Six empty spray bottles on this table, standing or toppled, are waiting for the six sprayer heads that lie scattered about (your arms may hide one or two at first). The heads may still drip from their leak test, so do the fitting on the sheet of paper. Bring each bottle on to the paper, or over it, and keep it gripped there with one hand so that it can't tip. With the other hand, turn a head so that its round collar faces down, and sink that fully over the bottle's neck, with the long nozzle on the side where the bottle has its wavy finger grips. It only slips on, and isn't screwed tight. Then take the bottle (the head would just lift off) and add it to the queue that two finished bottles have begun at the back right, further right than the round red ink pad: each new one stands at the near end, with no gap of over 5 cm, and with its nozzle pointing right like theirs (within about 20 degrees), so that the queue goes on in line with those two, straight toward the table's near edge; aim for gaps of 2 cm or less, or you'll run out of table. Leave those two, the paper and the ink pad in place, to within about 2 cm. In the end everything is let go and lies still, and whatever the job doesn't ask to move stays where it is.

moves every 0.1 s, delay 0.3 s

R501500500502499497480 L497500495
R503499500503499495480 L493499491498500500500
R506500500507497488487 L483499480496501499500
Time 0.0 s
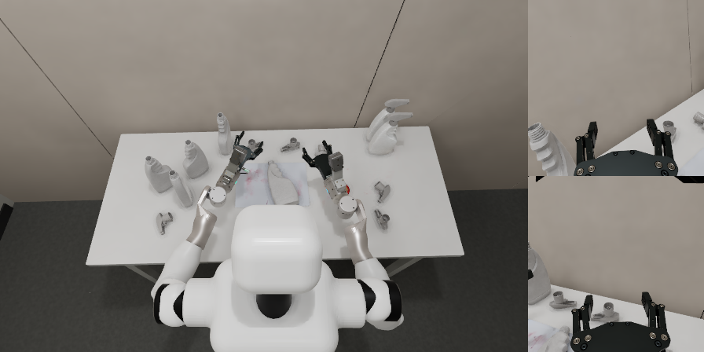C561 R545748418466498594594494534072e588754276 L489748427545492589588520457073e427757292

R507498499511496483500 L477497470495502499500
R511500499514495478500 L468498459493502500500
R511500499516493474500 L463496452492503499500
R513500500516493472500 L460496448492503499500
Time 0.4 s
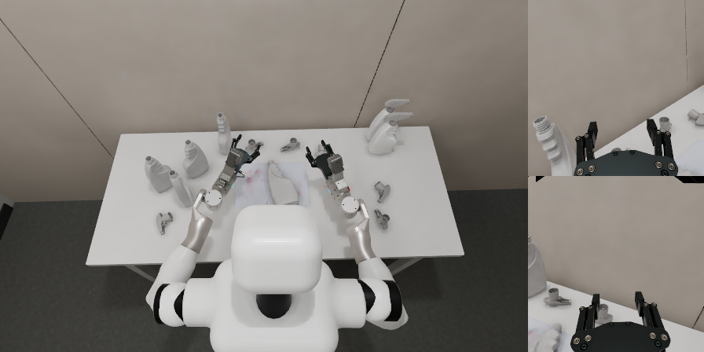C561 R547747418462494592590475536053e592752277 L484747419546496589588517455073e421755284

R513500500517493473500 L459497447492502500500
R513499500517494473500 L458499448494503500500
R514500500517494473500 L456500450495504500500
R514498500517493473500 L450503455498504500500
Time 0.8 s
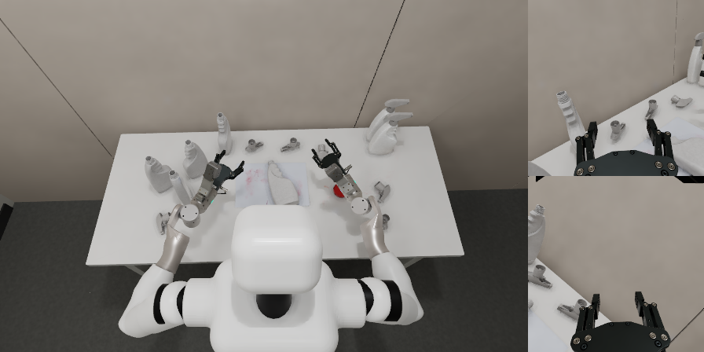C561 R551747417449489585569435533053e601746281 L469745399550505587586509450073e408746266

R515499500517493473500 L447503458502504500500
R515498498517492473500 L441508466507504499500
R516500496517491473500 L436509472510504498500
R517501494516489474500 L435515482507503498500
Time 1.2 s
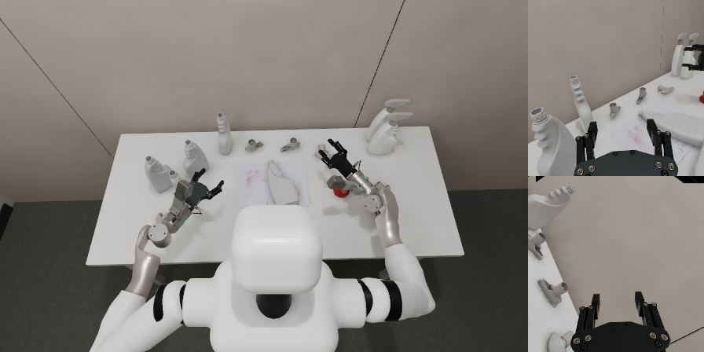C561 R556746416436491576534408517053e607741286 L452744380557505582582507443073e401734247

R517502492514487475500 L438517489503503498500
R517502490513485475500 L447520499498503498500
R517502489512484475500 L454521506493502498500
R517502489512483475500e518465521 L468518508492502498500
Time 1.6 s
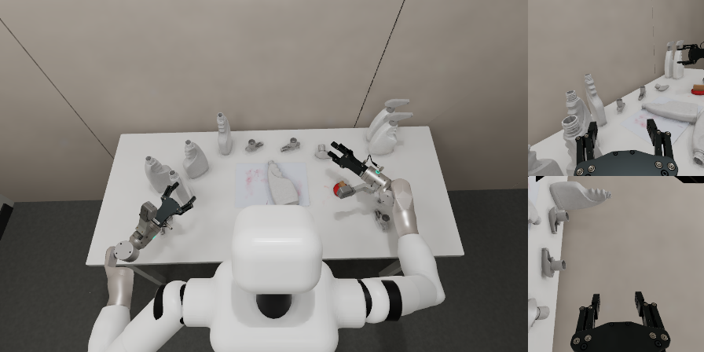C561 R562748412422502563495400496053e612733292 L428749371563494577578510438073e401731242

R516502488512483475500e517462520 L476515509494502499500
R519506487511483473500 L489509509496502499500
R520508487510483474500 L497504510
R529510489510484473500 L503501507
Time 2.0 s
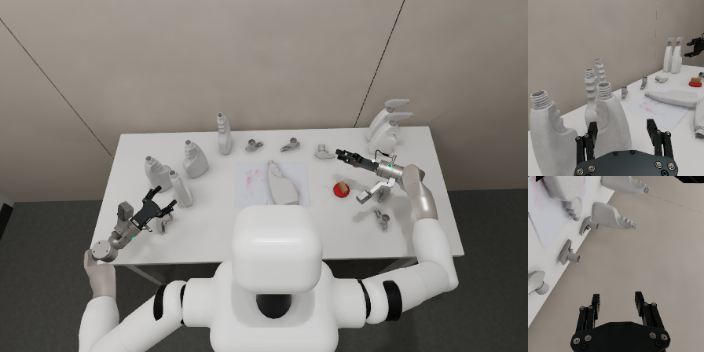C561 R568750406413523544463411473053e618722300 L414756373565499576576501435073e397730249

R535514489509485472500 L503501505
R544518490507486471500 L501500503
R549521490507487471500
R556524492506488470500e507471502
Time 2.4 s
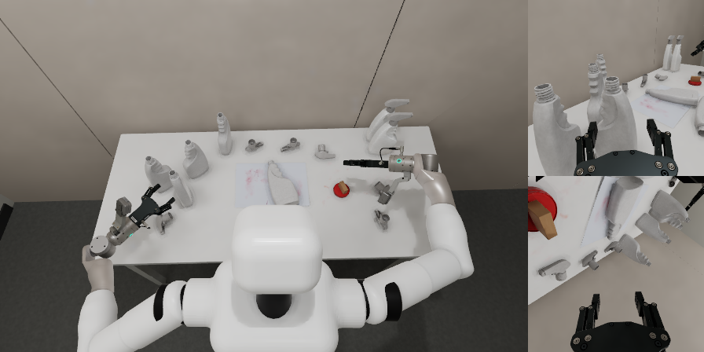C561 R579756401419552529441436450053e622710305 L414757375566500575575500434073e396731253

R559527492505489469500e506473501
R559528492504490470500
R552526492504491474500
R537521495504493481500 Le497495500
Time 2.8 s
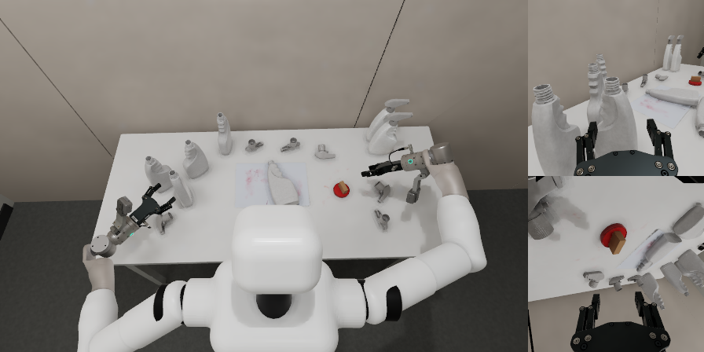C561 R601766397444580522432470433053e624701306 L414757376566500575575500434073e395731253

R527516496502495486500 Le497495500
R515513498501496491500
R507510500501498495500
R501508501
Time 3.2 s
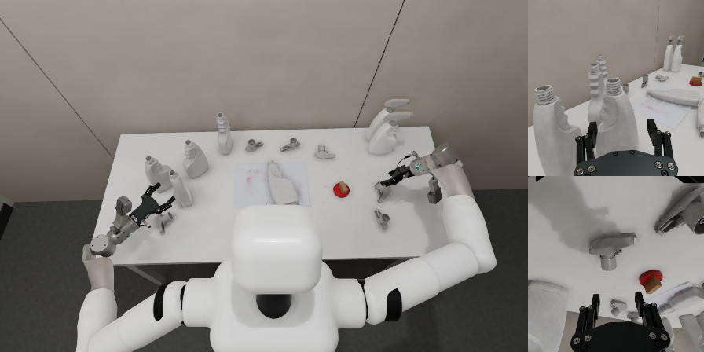C561 R618776395468592522434494426053e625697305 L414757376566500575575500434073e395730253

R499506501e499492505
R499504500e499492505
R503501500
hold
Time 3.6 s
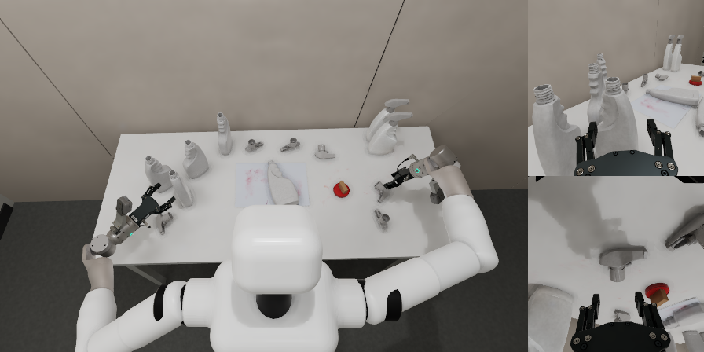C561 R619779395470593522435497424053e625695305 L414757376566500575575500434073e395730253

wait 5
R499505501 L503500504
R498510501500501500500 L505501509
R494523501499502500500 L511500517501499501500
R492532502499503500500 L516500524
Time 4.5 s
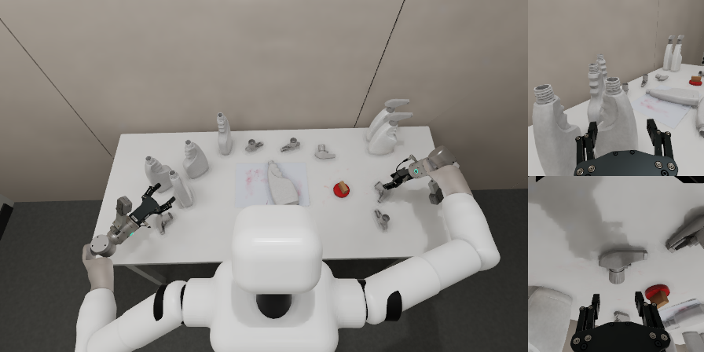C561 R620780396472593523435498424053e625695307 L414757376566500575575500434073e395730254

R491531502e494503512 L518498522
R494526502e494499513 L516498518
R499517502 L511498513
R498512501 L509498509
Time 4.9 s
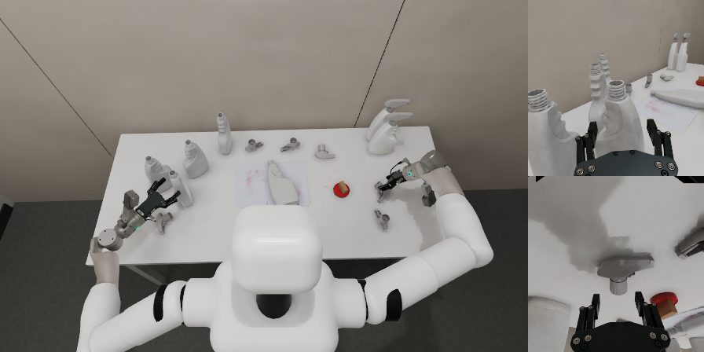C561 R616790397471593523432498426053e623697309 L419758384565500576576501435073e395732258

R498508500 L506499506
R498507499 L505499504
R499504499 L503499502
R499503499e499496502 L502499501
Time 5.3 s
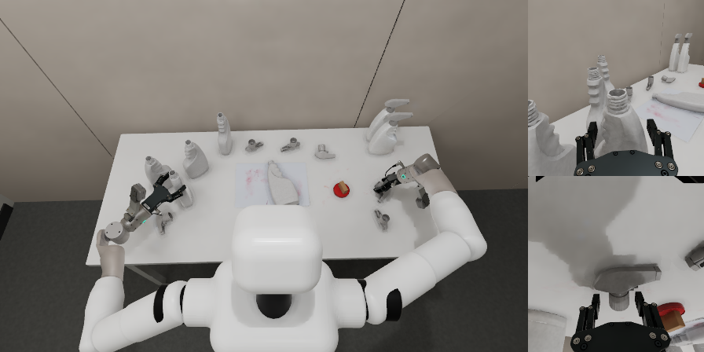C561 R616795398472593523433498426053e621697313 L422758388565500576576501435073e395733261

R500502499e500496502
hold
hold
hold
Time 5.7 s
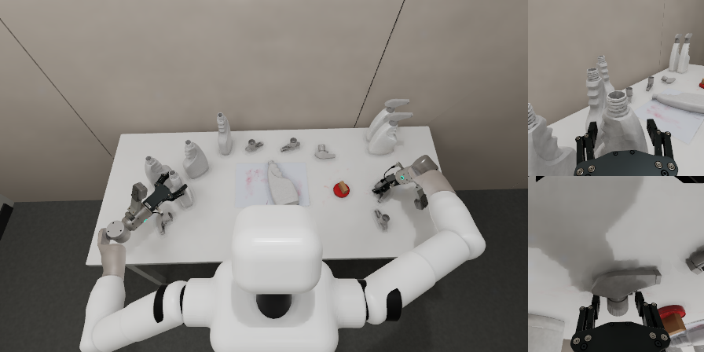C561 R615796398472593523433498426053e621697313 L423758388565500576576501435073e395733261

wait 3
R500500500500500500460 L500500500500499500460
R500500500500500500460 L500500500500499500460
R500500500500500500460 L500500500500500500460
R500500500500500500470 L499500500500500500460
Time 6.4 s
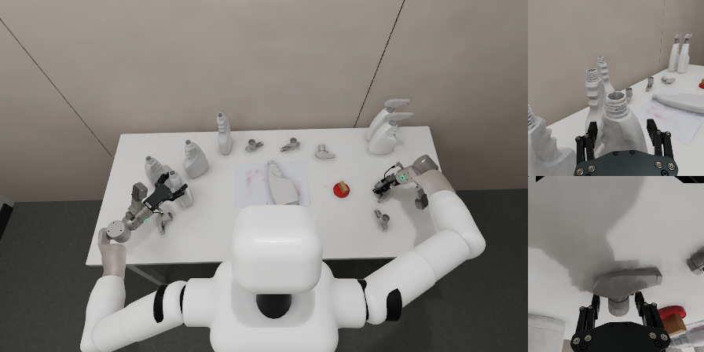C561 R616796398472593523432498426040e621697314 L423757389565500576576501435061e395734261

R500500500500500500470 L499500500500500500460
R500500500500500500470 L500500500500500500460
L500496500
L500492500
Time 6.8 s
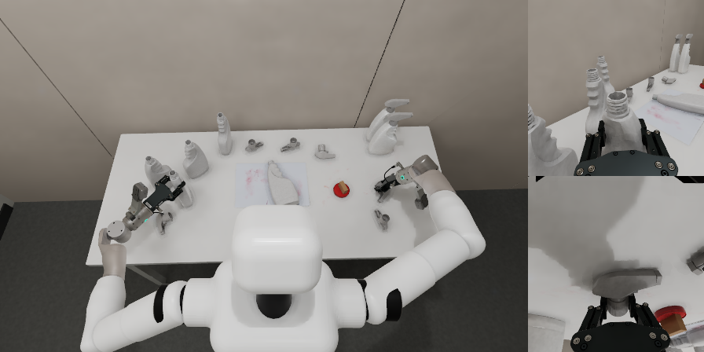C561 R616796398472593523432498426030e621697314 L423758389565500576576501435046e395733261

L499484500
L499479500
L500480500
L500485500
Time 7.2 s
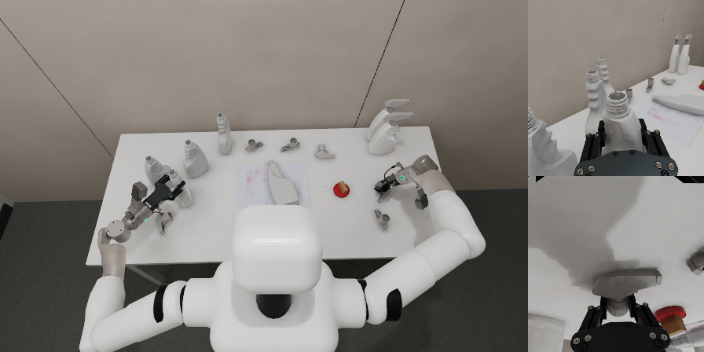C561 R616796398472593523432498426030e621697314 L423755389565500576576500435046e394732261

L500492500
Re500495502 L500497500
Re500495502
hold
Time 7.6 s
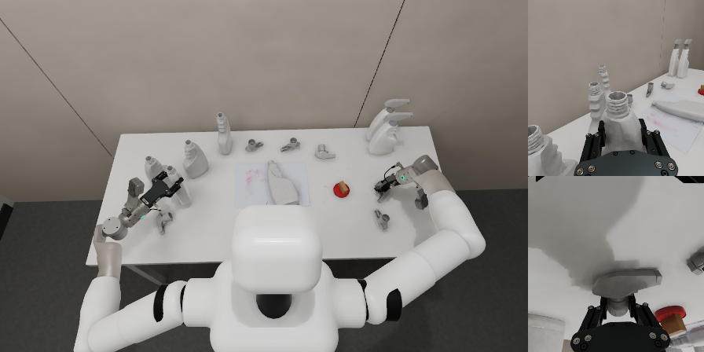C561 R616796398472593523432498426030e621697314 L423749389565500576576501435046e393730259

hold
hold
hold
hold
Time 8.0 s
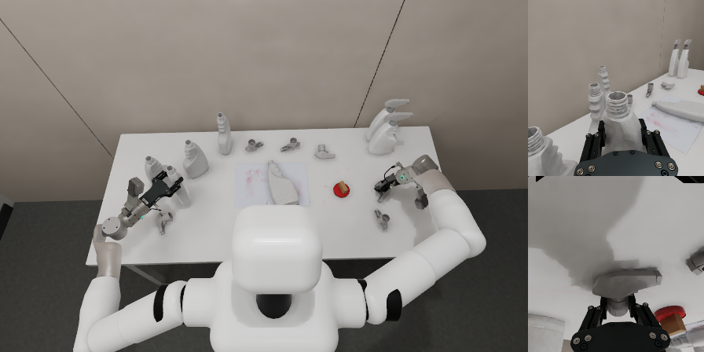C561 R616796398472593523433498426030e621696314 L423749388565500576576501435046e393730259

R500494499 L504500501500501500490
R500488499 L509500501499502500490
R499477499500501501490 L522500501498505500490
R497470499500502502490 L532499501498508500490
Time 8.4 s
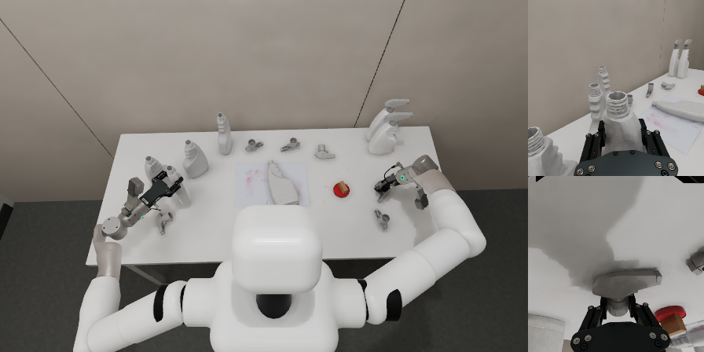C561 R616795398472593523432498426030e621695313 L423749389565500576576501435046e393730260

R487468502500509507490 L545499502499511500490
R476469505499514511490 L554500504499513500490
R466474507498519514490 L555501509501514499490
R461476509498524516490 L551500513503514499490
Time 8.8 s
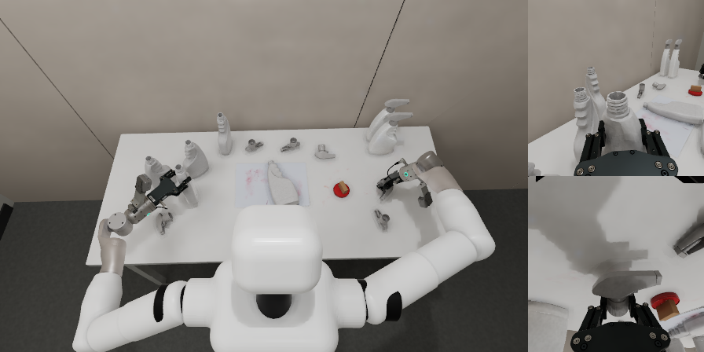C561 R614785398470592524427494431030e623692310 L435749389572502570570499428046e393731264

R458481507498525518490 L550502521503512499490
R458484506497524518490 L552501526502510499490
R456484504495524518490 L554500529501509499490
R453482504494524518490 L554500530500508499490
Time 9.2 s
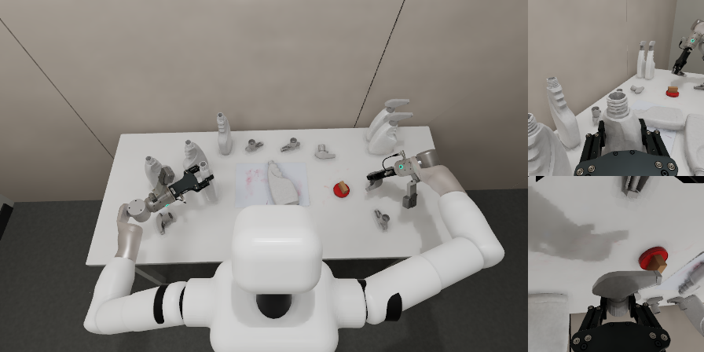C561 R599776401459585534412474460030e626691305 L456750394583501555555500417046e396736277

R449479500490522518490 L548501527500507499490
R446477498487519518490 L543502523500506500490
R443473496483516518490 L532505518499505500490
R442471495481514518490 L525505513499504500490
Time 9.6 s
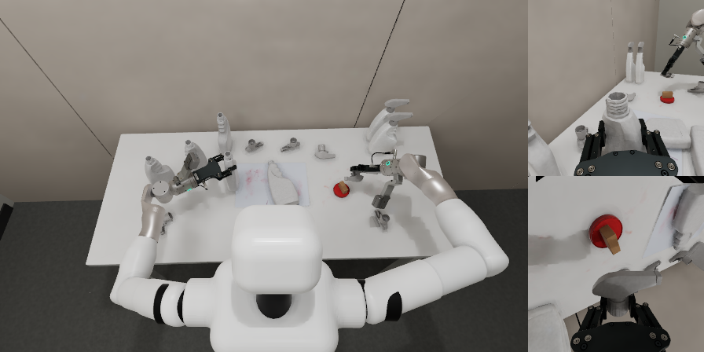C561 R581768403452577542415448497030e627693302 L476752405589500546546500411046e406743294

R443468495480511518490 L514508508
R444469493478509518490 L508509503
R445471492477509518490 L503510500
R447471493477509518490 L502508499
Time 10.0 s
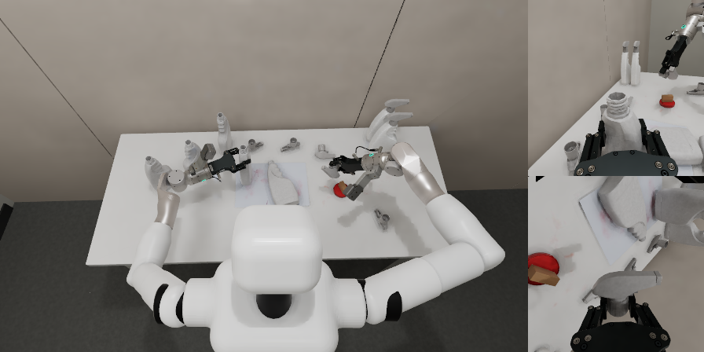C561 R558757401440573532435432532030e625693306 L486754411591501542542499409046e412745303

R448474495477508518490e488508519 L502506499
R447475497477508518490e486512520 L502505499
R446478502477508519490 L503503499
R447481506477507519490 L502502499
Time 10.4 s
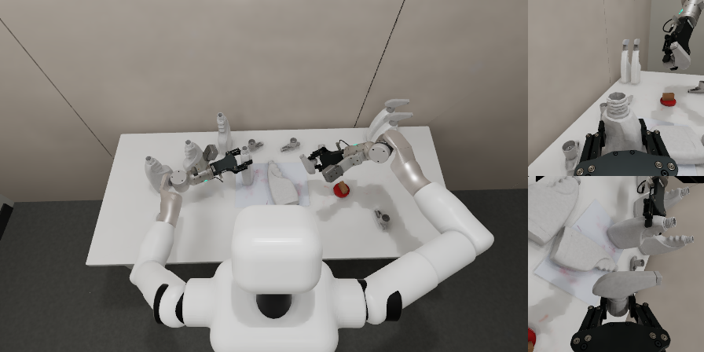C561 R535745397424563517459434564030e620693314 L486757412591501542542500409046e414745304

R449487511476506519490 L502502499
R450490515476505520490 L502502499
R452495520476505520490 L502501499
R453497523476505520490 L502501499
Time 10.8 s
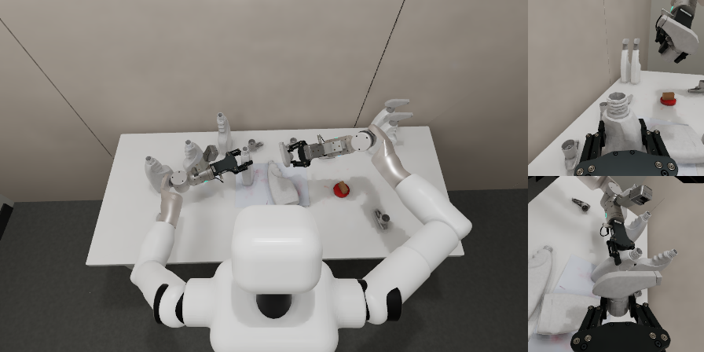C561 R513737399410544507484453587030e611699324 L486757412591501542542499409046e414745304

R456499522478504518490 L502501499
R459501520480504516490
R469504515486503511490e465523509
R476506509491502507490e473518505
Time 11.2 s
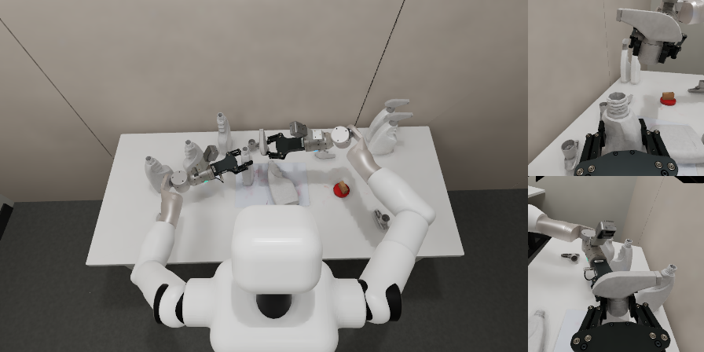C561 R493734407402518501498483599030e597708334 L486757412591501541541500409046e414745304

R485505506496502504490
R490506503
R495505502
R495505501
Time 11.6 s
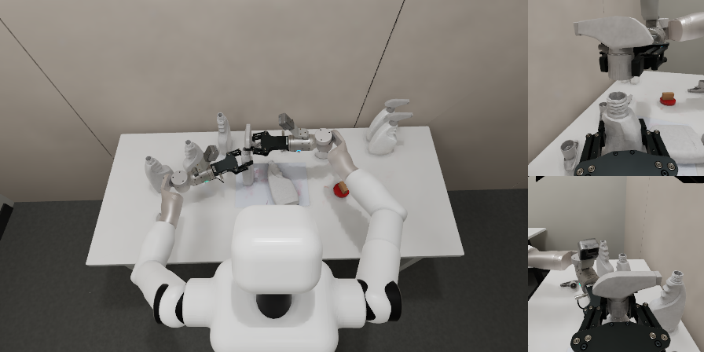C561 R482736410400507502502498600030e585715338 L486758411591501541541500409046e414745304

R497503501
R499502500
hold
hold
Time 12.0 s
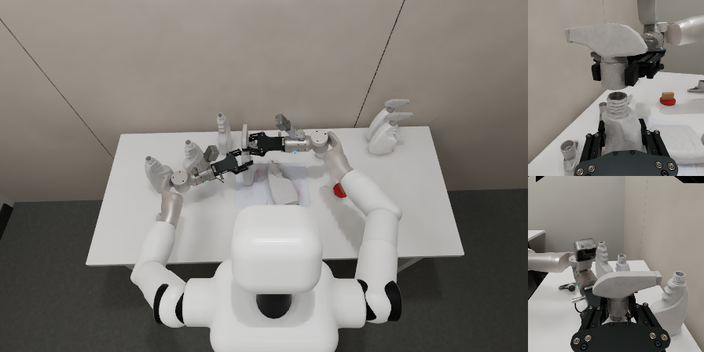C561 R480737411400507503503497600030e583716338 L486758411591501541541500409046e414745304

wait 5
R501503499499499501490
R501506499499497501490
R501506500
R500505501
R500505501
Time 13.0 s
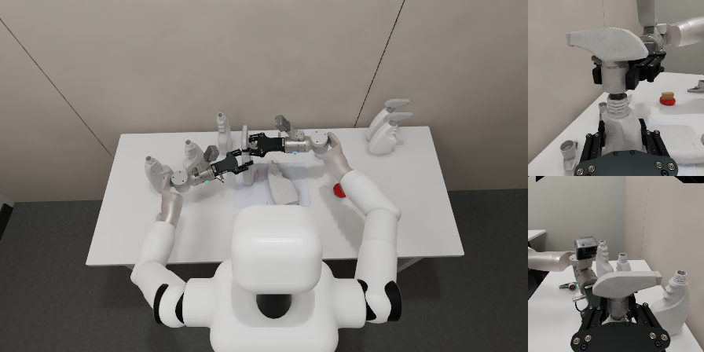C561 R481739410400507501500498600030e582717338 L486758411591501541541500409046e414745304

R499507499
R500507500
R500508500
R500508500
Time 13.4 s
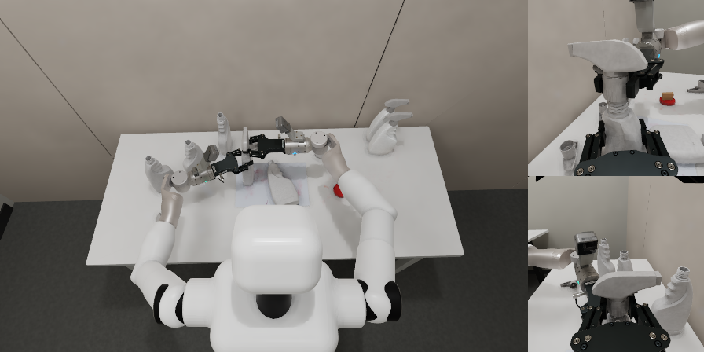C561 R481741411400506501500498600030e579718339 L486758411591501541541500409046e414745304

R500508499
R500508500
R499508500
R499508500
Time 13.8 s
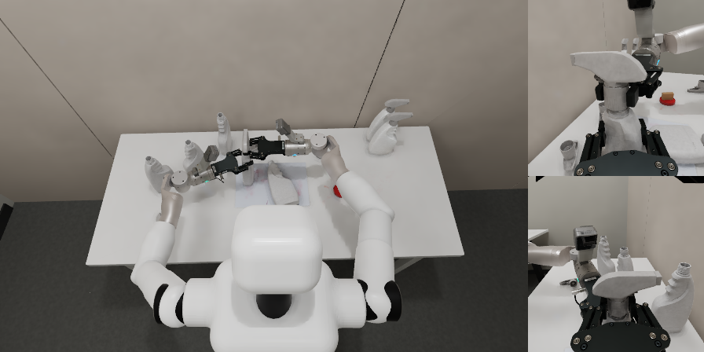C561 R481744411400506501500498600030e578719338 L486758411591501541541500409046e414745304

R500507500
R500504500
R500502500
hold
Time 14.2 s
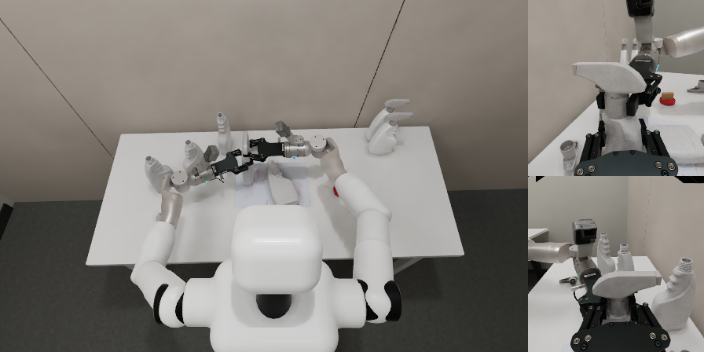C561 R481747411400506500500498600030e576719338 L486758411591501541541499409046e414745304

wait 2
R500501500499500500530
R500501500499500500530
R500501499500500500526
R499499499500500500508
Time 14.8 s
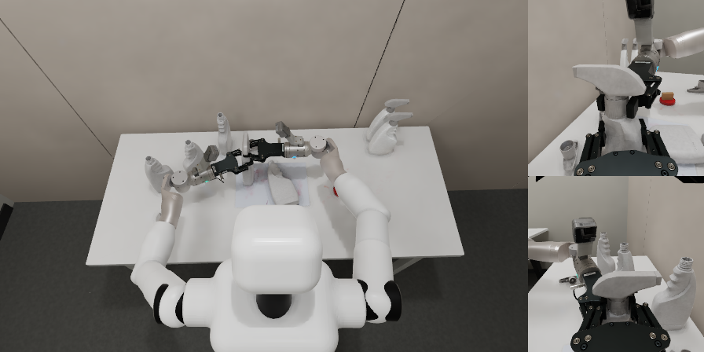C561 R481747411400506500500498600033e576720338 L486758411591501541541499409046e414745304

hold
hold
hold
hold
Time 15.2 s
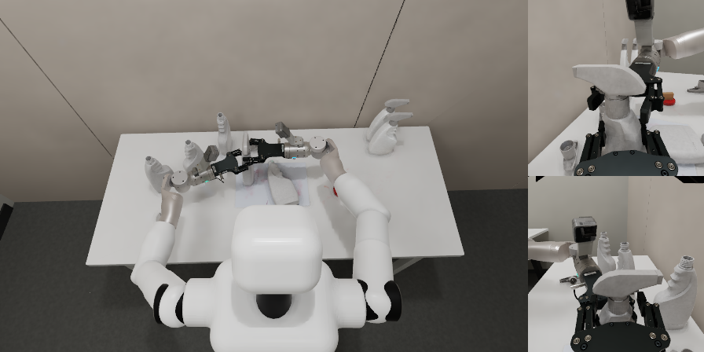C561 R481747410400506500500499600059e576720338 L486758411591501541541499409046e414745304

R506499500
R512499500
R525499500
R535498499
R536504498500504502500
R530510495500507503500
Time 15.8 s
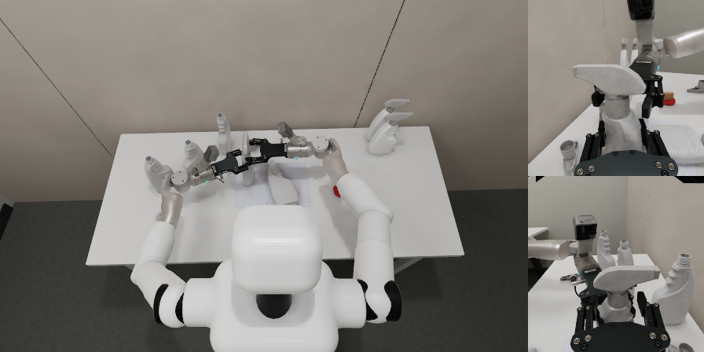C561 R486748410400507500500499600059e580720337 L486758411591501541541499409046e414745304

R517517490499508504500
R508518490499510504500
R502515490499507504500
R502511491500504503500
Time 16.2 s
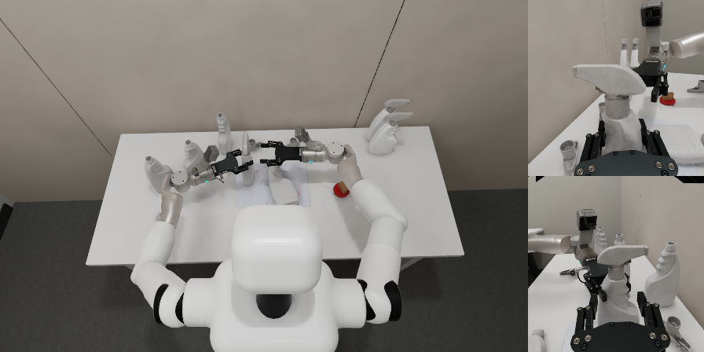C561 R498752409401504509509499600059e589722332 L486758411591501541541499409046e414745304

R500506496500503502500
R501504498500503501500
hold
hold
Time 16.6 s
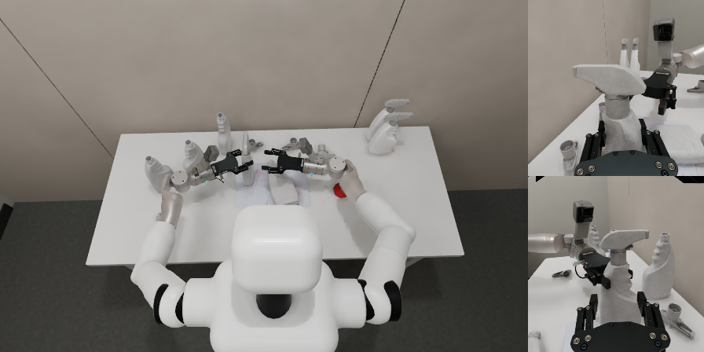C561 R499757406401501517517500599059e594726326 L486758411591501541541499409046e414745304

hold
hold
R500499500500500500512 L499500500500500500528
R500500500500500500512 L499500500500500500528
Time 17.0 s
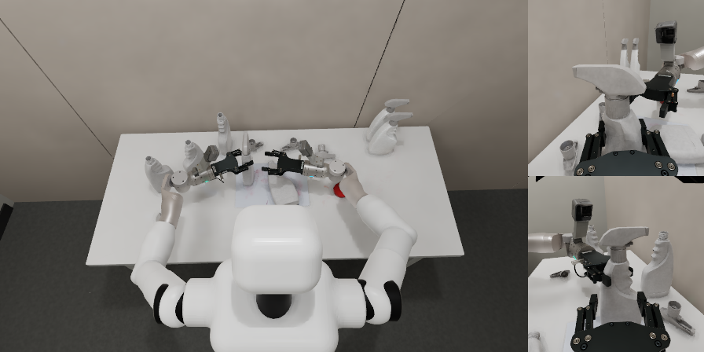C561 R499757406402500518518500598059e595727325 L486758411591501541541499409046e414745304

R500500500500500500508 L499500500500500499524
L499497501501500499507
L500496502
L500497501
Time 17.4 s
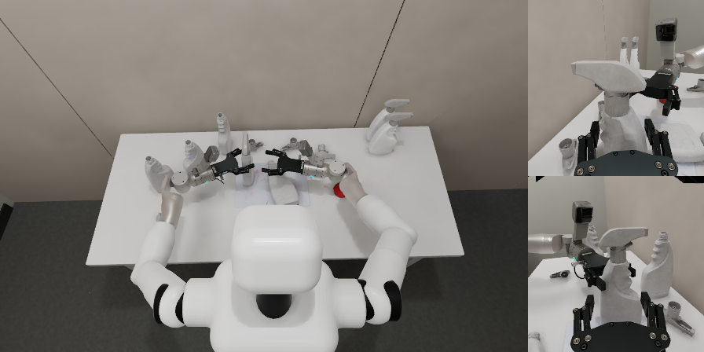C561 R499757406402500518518500598071e595727325 L486759411591501541541499409072e414745304

L500497501
L495498498
L490498496
R494500501 L478500491
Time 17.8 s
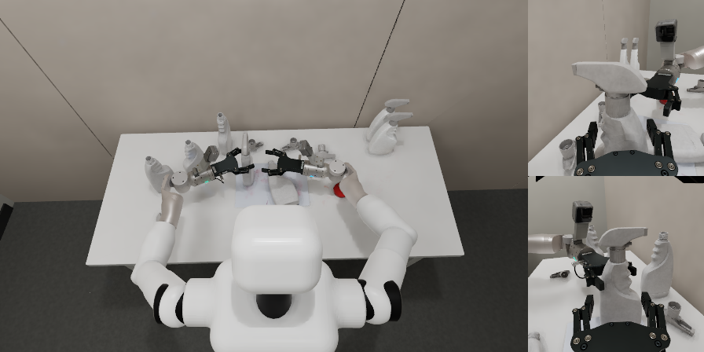C561 R499757406402500518518500598071e595727325 L486758411591501541541499409072e414745304

R489500502 L470500487
R475500504500499501500 L470501488
R465500507500498501500 L476500490
R465500506 L483500493
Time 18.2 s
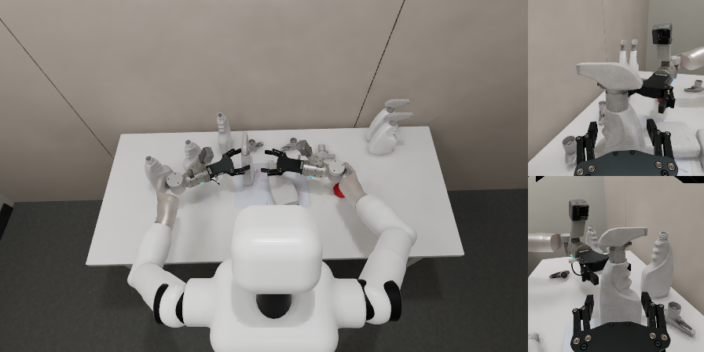C561 R497757406402500518518500598071e592727326 L479757408591500541541499409072e411745301

R473500506499498500500 L487500495
R482501505 L492501496
R486500503 L494501497
R492500503 L497500498e494494500
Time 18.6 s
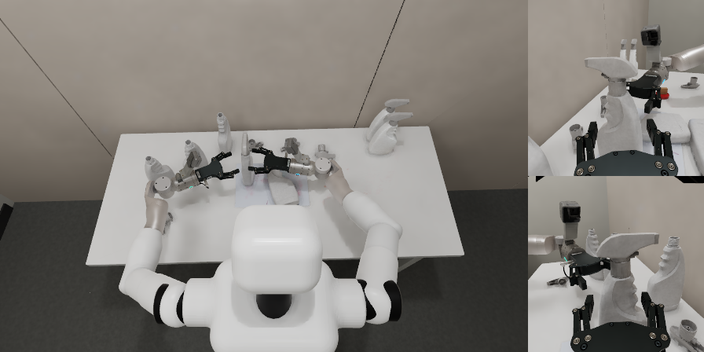C561 R484757409401499516516501599071e584728330 L472757405591500541541499409072e407743298

R493500502 Le494494501
R497500501
hold
hold
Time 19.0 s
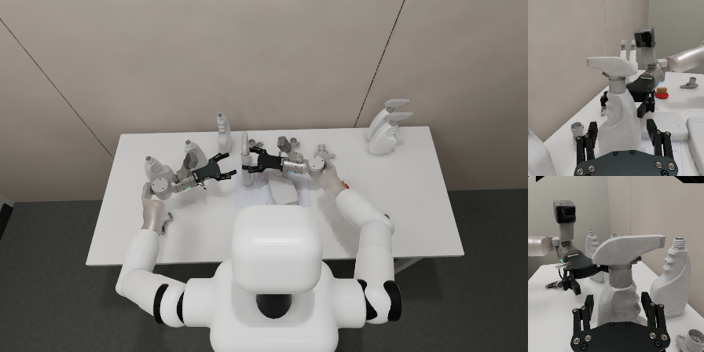C561 R480757410401499516516502599071e580728332 L470757404591500541541499409072e406742297

hold
R500500501500500499460
R500500501500500500460
R500499500501499500460
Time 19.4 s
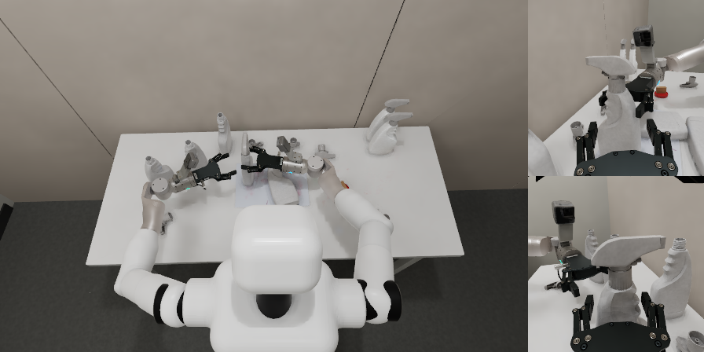C561 R480757410401499516516502599071e580728332 L470757404591500541541499409072e405742297

R499500499500499500460
R499499500500500500460
R499500500500500500460
R500497500
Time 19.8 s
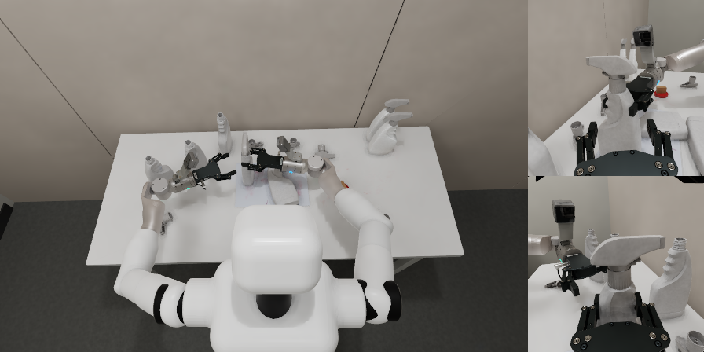C561 R480757410401499515515501599047e579728332 L470757404591500541541499409072e405742297

R500495500
R500487500
R500481500
R500478500
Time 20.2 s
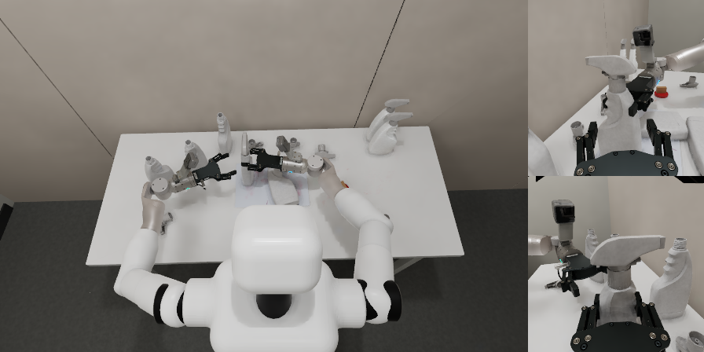C561 R480757410401500515515501599047e580728332 L470757404591500541541499409072e405742297

R500477501
R500480501
R500484501
R500491501
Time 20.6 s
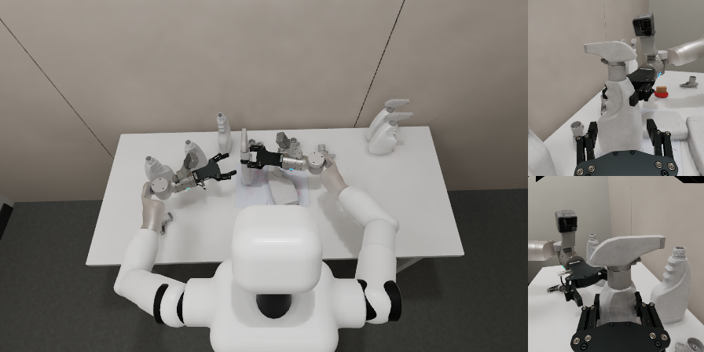C561 R480750409401500515515502599047e584726332 L470757404591500541541499409072e405742297

R501495502
R501497502
R501497502
R501497502
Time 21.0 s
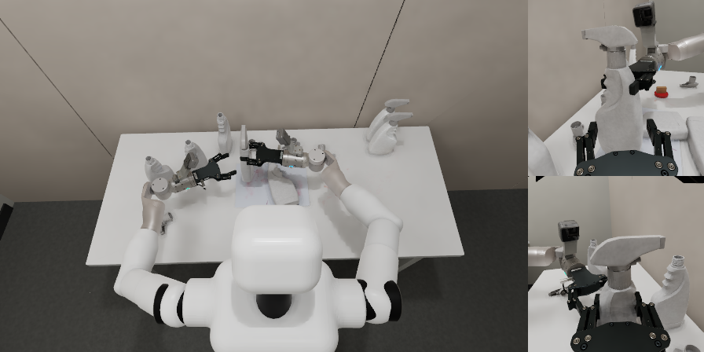C561 R480747409401500515515501599047e585724332 L470757404591500541541499409072e405742297

R501498502
hold
hold
hold
hold
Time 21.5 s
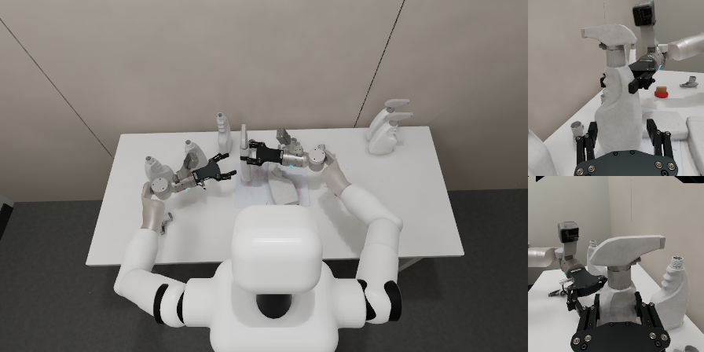C561 R480746410401500515515501599047e586724332 L470757404591500541541499409072e405742297

R505499500500502500490
R510498501500503500490
R523497502500507500490
R533495503500510500490
R547493503500514500490
R554491503500517501490
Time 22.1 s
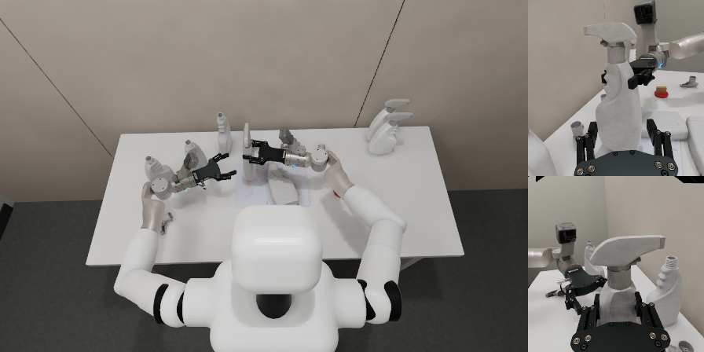C561 R484745411402499521521501598047e592724329 L470757404591500541541499409072e405742297

R559492503499519500490
R559492502499519500490
R561494502500519500490e531495461
R561497502500519500490e526495461
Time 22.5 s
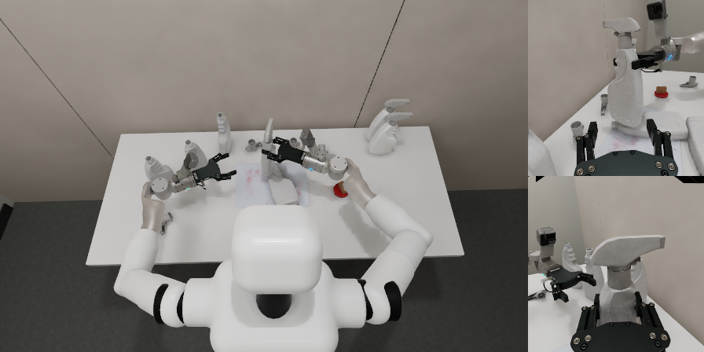C561 R507741415410499544544501590047e607722318 L470757404591500541541499409072e405742297

R562503502500520500490
R562505502500521500490
R561511501499521500490
R561513501500521500490
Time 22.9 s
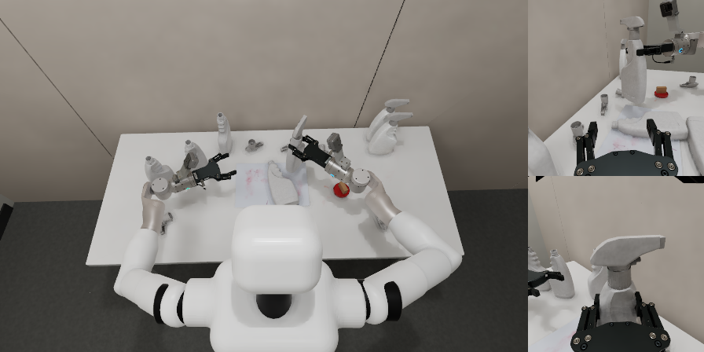C561 R533739417427499568568500573047e619718304 L470757404591500541541499409072e405742297

R561514502500521499490
R561514502499521499490
R561512502500520500490
R562512503500520500490e502502487
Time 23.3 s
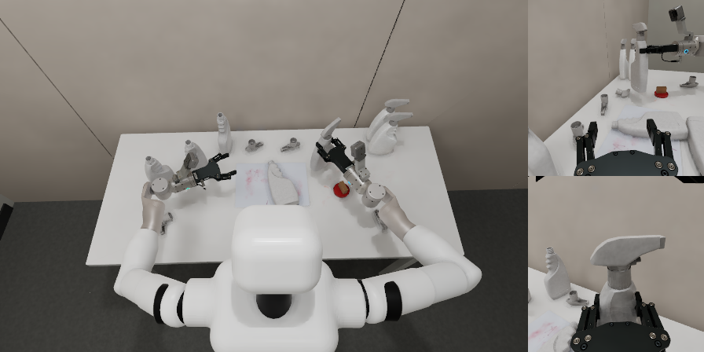C561 R559743419452499588588500548047e624714294 L470757404591500541541499409072e405742297

R564512505499521500490e500504489
R565510505499521500490
R564509506500521500490
R565508507500521500490
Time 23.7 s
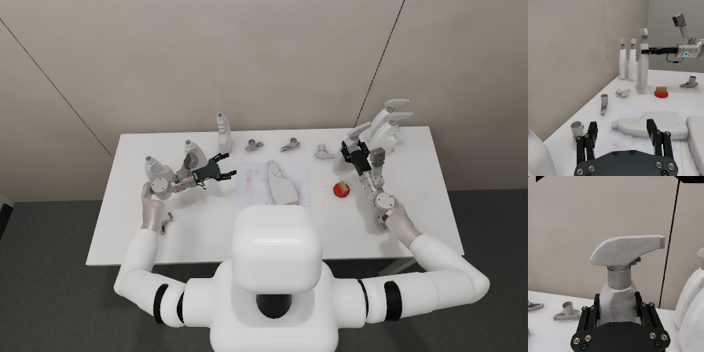C561 R585747422480499598598500520047e626714289 L470757404591500541541499409072e405742297

R556509507500518500490
R550509508500516500490
R535509510500512500490
R525509511500508500490
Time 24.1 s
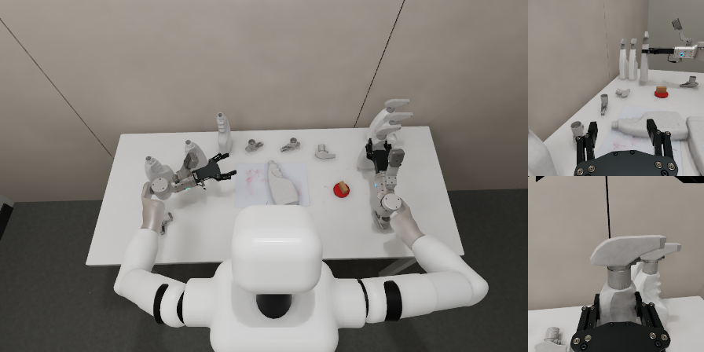C561 R611750425508499600600500492047e625716289 L470757404591500541541499409072e405742297

R512510511500503500490
R504510510
R500509507e492512505
R499508504e494510502
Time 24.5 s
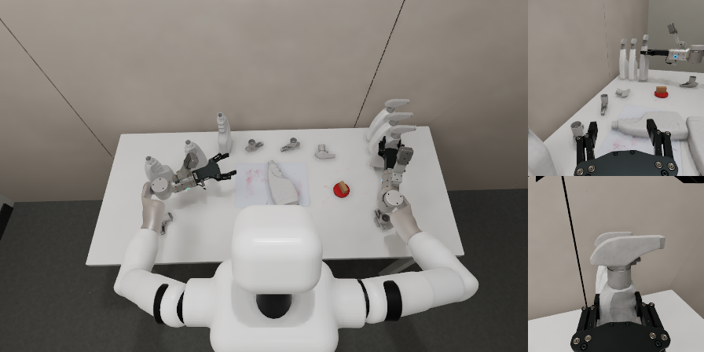C561 R622754429520499598598501480047e622720292 L470757404591500541541499409072e405742297

R501507501
R500506500
R500504500
R499503500
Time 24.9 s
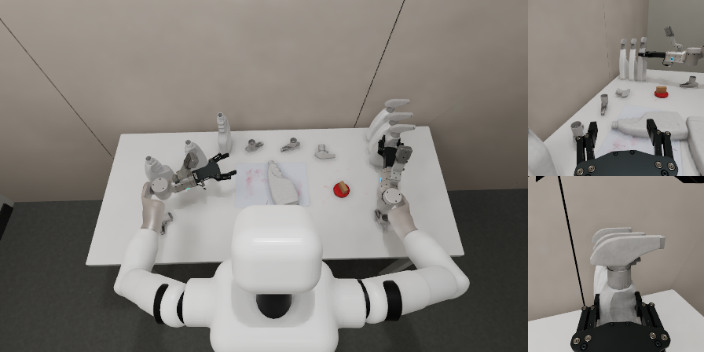C561 R622757431520499598598501480047e620723294 L470757404591500541541499409072e405742297

hold
hold
hold
hold
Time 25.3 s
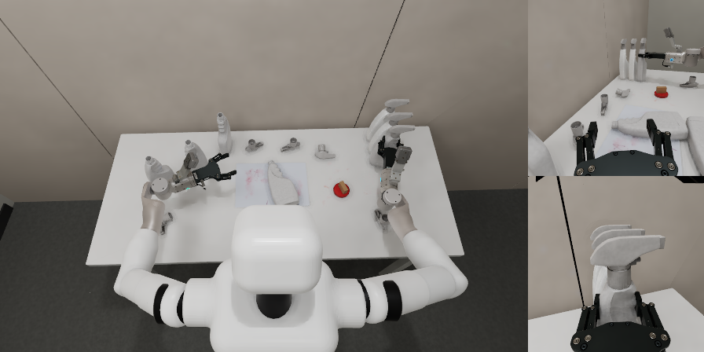C561 R622757431520499598598501480047e619724294 L470757404591500541541499409072e405742297

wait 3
R500501499500500500526
R500500500500500500526
R500500500500500500522
R500500500500500500506
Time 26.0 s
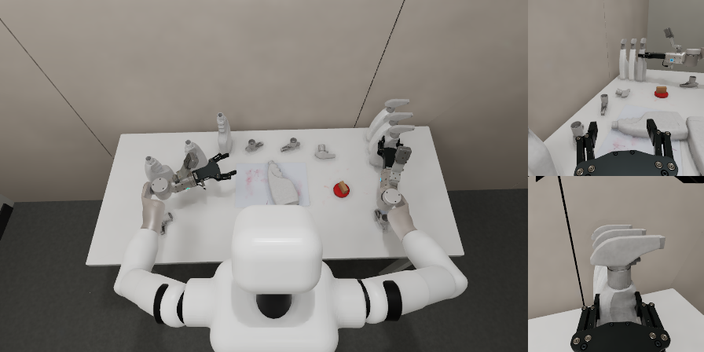C561 R622757431520499598598501480049e619724294 L470757404591500541541499409072e405742297

hold
hold
hold
R499500494
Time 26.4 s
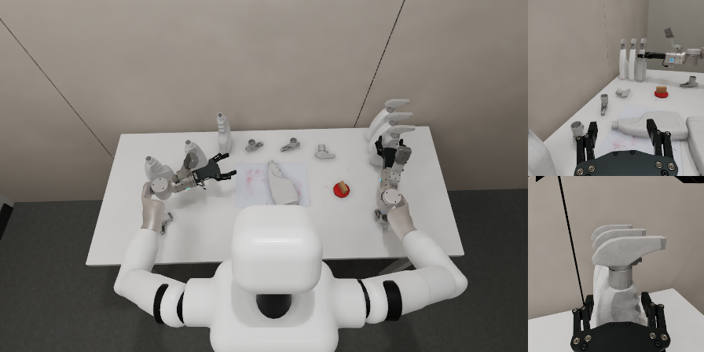C561 R622757431520499598598501480071e620724294 L470757404591500541541499409072e405742297

R497500489
R494499476
R490499467499500500500
R482503470494498499500
R474505477490496499500
R464506491484494498500
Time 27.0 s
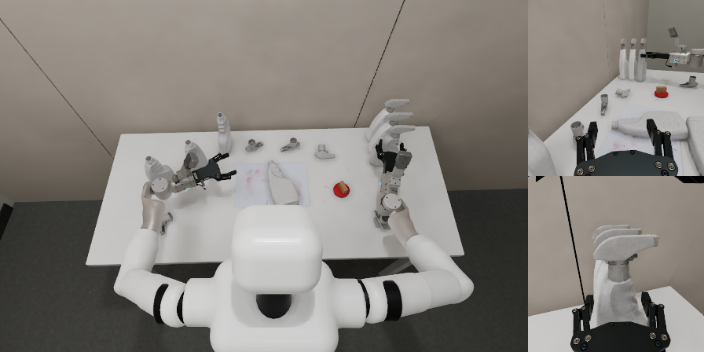C561 R621757423521499598598500479071e622720290 L470757404591500541541499409072e405742297

R457509501479493498500
R445506509477491498500
R438506511475490498500
R432504510477490499500
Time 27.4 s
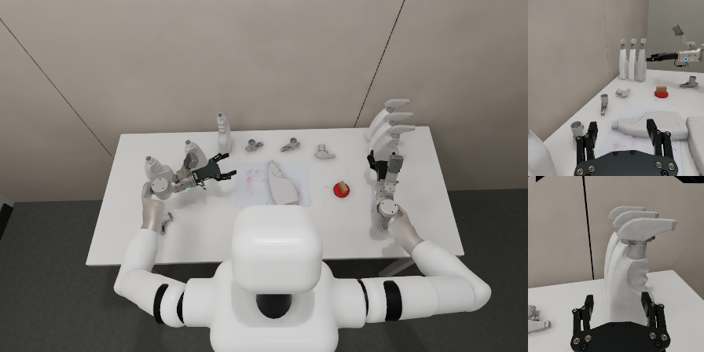C561 R608762418515522597599493486071e625715287 L470757404591500541541499409072e405742297

R431502508479490499500
R431503505480490500500e477521537
R432502504481490500500e470522541
R434502503481492501500
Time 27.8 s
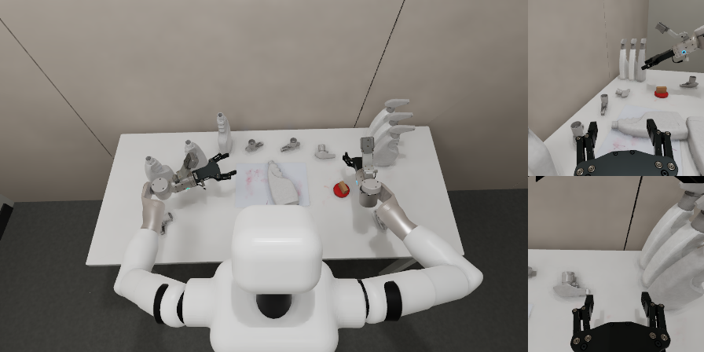C561 R582767420504555584599488503071e621717298 L470757404591500541541499409072e405742297

R435502503481493500500
R435503501481493500500
R435505499480493499500
R436507496480495499500e450484549
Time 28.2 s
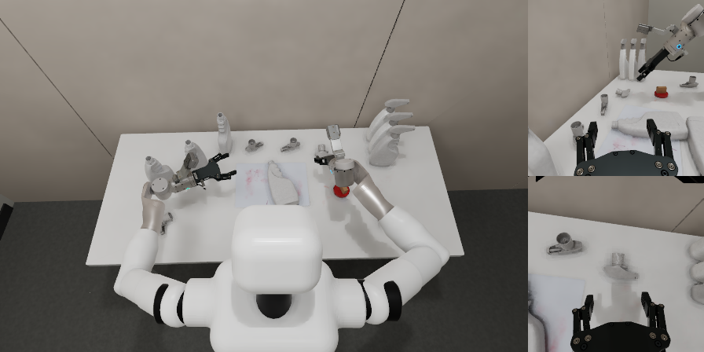C561 R555770419495577563598491519071e607723315 L470757404591500541541499409072e405742297

R437507493480497498500e449473547
R448507493482498496500
R453507492483498496500
R467507495487500497500
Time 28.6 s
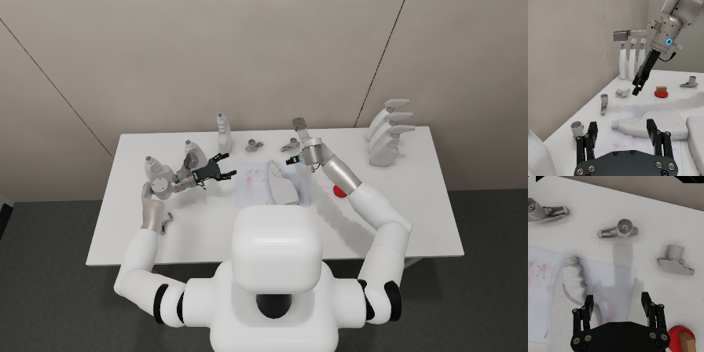C561 R527774416491593536596498528071e587721333 L470757404591500541541499409072e405742297

R476506497492500498500e471476515
R489508500496500498500e486480510
R496507502498500498500
R500506502
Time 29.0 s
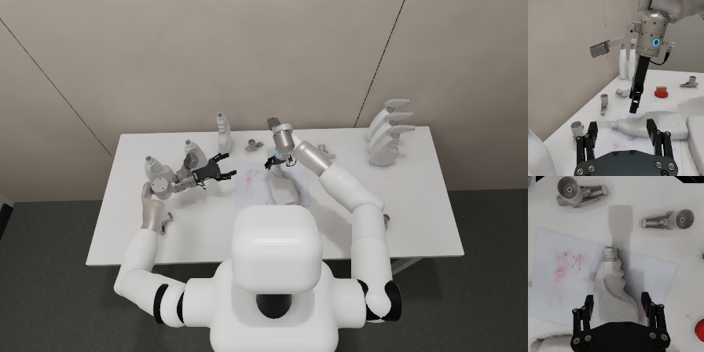C561 R511778412494598517595501530071e570713342 L470757404591500541541499409072e405742297

R500505501
R500503501e502490503
R499502499e503490503
R504498502
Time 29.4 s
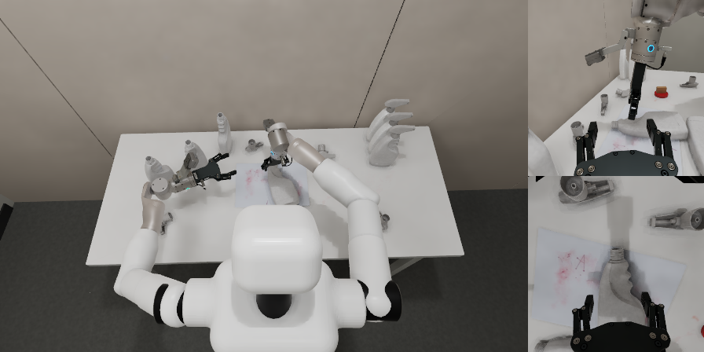C561 R510780413495599516595500530071e567709344 L470757404591500541541499409072e405742297

R502499501
hold
hold
hold
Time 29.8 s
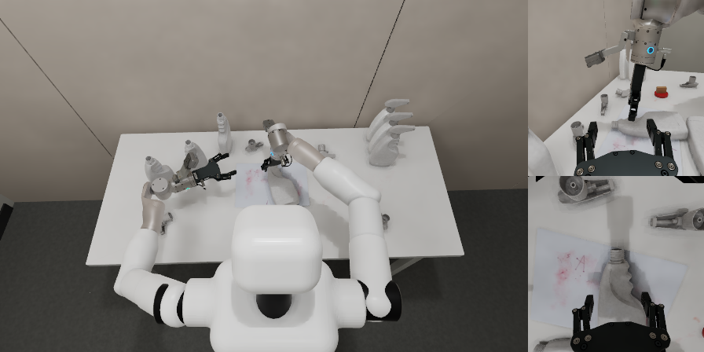C561 R510781413495599515595500530071e567708345 L470757404591500541541499409072e405742297

hold
R500505501
R499510501
R498522502
R497530502e489503500
R498529501e490501501
R502522504
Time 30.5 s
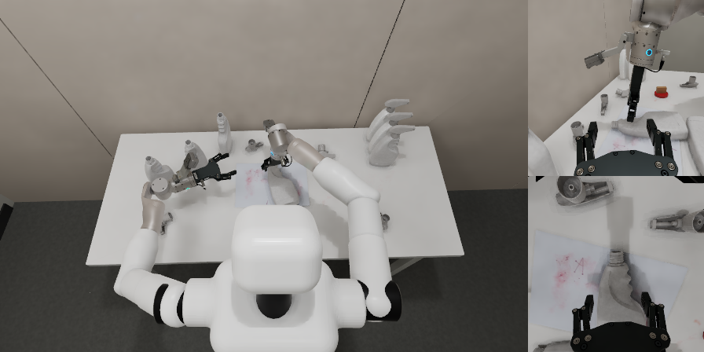C561 R510784414495599516595500531071e566708345 L470757404591500541541499409072e405742297

R500515503
R500513500
R500510500
R500507500
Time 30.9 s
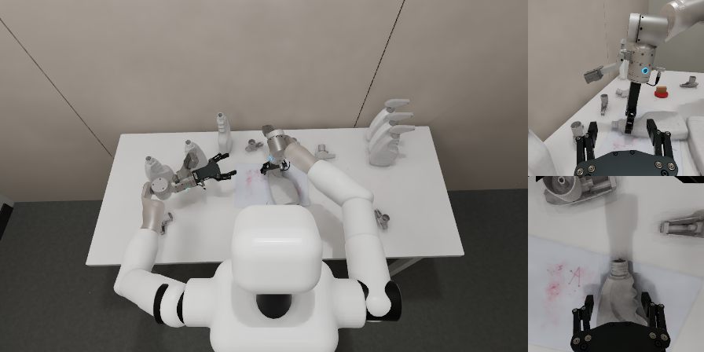C561 R509793415495599516595500531071e562709345 L470757404591500541541499409072e405742297

R499504500e499494502
R500503499e500494502
R502500502
hold
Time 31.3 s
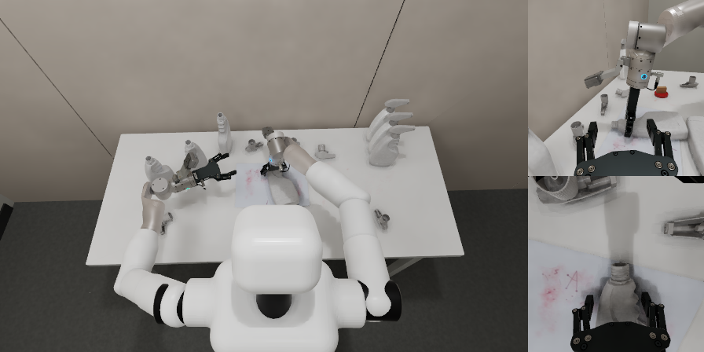C561 R508796415494599515595501530071e560710345 L470757404591500541541499409072e405742297

hold
hold
hold
R500500500501500500460
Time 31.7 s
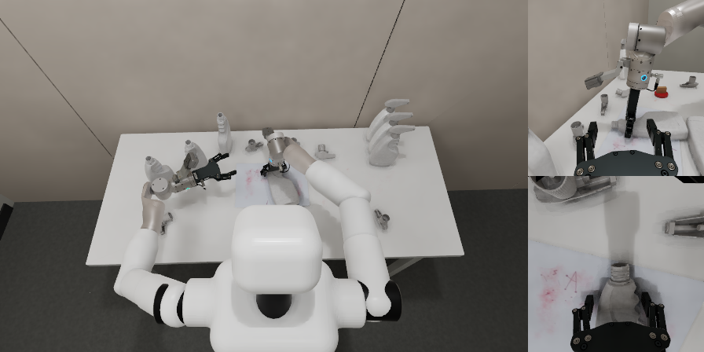C561 R509796415495599515595500530071e560709345 L470757404591500541541499409072e405742297

R500500500501500500460
R500500499500500499460
R500501499500500499460
R500501499500500500460
R500500500500500500460
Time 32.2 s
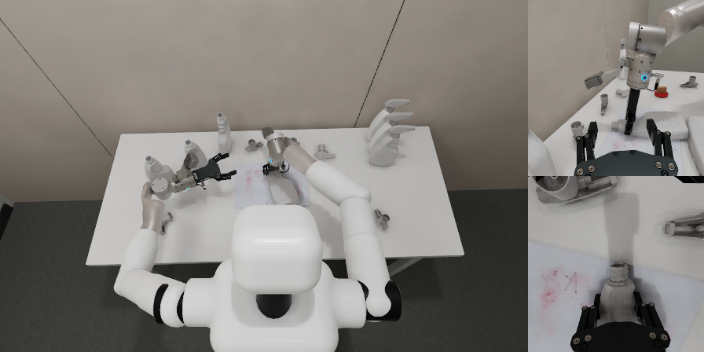C561 R509796415496599516595499530046e560709345 L470757404591500541541499409072e405742297

hold
hold
hold
hold
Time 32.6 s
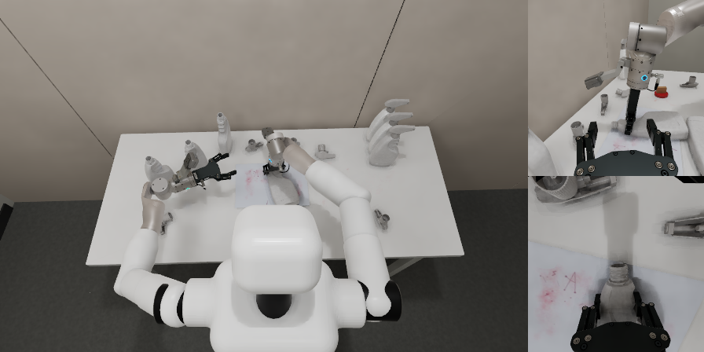C561 R509796415496599516595499530046e560708345 L470757404591500541541499409072e405742297

R500495500 L501503503499497501481
R500491500 L503506505499494501481
R500478501501500501490 L508513509497487502488
R500468502502499502490 L511518514495481503500
R503458504507497506490 L517523516494476504500
R504454504512495510490 L520526520494472504500
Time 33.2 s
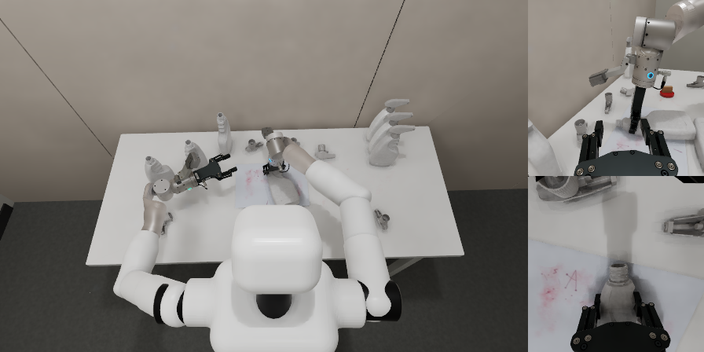C561 R509793414496599515595499530046e564707345 L471759408586503551551499414054e406743294

R508452503516493513490 L523527519493470504500
R506452501519490515490 L524527519493470504500
R508457500520490516490 L524524518494473503500
R507463497519490517490 L523523517494475503500
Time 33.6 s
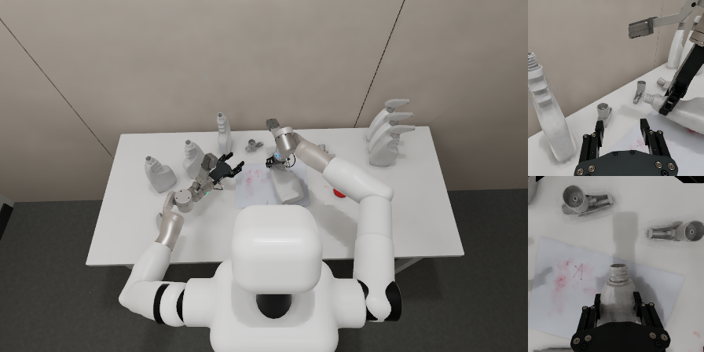C561 R512776416483594529593505536046e581704342 L475770418557515581582498443054e413750288

R507470495519491517490 L518517516495481502500
R508475494519491516490 L516513514497486501500
R507485490518491516490 L508509513498491501500
R508489490518492516490 L508507510499497500500
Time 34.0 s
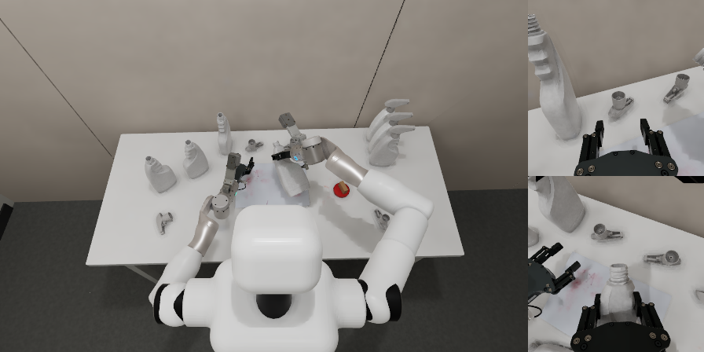C561 R515760417457575551585513551046e603704331 L482779425523524594597499476054e429758290

R509495485517492516490 L502503509
R510497483518492516490 L502503506
R510498480518492515490 L503501503
R510499479518492515490 L503500501
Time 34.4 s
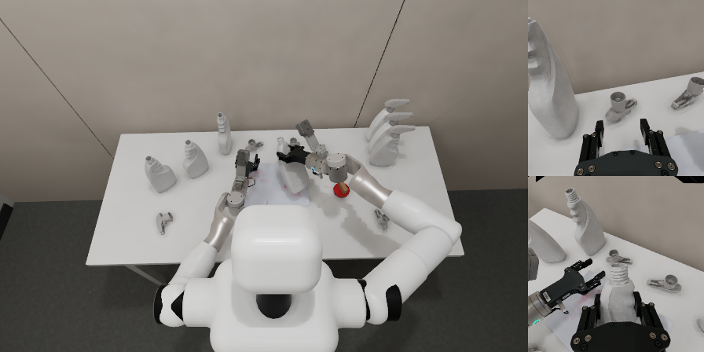C561 R518753414435546561573516566046e616707317 L484782430515526595599500484054e437759294

R512498478518493515490 L502500500
R513499477518494515490 L502500500
R511499478516494513490 L502500500
R509501481514495511490
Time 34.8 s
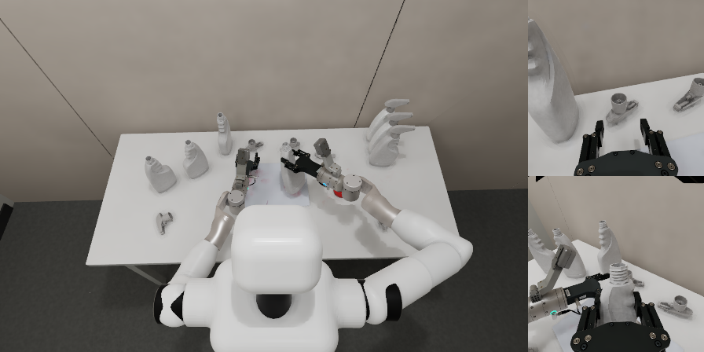C561 R521750406421511560561511578046e620712308 L484782431515525596599500484054e438759295

R507501486512496508490
R505502490509497506490
R504503494506498505490e493515498
R503506497504499504490e493514498
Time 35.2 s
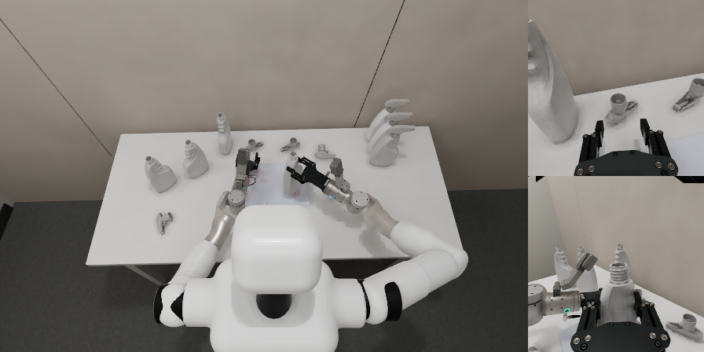C561 R524749398417485553553504585046e618718305 L485782431515525595599500484054e438759295

R503506500
R502505501
R501503501
R501503501
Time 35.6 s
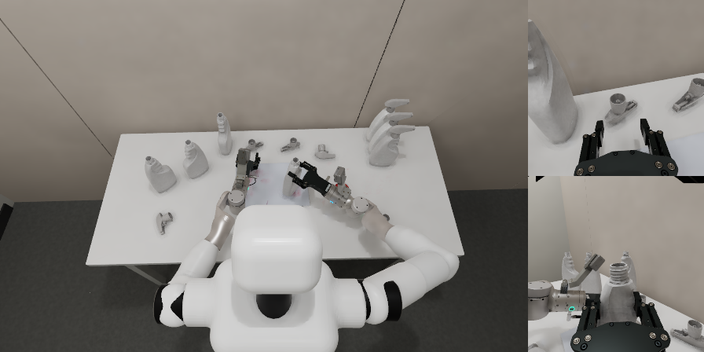C561 R525751395416478550551501586046e616723304 L485782431515525595599500484054e438759295

R501501501
hold
hold
hold
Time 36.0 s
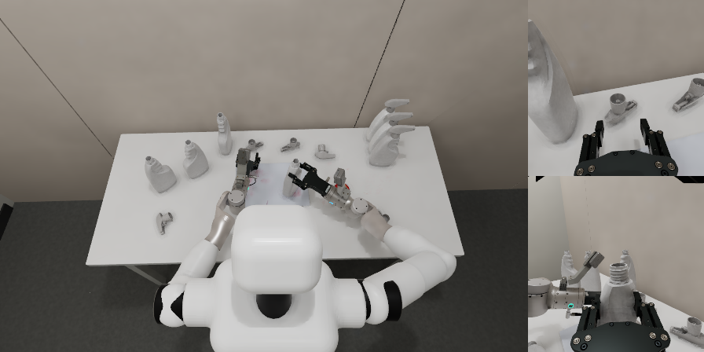C561 R526753396416478550551501586046e615724305 L485782431516525595599500484054e438759295

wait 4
R500503499
R500506499
R499508499
R499505499
R500506499
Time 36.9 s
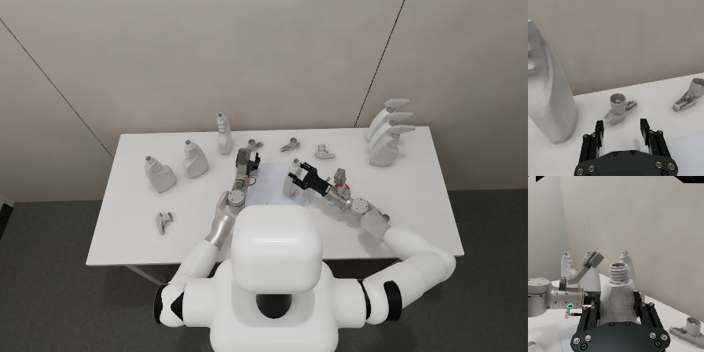C561 R526753396416477550551501586046e615724305 L485782431516525595599500484054e438759295

R500508499
R500509499
R499509499
R499510499
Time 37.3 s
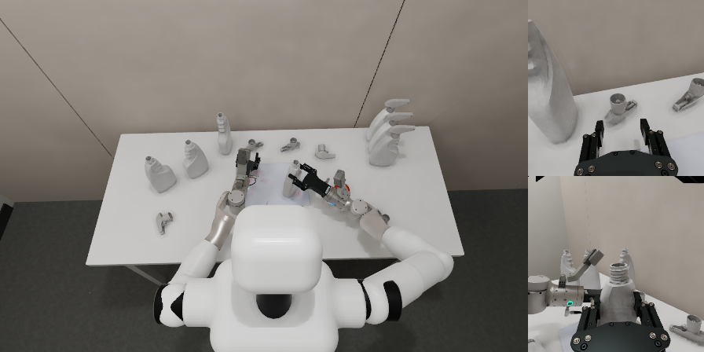C561 R526755396417477550551501586046e614726305 L485782431516525595599500484054e438759295

R500508499
R500500500500500500490
hold
hold
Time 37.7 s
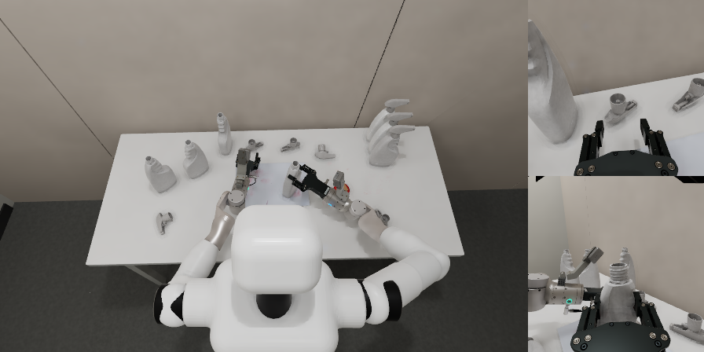C561 R525756396417476550551500586046e612727305 L485782431516525595599500484054e438759295

hold
L500502505
L501504510
L502507522500499500500
L503510532501499501500
L503509531
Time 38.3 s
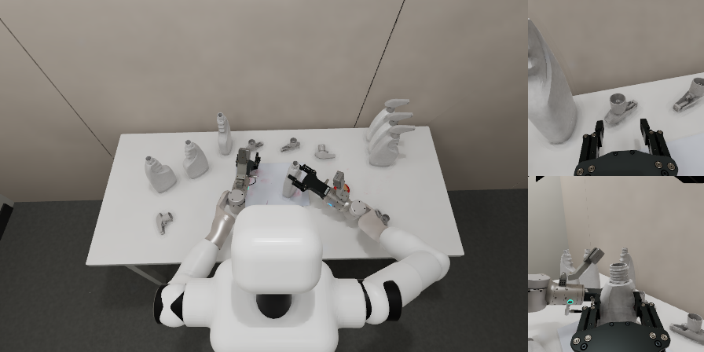C561 R525756396417476550551501586046e612727305 L485783433516526595599500484054e440758298

L502507526
L502504518
L501502513
L501502509
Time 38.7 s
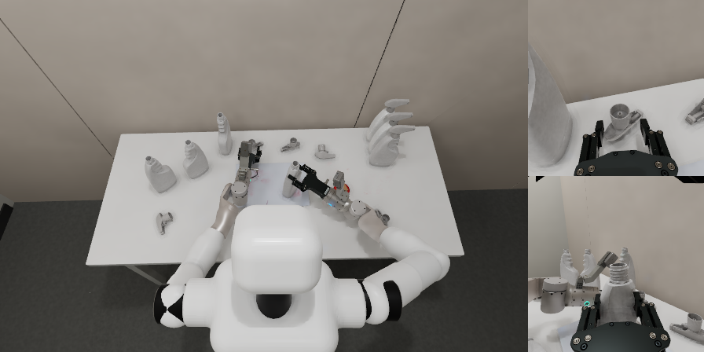C561 R525756396417476550551501586046e612727305 L486787444515525596599501485054e444756306

L501501507
L501500503e496496506
Le495497504
L497499501
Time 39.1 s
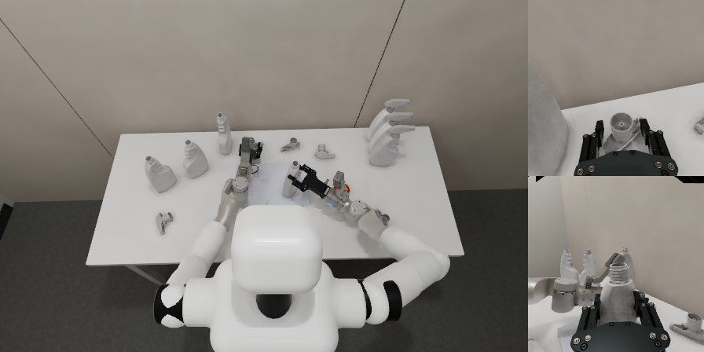C561 R525756396417476550551501586046e612727305 L487788448515525596599501485054e446754311

L497499501
L497499500
L498500500
hold
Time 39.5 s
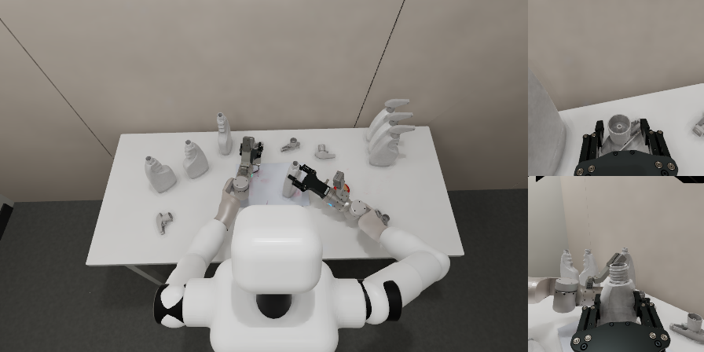C561 R525756396417476550551501586046e612727305 L487788448515525596599501484054e446753312

hold
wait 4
L500500500500500500460
L500500500500500500460
L500500500500500500460
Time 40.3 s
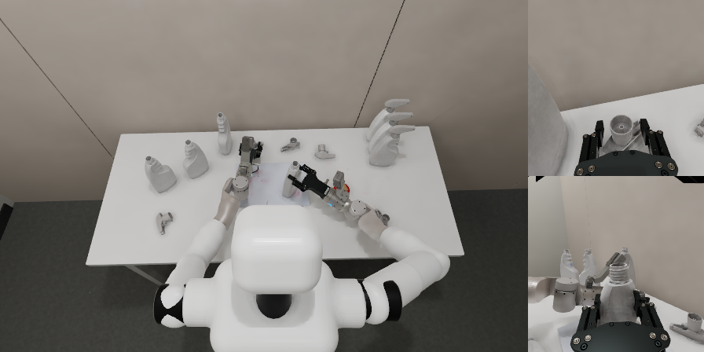C561 R525756396417476550551500586046e612727305 L487788448515525596599501485054e446753312

L500500500500500500471
L500500500500500500471
L500500500500500500471
hold
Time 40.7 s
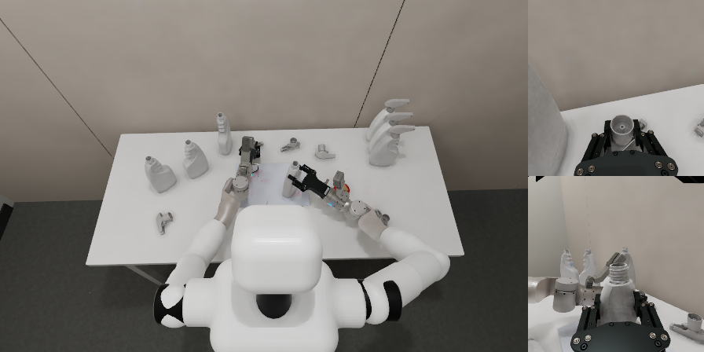C561 R525756396417476550551500586046e612727305 L487788448515525596599501485030e445753312

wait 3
L500494498
L499489496
L501477491502500502490
L501468487503500504490
L508461479509503513490
L513459473514504520490
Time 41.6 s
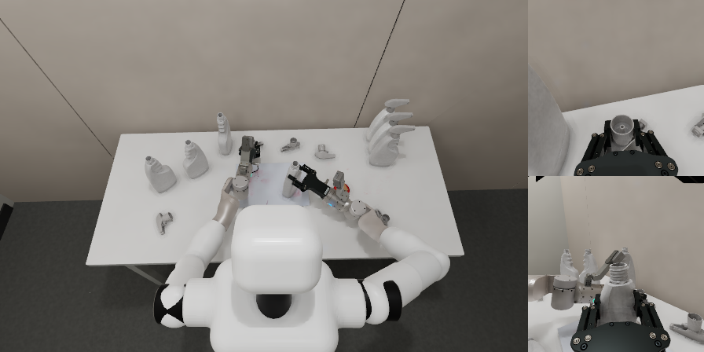C561 R525756396417476550551501586046e612727305 L486783446514525596599502485030e443754310

L518464468516505524490
L519466468517505526490
L519469469517505527490
L519469469517505527490
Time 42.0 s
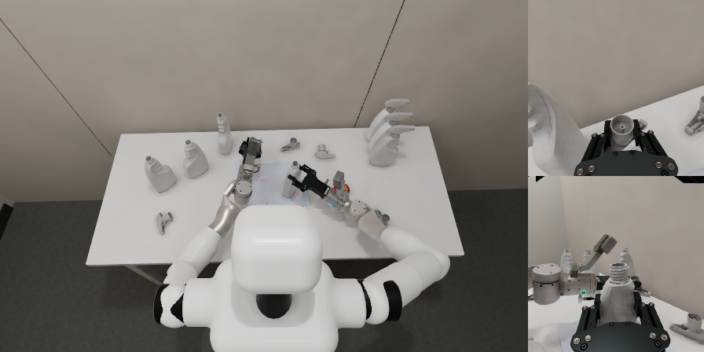C561 R525756396417476550551500586046e612727305 L489767437512511599594531485030e436755305

L518471471517504527490
L517472472518503526490
L517474475519503525490
L516477478519503525490
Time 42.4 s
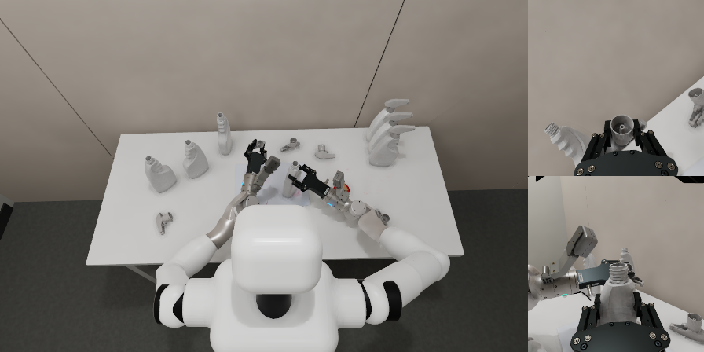C561 R525756396417476550551501586046e612727305 L496755425517492598573568493030e429753303

L515481482520502525490
L514484483521501525490
L513488486521500525490
L512489487522500524490
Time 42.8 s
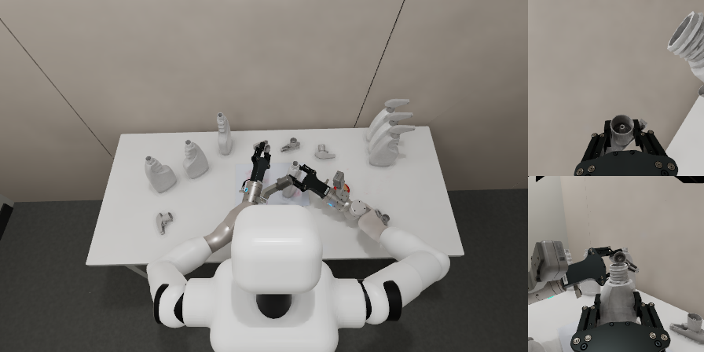C561 R525756396417476550551501586046e612727305 L502745416527473592543589514030e423750306

L512489488522501524490
L512490488522501524490
L512489489523501524490
L512490489523502523490
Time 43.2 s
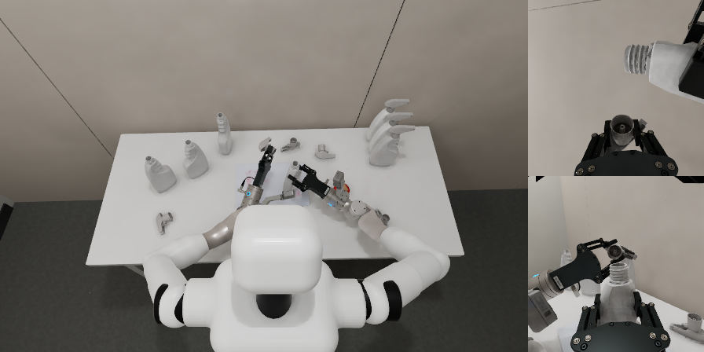C561 R525756396417476550551501586046e612727305 L508740409540457581510590542030e420745310

L512492490523504523490
L513493490523505523490
L513494492523507522490
L513495493523508522490
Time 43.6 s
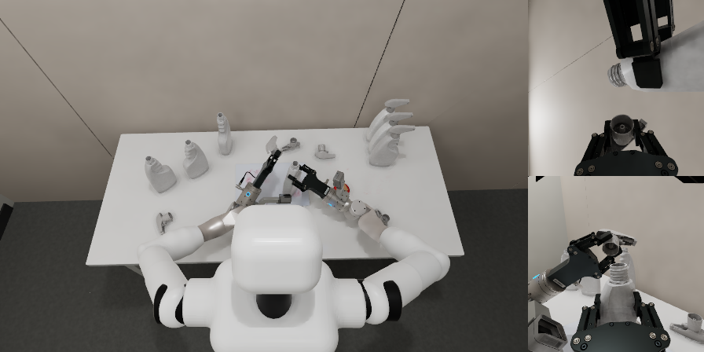C561 R525756396417476550551501586046e612727305 L514736404559450563485570570030e418739316

L512496493523508522490
L512496493523508521490
L513497494521508520490
L513497496519507518490
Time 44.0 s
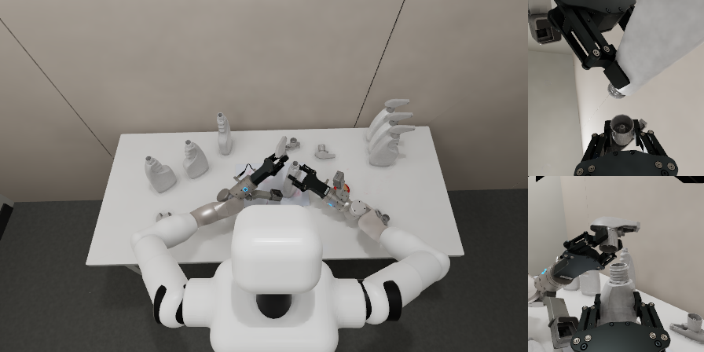C561 R525756396417476550551501586046e612727305 L520735399581456539476537590030e416731323

L512498498514505513490
L512500499510504509490
L513502499506503505490
L512503501503501502490
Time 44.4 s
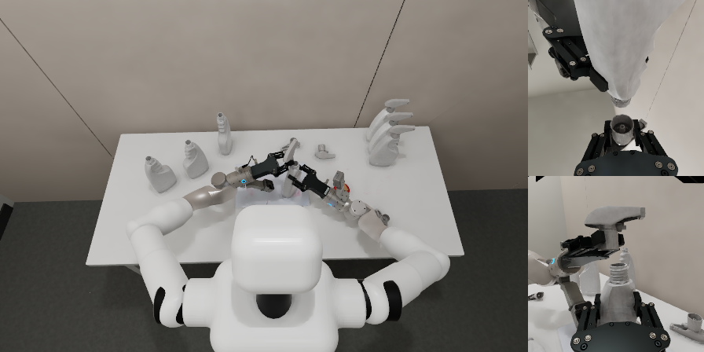C561 R525756396417476550551501586046e612727305 L525735397593471521480506598030e416723328

L510503501
L507502501
L504500500
L502500500
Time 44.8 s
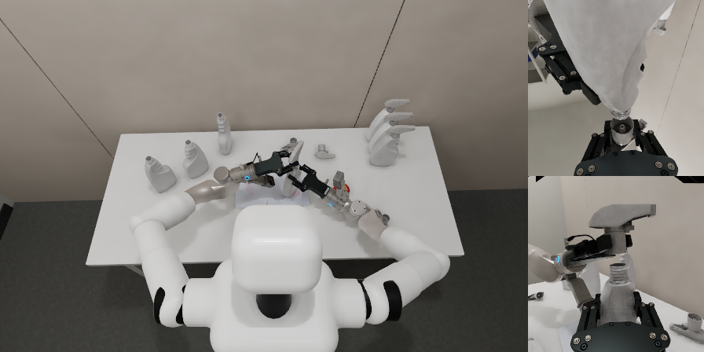C561 R525756396417476550551501586046e612727305 L529736397595474517483500599030e418722331

hold
hold
L502499499
L502499499
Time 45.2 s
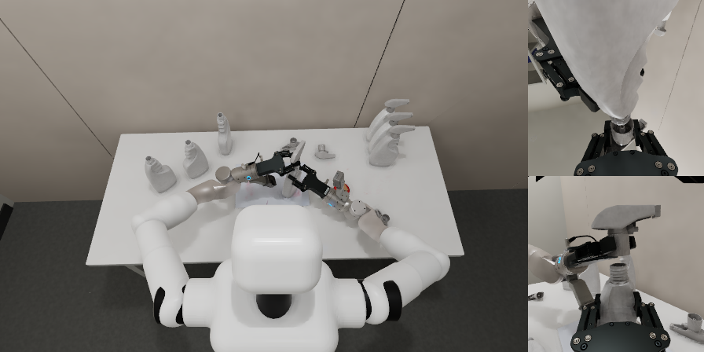C561 R525756396417476550551501586046e612727305 L530737397595474517483500598030e419722331

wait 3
L500503499
L500506499499501500490
L499508499499502500490
L499505500
L500504501
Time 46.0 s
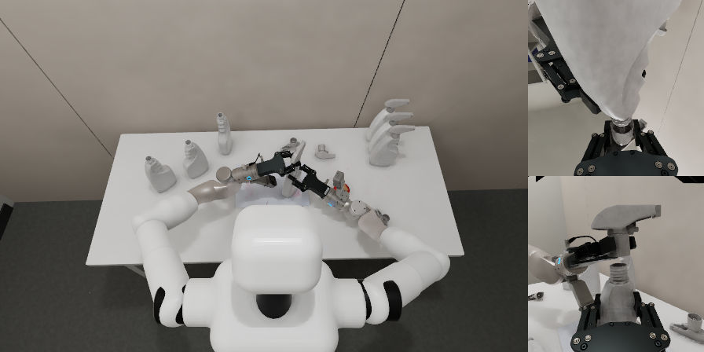C561 R525756396417476550551501586046e612727305 L530738396595474516483500599030e420723331

L500505500
L500507500
L499507501
L500507501
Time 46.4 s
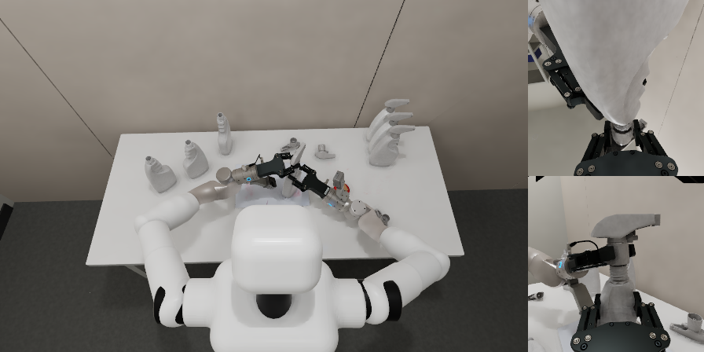C561 R525756396417476550551501586046e612727305 L530740396595474515485501599030e421724331

L500507500
L500507500
L499508500
L500508500
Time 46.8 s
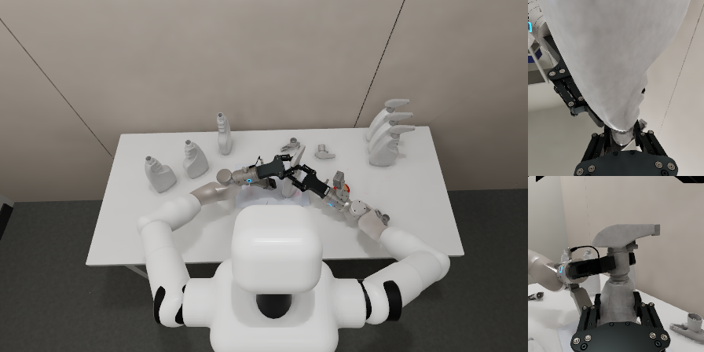C561 R525756396417476550551501586046e612727305 L530743396595474515484501599030e422725331

L500507501
L500505500
L500503500
L500502500
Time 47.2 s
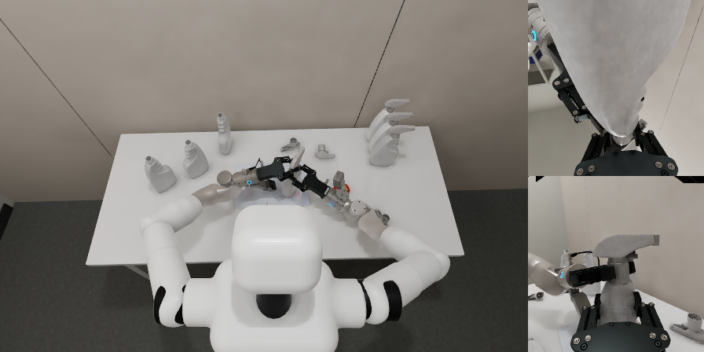C561 R525756396417476550551501586046e612727305 L530746396595474515484501599030e424727331

hold
hold
hold
hold
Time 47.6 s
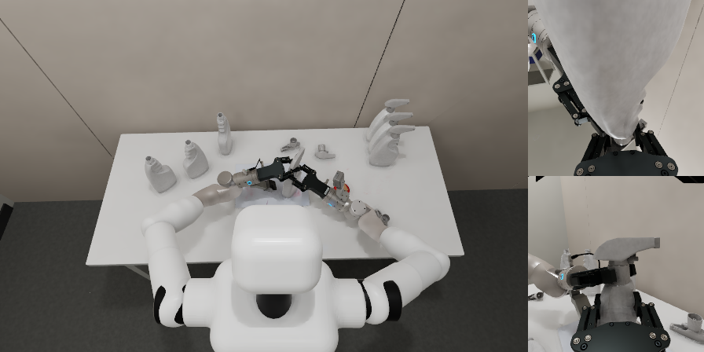C561 R525756396417476550551501586046e612727305 L530746396595474515484501599030e425727331

L499501500499500500531
L499501500500500500531
L499500500500500500527
L500499501500500500508
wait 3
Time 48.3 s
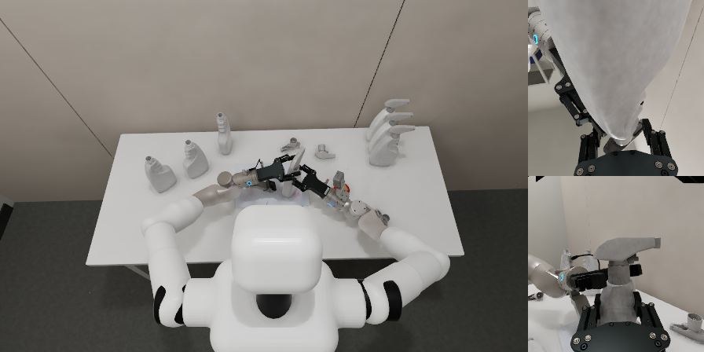C561 R525756396417476550551501586046e612727305 L530747396595474515485501599060e424727331

L495499499
L490499498
L479499498
L472498496
R500498500 L472499497
R500495500 L478499497
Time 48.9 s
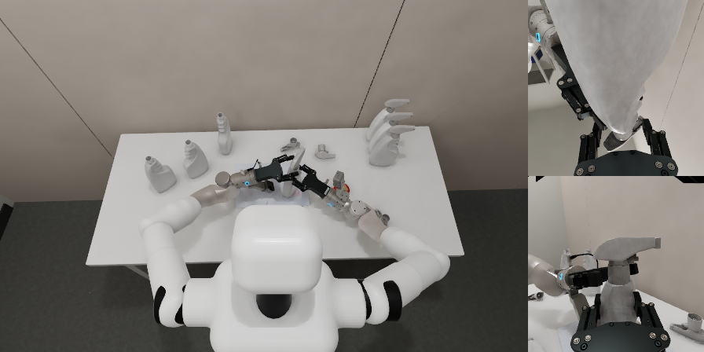C561 R525756396417476550551500586046e613727305 L526747395595474515485501599060e421727330

R500487500 L485499498
R499480500 L488499499
R499475500 L492500498
R499474501 L494500499
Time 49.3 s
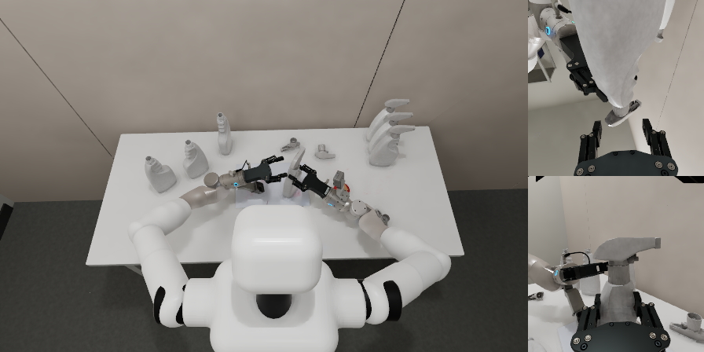C561 R526756396417477550551501586046e614726305 L517746395595474515485501599060e416725327

R499477501 L497500499
R499480501e503498496
R499487501e501501496
R500492501
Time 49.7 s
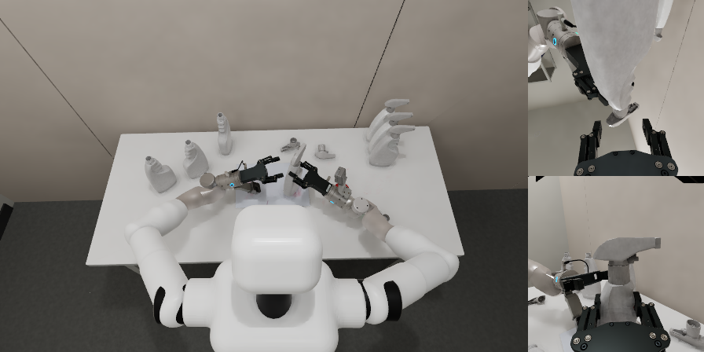C561 R526749396417477550551501586046e616723304 L514746394595474515485501599060e414725326

R499496499
R499496500
R499495500
R499496500
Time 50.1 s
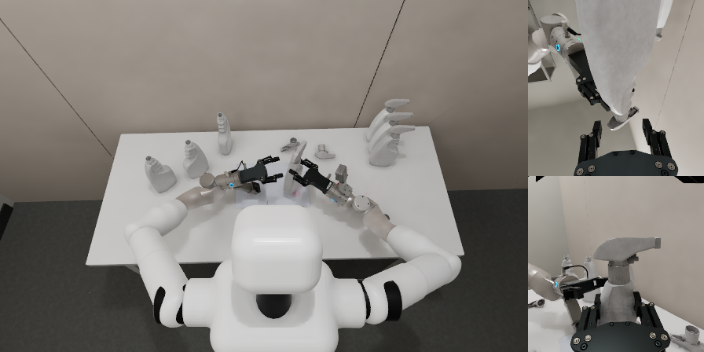C561 R526747396417477550552501586046e617722303 L514746394595474515485501599060e414725326

R499497500
hold
hold
hold
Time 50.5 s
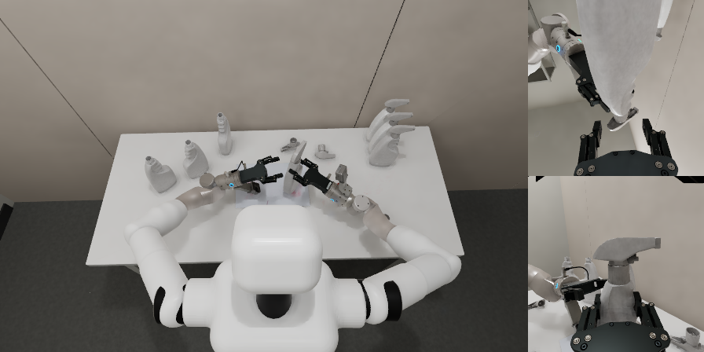C561 R525746396417476550551501586046e617722303 L514746394595474515485501599060e414725326

hold
R505498501500501500490 L496497501498500498513
R510497502500503500490 L492494501496500496513
R523495504500507500490 L483488502491499490508
R532493505500509500490 L476483503487498485500
R546490507500512500490 L468479504483497480500
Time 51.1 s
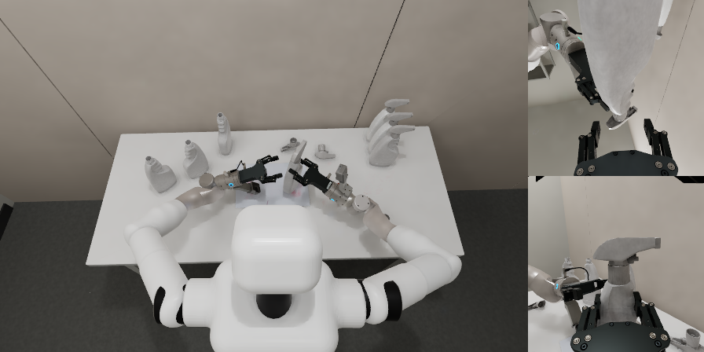C561 R527745396418476551553500585046e618721302 L513745394595472516485504599071e413726325

R554487509500514500490 L463474504480497477500
R559488510500516500490 L461474503479497475500
R560489510500517500490 L461473503479497475500
R561494511499517499490 L465476502480498475500
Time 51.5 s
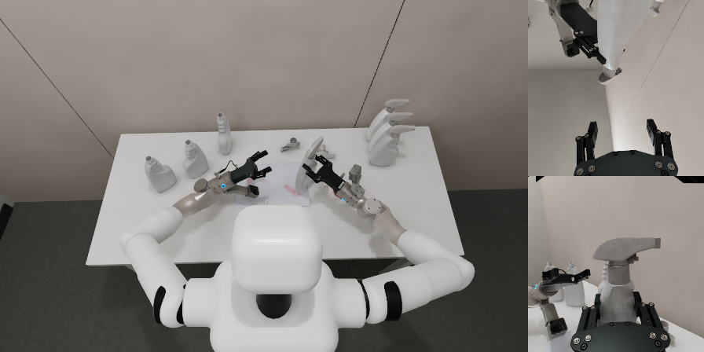C561 R544740399427476564566500575046e623716296 L500735397582451529486532594072e409729319

R562497512499516498490 L467477502481498474500
R562502512499517498490e505493485 L473482501482499472500e497516476
R564507512499518497490e503498487 L478486501484499472500e503521477
R563514508499518498490 L484493503485499470500
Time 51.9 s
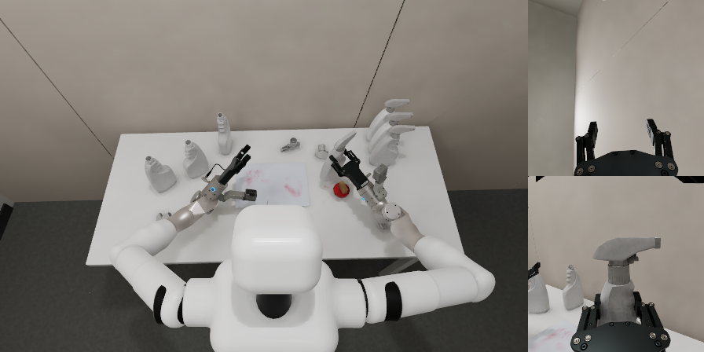C561 R568737404444476579582500558046e627709289 L484724399559436549500561580072e404732310

R564516506499518499490 L490497502487500469500
R563520503499519501490 L495500501488500469500
R563521501500520501490 L497501501489500468500
R553523501499517501490 L495505501489500468500e536534480
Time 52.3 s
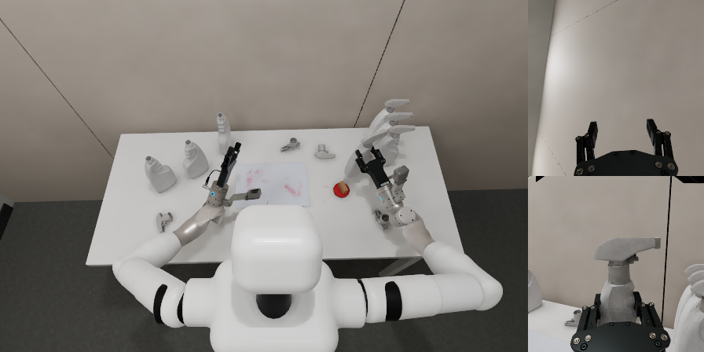C561 R593741408465478591594499535046e628709286 L476720400528429564528570566072e407740303

R546522502499515501490 L491509502489499468500e539534475
R532519505500510501490e492521499 L480519503488497468500
R521517508500506500490e490523500 L478524503489497468500
R512514508500504500490 L472530504489497468500e534520472
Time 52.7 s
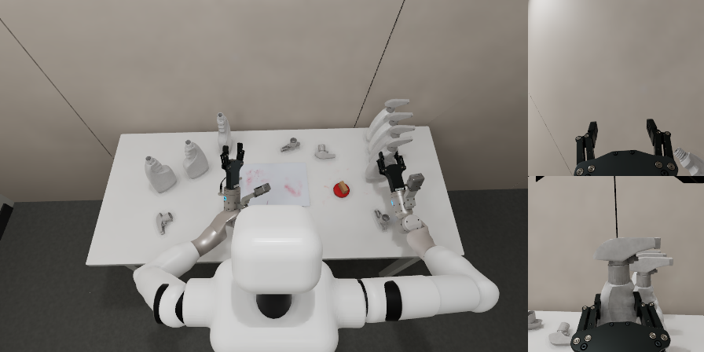C561 R615748409489477597599501511046e627713285 L472722401495435576557560556072e419751297

R507511508 L469535504489497469500e535518468
R502508507 L461543504488495468500
R502505505 L460543504489495469500
R502504503 L464538504490496472500
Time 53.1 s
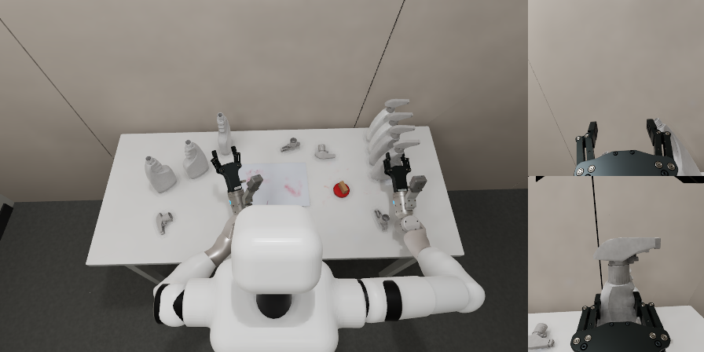C561 R620755413495477597600502505046e624719286 L461734403467457584578537550072e431759288

R502504502 L466535504491496474500e523506480
R502502501e497507496 L473526504493497480500e522505485
R502501501e497506495 L477522503495497484500
R503501499 L485512506497498491500
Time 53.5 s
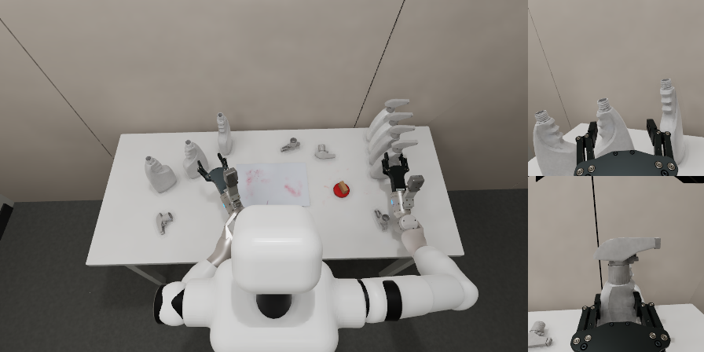C561 R620756414495477597600502505046e622722287 L446751405450487586585511551072e438762280

R502501499 L491505507499499496500
L496501507
L498500506
L500499504
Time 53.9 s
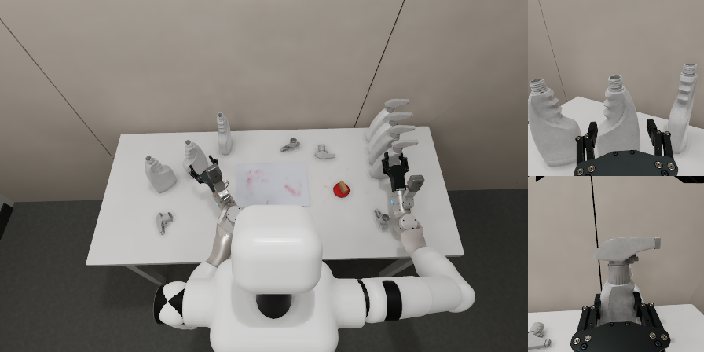C561 R620756414496477597600502505046e621724287 L439757407446500584584501554072e443763278

L500499502
hold
hold
hold
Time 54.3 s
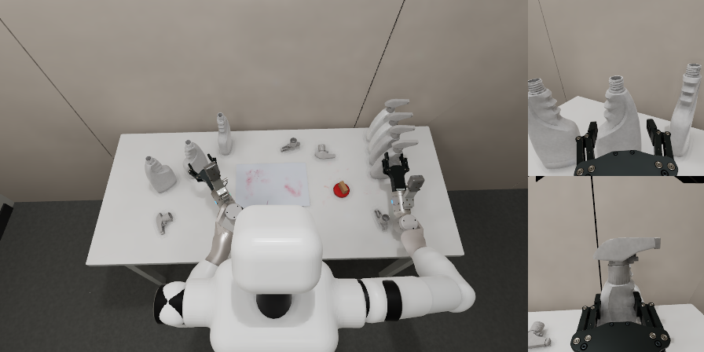C561 R621756414495477597600502505046e621723287 L438757408446500584584500554072e443763279

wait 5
R500500500500500500524 L498500505
R500500500500500500524 L495501509
R500500500500500500521 L488500518500499500500
R500500501500500500505 L483500525500498501500
R500500495 L483498524
R500499489 L486499520
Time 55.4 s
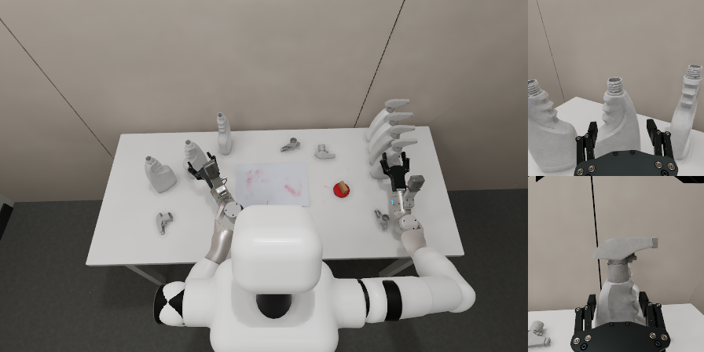C561 R621757414495477597600502505068e622723286 L437758412446500584584500554072e443762282

R500499475 L490499514
R499500464e509488473 L492499509500498501500
R493509451497503502500e508486466 L495500506e494497509
R489515443496507504500 L496500505e493497507
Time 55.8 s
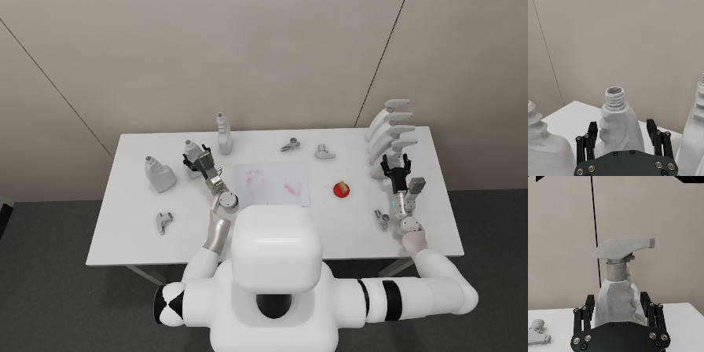C561 R622756409496476597600501505068e623721283 L431757420445500584584501555072e442761289

R481523442495509506500 L499499503
R477529444494511508500
R476530443494514508500e490511466
R479527442494517508500e483518459
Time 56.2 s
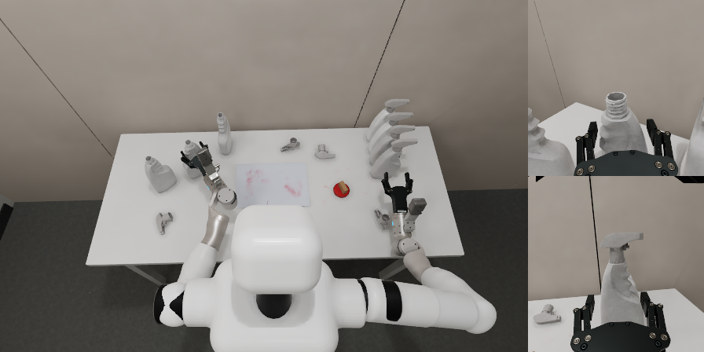C561 R619761388506480598600504495068e625717271 L429757422444499583583501556072e441761291

R487519442494521506500
R490512444494522504500
R488511455491520504500
R486514465487518505500e469515460
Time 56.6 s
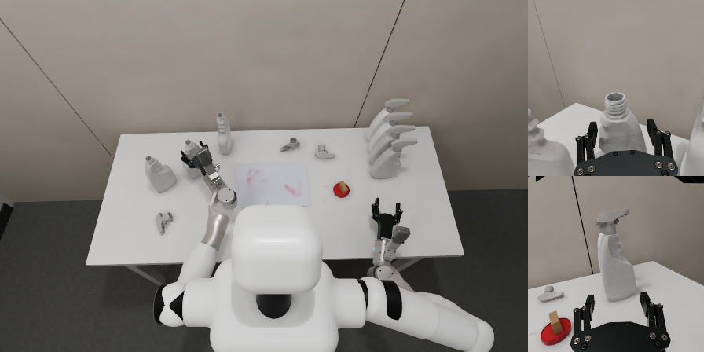C561 R611771365530490595595510471068e620721258 L429757422444499583583501556072e441761292

R483513478484514505500e469515464
R485515483482512506500
R488511492486509505500
R490508497490506504500e477513486
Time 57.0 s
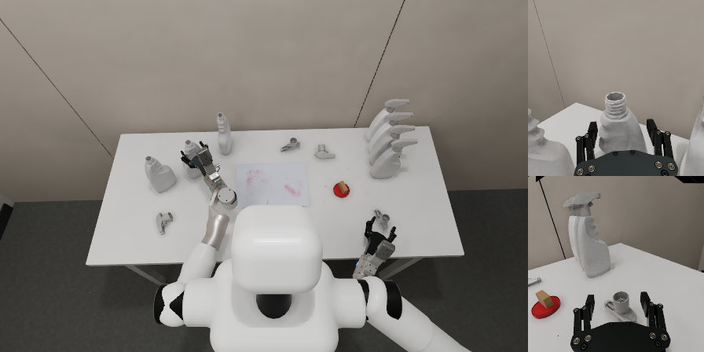C561 R606777350553509584584506447068e611727245 L429757422444499583583501556072e441761292

R495506502494503503500e475512485
R503504503497503502500
R505502504 Le495499501
R503500505e485506492 Le495499501
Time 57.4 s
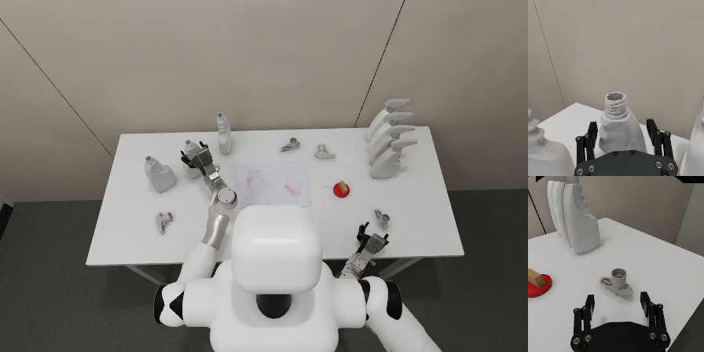C561 R602782348559525577579500439068e603731239 L429757422444499583583501556072e440760292

R502501503e485505491
R503501499
hold
hold
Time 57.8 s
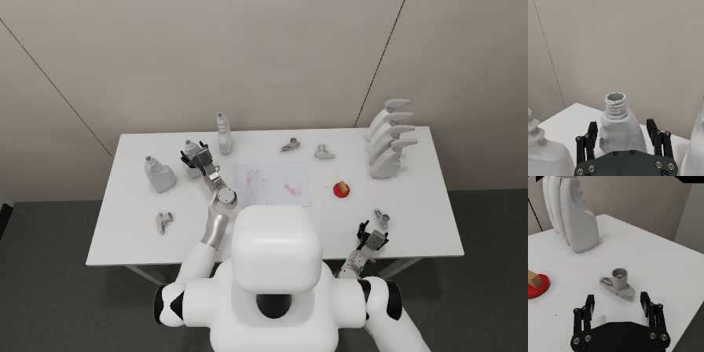C561 R603782350560526576578500438068e599733236 L429757422444499583583501556072e440760292

hold
hold
hold
hold
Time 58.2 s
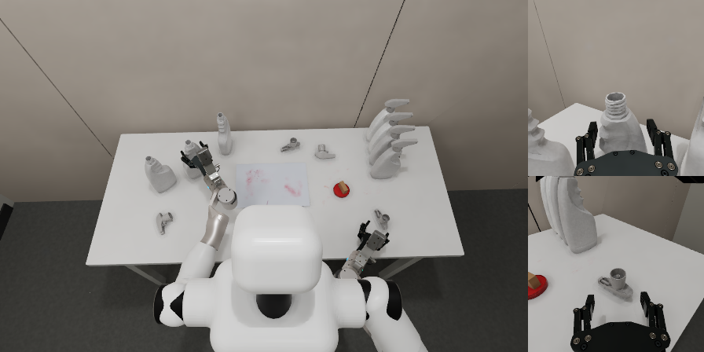C561 R603782350560526576578500438068e598733235 L429757422444499583583501556072e440760292

R503502503500499500484 L499500500500500500460
R507505506500499500484 L499500500500500500460
R516508515501498499489e498505504 L500500500500500500460
R521510522e500507508 L500500500500500500460
R522508520501500500500 L500500500500500500460
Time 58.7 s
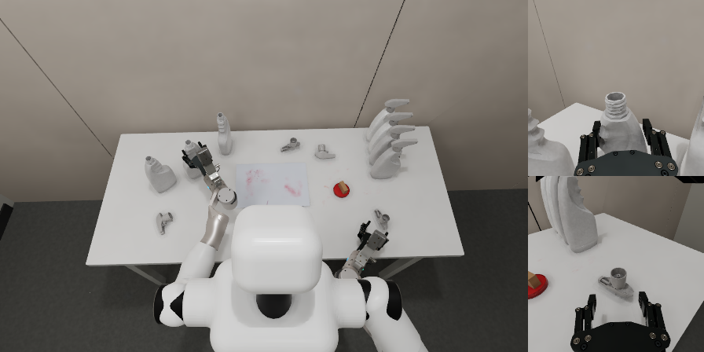C561 R604784350559526576579500438055e598734236 L429758422444499583583501556048e440760292

R517504520 L500500500500500500460
R512502515
R508501511
R505501508 L500496500
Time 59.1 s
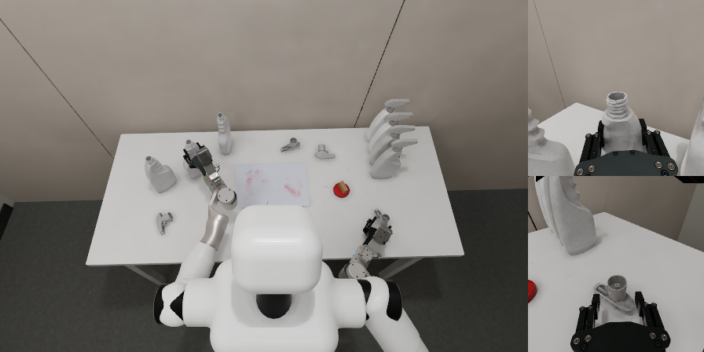C561 R612787358558526577580501440053e598736239 L429758422444499583583501556047e439760292

R504500506 L500492500
R503500504 L500484500
R502499502 L499478500
L498479500
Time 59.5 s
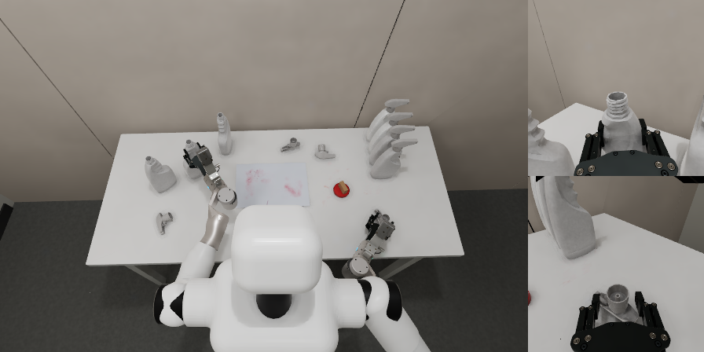C561 R614788361558526577580501440053e599737242 L430756422444500583583502556047e439760292

L498483500
L499491500
L499496500
hold
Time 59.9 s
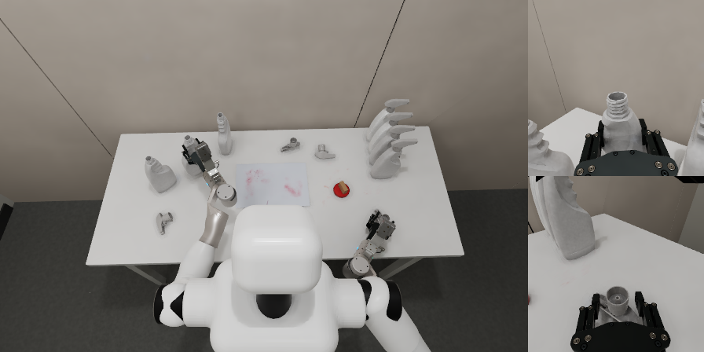C561 R614788362558525577580501440053e599737242 L430749422444500583583502556047e439760293

hold
R500500501500499500460 L504500498500502500490
R500500500500499500460 L508500497500503500490
R500500500500500499460 L521502494500508500490
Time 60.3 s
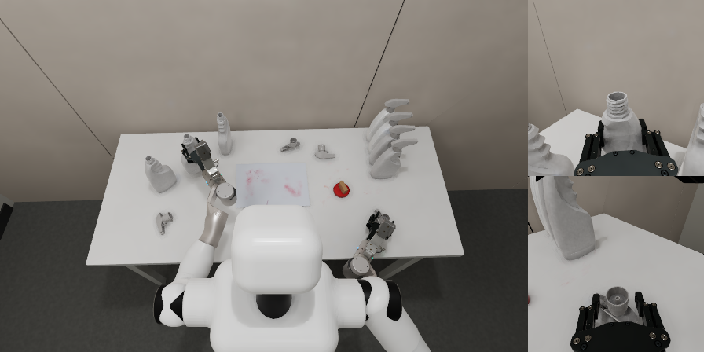C561 R614788362558525577580501440053e599737242 L430749422444499583583501556047e439760293

R499500499500500500471 L532502492499512500490
R499501500500500500471 L544503487499516500490
R499501500500500500470 L553503485499520500490
L559505483499522500490
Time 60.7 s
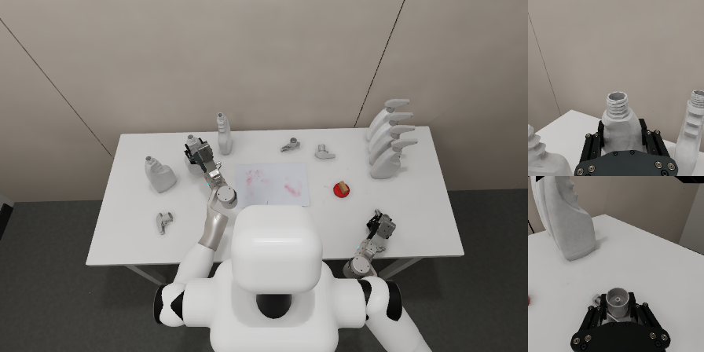C561 R614788362558525578580500440030e600737242 L437748421453500588588501548047e437760289

L560504482499522500490
L561504482499523500490
L560503482499523500490
L559503482499524500490
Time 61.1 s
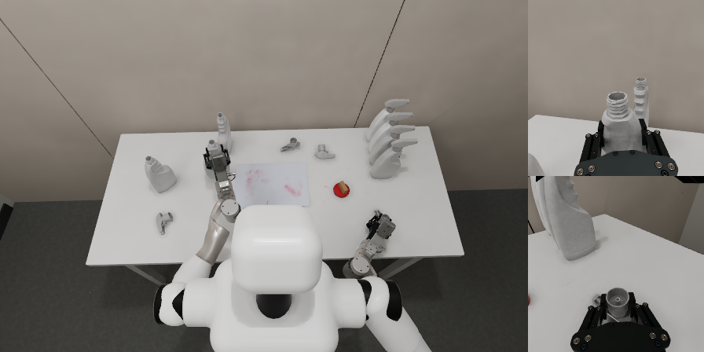C561 R614788362558525578580500440030e599737242 L460749415480501598598501520047e431760282

L560502483499526500490
L555502485500526501490
L550500487500526500490
L544500489499526500490
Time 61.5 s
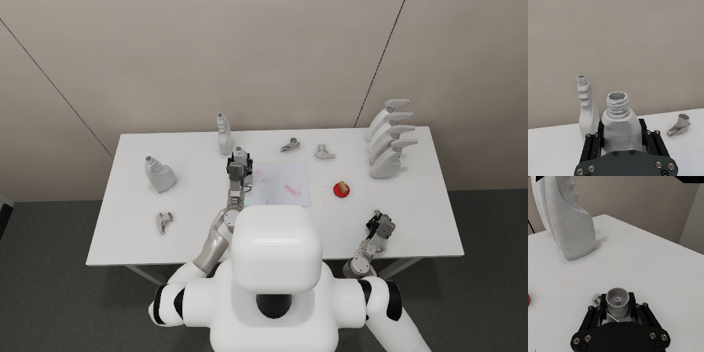C561 R614788362558525578580500440030e599737242 L485751408516502599599501484047e425758280

L540500491500526500490
L536500492500525500490
L534501493500525501490
L530500494501526500490
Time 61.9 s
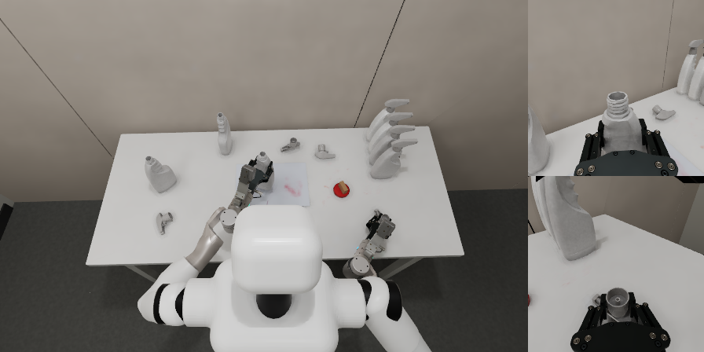C561 R614788362558525578580500440030e599737242 L505751403552502585585500448047e419754285

L527500495501526500490
L522501496500525501490
L520500496500525500490
L518499497501525499490e515492535
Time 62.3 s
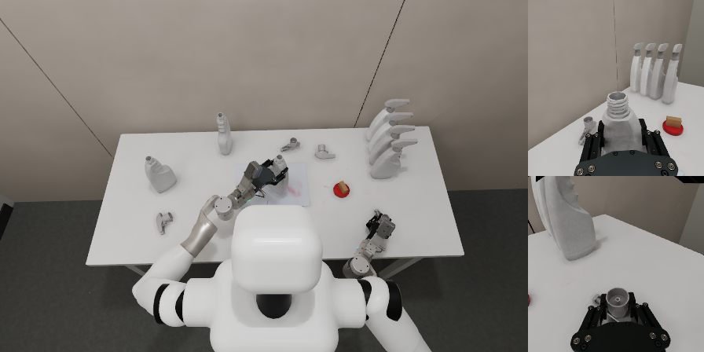C561 R614788362558525578580500440030e599737242 L519751399580502559559499420047e416750295

L517500497501525499490
L514501499501522499490
L512502499501519500490
L510504499500514500490
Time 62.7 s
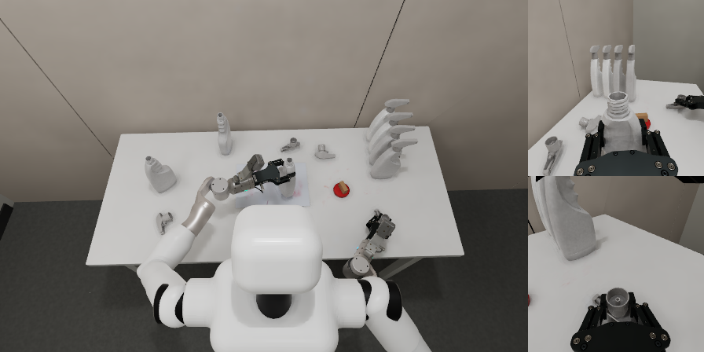C561 R614788362558525578580500440030e599737242 L527752395597501525525499403047e420746308

L509504500500511500490
L506508500500507500490
L503509501500503500490
L501510500
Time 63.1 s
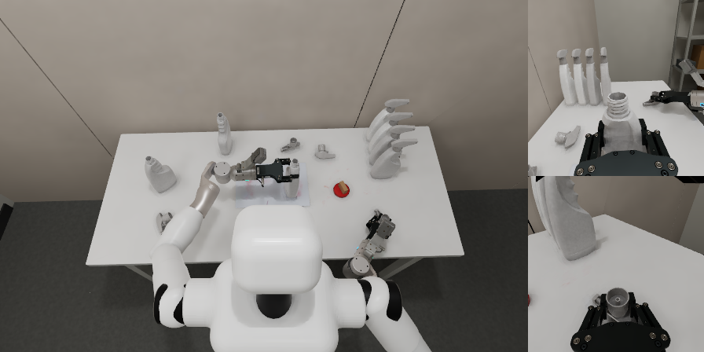C561 R614788362558525578580500440030e599737242 L530753394600501503503500400047e428743319

L501508499
L501505499
L501504498
L502503498
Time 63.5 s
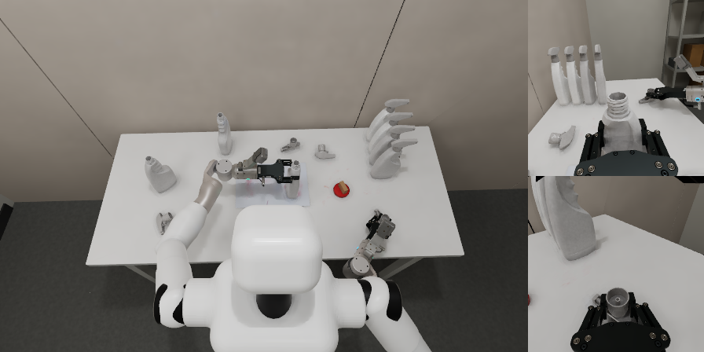C561 R614788362558525578580500440030e599737242 L531756395600501501501500400047e431742322

L502502498e498496503
L501501498e498496503
hold
hold
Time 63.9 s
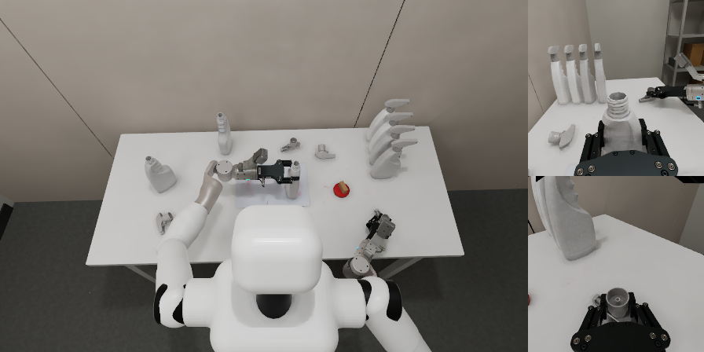C561 R614788362558525578580500440030e599737242 L532757394600500500500500400047e431742322

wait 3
R499494498
R498488496
R493476497500499497490
R490467497501498494490
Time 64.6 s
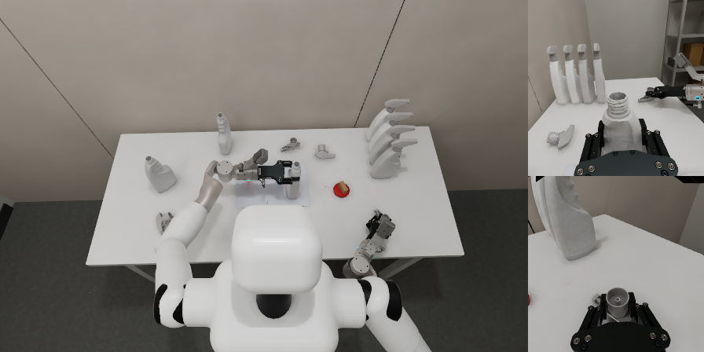C561 R614788361558525577580500440030e600737242 L531757394600501500500500400047e430741322

R483464502503494486490
R478465506503491478490
R473472510502489473490
R473474513503488470490e495506502
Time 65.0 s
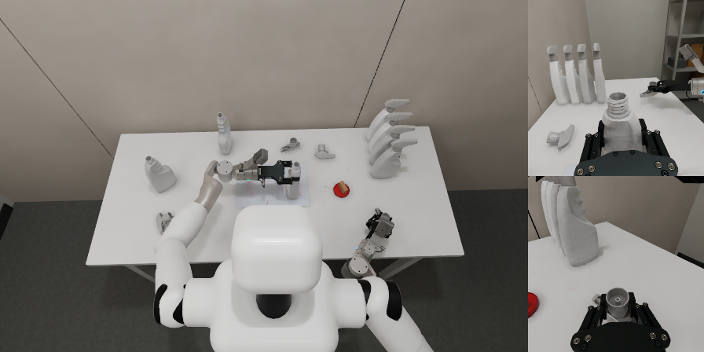C561 R610776361558517580582492443030e601735240 L531757394600501500500500400047e430741322

R473476513503488470490e494506502
R476478512503489471490
R474477513504489470490
R473477514504489469490
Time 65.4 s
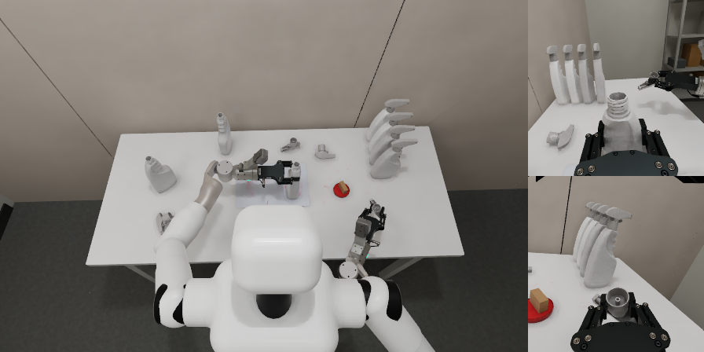C561 R599764365545491589580459456030e602735242 L531757394600501500500500400047e430741322

R471479515505489469490e506502511
R471479516506490469490e504503511
R472483517507492469490
R470483518508491469490
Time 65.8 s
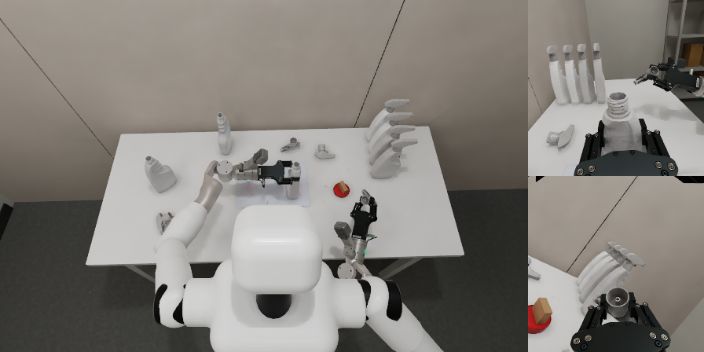C561 R586754370520469593561430464030e605736247 L531757394600501500500500400047e430741322

R468487518509491469490
R467488518510492469490
R467489519511492470490e506504526
R468489519511492470490e507501526
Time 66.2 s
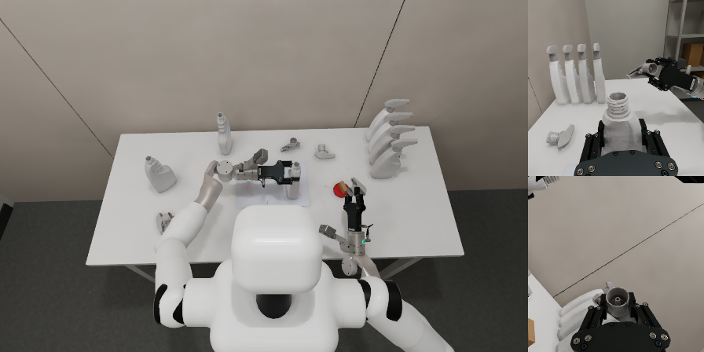C561 R573748376491456589530413460030e607737255 L531757394600501500500500400047e430741322

R470488518512494469490
R469487517513496469490
R469487516514498470490
R470487515515499471490
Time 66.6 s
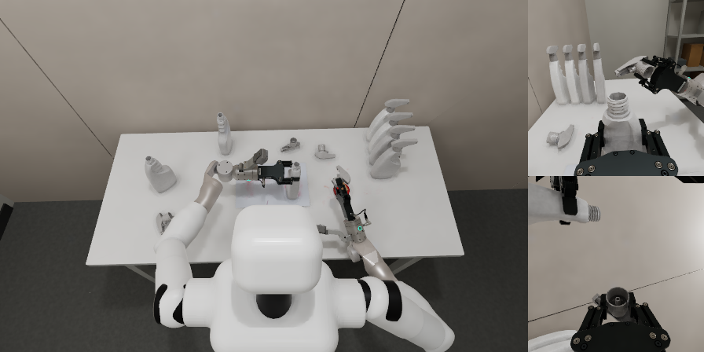C561 R559744383460453579495415447030e610737265 L531757394600501500500500400047e430741322

R473487513517500472490
R474487512518502473490
R475487511519503473490
R474486510519502473490
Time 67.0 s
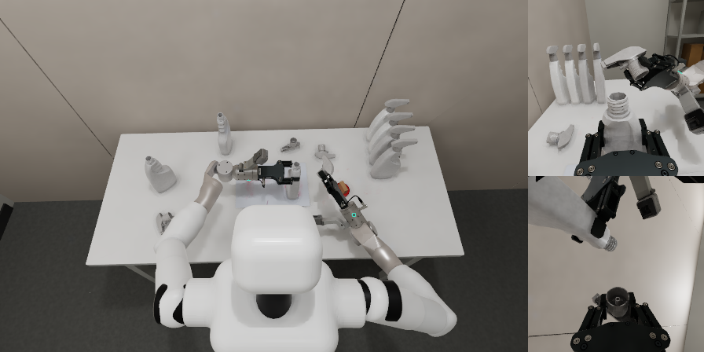C561 R546740388439458568464438430030e613735275 L531757394600501500500500400047e430741322

R475486510518502475490
R476487509517502478490
R479490508513502483490
R482493508509501488490
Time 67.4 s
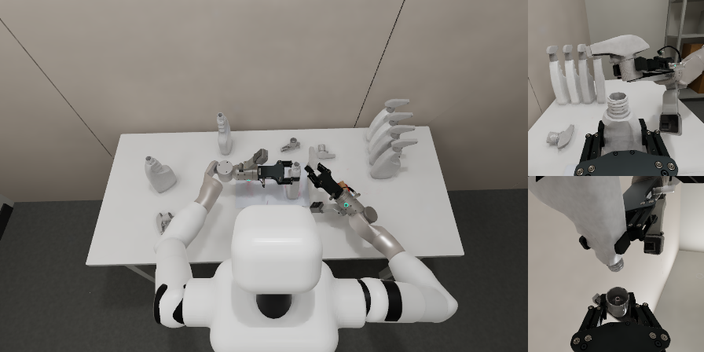C561 R535737392427468560444477420030e615734282 L531757394600501500500500400047e430741322

R486498507505500494490
R490500507
R494503506
R496502505
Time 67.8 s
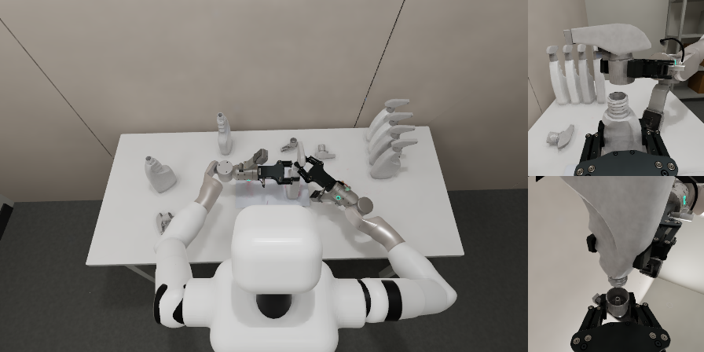C561 R527735395422474557441499419030e615733287 L531757394600501500500500400047e430741322

R498501503
hold
hold
hold
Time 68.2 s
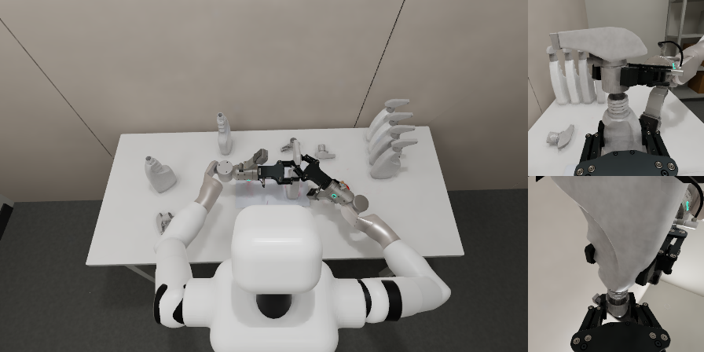C561 R525736397422474557441499419030e613735288 L531757394600501500500500400047e430741322

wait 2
R501501498
R502504497500500499490
R502505497
R501506498
R500508499
R500510499
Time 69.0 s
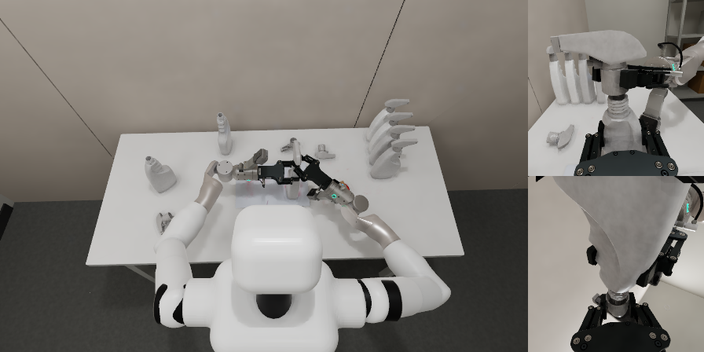C561 R526737397422474557441500420030e613735288 L531757394600501500500500400047e430741322

R500509498
R500509499
R499509499
R500510499
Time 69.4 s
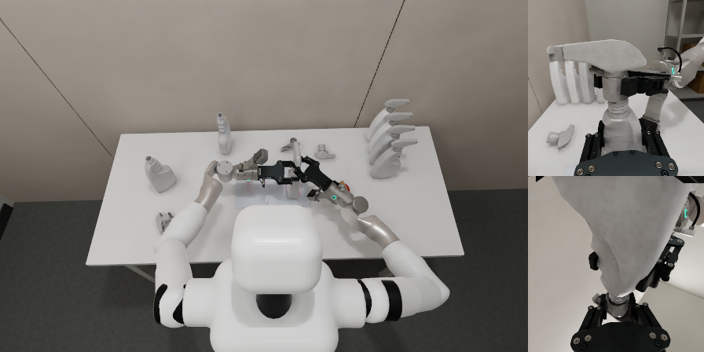C561 R526740396422474557441500420030e612735288 L531757394600501500500500400047e430741322

R500509499
R500510499
R500510499
R500509499
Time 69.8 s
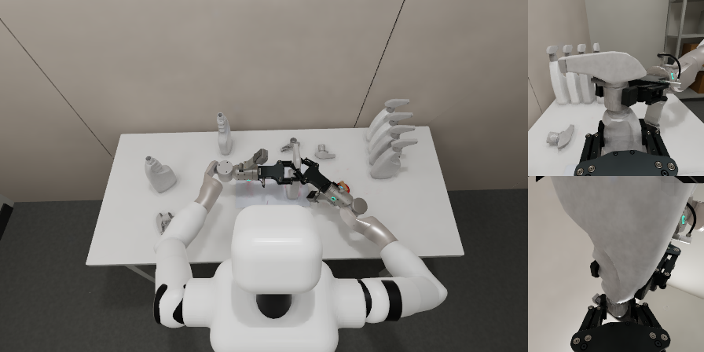C561 R526743396422474557441500420030e611737289 L531757394600501500500500400047e430741322

R500505499
R500503499
R500502499
R500502499
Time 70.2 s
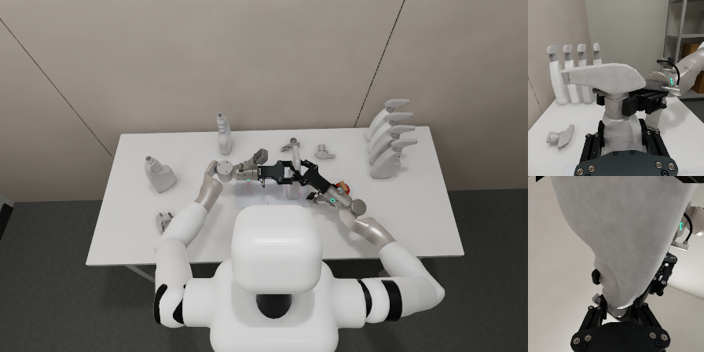C561 R526745397422474557441500420030e610737289 L531757394600501500500500400047e430741322

R500501499
R500501499
R500501499
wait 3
R500500499500499500530
R500500500500499500531
R501500501500500500526
R501499501500500500508
hold
hold
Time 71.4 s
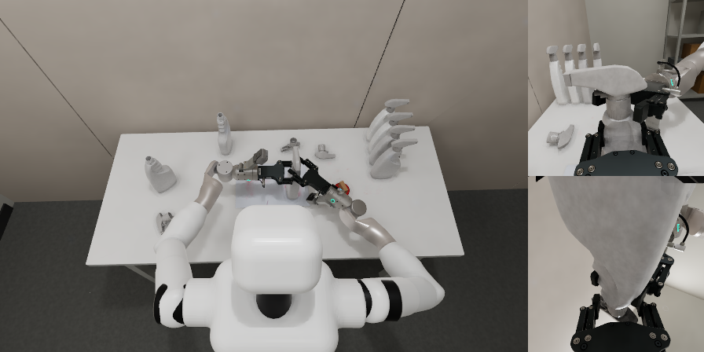C561 R526746396422475557441500419058e610737289 L531757394600501500500500400047e430741322

hold
R504500496
R509500493
R518499486
R525498481499500501500
R524499481493499504500
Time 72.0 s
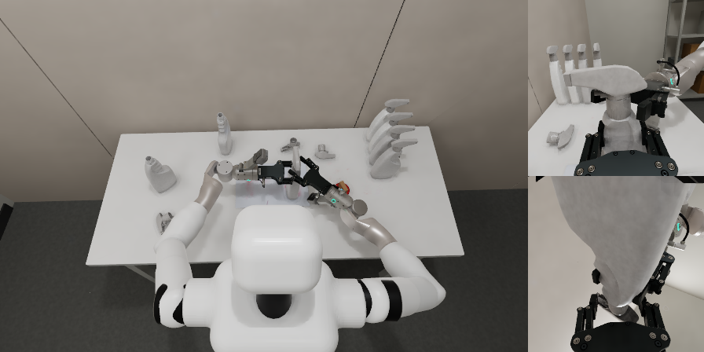C561 R528746395422475557441500419059e612736287 L531757394600501500500500400047e430741322

R519500483488499507500
R512501487482498511500
R507502490477496514500
R502501492475496515500
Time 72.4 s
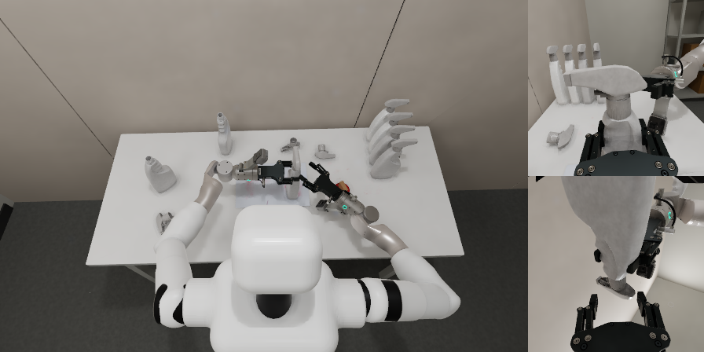C561 R537745389423475559442489419059e617731281 L531757394600501500500500400047e430741322

R500501494474496515500
R499502494473496516500
R500502495474496516500
R500502496474496515500
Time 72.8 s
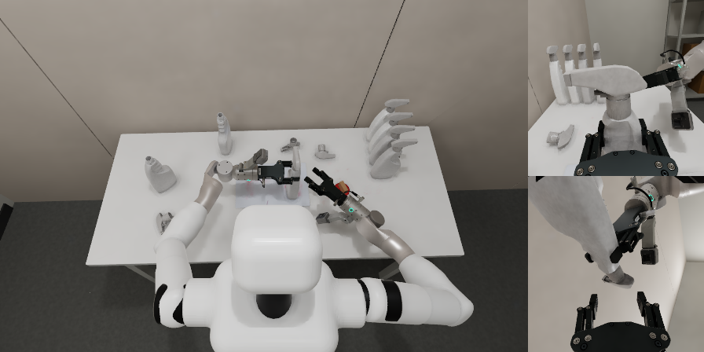C561 R539746386424481563453448428059e621726277 L531757394600501500500500400047e430741322

R500502497473497515500
R501504499473498515500
R501506500473499515500
R502508502473500514500
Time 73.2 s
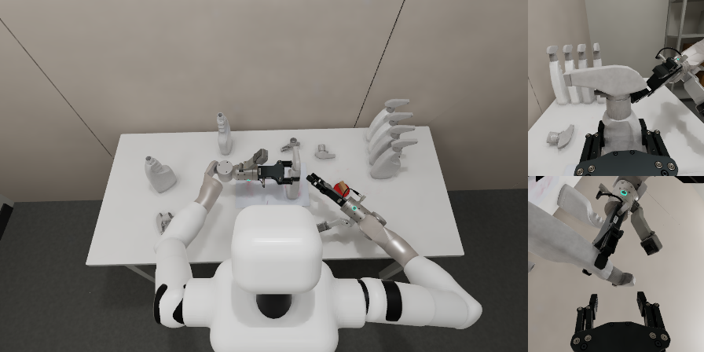C561 R539747385425490565472415455059e623722276 L531757394600501500500500400047e430741322

R502509503473500513500
R503510505472501512500
R503510507472502512500
R503509508473502512500
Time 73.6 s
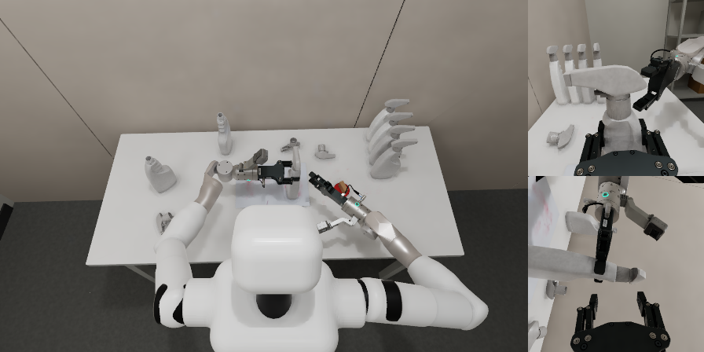C561 R540751386426501567493400494059e625719275 L531757394600501500500500400047e430741322

R503509508473502512500
R504509508472501512500
R504509507472500512500
R502507506474498514500
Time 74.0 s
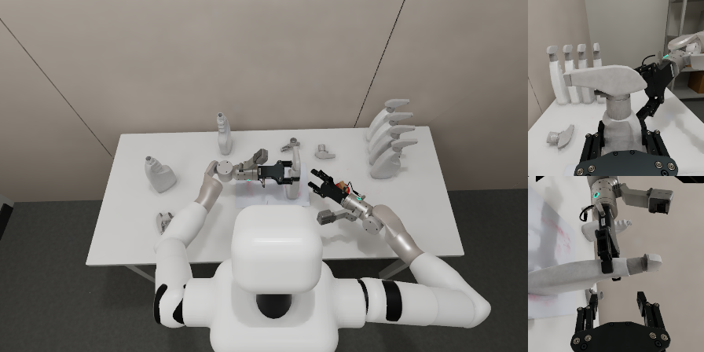C561 R542756388426516566512407536059e625718277 L531757394600501500500500400047e430741322

R501505505475497516500
R500504504476495517500
R500501503477494519500
R499500502478493520500
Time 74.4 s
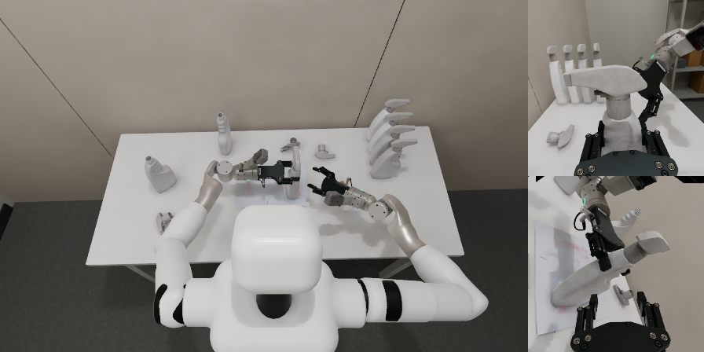C561 R542759390420525555527434570059e624720282 L531757394600501500500500400047e430741322

R499499501479492521500
R499499502482493519500
R499500502483494516500
R499500501487495512500
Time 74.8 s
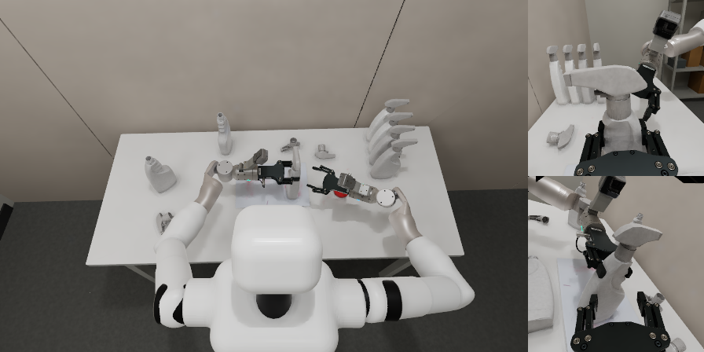C561 R541758390409515538533470590059e620725288 L531757394600501500500500400047e430741322

R499500502491496509500
R499501501494498506500
R499501501496499504500
R500501500497499503500
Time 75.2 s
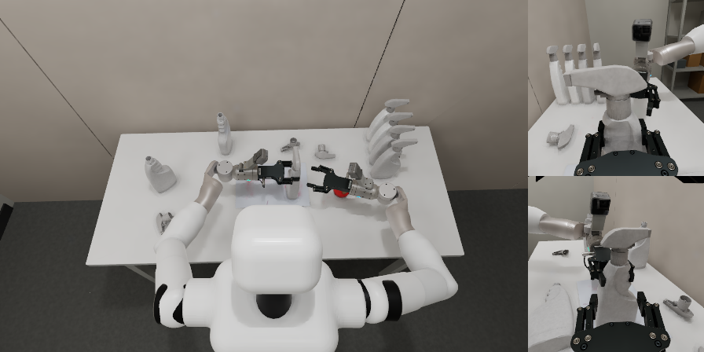C561 R541757390404503529529494596059e615730294 L531757394600501500500500400047e430741322

R500500500498499502500
hold
Re502496503
Re502496503
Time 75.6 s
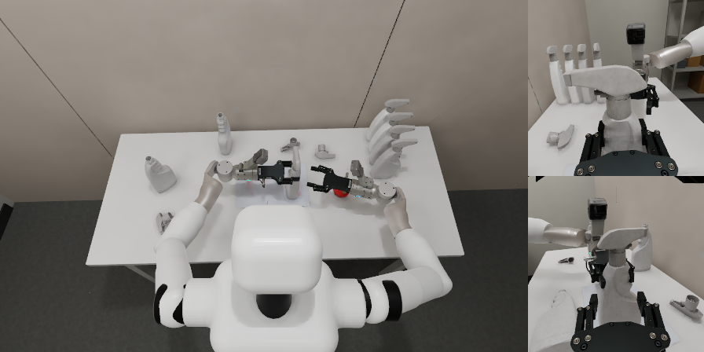C561 R541757390404500528528499596059e614731296 L531757394600501500500500400047e430741322

hold
hold
hold
hold
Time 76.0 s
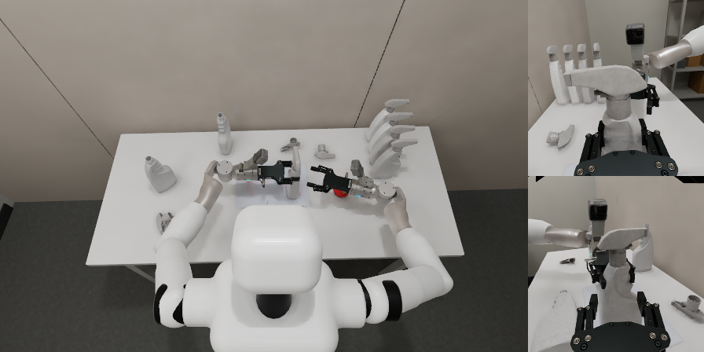C561 R540757390404500527527500596059e614730296 L531757394600501500500500400047e430741322

hold
hold
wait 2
R500500500500500500513 L500500500500500500527
R500500500500500500513 L500500500500500500527
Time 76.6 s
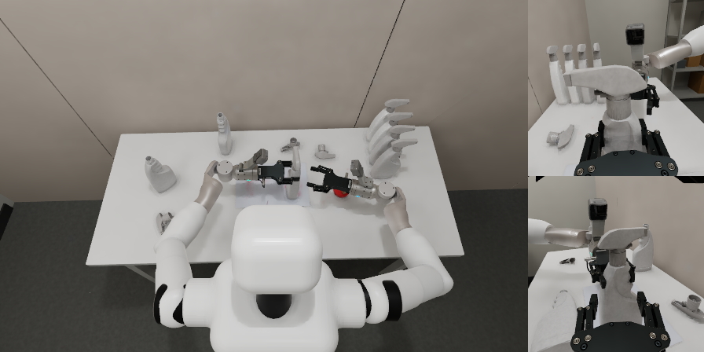C561 R540757390404500527527500596059e614730296 L531757394600501500500500400047e430741322

R500500500500500500508 L500500500500500500524
L500500500500500500506
hold
hold
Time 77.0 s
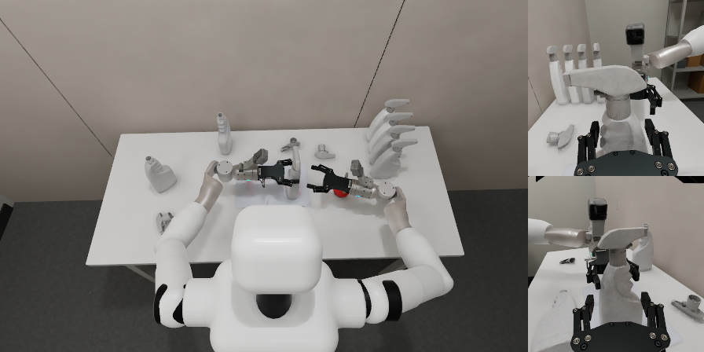C561 R540757390404500527527500596071e614730296 L531757394600501500500500400072e430741322

hold
R495500501 L494500500
R490500503 L487500500
R478500504 L471499502
R469500506 L460499503500498499500
R470500505 L451499511500490500500
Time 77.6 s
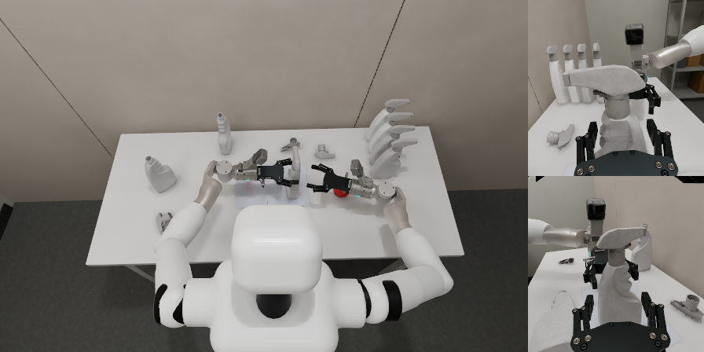C561 R539757391404500528528500596071e613731297 L529757394600501500500500400072e428741321

R476499504501498500500 L449500515500484500500
R483500503 L449500522500476500500
R487500503 L451502527500470500500e463500460
R492501501 L452502526499468500500e469500460
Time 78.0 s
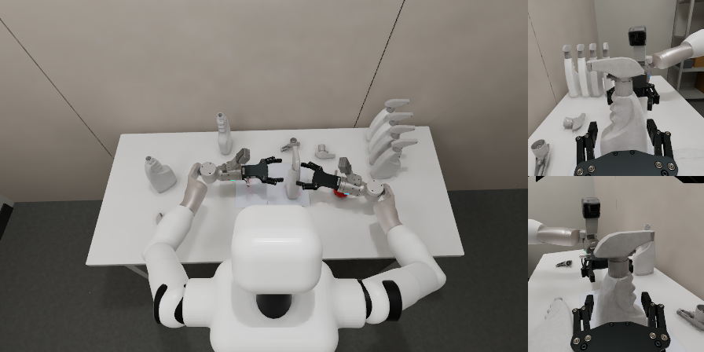C561 R529757393404500527527499596071e610733300 L511757399599500512512500401072e418741314

R494500501 L453502525499468500500
R496500500 L454501526500468500500
R497500499 L455502526500468500500
R498501499 L455502527500468500500
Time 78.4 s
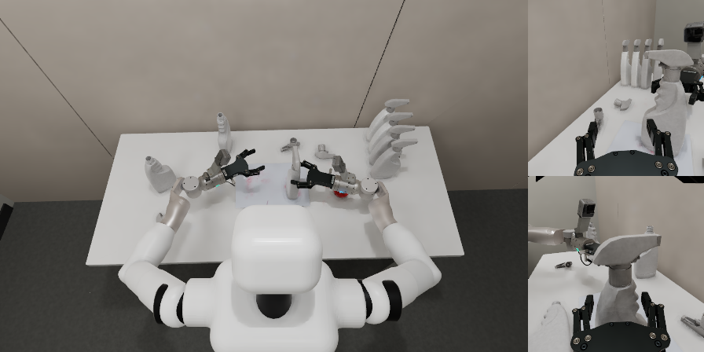C561 R526757394404500527527499596071e609734301 L491757412583500556556500417072e407742300

R498501499 L455501527500468500500
R498501499 L459500526500470499500
R498501499 L464500524500472499500
L473500520500479499500
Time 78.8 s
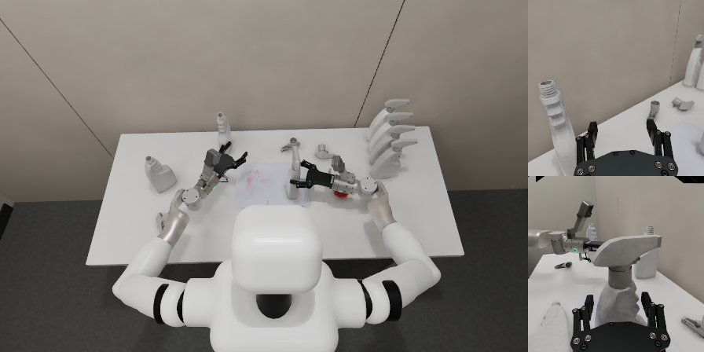C561 R525757394404500527527499596071e609734301 L470757424547501588588501453072e407744293

L481499517500485499500
L487499515500491499500
L495499512500495499500
L498499509
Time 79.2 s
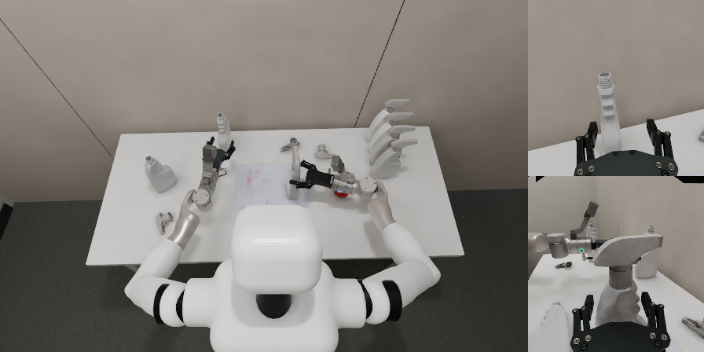C561 R525757394404500527527499596071e609734301 L458757433516500599599501484072e412749293

Re502496502 L501499507
Re502496502 L501500504
L501501502
hold
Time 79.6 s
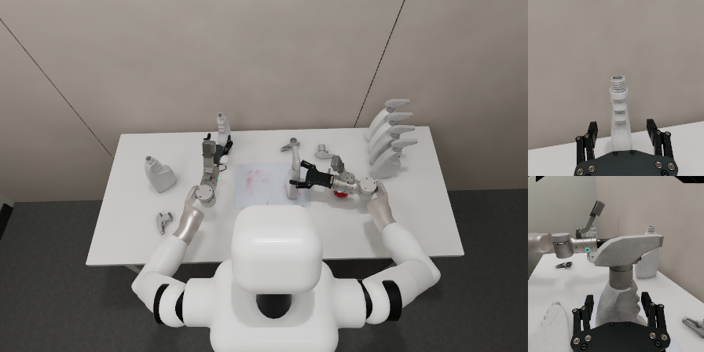C561 R525758394404500526526499596071e609734302 L456757437511500599599500489072e415750296

hold
hold
hold
hold
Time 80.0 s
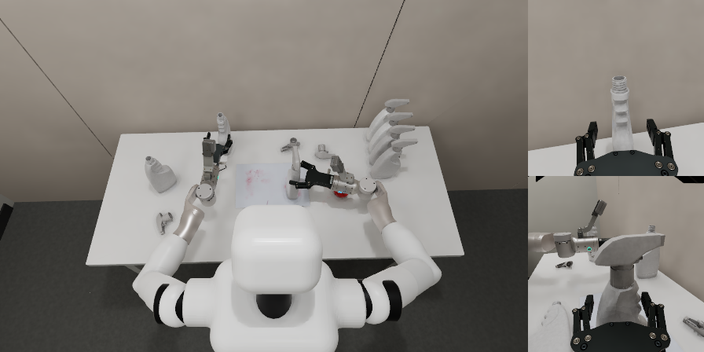C561 R525758394404500526526499596071e609733302 L456757437511500599599500489072e416750297

hold
hold
R500500500500500500460 L501500505
R500500500500500500460 L501500510
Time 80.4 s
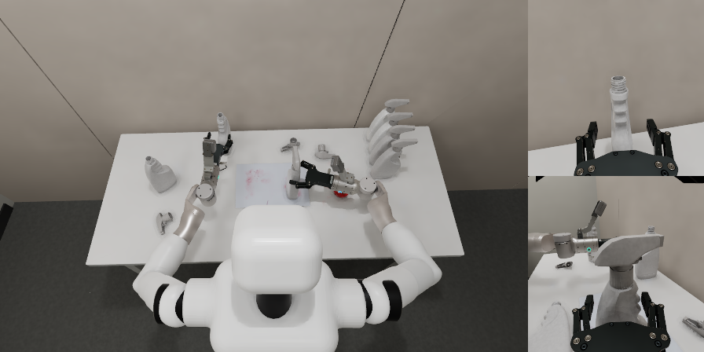C561 R525758394404500526526499596071e609733302 L456757437512500599599500488072e416750297

R500500500500500500460 L502500521
R500500500500500500460 L503500530500499501500
R500500500500500500460 L502498529
R500500500500500500460 L502498524
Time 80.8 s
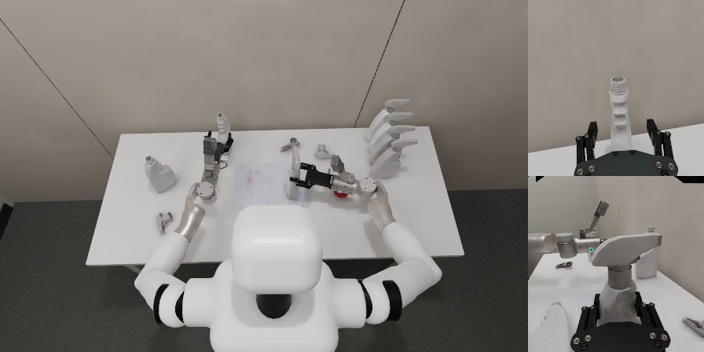C561 R525758394404500526526499596047e609733302 L457758441512500599599500488072e418750300

L501499517
L501500512
R500497500 L500500508
R500494500 L500500506
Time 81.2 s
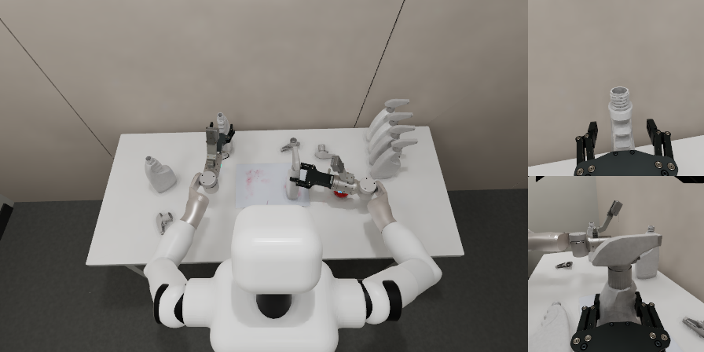C561 R525758394404500526526499596047e609733302 L458757451511501599599501489072e423748308

R500487500 L500499503
R500481500
R500477501
R499478500
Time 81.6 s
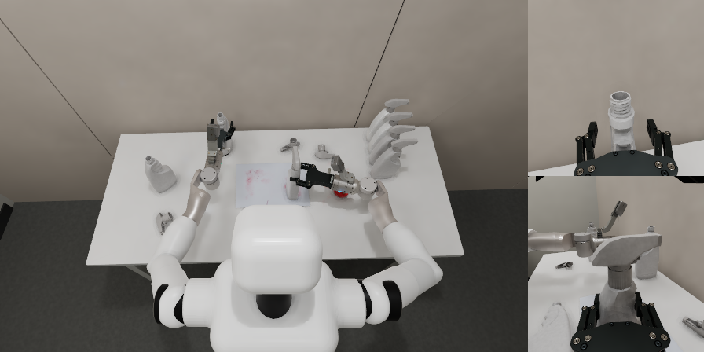C561 R525756394404501526526499596047e610732302 L458757453511500599599501489072e425748310

R499482500
R500486500
R500491501
R500495501
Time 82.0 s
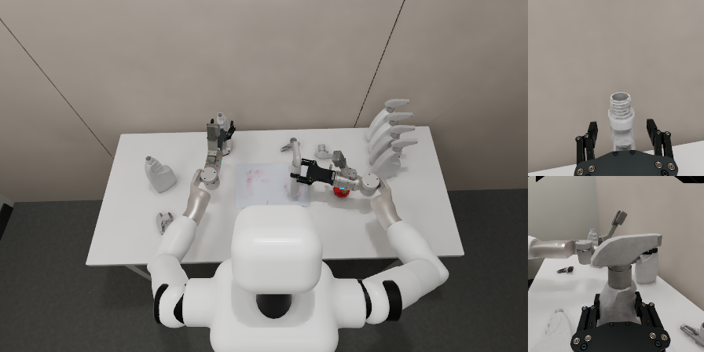C561 R525749394404501526526499596047e612730301 L458757453511500599599501489072e425748311

R500498501
hold
hold
hold
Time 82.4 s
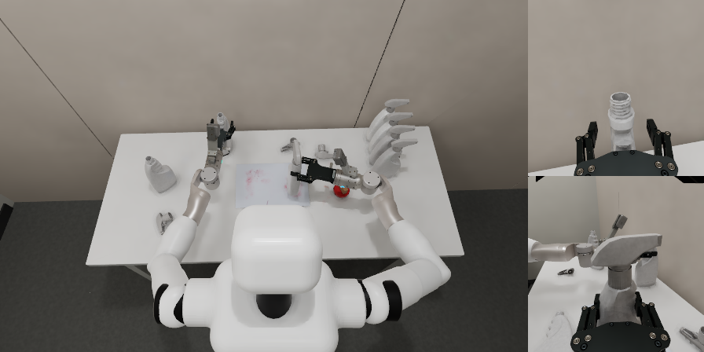C561 R525746394404500527527499596046e613729300 L458757453511500599599501489072e425748311

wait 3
R504499500500502500490 L500500500500499500460
R509497500500504500490 L500500500500499500460
R521496499499509500490 L501501500500500500460
R529494499499514500490 L501501500500500500460
R540492498500519500490 L500501500500500500469
R547490496500523500490 L500501500500500500470
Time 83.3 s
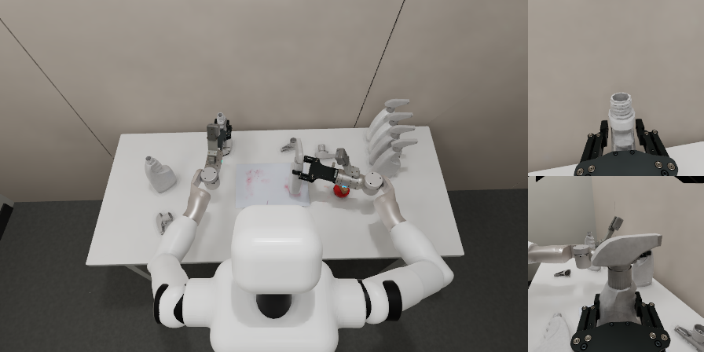C561 R529745395406500533533499594046e617726296 L458757453511500599599501489033e425748311

R551492496499525500490 L500501500500500500470
R551493495499525500490
R551496496499525500490 L500497500
R550499497499525500490 L500493500
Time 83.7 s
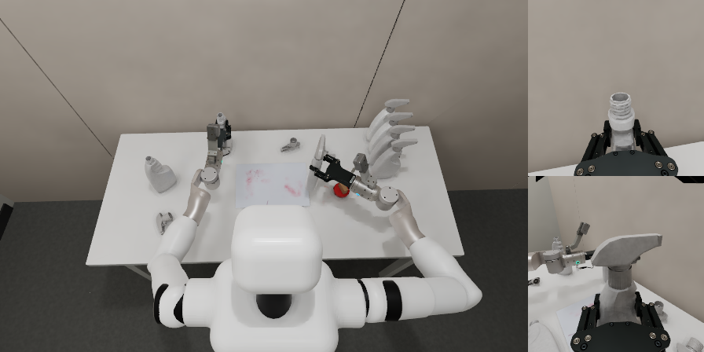C561 R549740396422499563563499578046e625716283 L458757453511500599599501489031e425748311

R549502498500525500490 L500484500
R548504498500525500490 L498476500
R548508498500525500490 L497476501
R548510497500525500490e500499494 L497481501
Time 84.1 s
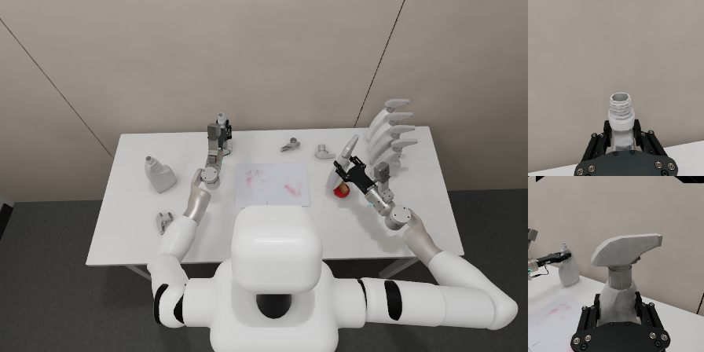C561 R571738397452498587587500548046e631702274 L459756453511501599599501489031e424747311

R549514496499525500490 L498489500
R550515496499525500490 L498494500
R550519496499525500490 L498497500
R550521496499525501490 L497498501
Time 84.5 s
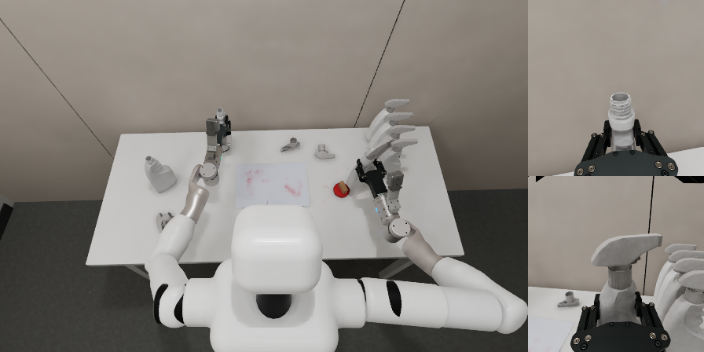C561 R593741397488498599599499512046e631699272 L459749453511501599599501489031e423747311

R544521498500522501490 L497498501
R538518500500519500490 L497498501
R526517504499513500490 L498498500
R516515508500508500490
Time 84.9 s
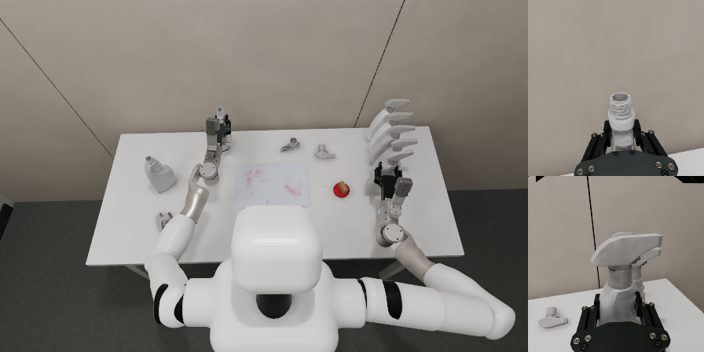C561 R613748396523499597597500477046e628709270 L458749453511501599599501489031e423747311

R508513509500504500490
R503511508
R500507506
R499507504
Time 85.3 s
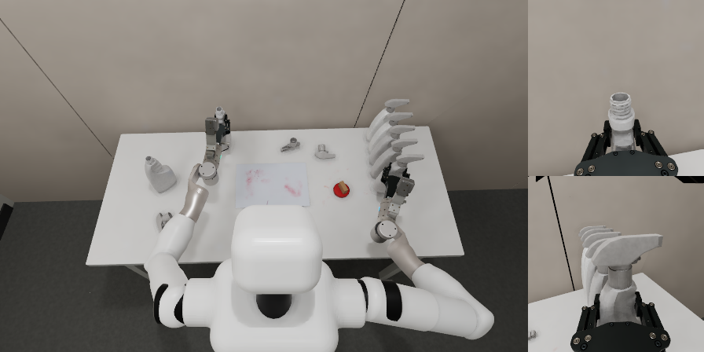C561 R621755399536500593593501464046e624719271 L458749453511500599599501489031e423746311

R499506502
R499505501
R499503500
R499502500
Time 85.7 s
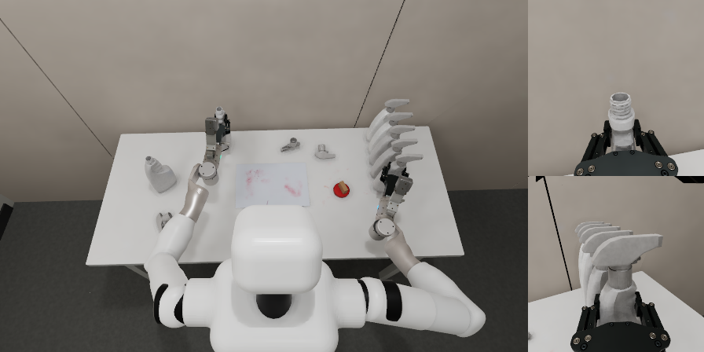C561 R622757401537500593593501463046e623722272 L458748453511500599599501489031e423746311

hold
hold
hold
hold
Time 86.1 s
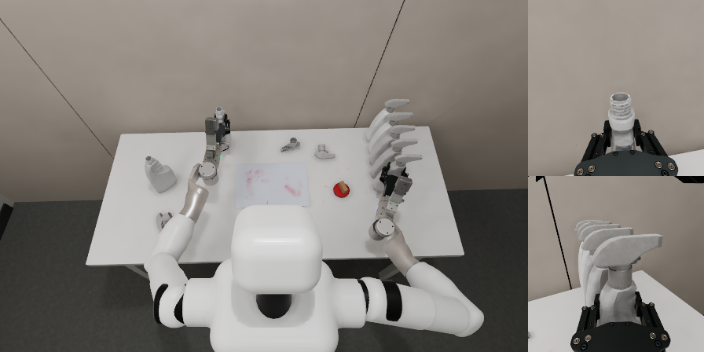C561 R622758401537500593593501463046e622723272 L458748453511500599599501489031e423746311

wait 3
R499501500500499500524 L504500498
R500501500500500500524 L508500496
R501501499500500500520 L519502490
L529503485
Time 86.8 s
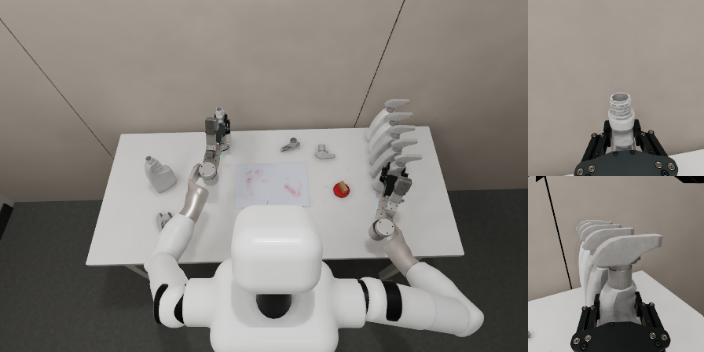C561 R621758401536500593593501464048e622723272 L458748453511500599599501489031e423747311

R498499494 L542504478500503500490
R496499488 L548503474500503500490
R489498478 L554504471499503500490
R484498469499500500500 L556504470499504499490
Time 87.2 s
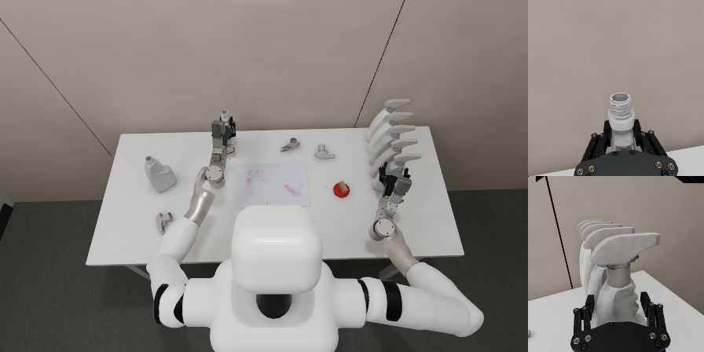C561 R621758400536500593593500464069e623722271 L467748448511500599599501489031e425749309

R475501475495498501500 L557504469500504499490
R468502485491497501500 L556504469
R457505503486496502500 L557504469499503500490
R447508516481494504500 L556503469499504500490
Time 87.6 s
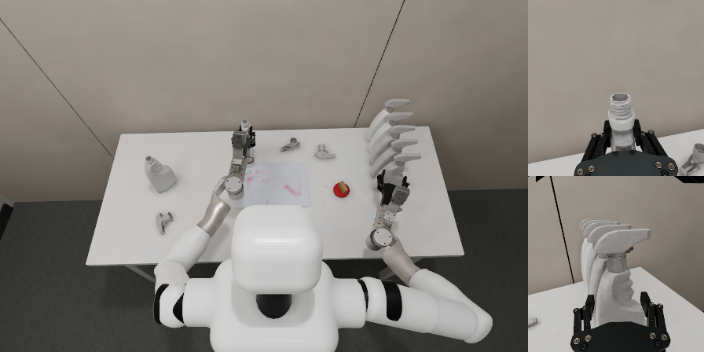C561 R615758390535503593593499465069e624719269 L488749437514500599599501486031e431753305

R443506530480492505500 L555503470500503500490
R443506538480492505500 L555503470500503499490
R446508545481490505500e476537543 L549505473
R451509548482490505500 L541506477499502500490
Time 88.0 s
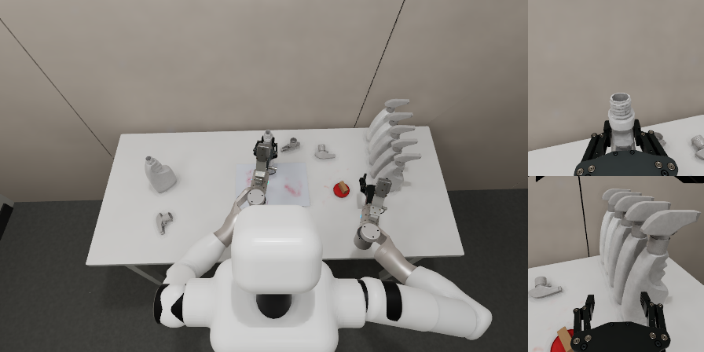C561 R597764394528530591596493472069e623722274 L509750425517500599599501483031e440756303

R458513551481490504500 L531508483
R459514553480490504500 L524509487
R467513551481491504500 L513511492
R471512548482492504500 L507511496e497498505
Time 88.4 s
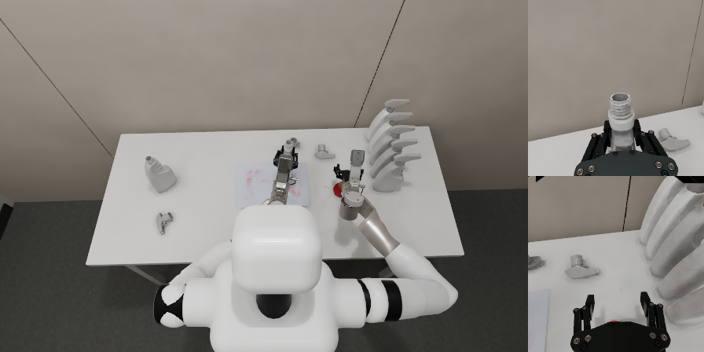C561 R576771412513558580599493489069e612732292 L525752416520500598598500480031e448758302

R482510537486495502500 L502510499e494497507
R487507528491497501500 L502506500
R494508517495498501500 L501504500
R497507512 L501504500
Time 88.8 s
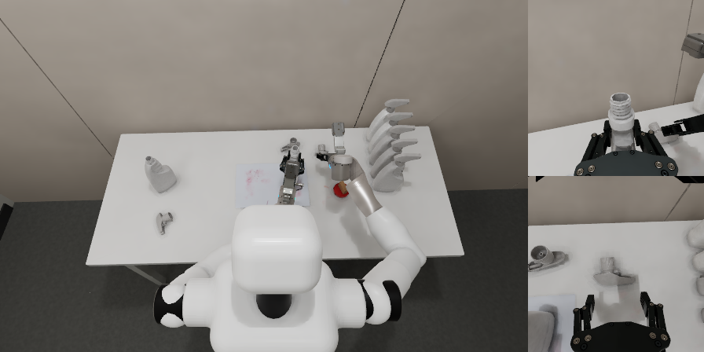C561 R563778429501578563600497502069e600733314 L528756414520501598598500480031e450758302

R501506507 L501502500
R499504505e502491507 Le494497506
R499502503e503492505 Le494497506
R502499502 L502501499
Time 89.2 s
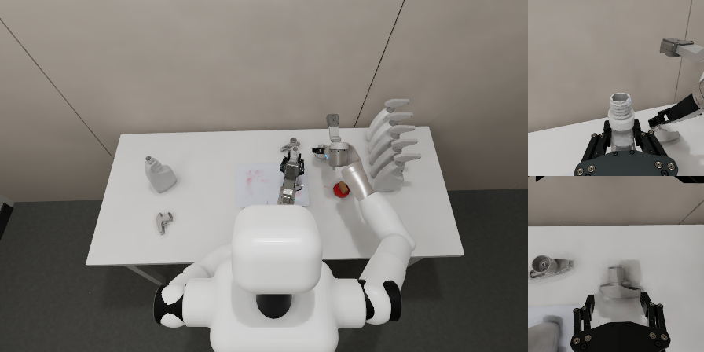C561 R562781434499580559600498504069e596730322 L528757414520500598598500480031e449758303

hold
hold
hold
hold
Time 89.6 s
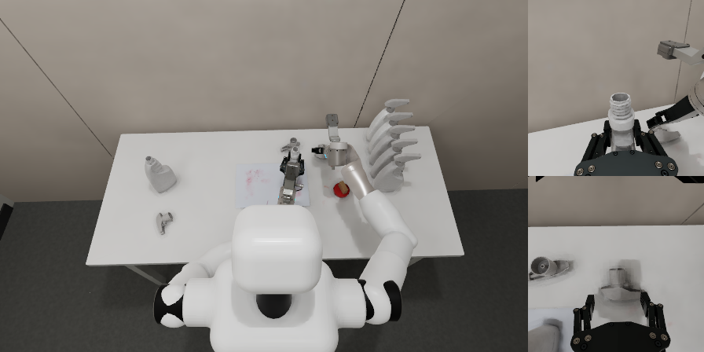C561 R561782435499580560600498504069e596729323 L529757414520500598598500480031e449757304

hold
hold
hold
hold
R500505503499500500484
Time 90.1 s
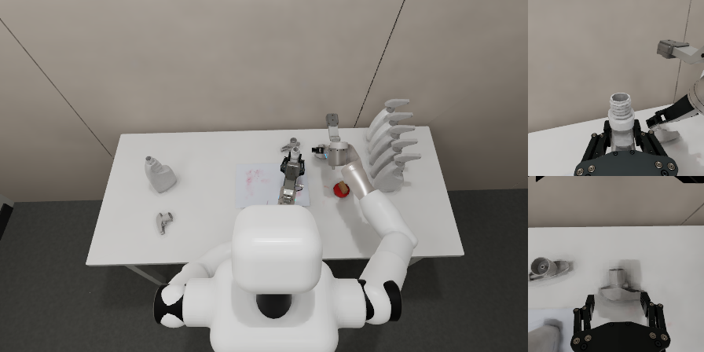C561 R561781435499580560600498504069e596728323 L529757414520500598598500480031e449757304

R500509506499500500484
R499518513500500499489
R499526518
R499527516499499500500
R501522513
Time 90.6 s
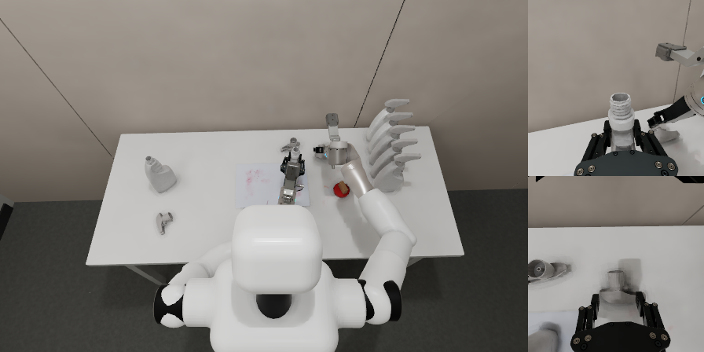C561 R562785438499580560600498504053e594728325 L529757414520500598598500480031e449757304

R502514510
R500510507
R499507505
R499505503
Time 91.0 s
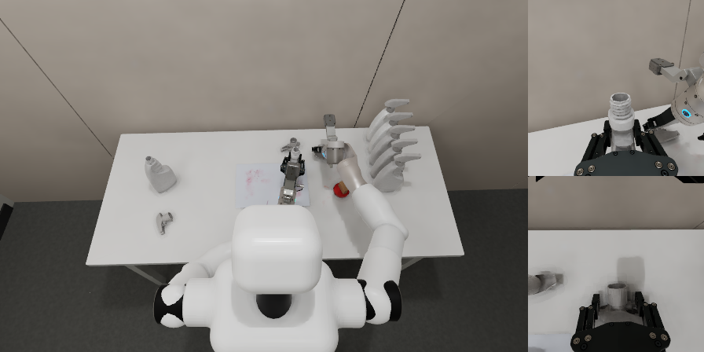C561 R562794443499581559600498505053e589727329 L529757414520500598598500480031e449757304

R499503501
hold
R498500500
R498500500
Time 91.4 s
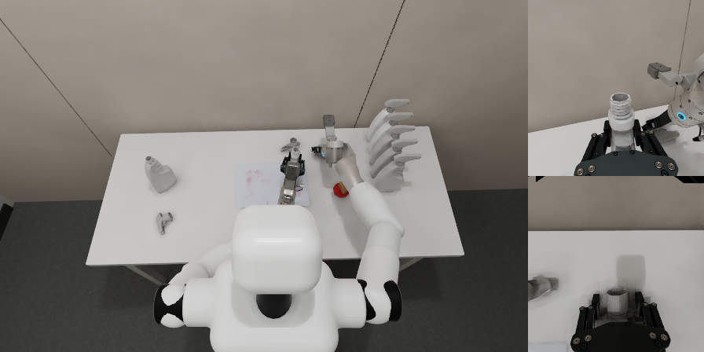C561 R562796445499581559600498505053e587726330 L529757414520500598598500480031e449757304

R498500500
hold
hold
hold
hold
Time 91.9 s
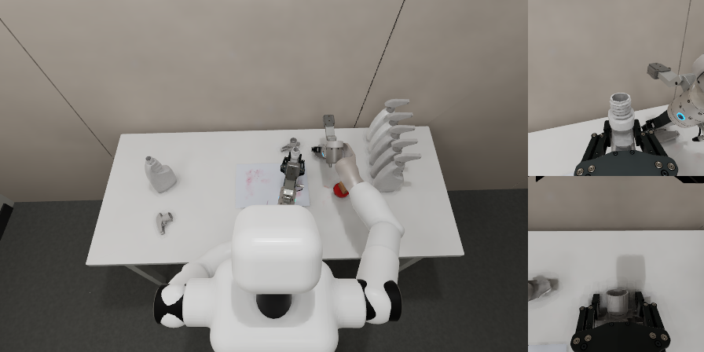C561 R562796445499581559600498505053e587726330 L529757414520500598598500480031e449757304

R500500500500500500460
R500500500500500500460
R500500500500500500460
R500500500500500500470
R500500500500500500470
R500500500500500500470
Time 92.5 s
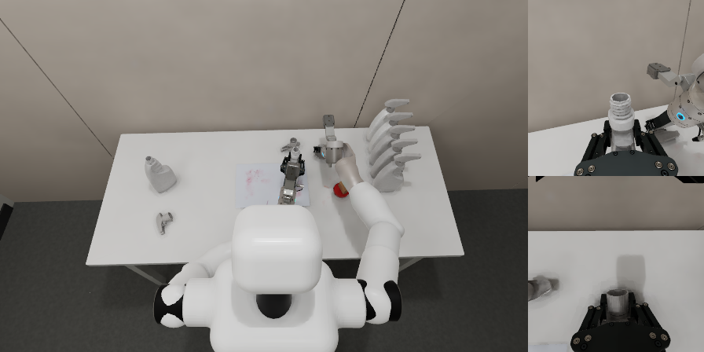C561 R562796445499581559600498505030e587726330 L529757414520500598598500480031e449757304

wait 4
R500494499
R500488498
R501474496502500499490
R501464493504499498490
R501452488512498493490
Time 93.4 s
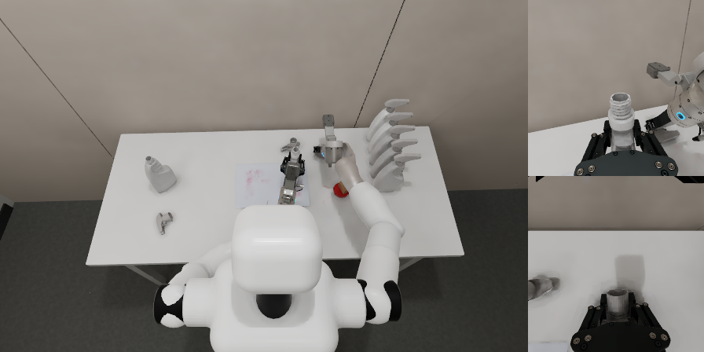C561 R561794445499581559600497505030e589726329 L529757414520500598598500480031e449757304

R502445483519497488490
R499446479524495485490
R499449479526495484490
R499456477526495483490
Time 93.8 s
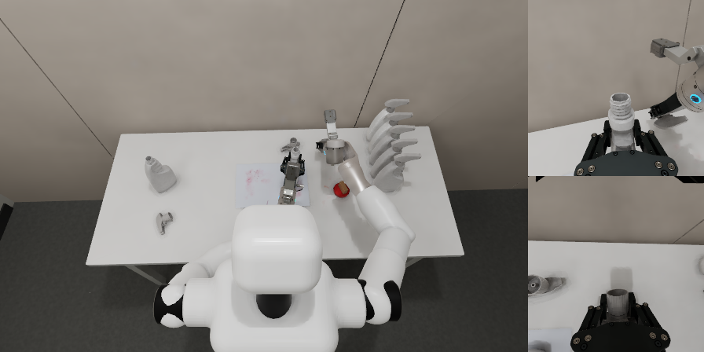C561 R563775441507570571599485505030e597727323 L529757414520500598598500480031e449757304

R499458477525495483490
R500459477525495483490
R500459478525495483490e515499478
R501460478525495483490e513498480
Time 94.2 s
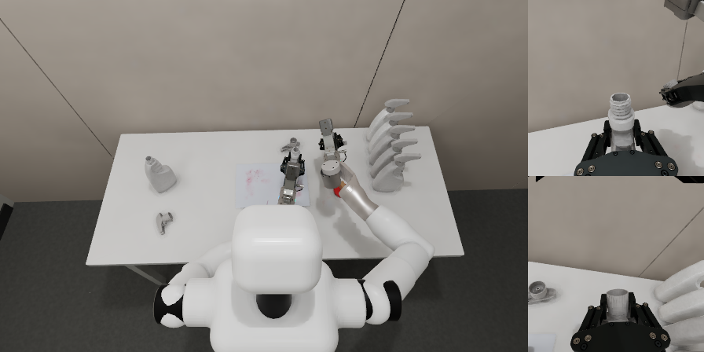C561 R565753433515534593591460500030e607728312 L529757414520500598598500480031e449757304

R502460479525496483490
R502460479524496482490
R499461479524495482490
R495464479522494480490
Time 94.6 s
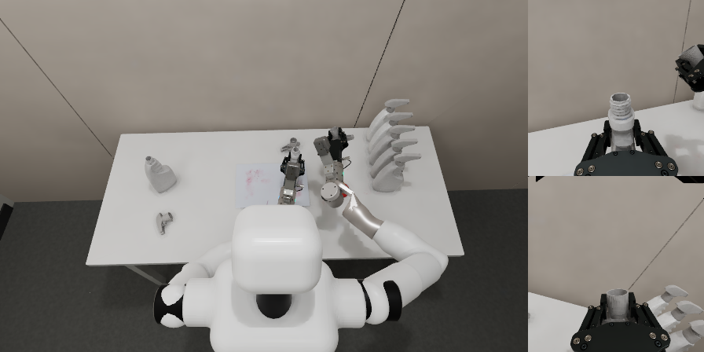C561 R565734425512491599579440486030e614726305 L529757414520500598598500480031e449757304

R492468481521494478490
R486472483519493476490
R482478484517493474490e507491495
R479483484515492473490e507490495
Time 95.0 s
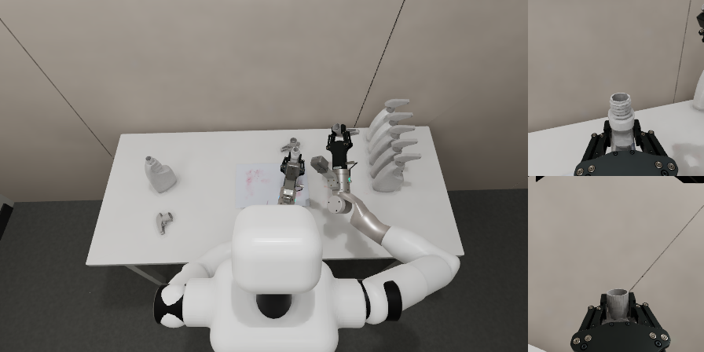C561 R562717416495457590562428469030e618721302 L529757414520500598598500480031e449757304

R478487486514492474490
R477487487514493473490
R476488487514493473490
R479492490514492473490
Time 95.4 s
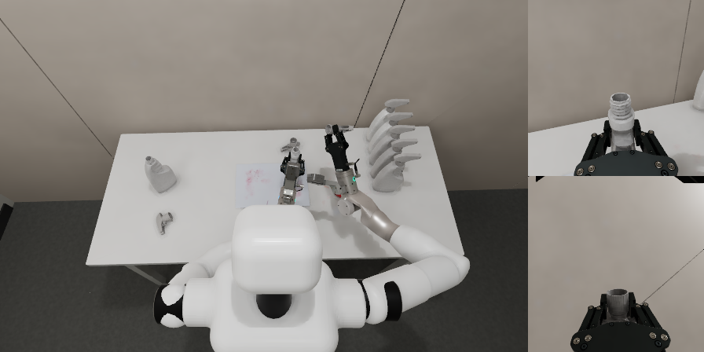C561 R551709409465445575536418456030e621716301 L529757414520500598598500480031e449757304

R480496493515492473490
R485503498515493473490
R488507501515493473490
R492513505516494473490
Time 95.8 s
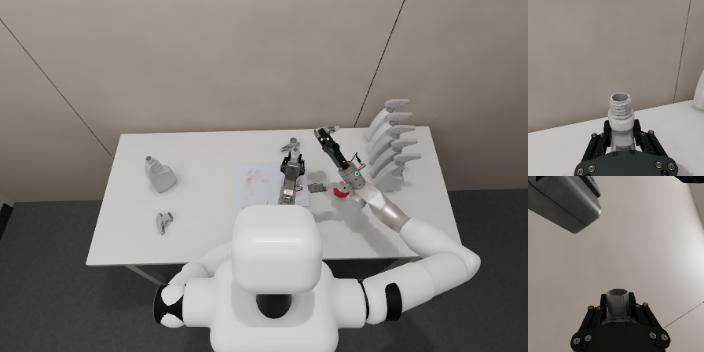C561 R540706403435450557510420441030e623710303 L529757414520500598598500480031e449757304

R494516507516493474490
R496519509516493474490
R496518510516493474490
R496518510516493474490
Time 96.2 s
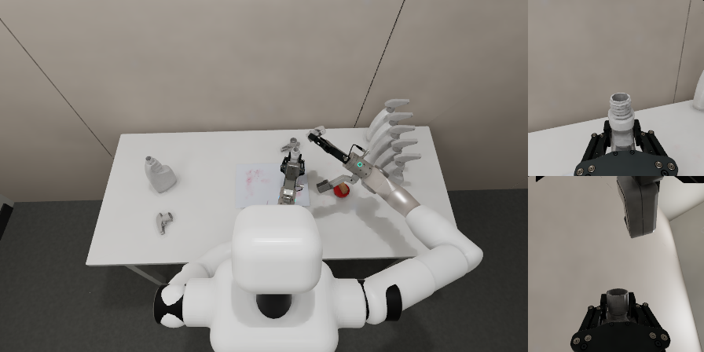C561 R535713403413470539488436424030e622706308 L529757414520500598598500480031e449757304

R496518510516493474490
R496518510516493474490
R495518509517492474490
R494517508515493477490e490491515
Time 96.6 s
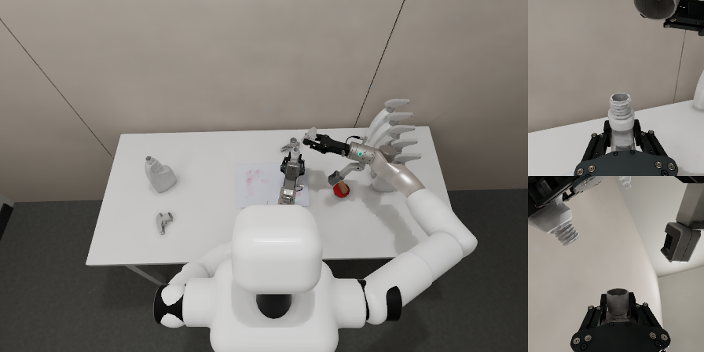C561 R533722406403499524478463410030e618702316 L529757414520500598598500480031e449757304

R493517508513494480490e491493513
R491515507509496487490
R489514506506497491490
R491514504503499495490
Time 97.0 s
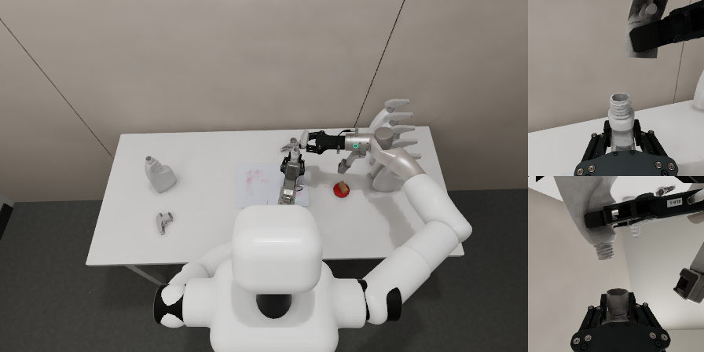C561 R530732409406529517480491402030e614697322 L529757414520500598598500480031e449757304

R493508503
R496506501
R497507500
R499504501
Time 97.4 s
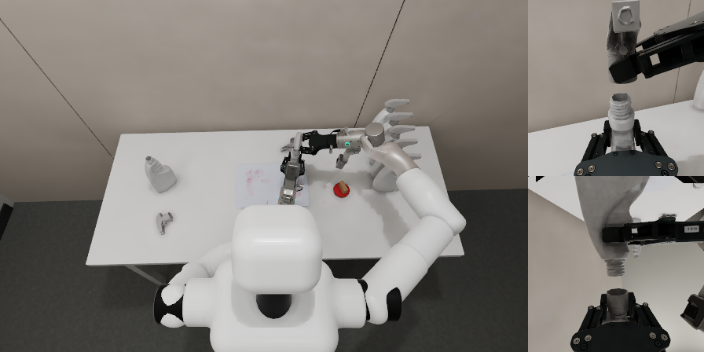C561 R526736410408535517482499402030e612697325 L529757414520500598598500480031e449757304

R500502501
hold
hold
hold
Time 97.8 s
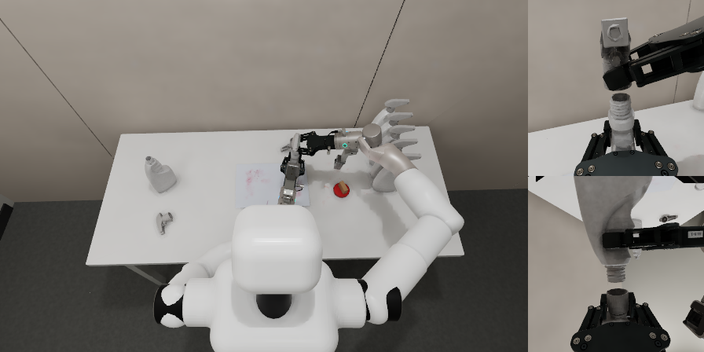C561 R525737411408535516482499402030e611698326 L529757414520500598598500480031e449757304

R501504499
R501506499499499501490
R501508499
R500506500
R500506500
R500507500
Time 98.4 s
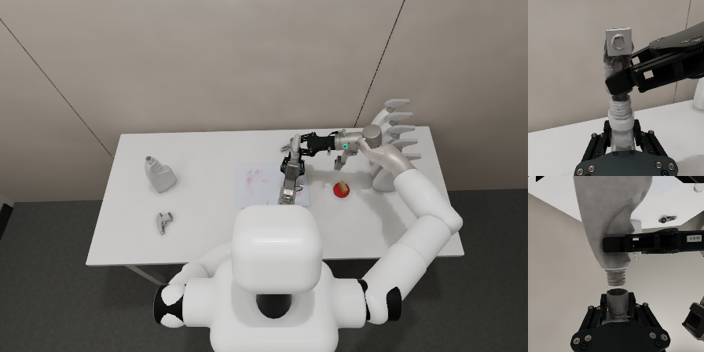C561 R526739410408535516483498402030e611698326 L529757414520500598598500480031e449757304

R500508499
R500508499
R500508500
R501508500
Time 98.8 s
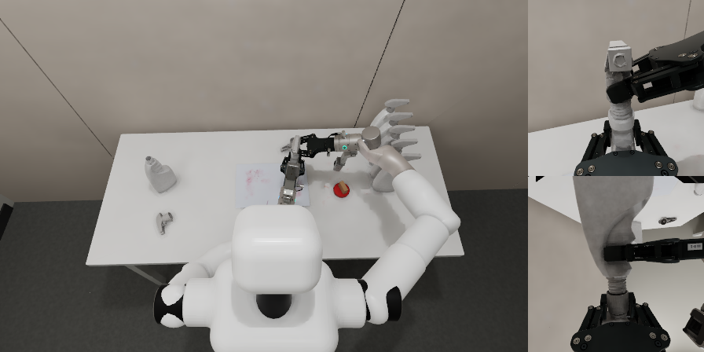C561 R526742410407534516483498402030e610700326 L529757414520500598598500480031e449757304

R501508499
R500509499
R500509499
R500508500
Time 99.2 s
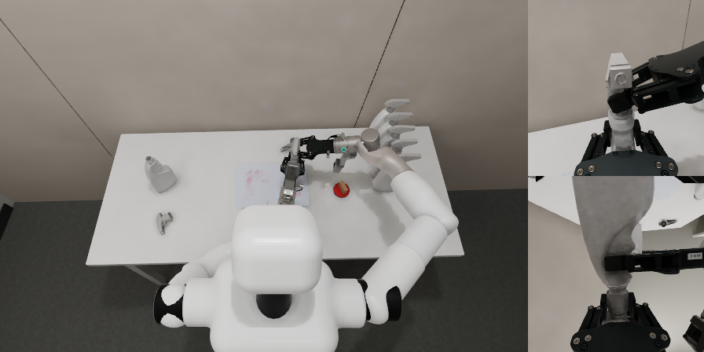C561 R526745411407534516482498402030e610701326 L529757414520500598598500480031e449757304

R500507500
R500504499
R500502499
R500502499
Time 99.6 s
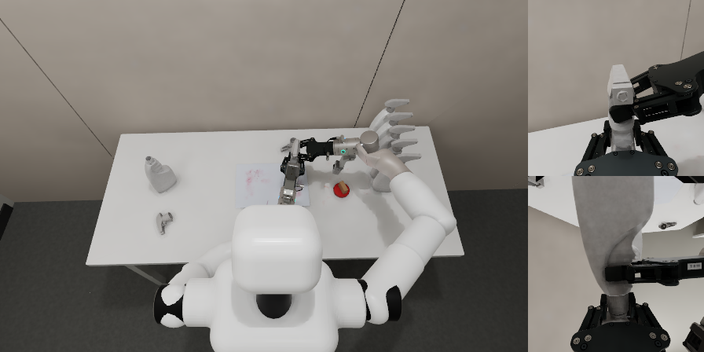C561 R526747411407534516483498402030e609702327 L529757414520500598598500480031e449757304

R500502499
R500502499
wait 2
R501501500499499500530
R500501500499499500530
R500500500500500500526
R500498501501500500508
hold
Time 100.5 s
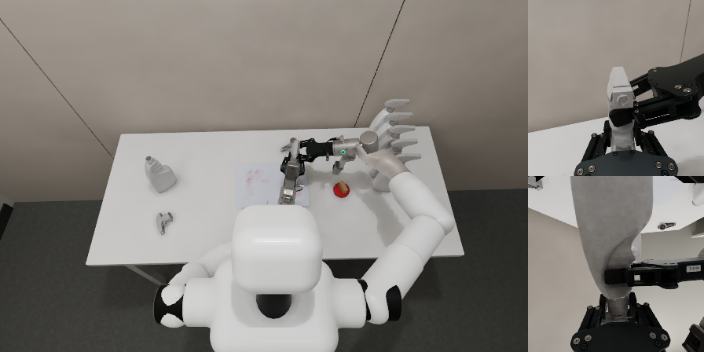C561 R526748410407535514483497401052e609702327 L529757414520500598598500480031e449757304

hold
hold
hold
R505497500
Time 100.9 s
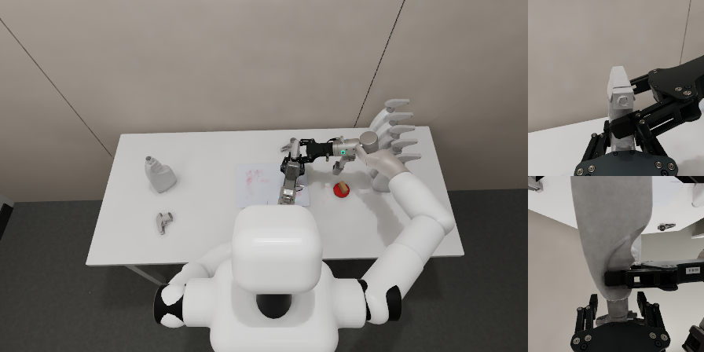C561 R526749410407535515483497401059e609702327 L529757414520500598598500480031e449757304

R509495499
R521491498
R528488496
R527489497
R521490498
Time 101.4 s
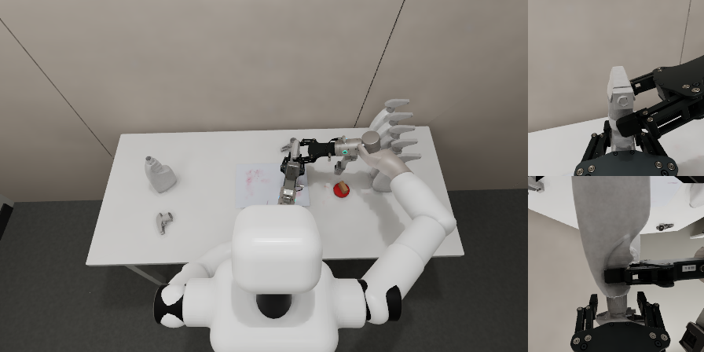C561 R530747409407535514484497401059e610701326 L529757414520500598598500480031e449757304

R515492499
R512494500
R508496499
R506497500
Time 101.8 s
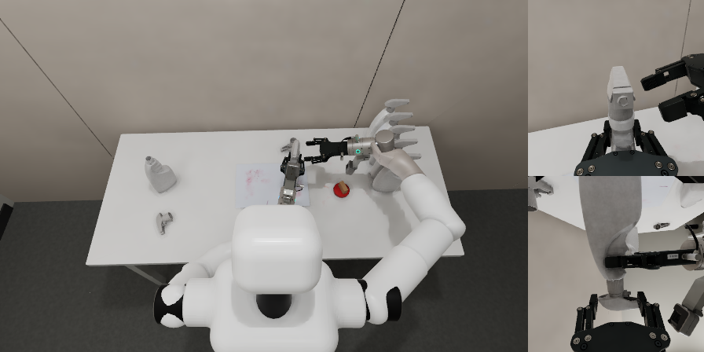C561 R539744408407535514484497401059e613700323 L529757414520500598598500480031e449757304

R503497500
R501498501
R501498501
hold
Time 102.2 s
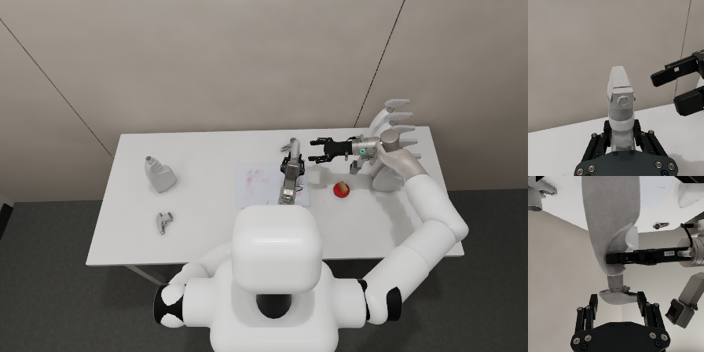C561 R541743408407535514484497401059e614699322 L529757414520500598598500480031e449757304

hold
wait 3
R498496497497501502512 L500500500500501500540
R497492494495501504512 L500500500500501500540
R492483486490502508508 L500500500500500500537
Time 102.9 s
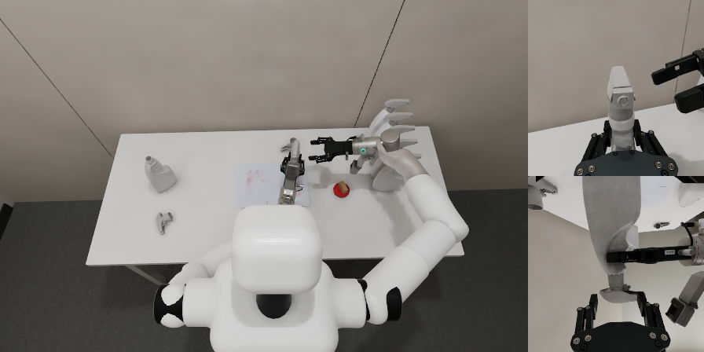C561 R541743408407535515484497401059e614699322 L529757414520500598598500480031e448757304

R488476480484503512500 L501498500501500500517
R484470474480503516500 L500498494e494498503
R481467470477504519500 L498499489e490499500
R482471471475505521500 L494497477
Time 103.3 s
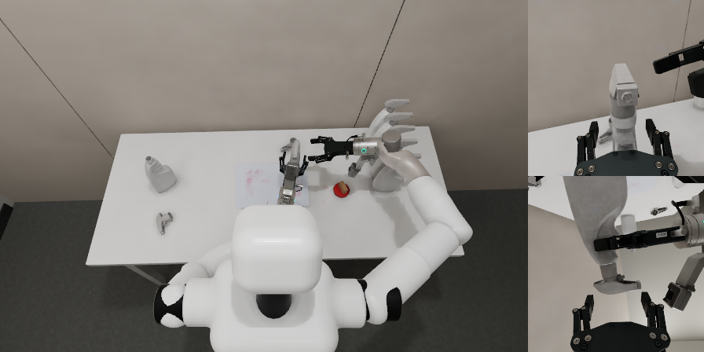C561 R538735404404526514481481404071e617699318 L529758414520500598598501480072e447757304

R483477473475506521500 L490497466500502500500
R486486478476507521500 L479498462501507500500
R487492481477507521500 L467496464502510499500
R489501487477509520500 L451495471503515499500
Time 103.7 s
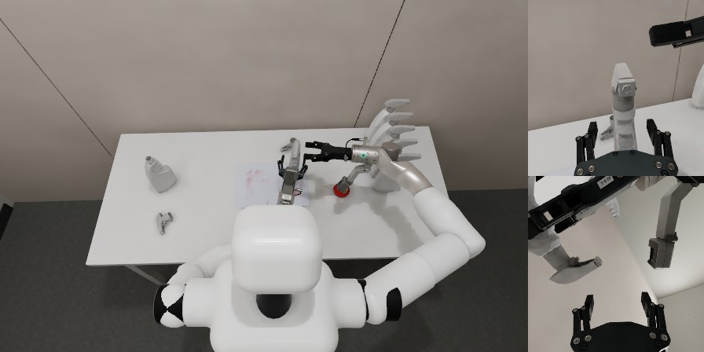C561 R532721394402501518485444418071e622699310 L526757406521500598598501479072e439756301

R491506490477510520500 L443493476504519499500
R492509491477510521500 L432493484505518501500
R492510491477510521500 L433494487504517502500
R492510491476510521500 L432495490502512503500
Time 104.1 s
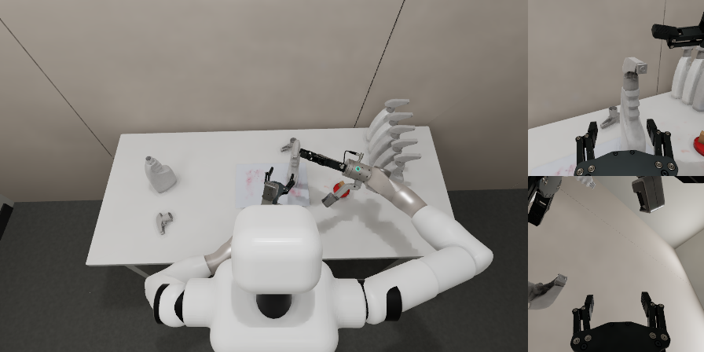C561 R528718390409479535497418443071e625703302 L510755393542496591591499458072e415749292

R492509491477511521500 L432496492500509503500
R491510491477511521500 L434498493498506503500
R490510491477510521500 L432500495497503505500
R490511491478509523500 L433501494496502505500
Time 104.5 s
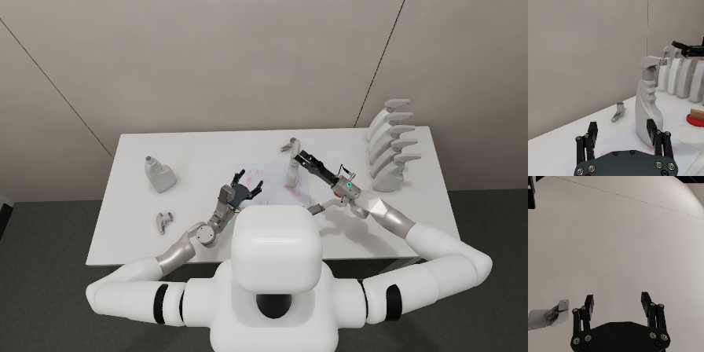C561 R527719389426467558518406470071e626707298 L484753388559494580580501441072e390726283

R491512492479509524500 L432501495496500505500
R493517495480510525500 L432502496495499505500
R494519498482511526500 L433502496495500506500
R495525501485511527500e472548496 L433503495495500506500
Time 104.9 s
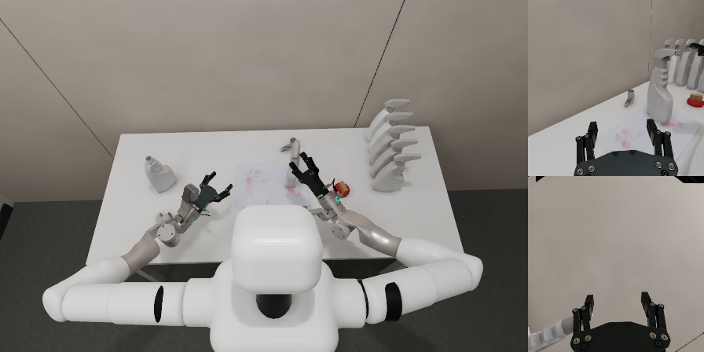C561 R525723387448469579545411495071e623715296 L457753385562501579579501438072e381703278

R497529502487511528500e466551491 L433503495495500505500
R502535505486513528500 L433503495495500505500
R502535506487513528500 L432502497495500506500
R501535507489513529500 L432500501494500507500
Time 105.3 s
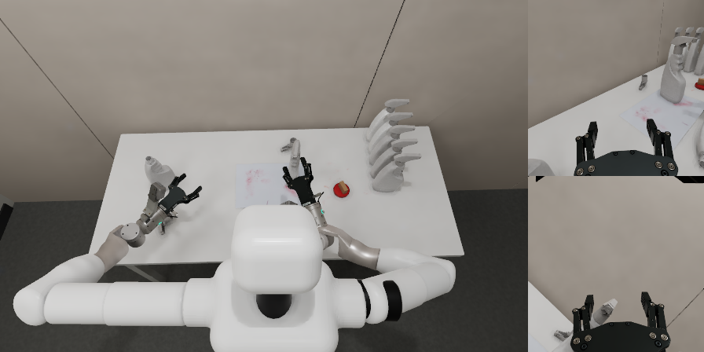C561 R524732388473473592576435502071e613731296 L431753383562511578578500438072e380688276

R501536507489513529500e451540476 L432497505493501507500e500496502
R501533506489512526500e452534471 L439492512494502506500
R504533506489511524500 L446492516494503506500
R503525507492509518500 L462493517496502505500
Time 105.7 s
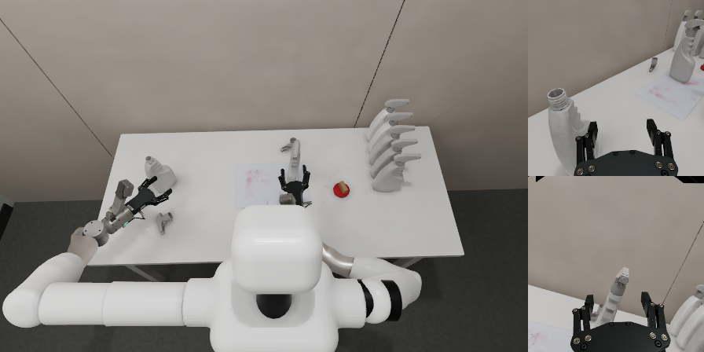C561 R525745392500483599596471495071e597747292 L404754382562523575577499437072e380684276

R502518506495506513500e469513482 L472490518499501504500
R502511506497504508500e475510481 L488494514
R504510506497503505500 L495495513501500500500
R502503507 L502498508
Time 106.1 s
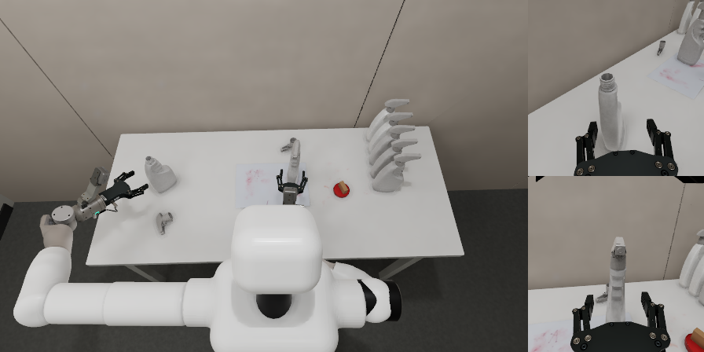C561 R525755395515497599599496485071e582755285 L388753387563535570574500433072e380691277

R500501506 L503498506
R499499504e492503493 L502499503
Re492503491 L501499502
R500502498 L501499501
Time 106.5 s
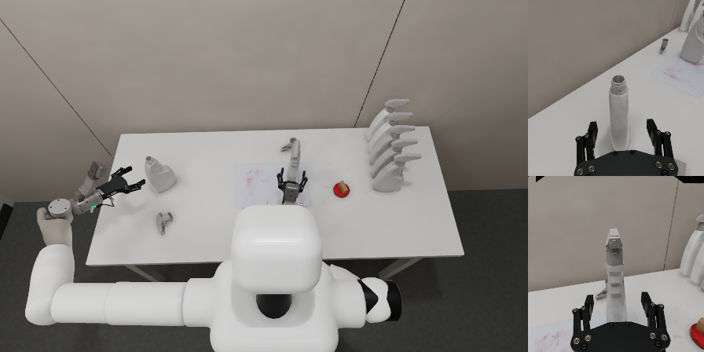C561 R527757397518500598598500482071e577757281 L387753390563534570574500433072e380696278

L500499501
hold
hold
hold
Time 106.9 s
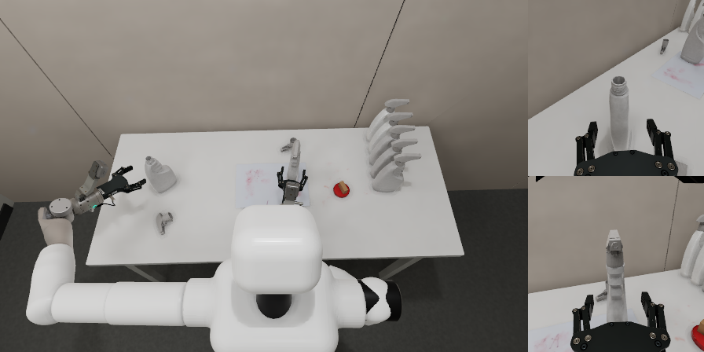C561 R527757397518500598598500482071e575758280 L387753391563534570574500433072e380698278

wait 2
R501500505 L503502504501501500500
R502500510 L506504508502502500500
R505501522 L513507516503503499500
R506501531500502500500 L518509523503504499500
R507500530e488500516 L519507522503503499500
R505499525e491500514 L516503519
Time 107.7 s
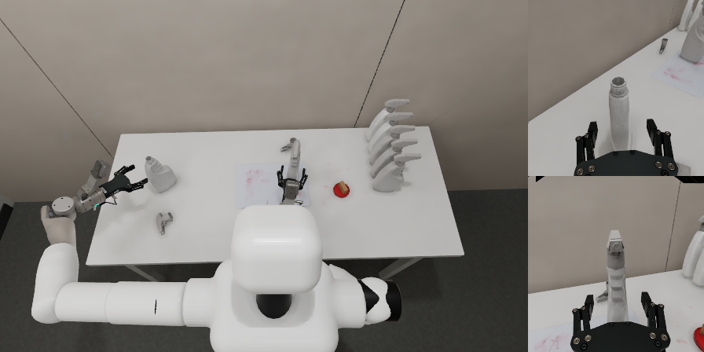C561 R527758401517501599599500483071e574758282 L390755394565534569572502431072e381702281

R505500517 L510503513
R504500513 L508504509
R502501509 L505502506
R502500507 L504502504
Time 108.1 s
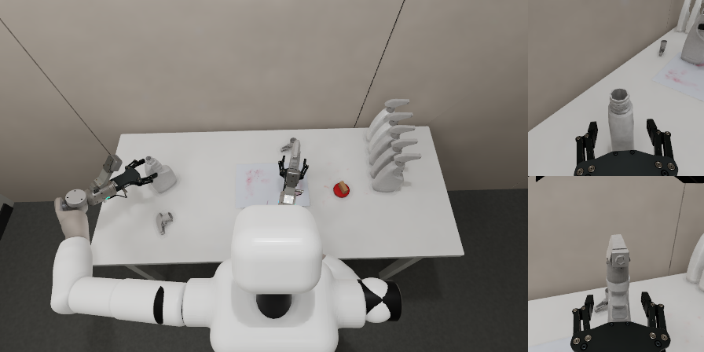C561 R529757411519500598598500481071e571758287 L396758401567531568570503429072e383710285

R501500504 L502502502
R501500502 L501501501
hold
hold
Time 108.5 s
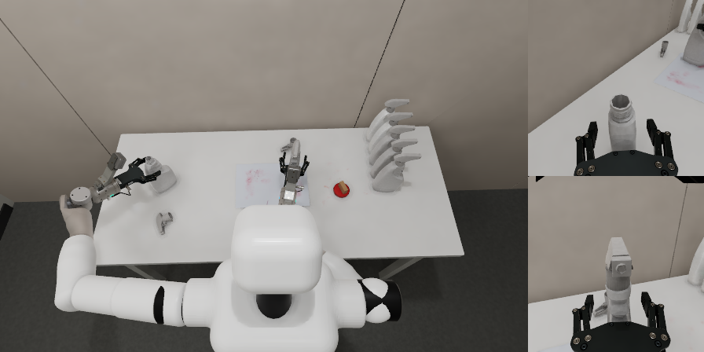C561 R529758413519500598598500481071e571757289 L398758403567531568570503429072e384712286

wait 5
R500500500501501500460 L500501500500500500460
R500500500501501500460 L500501500500500500460
R500500500500500500460 L500500500500500500460
R500499499500500500460 L500500500500500500460
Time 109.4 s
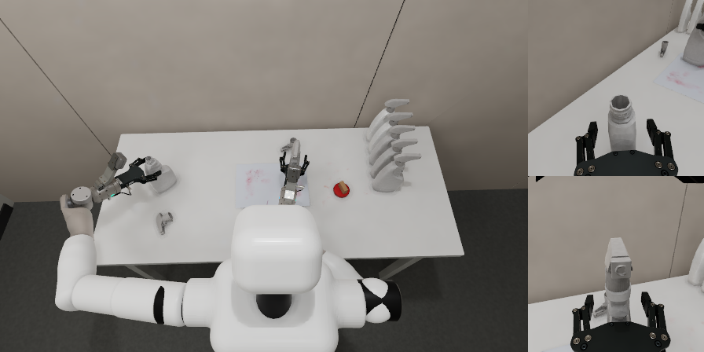C561 R529758414519500598598501481059e571757290 L398758403567531568571503429061e384712287

R500499499500500500468 L500500500500500500468
R500500500500500500469 L500500500500500500469
R500500500500500500469 L500500500500500500469
L500496500
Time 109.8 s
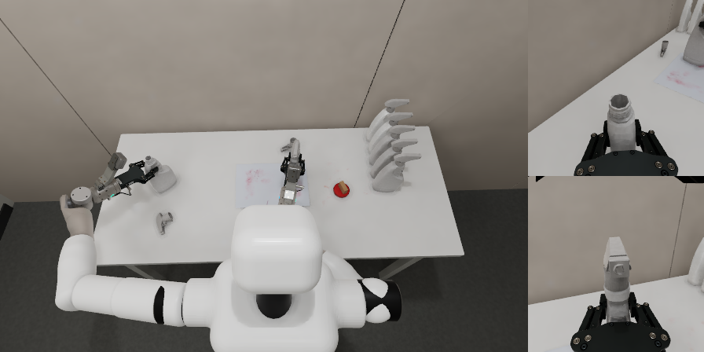C561 R529758414520500598598500480031e571757290 L398759403567531568571503429032e384712287

L500492500
L500484500
L500478500
L499479500
Re505498504 L499484500
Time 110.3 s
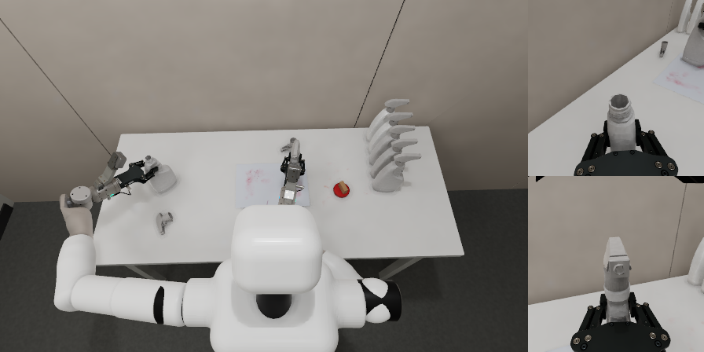C561 R529758414520500598598500480031e571757290 L398756403567532567570503429032e383711286

Re505498504 L500490501
L500495501
L500498501
hold
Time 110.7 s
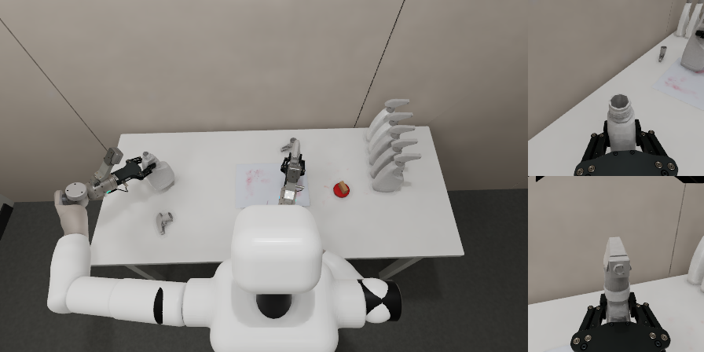C561 R529758414520500598598500480031e571757290 L398750403567532568570503429032e382708285

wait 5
R500498500500498500490
R500496500500496500490
R499495500500490500490
R498497499500486500490
R500498499500482500490
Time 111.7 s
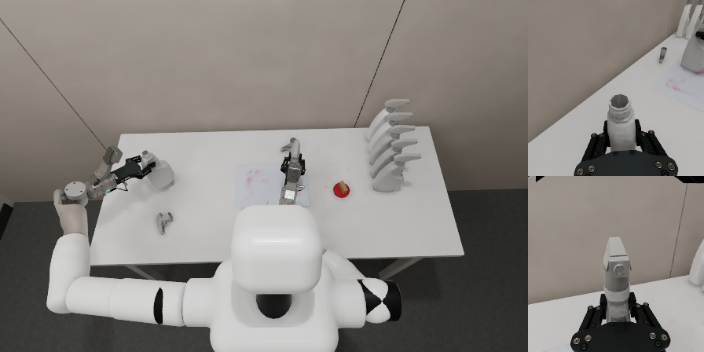C561 R529757414517500599599500483031e575756290 L398750403567531568571503429032e382707285

R499498499500478500490
R501498500501476499490
R500498500501475500490
R501497500500475500490
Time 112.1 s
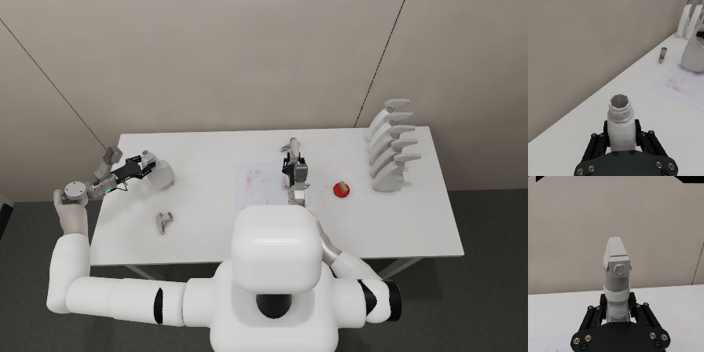C561 R527757414490501599599501510031e588752289 L398750403567531568571503429032e382707285

R502497501500475499490
R502498502501475499490
R503498503501475499490
R503499503501479499490
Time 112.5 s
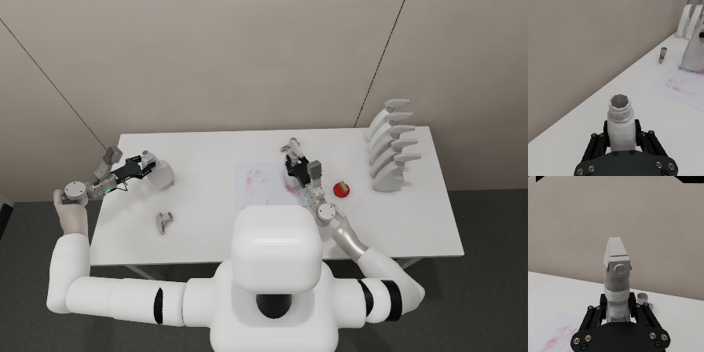C561 R525757413453501588588502547031e603743290 L398750403567531568571503429032e382707285

R504499504501482499490
R502501502500485500490
R503502503500489500490
R500502502500492500490
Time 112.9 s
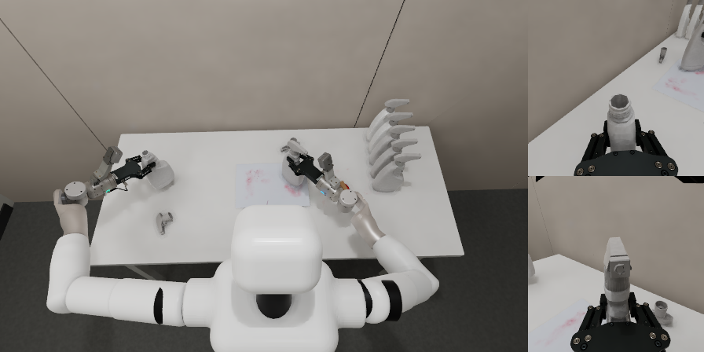C561 R524756412426501568568501574031e608737295 L398750403567531568571503429032e382707285

R499501501500495500490
R499502500500496500490
R499503500500497500490
R500503501500498500490
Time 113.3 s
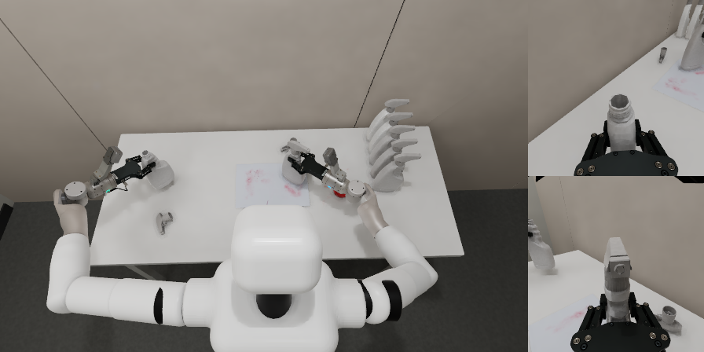C561 R525757413419501558558501581031e607736300 L398750403567531568571503429032e382707285

R499502500
R499502500
R499502500
hold
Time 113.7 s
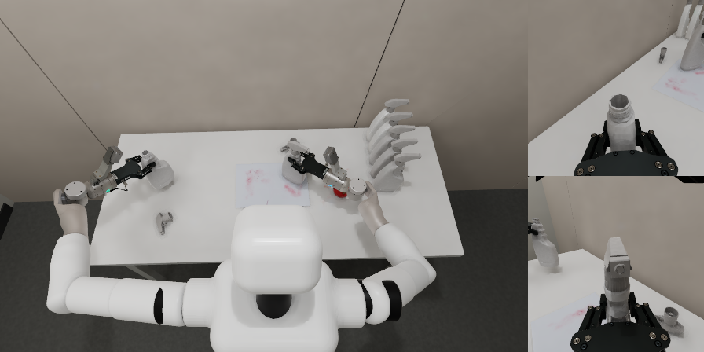C561 R525758413417501555555500583031e607736302 L398750403567531568571503429032e382707285

R500502499
R500502499
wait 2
R500501499499499500540
R499501499499499500540
R500500500500500500536
R500498501501500500516
hold
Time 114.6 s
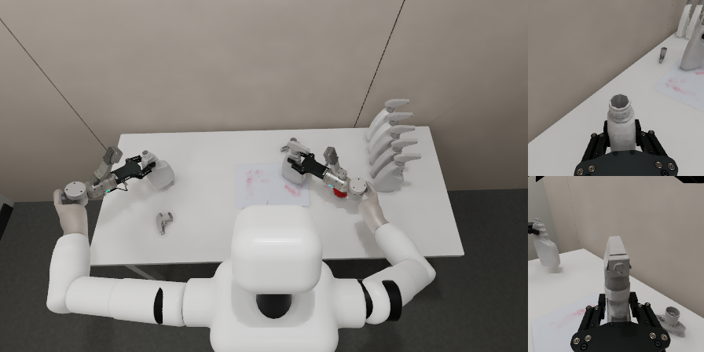C561 R525759412416501555555501584056e606736302 L398750403567531568571503429032e382707285

hold
hold
hold
R503500498500503500500
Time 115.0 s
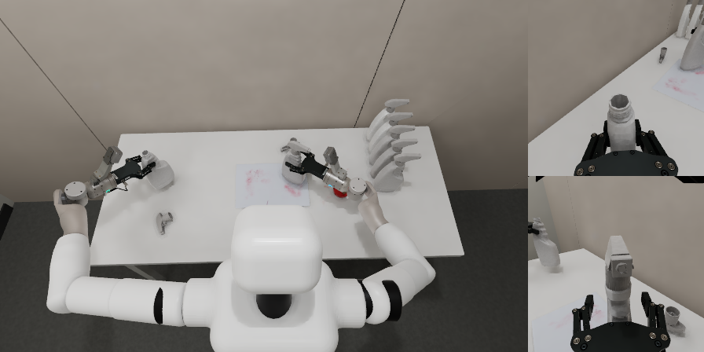C561 R525758413416501555555501584071e607736301 L398750403567531568571503429032e382707285

R506500496500506500500
R509500491500512500500
R511500489500517500500
R505501486500523501500
R501500488500528501500
R494499488499529501500
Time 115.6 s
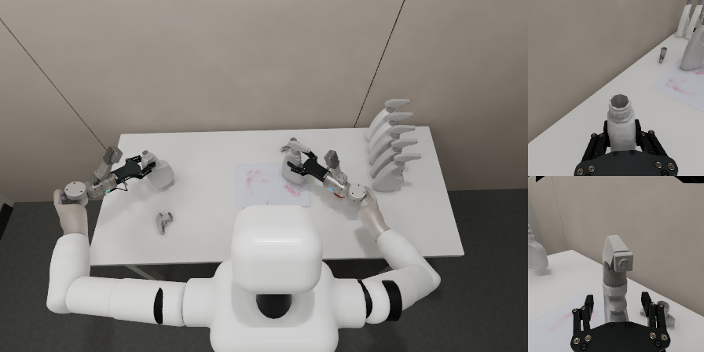C561 R529758411427501568568500573071e608737295 L398750403567531568571503429032e382707285

R493499492500530501500
R490500495500530502500
R490501498500529502500
R491500502500526502500
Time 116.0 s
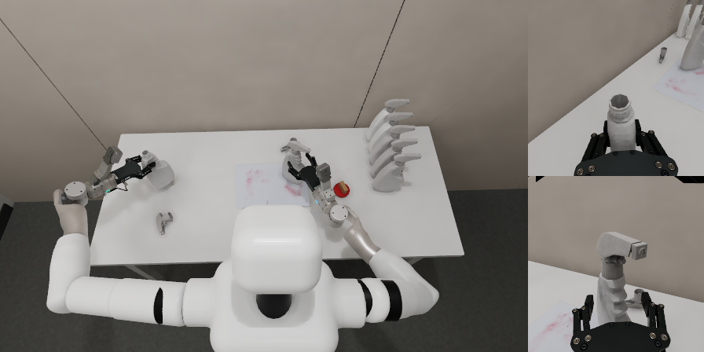C561 R530758409464500593593498536071e603744286 L398750403567531568571503429032e382707285

R494503505499524501500e442522507
R496503509499518500500
R499502511499513501500
R503501511500509500500
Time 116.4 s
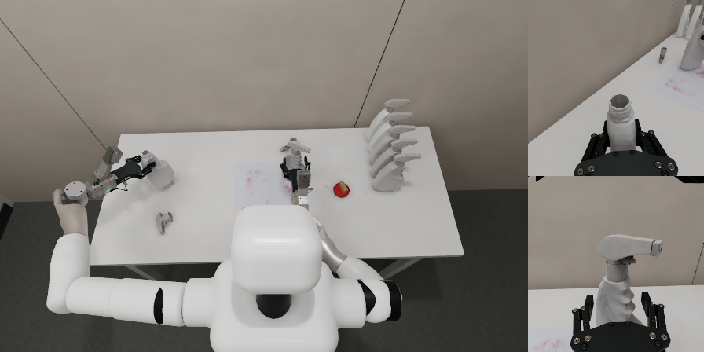C561 R528757410503499600600499497071e584754286 L398750403567531568571503429032e382707285

R502500509500506500500
R503501506500505500500
R502500504500504500500
R502500503
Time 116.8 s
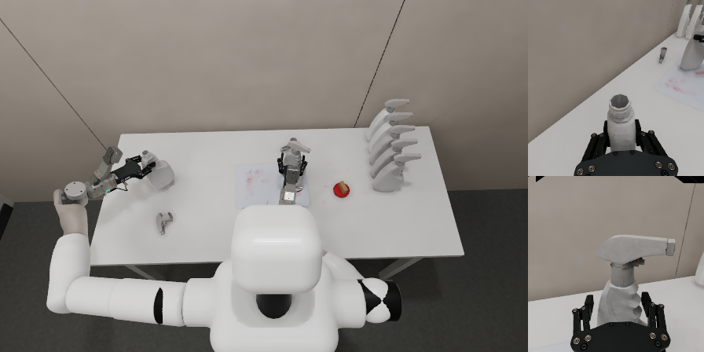C561 R527758414516500599599500484071e572757290 L398750403567531568571503429032e382707285

R502499502e503498505
R502500500e505498504
hold
hold
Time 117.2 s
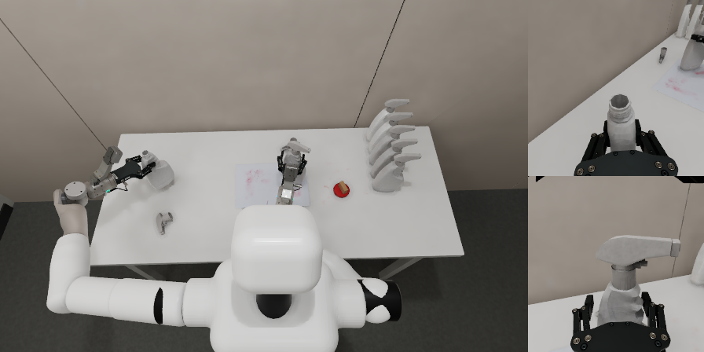C561 R528758415520500598598500480071e569757291 L398750403567531568571503429032e382707285

hold
hold
R501500500500500500460
R501500500500500500460
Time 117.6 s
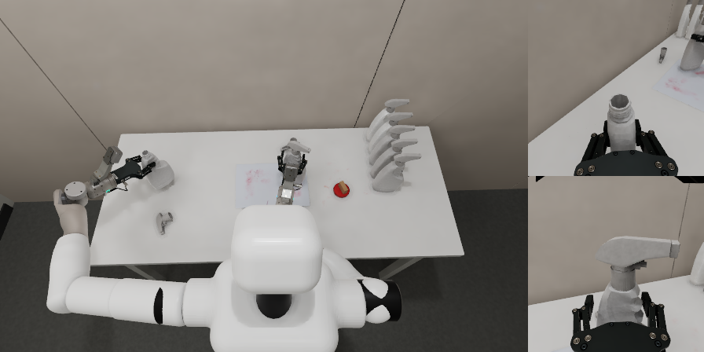C561 R527758415520500598598500480071e570757292 L398750403567531568571503429032e382707285

R500500500500500500460
R500499500500500500460
R500499500500500500460
R500499500500500500460
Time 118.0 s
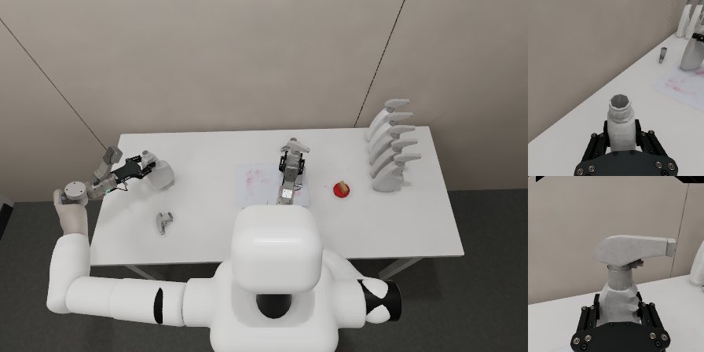C561 R528758415520500598598500480047e570757292 L398750403567531568571503429032e382707285

R500497500
R500494500
R500487500
R500482500
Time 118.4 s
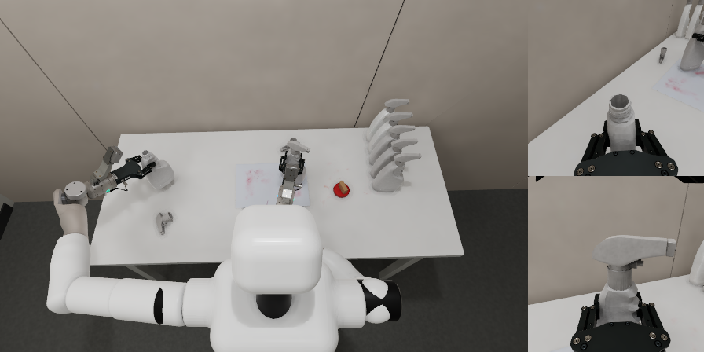C561 R528758415520500598598500480047e570757292 L398750403567531568571503429032e382707285

R501479501
R502479501
R502482501
R502486501
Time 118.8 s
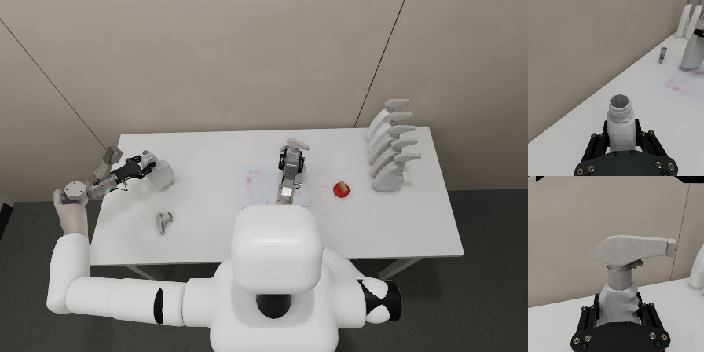C561 R527752415520501598598500480047e571757293 L398750403567531568571503429032e382707285

R502493501
R502497500
hold
hold
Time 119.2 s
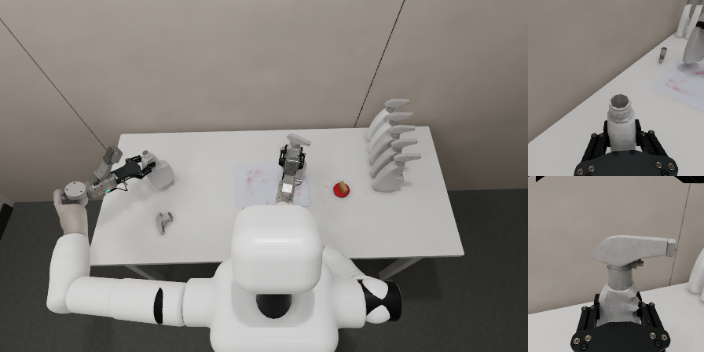C561 R527747415520500598598500480047e571756294 L398750403567531568571503429032e382707285

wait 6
R505499498
R509497496500499500490
R520494492501497499490
R529491488501496499490
R543488482501495499490
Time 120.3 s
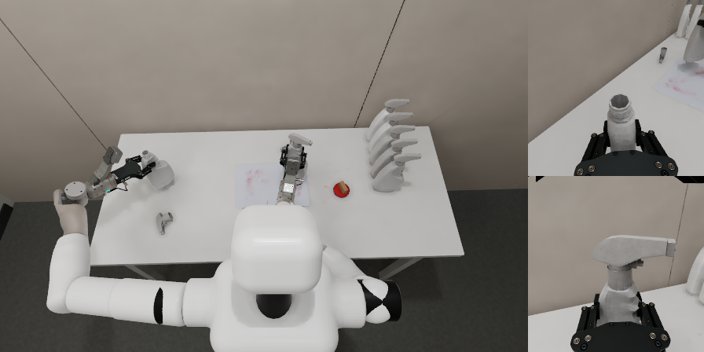C561 R530746414520500598598500480047e575756292 L398750403567531568571503429032e382707285

R550485478501494499490
R557486477500493500490
R557487478500492501490
R560490479500492503490e554455456
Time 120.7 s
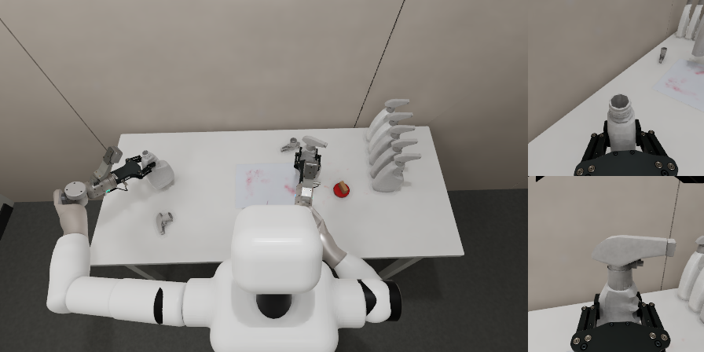C561 R546742408512499599599498488047e591750283 L398750403567531568571503429032e382707285

R560494480499491505490e549445457
R562500480498491504490
R561504480499491502490
R561512478499491499490
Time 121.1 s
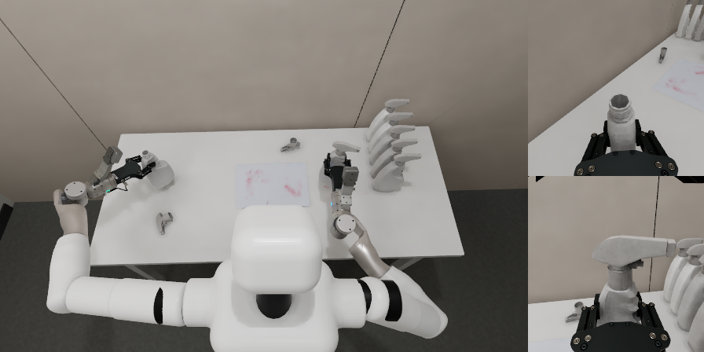C561 R569739400499501600600505501047e613733268 L398750403567531568571503429032e382707285

R561518477499491497490
R560522477500491496490e504471481
R561525476501492495490e497491483
R558524479501494496490
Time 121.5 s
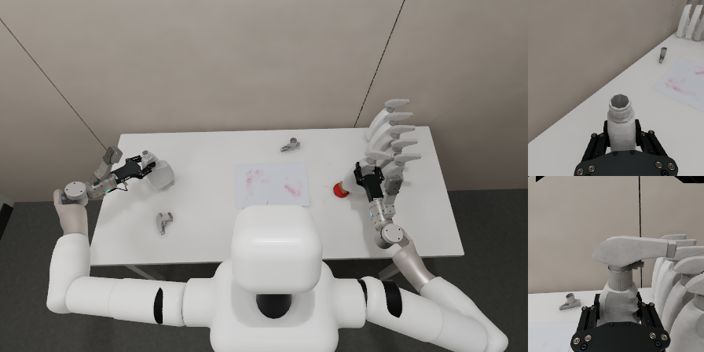C561 R592741391484501599598507516047e626710257 L398750403567531568571503429032e382707285

R551522483501494496490
R537519492501496497490
R526518500500498498490
R512514506
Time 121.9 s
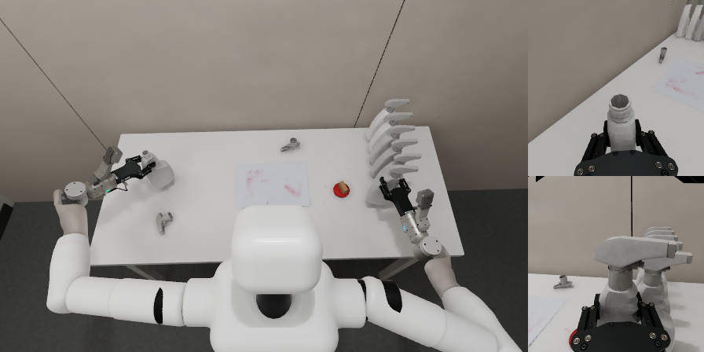C561 R612750383471500596596502529047e626705254 L398750403567531568571503429032e382707285

R506511509
R501509507
R500507504
R500506502
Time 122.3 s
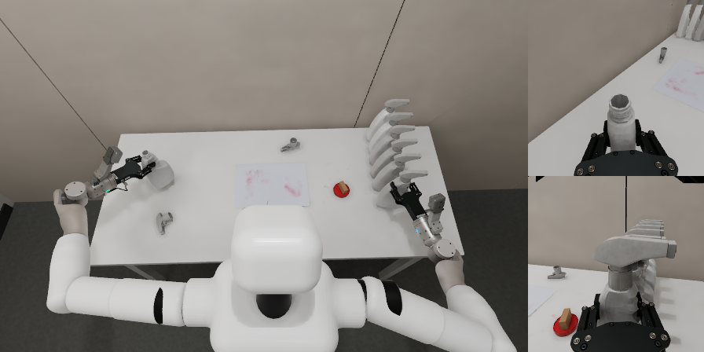C561 R619756385470500595595500530047e626709256 L398750403567531568571503429032e382707285

R500505501
R500504500
R500502500
hold
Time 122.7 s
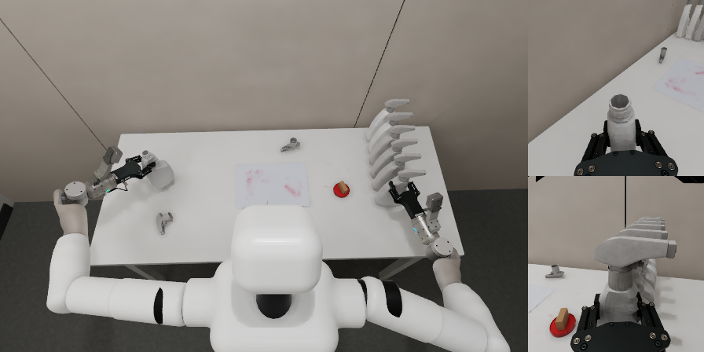C561 R619758386470500595595500530047e625712258 L398750403567531568571503429032e382707285

hold
R500501500500500500524 L504500502500499500490
R500501499500500500523 L509500505500498500490
R500501499500500500520 L522502510499495500490
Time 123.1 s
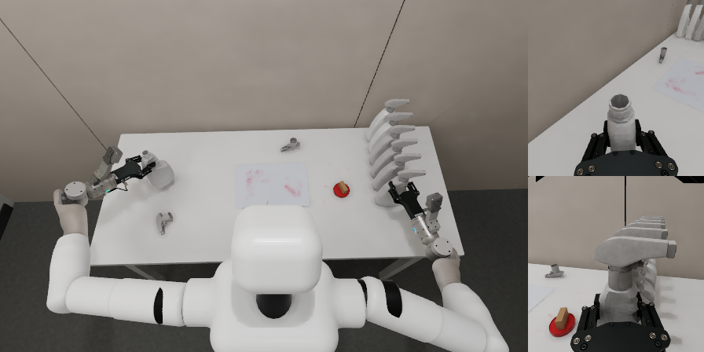C561 R619758386470500595595500530047e625712258 L398750403567531568571503429032e382707284

R500501500500500500505 L531503514498493500490
R502501494 L546505517498492501490
R503500489 L554505522498489501490
R507499479 L563504521499487501490
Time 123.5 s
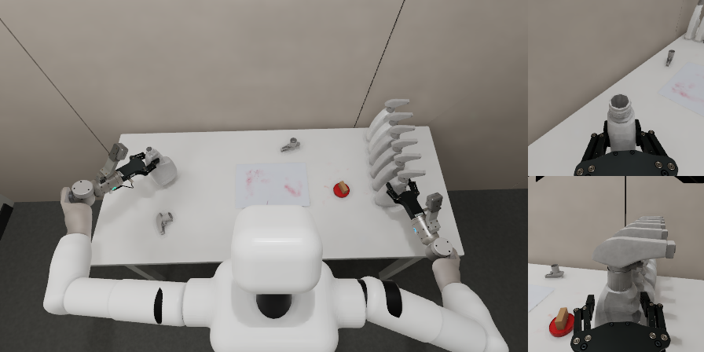C561 R619758386470500595595500530068e625712257 L404749408561532573576503435032e382706284

R509497471 L566503520501486502490
R509499471 L570501516503484503490
R507499476 L571499514504482503490
R505499483 L573499506503481501490
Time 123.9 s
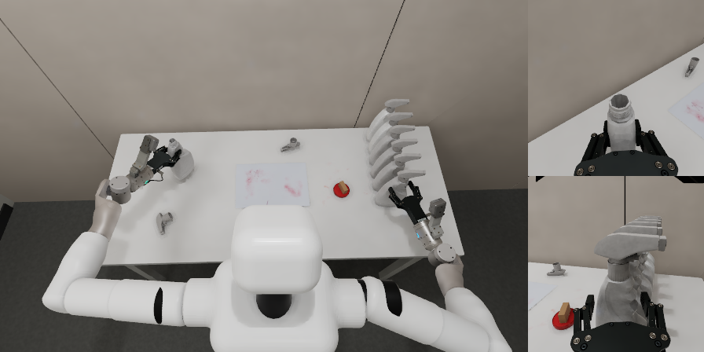C561 R622758378470500595595500530069e625709254 L424751418542535584588506454032e384711285

R504499488 L574499500503481500490
R503498493 L574500491501482497490e558564531
R502498495 L574500485500482494490e570561528
R501498497 L566502481499484493490
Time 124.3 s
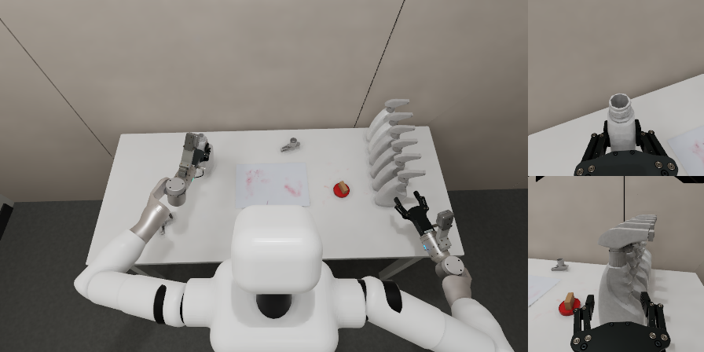C561 R624758370470501595595500530069e625706250 L449752423511532594598513484032e395728295

L561504479498487493490
L545505483498490494490
L536508487498493495490e553524495
L520511493499495497490e539520488
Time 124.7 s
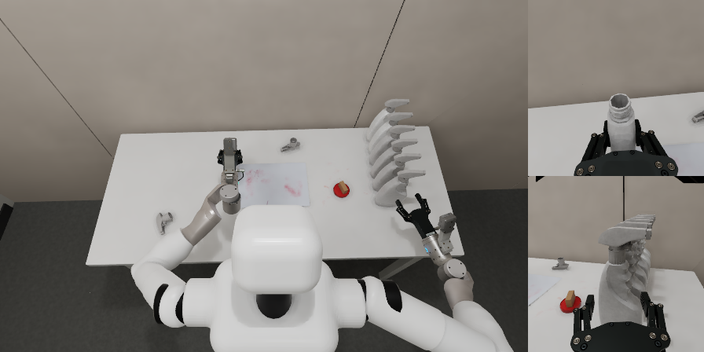C561 R624758369470501595595500530069e624705249 L473752416489532594599506510032e419748304

L513516494498497497490
L504513498
L502510499e511508488
L501508499e513509485
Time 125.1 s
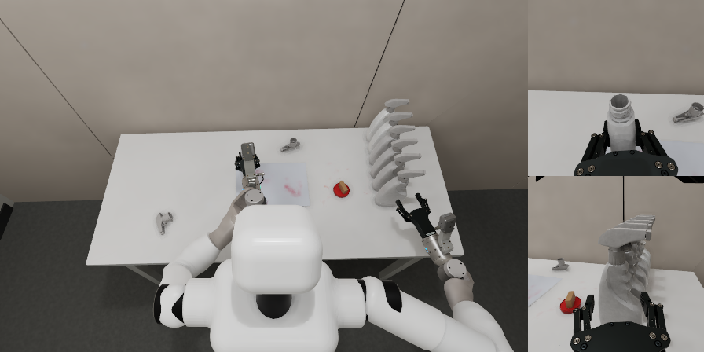C561 R624758369470500595595500530069e624705249 L482755413484534593599501517032e435756303

L501509498
L501505499
L501502500
hold
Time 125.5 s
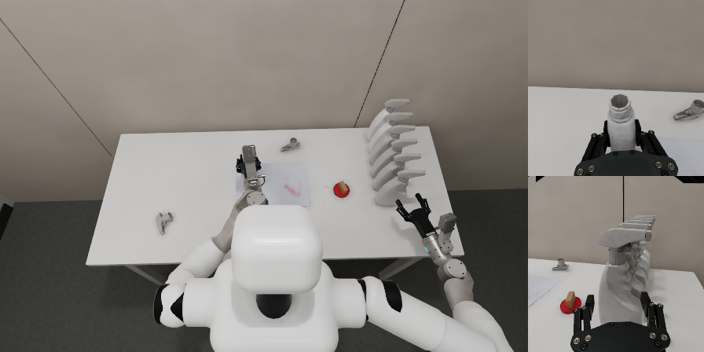C561 R624758369470500595595500530069e624705249 L483758413483534593598501517032e439758300

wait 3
R494499500500498500500 L501501499500500500540
R488498499500497500500 L501500499500500500540
R473495499500492500500 L501500500500500500537
R460493498500488499500 L500500500500500501516e510505491
R446491498500484499500 L501498494e512507486
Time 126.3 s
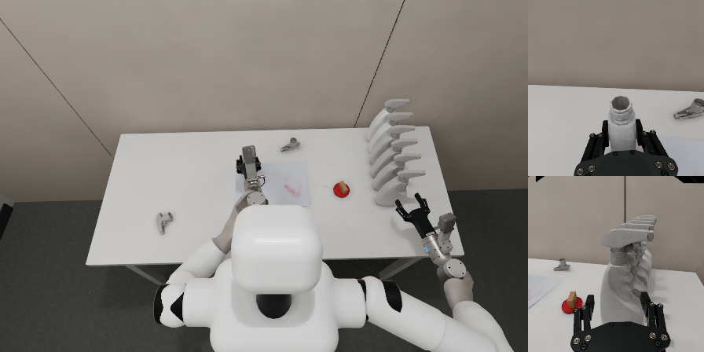C561 R622757369468500595595500532069e625704249 L483758413483534592598501518056e440758299

R437490498499482500500 L502498487
R433491501499481500500 L502491477
R432492504500481500500e505503515 L502487469501500501500
R432495509500481500500e504511521 L493487466504501507500e497507468
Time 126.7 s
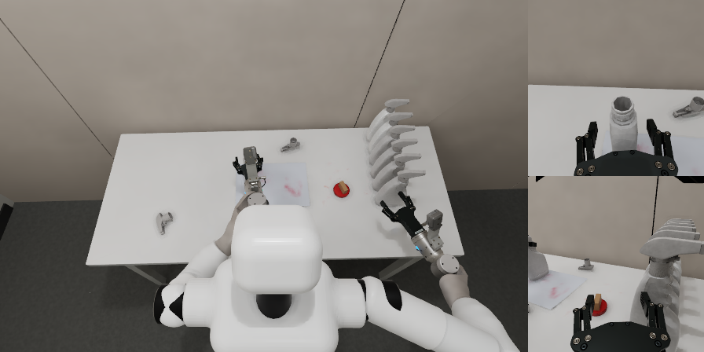C561 R602754368449500586586500551069e626702251 L483758410483535592598501517072e442760295

R433495514500482501500 L482487468506501513500e488505464
R434498519501482500500 L467493471507501521500
R435500522501482500500 L456492476511501527500
R438500528501484501500 L450494481513502530500e441481472
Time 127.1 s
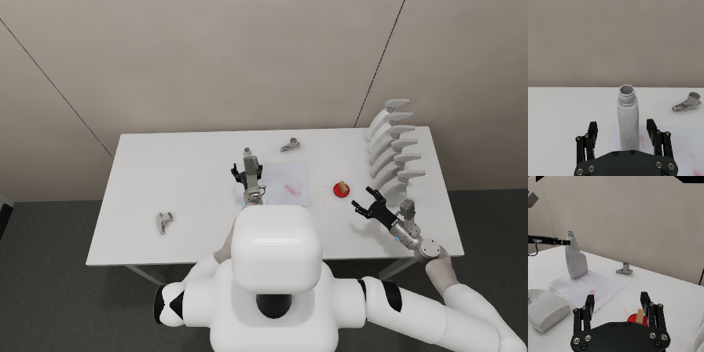C561 R575752371429501570570501571069e627707259 L480752398480528594598510518072e437760286

R440500531501485500500 L450496483512502531500e445476471
R441501534501486500500 L449499484511501531500
R443502536501487500500 L449497485512501532500
R444504537501487500500 L453497486512502532500
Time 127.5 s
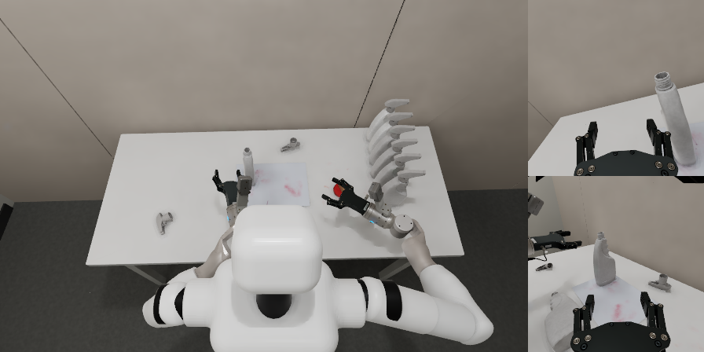C561 R549753379414501551551501586069e621723272 L462749390476502597587544521072e417753276

R445505538501487500500 L459499487511503532500e465464483
R450505536501489500500 L468499489511504533500e474469486
R455505533500490500500 L473502491509505532500
R467505525500492499500 L483501493508507532500
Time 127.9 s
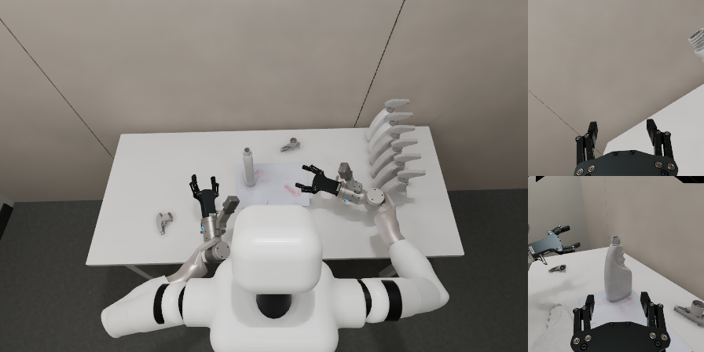C561 R525755393406500533533500594069e608737293 L443746384484474595562573530072e398739271

R475504519500495499500 L491500495508508533500
R486504513500497499500 L496502496508508533500e488479500
R489503509 L497501497507508532500e490480500
R494503507500499499500 L496503497506508532500
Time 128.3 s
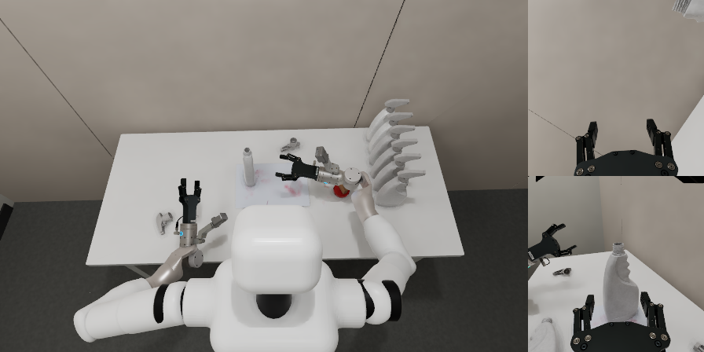C561 R510756403402499522522500598069e595740310 L436746381508460591528589536072e390727269

R495503504 L498502497507509532500
R498502502 L498502497508509532500
R499502501e503494505 L498502497508508532500
Re504494505 L497502498508508533500
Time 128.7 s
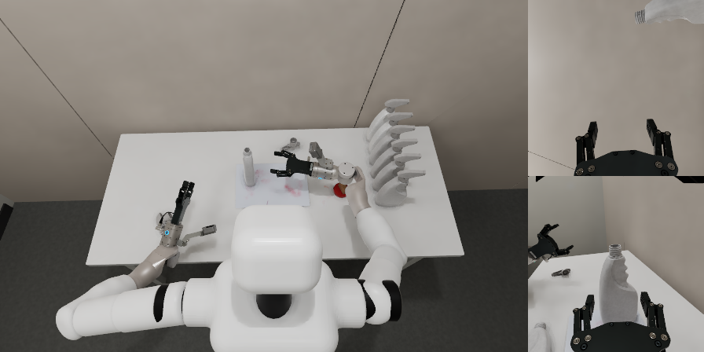C561 R507757405402499520520500598069e591739315 L436746379538462584493589544072e385717271

R501503501 L498502498507508533500
R501502501 L495503497507509532500
R502501502 L494504495507510532500
R502501501 L486509495506510532500
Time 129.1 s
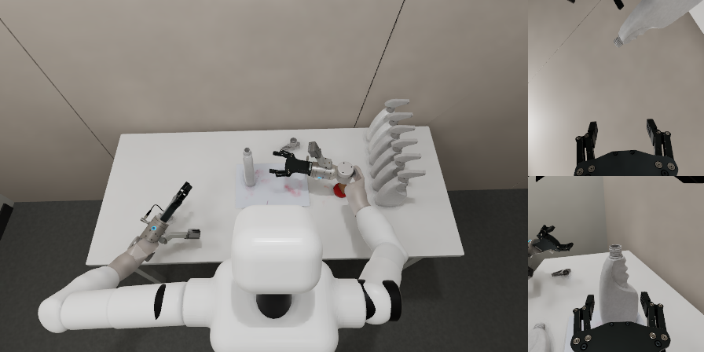C561 R506757405402499519519500598069e592738316 L435747377563477574461573556072e381705274

L482513493504511531500
L474520491502512531500
Re503495504 L469523490501513531500
Re503495504 L463526490499513531500
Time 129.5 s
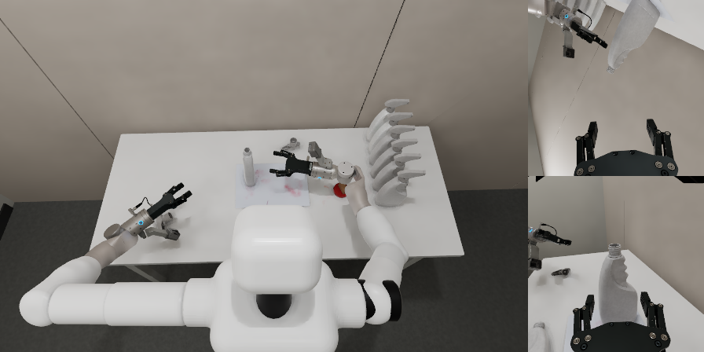C561 R507757405402500520520500598069e592738316 L431751374578504562444548568072e380693277

L461527489498513531500
L460527489498514530500
L461528489498514530500
L464526492499512527500
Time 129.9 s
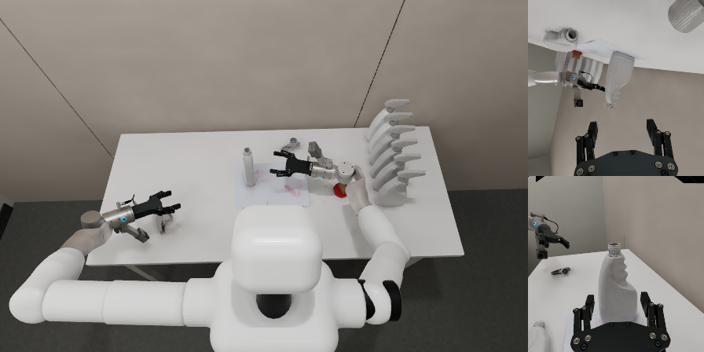C561 R507758405402500520520500598069e593737317 L418763367579542545443525578072e380686278

L467525491499511525500
L476520494499509519500
L483516496499507513500
Re502495504 L493513500500504507500e500503504
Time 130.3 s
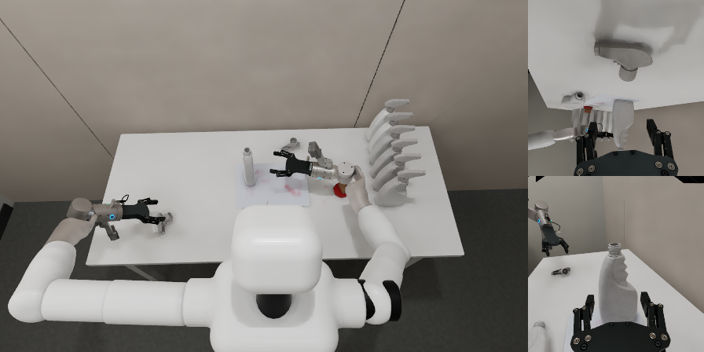C561 R507757405402500519519500598069e593737317 L403774362563572528452507588072e380685278

Re502495504 L499511502501502504500e500502504
L501509500500502503500
L503507500
L502504501
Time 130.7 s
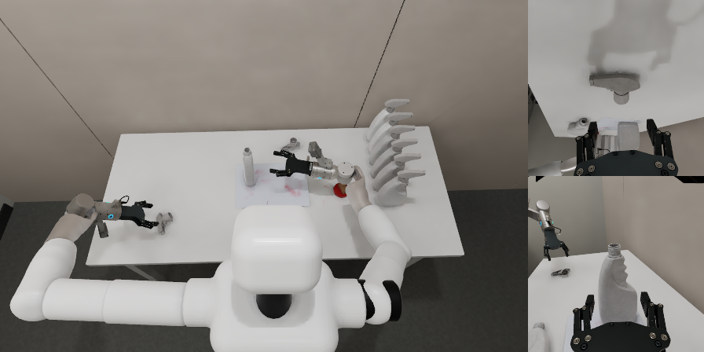C561 R507757405402500520520500598069e593736317 L398779361555580524457503590072e380686279

L501503501
hold
Le500497502
Le500496502
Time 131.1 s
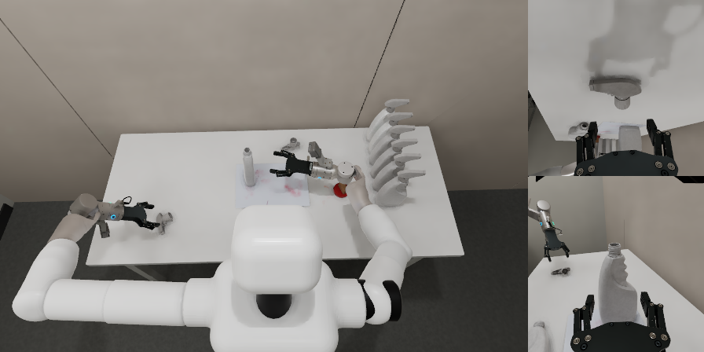C561 R507757405402500519519500598069e594736317 L399781361555580523457503590072e380687279

L498502500
hold
hold
hold
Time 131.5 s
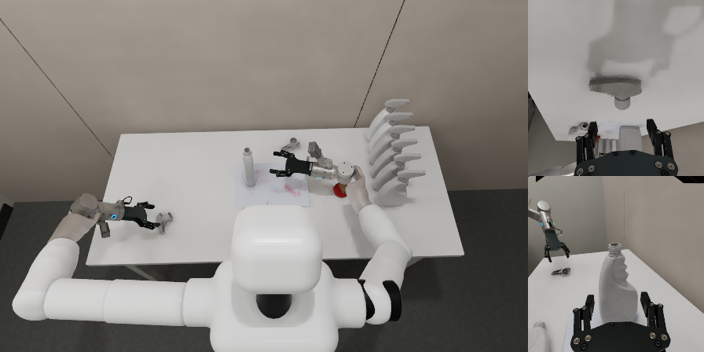C561 R507757405402500519519500598069e594736317 L399781361555581523458503591072e380687279

hold
hold
hold
hold
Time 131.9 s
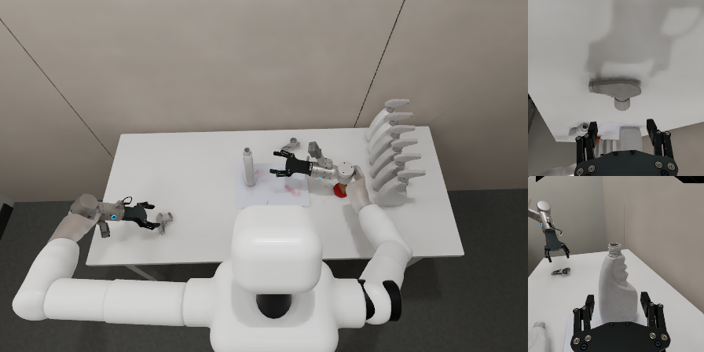C561 R507757405402500519519500598069e594736317 L399781361555581523458502591072e380687279

R495500501 L502504502500500500481
R489500502 L503509503500500500481
R475500502 L511519506501500499488e503555486
R466501503500501499500 L517524512e505540499
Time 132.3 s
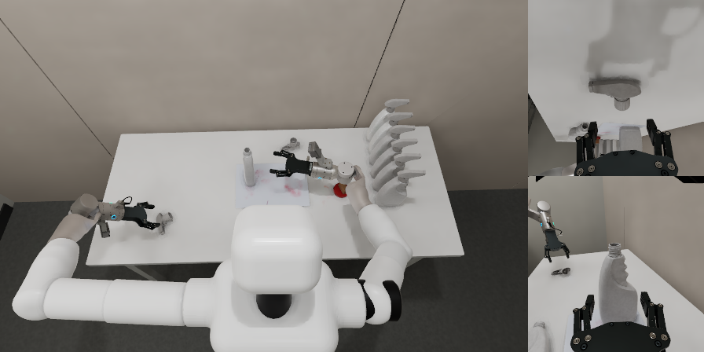C561 R506757406402500520520500598069e593736318 L399782361554581523458502591066e380691278

R460501503500502499500 L519521512
R458500503 L514518508
R465500503 L511513505
R474501504 L508511503
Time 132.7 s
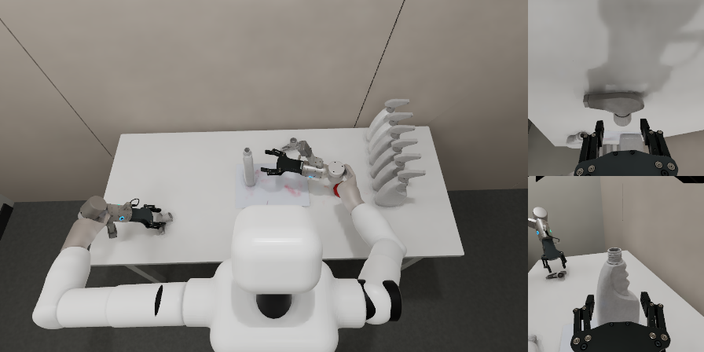C561 R495757407403501522522500597069e588737320 L403791364554581523458502591054e381704276

R485502504 L505507502
R488502502 L504505501
R493502502 L503503501
R494502501 L502502500
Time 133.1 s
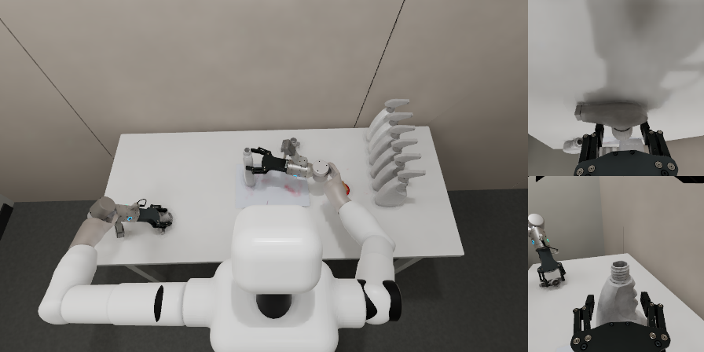C561 R483757408402500522522499598069e582738322 L406795365554581523458502591054e381707278

R497502501 Le499493504
R498501500 Le499493504
hold
hold
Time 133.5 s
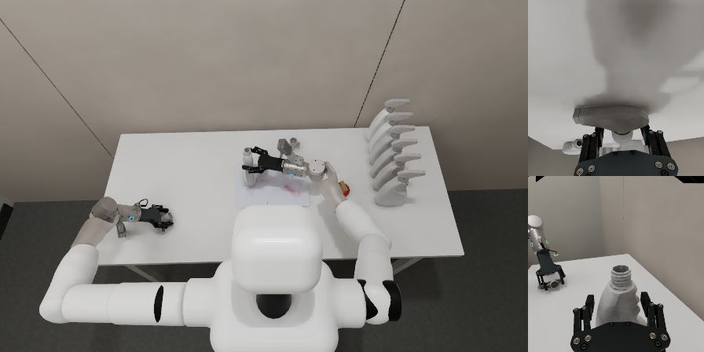C561 R481757409402500522522500598069e581738323 L407796366555580524458502591054e381707279

hold
hold
hold
hold
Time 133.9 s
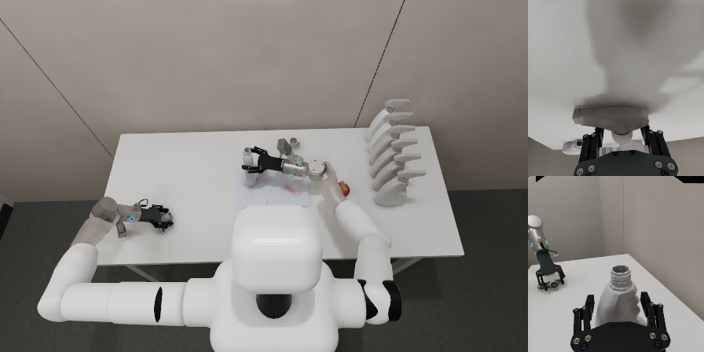C561 R481757409402500522522500598069e580738323 L407796365554581523458502591054e381705280

hold
hold
hold
R500500500500500500460 L500500500500500500460
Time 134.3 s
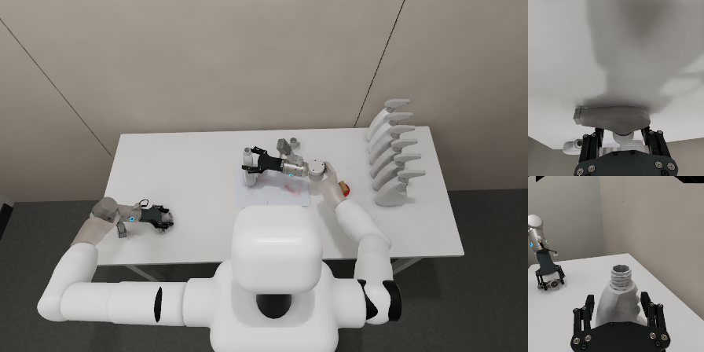C561 R481757409402501522522500598069e580738323 L407796365554581523458502591054e381705280

R500500500500500500460 L500500500500500500460
R500500500500500500460 L500500500500500500460
R500500500500500500460 L500500500500500500471
R500500500500500500460 L500500500500500500471
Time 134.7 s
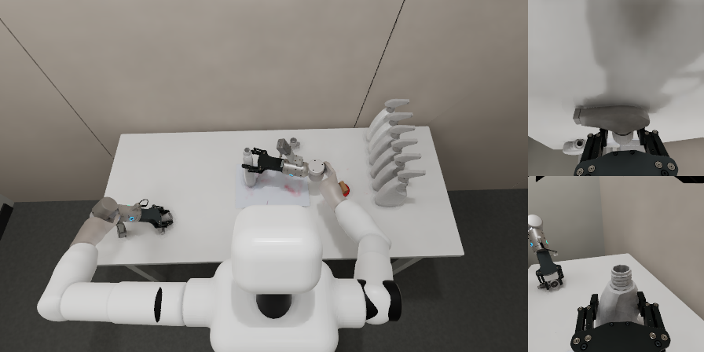C561 R481757409402501522522500598047e580738323 L407796365554581523458502591030e381705280

R500500500500500500460 L500500500500500500471
hold
hold
hold
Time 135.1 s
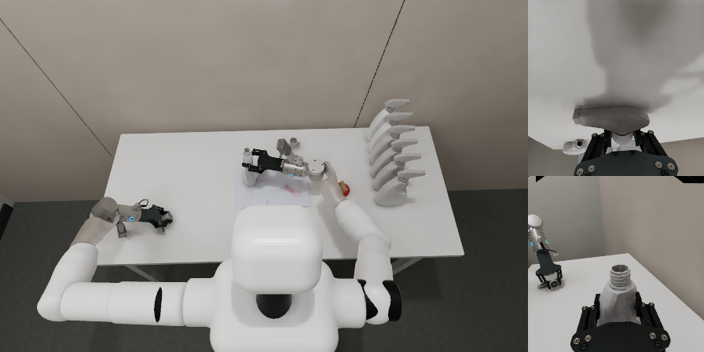C561 R481757409402501522522500598046e580738323 L407796365554581523458502591030e381704280

hold
L499493500
L498487499
L499477499499499500490
L501471498498497499490
L511469500494491495490
L521472501491486492490
L532476503488481489490
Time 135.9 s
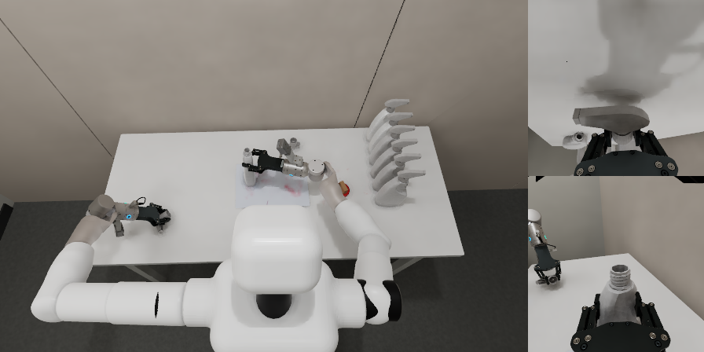C561 R481757409402501522522500598046e580738323 L407787365555580524456503590030e380699279

L537479504486478487490
L541482503485477486490
L540484502484477486490
L541484502484477486490
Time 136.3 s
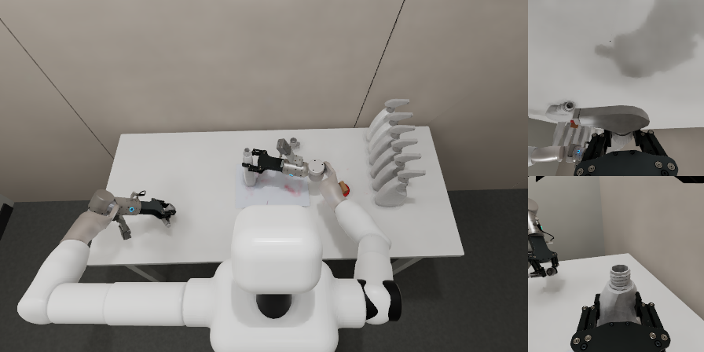C561 R481757409402501522522500598046e580738323 L418776368560575528435526572030e380691277

L541483504484478486490
L542480504482480486490
L543477506480482486490
L543472510478487485490
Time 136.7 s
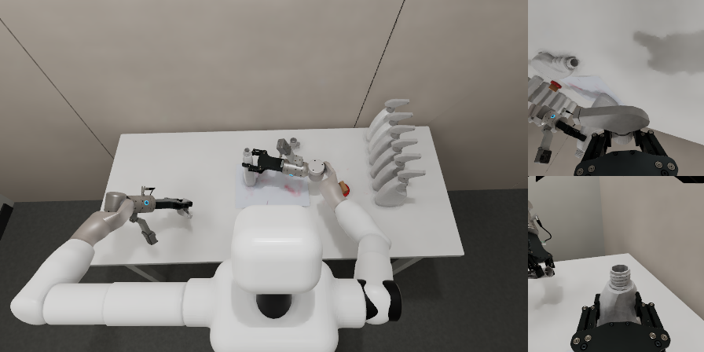C561 R481757409402501522522500598046e580738323 L434769371565568534424554536030e380689277

L542469513476490485490
L538465518475493485490
L538463517472496483490
L540460518469497481490e517528553
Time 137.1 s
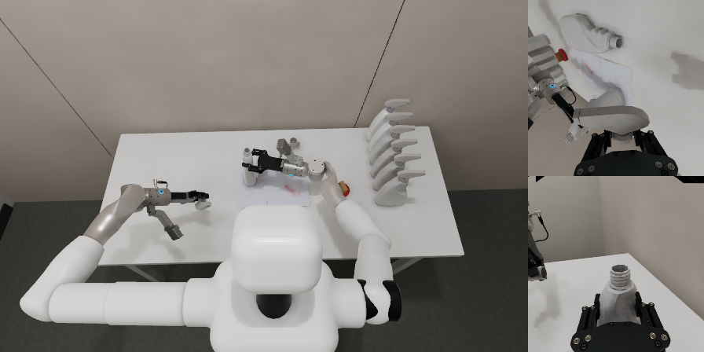C561 R481757409402501522522500598046e580738323 L450760373571565527433574496030e380697281

L542457519467498481490e520518558
L541459522465496482490e522511558
L539462524465495483490e523505554
L531471527468492487490e521501543
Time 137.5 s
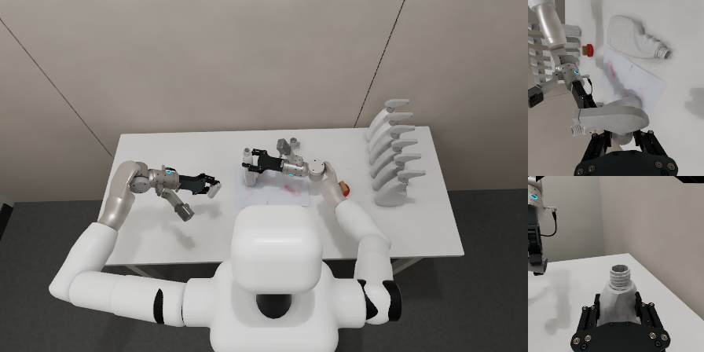C561 R481757409402501522522500598046e580738323 L462749379582556512451579464030e385709294

L523480529471489491490
L517487530472486494490
L515491530473485496490
L514493530473484496490
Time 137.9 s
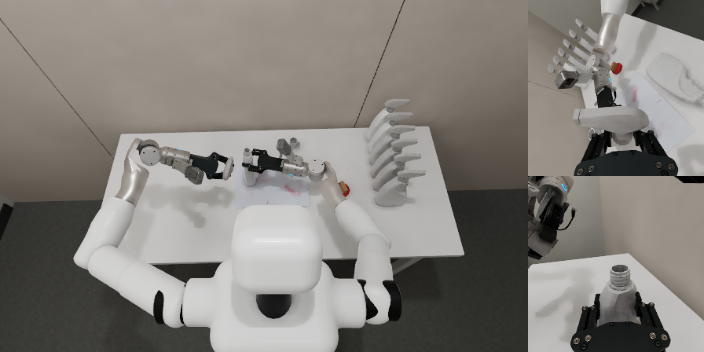C561 R481757409402501522522500598046e580738323 L474737389592540500474560424030e392711310

L514492531473484496490e512492520
L514495528476486497490e512491519
L513498526479488498490
L514503519485491498490
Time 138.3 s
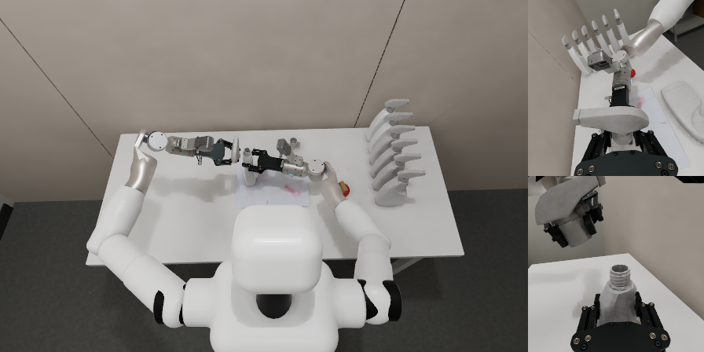C561 R481757409402501522522500598046e580738323 L480734401594534506497524403030e398711318

L514507514490494499490
L511509506495497500490
L510508503
L507507501
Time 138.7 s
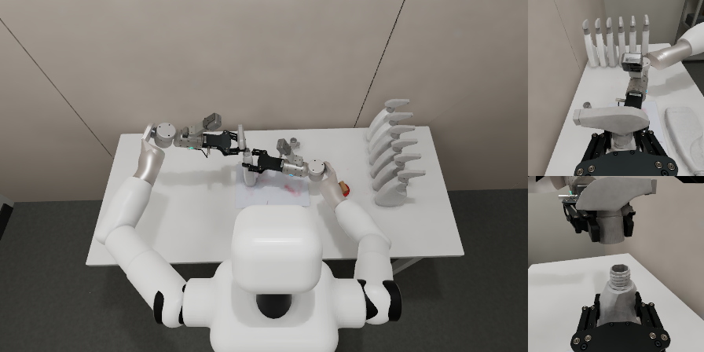C561 R481757409402501522522500598046e580738323 L485735409593534511511501401030e402710324

L506507500
L503504501
L502502500e500496502
hold
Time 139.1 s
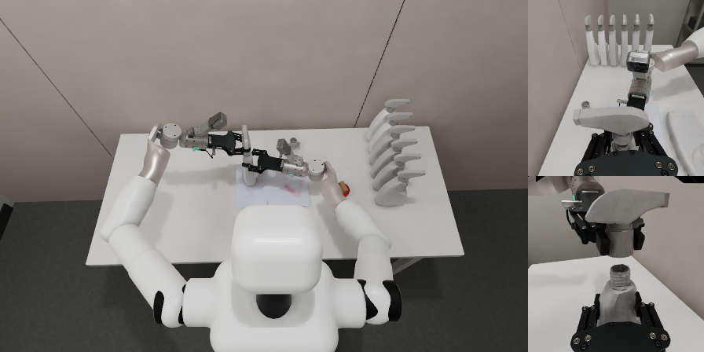C561 R481757409402501522522500598046e580738323 L487737410593534511512500401030e403710325

hold
hold
hold
L500503501501501499490
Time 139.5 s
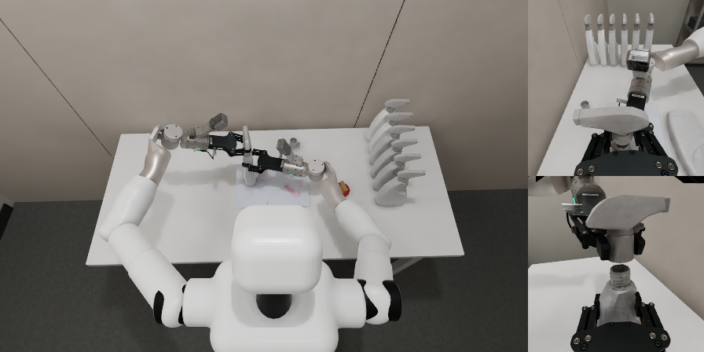C561 R481757409402501522522500598046e580738323 L488738410593535511512499401030e403710325

L499506500
L498509499500501499490
L499507499
L500507500
L501508499
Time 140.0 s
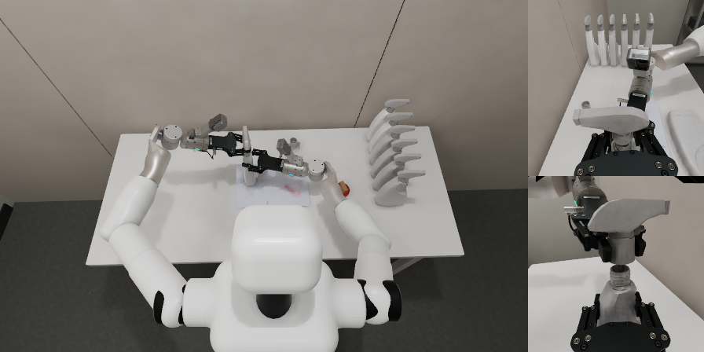C561 R481757409402501522522500598046e580738323 L487739410594533511511501401030e404710325

L501509499
L501510499
L501509499
L501510499
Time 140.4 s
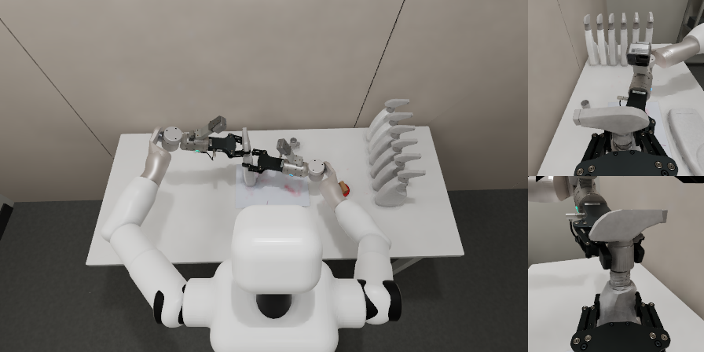C561 R481757409402501522522500598046e580738323 L487741410594533511511501401030e404711325

L501509500
L500510500e500497501
L500510500e500496501
L499510500
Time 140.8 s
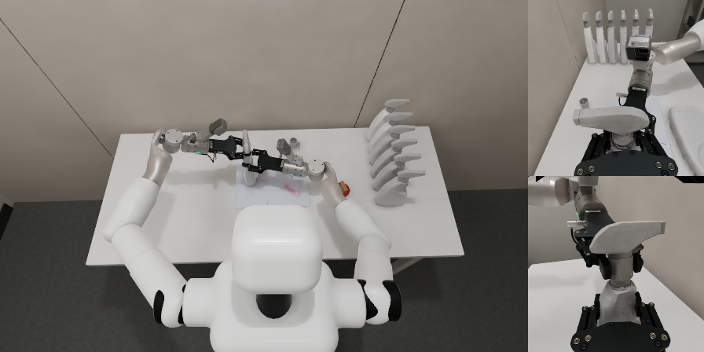C561 R481757409402501522522500598046e580738323 L487744410594533510511501401030e405712325

L500507500
L501504500
L501502500
hold
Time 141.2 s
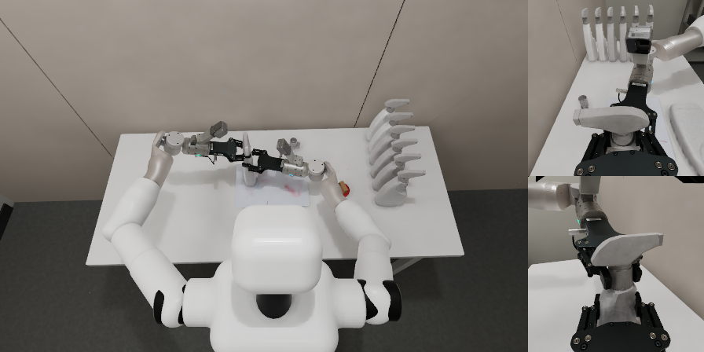C561 R481757409402501522522500598046e580738323 L487747410594533510511501401030e405712326

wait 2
L500501500500500500531
L500501500500500500531
L500501500500500500527
L500500500500500500508
hold
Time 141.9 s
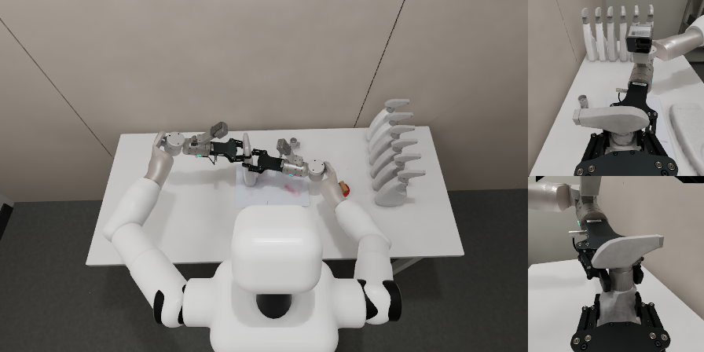C561 R481757409402501522522500598046e580738323 L487748410594533510511501401053e405712326

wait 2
L495498499
L490497499
L479492498
L471488498
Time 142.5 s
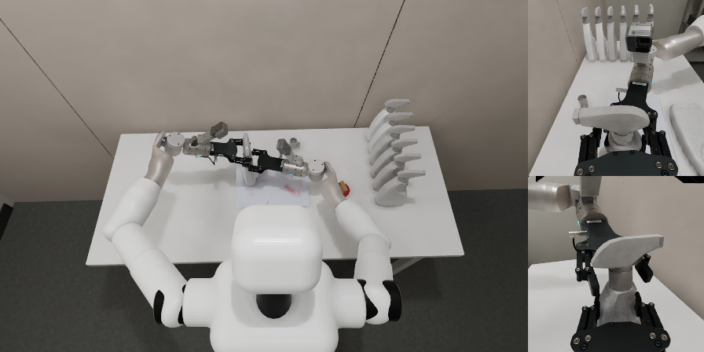C561 R481757409402501522522500598046e580738323 L487748410594533510511500401060e405712325

R500497500 L471488500
R500495500 L477490500
R501488501 L484492499
R501482501 L488493500
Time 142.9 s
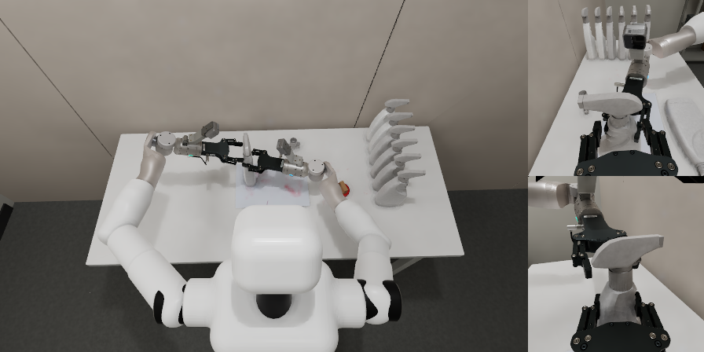C561 R481757409402501522522500598046e581737323 L478745409594533510510500401060e402710324

R501477501 L492495500
R501478501 L494495500
R502482502 L496497500e497492500
R501486502 L498497500e498492500
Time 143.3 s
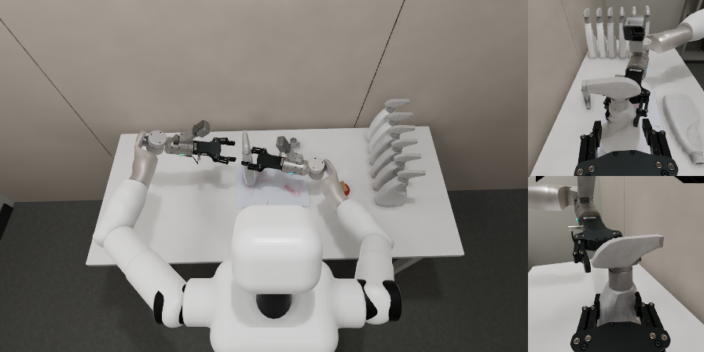C561 R481752409402501522522500598046e583737323 L473744408594533510511500401060e400709322

R501492501 L497500501
R501496501 L498499501
R502498502
R502499502
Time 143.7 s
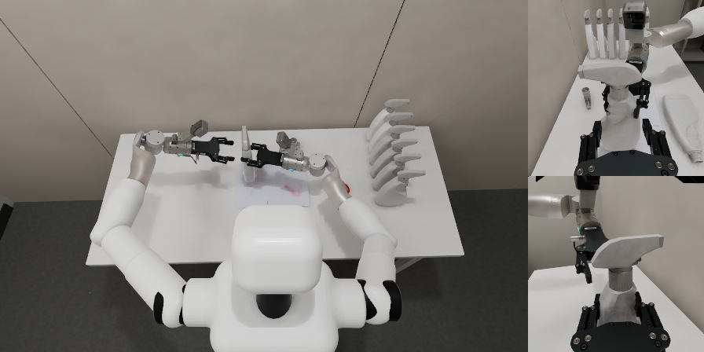C561 R480747409402501521521499598046e584736323 L472743408594533510511500401060e400707322

R502499502
R502499501
R502499501
hold
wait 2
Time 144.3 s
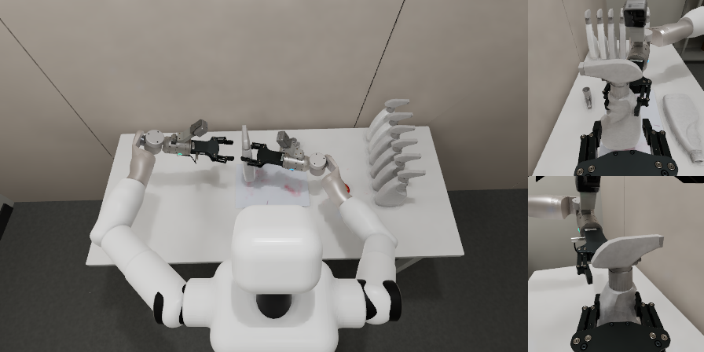C561 R481746409402501522522500598046e585736323 L472743409594533510511500401060e400707322

R504500498500502500490 L501501498502501501513
R509499496500504500490 L501503496504503503513
R520500490499507500490 L503507492507507508508
R528499486500510501490 L505509489510509512500
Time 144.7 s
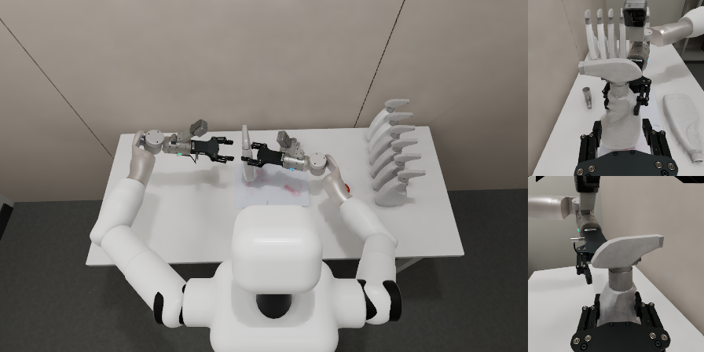C561 R482746409403501523523499597046e587736321 L472743408594533510510502401064e400707322

R541498480500514501490 L508511485514513516500
R548496475500516501490 L507513483517515519500
R553496472499518500490 L508513482518516519500
R552496470500518500490 L508513482518517519500
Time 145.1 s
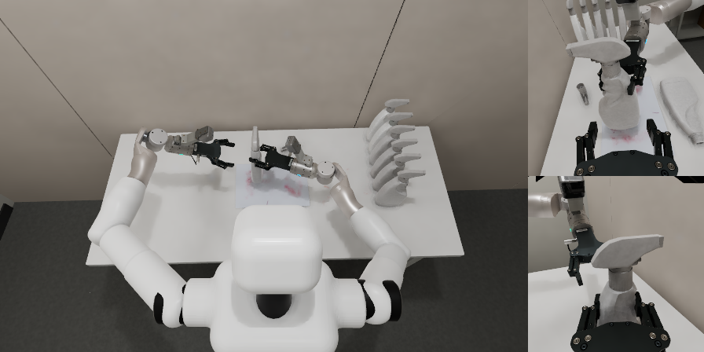C561 R493745405408500538538500592046e598737310 L473748404588548504495516401072e399704322

R552498469500519501490 L509513481518517520500e496480499
R553501470499520501490 L510512481518517520500e496479498
R553505469499521500490 L508513481519518518500
R553507469499521500490e519471451 L510513481519519516500
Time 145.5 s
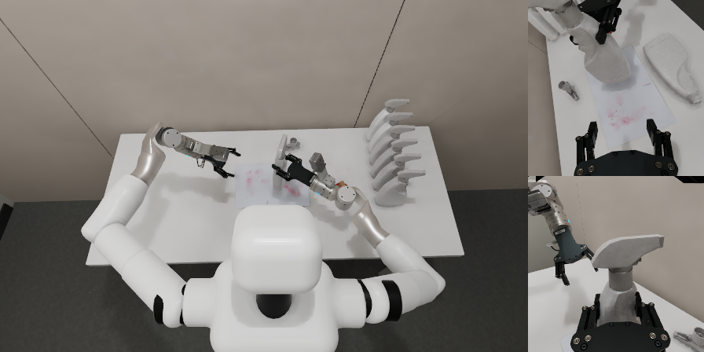C561 R517743396422499563563499578046e614732288 L476754397570571501466535413072e397699322

R551512467499522501490e513473456 L509514482519521513500
R552514468499524501490 L511513483519523510500
R552516469499523500490 L509514486519524507500
R552515471499523500490 L510513487518526504500
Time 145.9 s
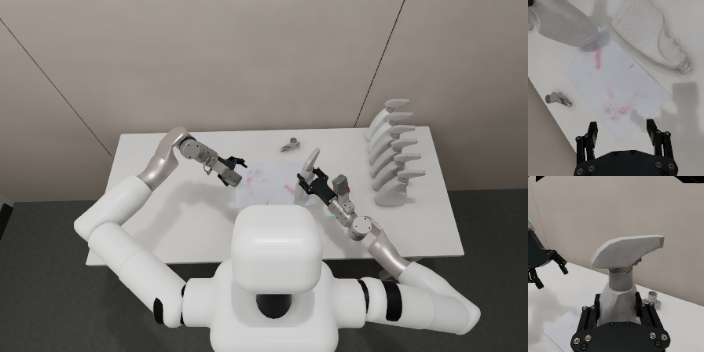C561 R540744385447499585585500553046e623721270 L478760390551586506435544438072e396695320

R554514474499522500490 L508513488516526501500
R555511477499521501490 L507513488516526500500
R558508482499519500490 L507513489516526501500
R558505484499517500490 L508512489516526500500
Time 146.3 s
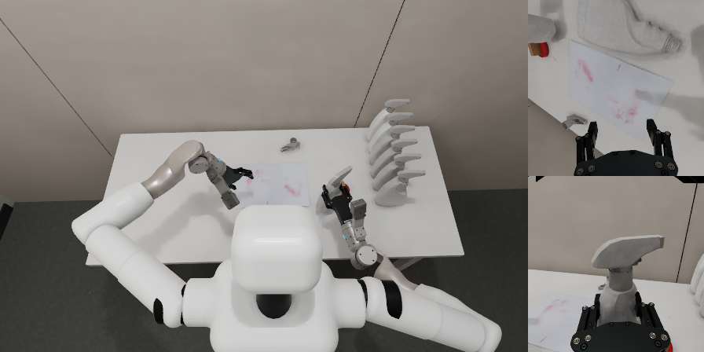C561 R563749375479498598598501521046e626712260 L482765386548587513416550480072e394696319

R560503488499516499490 L508511489515527501500
R561504490499516499490e504482497 L507511487513527502500
R561502491499516499490e502485497 L509509485512528504500
R561502491499516499490 L509508483510528506500
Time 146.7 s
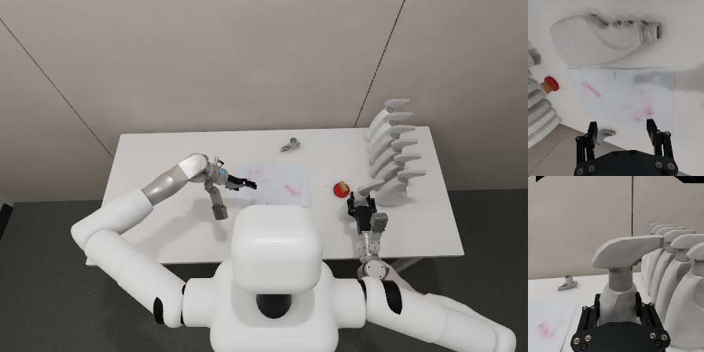C561 R588751369506499600600502494046e627704257 L484770383551585514416547526072e393699317

R552503495500513499490 L509506480508528509500
R544504497500511499490 L508504480507527512500
R531506501500508499490 L508502480506528514500e516479522
R521508506500505499490 L507502479505528515500e520471525
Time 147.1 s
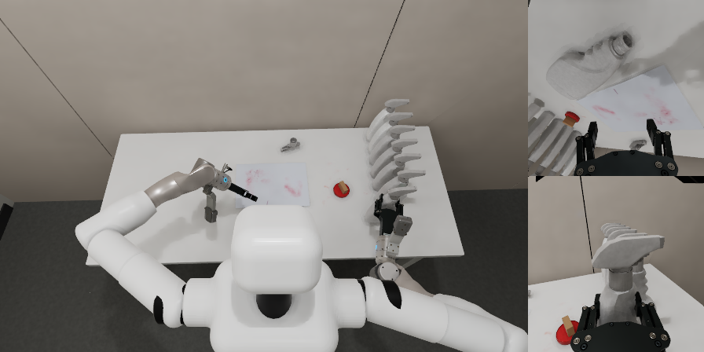C561 R611752366527500596596501473046e628699256 L485774376547588507430532564072e396699319

R510510508 L504502480505527517500
R503510508 L505502480505527517500
R500509506 L505502481505525514500
R500508504 L504503482504522513500e530462518
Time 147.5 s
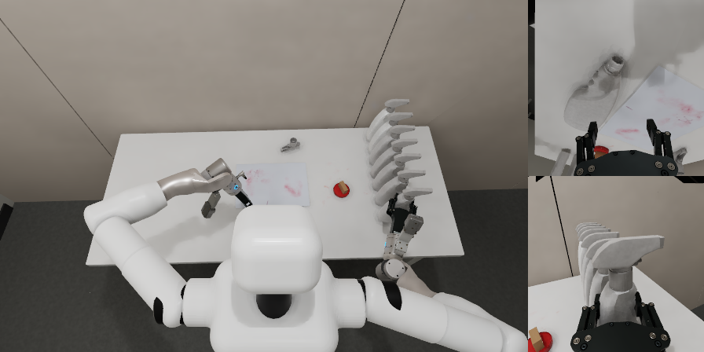C561 R621754368535499594594500465046e628702256 L487776368527596500456513589072e403692327

R500507502 L503504486503516510500e528464514
R500505501 L500503492503512508500
R499503500 L500505496501507505500
R499502500 L502507496500505503500e514487505
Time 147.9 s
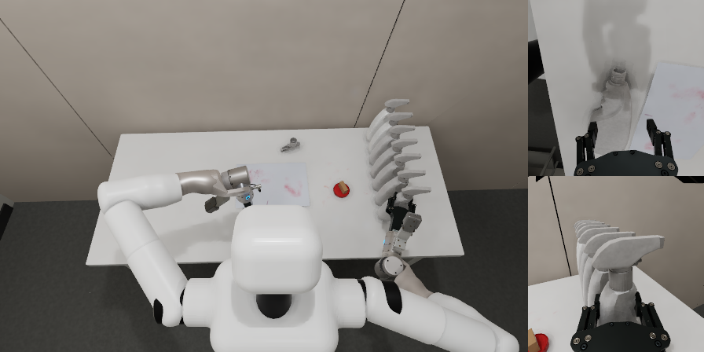C561 R621757370536499593593501464046e626706255 L489777361509600500483502599072e412681334

R499502500 L501507498e512486503
L499506501
L500503501
Le503495500
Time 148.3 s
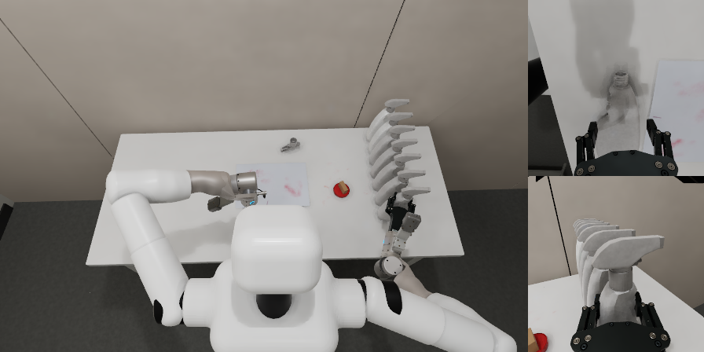C561 R621757370536499593593501464046e626707255 L489779360505600500491500600072e418676337

Le503495500
hold
hold
hold
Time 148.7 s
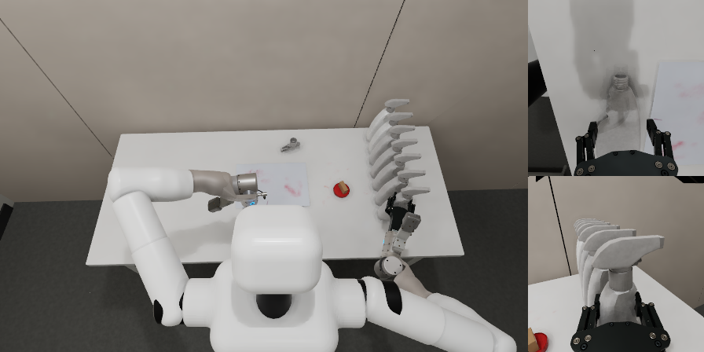C561 R621758370535499594594500465046e626708255 L489780360504600500491500600072e420674337

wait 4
R500501499499500500524 L500505501
R500501499499500500524 L500511501
R500500499500500500521 L500523500500502500500
R500497501501500500505 L500531500500504500500e515506508
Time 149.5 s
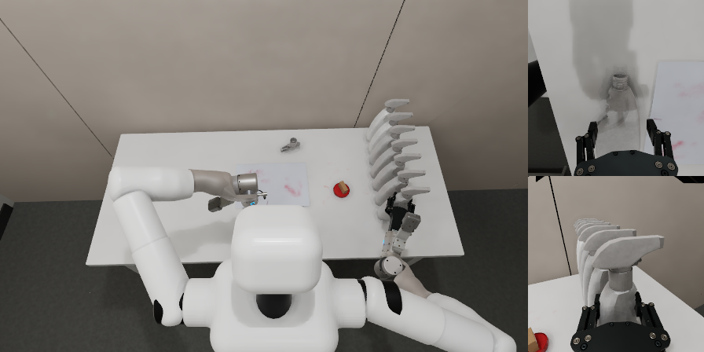C561 R621758370535499594594500465048e626708255 L489781360504600501491500600072e421674338

R498497495 L499530499499503501500e515505508
R496498490 L497524500500502502500
R490498478 L499518500
R486497469 L499514499499502500500
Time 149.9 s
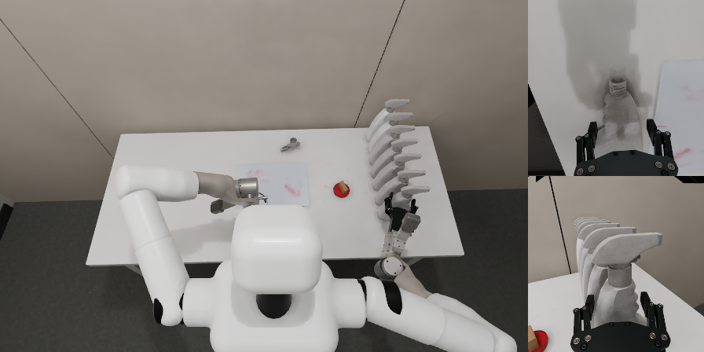C561 R621758369535500594594500465069e626707254 L490790361505600501495500600072e423677340

R476501473498497500500 L499509500
R469503481497495499500 L499506499
R458505498495491498500 L500503498
R450509511493488498500e495513496 L500502499
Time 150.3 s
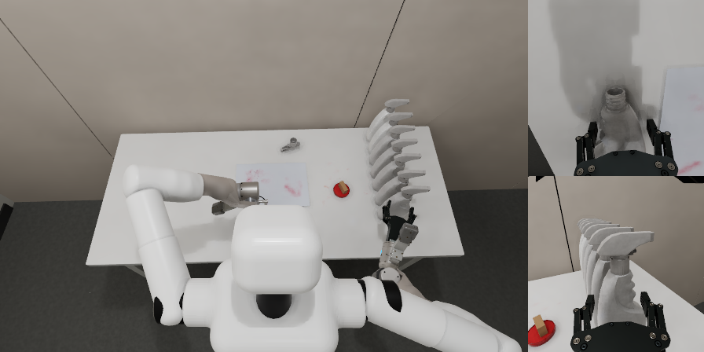C561 R615758360534500594594499466069e626704251 L490796362504600501497499600072e426679341

R445506527494485499500e496518503
R447506535494485500500
R450503544494483500500
R452503547494483500500
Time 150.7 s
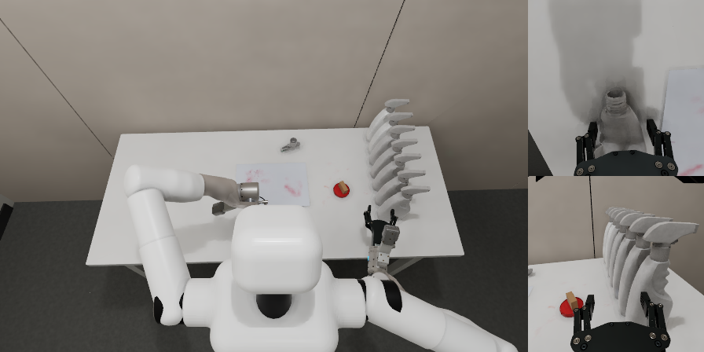C561 R595762363518508598598494483069e624707251 L490797361504600501497500600072e426680342

R455502550495483500500
R458504551494483501500 Le496504499
R462506554495484500500 Le496504499
R464507555496484500500
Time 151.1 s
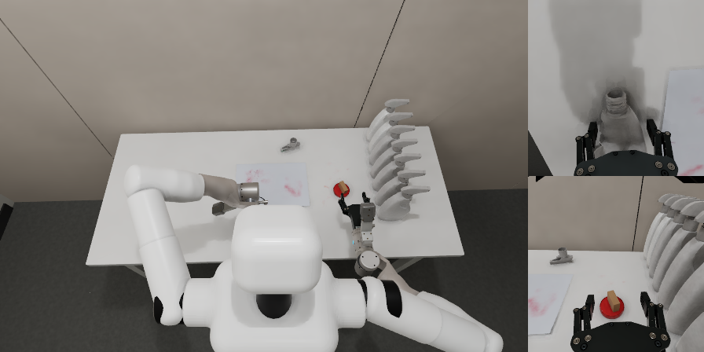C561 R574765380493519598599493508069e623717259 L490797361504600500497500600072e426680342

R467510556496485500500
R470511558496485500500
R472514559496485500500
R475515560497486500500
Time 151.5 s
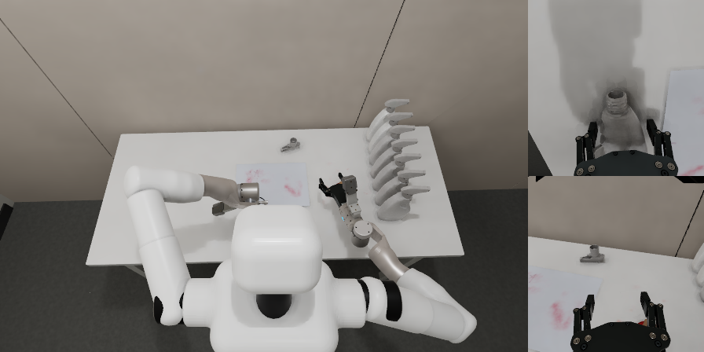C561 R558770401469528591594496533069e617729273 L490797361504600500497500600072e426681342

R478514554497488500500
R481513548497490500500
R486510537498493499500
R490508528499495499500
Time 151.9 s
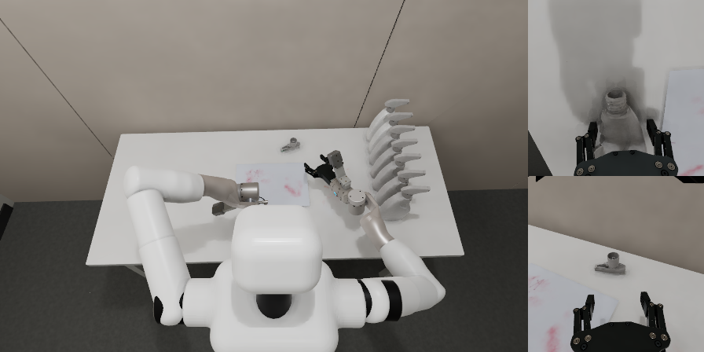C561 R545777422450532581585499553069e608737293 L490797361504600500497500600072e426681342

R494505518
R496504513
R497503508
R498502505
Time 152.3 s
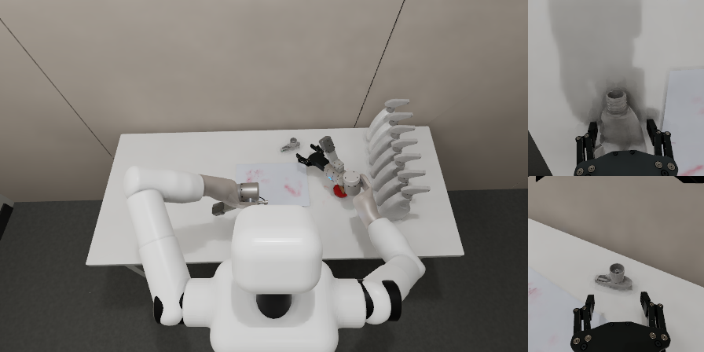C561 R540780434444534575580500560069e600738307 L490797361504600500497500600072e426681341

R500500503
hold
hold
hold
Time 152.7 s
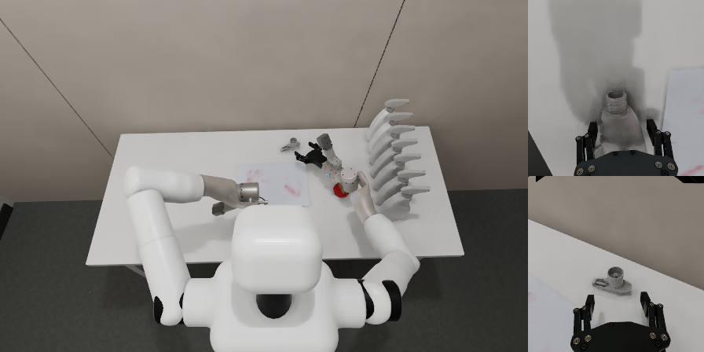C561 R539781436444534575580500560069e598738310 L490797361504600500497500600072e426681341

hold
R497502504500499500484 L500500500500500500460
R494505508500499501483 L500500500500500500460
R488510516501500501489 L500500500500500500460
R483514522 L500500500500500500460
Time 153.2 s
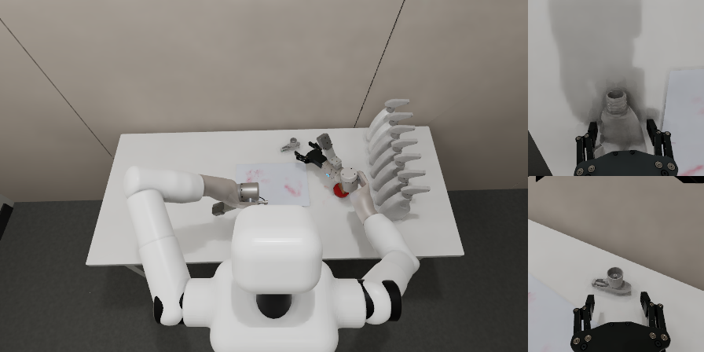C561 R538781437444534575580500560064e596738311 L490797361504600500497500600060e426681341

R483512521 L500500500500500500460
R488508519 L500500500500500500460
R494506514
R494504510
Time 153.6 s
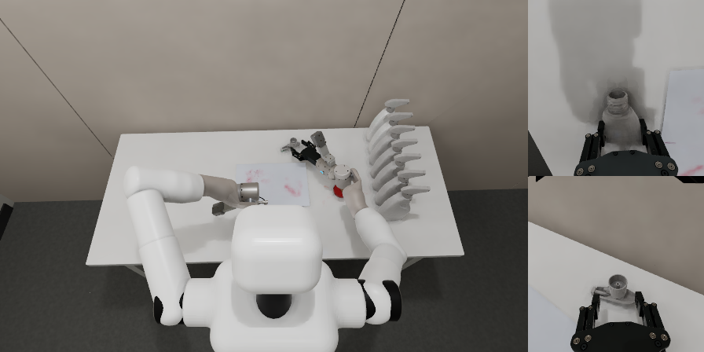C561 R532786444443533575580500560053e589739317 L490797361504600500497500600047e426681341

R497503506
R497502504
R500501502
hold
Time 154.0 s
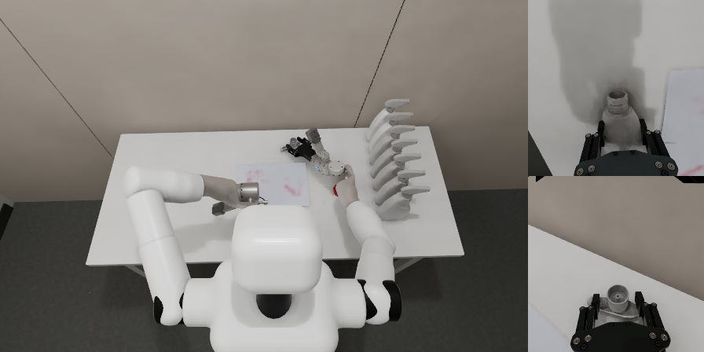C561 R529787448443533575580500560053e583737322 L490797361504600500497500600047e426681341

hold
hold
R501500500500500500460 L500495500
R501500500500500500460 L500490500
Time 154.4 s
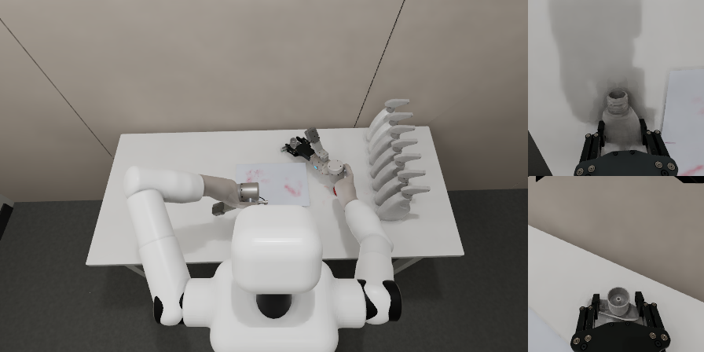C561 R529788449443533575580500560053e582737323 L490797361504600500497500600047e426680341

R501500501500500500460 L500479501500499499490
R501500501500500500470 L501471501500498499490
R500500500500500500470 L502471504498493497490
R499500500500500501470 L503474504495489495490
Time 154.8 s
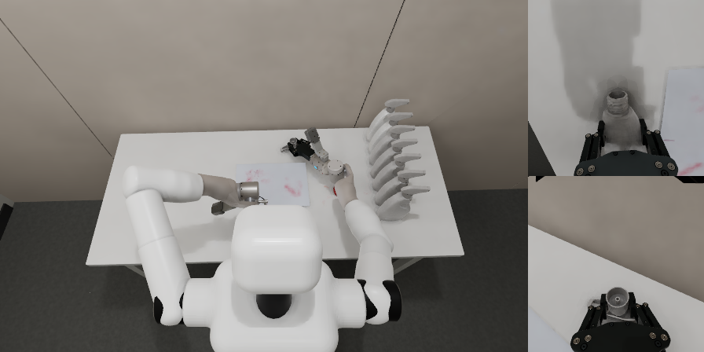C561 R529788449443533575580500560030e582737323 L489793361504600500497501600047e424679340

L501479506493483493490
L502481508492479492490e486495491
L501485509491477491490e487496492
L500487510492477491490
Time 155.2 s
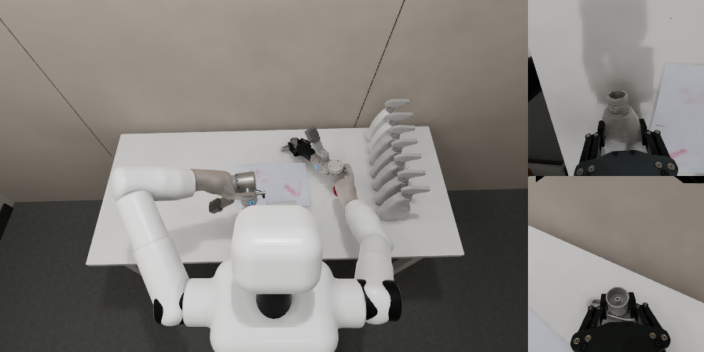C561 R529788449443533575580500560030e582737323 L490783361511599493481509598047e419675337

L499489509491476491490
L501489507490476491490
L501489508490477491490e488499491
L501488508490477491490e489496491
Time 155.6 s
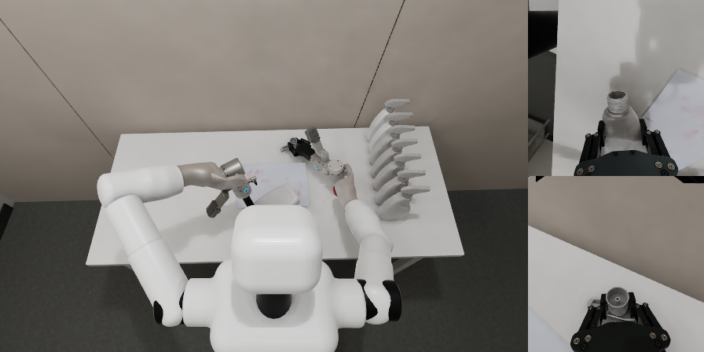C561 R529788449443533575580501560030e581737324 L491777363528595486452526584047e413675334

L499489511490477493490
L500489511488477492490
L502489512486479492490
L502491513485479493490
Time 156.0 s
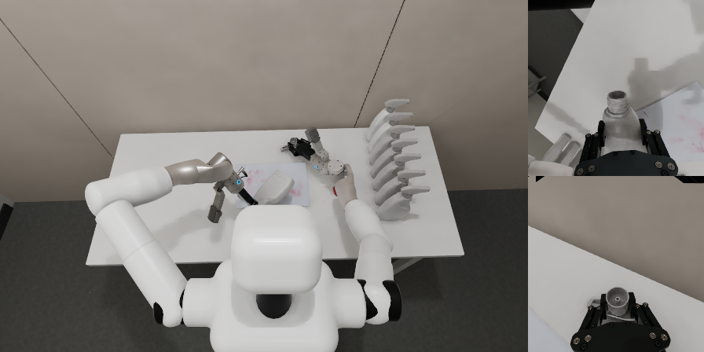C561 R529788449443533575580501560030e581737324 L493772365546587483433546558047e408676330

L502492514484480493490
L502493513483482493490
L503493514482482494490
L504494514482482494490
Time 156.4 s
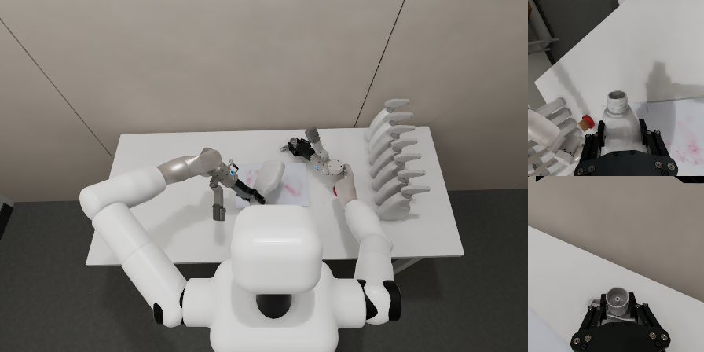C561 R529788449443533575580501560030e581737324 L495767370562576481427564524047e407677330

L503494514483482494490e500510502
L503494513482482494490e497513500
L504492513482482492490
L504493513482483493490
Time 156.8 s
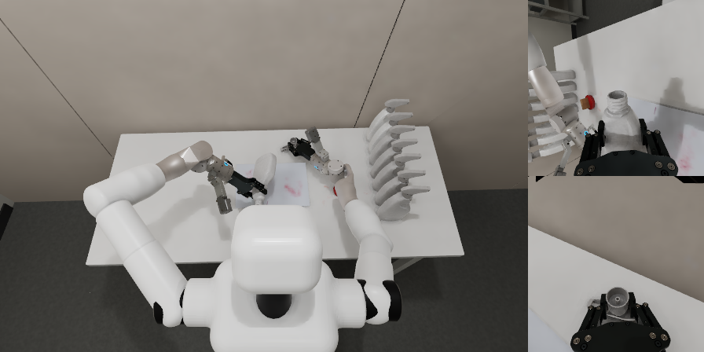C561 R529788449443533575580501560030e581737324 L497763375574564481433573486047e408678331

L502495512481484493490
L501494512481485493490e496514499
L499495512480486492490e493520497
L500492513479486490490
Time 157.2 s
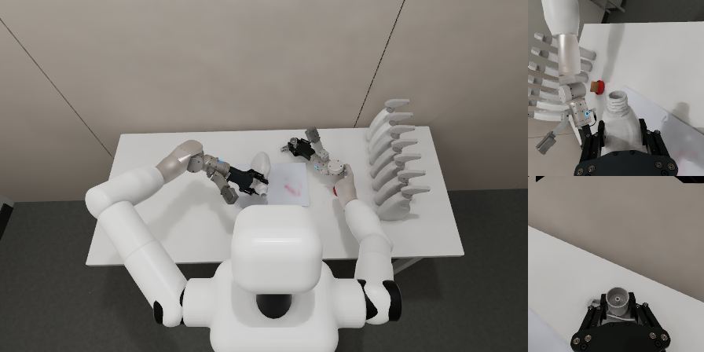C561 R529788449443533575580501560030e581737324 L500758381586548486452572450047e408682331

L498494512479487490490
L497496510479489490490e494522497
L496498509479490489490e491528493
L496494511479488487490
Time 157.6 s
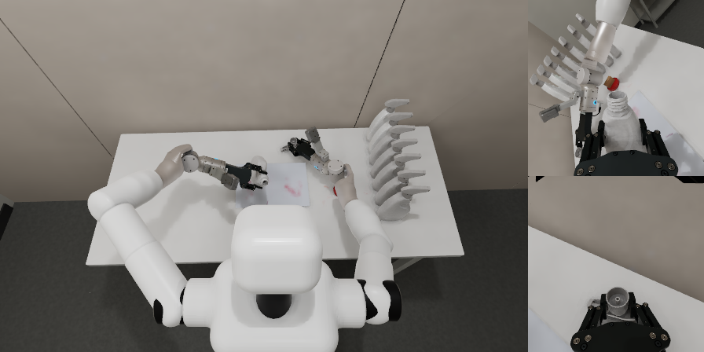C561 R529788449443533575580501560030e581737324 L500754386595532493475558422047e406688331

L497495510478489488490
L496495510478489489490
L497496510480490490490
L497496507482492490490
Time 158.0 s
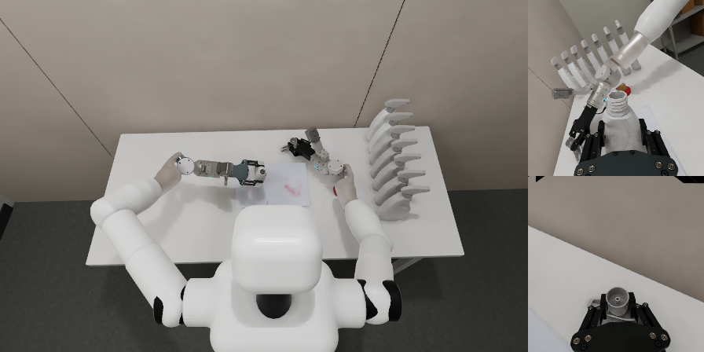C561 R529788449443533575580501560030e581737324 L498751391599513501497533406047e405695329

L499498505486494492490e495513493
L499501504489495495490e495511494
L499502503493496496490
L500505502495498497490
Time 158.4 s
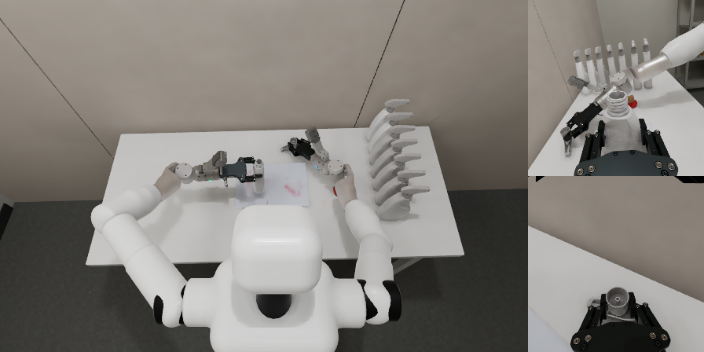C561 R529788449443533575580501560030e581737324 L497750395599502512512507401047e403700328

L500507501498499498490
L501507499
L501505499
L502504500
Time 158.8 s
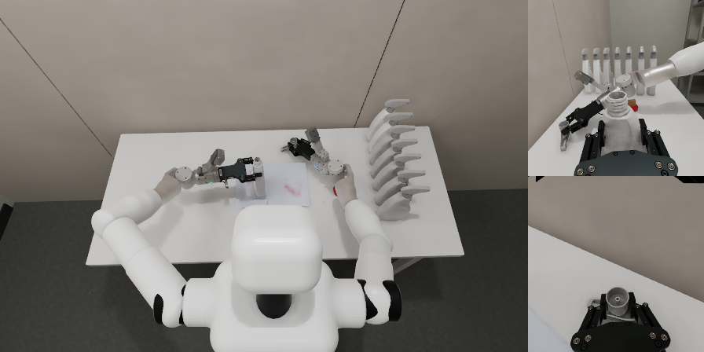C561 R529788449443533575580501560030e581737324 L496752396599498516516499401047e403703326

L502502500
hold
hold
hold
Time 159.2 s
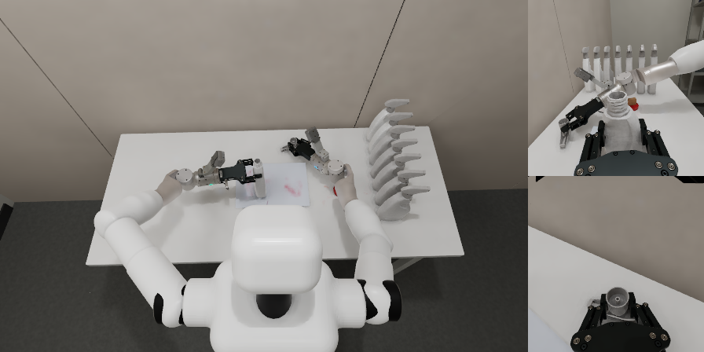C561 R529788449443533575580501560030e581737324 L497753396599498516516499401047e403704327

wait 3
L499503500
L498506500
L499506500
L500506500
L500506500
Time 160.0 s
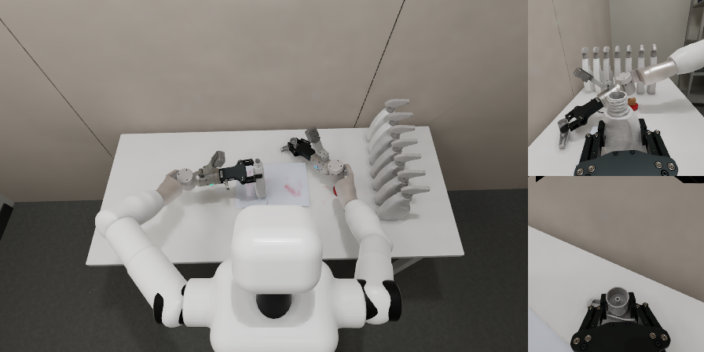C561 R529788449443533575580501560030e581737324 L496754395599498516516500401047e404705327

L500508499
L500508500
L500508500
L500507500
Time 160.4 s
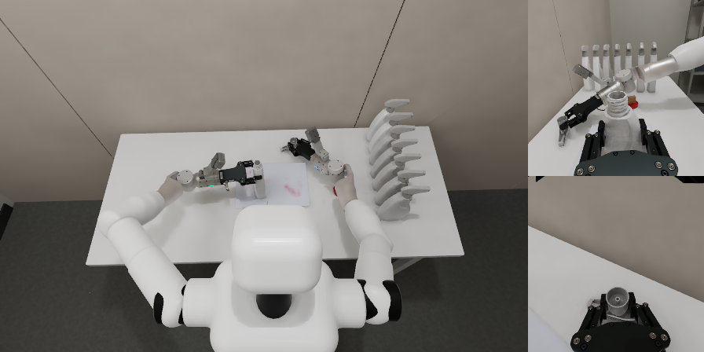C561 R529788449443533575580501560030e581737324 L496757395599498516516500401047e405706327

L500500500500500500490
L500500500
hold
hold
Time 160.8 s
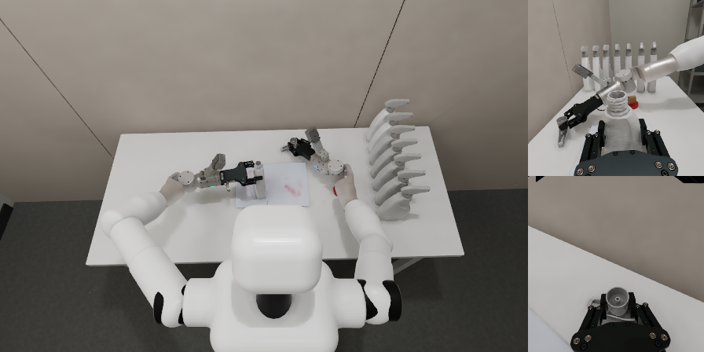C561 R529788449443533575580501560030e581737324 L497757396599497516516500401047e406707328

hold
R501495498
R502489497
R504478494502500498490
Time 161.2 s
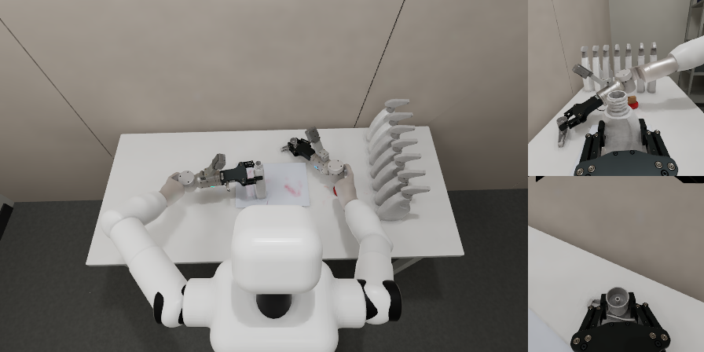C561 R529788449443533575580501560030e582737323 L497757396599497516516500401047e406707328

R503470490504500496490
R498466486512501492490
R493467482519502488490
R486472478523502484490
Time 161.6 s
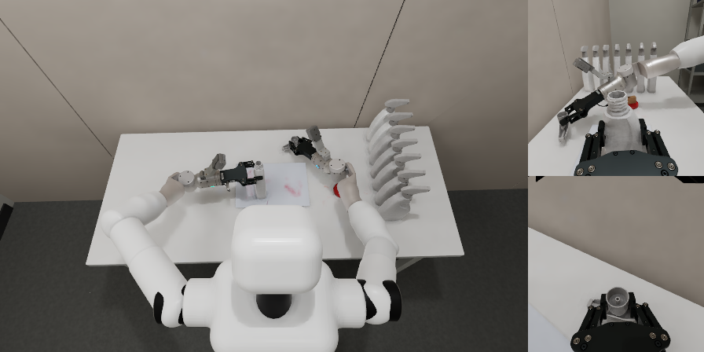C561 R530780447444533576580497560030e588738319 L497757396599497516516500401047e406707328

R484475477525502482490
R483477476525502482490
R485478477525502482490
R484479477525502482490
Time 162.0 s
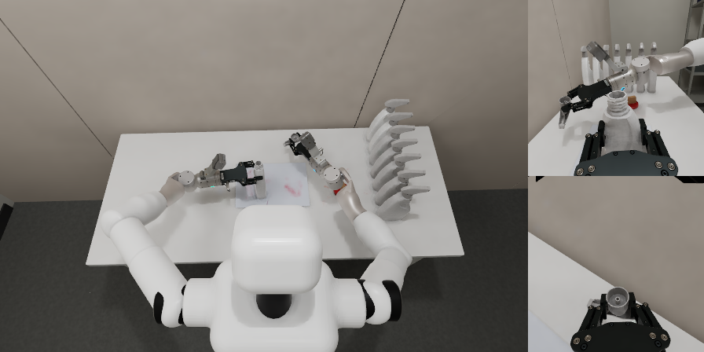C561 R528767440454517587578461549030e594740312 L497757396599497516516500401047e406707328

R485479478526502481490
R484481477525501481490
R485482477525501481490
R486483477524500480490
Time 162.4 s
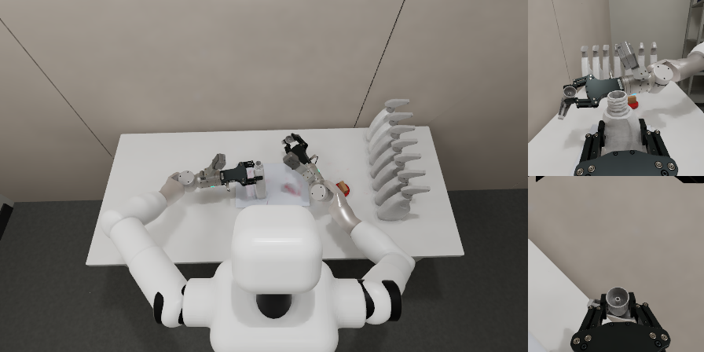C561 R522757432459494591564427524030e596741308 L497757396599497516516500401047e406707328

R487485478524500479490
R488483480525500479490
R487484480524500479490
R488484480524500479490
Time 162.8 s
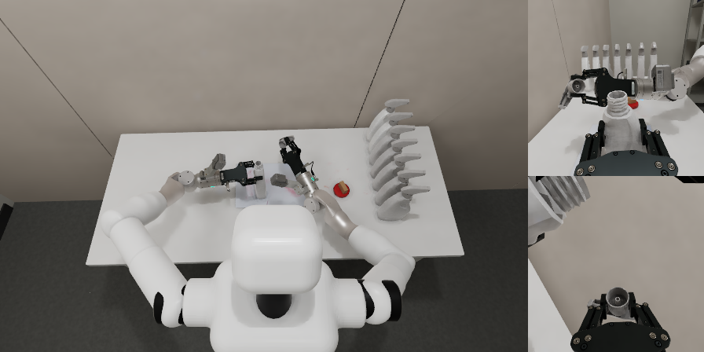C561 R516748422455473585540409492030e596740308 L497757396599497516516500401047e406707328

R488484480525499480490
R488486481525499480490
R488488482525499480490
R489490483526499480490
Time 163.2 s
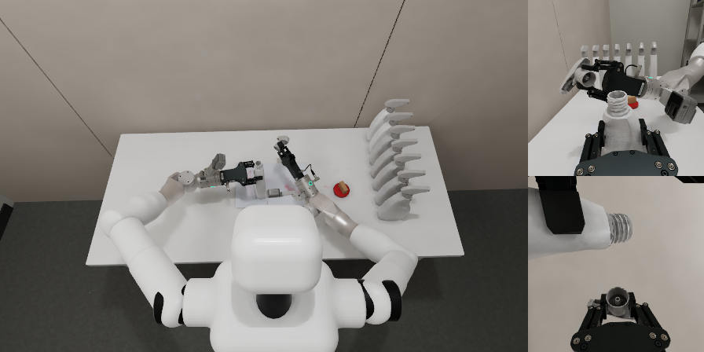C561 R511741414444459572513410458030e598738310 L497757396599497516516500401047e406707328

R489491484527498481490
R490494485527498481490
R490495486526498481490
R489495486526497481490
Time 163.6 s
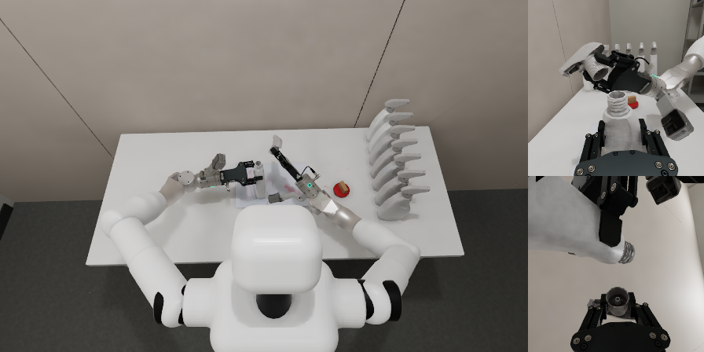C561 R506737406430453553491432428030e599734314 L497757396599497516516500401047e406707328

R490495487527497481490
R490496489525498483490
R490497489522498485490
R490499492516498489490
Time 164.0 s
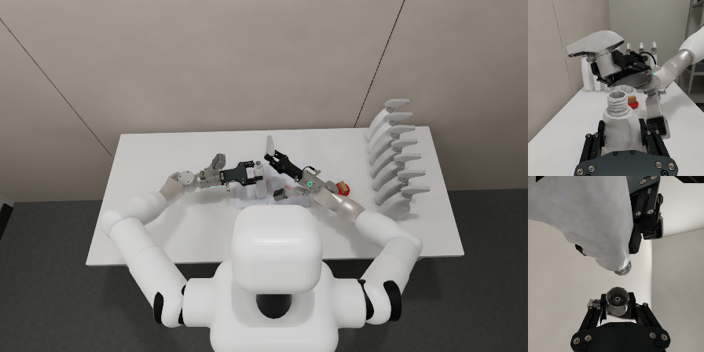C561 R501735400416457533480468407030e599729319 L497757396599497516516500401047e406707328

R491500495512499492490
R490503498507499495490
R490503500503500498490
R492504500
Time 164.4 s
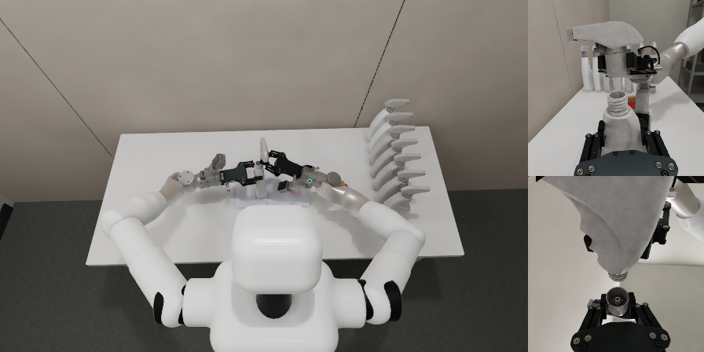C561 R497735396409465521479496402030e599725323 L497757396599497516516500401047e406707328

R494504500
R497503500
R499502499
hold
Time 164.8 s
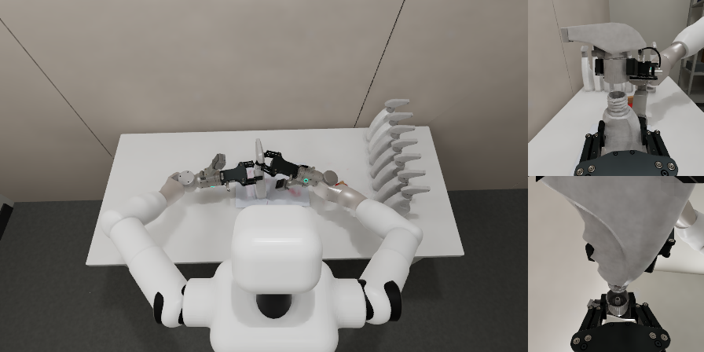C561 R494735397408466520479499402030e598725324 L497757396599497516516500401047e406707328

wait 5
R499503500499499499490
R498506500499498498490
R496507500
R496504500500498499490
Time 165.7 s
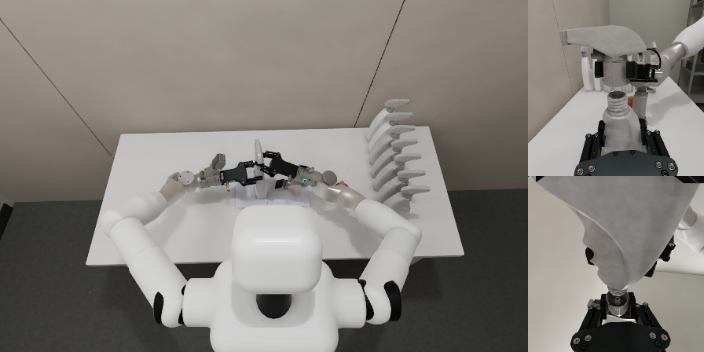C561 R493736396408466520479499402030e597726324 L497757396599497516516500401047e406707328

R498505499
R500506500
R499506500
R499507500
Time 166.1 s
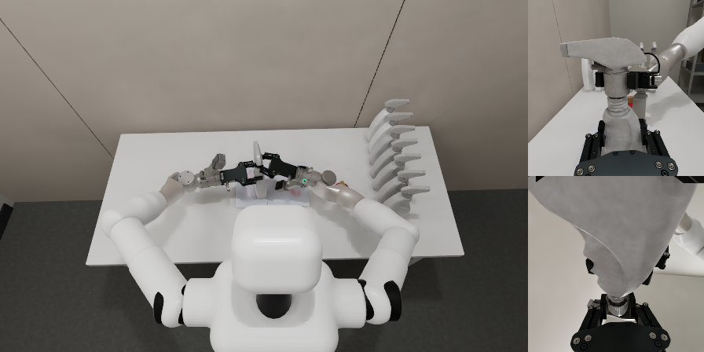C561 R492739396407469518482499402030e596726325 L497757396599497516516500401047e406707328

R499507500
R500507500
R500506500
R500506501
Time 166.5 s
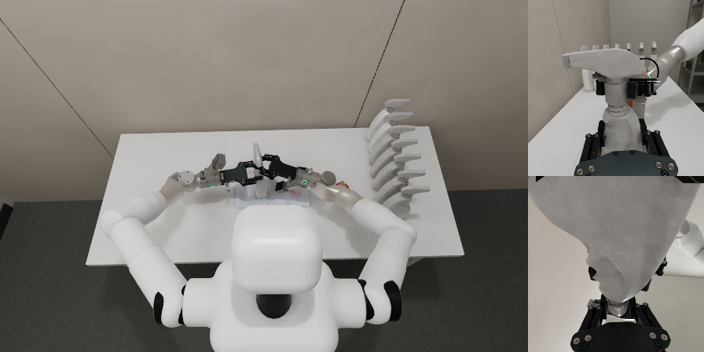C561 R492742396407469518482499402030e594727325 L497757396599497516516500401047e406707328

R500506501
R500506501
R500505500
R500503500
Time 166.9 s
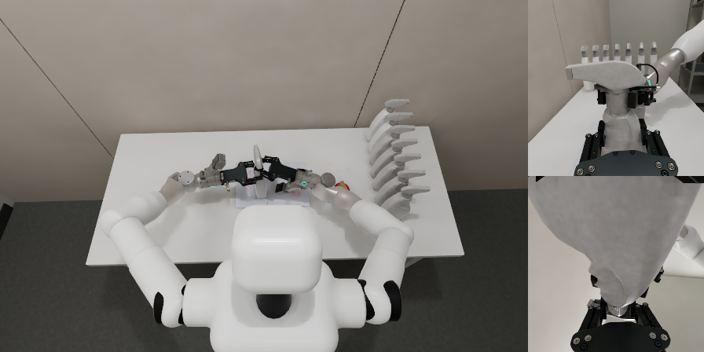C561 R492745396407469517482499402030e593728325 L497757396599497516516500401047e406707328

R500502500
hold
hold
hold
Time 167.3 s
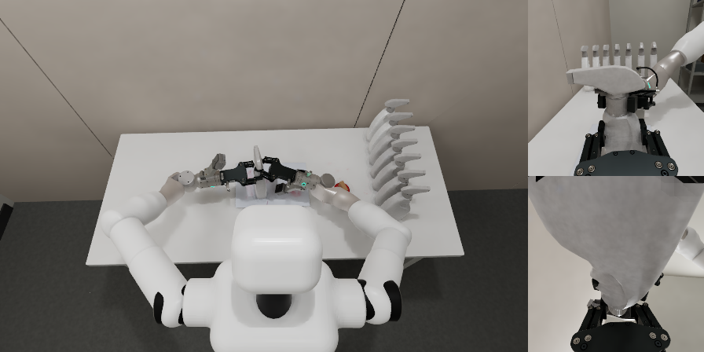C561 R492746396407468517482499402030e592729325 L497757396599497516516500401047e406707328

R500501500499500500530
R500501500499500500530
R500500500500500500526
R500498501501500500508
hold
R499498500
hold
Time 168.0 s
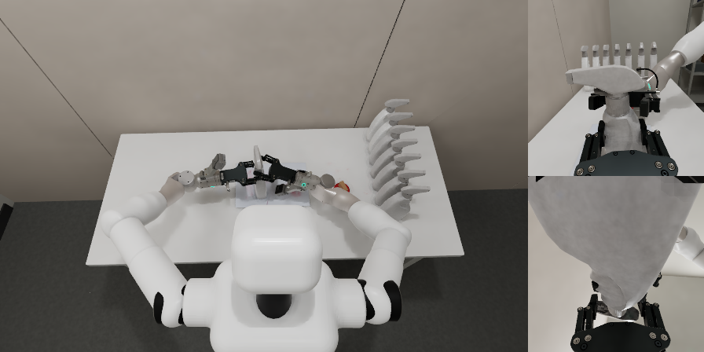C561 R493747396407469518482498402059e592729325 L497757396599497516516500401047e406707328

hold
R505499498
R512499497
R524499496498500500500
R531498495497500501500
R530498495491499503500
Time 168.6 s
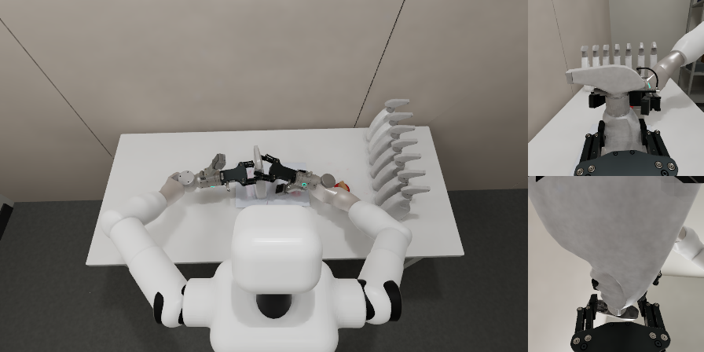C561 R494746396407469517482499402059e594729324 L497757396599497516516500401047e406707328

R523498495485498504500
R515499495477496506500
R510498497472495507500
R504498497470495508500
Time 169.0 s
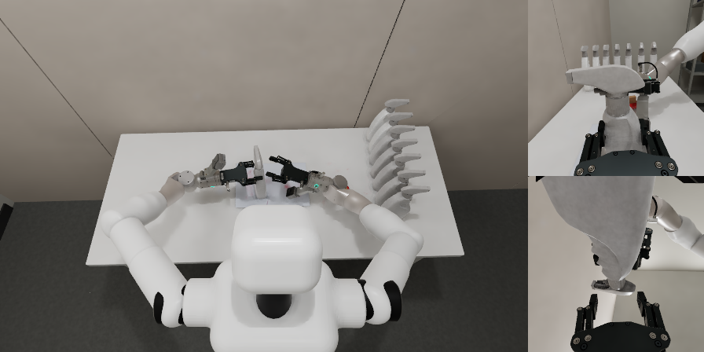C561 R505746394407468519485486402059e600728320 L497757396599497516516500401047e406707328

R502498498470495508500
R501500498469495508500
R502500499469495508500
R501500499469495508500
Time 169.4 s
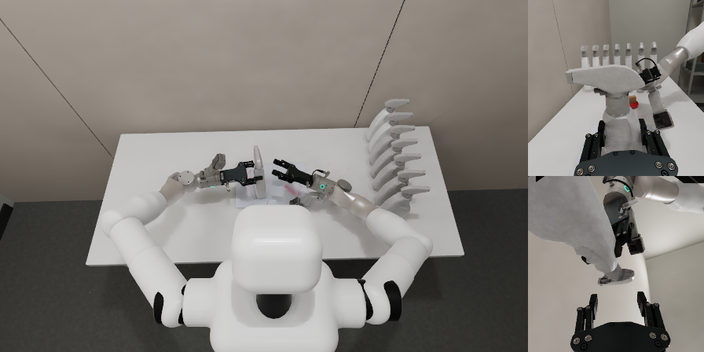C561 R508745393409468526495445417059e605727317 L497757396599497516516500401047e406707328

R501500500469496508500
R501500500469497508500
R501500500469497508500
R501500501470498508500
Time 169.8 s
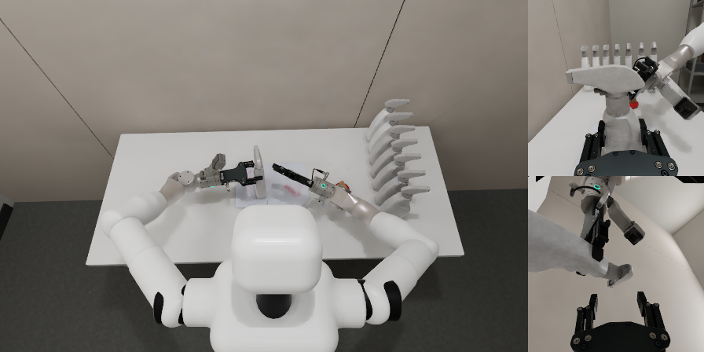C561 R508745394410472534508414450059e608726313 L497757396599497516516500401047e406707328

R502501501470498508500
R501502500469498508500
R501502501469498507500
R500502499469496508500
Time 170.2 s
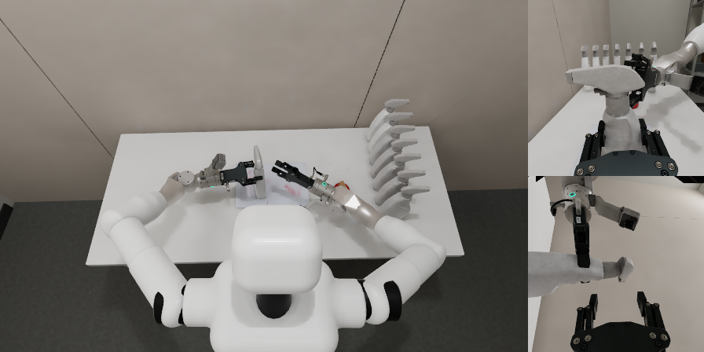C561 R509746395412480543519402494059e612724310 L497757396599497516516500401047e406707328

R500502499470496508500
R499504499471495508500
R499506497470494509500
R499509495470494509500
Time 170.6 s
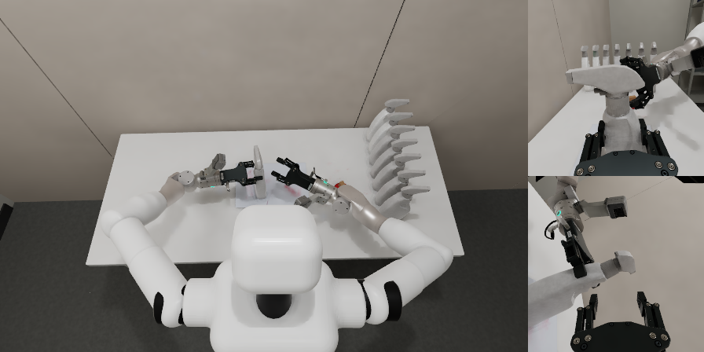C561 R509748395412491546529413539059e614722308 L497757396599497516516500401047e406707328

R500511495471494509500
R499512495471493510500
R498512495471493510500
R498511496473493509500
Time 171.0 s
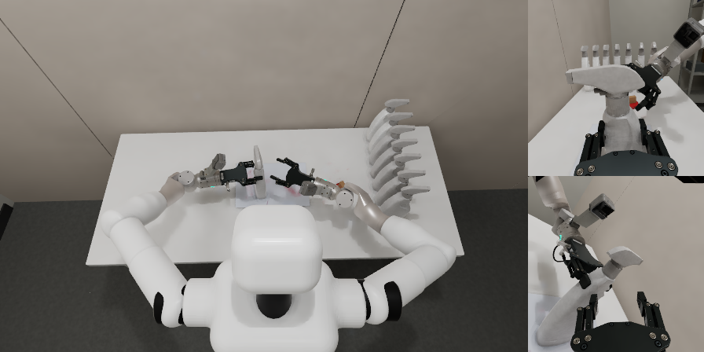C561 R509751394409498541535443575059e615720309 L497757396599497516516500401047e406707328

R499511496476494508500
R500508498482496505500
R500507498487497504500
R500504499491498503500
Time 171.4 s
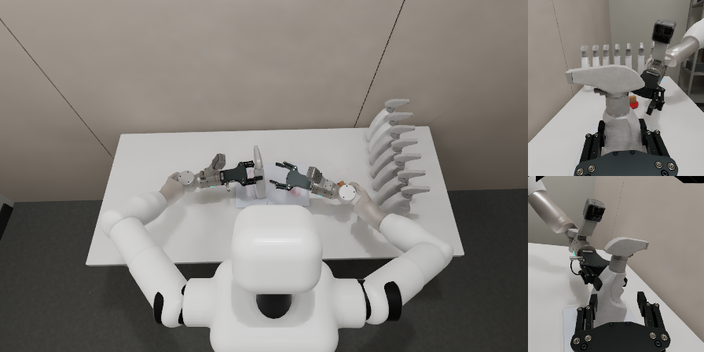C561 R508755392405500532531482593059e613721311 L497757396599497516516500401047e406707328

R500503500494499502500
R500501500496499502500
R500501500497499501500
hold
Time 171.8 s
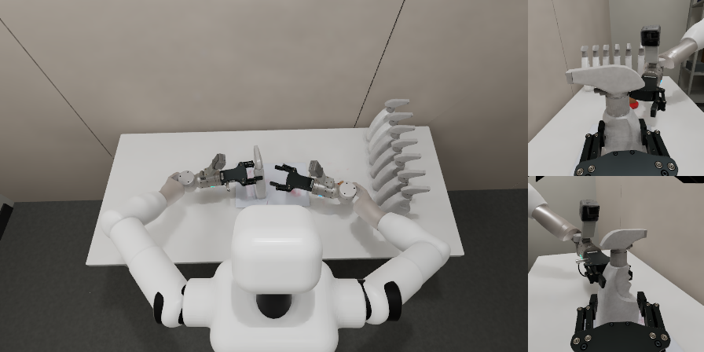C561 R508757391404501529529497596059e612722312 L497757396599497516516500401047e406707328

hold
hold
hold
hold
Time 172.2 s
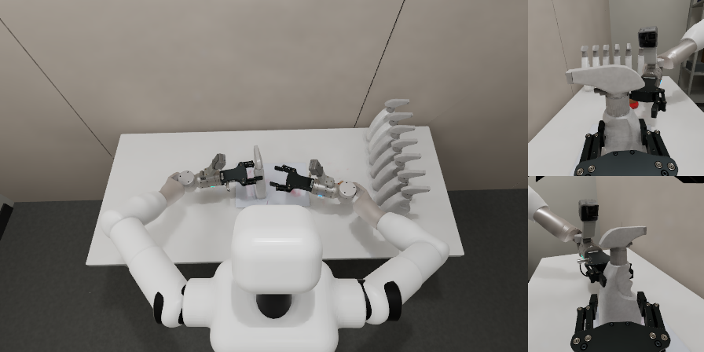C561 R507758391404501528528500596059e612722312 L497757396599497516516500401047e406707328

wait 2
R500500500500500500512 L500500500500500500527
R500500500500500500512 L500500500500500500527
R500500500500500500508 L500500500500500500523
L501497501501500499506
L501497501
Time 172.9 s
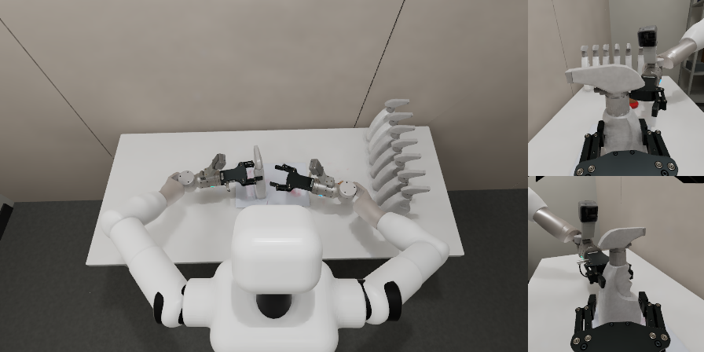C561 R508757391404500528528500596070e612722312 L497758395599498516516500401067e405707328

L501498500
L502498499
L497499498
L491498498
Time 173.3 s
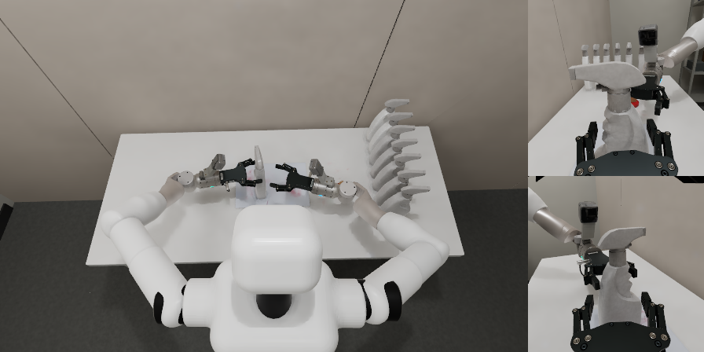C561 R508757391404500528528500596071e612722312 L497758396599497516516500401072e405707328

R495500501 L477499498
R490500503 L467499497
R480500506500499500500 L455498496
R473499509 L448496495
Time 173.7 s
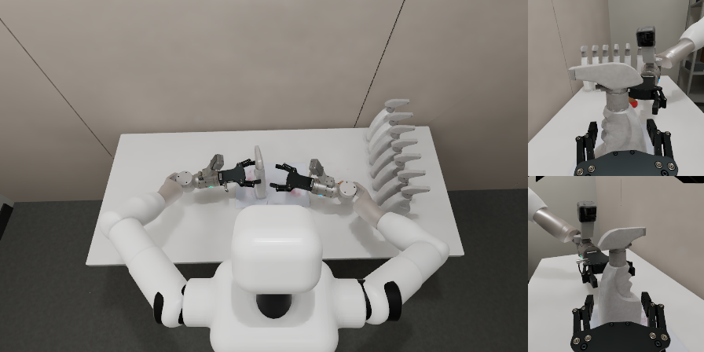C561 R507757391404500528528500596071e611722313 L493757394599497515515500401072e403707326

R474498508500498500500 L450495498
R479498507 L457494500e488505484
R486499506 L469494500e490504486
R489499504 L475495501500497500500
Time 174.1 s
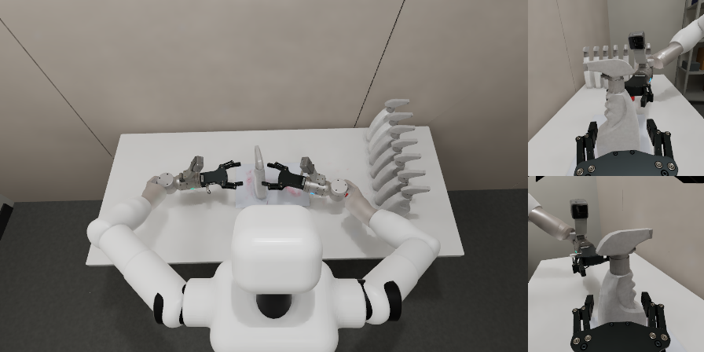C561 R498758393403501526526501597071e607725316 L475755392599497515515500401072e398707320

R494500504 L484498500500497501500
R495499503501499499500 L488498500500497502500
R498499502 L492498500
R499498501 L494499500
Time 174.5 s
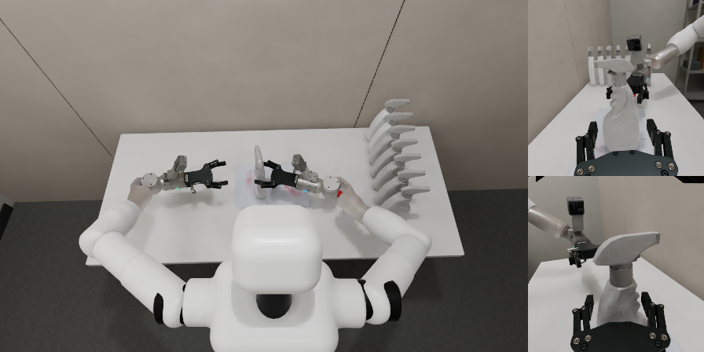C561 R493758395403500525525501597071e603726319 L465754392598497517517500402072e395707316

L497500500
L498500500
hold
hold
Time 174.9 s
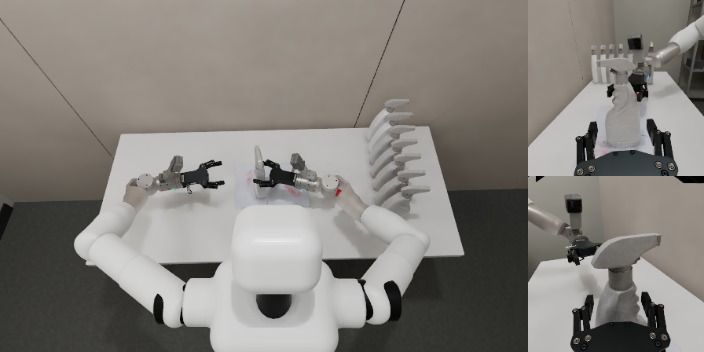C561 R492757395403501525525501597071e603726319 L463753392598499519519501402072e393706314

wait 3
R500500500500500500460
R500500500500500500460
R500500500500500500460
R500500500500500500460
R500500500500500500460
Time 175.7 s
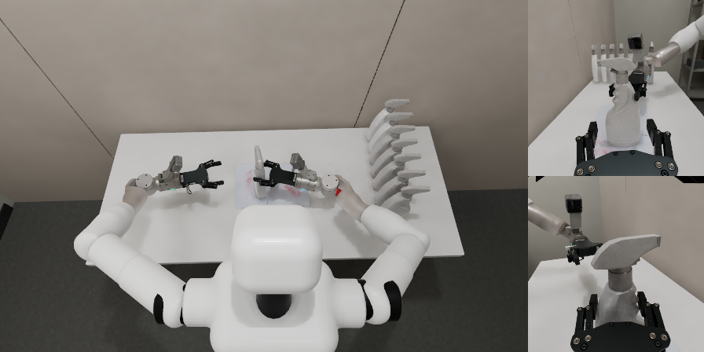C561 R492757395403501525525500597047e603726319 L462753392598499519519501402072e393706314

R500500500500500500460
R500498500
R500495500
R500487500
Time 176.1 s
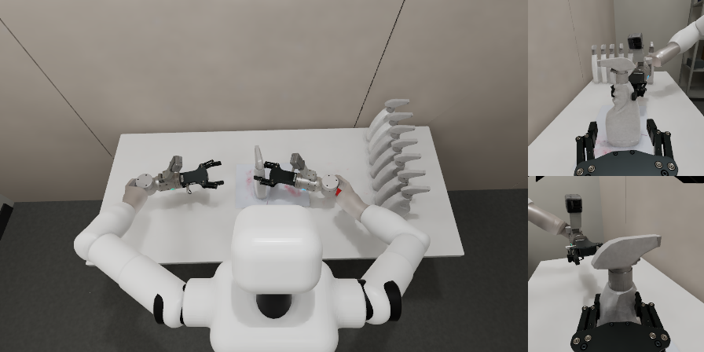C561 R492757395403501525525500597046e603726319 L462753392598499519519501402072e393706314

R500480501
R500477501
R500477500
R500482500
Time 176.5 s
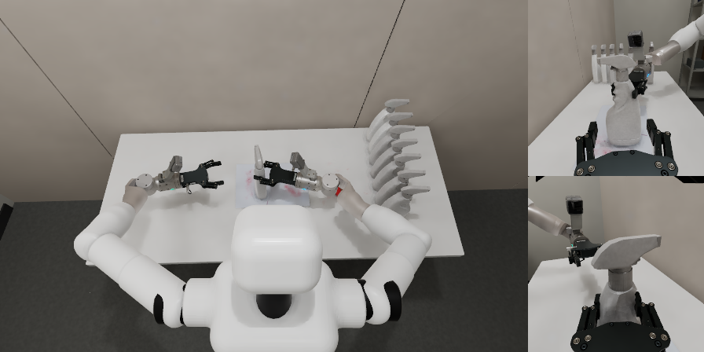C561 R492754395403502524524500597046e604724319 L462753392598499519519501402072e393706314

R500485501
R500492501
R500495501
R500498501
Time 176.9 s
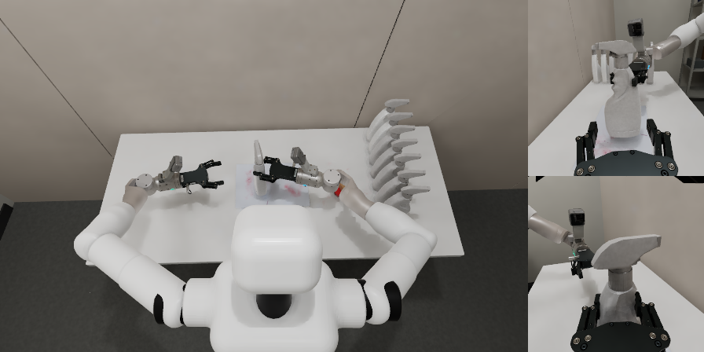C561 R492747395403502524524500597046e606722319 L462753392598499519519501402072e393706314

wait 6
R505500498500502500490
R509500495500504500490
R520502488500508500490
R527502482500511501490
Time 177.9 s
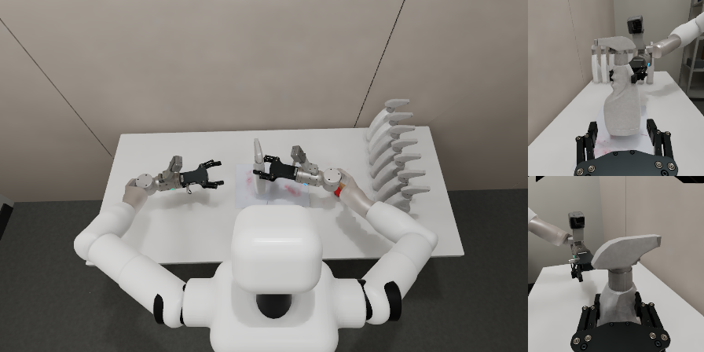C561 R493746396403501526526500597046e608721317 L462753392598499519519501402072e393706314

R540503475500515501490
R546502470500517501490
R551503468500519501490
R551503467500520501490
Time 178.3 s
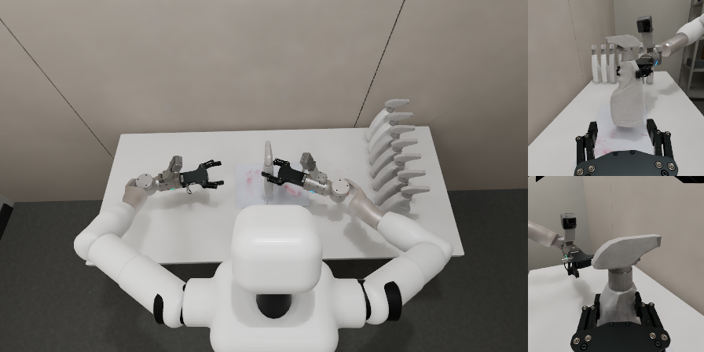C561 R505746391409500542542499591046e617718306 L462753392598499519519501402072e393706314

R553505466500520501490
R553505467500521501490
R553508468499521501490
R552509468498521501490
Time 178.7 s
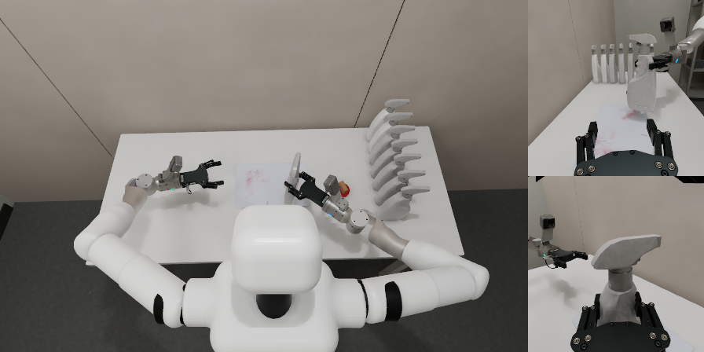C561 R528746380426498567567498574046e627708288 L462753392598499519519501402072e393706314

R554510469498522500490
R554511469499522501490
R555511471498522501490
R556511472498522501490
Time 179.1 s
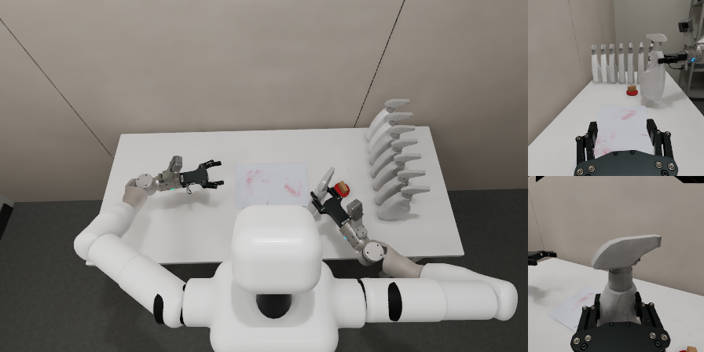C561 R551747369452496588588498548046e631697278 L462753392598499519519501402072e393706314

R557509475498522500490
R558510478498523500490
R558507481498523500490
R559507485495520501490
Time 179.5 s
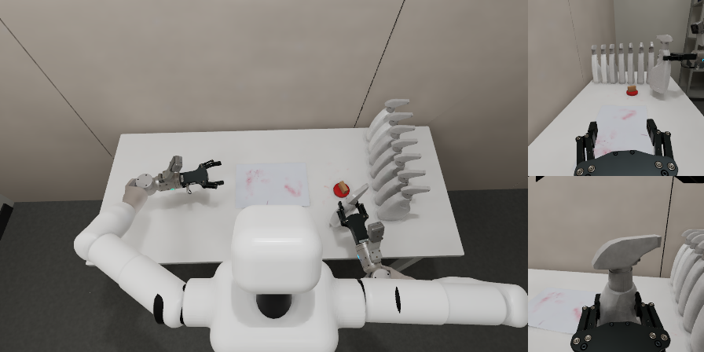C561 R576749360484496599599499516046e632692274 L462753392598499519519501402072e393706314

R534503490498513500490
R534500492500515499490
R549501489501522500490e493514452
R551500490503523498490e492524445
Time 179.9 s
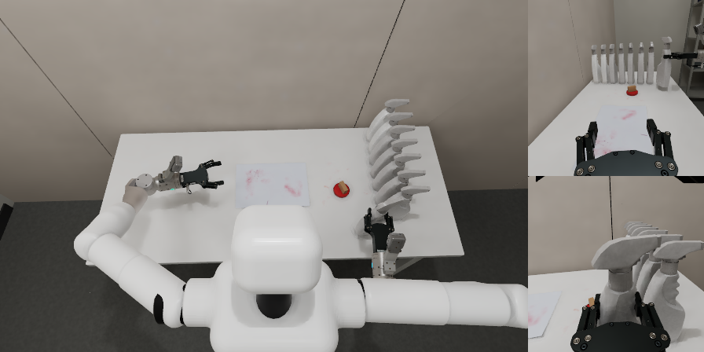C561 R597751355510500599599500490046e632688273 L462753392598499519519501402072e393706314

R553504491504526499490e490535440
R552509494504526499490e487545435
R544513499505523499490e484555432
R527514505505516498490e481563431
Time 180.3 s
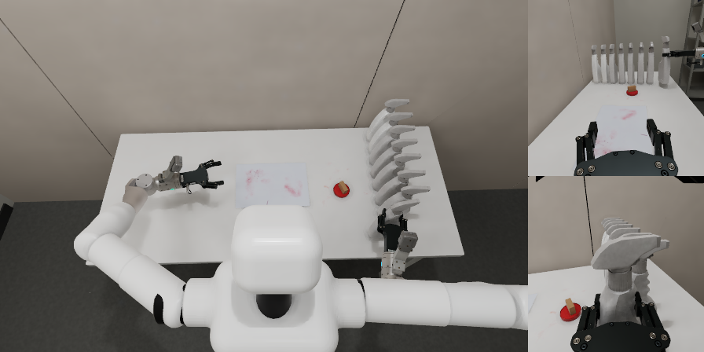C561 R610751353525504597597499475046e632684271 L462753392598499519519501402072e393706314

R505511509507508497490e477568427
R498513508506505497490e473572421
R498516508506505497490e469577416
R498517509506505497490e467580412
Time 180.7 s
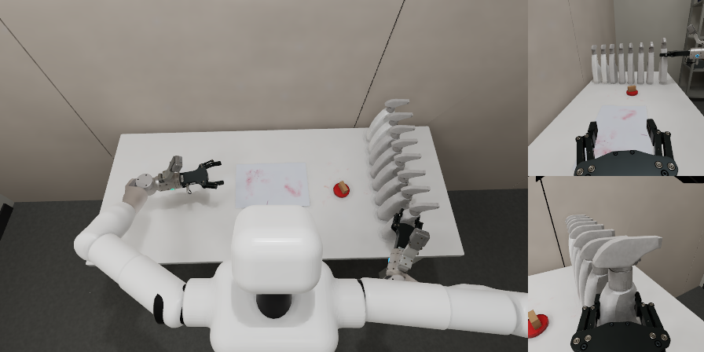C561 R622753353540506592592500460046e632685269 L462753392598499519519501402072e393706314

R498518510506505497490e464583408
R498518509506506497490e464583408
R498518509506506497490e464583408
R498518509506506497490e464583408
R498518509506506497490e464583408
R499518509506506497490e464583408
R499518509506506497490e464583408
R499518509506506497490e464583408
R499518509506506497490e464583408
R499518509506506497490e464583408
R499518509506506497490e464583408
R499518509506506497490e464583408
R499518509506506497490e464583408
R499518509506506497490e464583408
R499518509506506497490e464583408
R499518509506506497490e464583408
R499518509506506497490e464583408
R499518509506506497490e464583408
R499518509506506497490e464583408
R499518509506506497490e464583408
R499518509506506497490e464583408
R499518509506506497490e464583408
R499518509506506497490e464583408
R499518509506506497490e464583408
R499518509506506497490e464583408
R499518509506506497490e464583408
R500500500500500500490
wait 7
R500497500
R500495500
R501487500
R501481500
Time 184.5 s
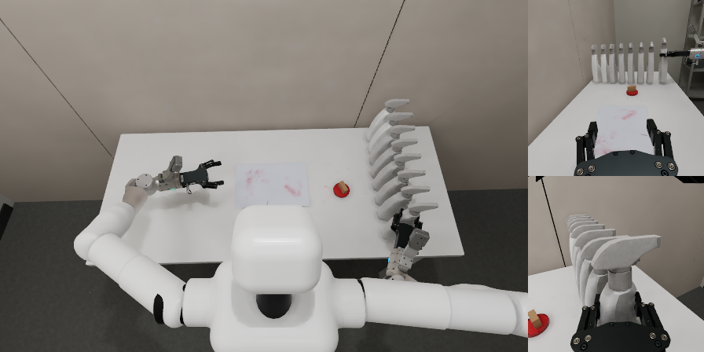C561 R621753353539507592592500461046e631684267 L462753392598499519519501402072e393706314

R501478500e495485482
R501479500e495484487
R499484500
R501488499
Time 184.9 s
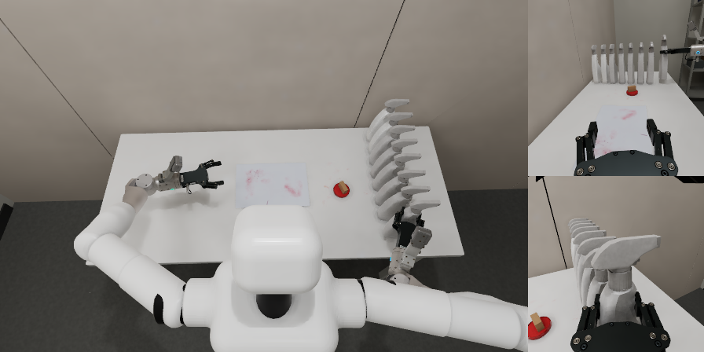C561 R622747353539506592592500461046e630681261 L462753392598499519519501402072e393706314

R500493500
R501497500
hold
hold
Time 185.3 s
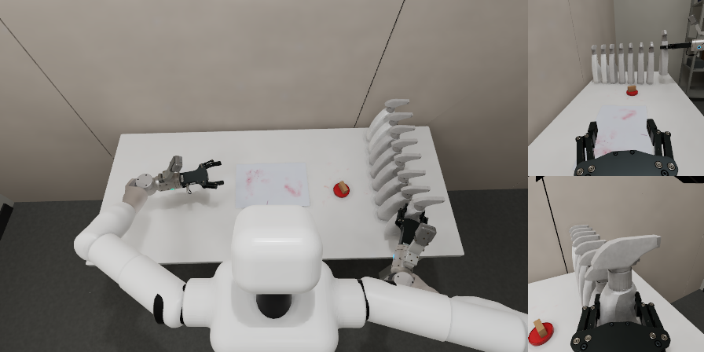C561 R622742353539506592592500461046e629677257 L462753392598499519519501402072e393706314

hold
R501499495
R502498490501501499490
R503498479503502498490
R506499469505502497490
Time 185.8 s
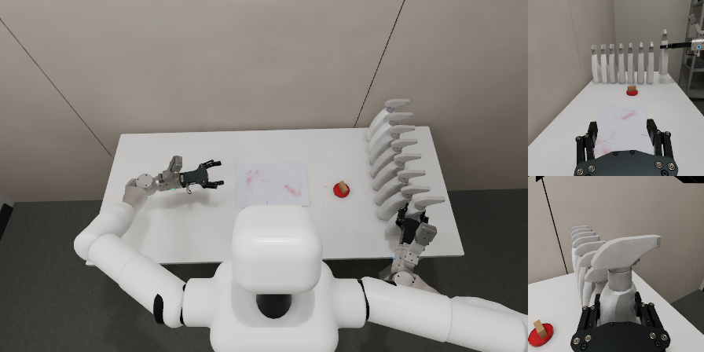C561 R622742353539506592592500461046e629677256 L462753392598499519519501402072e393706314

R506508468501504497490
R504515471497506498490
R498519482492505502490
R499512492494503502490
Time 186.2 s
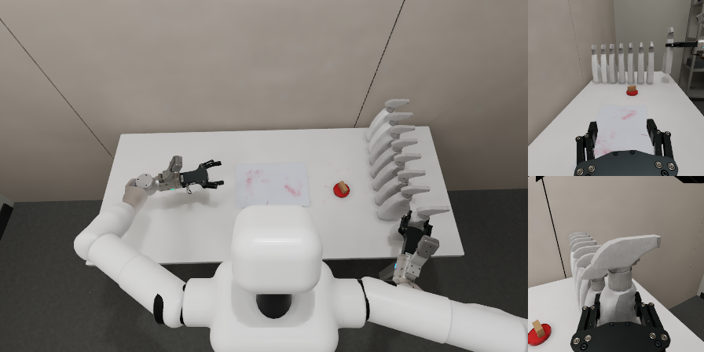C561 R623742342542500591591498458046e628677254 L462753392598499519519501402072e393706314

R498503500
R500500500
hold
hold
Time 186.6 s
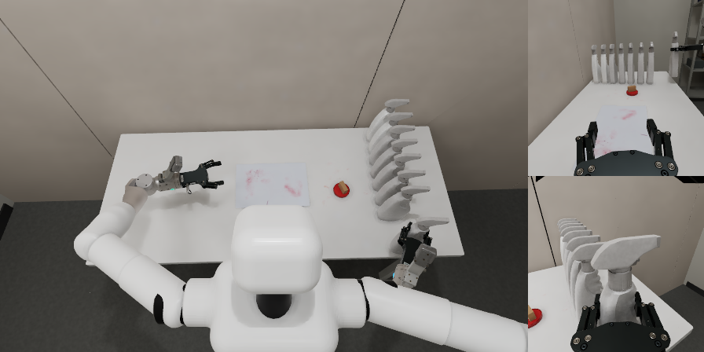C561 R623746338545507589589496455046e628677253 L462753392598499519519501402072e393706314

R499500495501501500490
R499499490500501501490
R500500492
R500500496
hold
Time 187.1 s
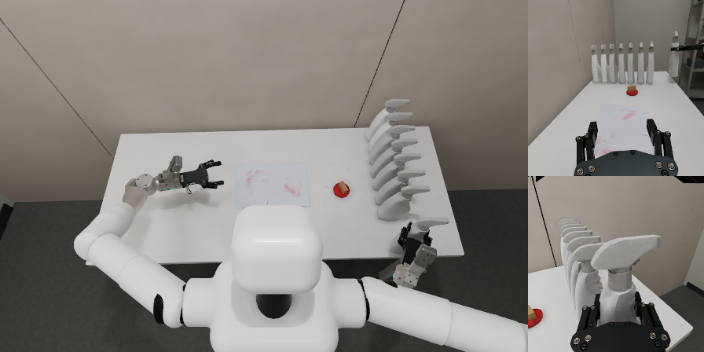C561 R623746337546507589589497455046e627677252 L462753392598499519519501402072e393706314

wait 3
R496499500501499500490
R492498501503498499490
R487496504503494500490
R491498503502496500490
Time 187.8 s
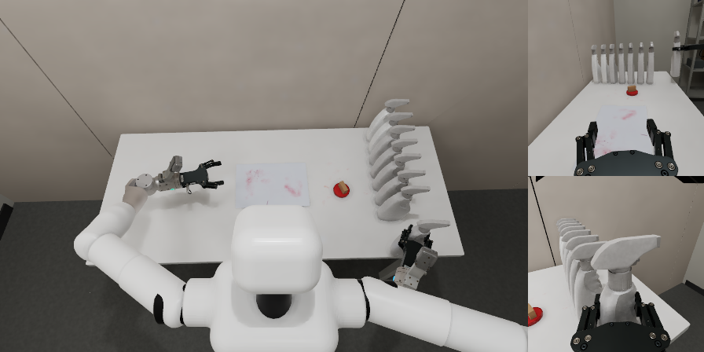C561 R622746336545507589589497455046e627676252 L462753392598499519519501402072e393706314

R498501501
hold
hold
hold
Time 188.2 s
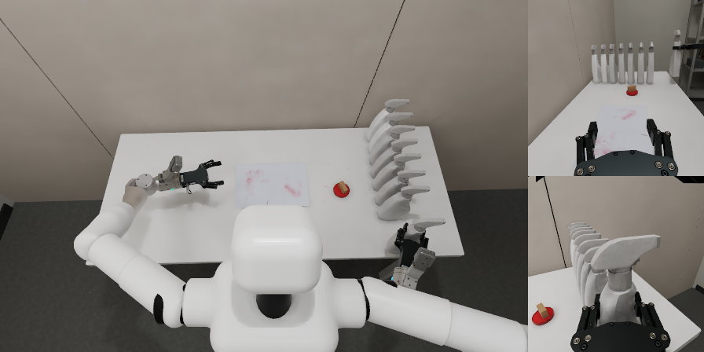C561 R619744337541505591591498459046e627676252 L462753392598499519519501402072e393706314

R497502503500499500490
R492502506500497500490
R482502513501493500490
R474503520502489499490
R464505528501486500490
R457506532500484501490
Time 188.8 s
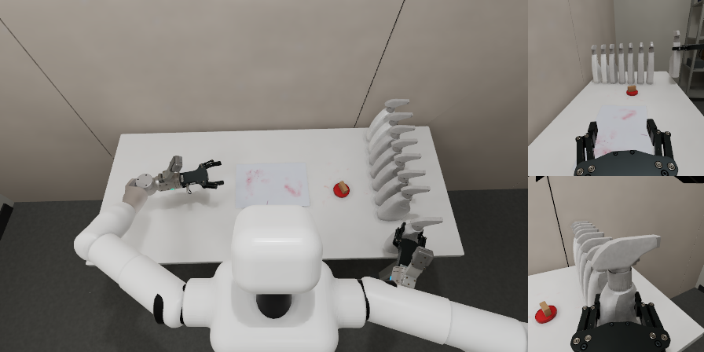C561 R615745339536505593593499464046e629678256 L462753392598499519519501402072e393706314

R451503536501483501490
R450502536502483500490
R447501535503484500490
R447500534503486500490
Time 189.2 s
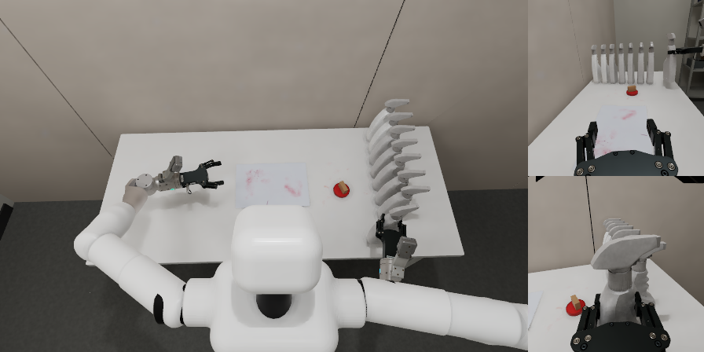C561 R599748351516506599599499484046e631683267 L462753392598499519519501402072e393706314

R446498532503488500490
R445495530504490500490e495529531
R445495531504492501490e492534526
R445499532503493501490
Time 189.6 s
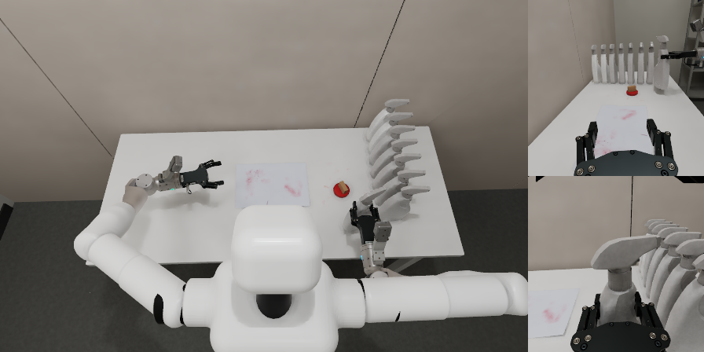C561 R577749364495503600600499505046e631691283 L462753392598499519519501402072e393706314

R444499534503494501490
R449501535501497500490
R451500538e476536531
R452500540e474537524
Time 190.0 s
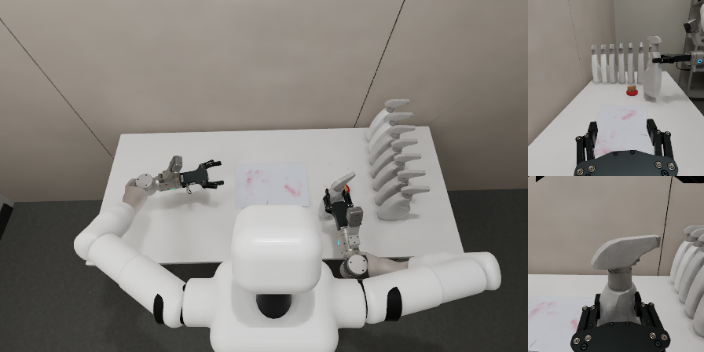C561 R555749376485500599599499515046e626704297 L462753392598499519519501402072e393706314

R460505535500500501490
R464504531
R473505525500500500490e479523510
R479504520e484522502
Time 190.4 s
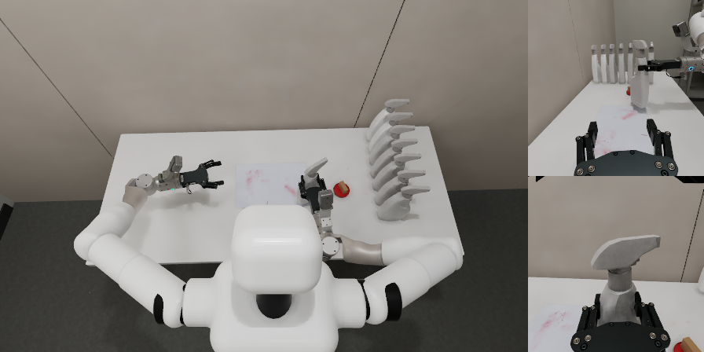C561 R535751390484500599599499516045e616717309 L462753392598499519519501402072e393706314

R491509511
R495510506
R498509502
R499506501e499512488
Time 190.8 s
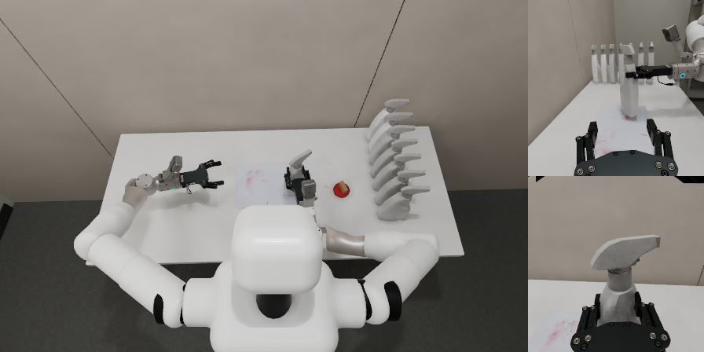C561 R527754398484500599599499516045e609725313 L462753392598499519519501402072e393706314

R499505500e500512486
R502505501
R502503501
R501502501
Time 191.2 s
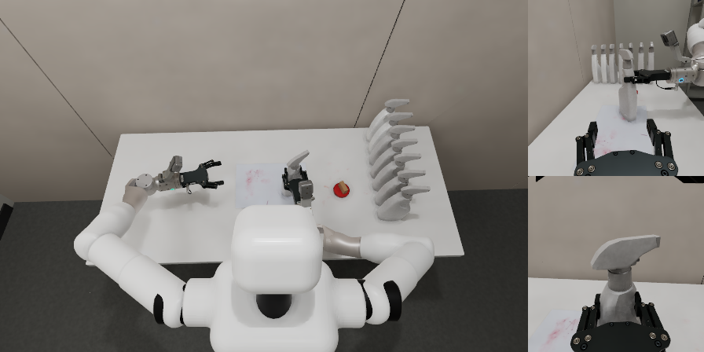C561 R526757398484500599599500516045e607728312 L462753392598499519519501402072e393706314

R501502500
R501502500
R501502500
R501502500
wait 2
R501501500499500499527
R501501500499500499527
R501501500499500500523
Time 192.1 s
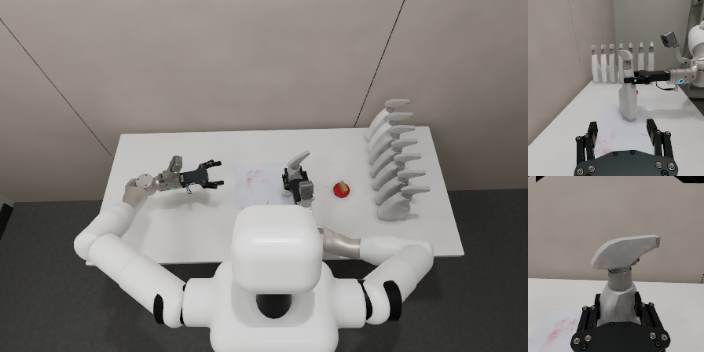C561 R526757399484500599599500516045e607729311 L462753392598499519519501402072e393706314

R498497500500500501506
R498498500
R498498500
hold
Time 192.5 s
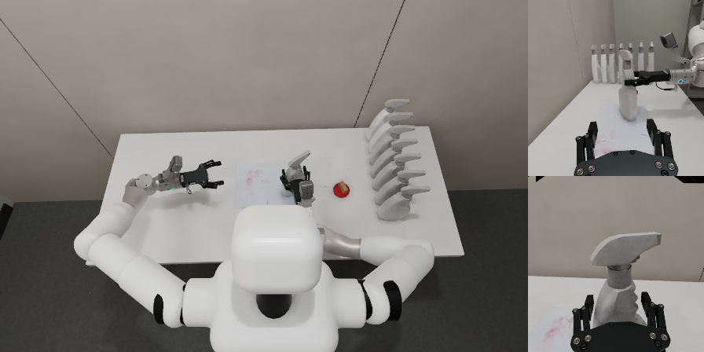C561 R527758399484501599599499516071e607729311 L462753392598499519519501402072e393706314

R501498495500498500500
R502499489501497500500
R504500484501490500500
R504502481499485500500e527482477
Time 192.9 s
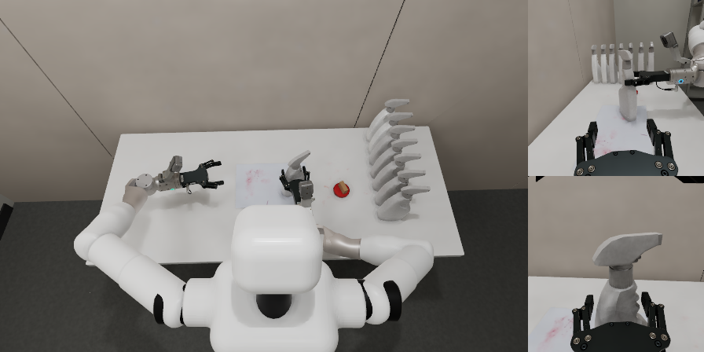C561 R526758398483501599599500517071e609728309 L462753392598499519519501402072e393706314

R507501490500482499500e527476479
R503500499500479500500
R502500509501483500500
R500500513501488499500
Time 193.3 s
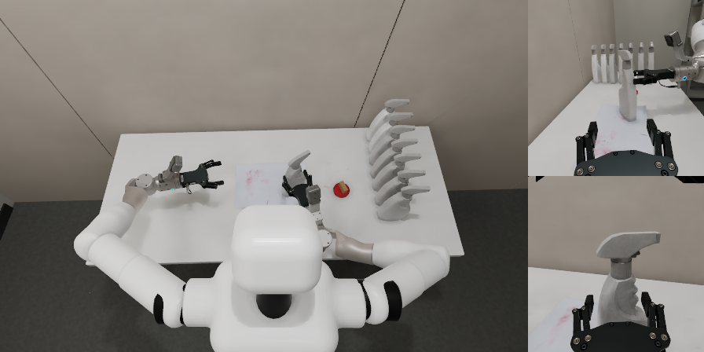C561 R527758392464501593593500536071e616722305 L462753392598499519519501402072e393706314

R497501512500492499500
R498500512500496499500
R497499509
R497499507501499500500
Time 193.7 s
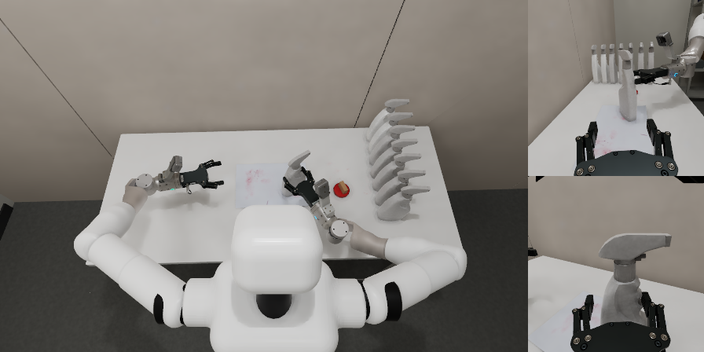C561 R526758395446501584584500554071e620716304 L462753392598499519519501402072e393706314

R499500504
R500500503
R500499502
hold
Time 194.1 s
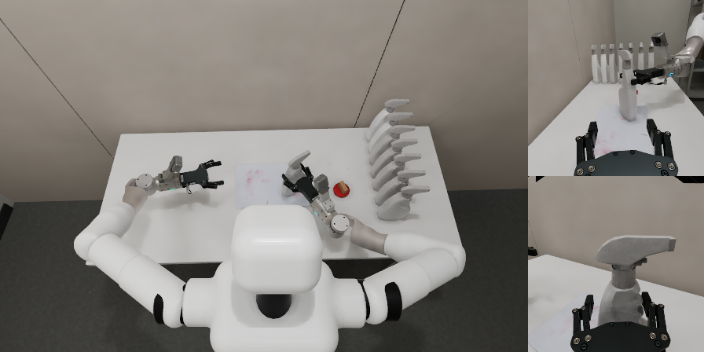C561 R525758397444500583583500556071e619716305 L462753392598499519519501402072e393706314

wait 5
R500500500500500500460
R500500500500500500460
R500500500500500500460
R500500500500500500460
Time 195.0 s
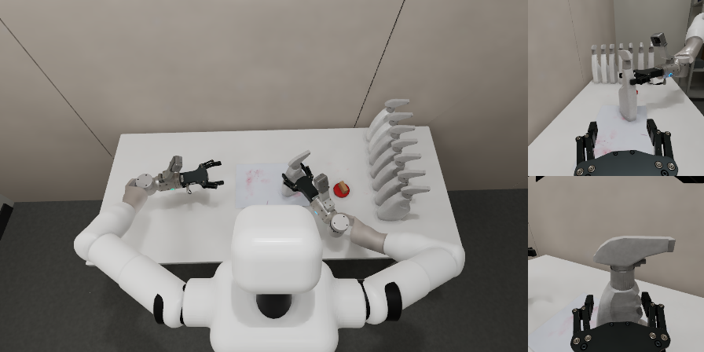C561 R525758398444500583583499556059e619716305 L462753392598499519519501402072e393706314

R500500499500500500460
R500500499500500500460
hold
hold
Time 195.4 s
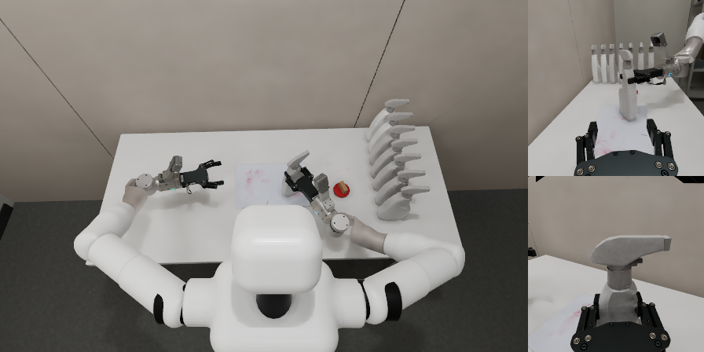C561 R525758398444500583583499556048e619716305 L462753392598499519519501402072e393706314

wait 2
R500500500500500500524
R500500500500500500524
R500500500500500500521
R500500500500500500505
hold
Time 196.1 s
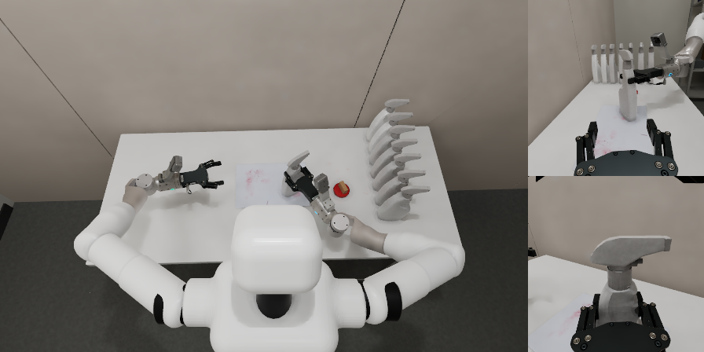C561 R525758398444500583583499556066e619716305 L462753392598499519519501402072e393706314

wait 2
R503500496500502500500
R506500491500504500500
R506502486499509500500
R506502483499514500500
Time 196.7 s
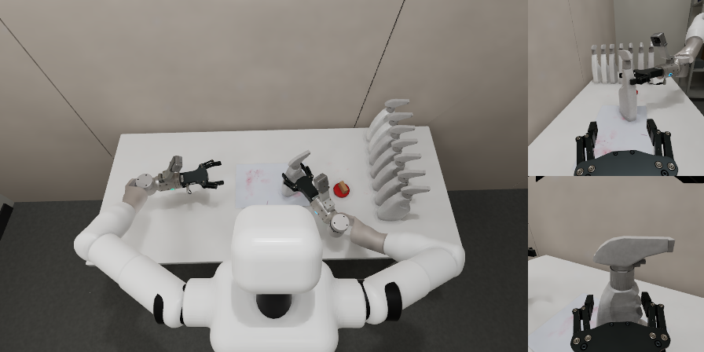C561 R525757398445500584584499555071e619717305 L462753392598499519519501402072e393706314

R500503485499520501500
R497503490499524501500
R492501497499522501500
R493500503499520501500
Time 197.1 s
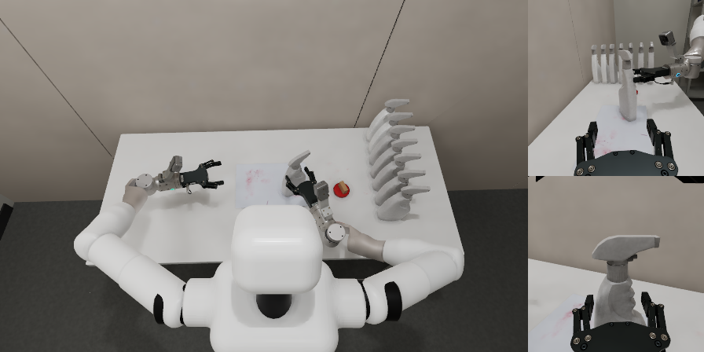C561 R529757393465500594594498535071e616721304 L462753392598499519519501402072e393706314

R495500509500515501500e470535494
R497501512500511501500e475531488
R503505511499508500500
R501502510500505500500
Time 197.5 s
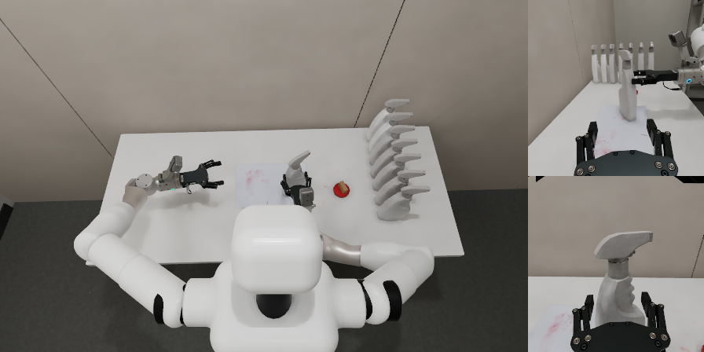C561 R526756394492499600600499508071e606733307 L462753392598499519519501402072e393706314

R501501508500503500500e490513489
R500500507e490515484
R502503503
R502502501
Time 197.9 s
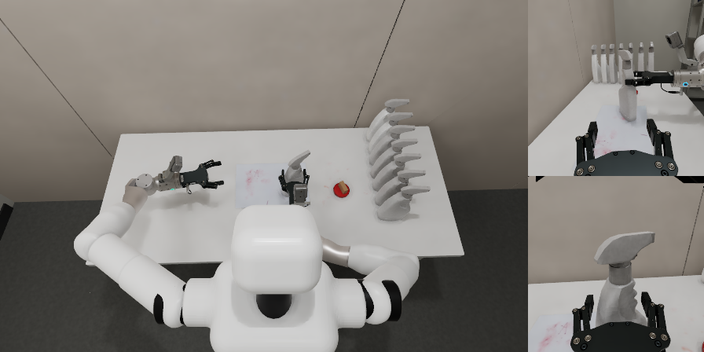C561 R526757398499499600600500501071e600741304 L462753392598499519519501402072e393706314

hold
hold
R500501501500501499460
R500501501500501499460
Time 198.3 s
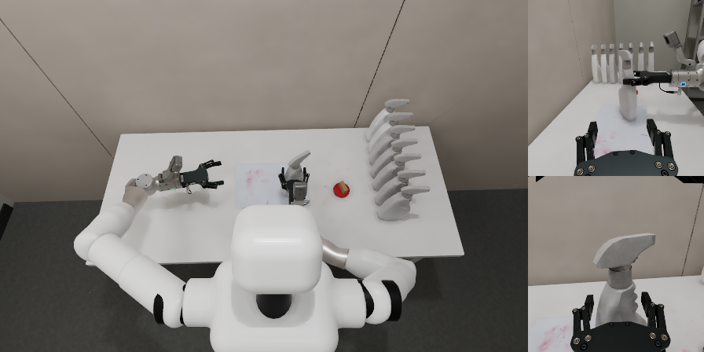C561 R527757398500500600600500500071e598743301 L462753392598499519519501402072e393706314

R500501500500500500460
R500501500500500500460
R500500500500500500460
R500500500500500500460
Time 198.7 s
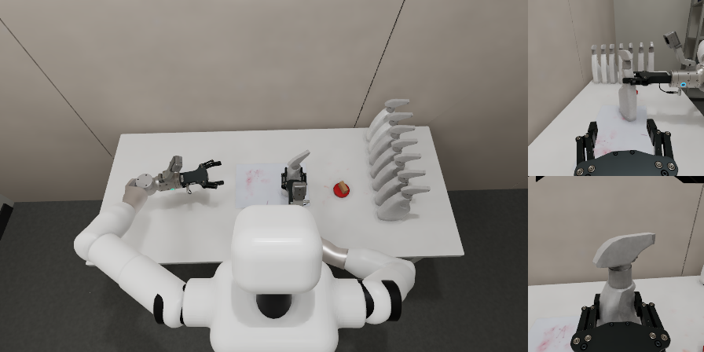C561 R527758398501500600600500499046e598743301 L462753392598499519519501402072e393706314

R500498500
R500495500
R500487500e498506489
R500481501e497507486
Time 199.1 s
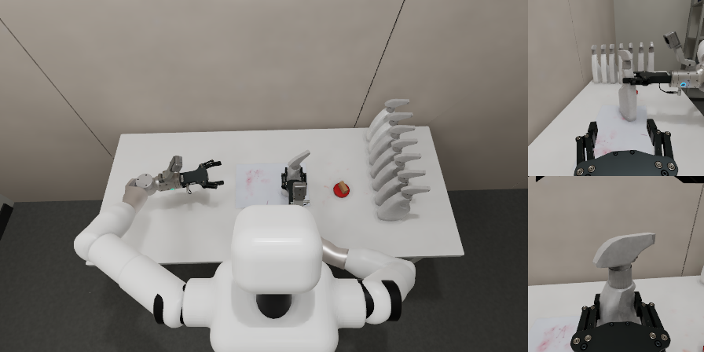C561 R527757398501500600600499499046e598744300 L462753392598499519519501402072e393706314

R500479500
R500478500
R500482500e497505491
R500485500e494508488
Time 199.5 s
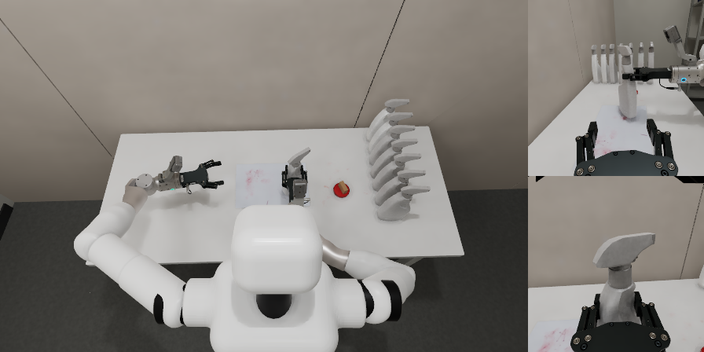C561 R527752398501500600600499499046e597745297 L462753392598499519519501402072e393706314

R500494499
R500496500
R499498500
R498498499
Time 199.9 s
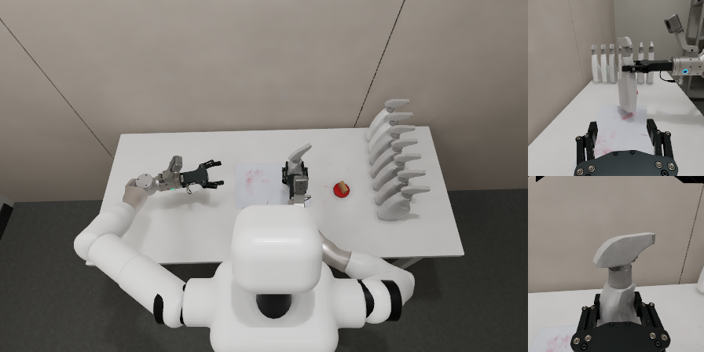C561 R527747398501500600600499499046e597746294 L462753392598499519519501402072e393706314

R498498500
R499498500
hold
hold
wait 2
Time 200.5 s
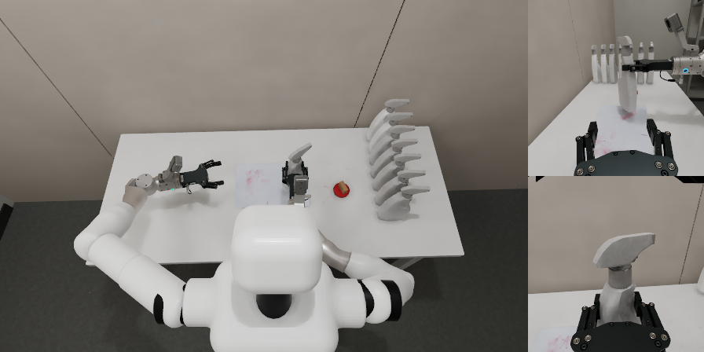C561 R527747398501500600600500499046e597747294 L462753392598499519519501402072e393706314

R504499497500501500490
R508499494500502500490
R518501486500505500490
R525501480500507500490e502506468
R535502472499509501490e503506456
R543505466499511502490
R549505464500512501490
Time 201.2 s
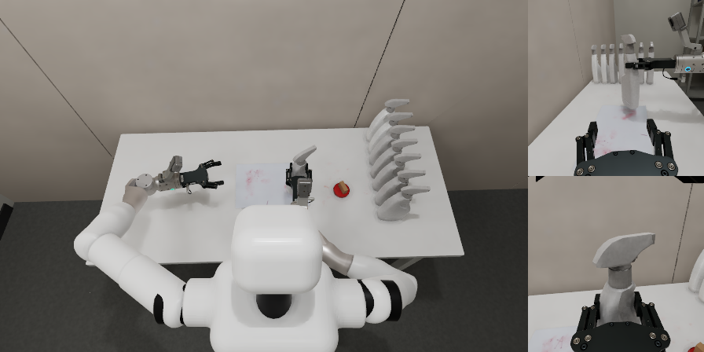C561 R533745394506498600600499494046e599746288 L462753392598499519519501402072e393706314

R550505464499512500490e511490454
R551506465499512500490e508489450
R553509465499512500490
R554509467499512499490
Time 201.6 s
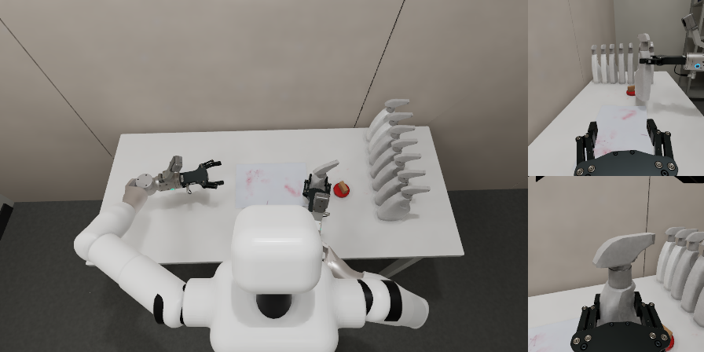C561 R552746380522498597597501478046e604744273 L462753392598499519519501402072e393706314

R554509468499511499490e510478461
R554509470499511499490e505478459
R557510470498512499490
R558507473499513499490
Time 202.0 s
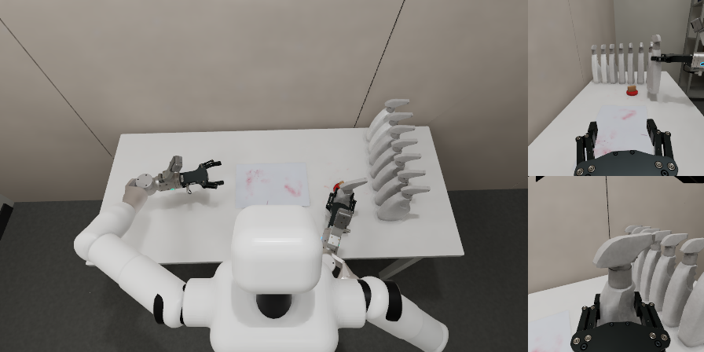C561 R573748368538498593593501462046e609736258 L462753392598499519519501402072e393706314

R558506475499512500490e503477473
R558504478498512500490e498480471
R560504478498513500490
R550502485499511500490
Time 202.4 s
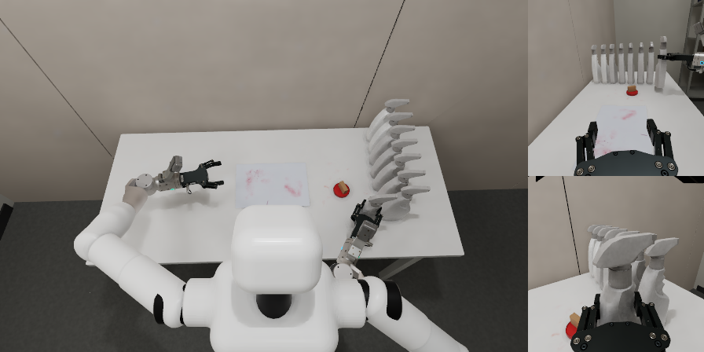C561 R596751357553498585585500447046e613727247 L462753392598499519519501402072e393706314

R542503489499509499490e490496483
R529507497499506499490e480509482
R522512500499506500490
R511511506499503500490
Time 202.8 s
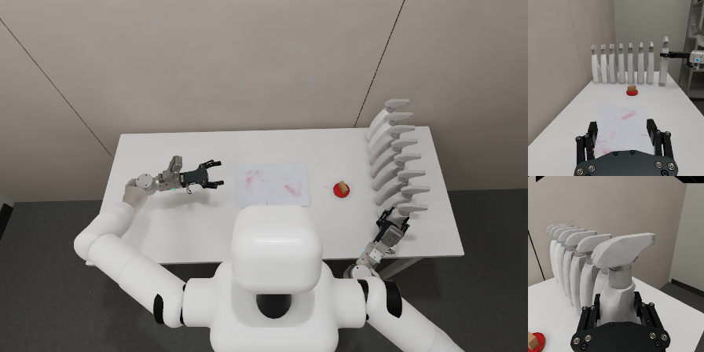C561 R616751352564500577577500436046e612722240 L462753392598499519519501402072e393706314

R504510508e480518495
R501510505e474519490
R504508501
R503505501
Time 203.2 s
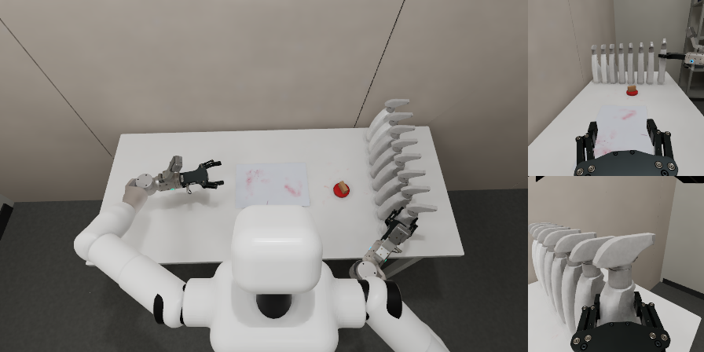C561 R621755354567500574574499433046e607726237 L462753392598499519519501402072e393706314

R501505501e484510495
R500504500e484509494
R502503498
R501502499
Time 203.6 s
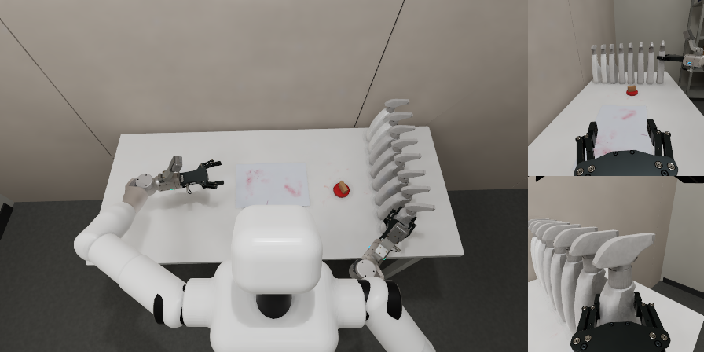C561 R621757355567500574574499433046e601730235 L462753392598499519519501402072e393706314

R501502499
R501502499
R501502499
R500502499
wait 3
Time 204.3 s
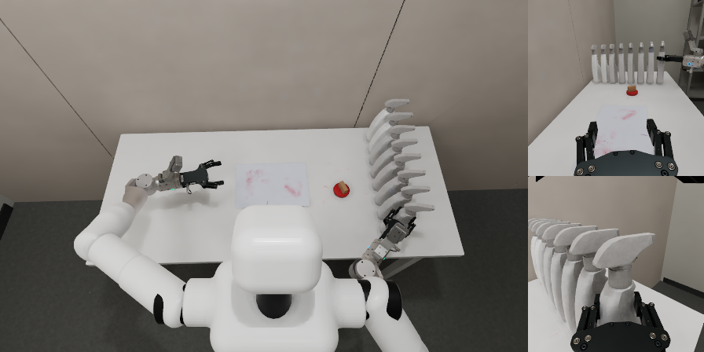C561 R622758354568501573573499432046e598732234 L462753392598499519519501402072e393706314

R500501500500500500524
R500501500500500500524
R500501500500500500521
R500500500501500500505
hold
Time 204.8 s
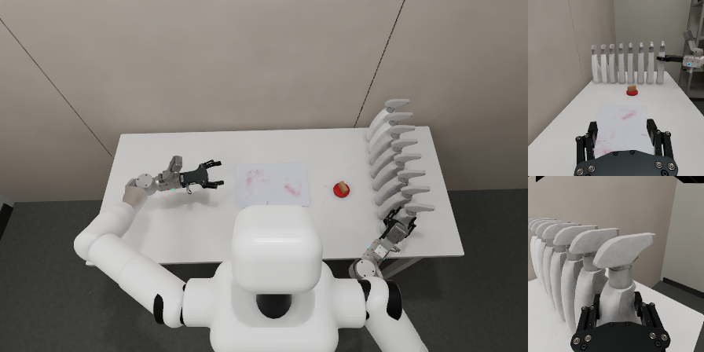C561 R622758354568501573573498432065e598732234 L462753392598499519519501402072e393706314

hold
hold
R496499498
R493499494
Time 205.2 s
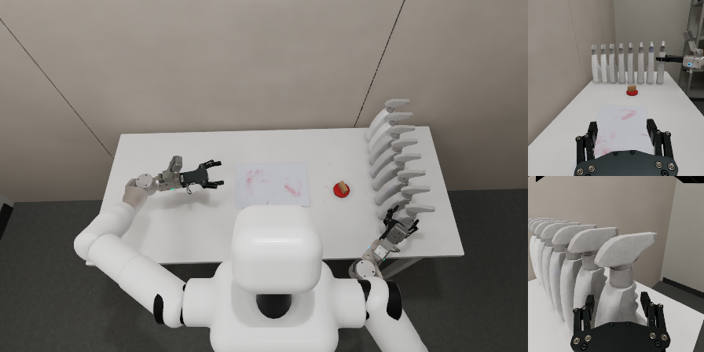C561 R622758354568500573573499432069e597732233 L462753392598499519519501402072e393706314

R486499484
R480499477e474495477
R476501474e467494472
R478501472
R482500478
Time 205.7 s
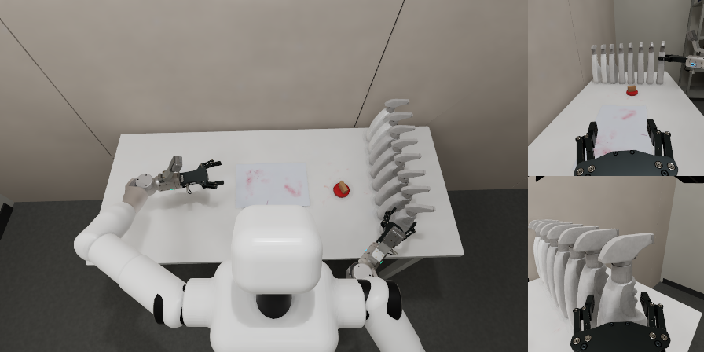C561 R616757349567499574574499433069e594730230 L462753392598499519519501402072e393706314

R486501483
R490500489e478495487
R493501491e476496487
R498500492
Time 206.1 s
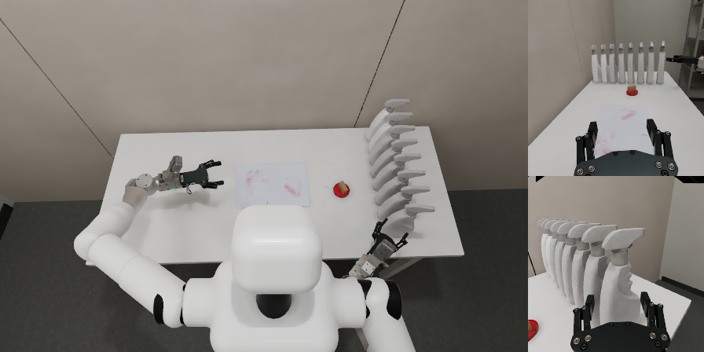C561 R609757341568499574574499432069e585728222 L462753392598499519519501402072e393706314

R499499495
R499499498
Re494499497
Re495499498
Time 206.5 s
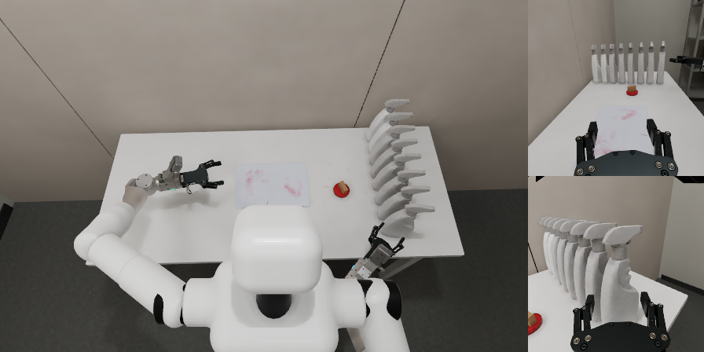C561 R607757338568500574574499432069e580727219 L462753392598499519519501402072e393706314

R502499499
R502499499
hold
hold
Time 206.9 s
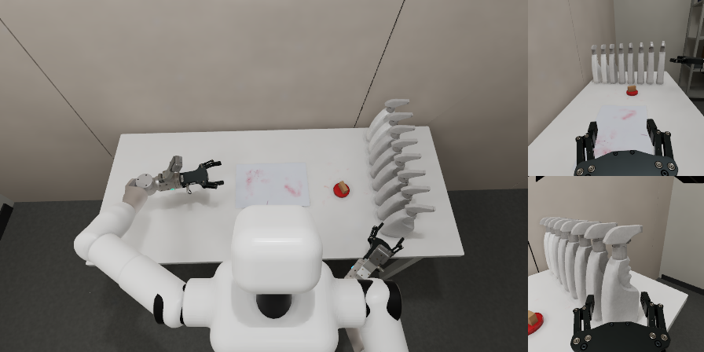C561 R606758338568500574574499432069e579727218 L462753392598499519519501402072e393706314

hold
hold
hold
hold
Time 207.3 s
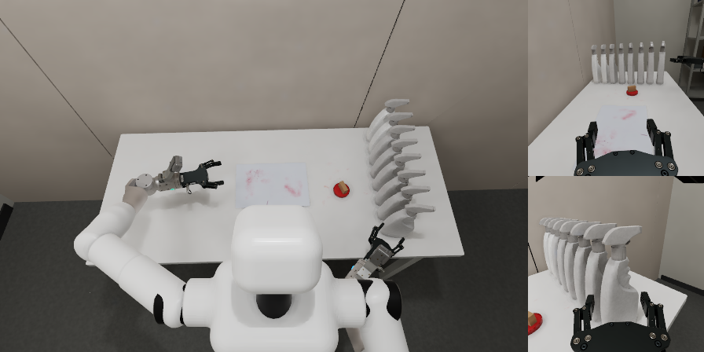C561 R606757338568500573573499432069e579726218 L462753392598499519519501402072e393706314

hold
hold
hold
hold
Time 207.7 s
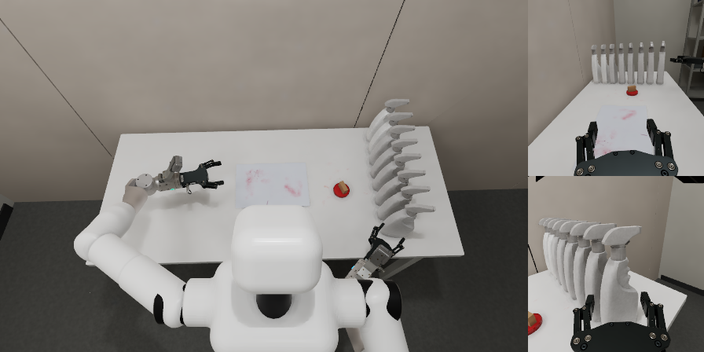C561 R607757338568500573573499432069e579726218 L462753392598499519519501402072e393706314

hold
hold
hold
hold
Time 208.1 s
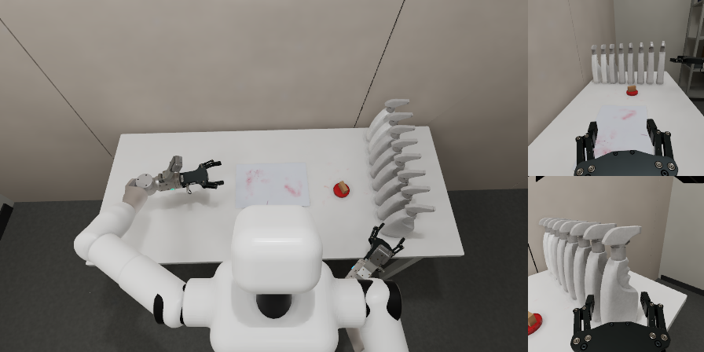C561 R607757338568500573573499432069e579726218 L462753392598499519519501402072e393706314

done
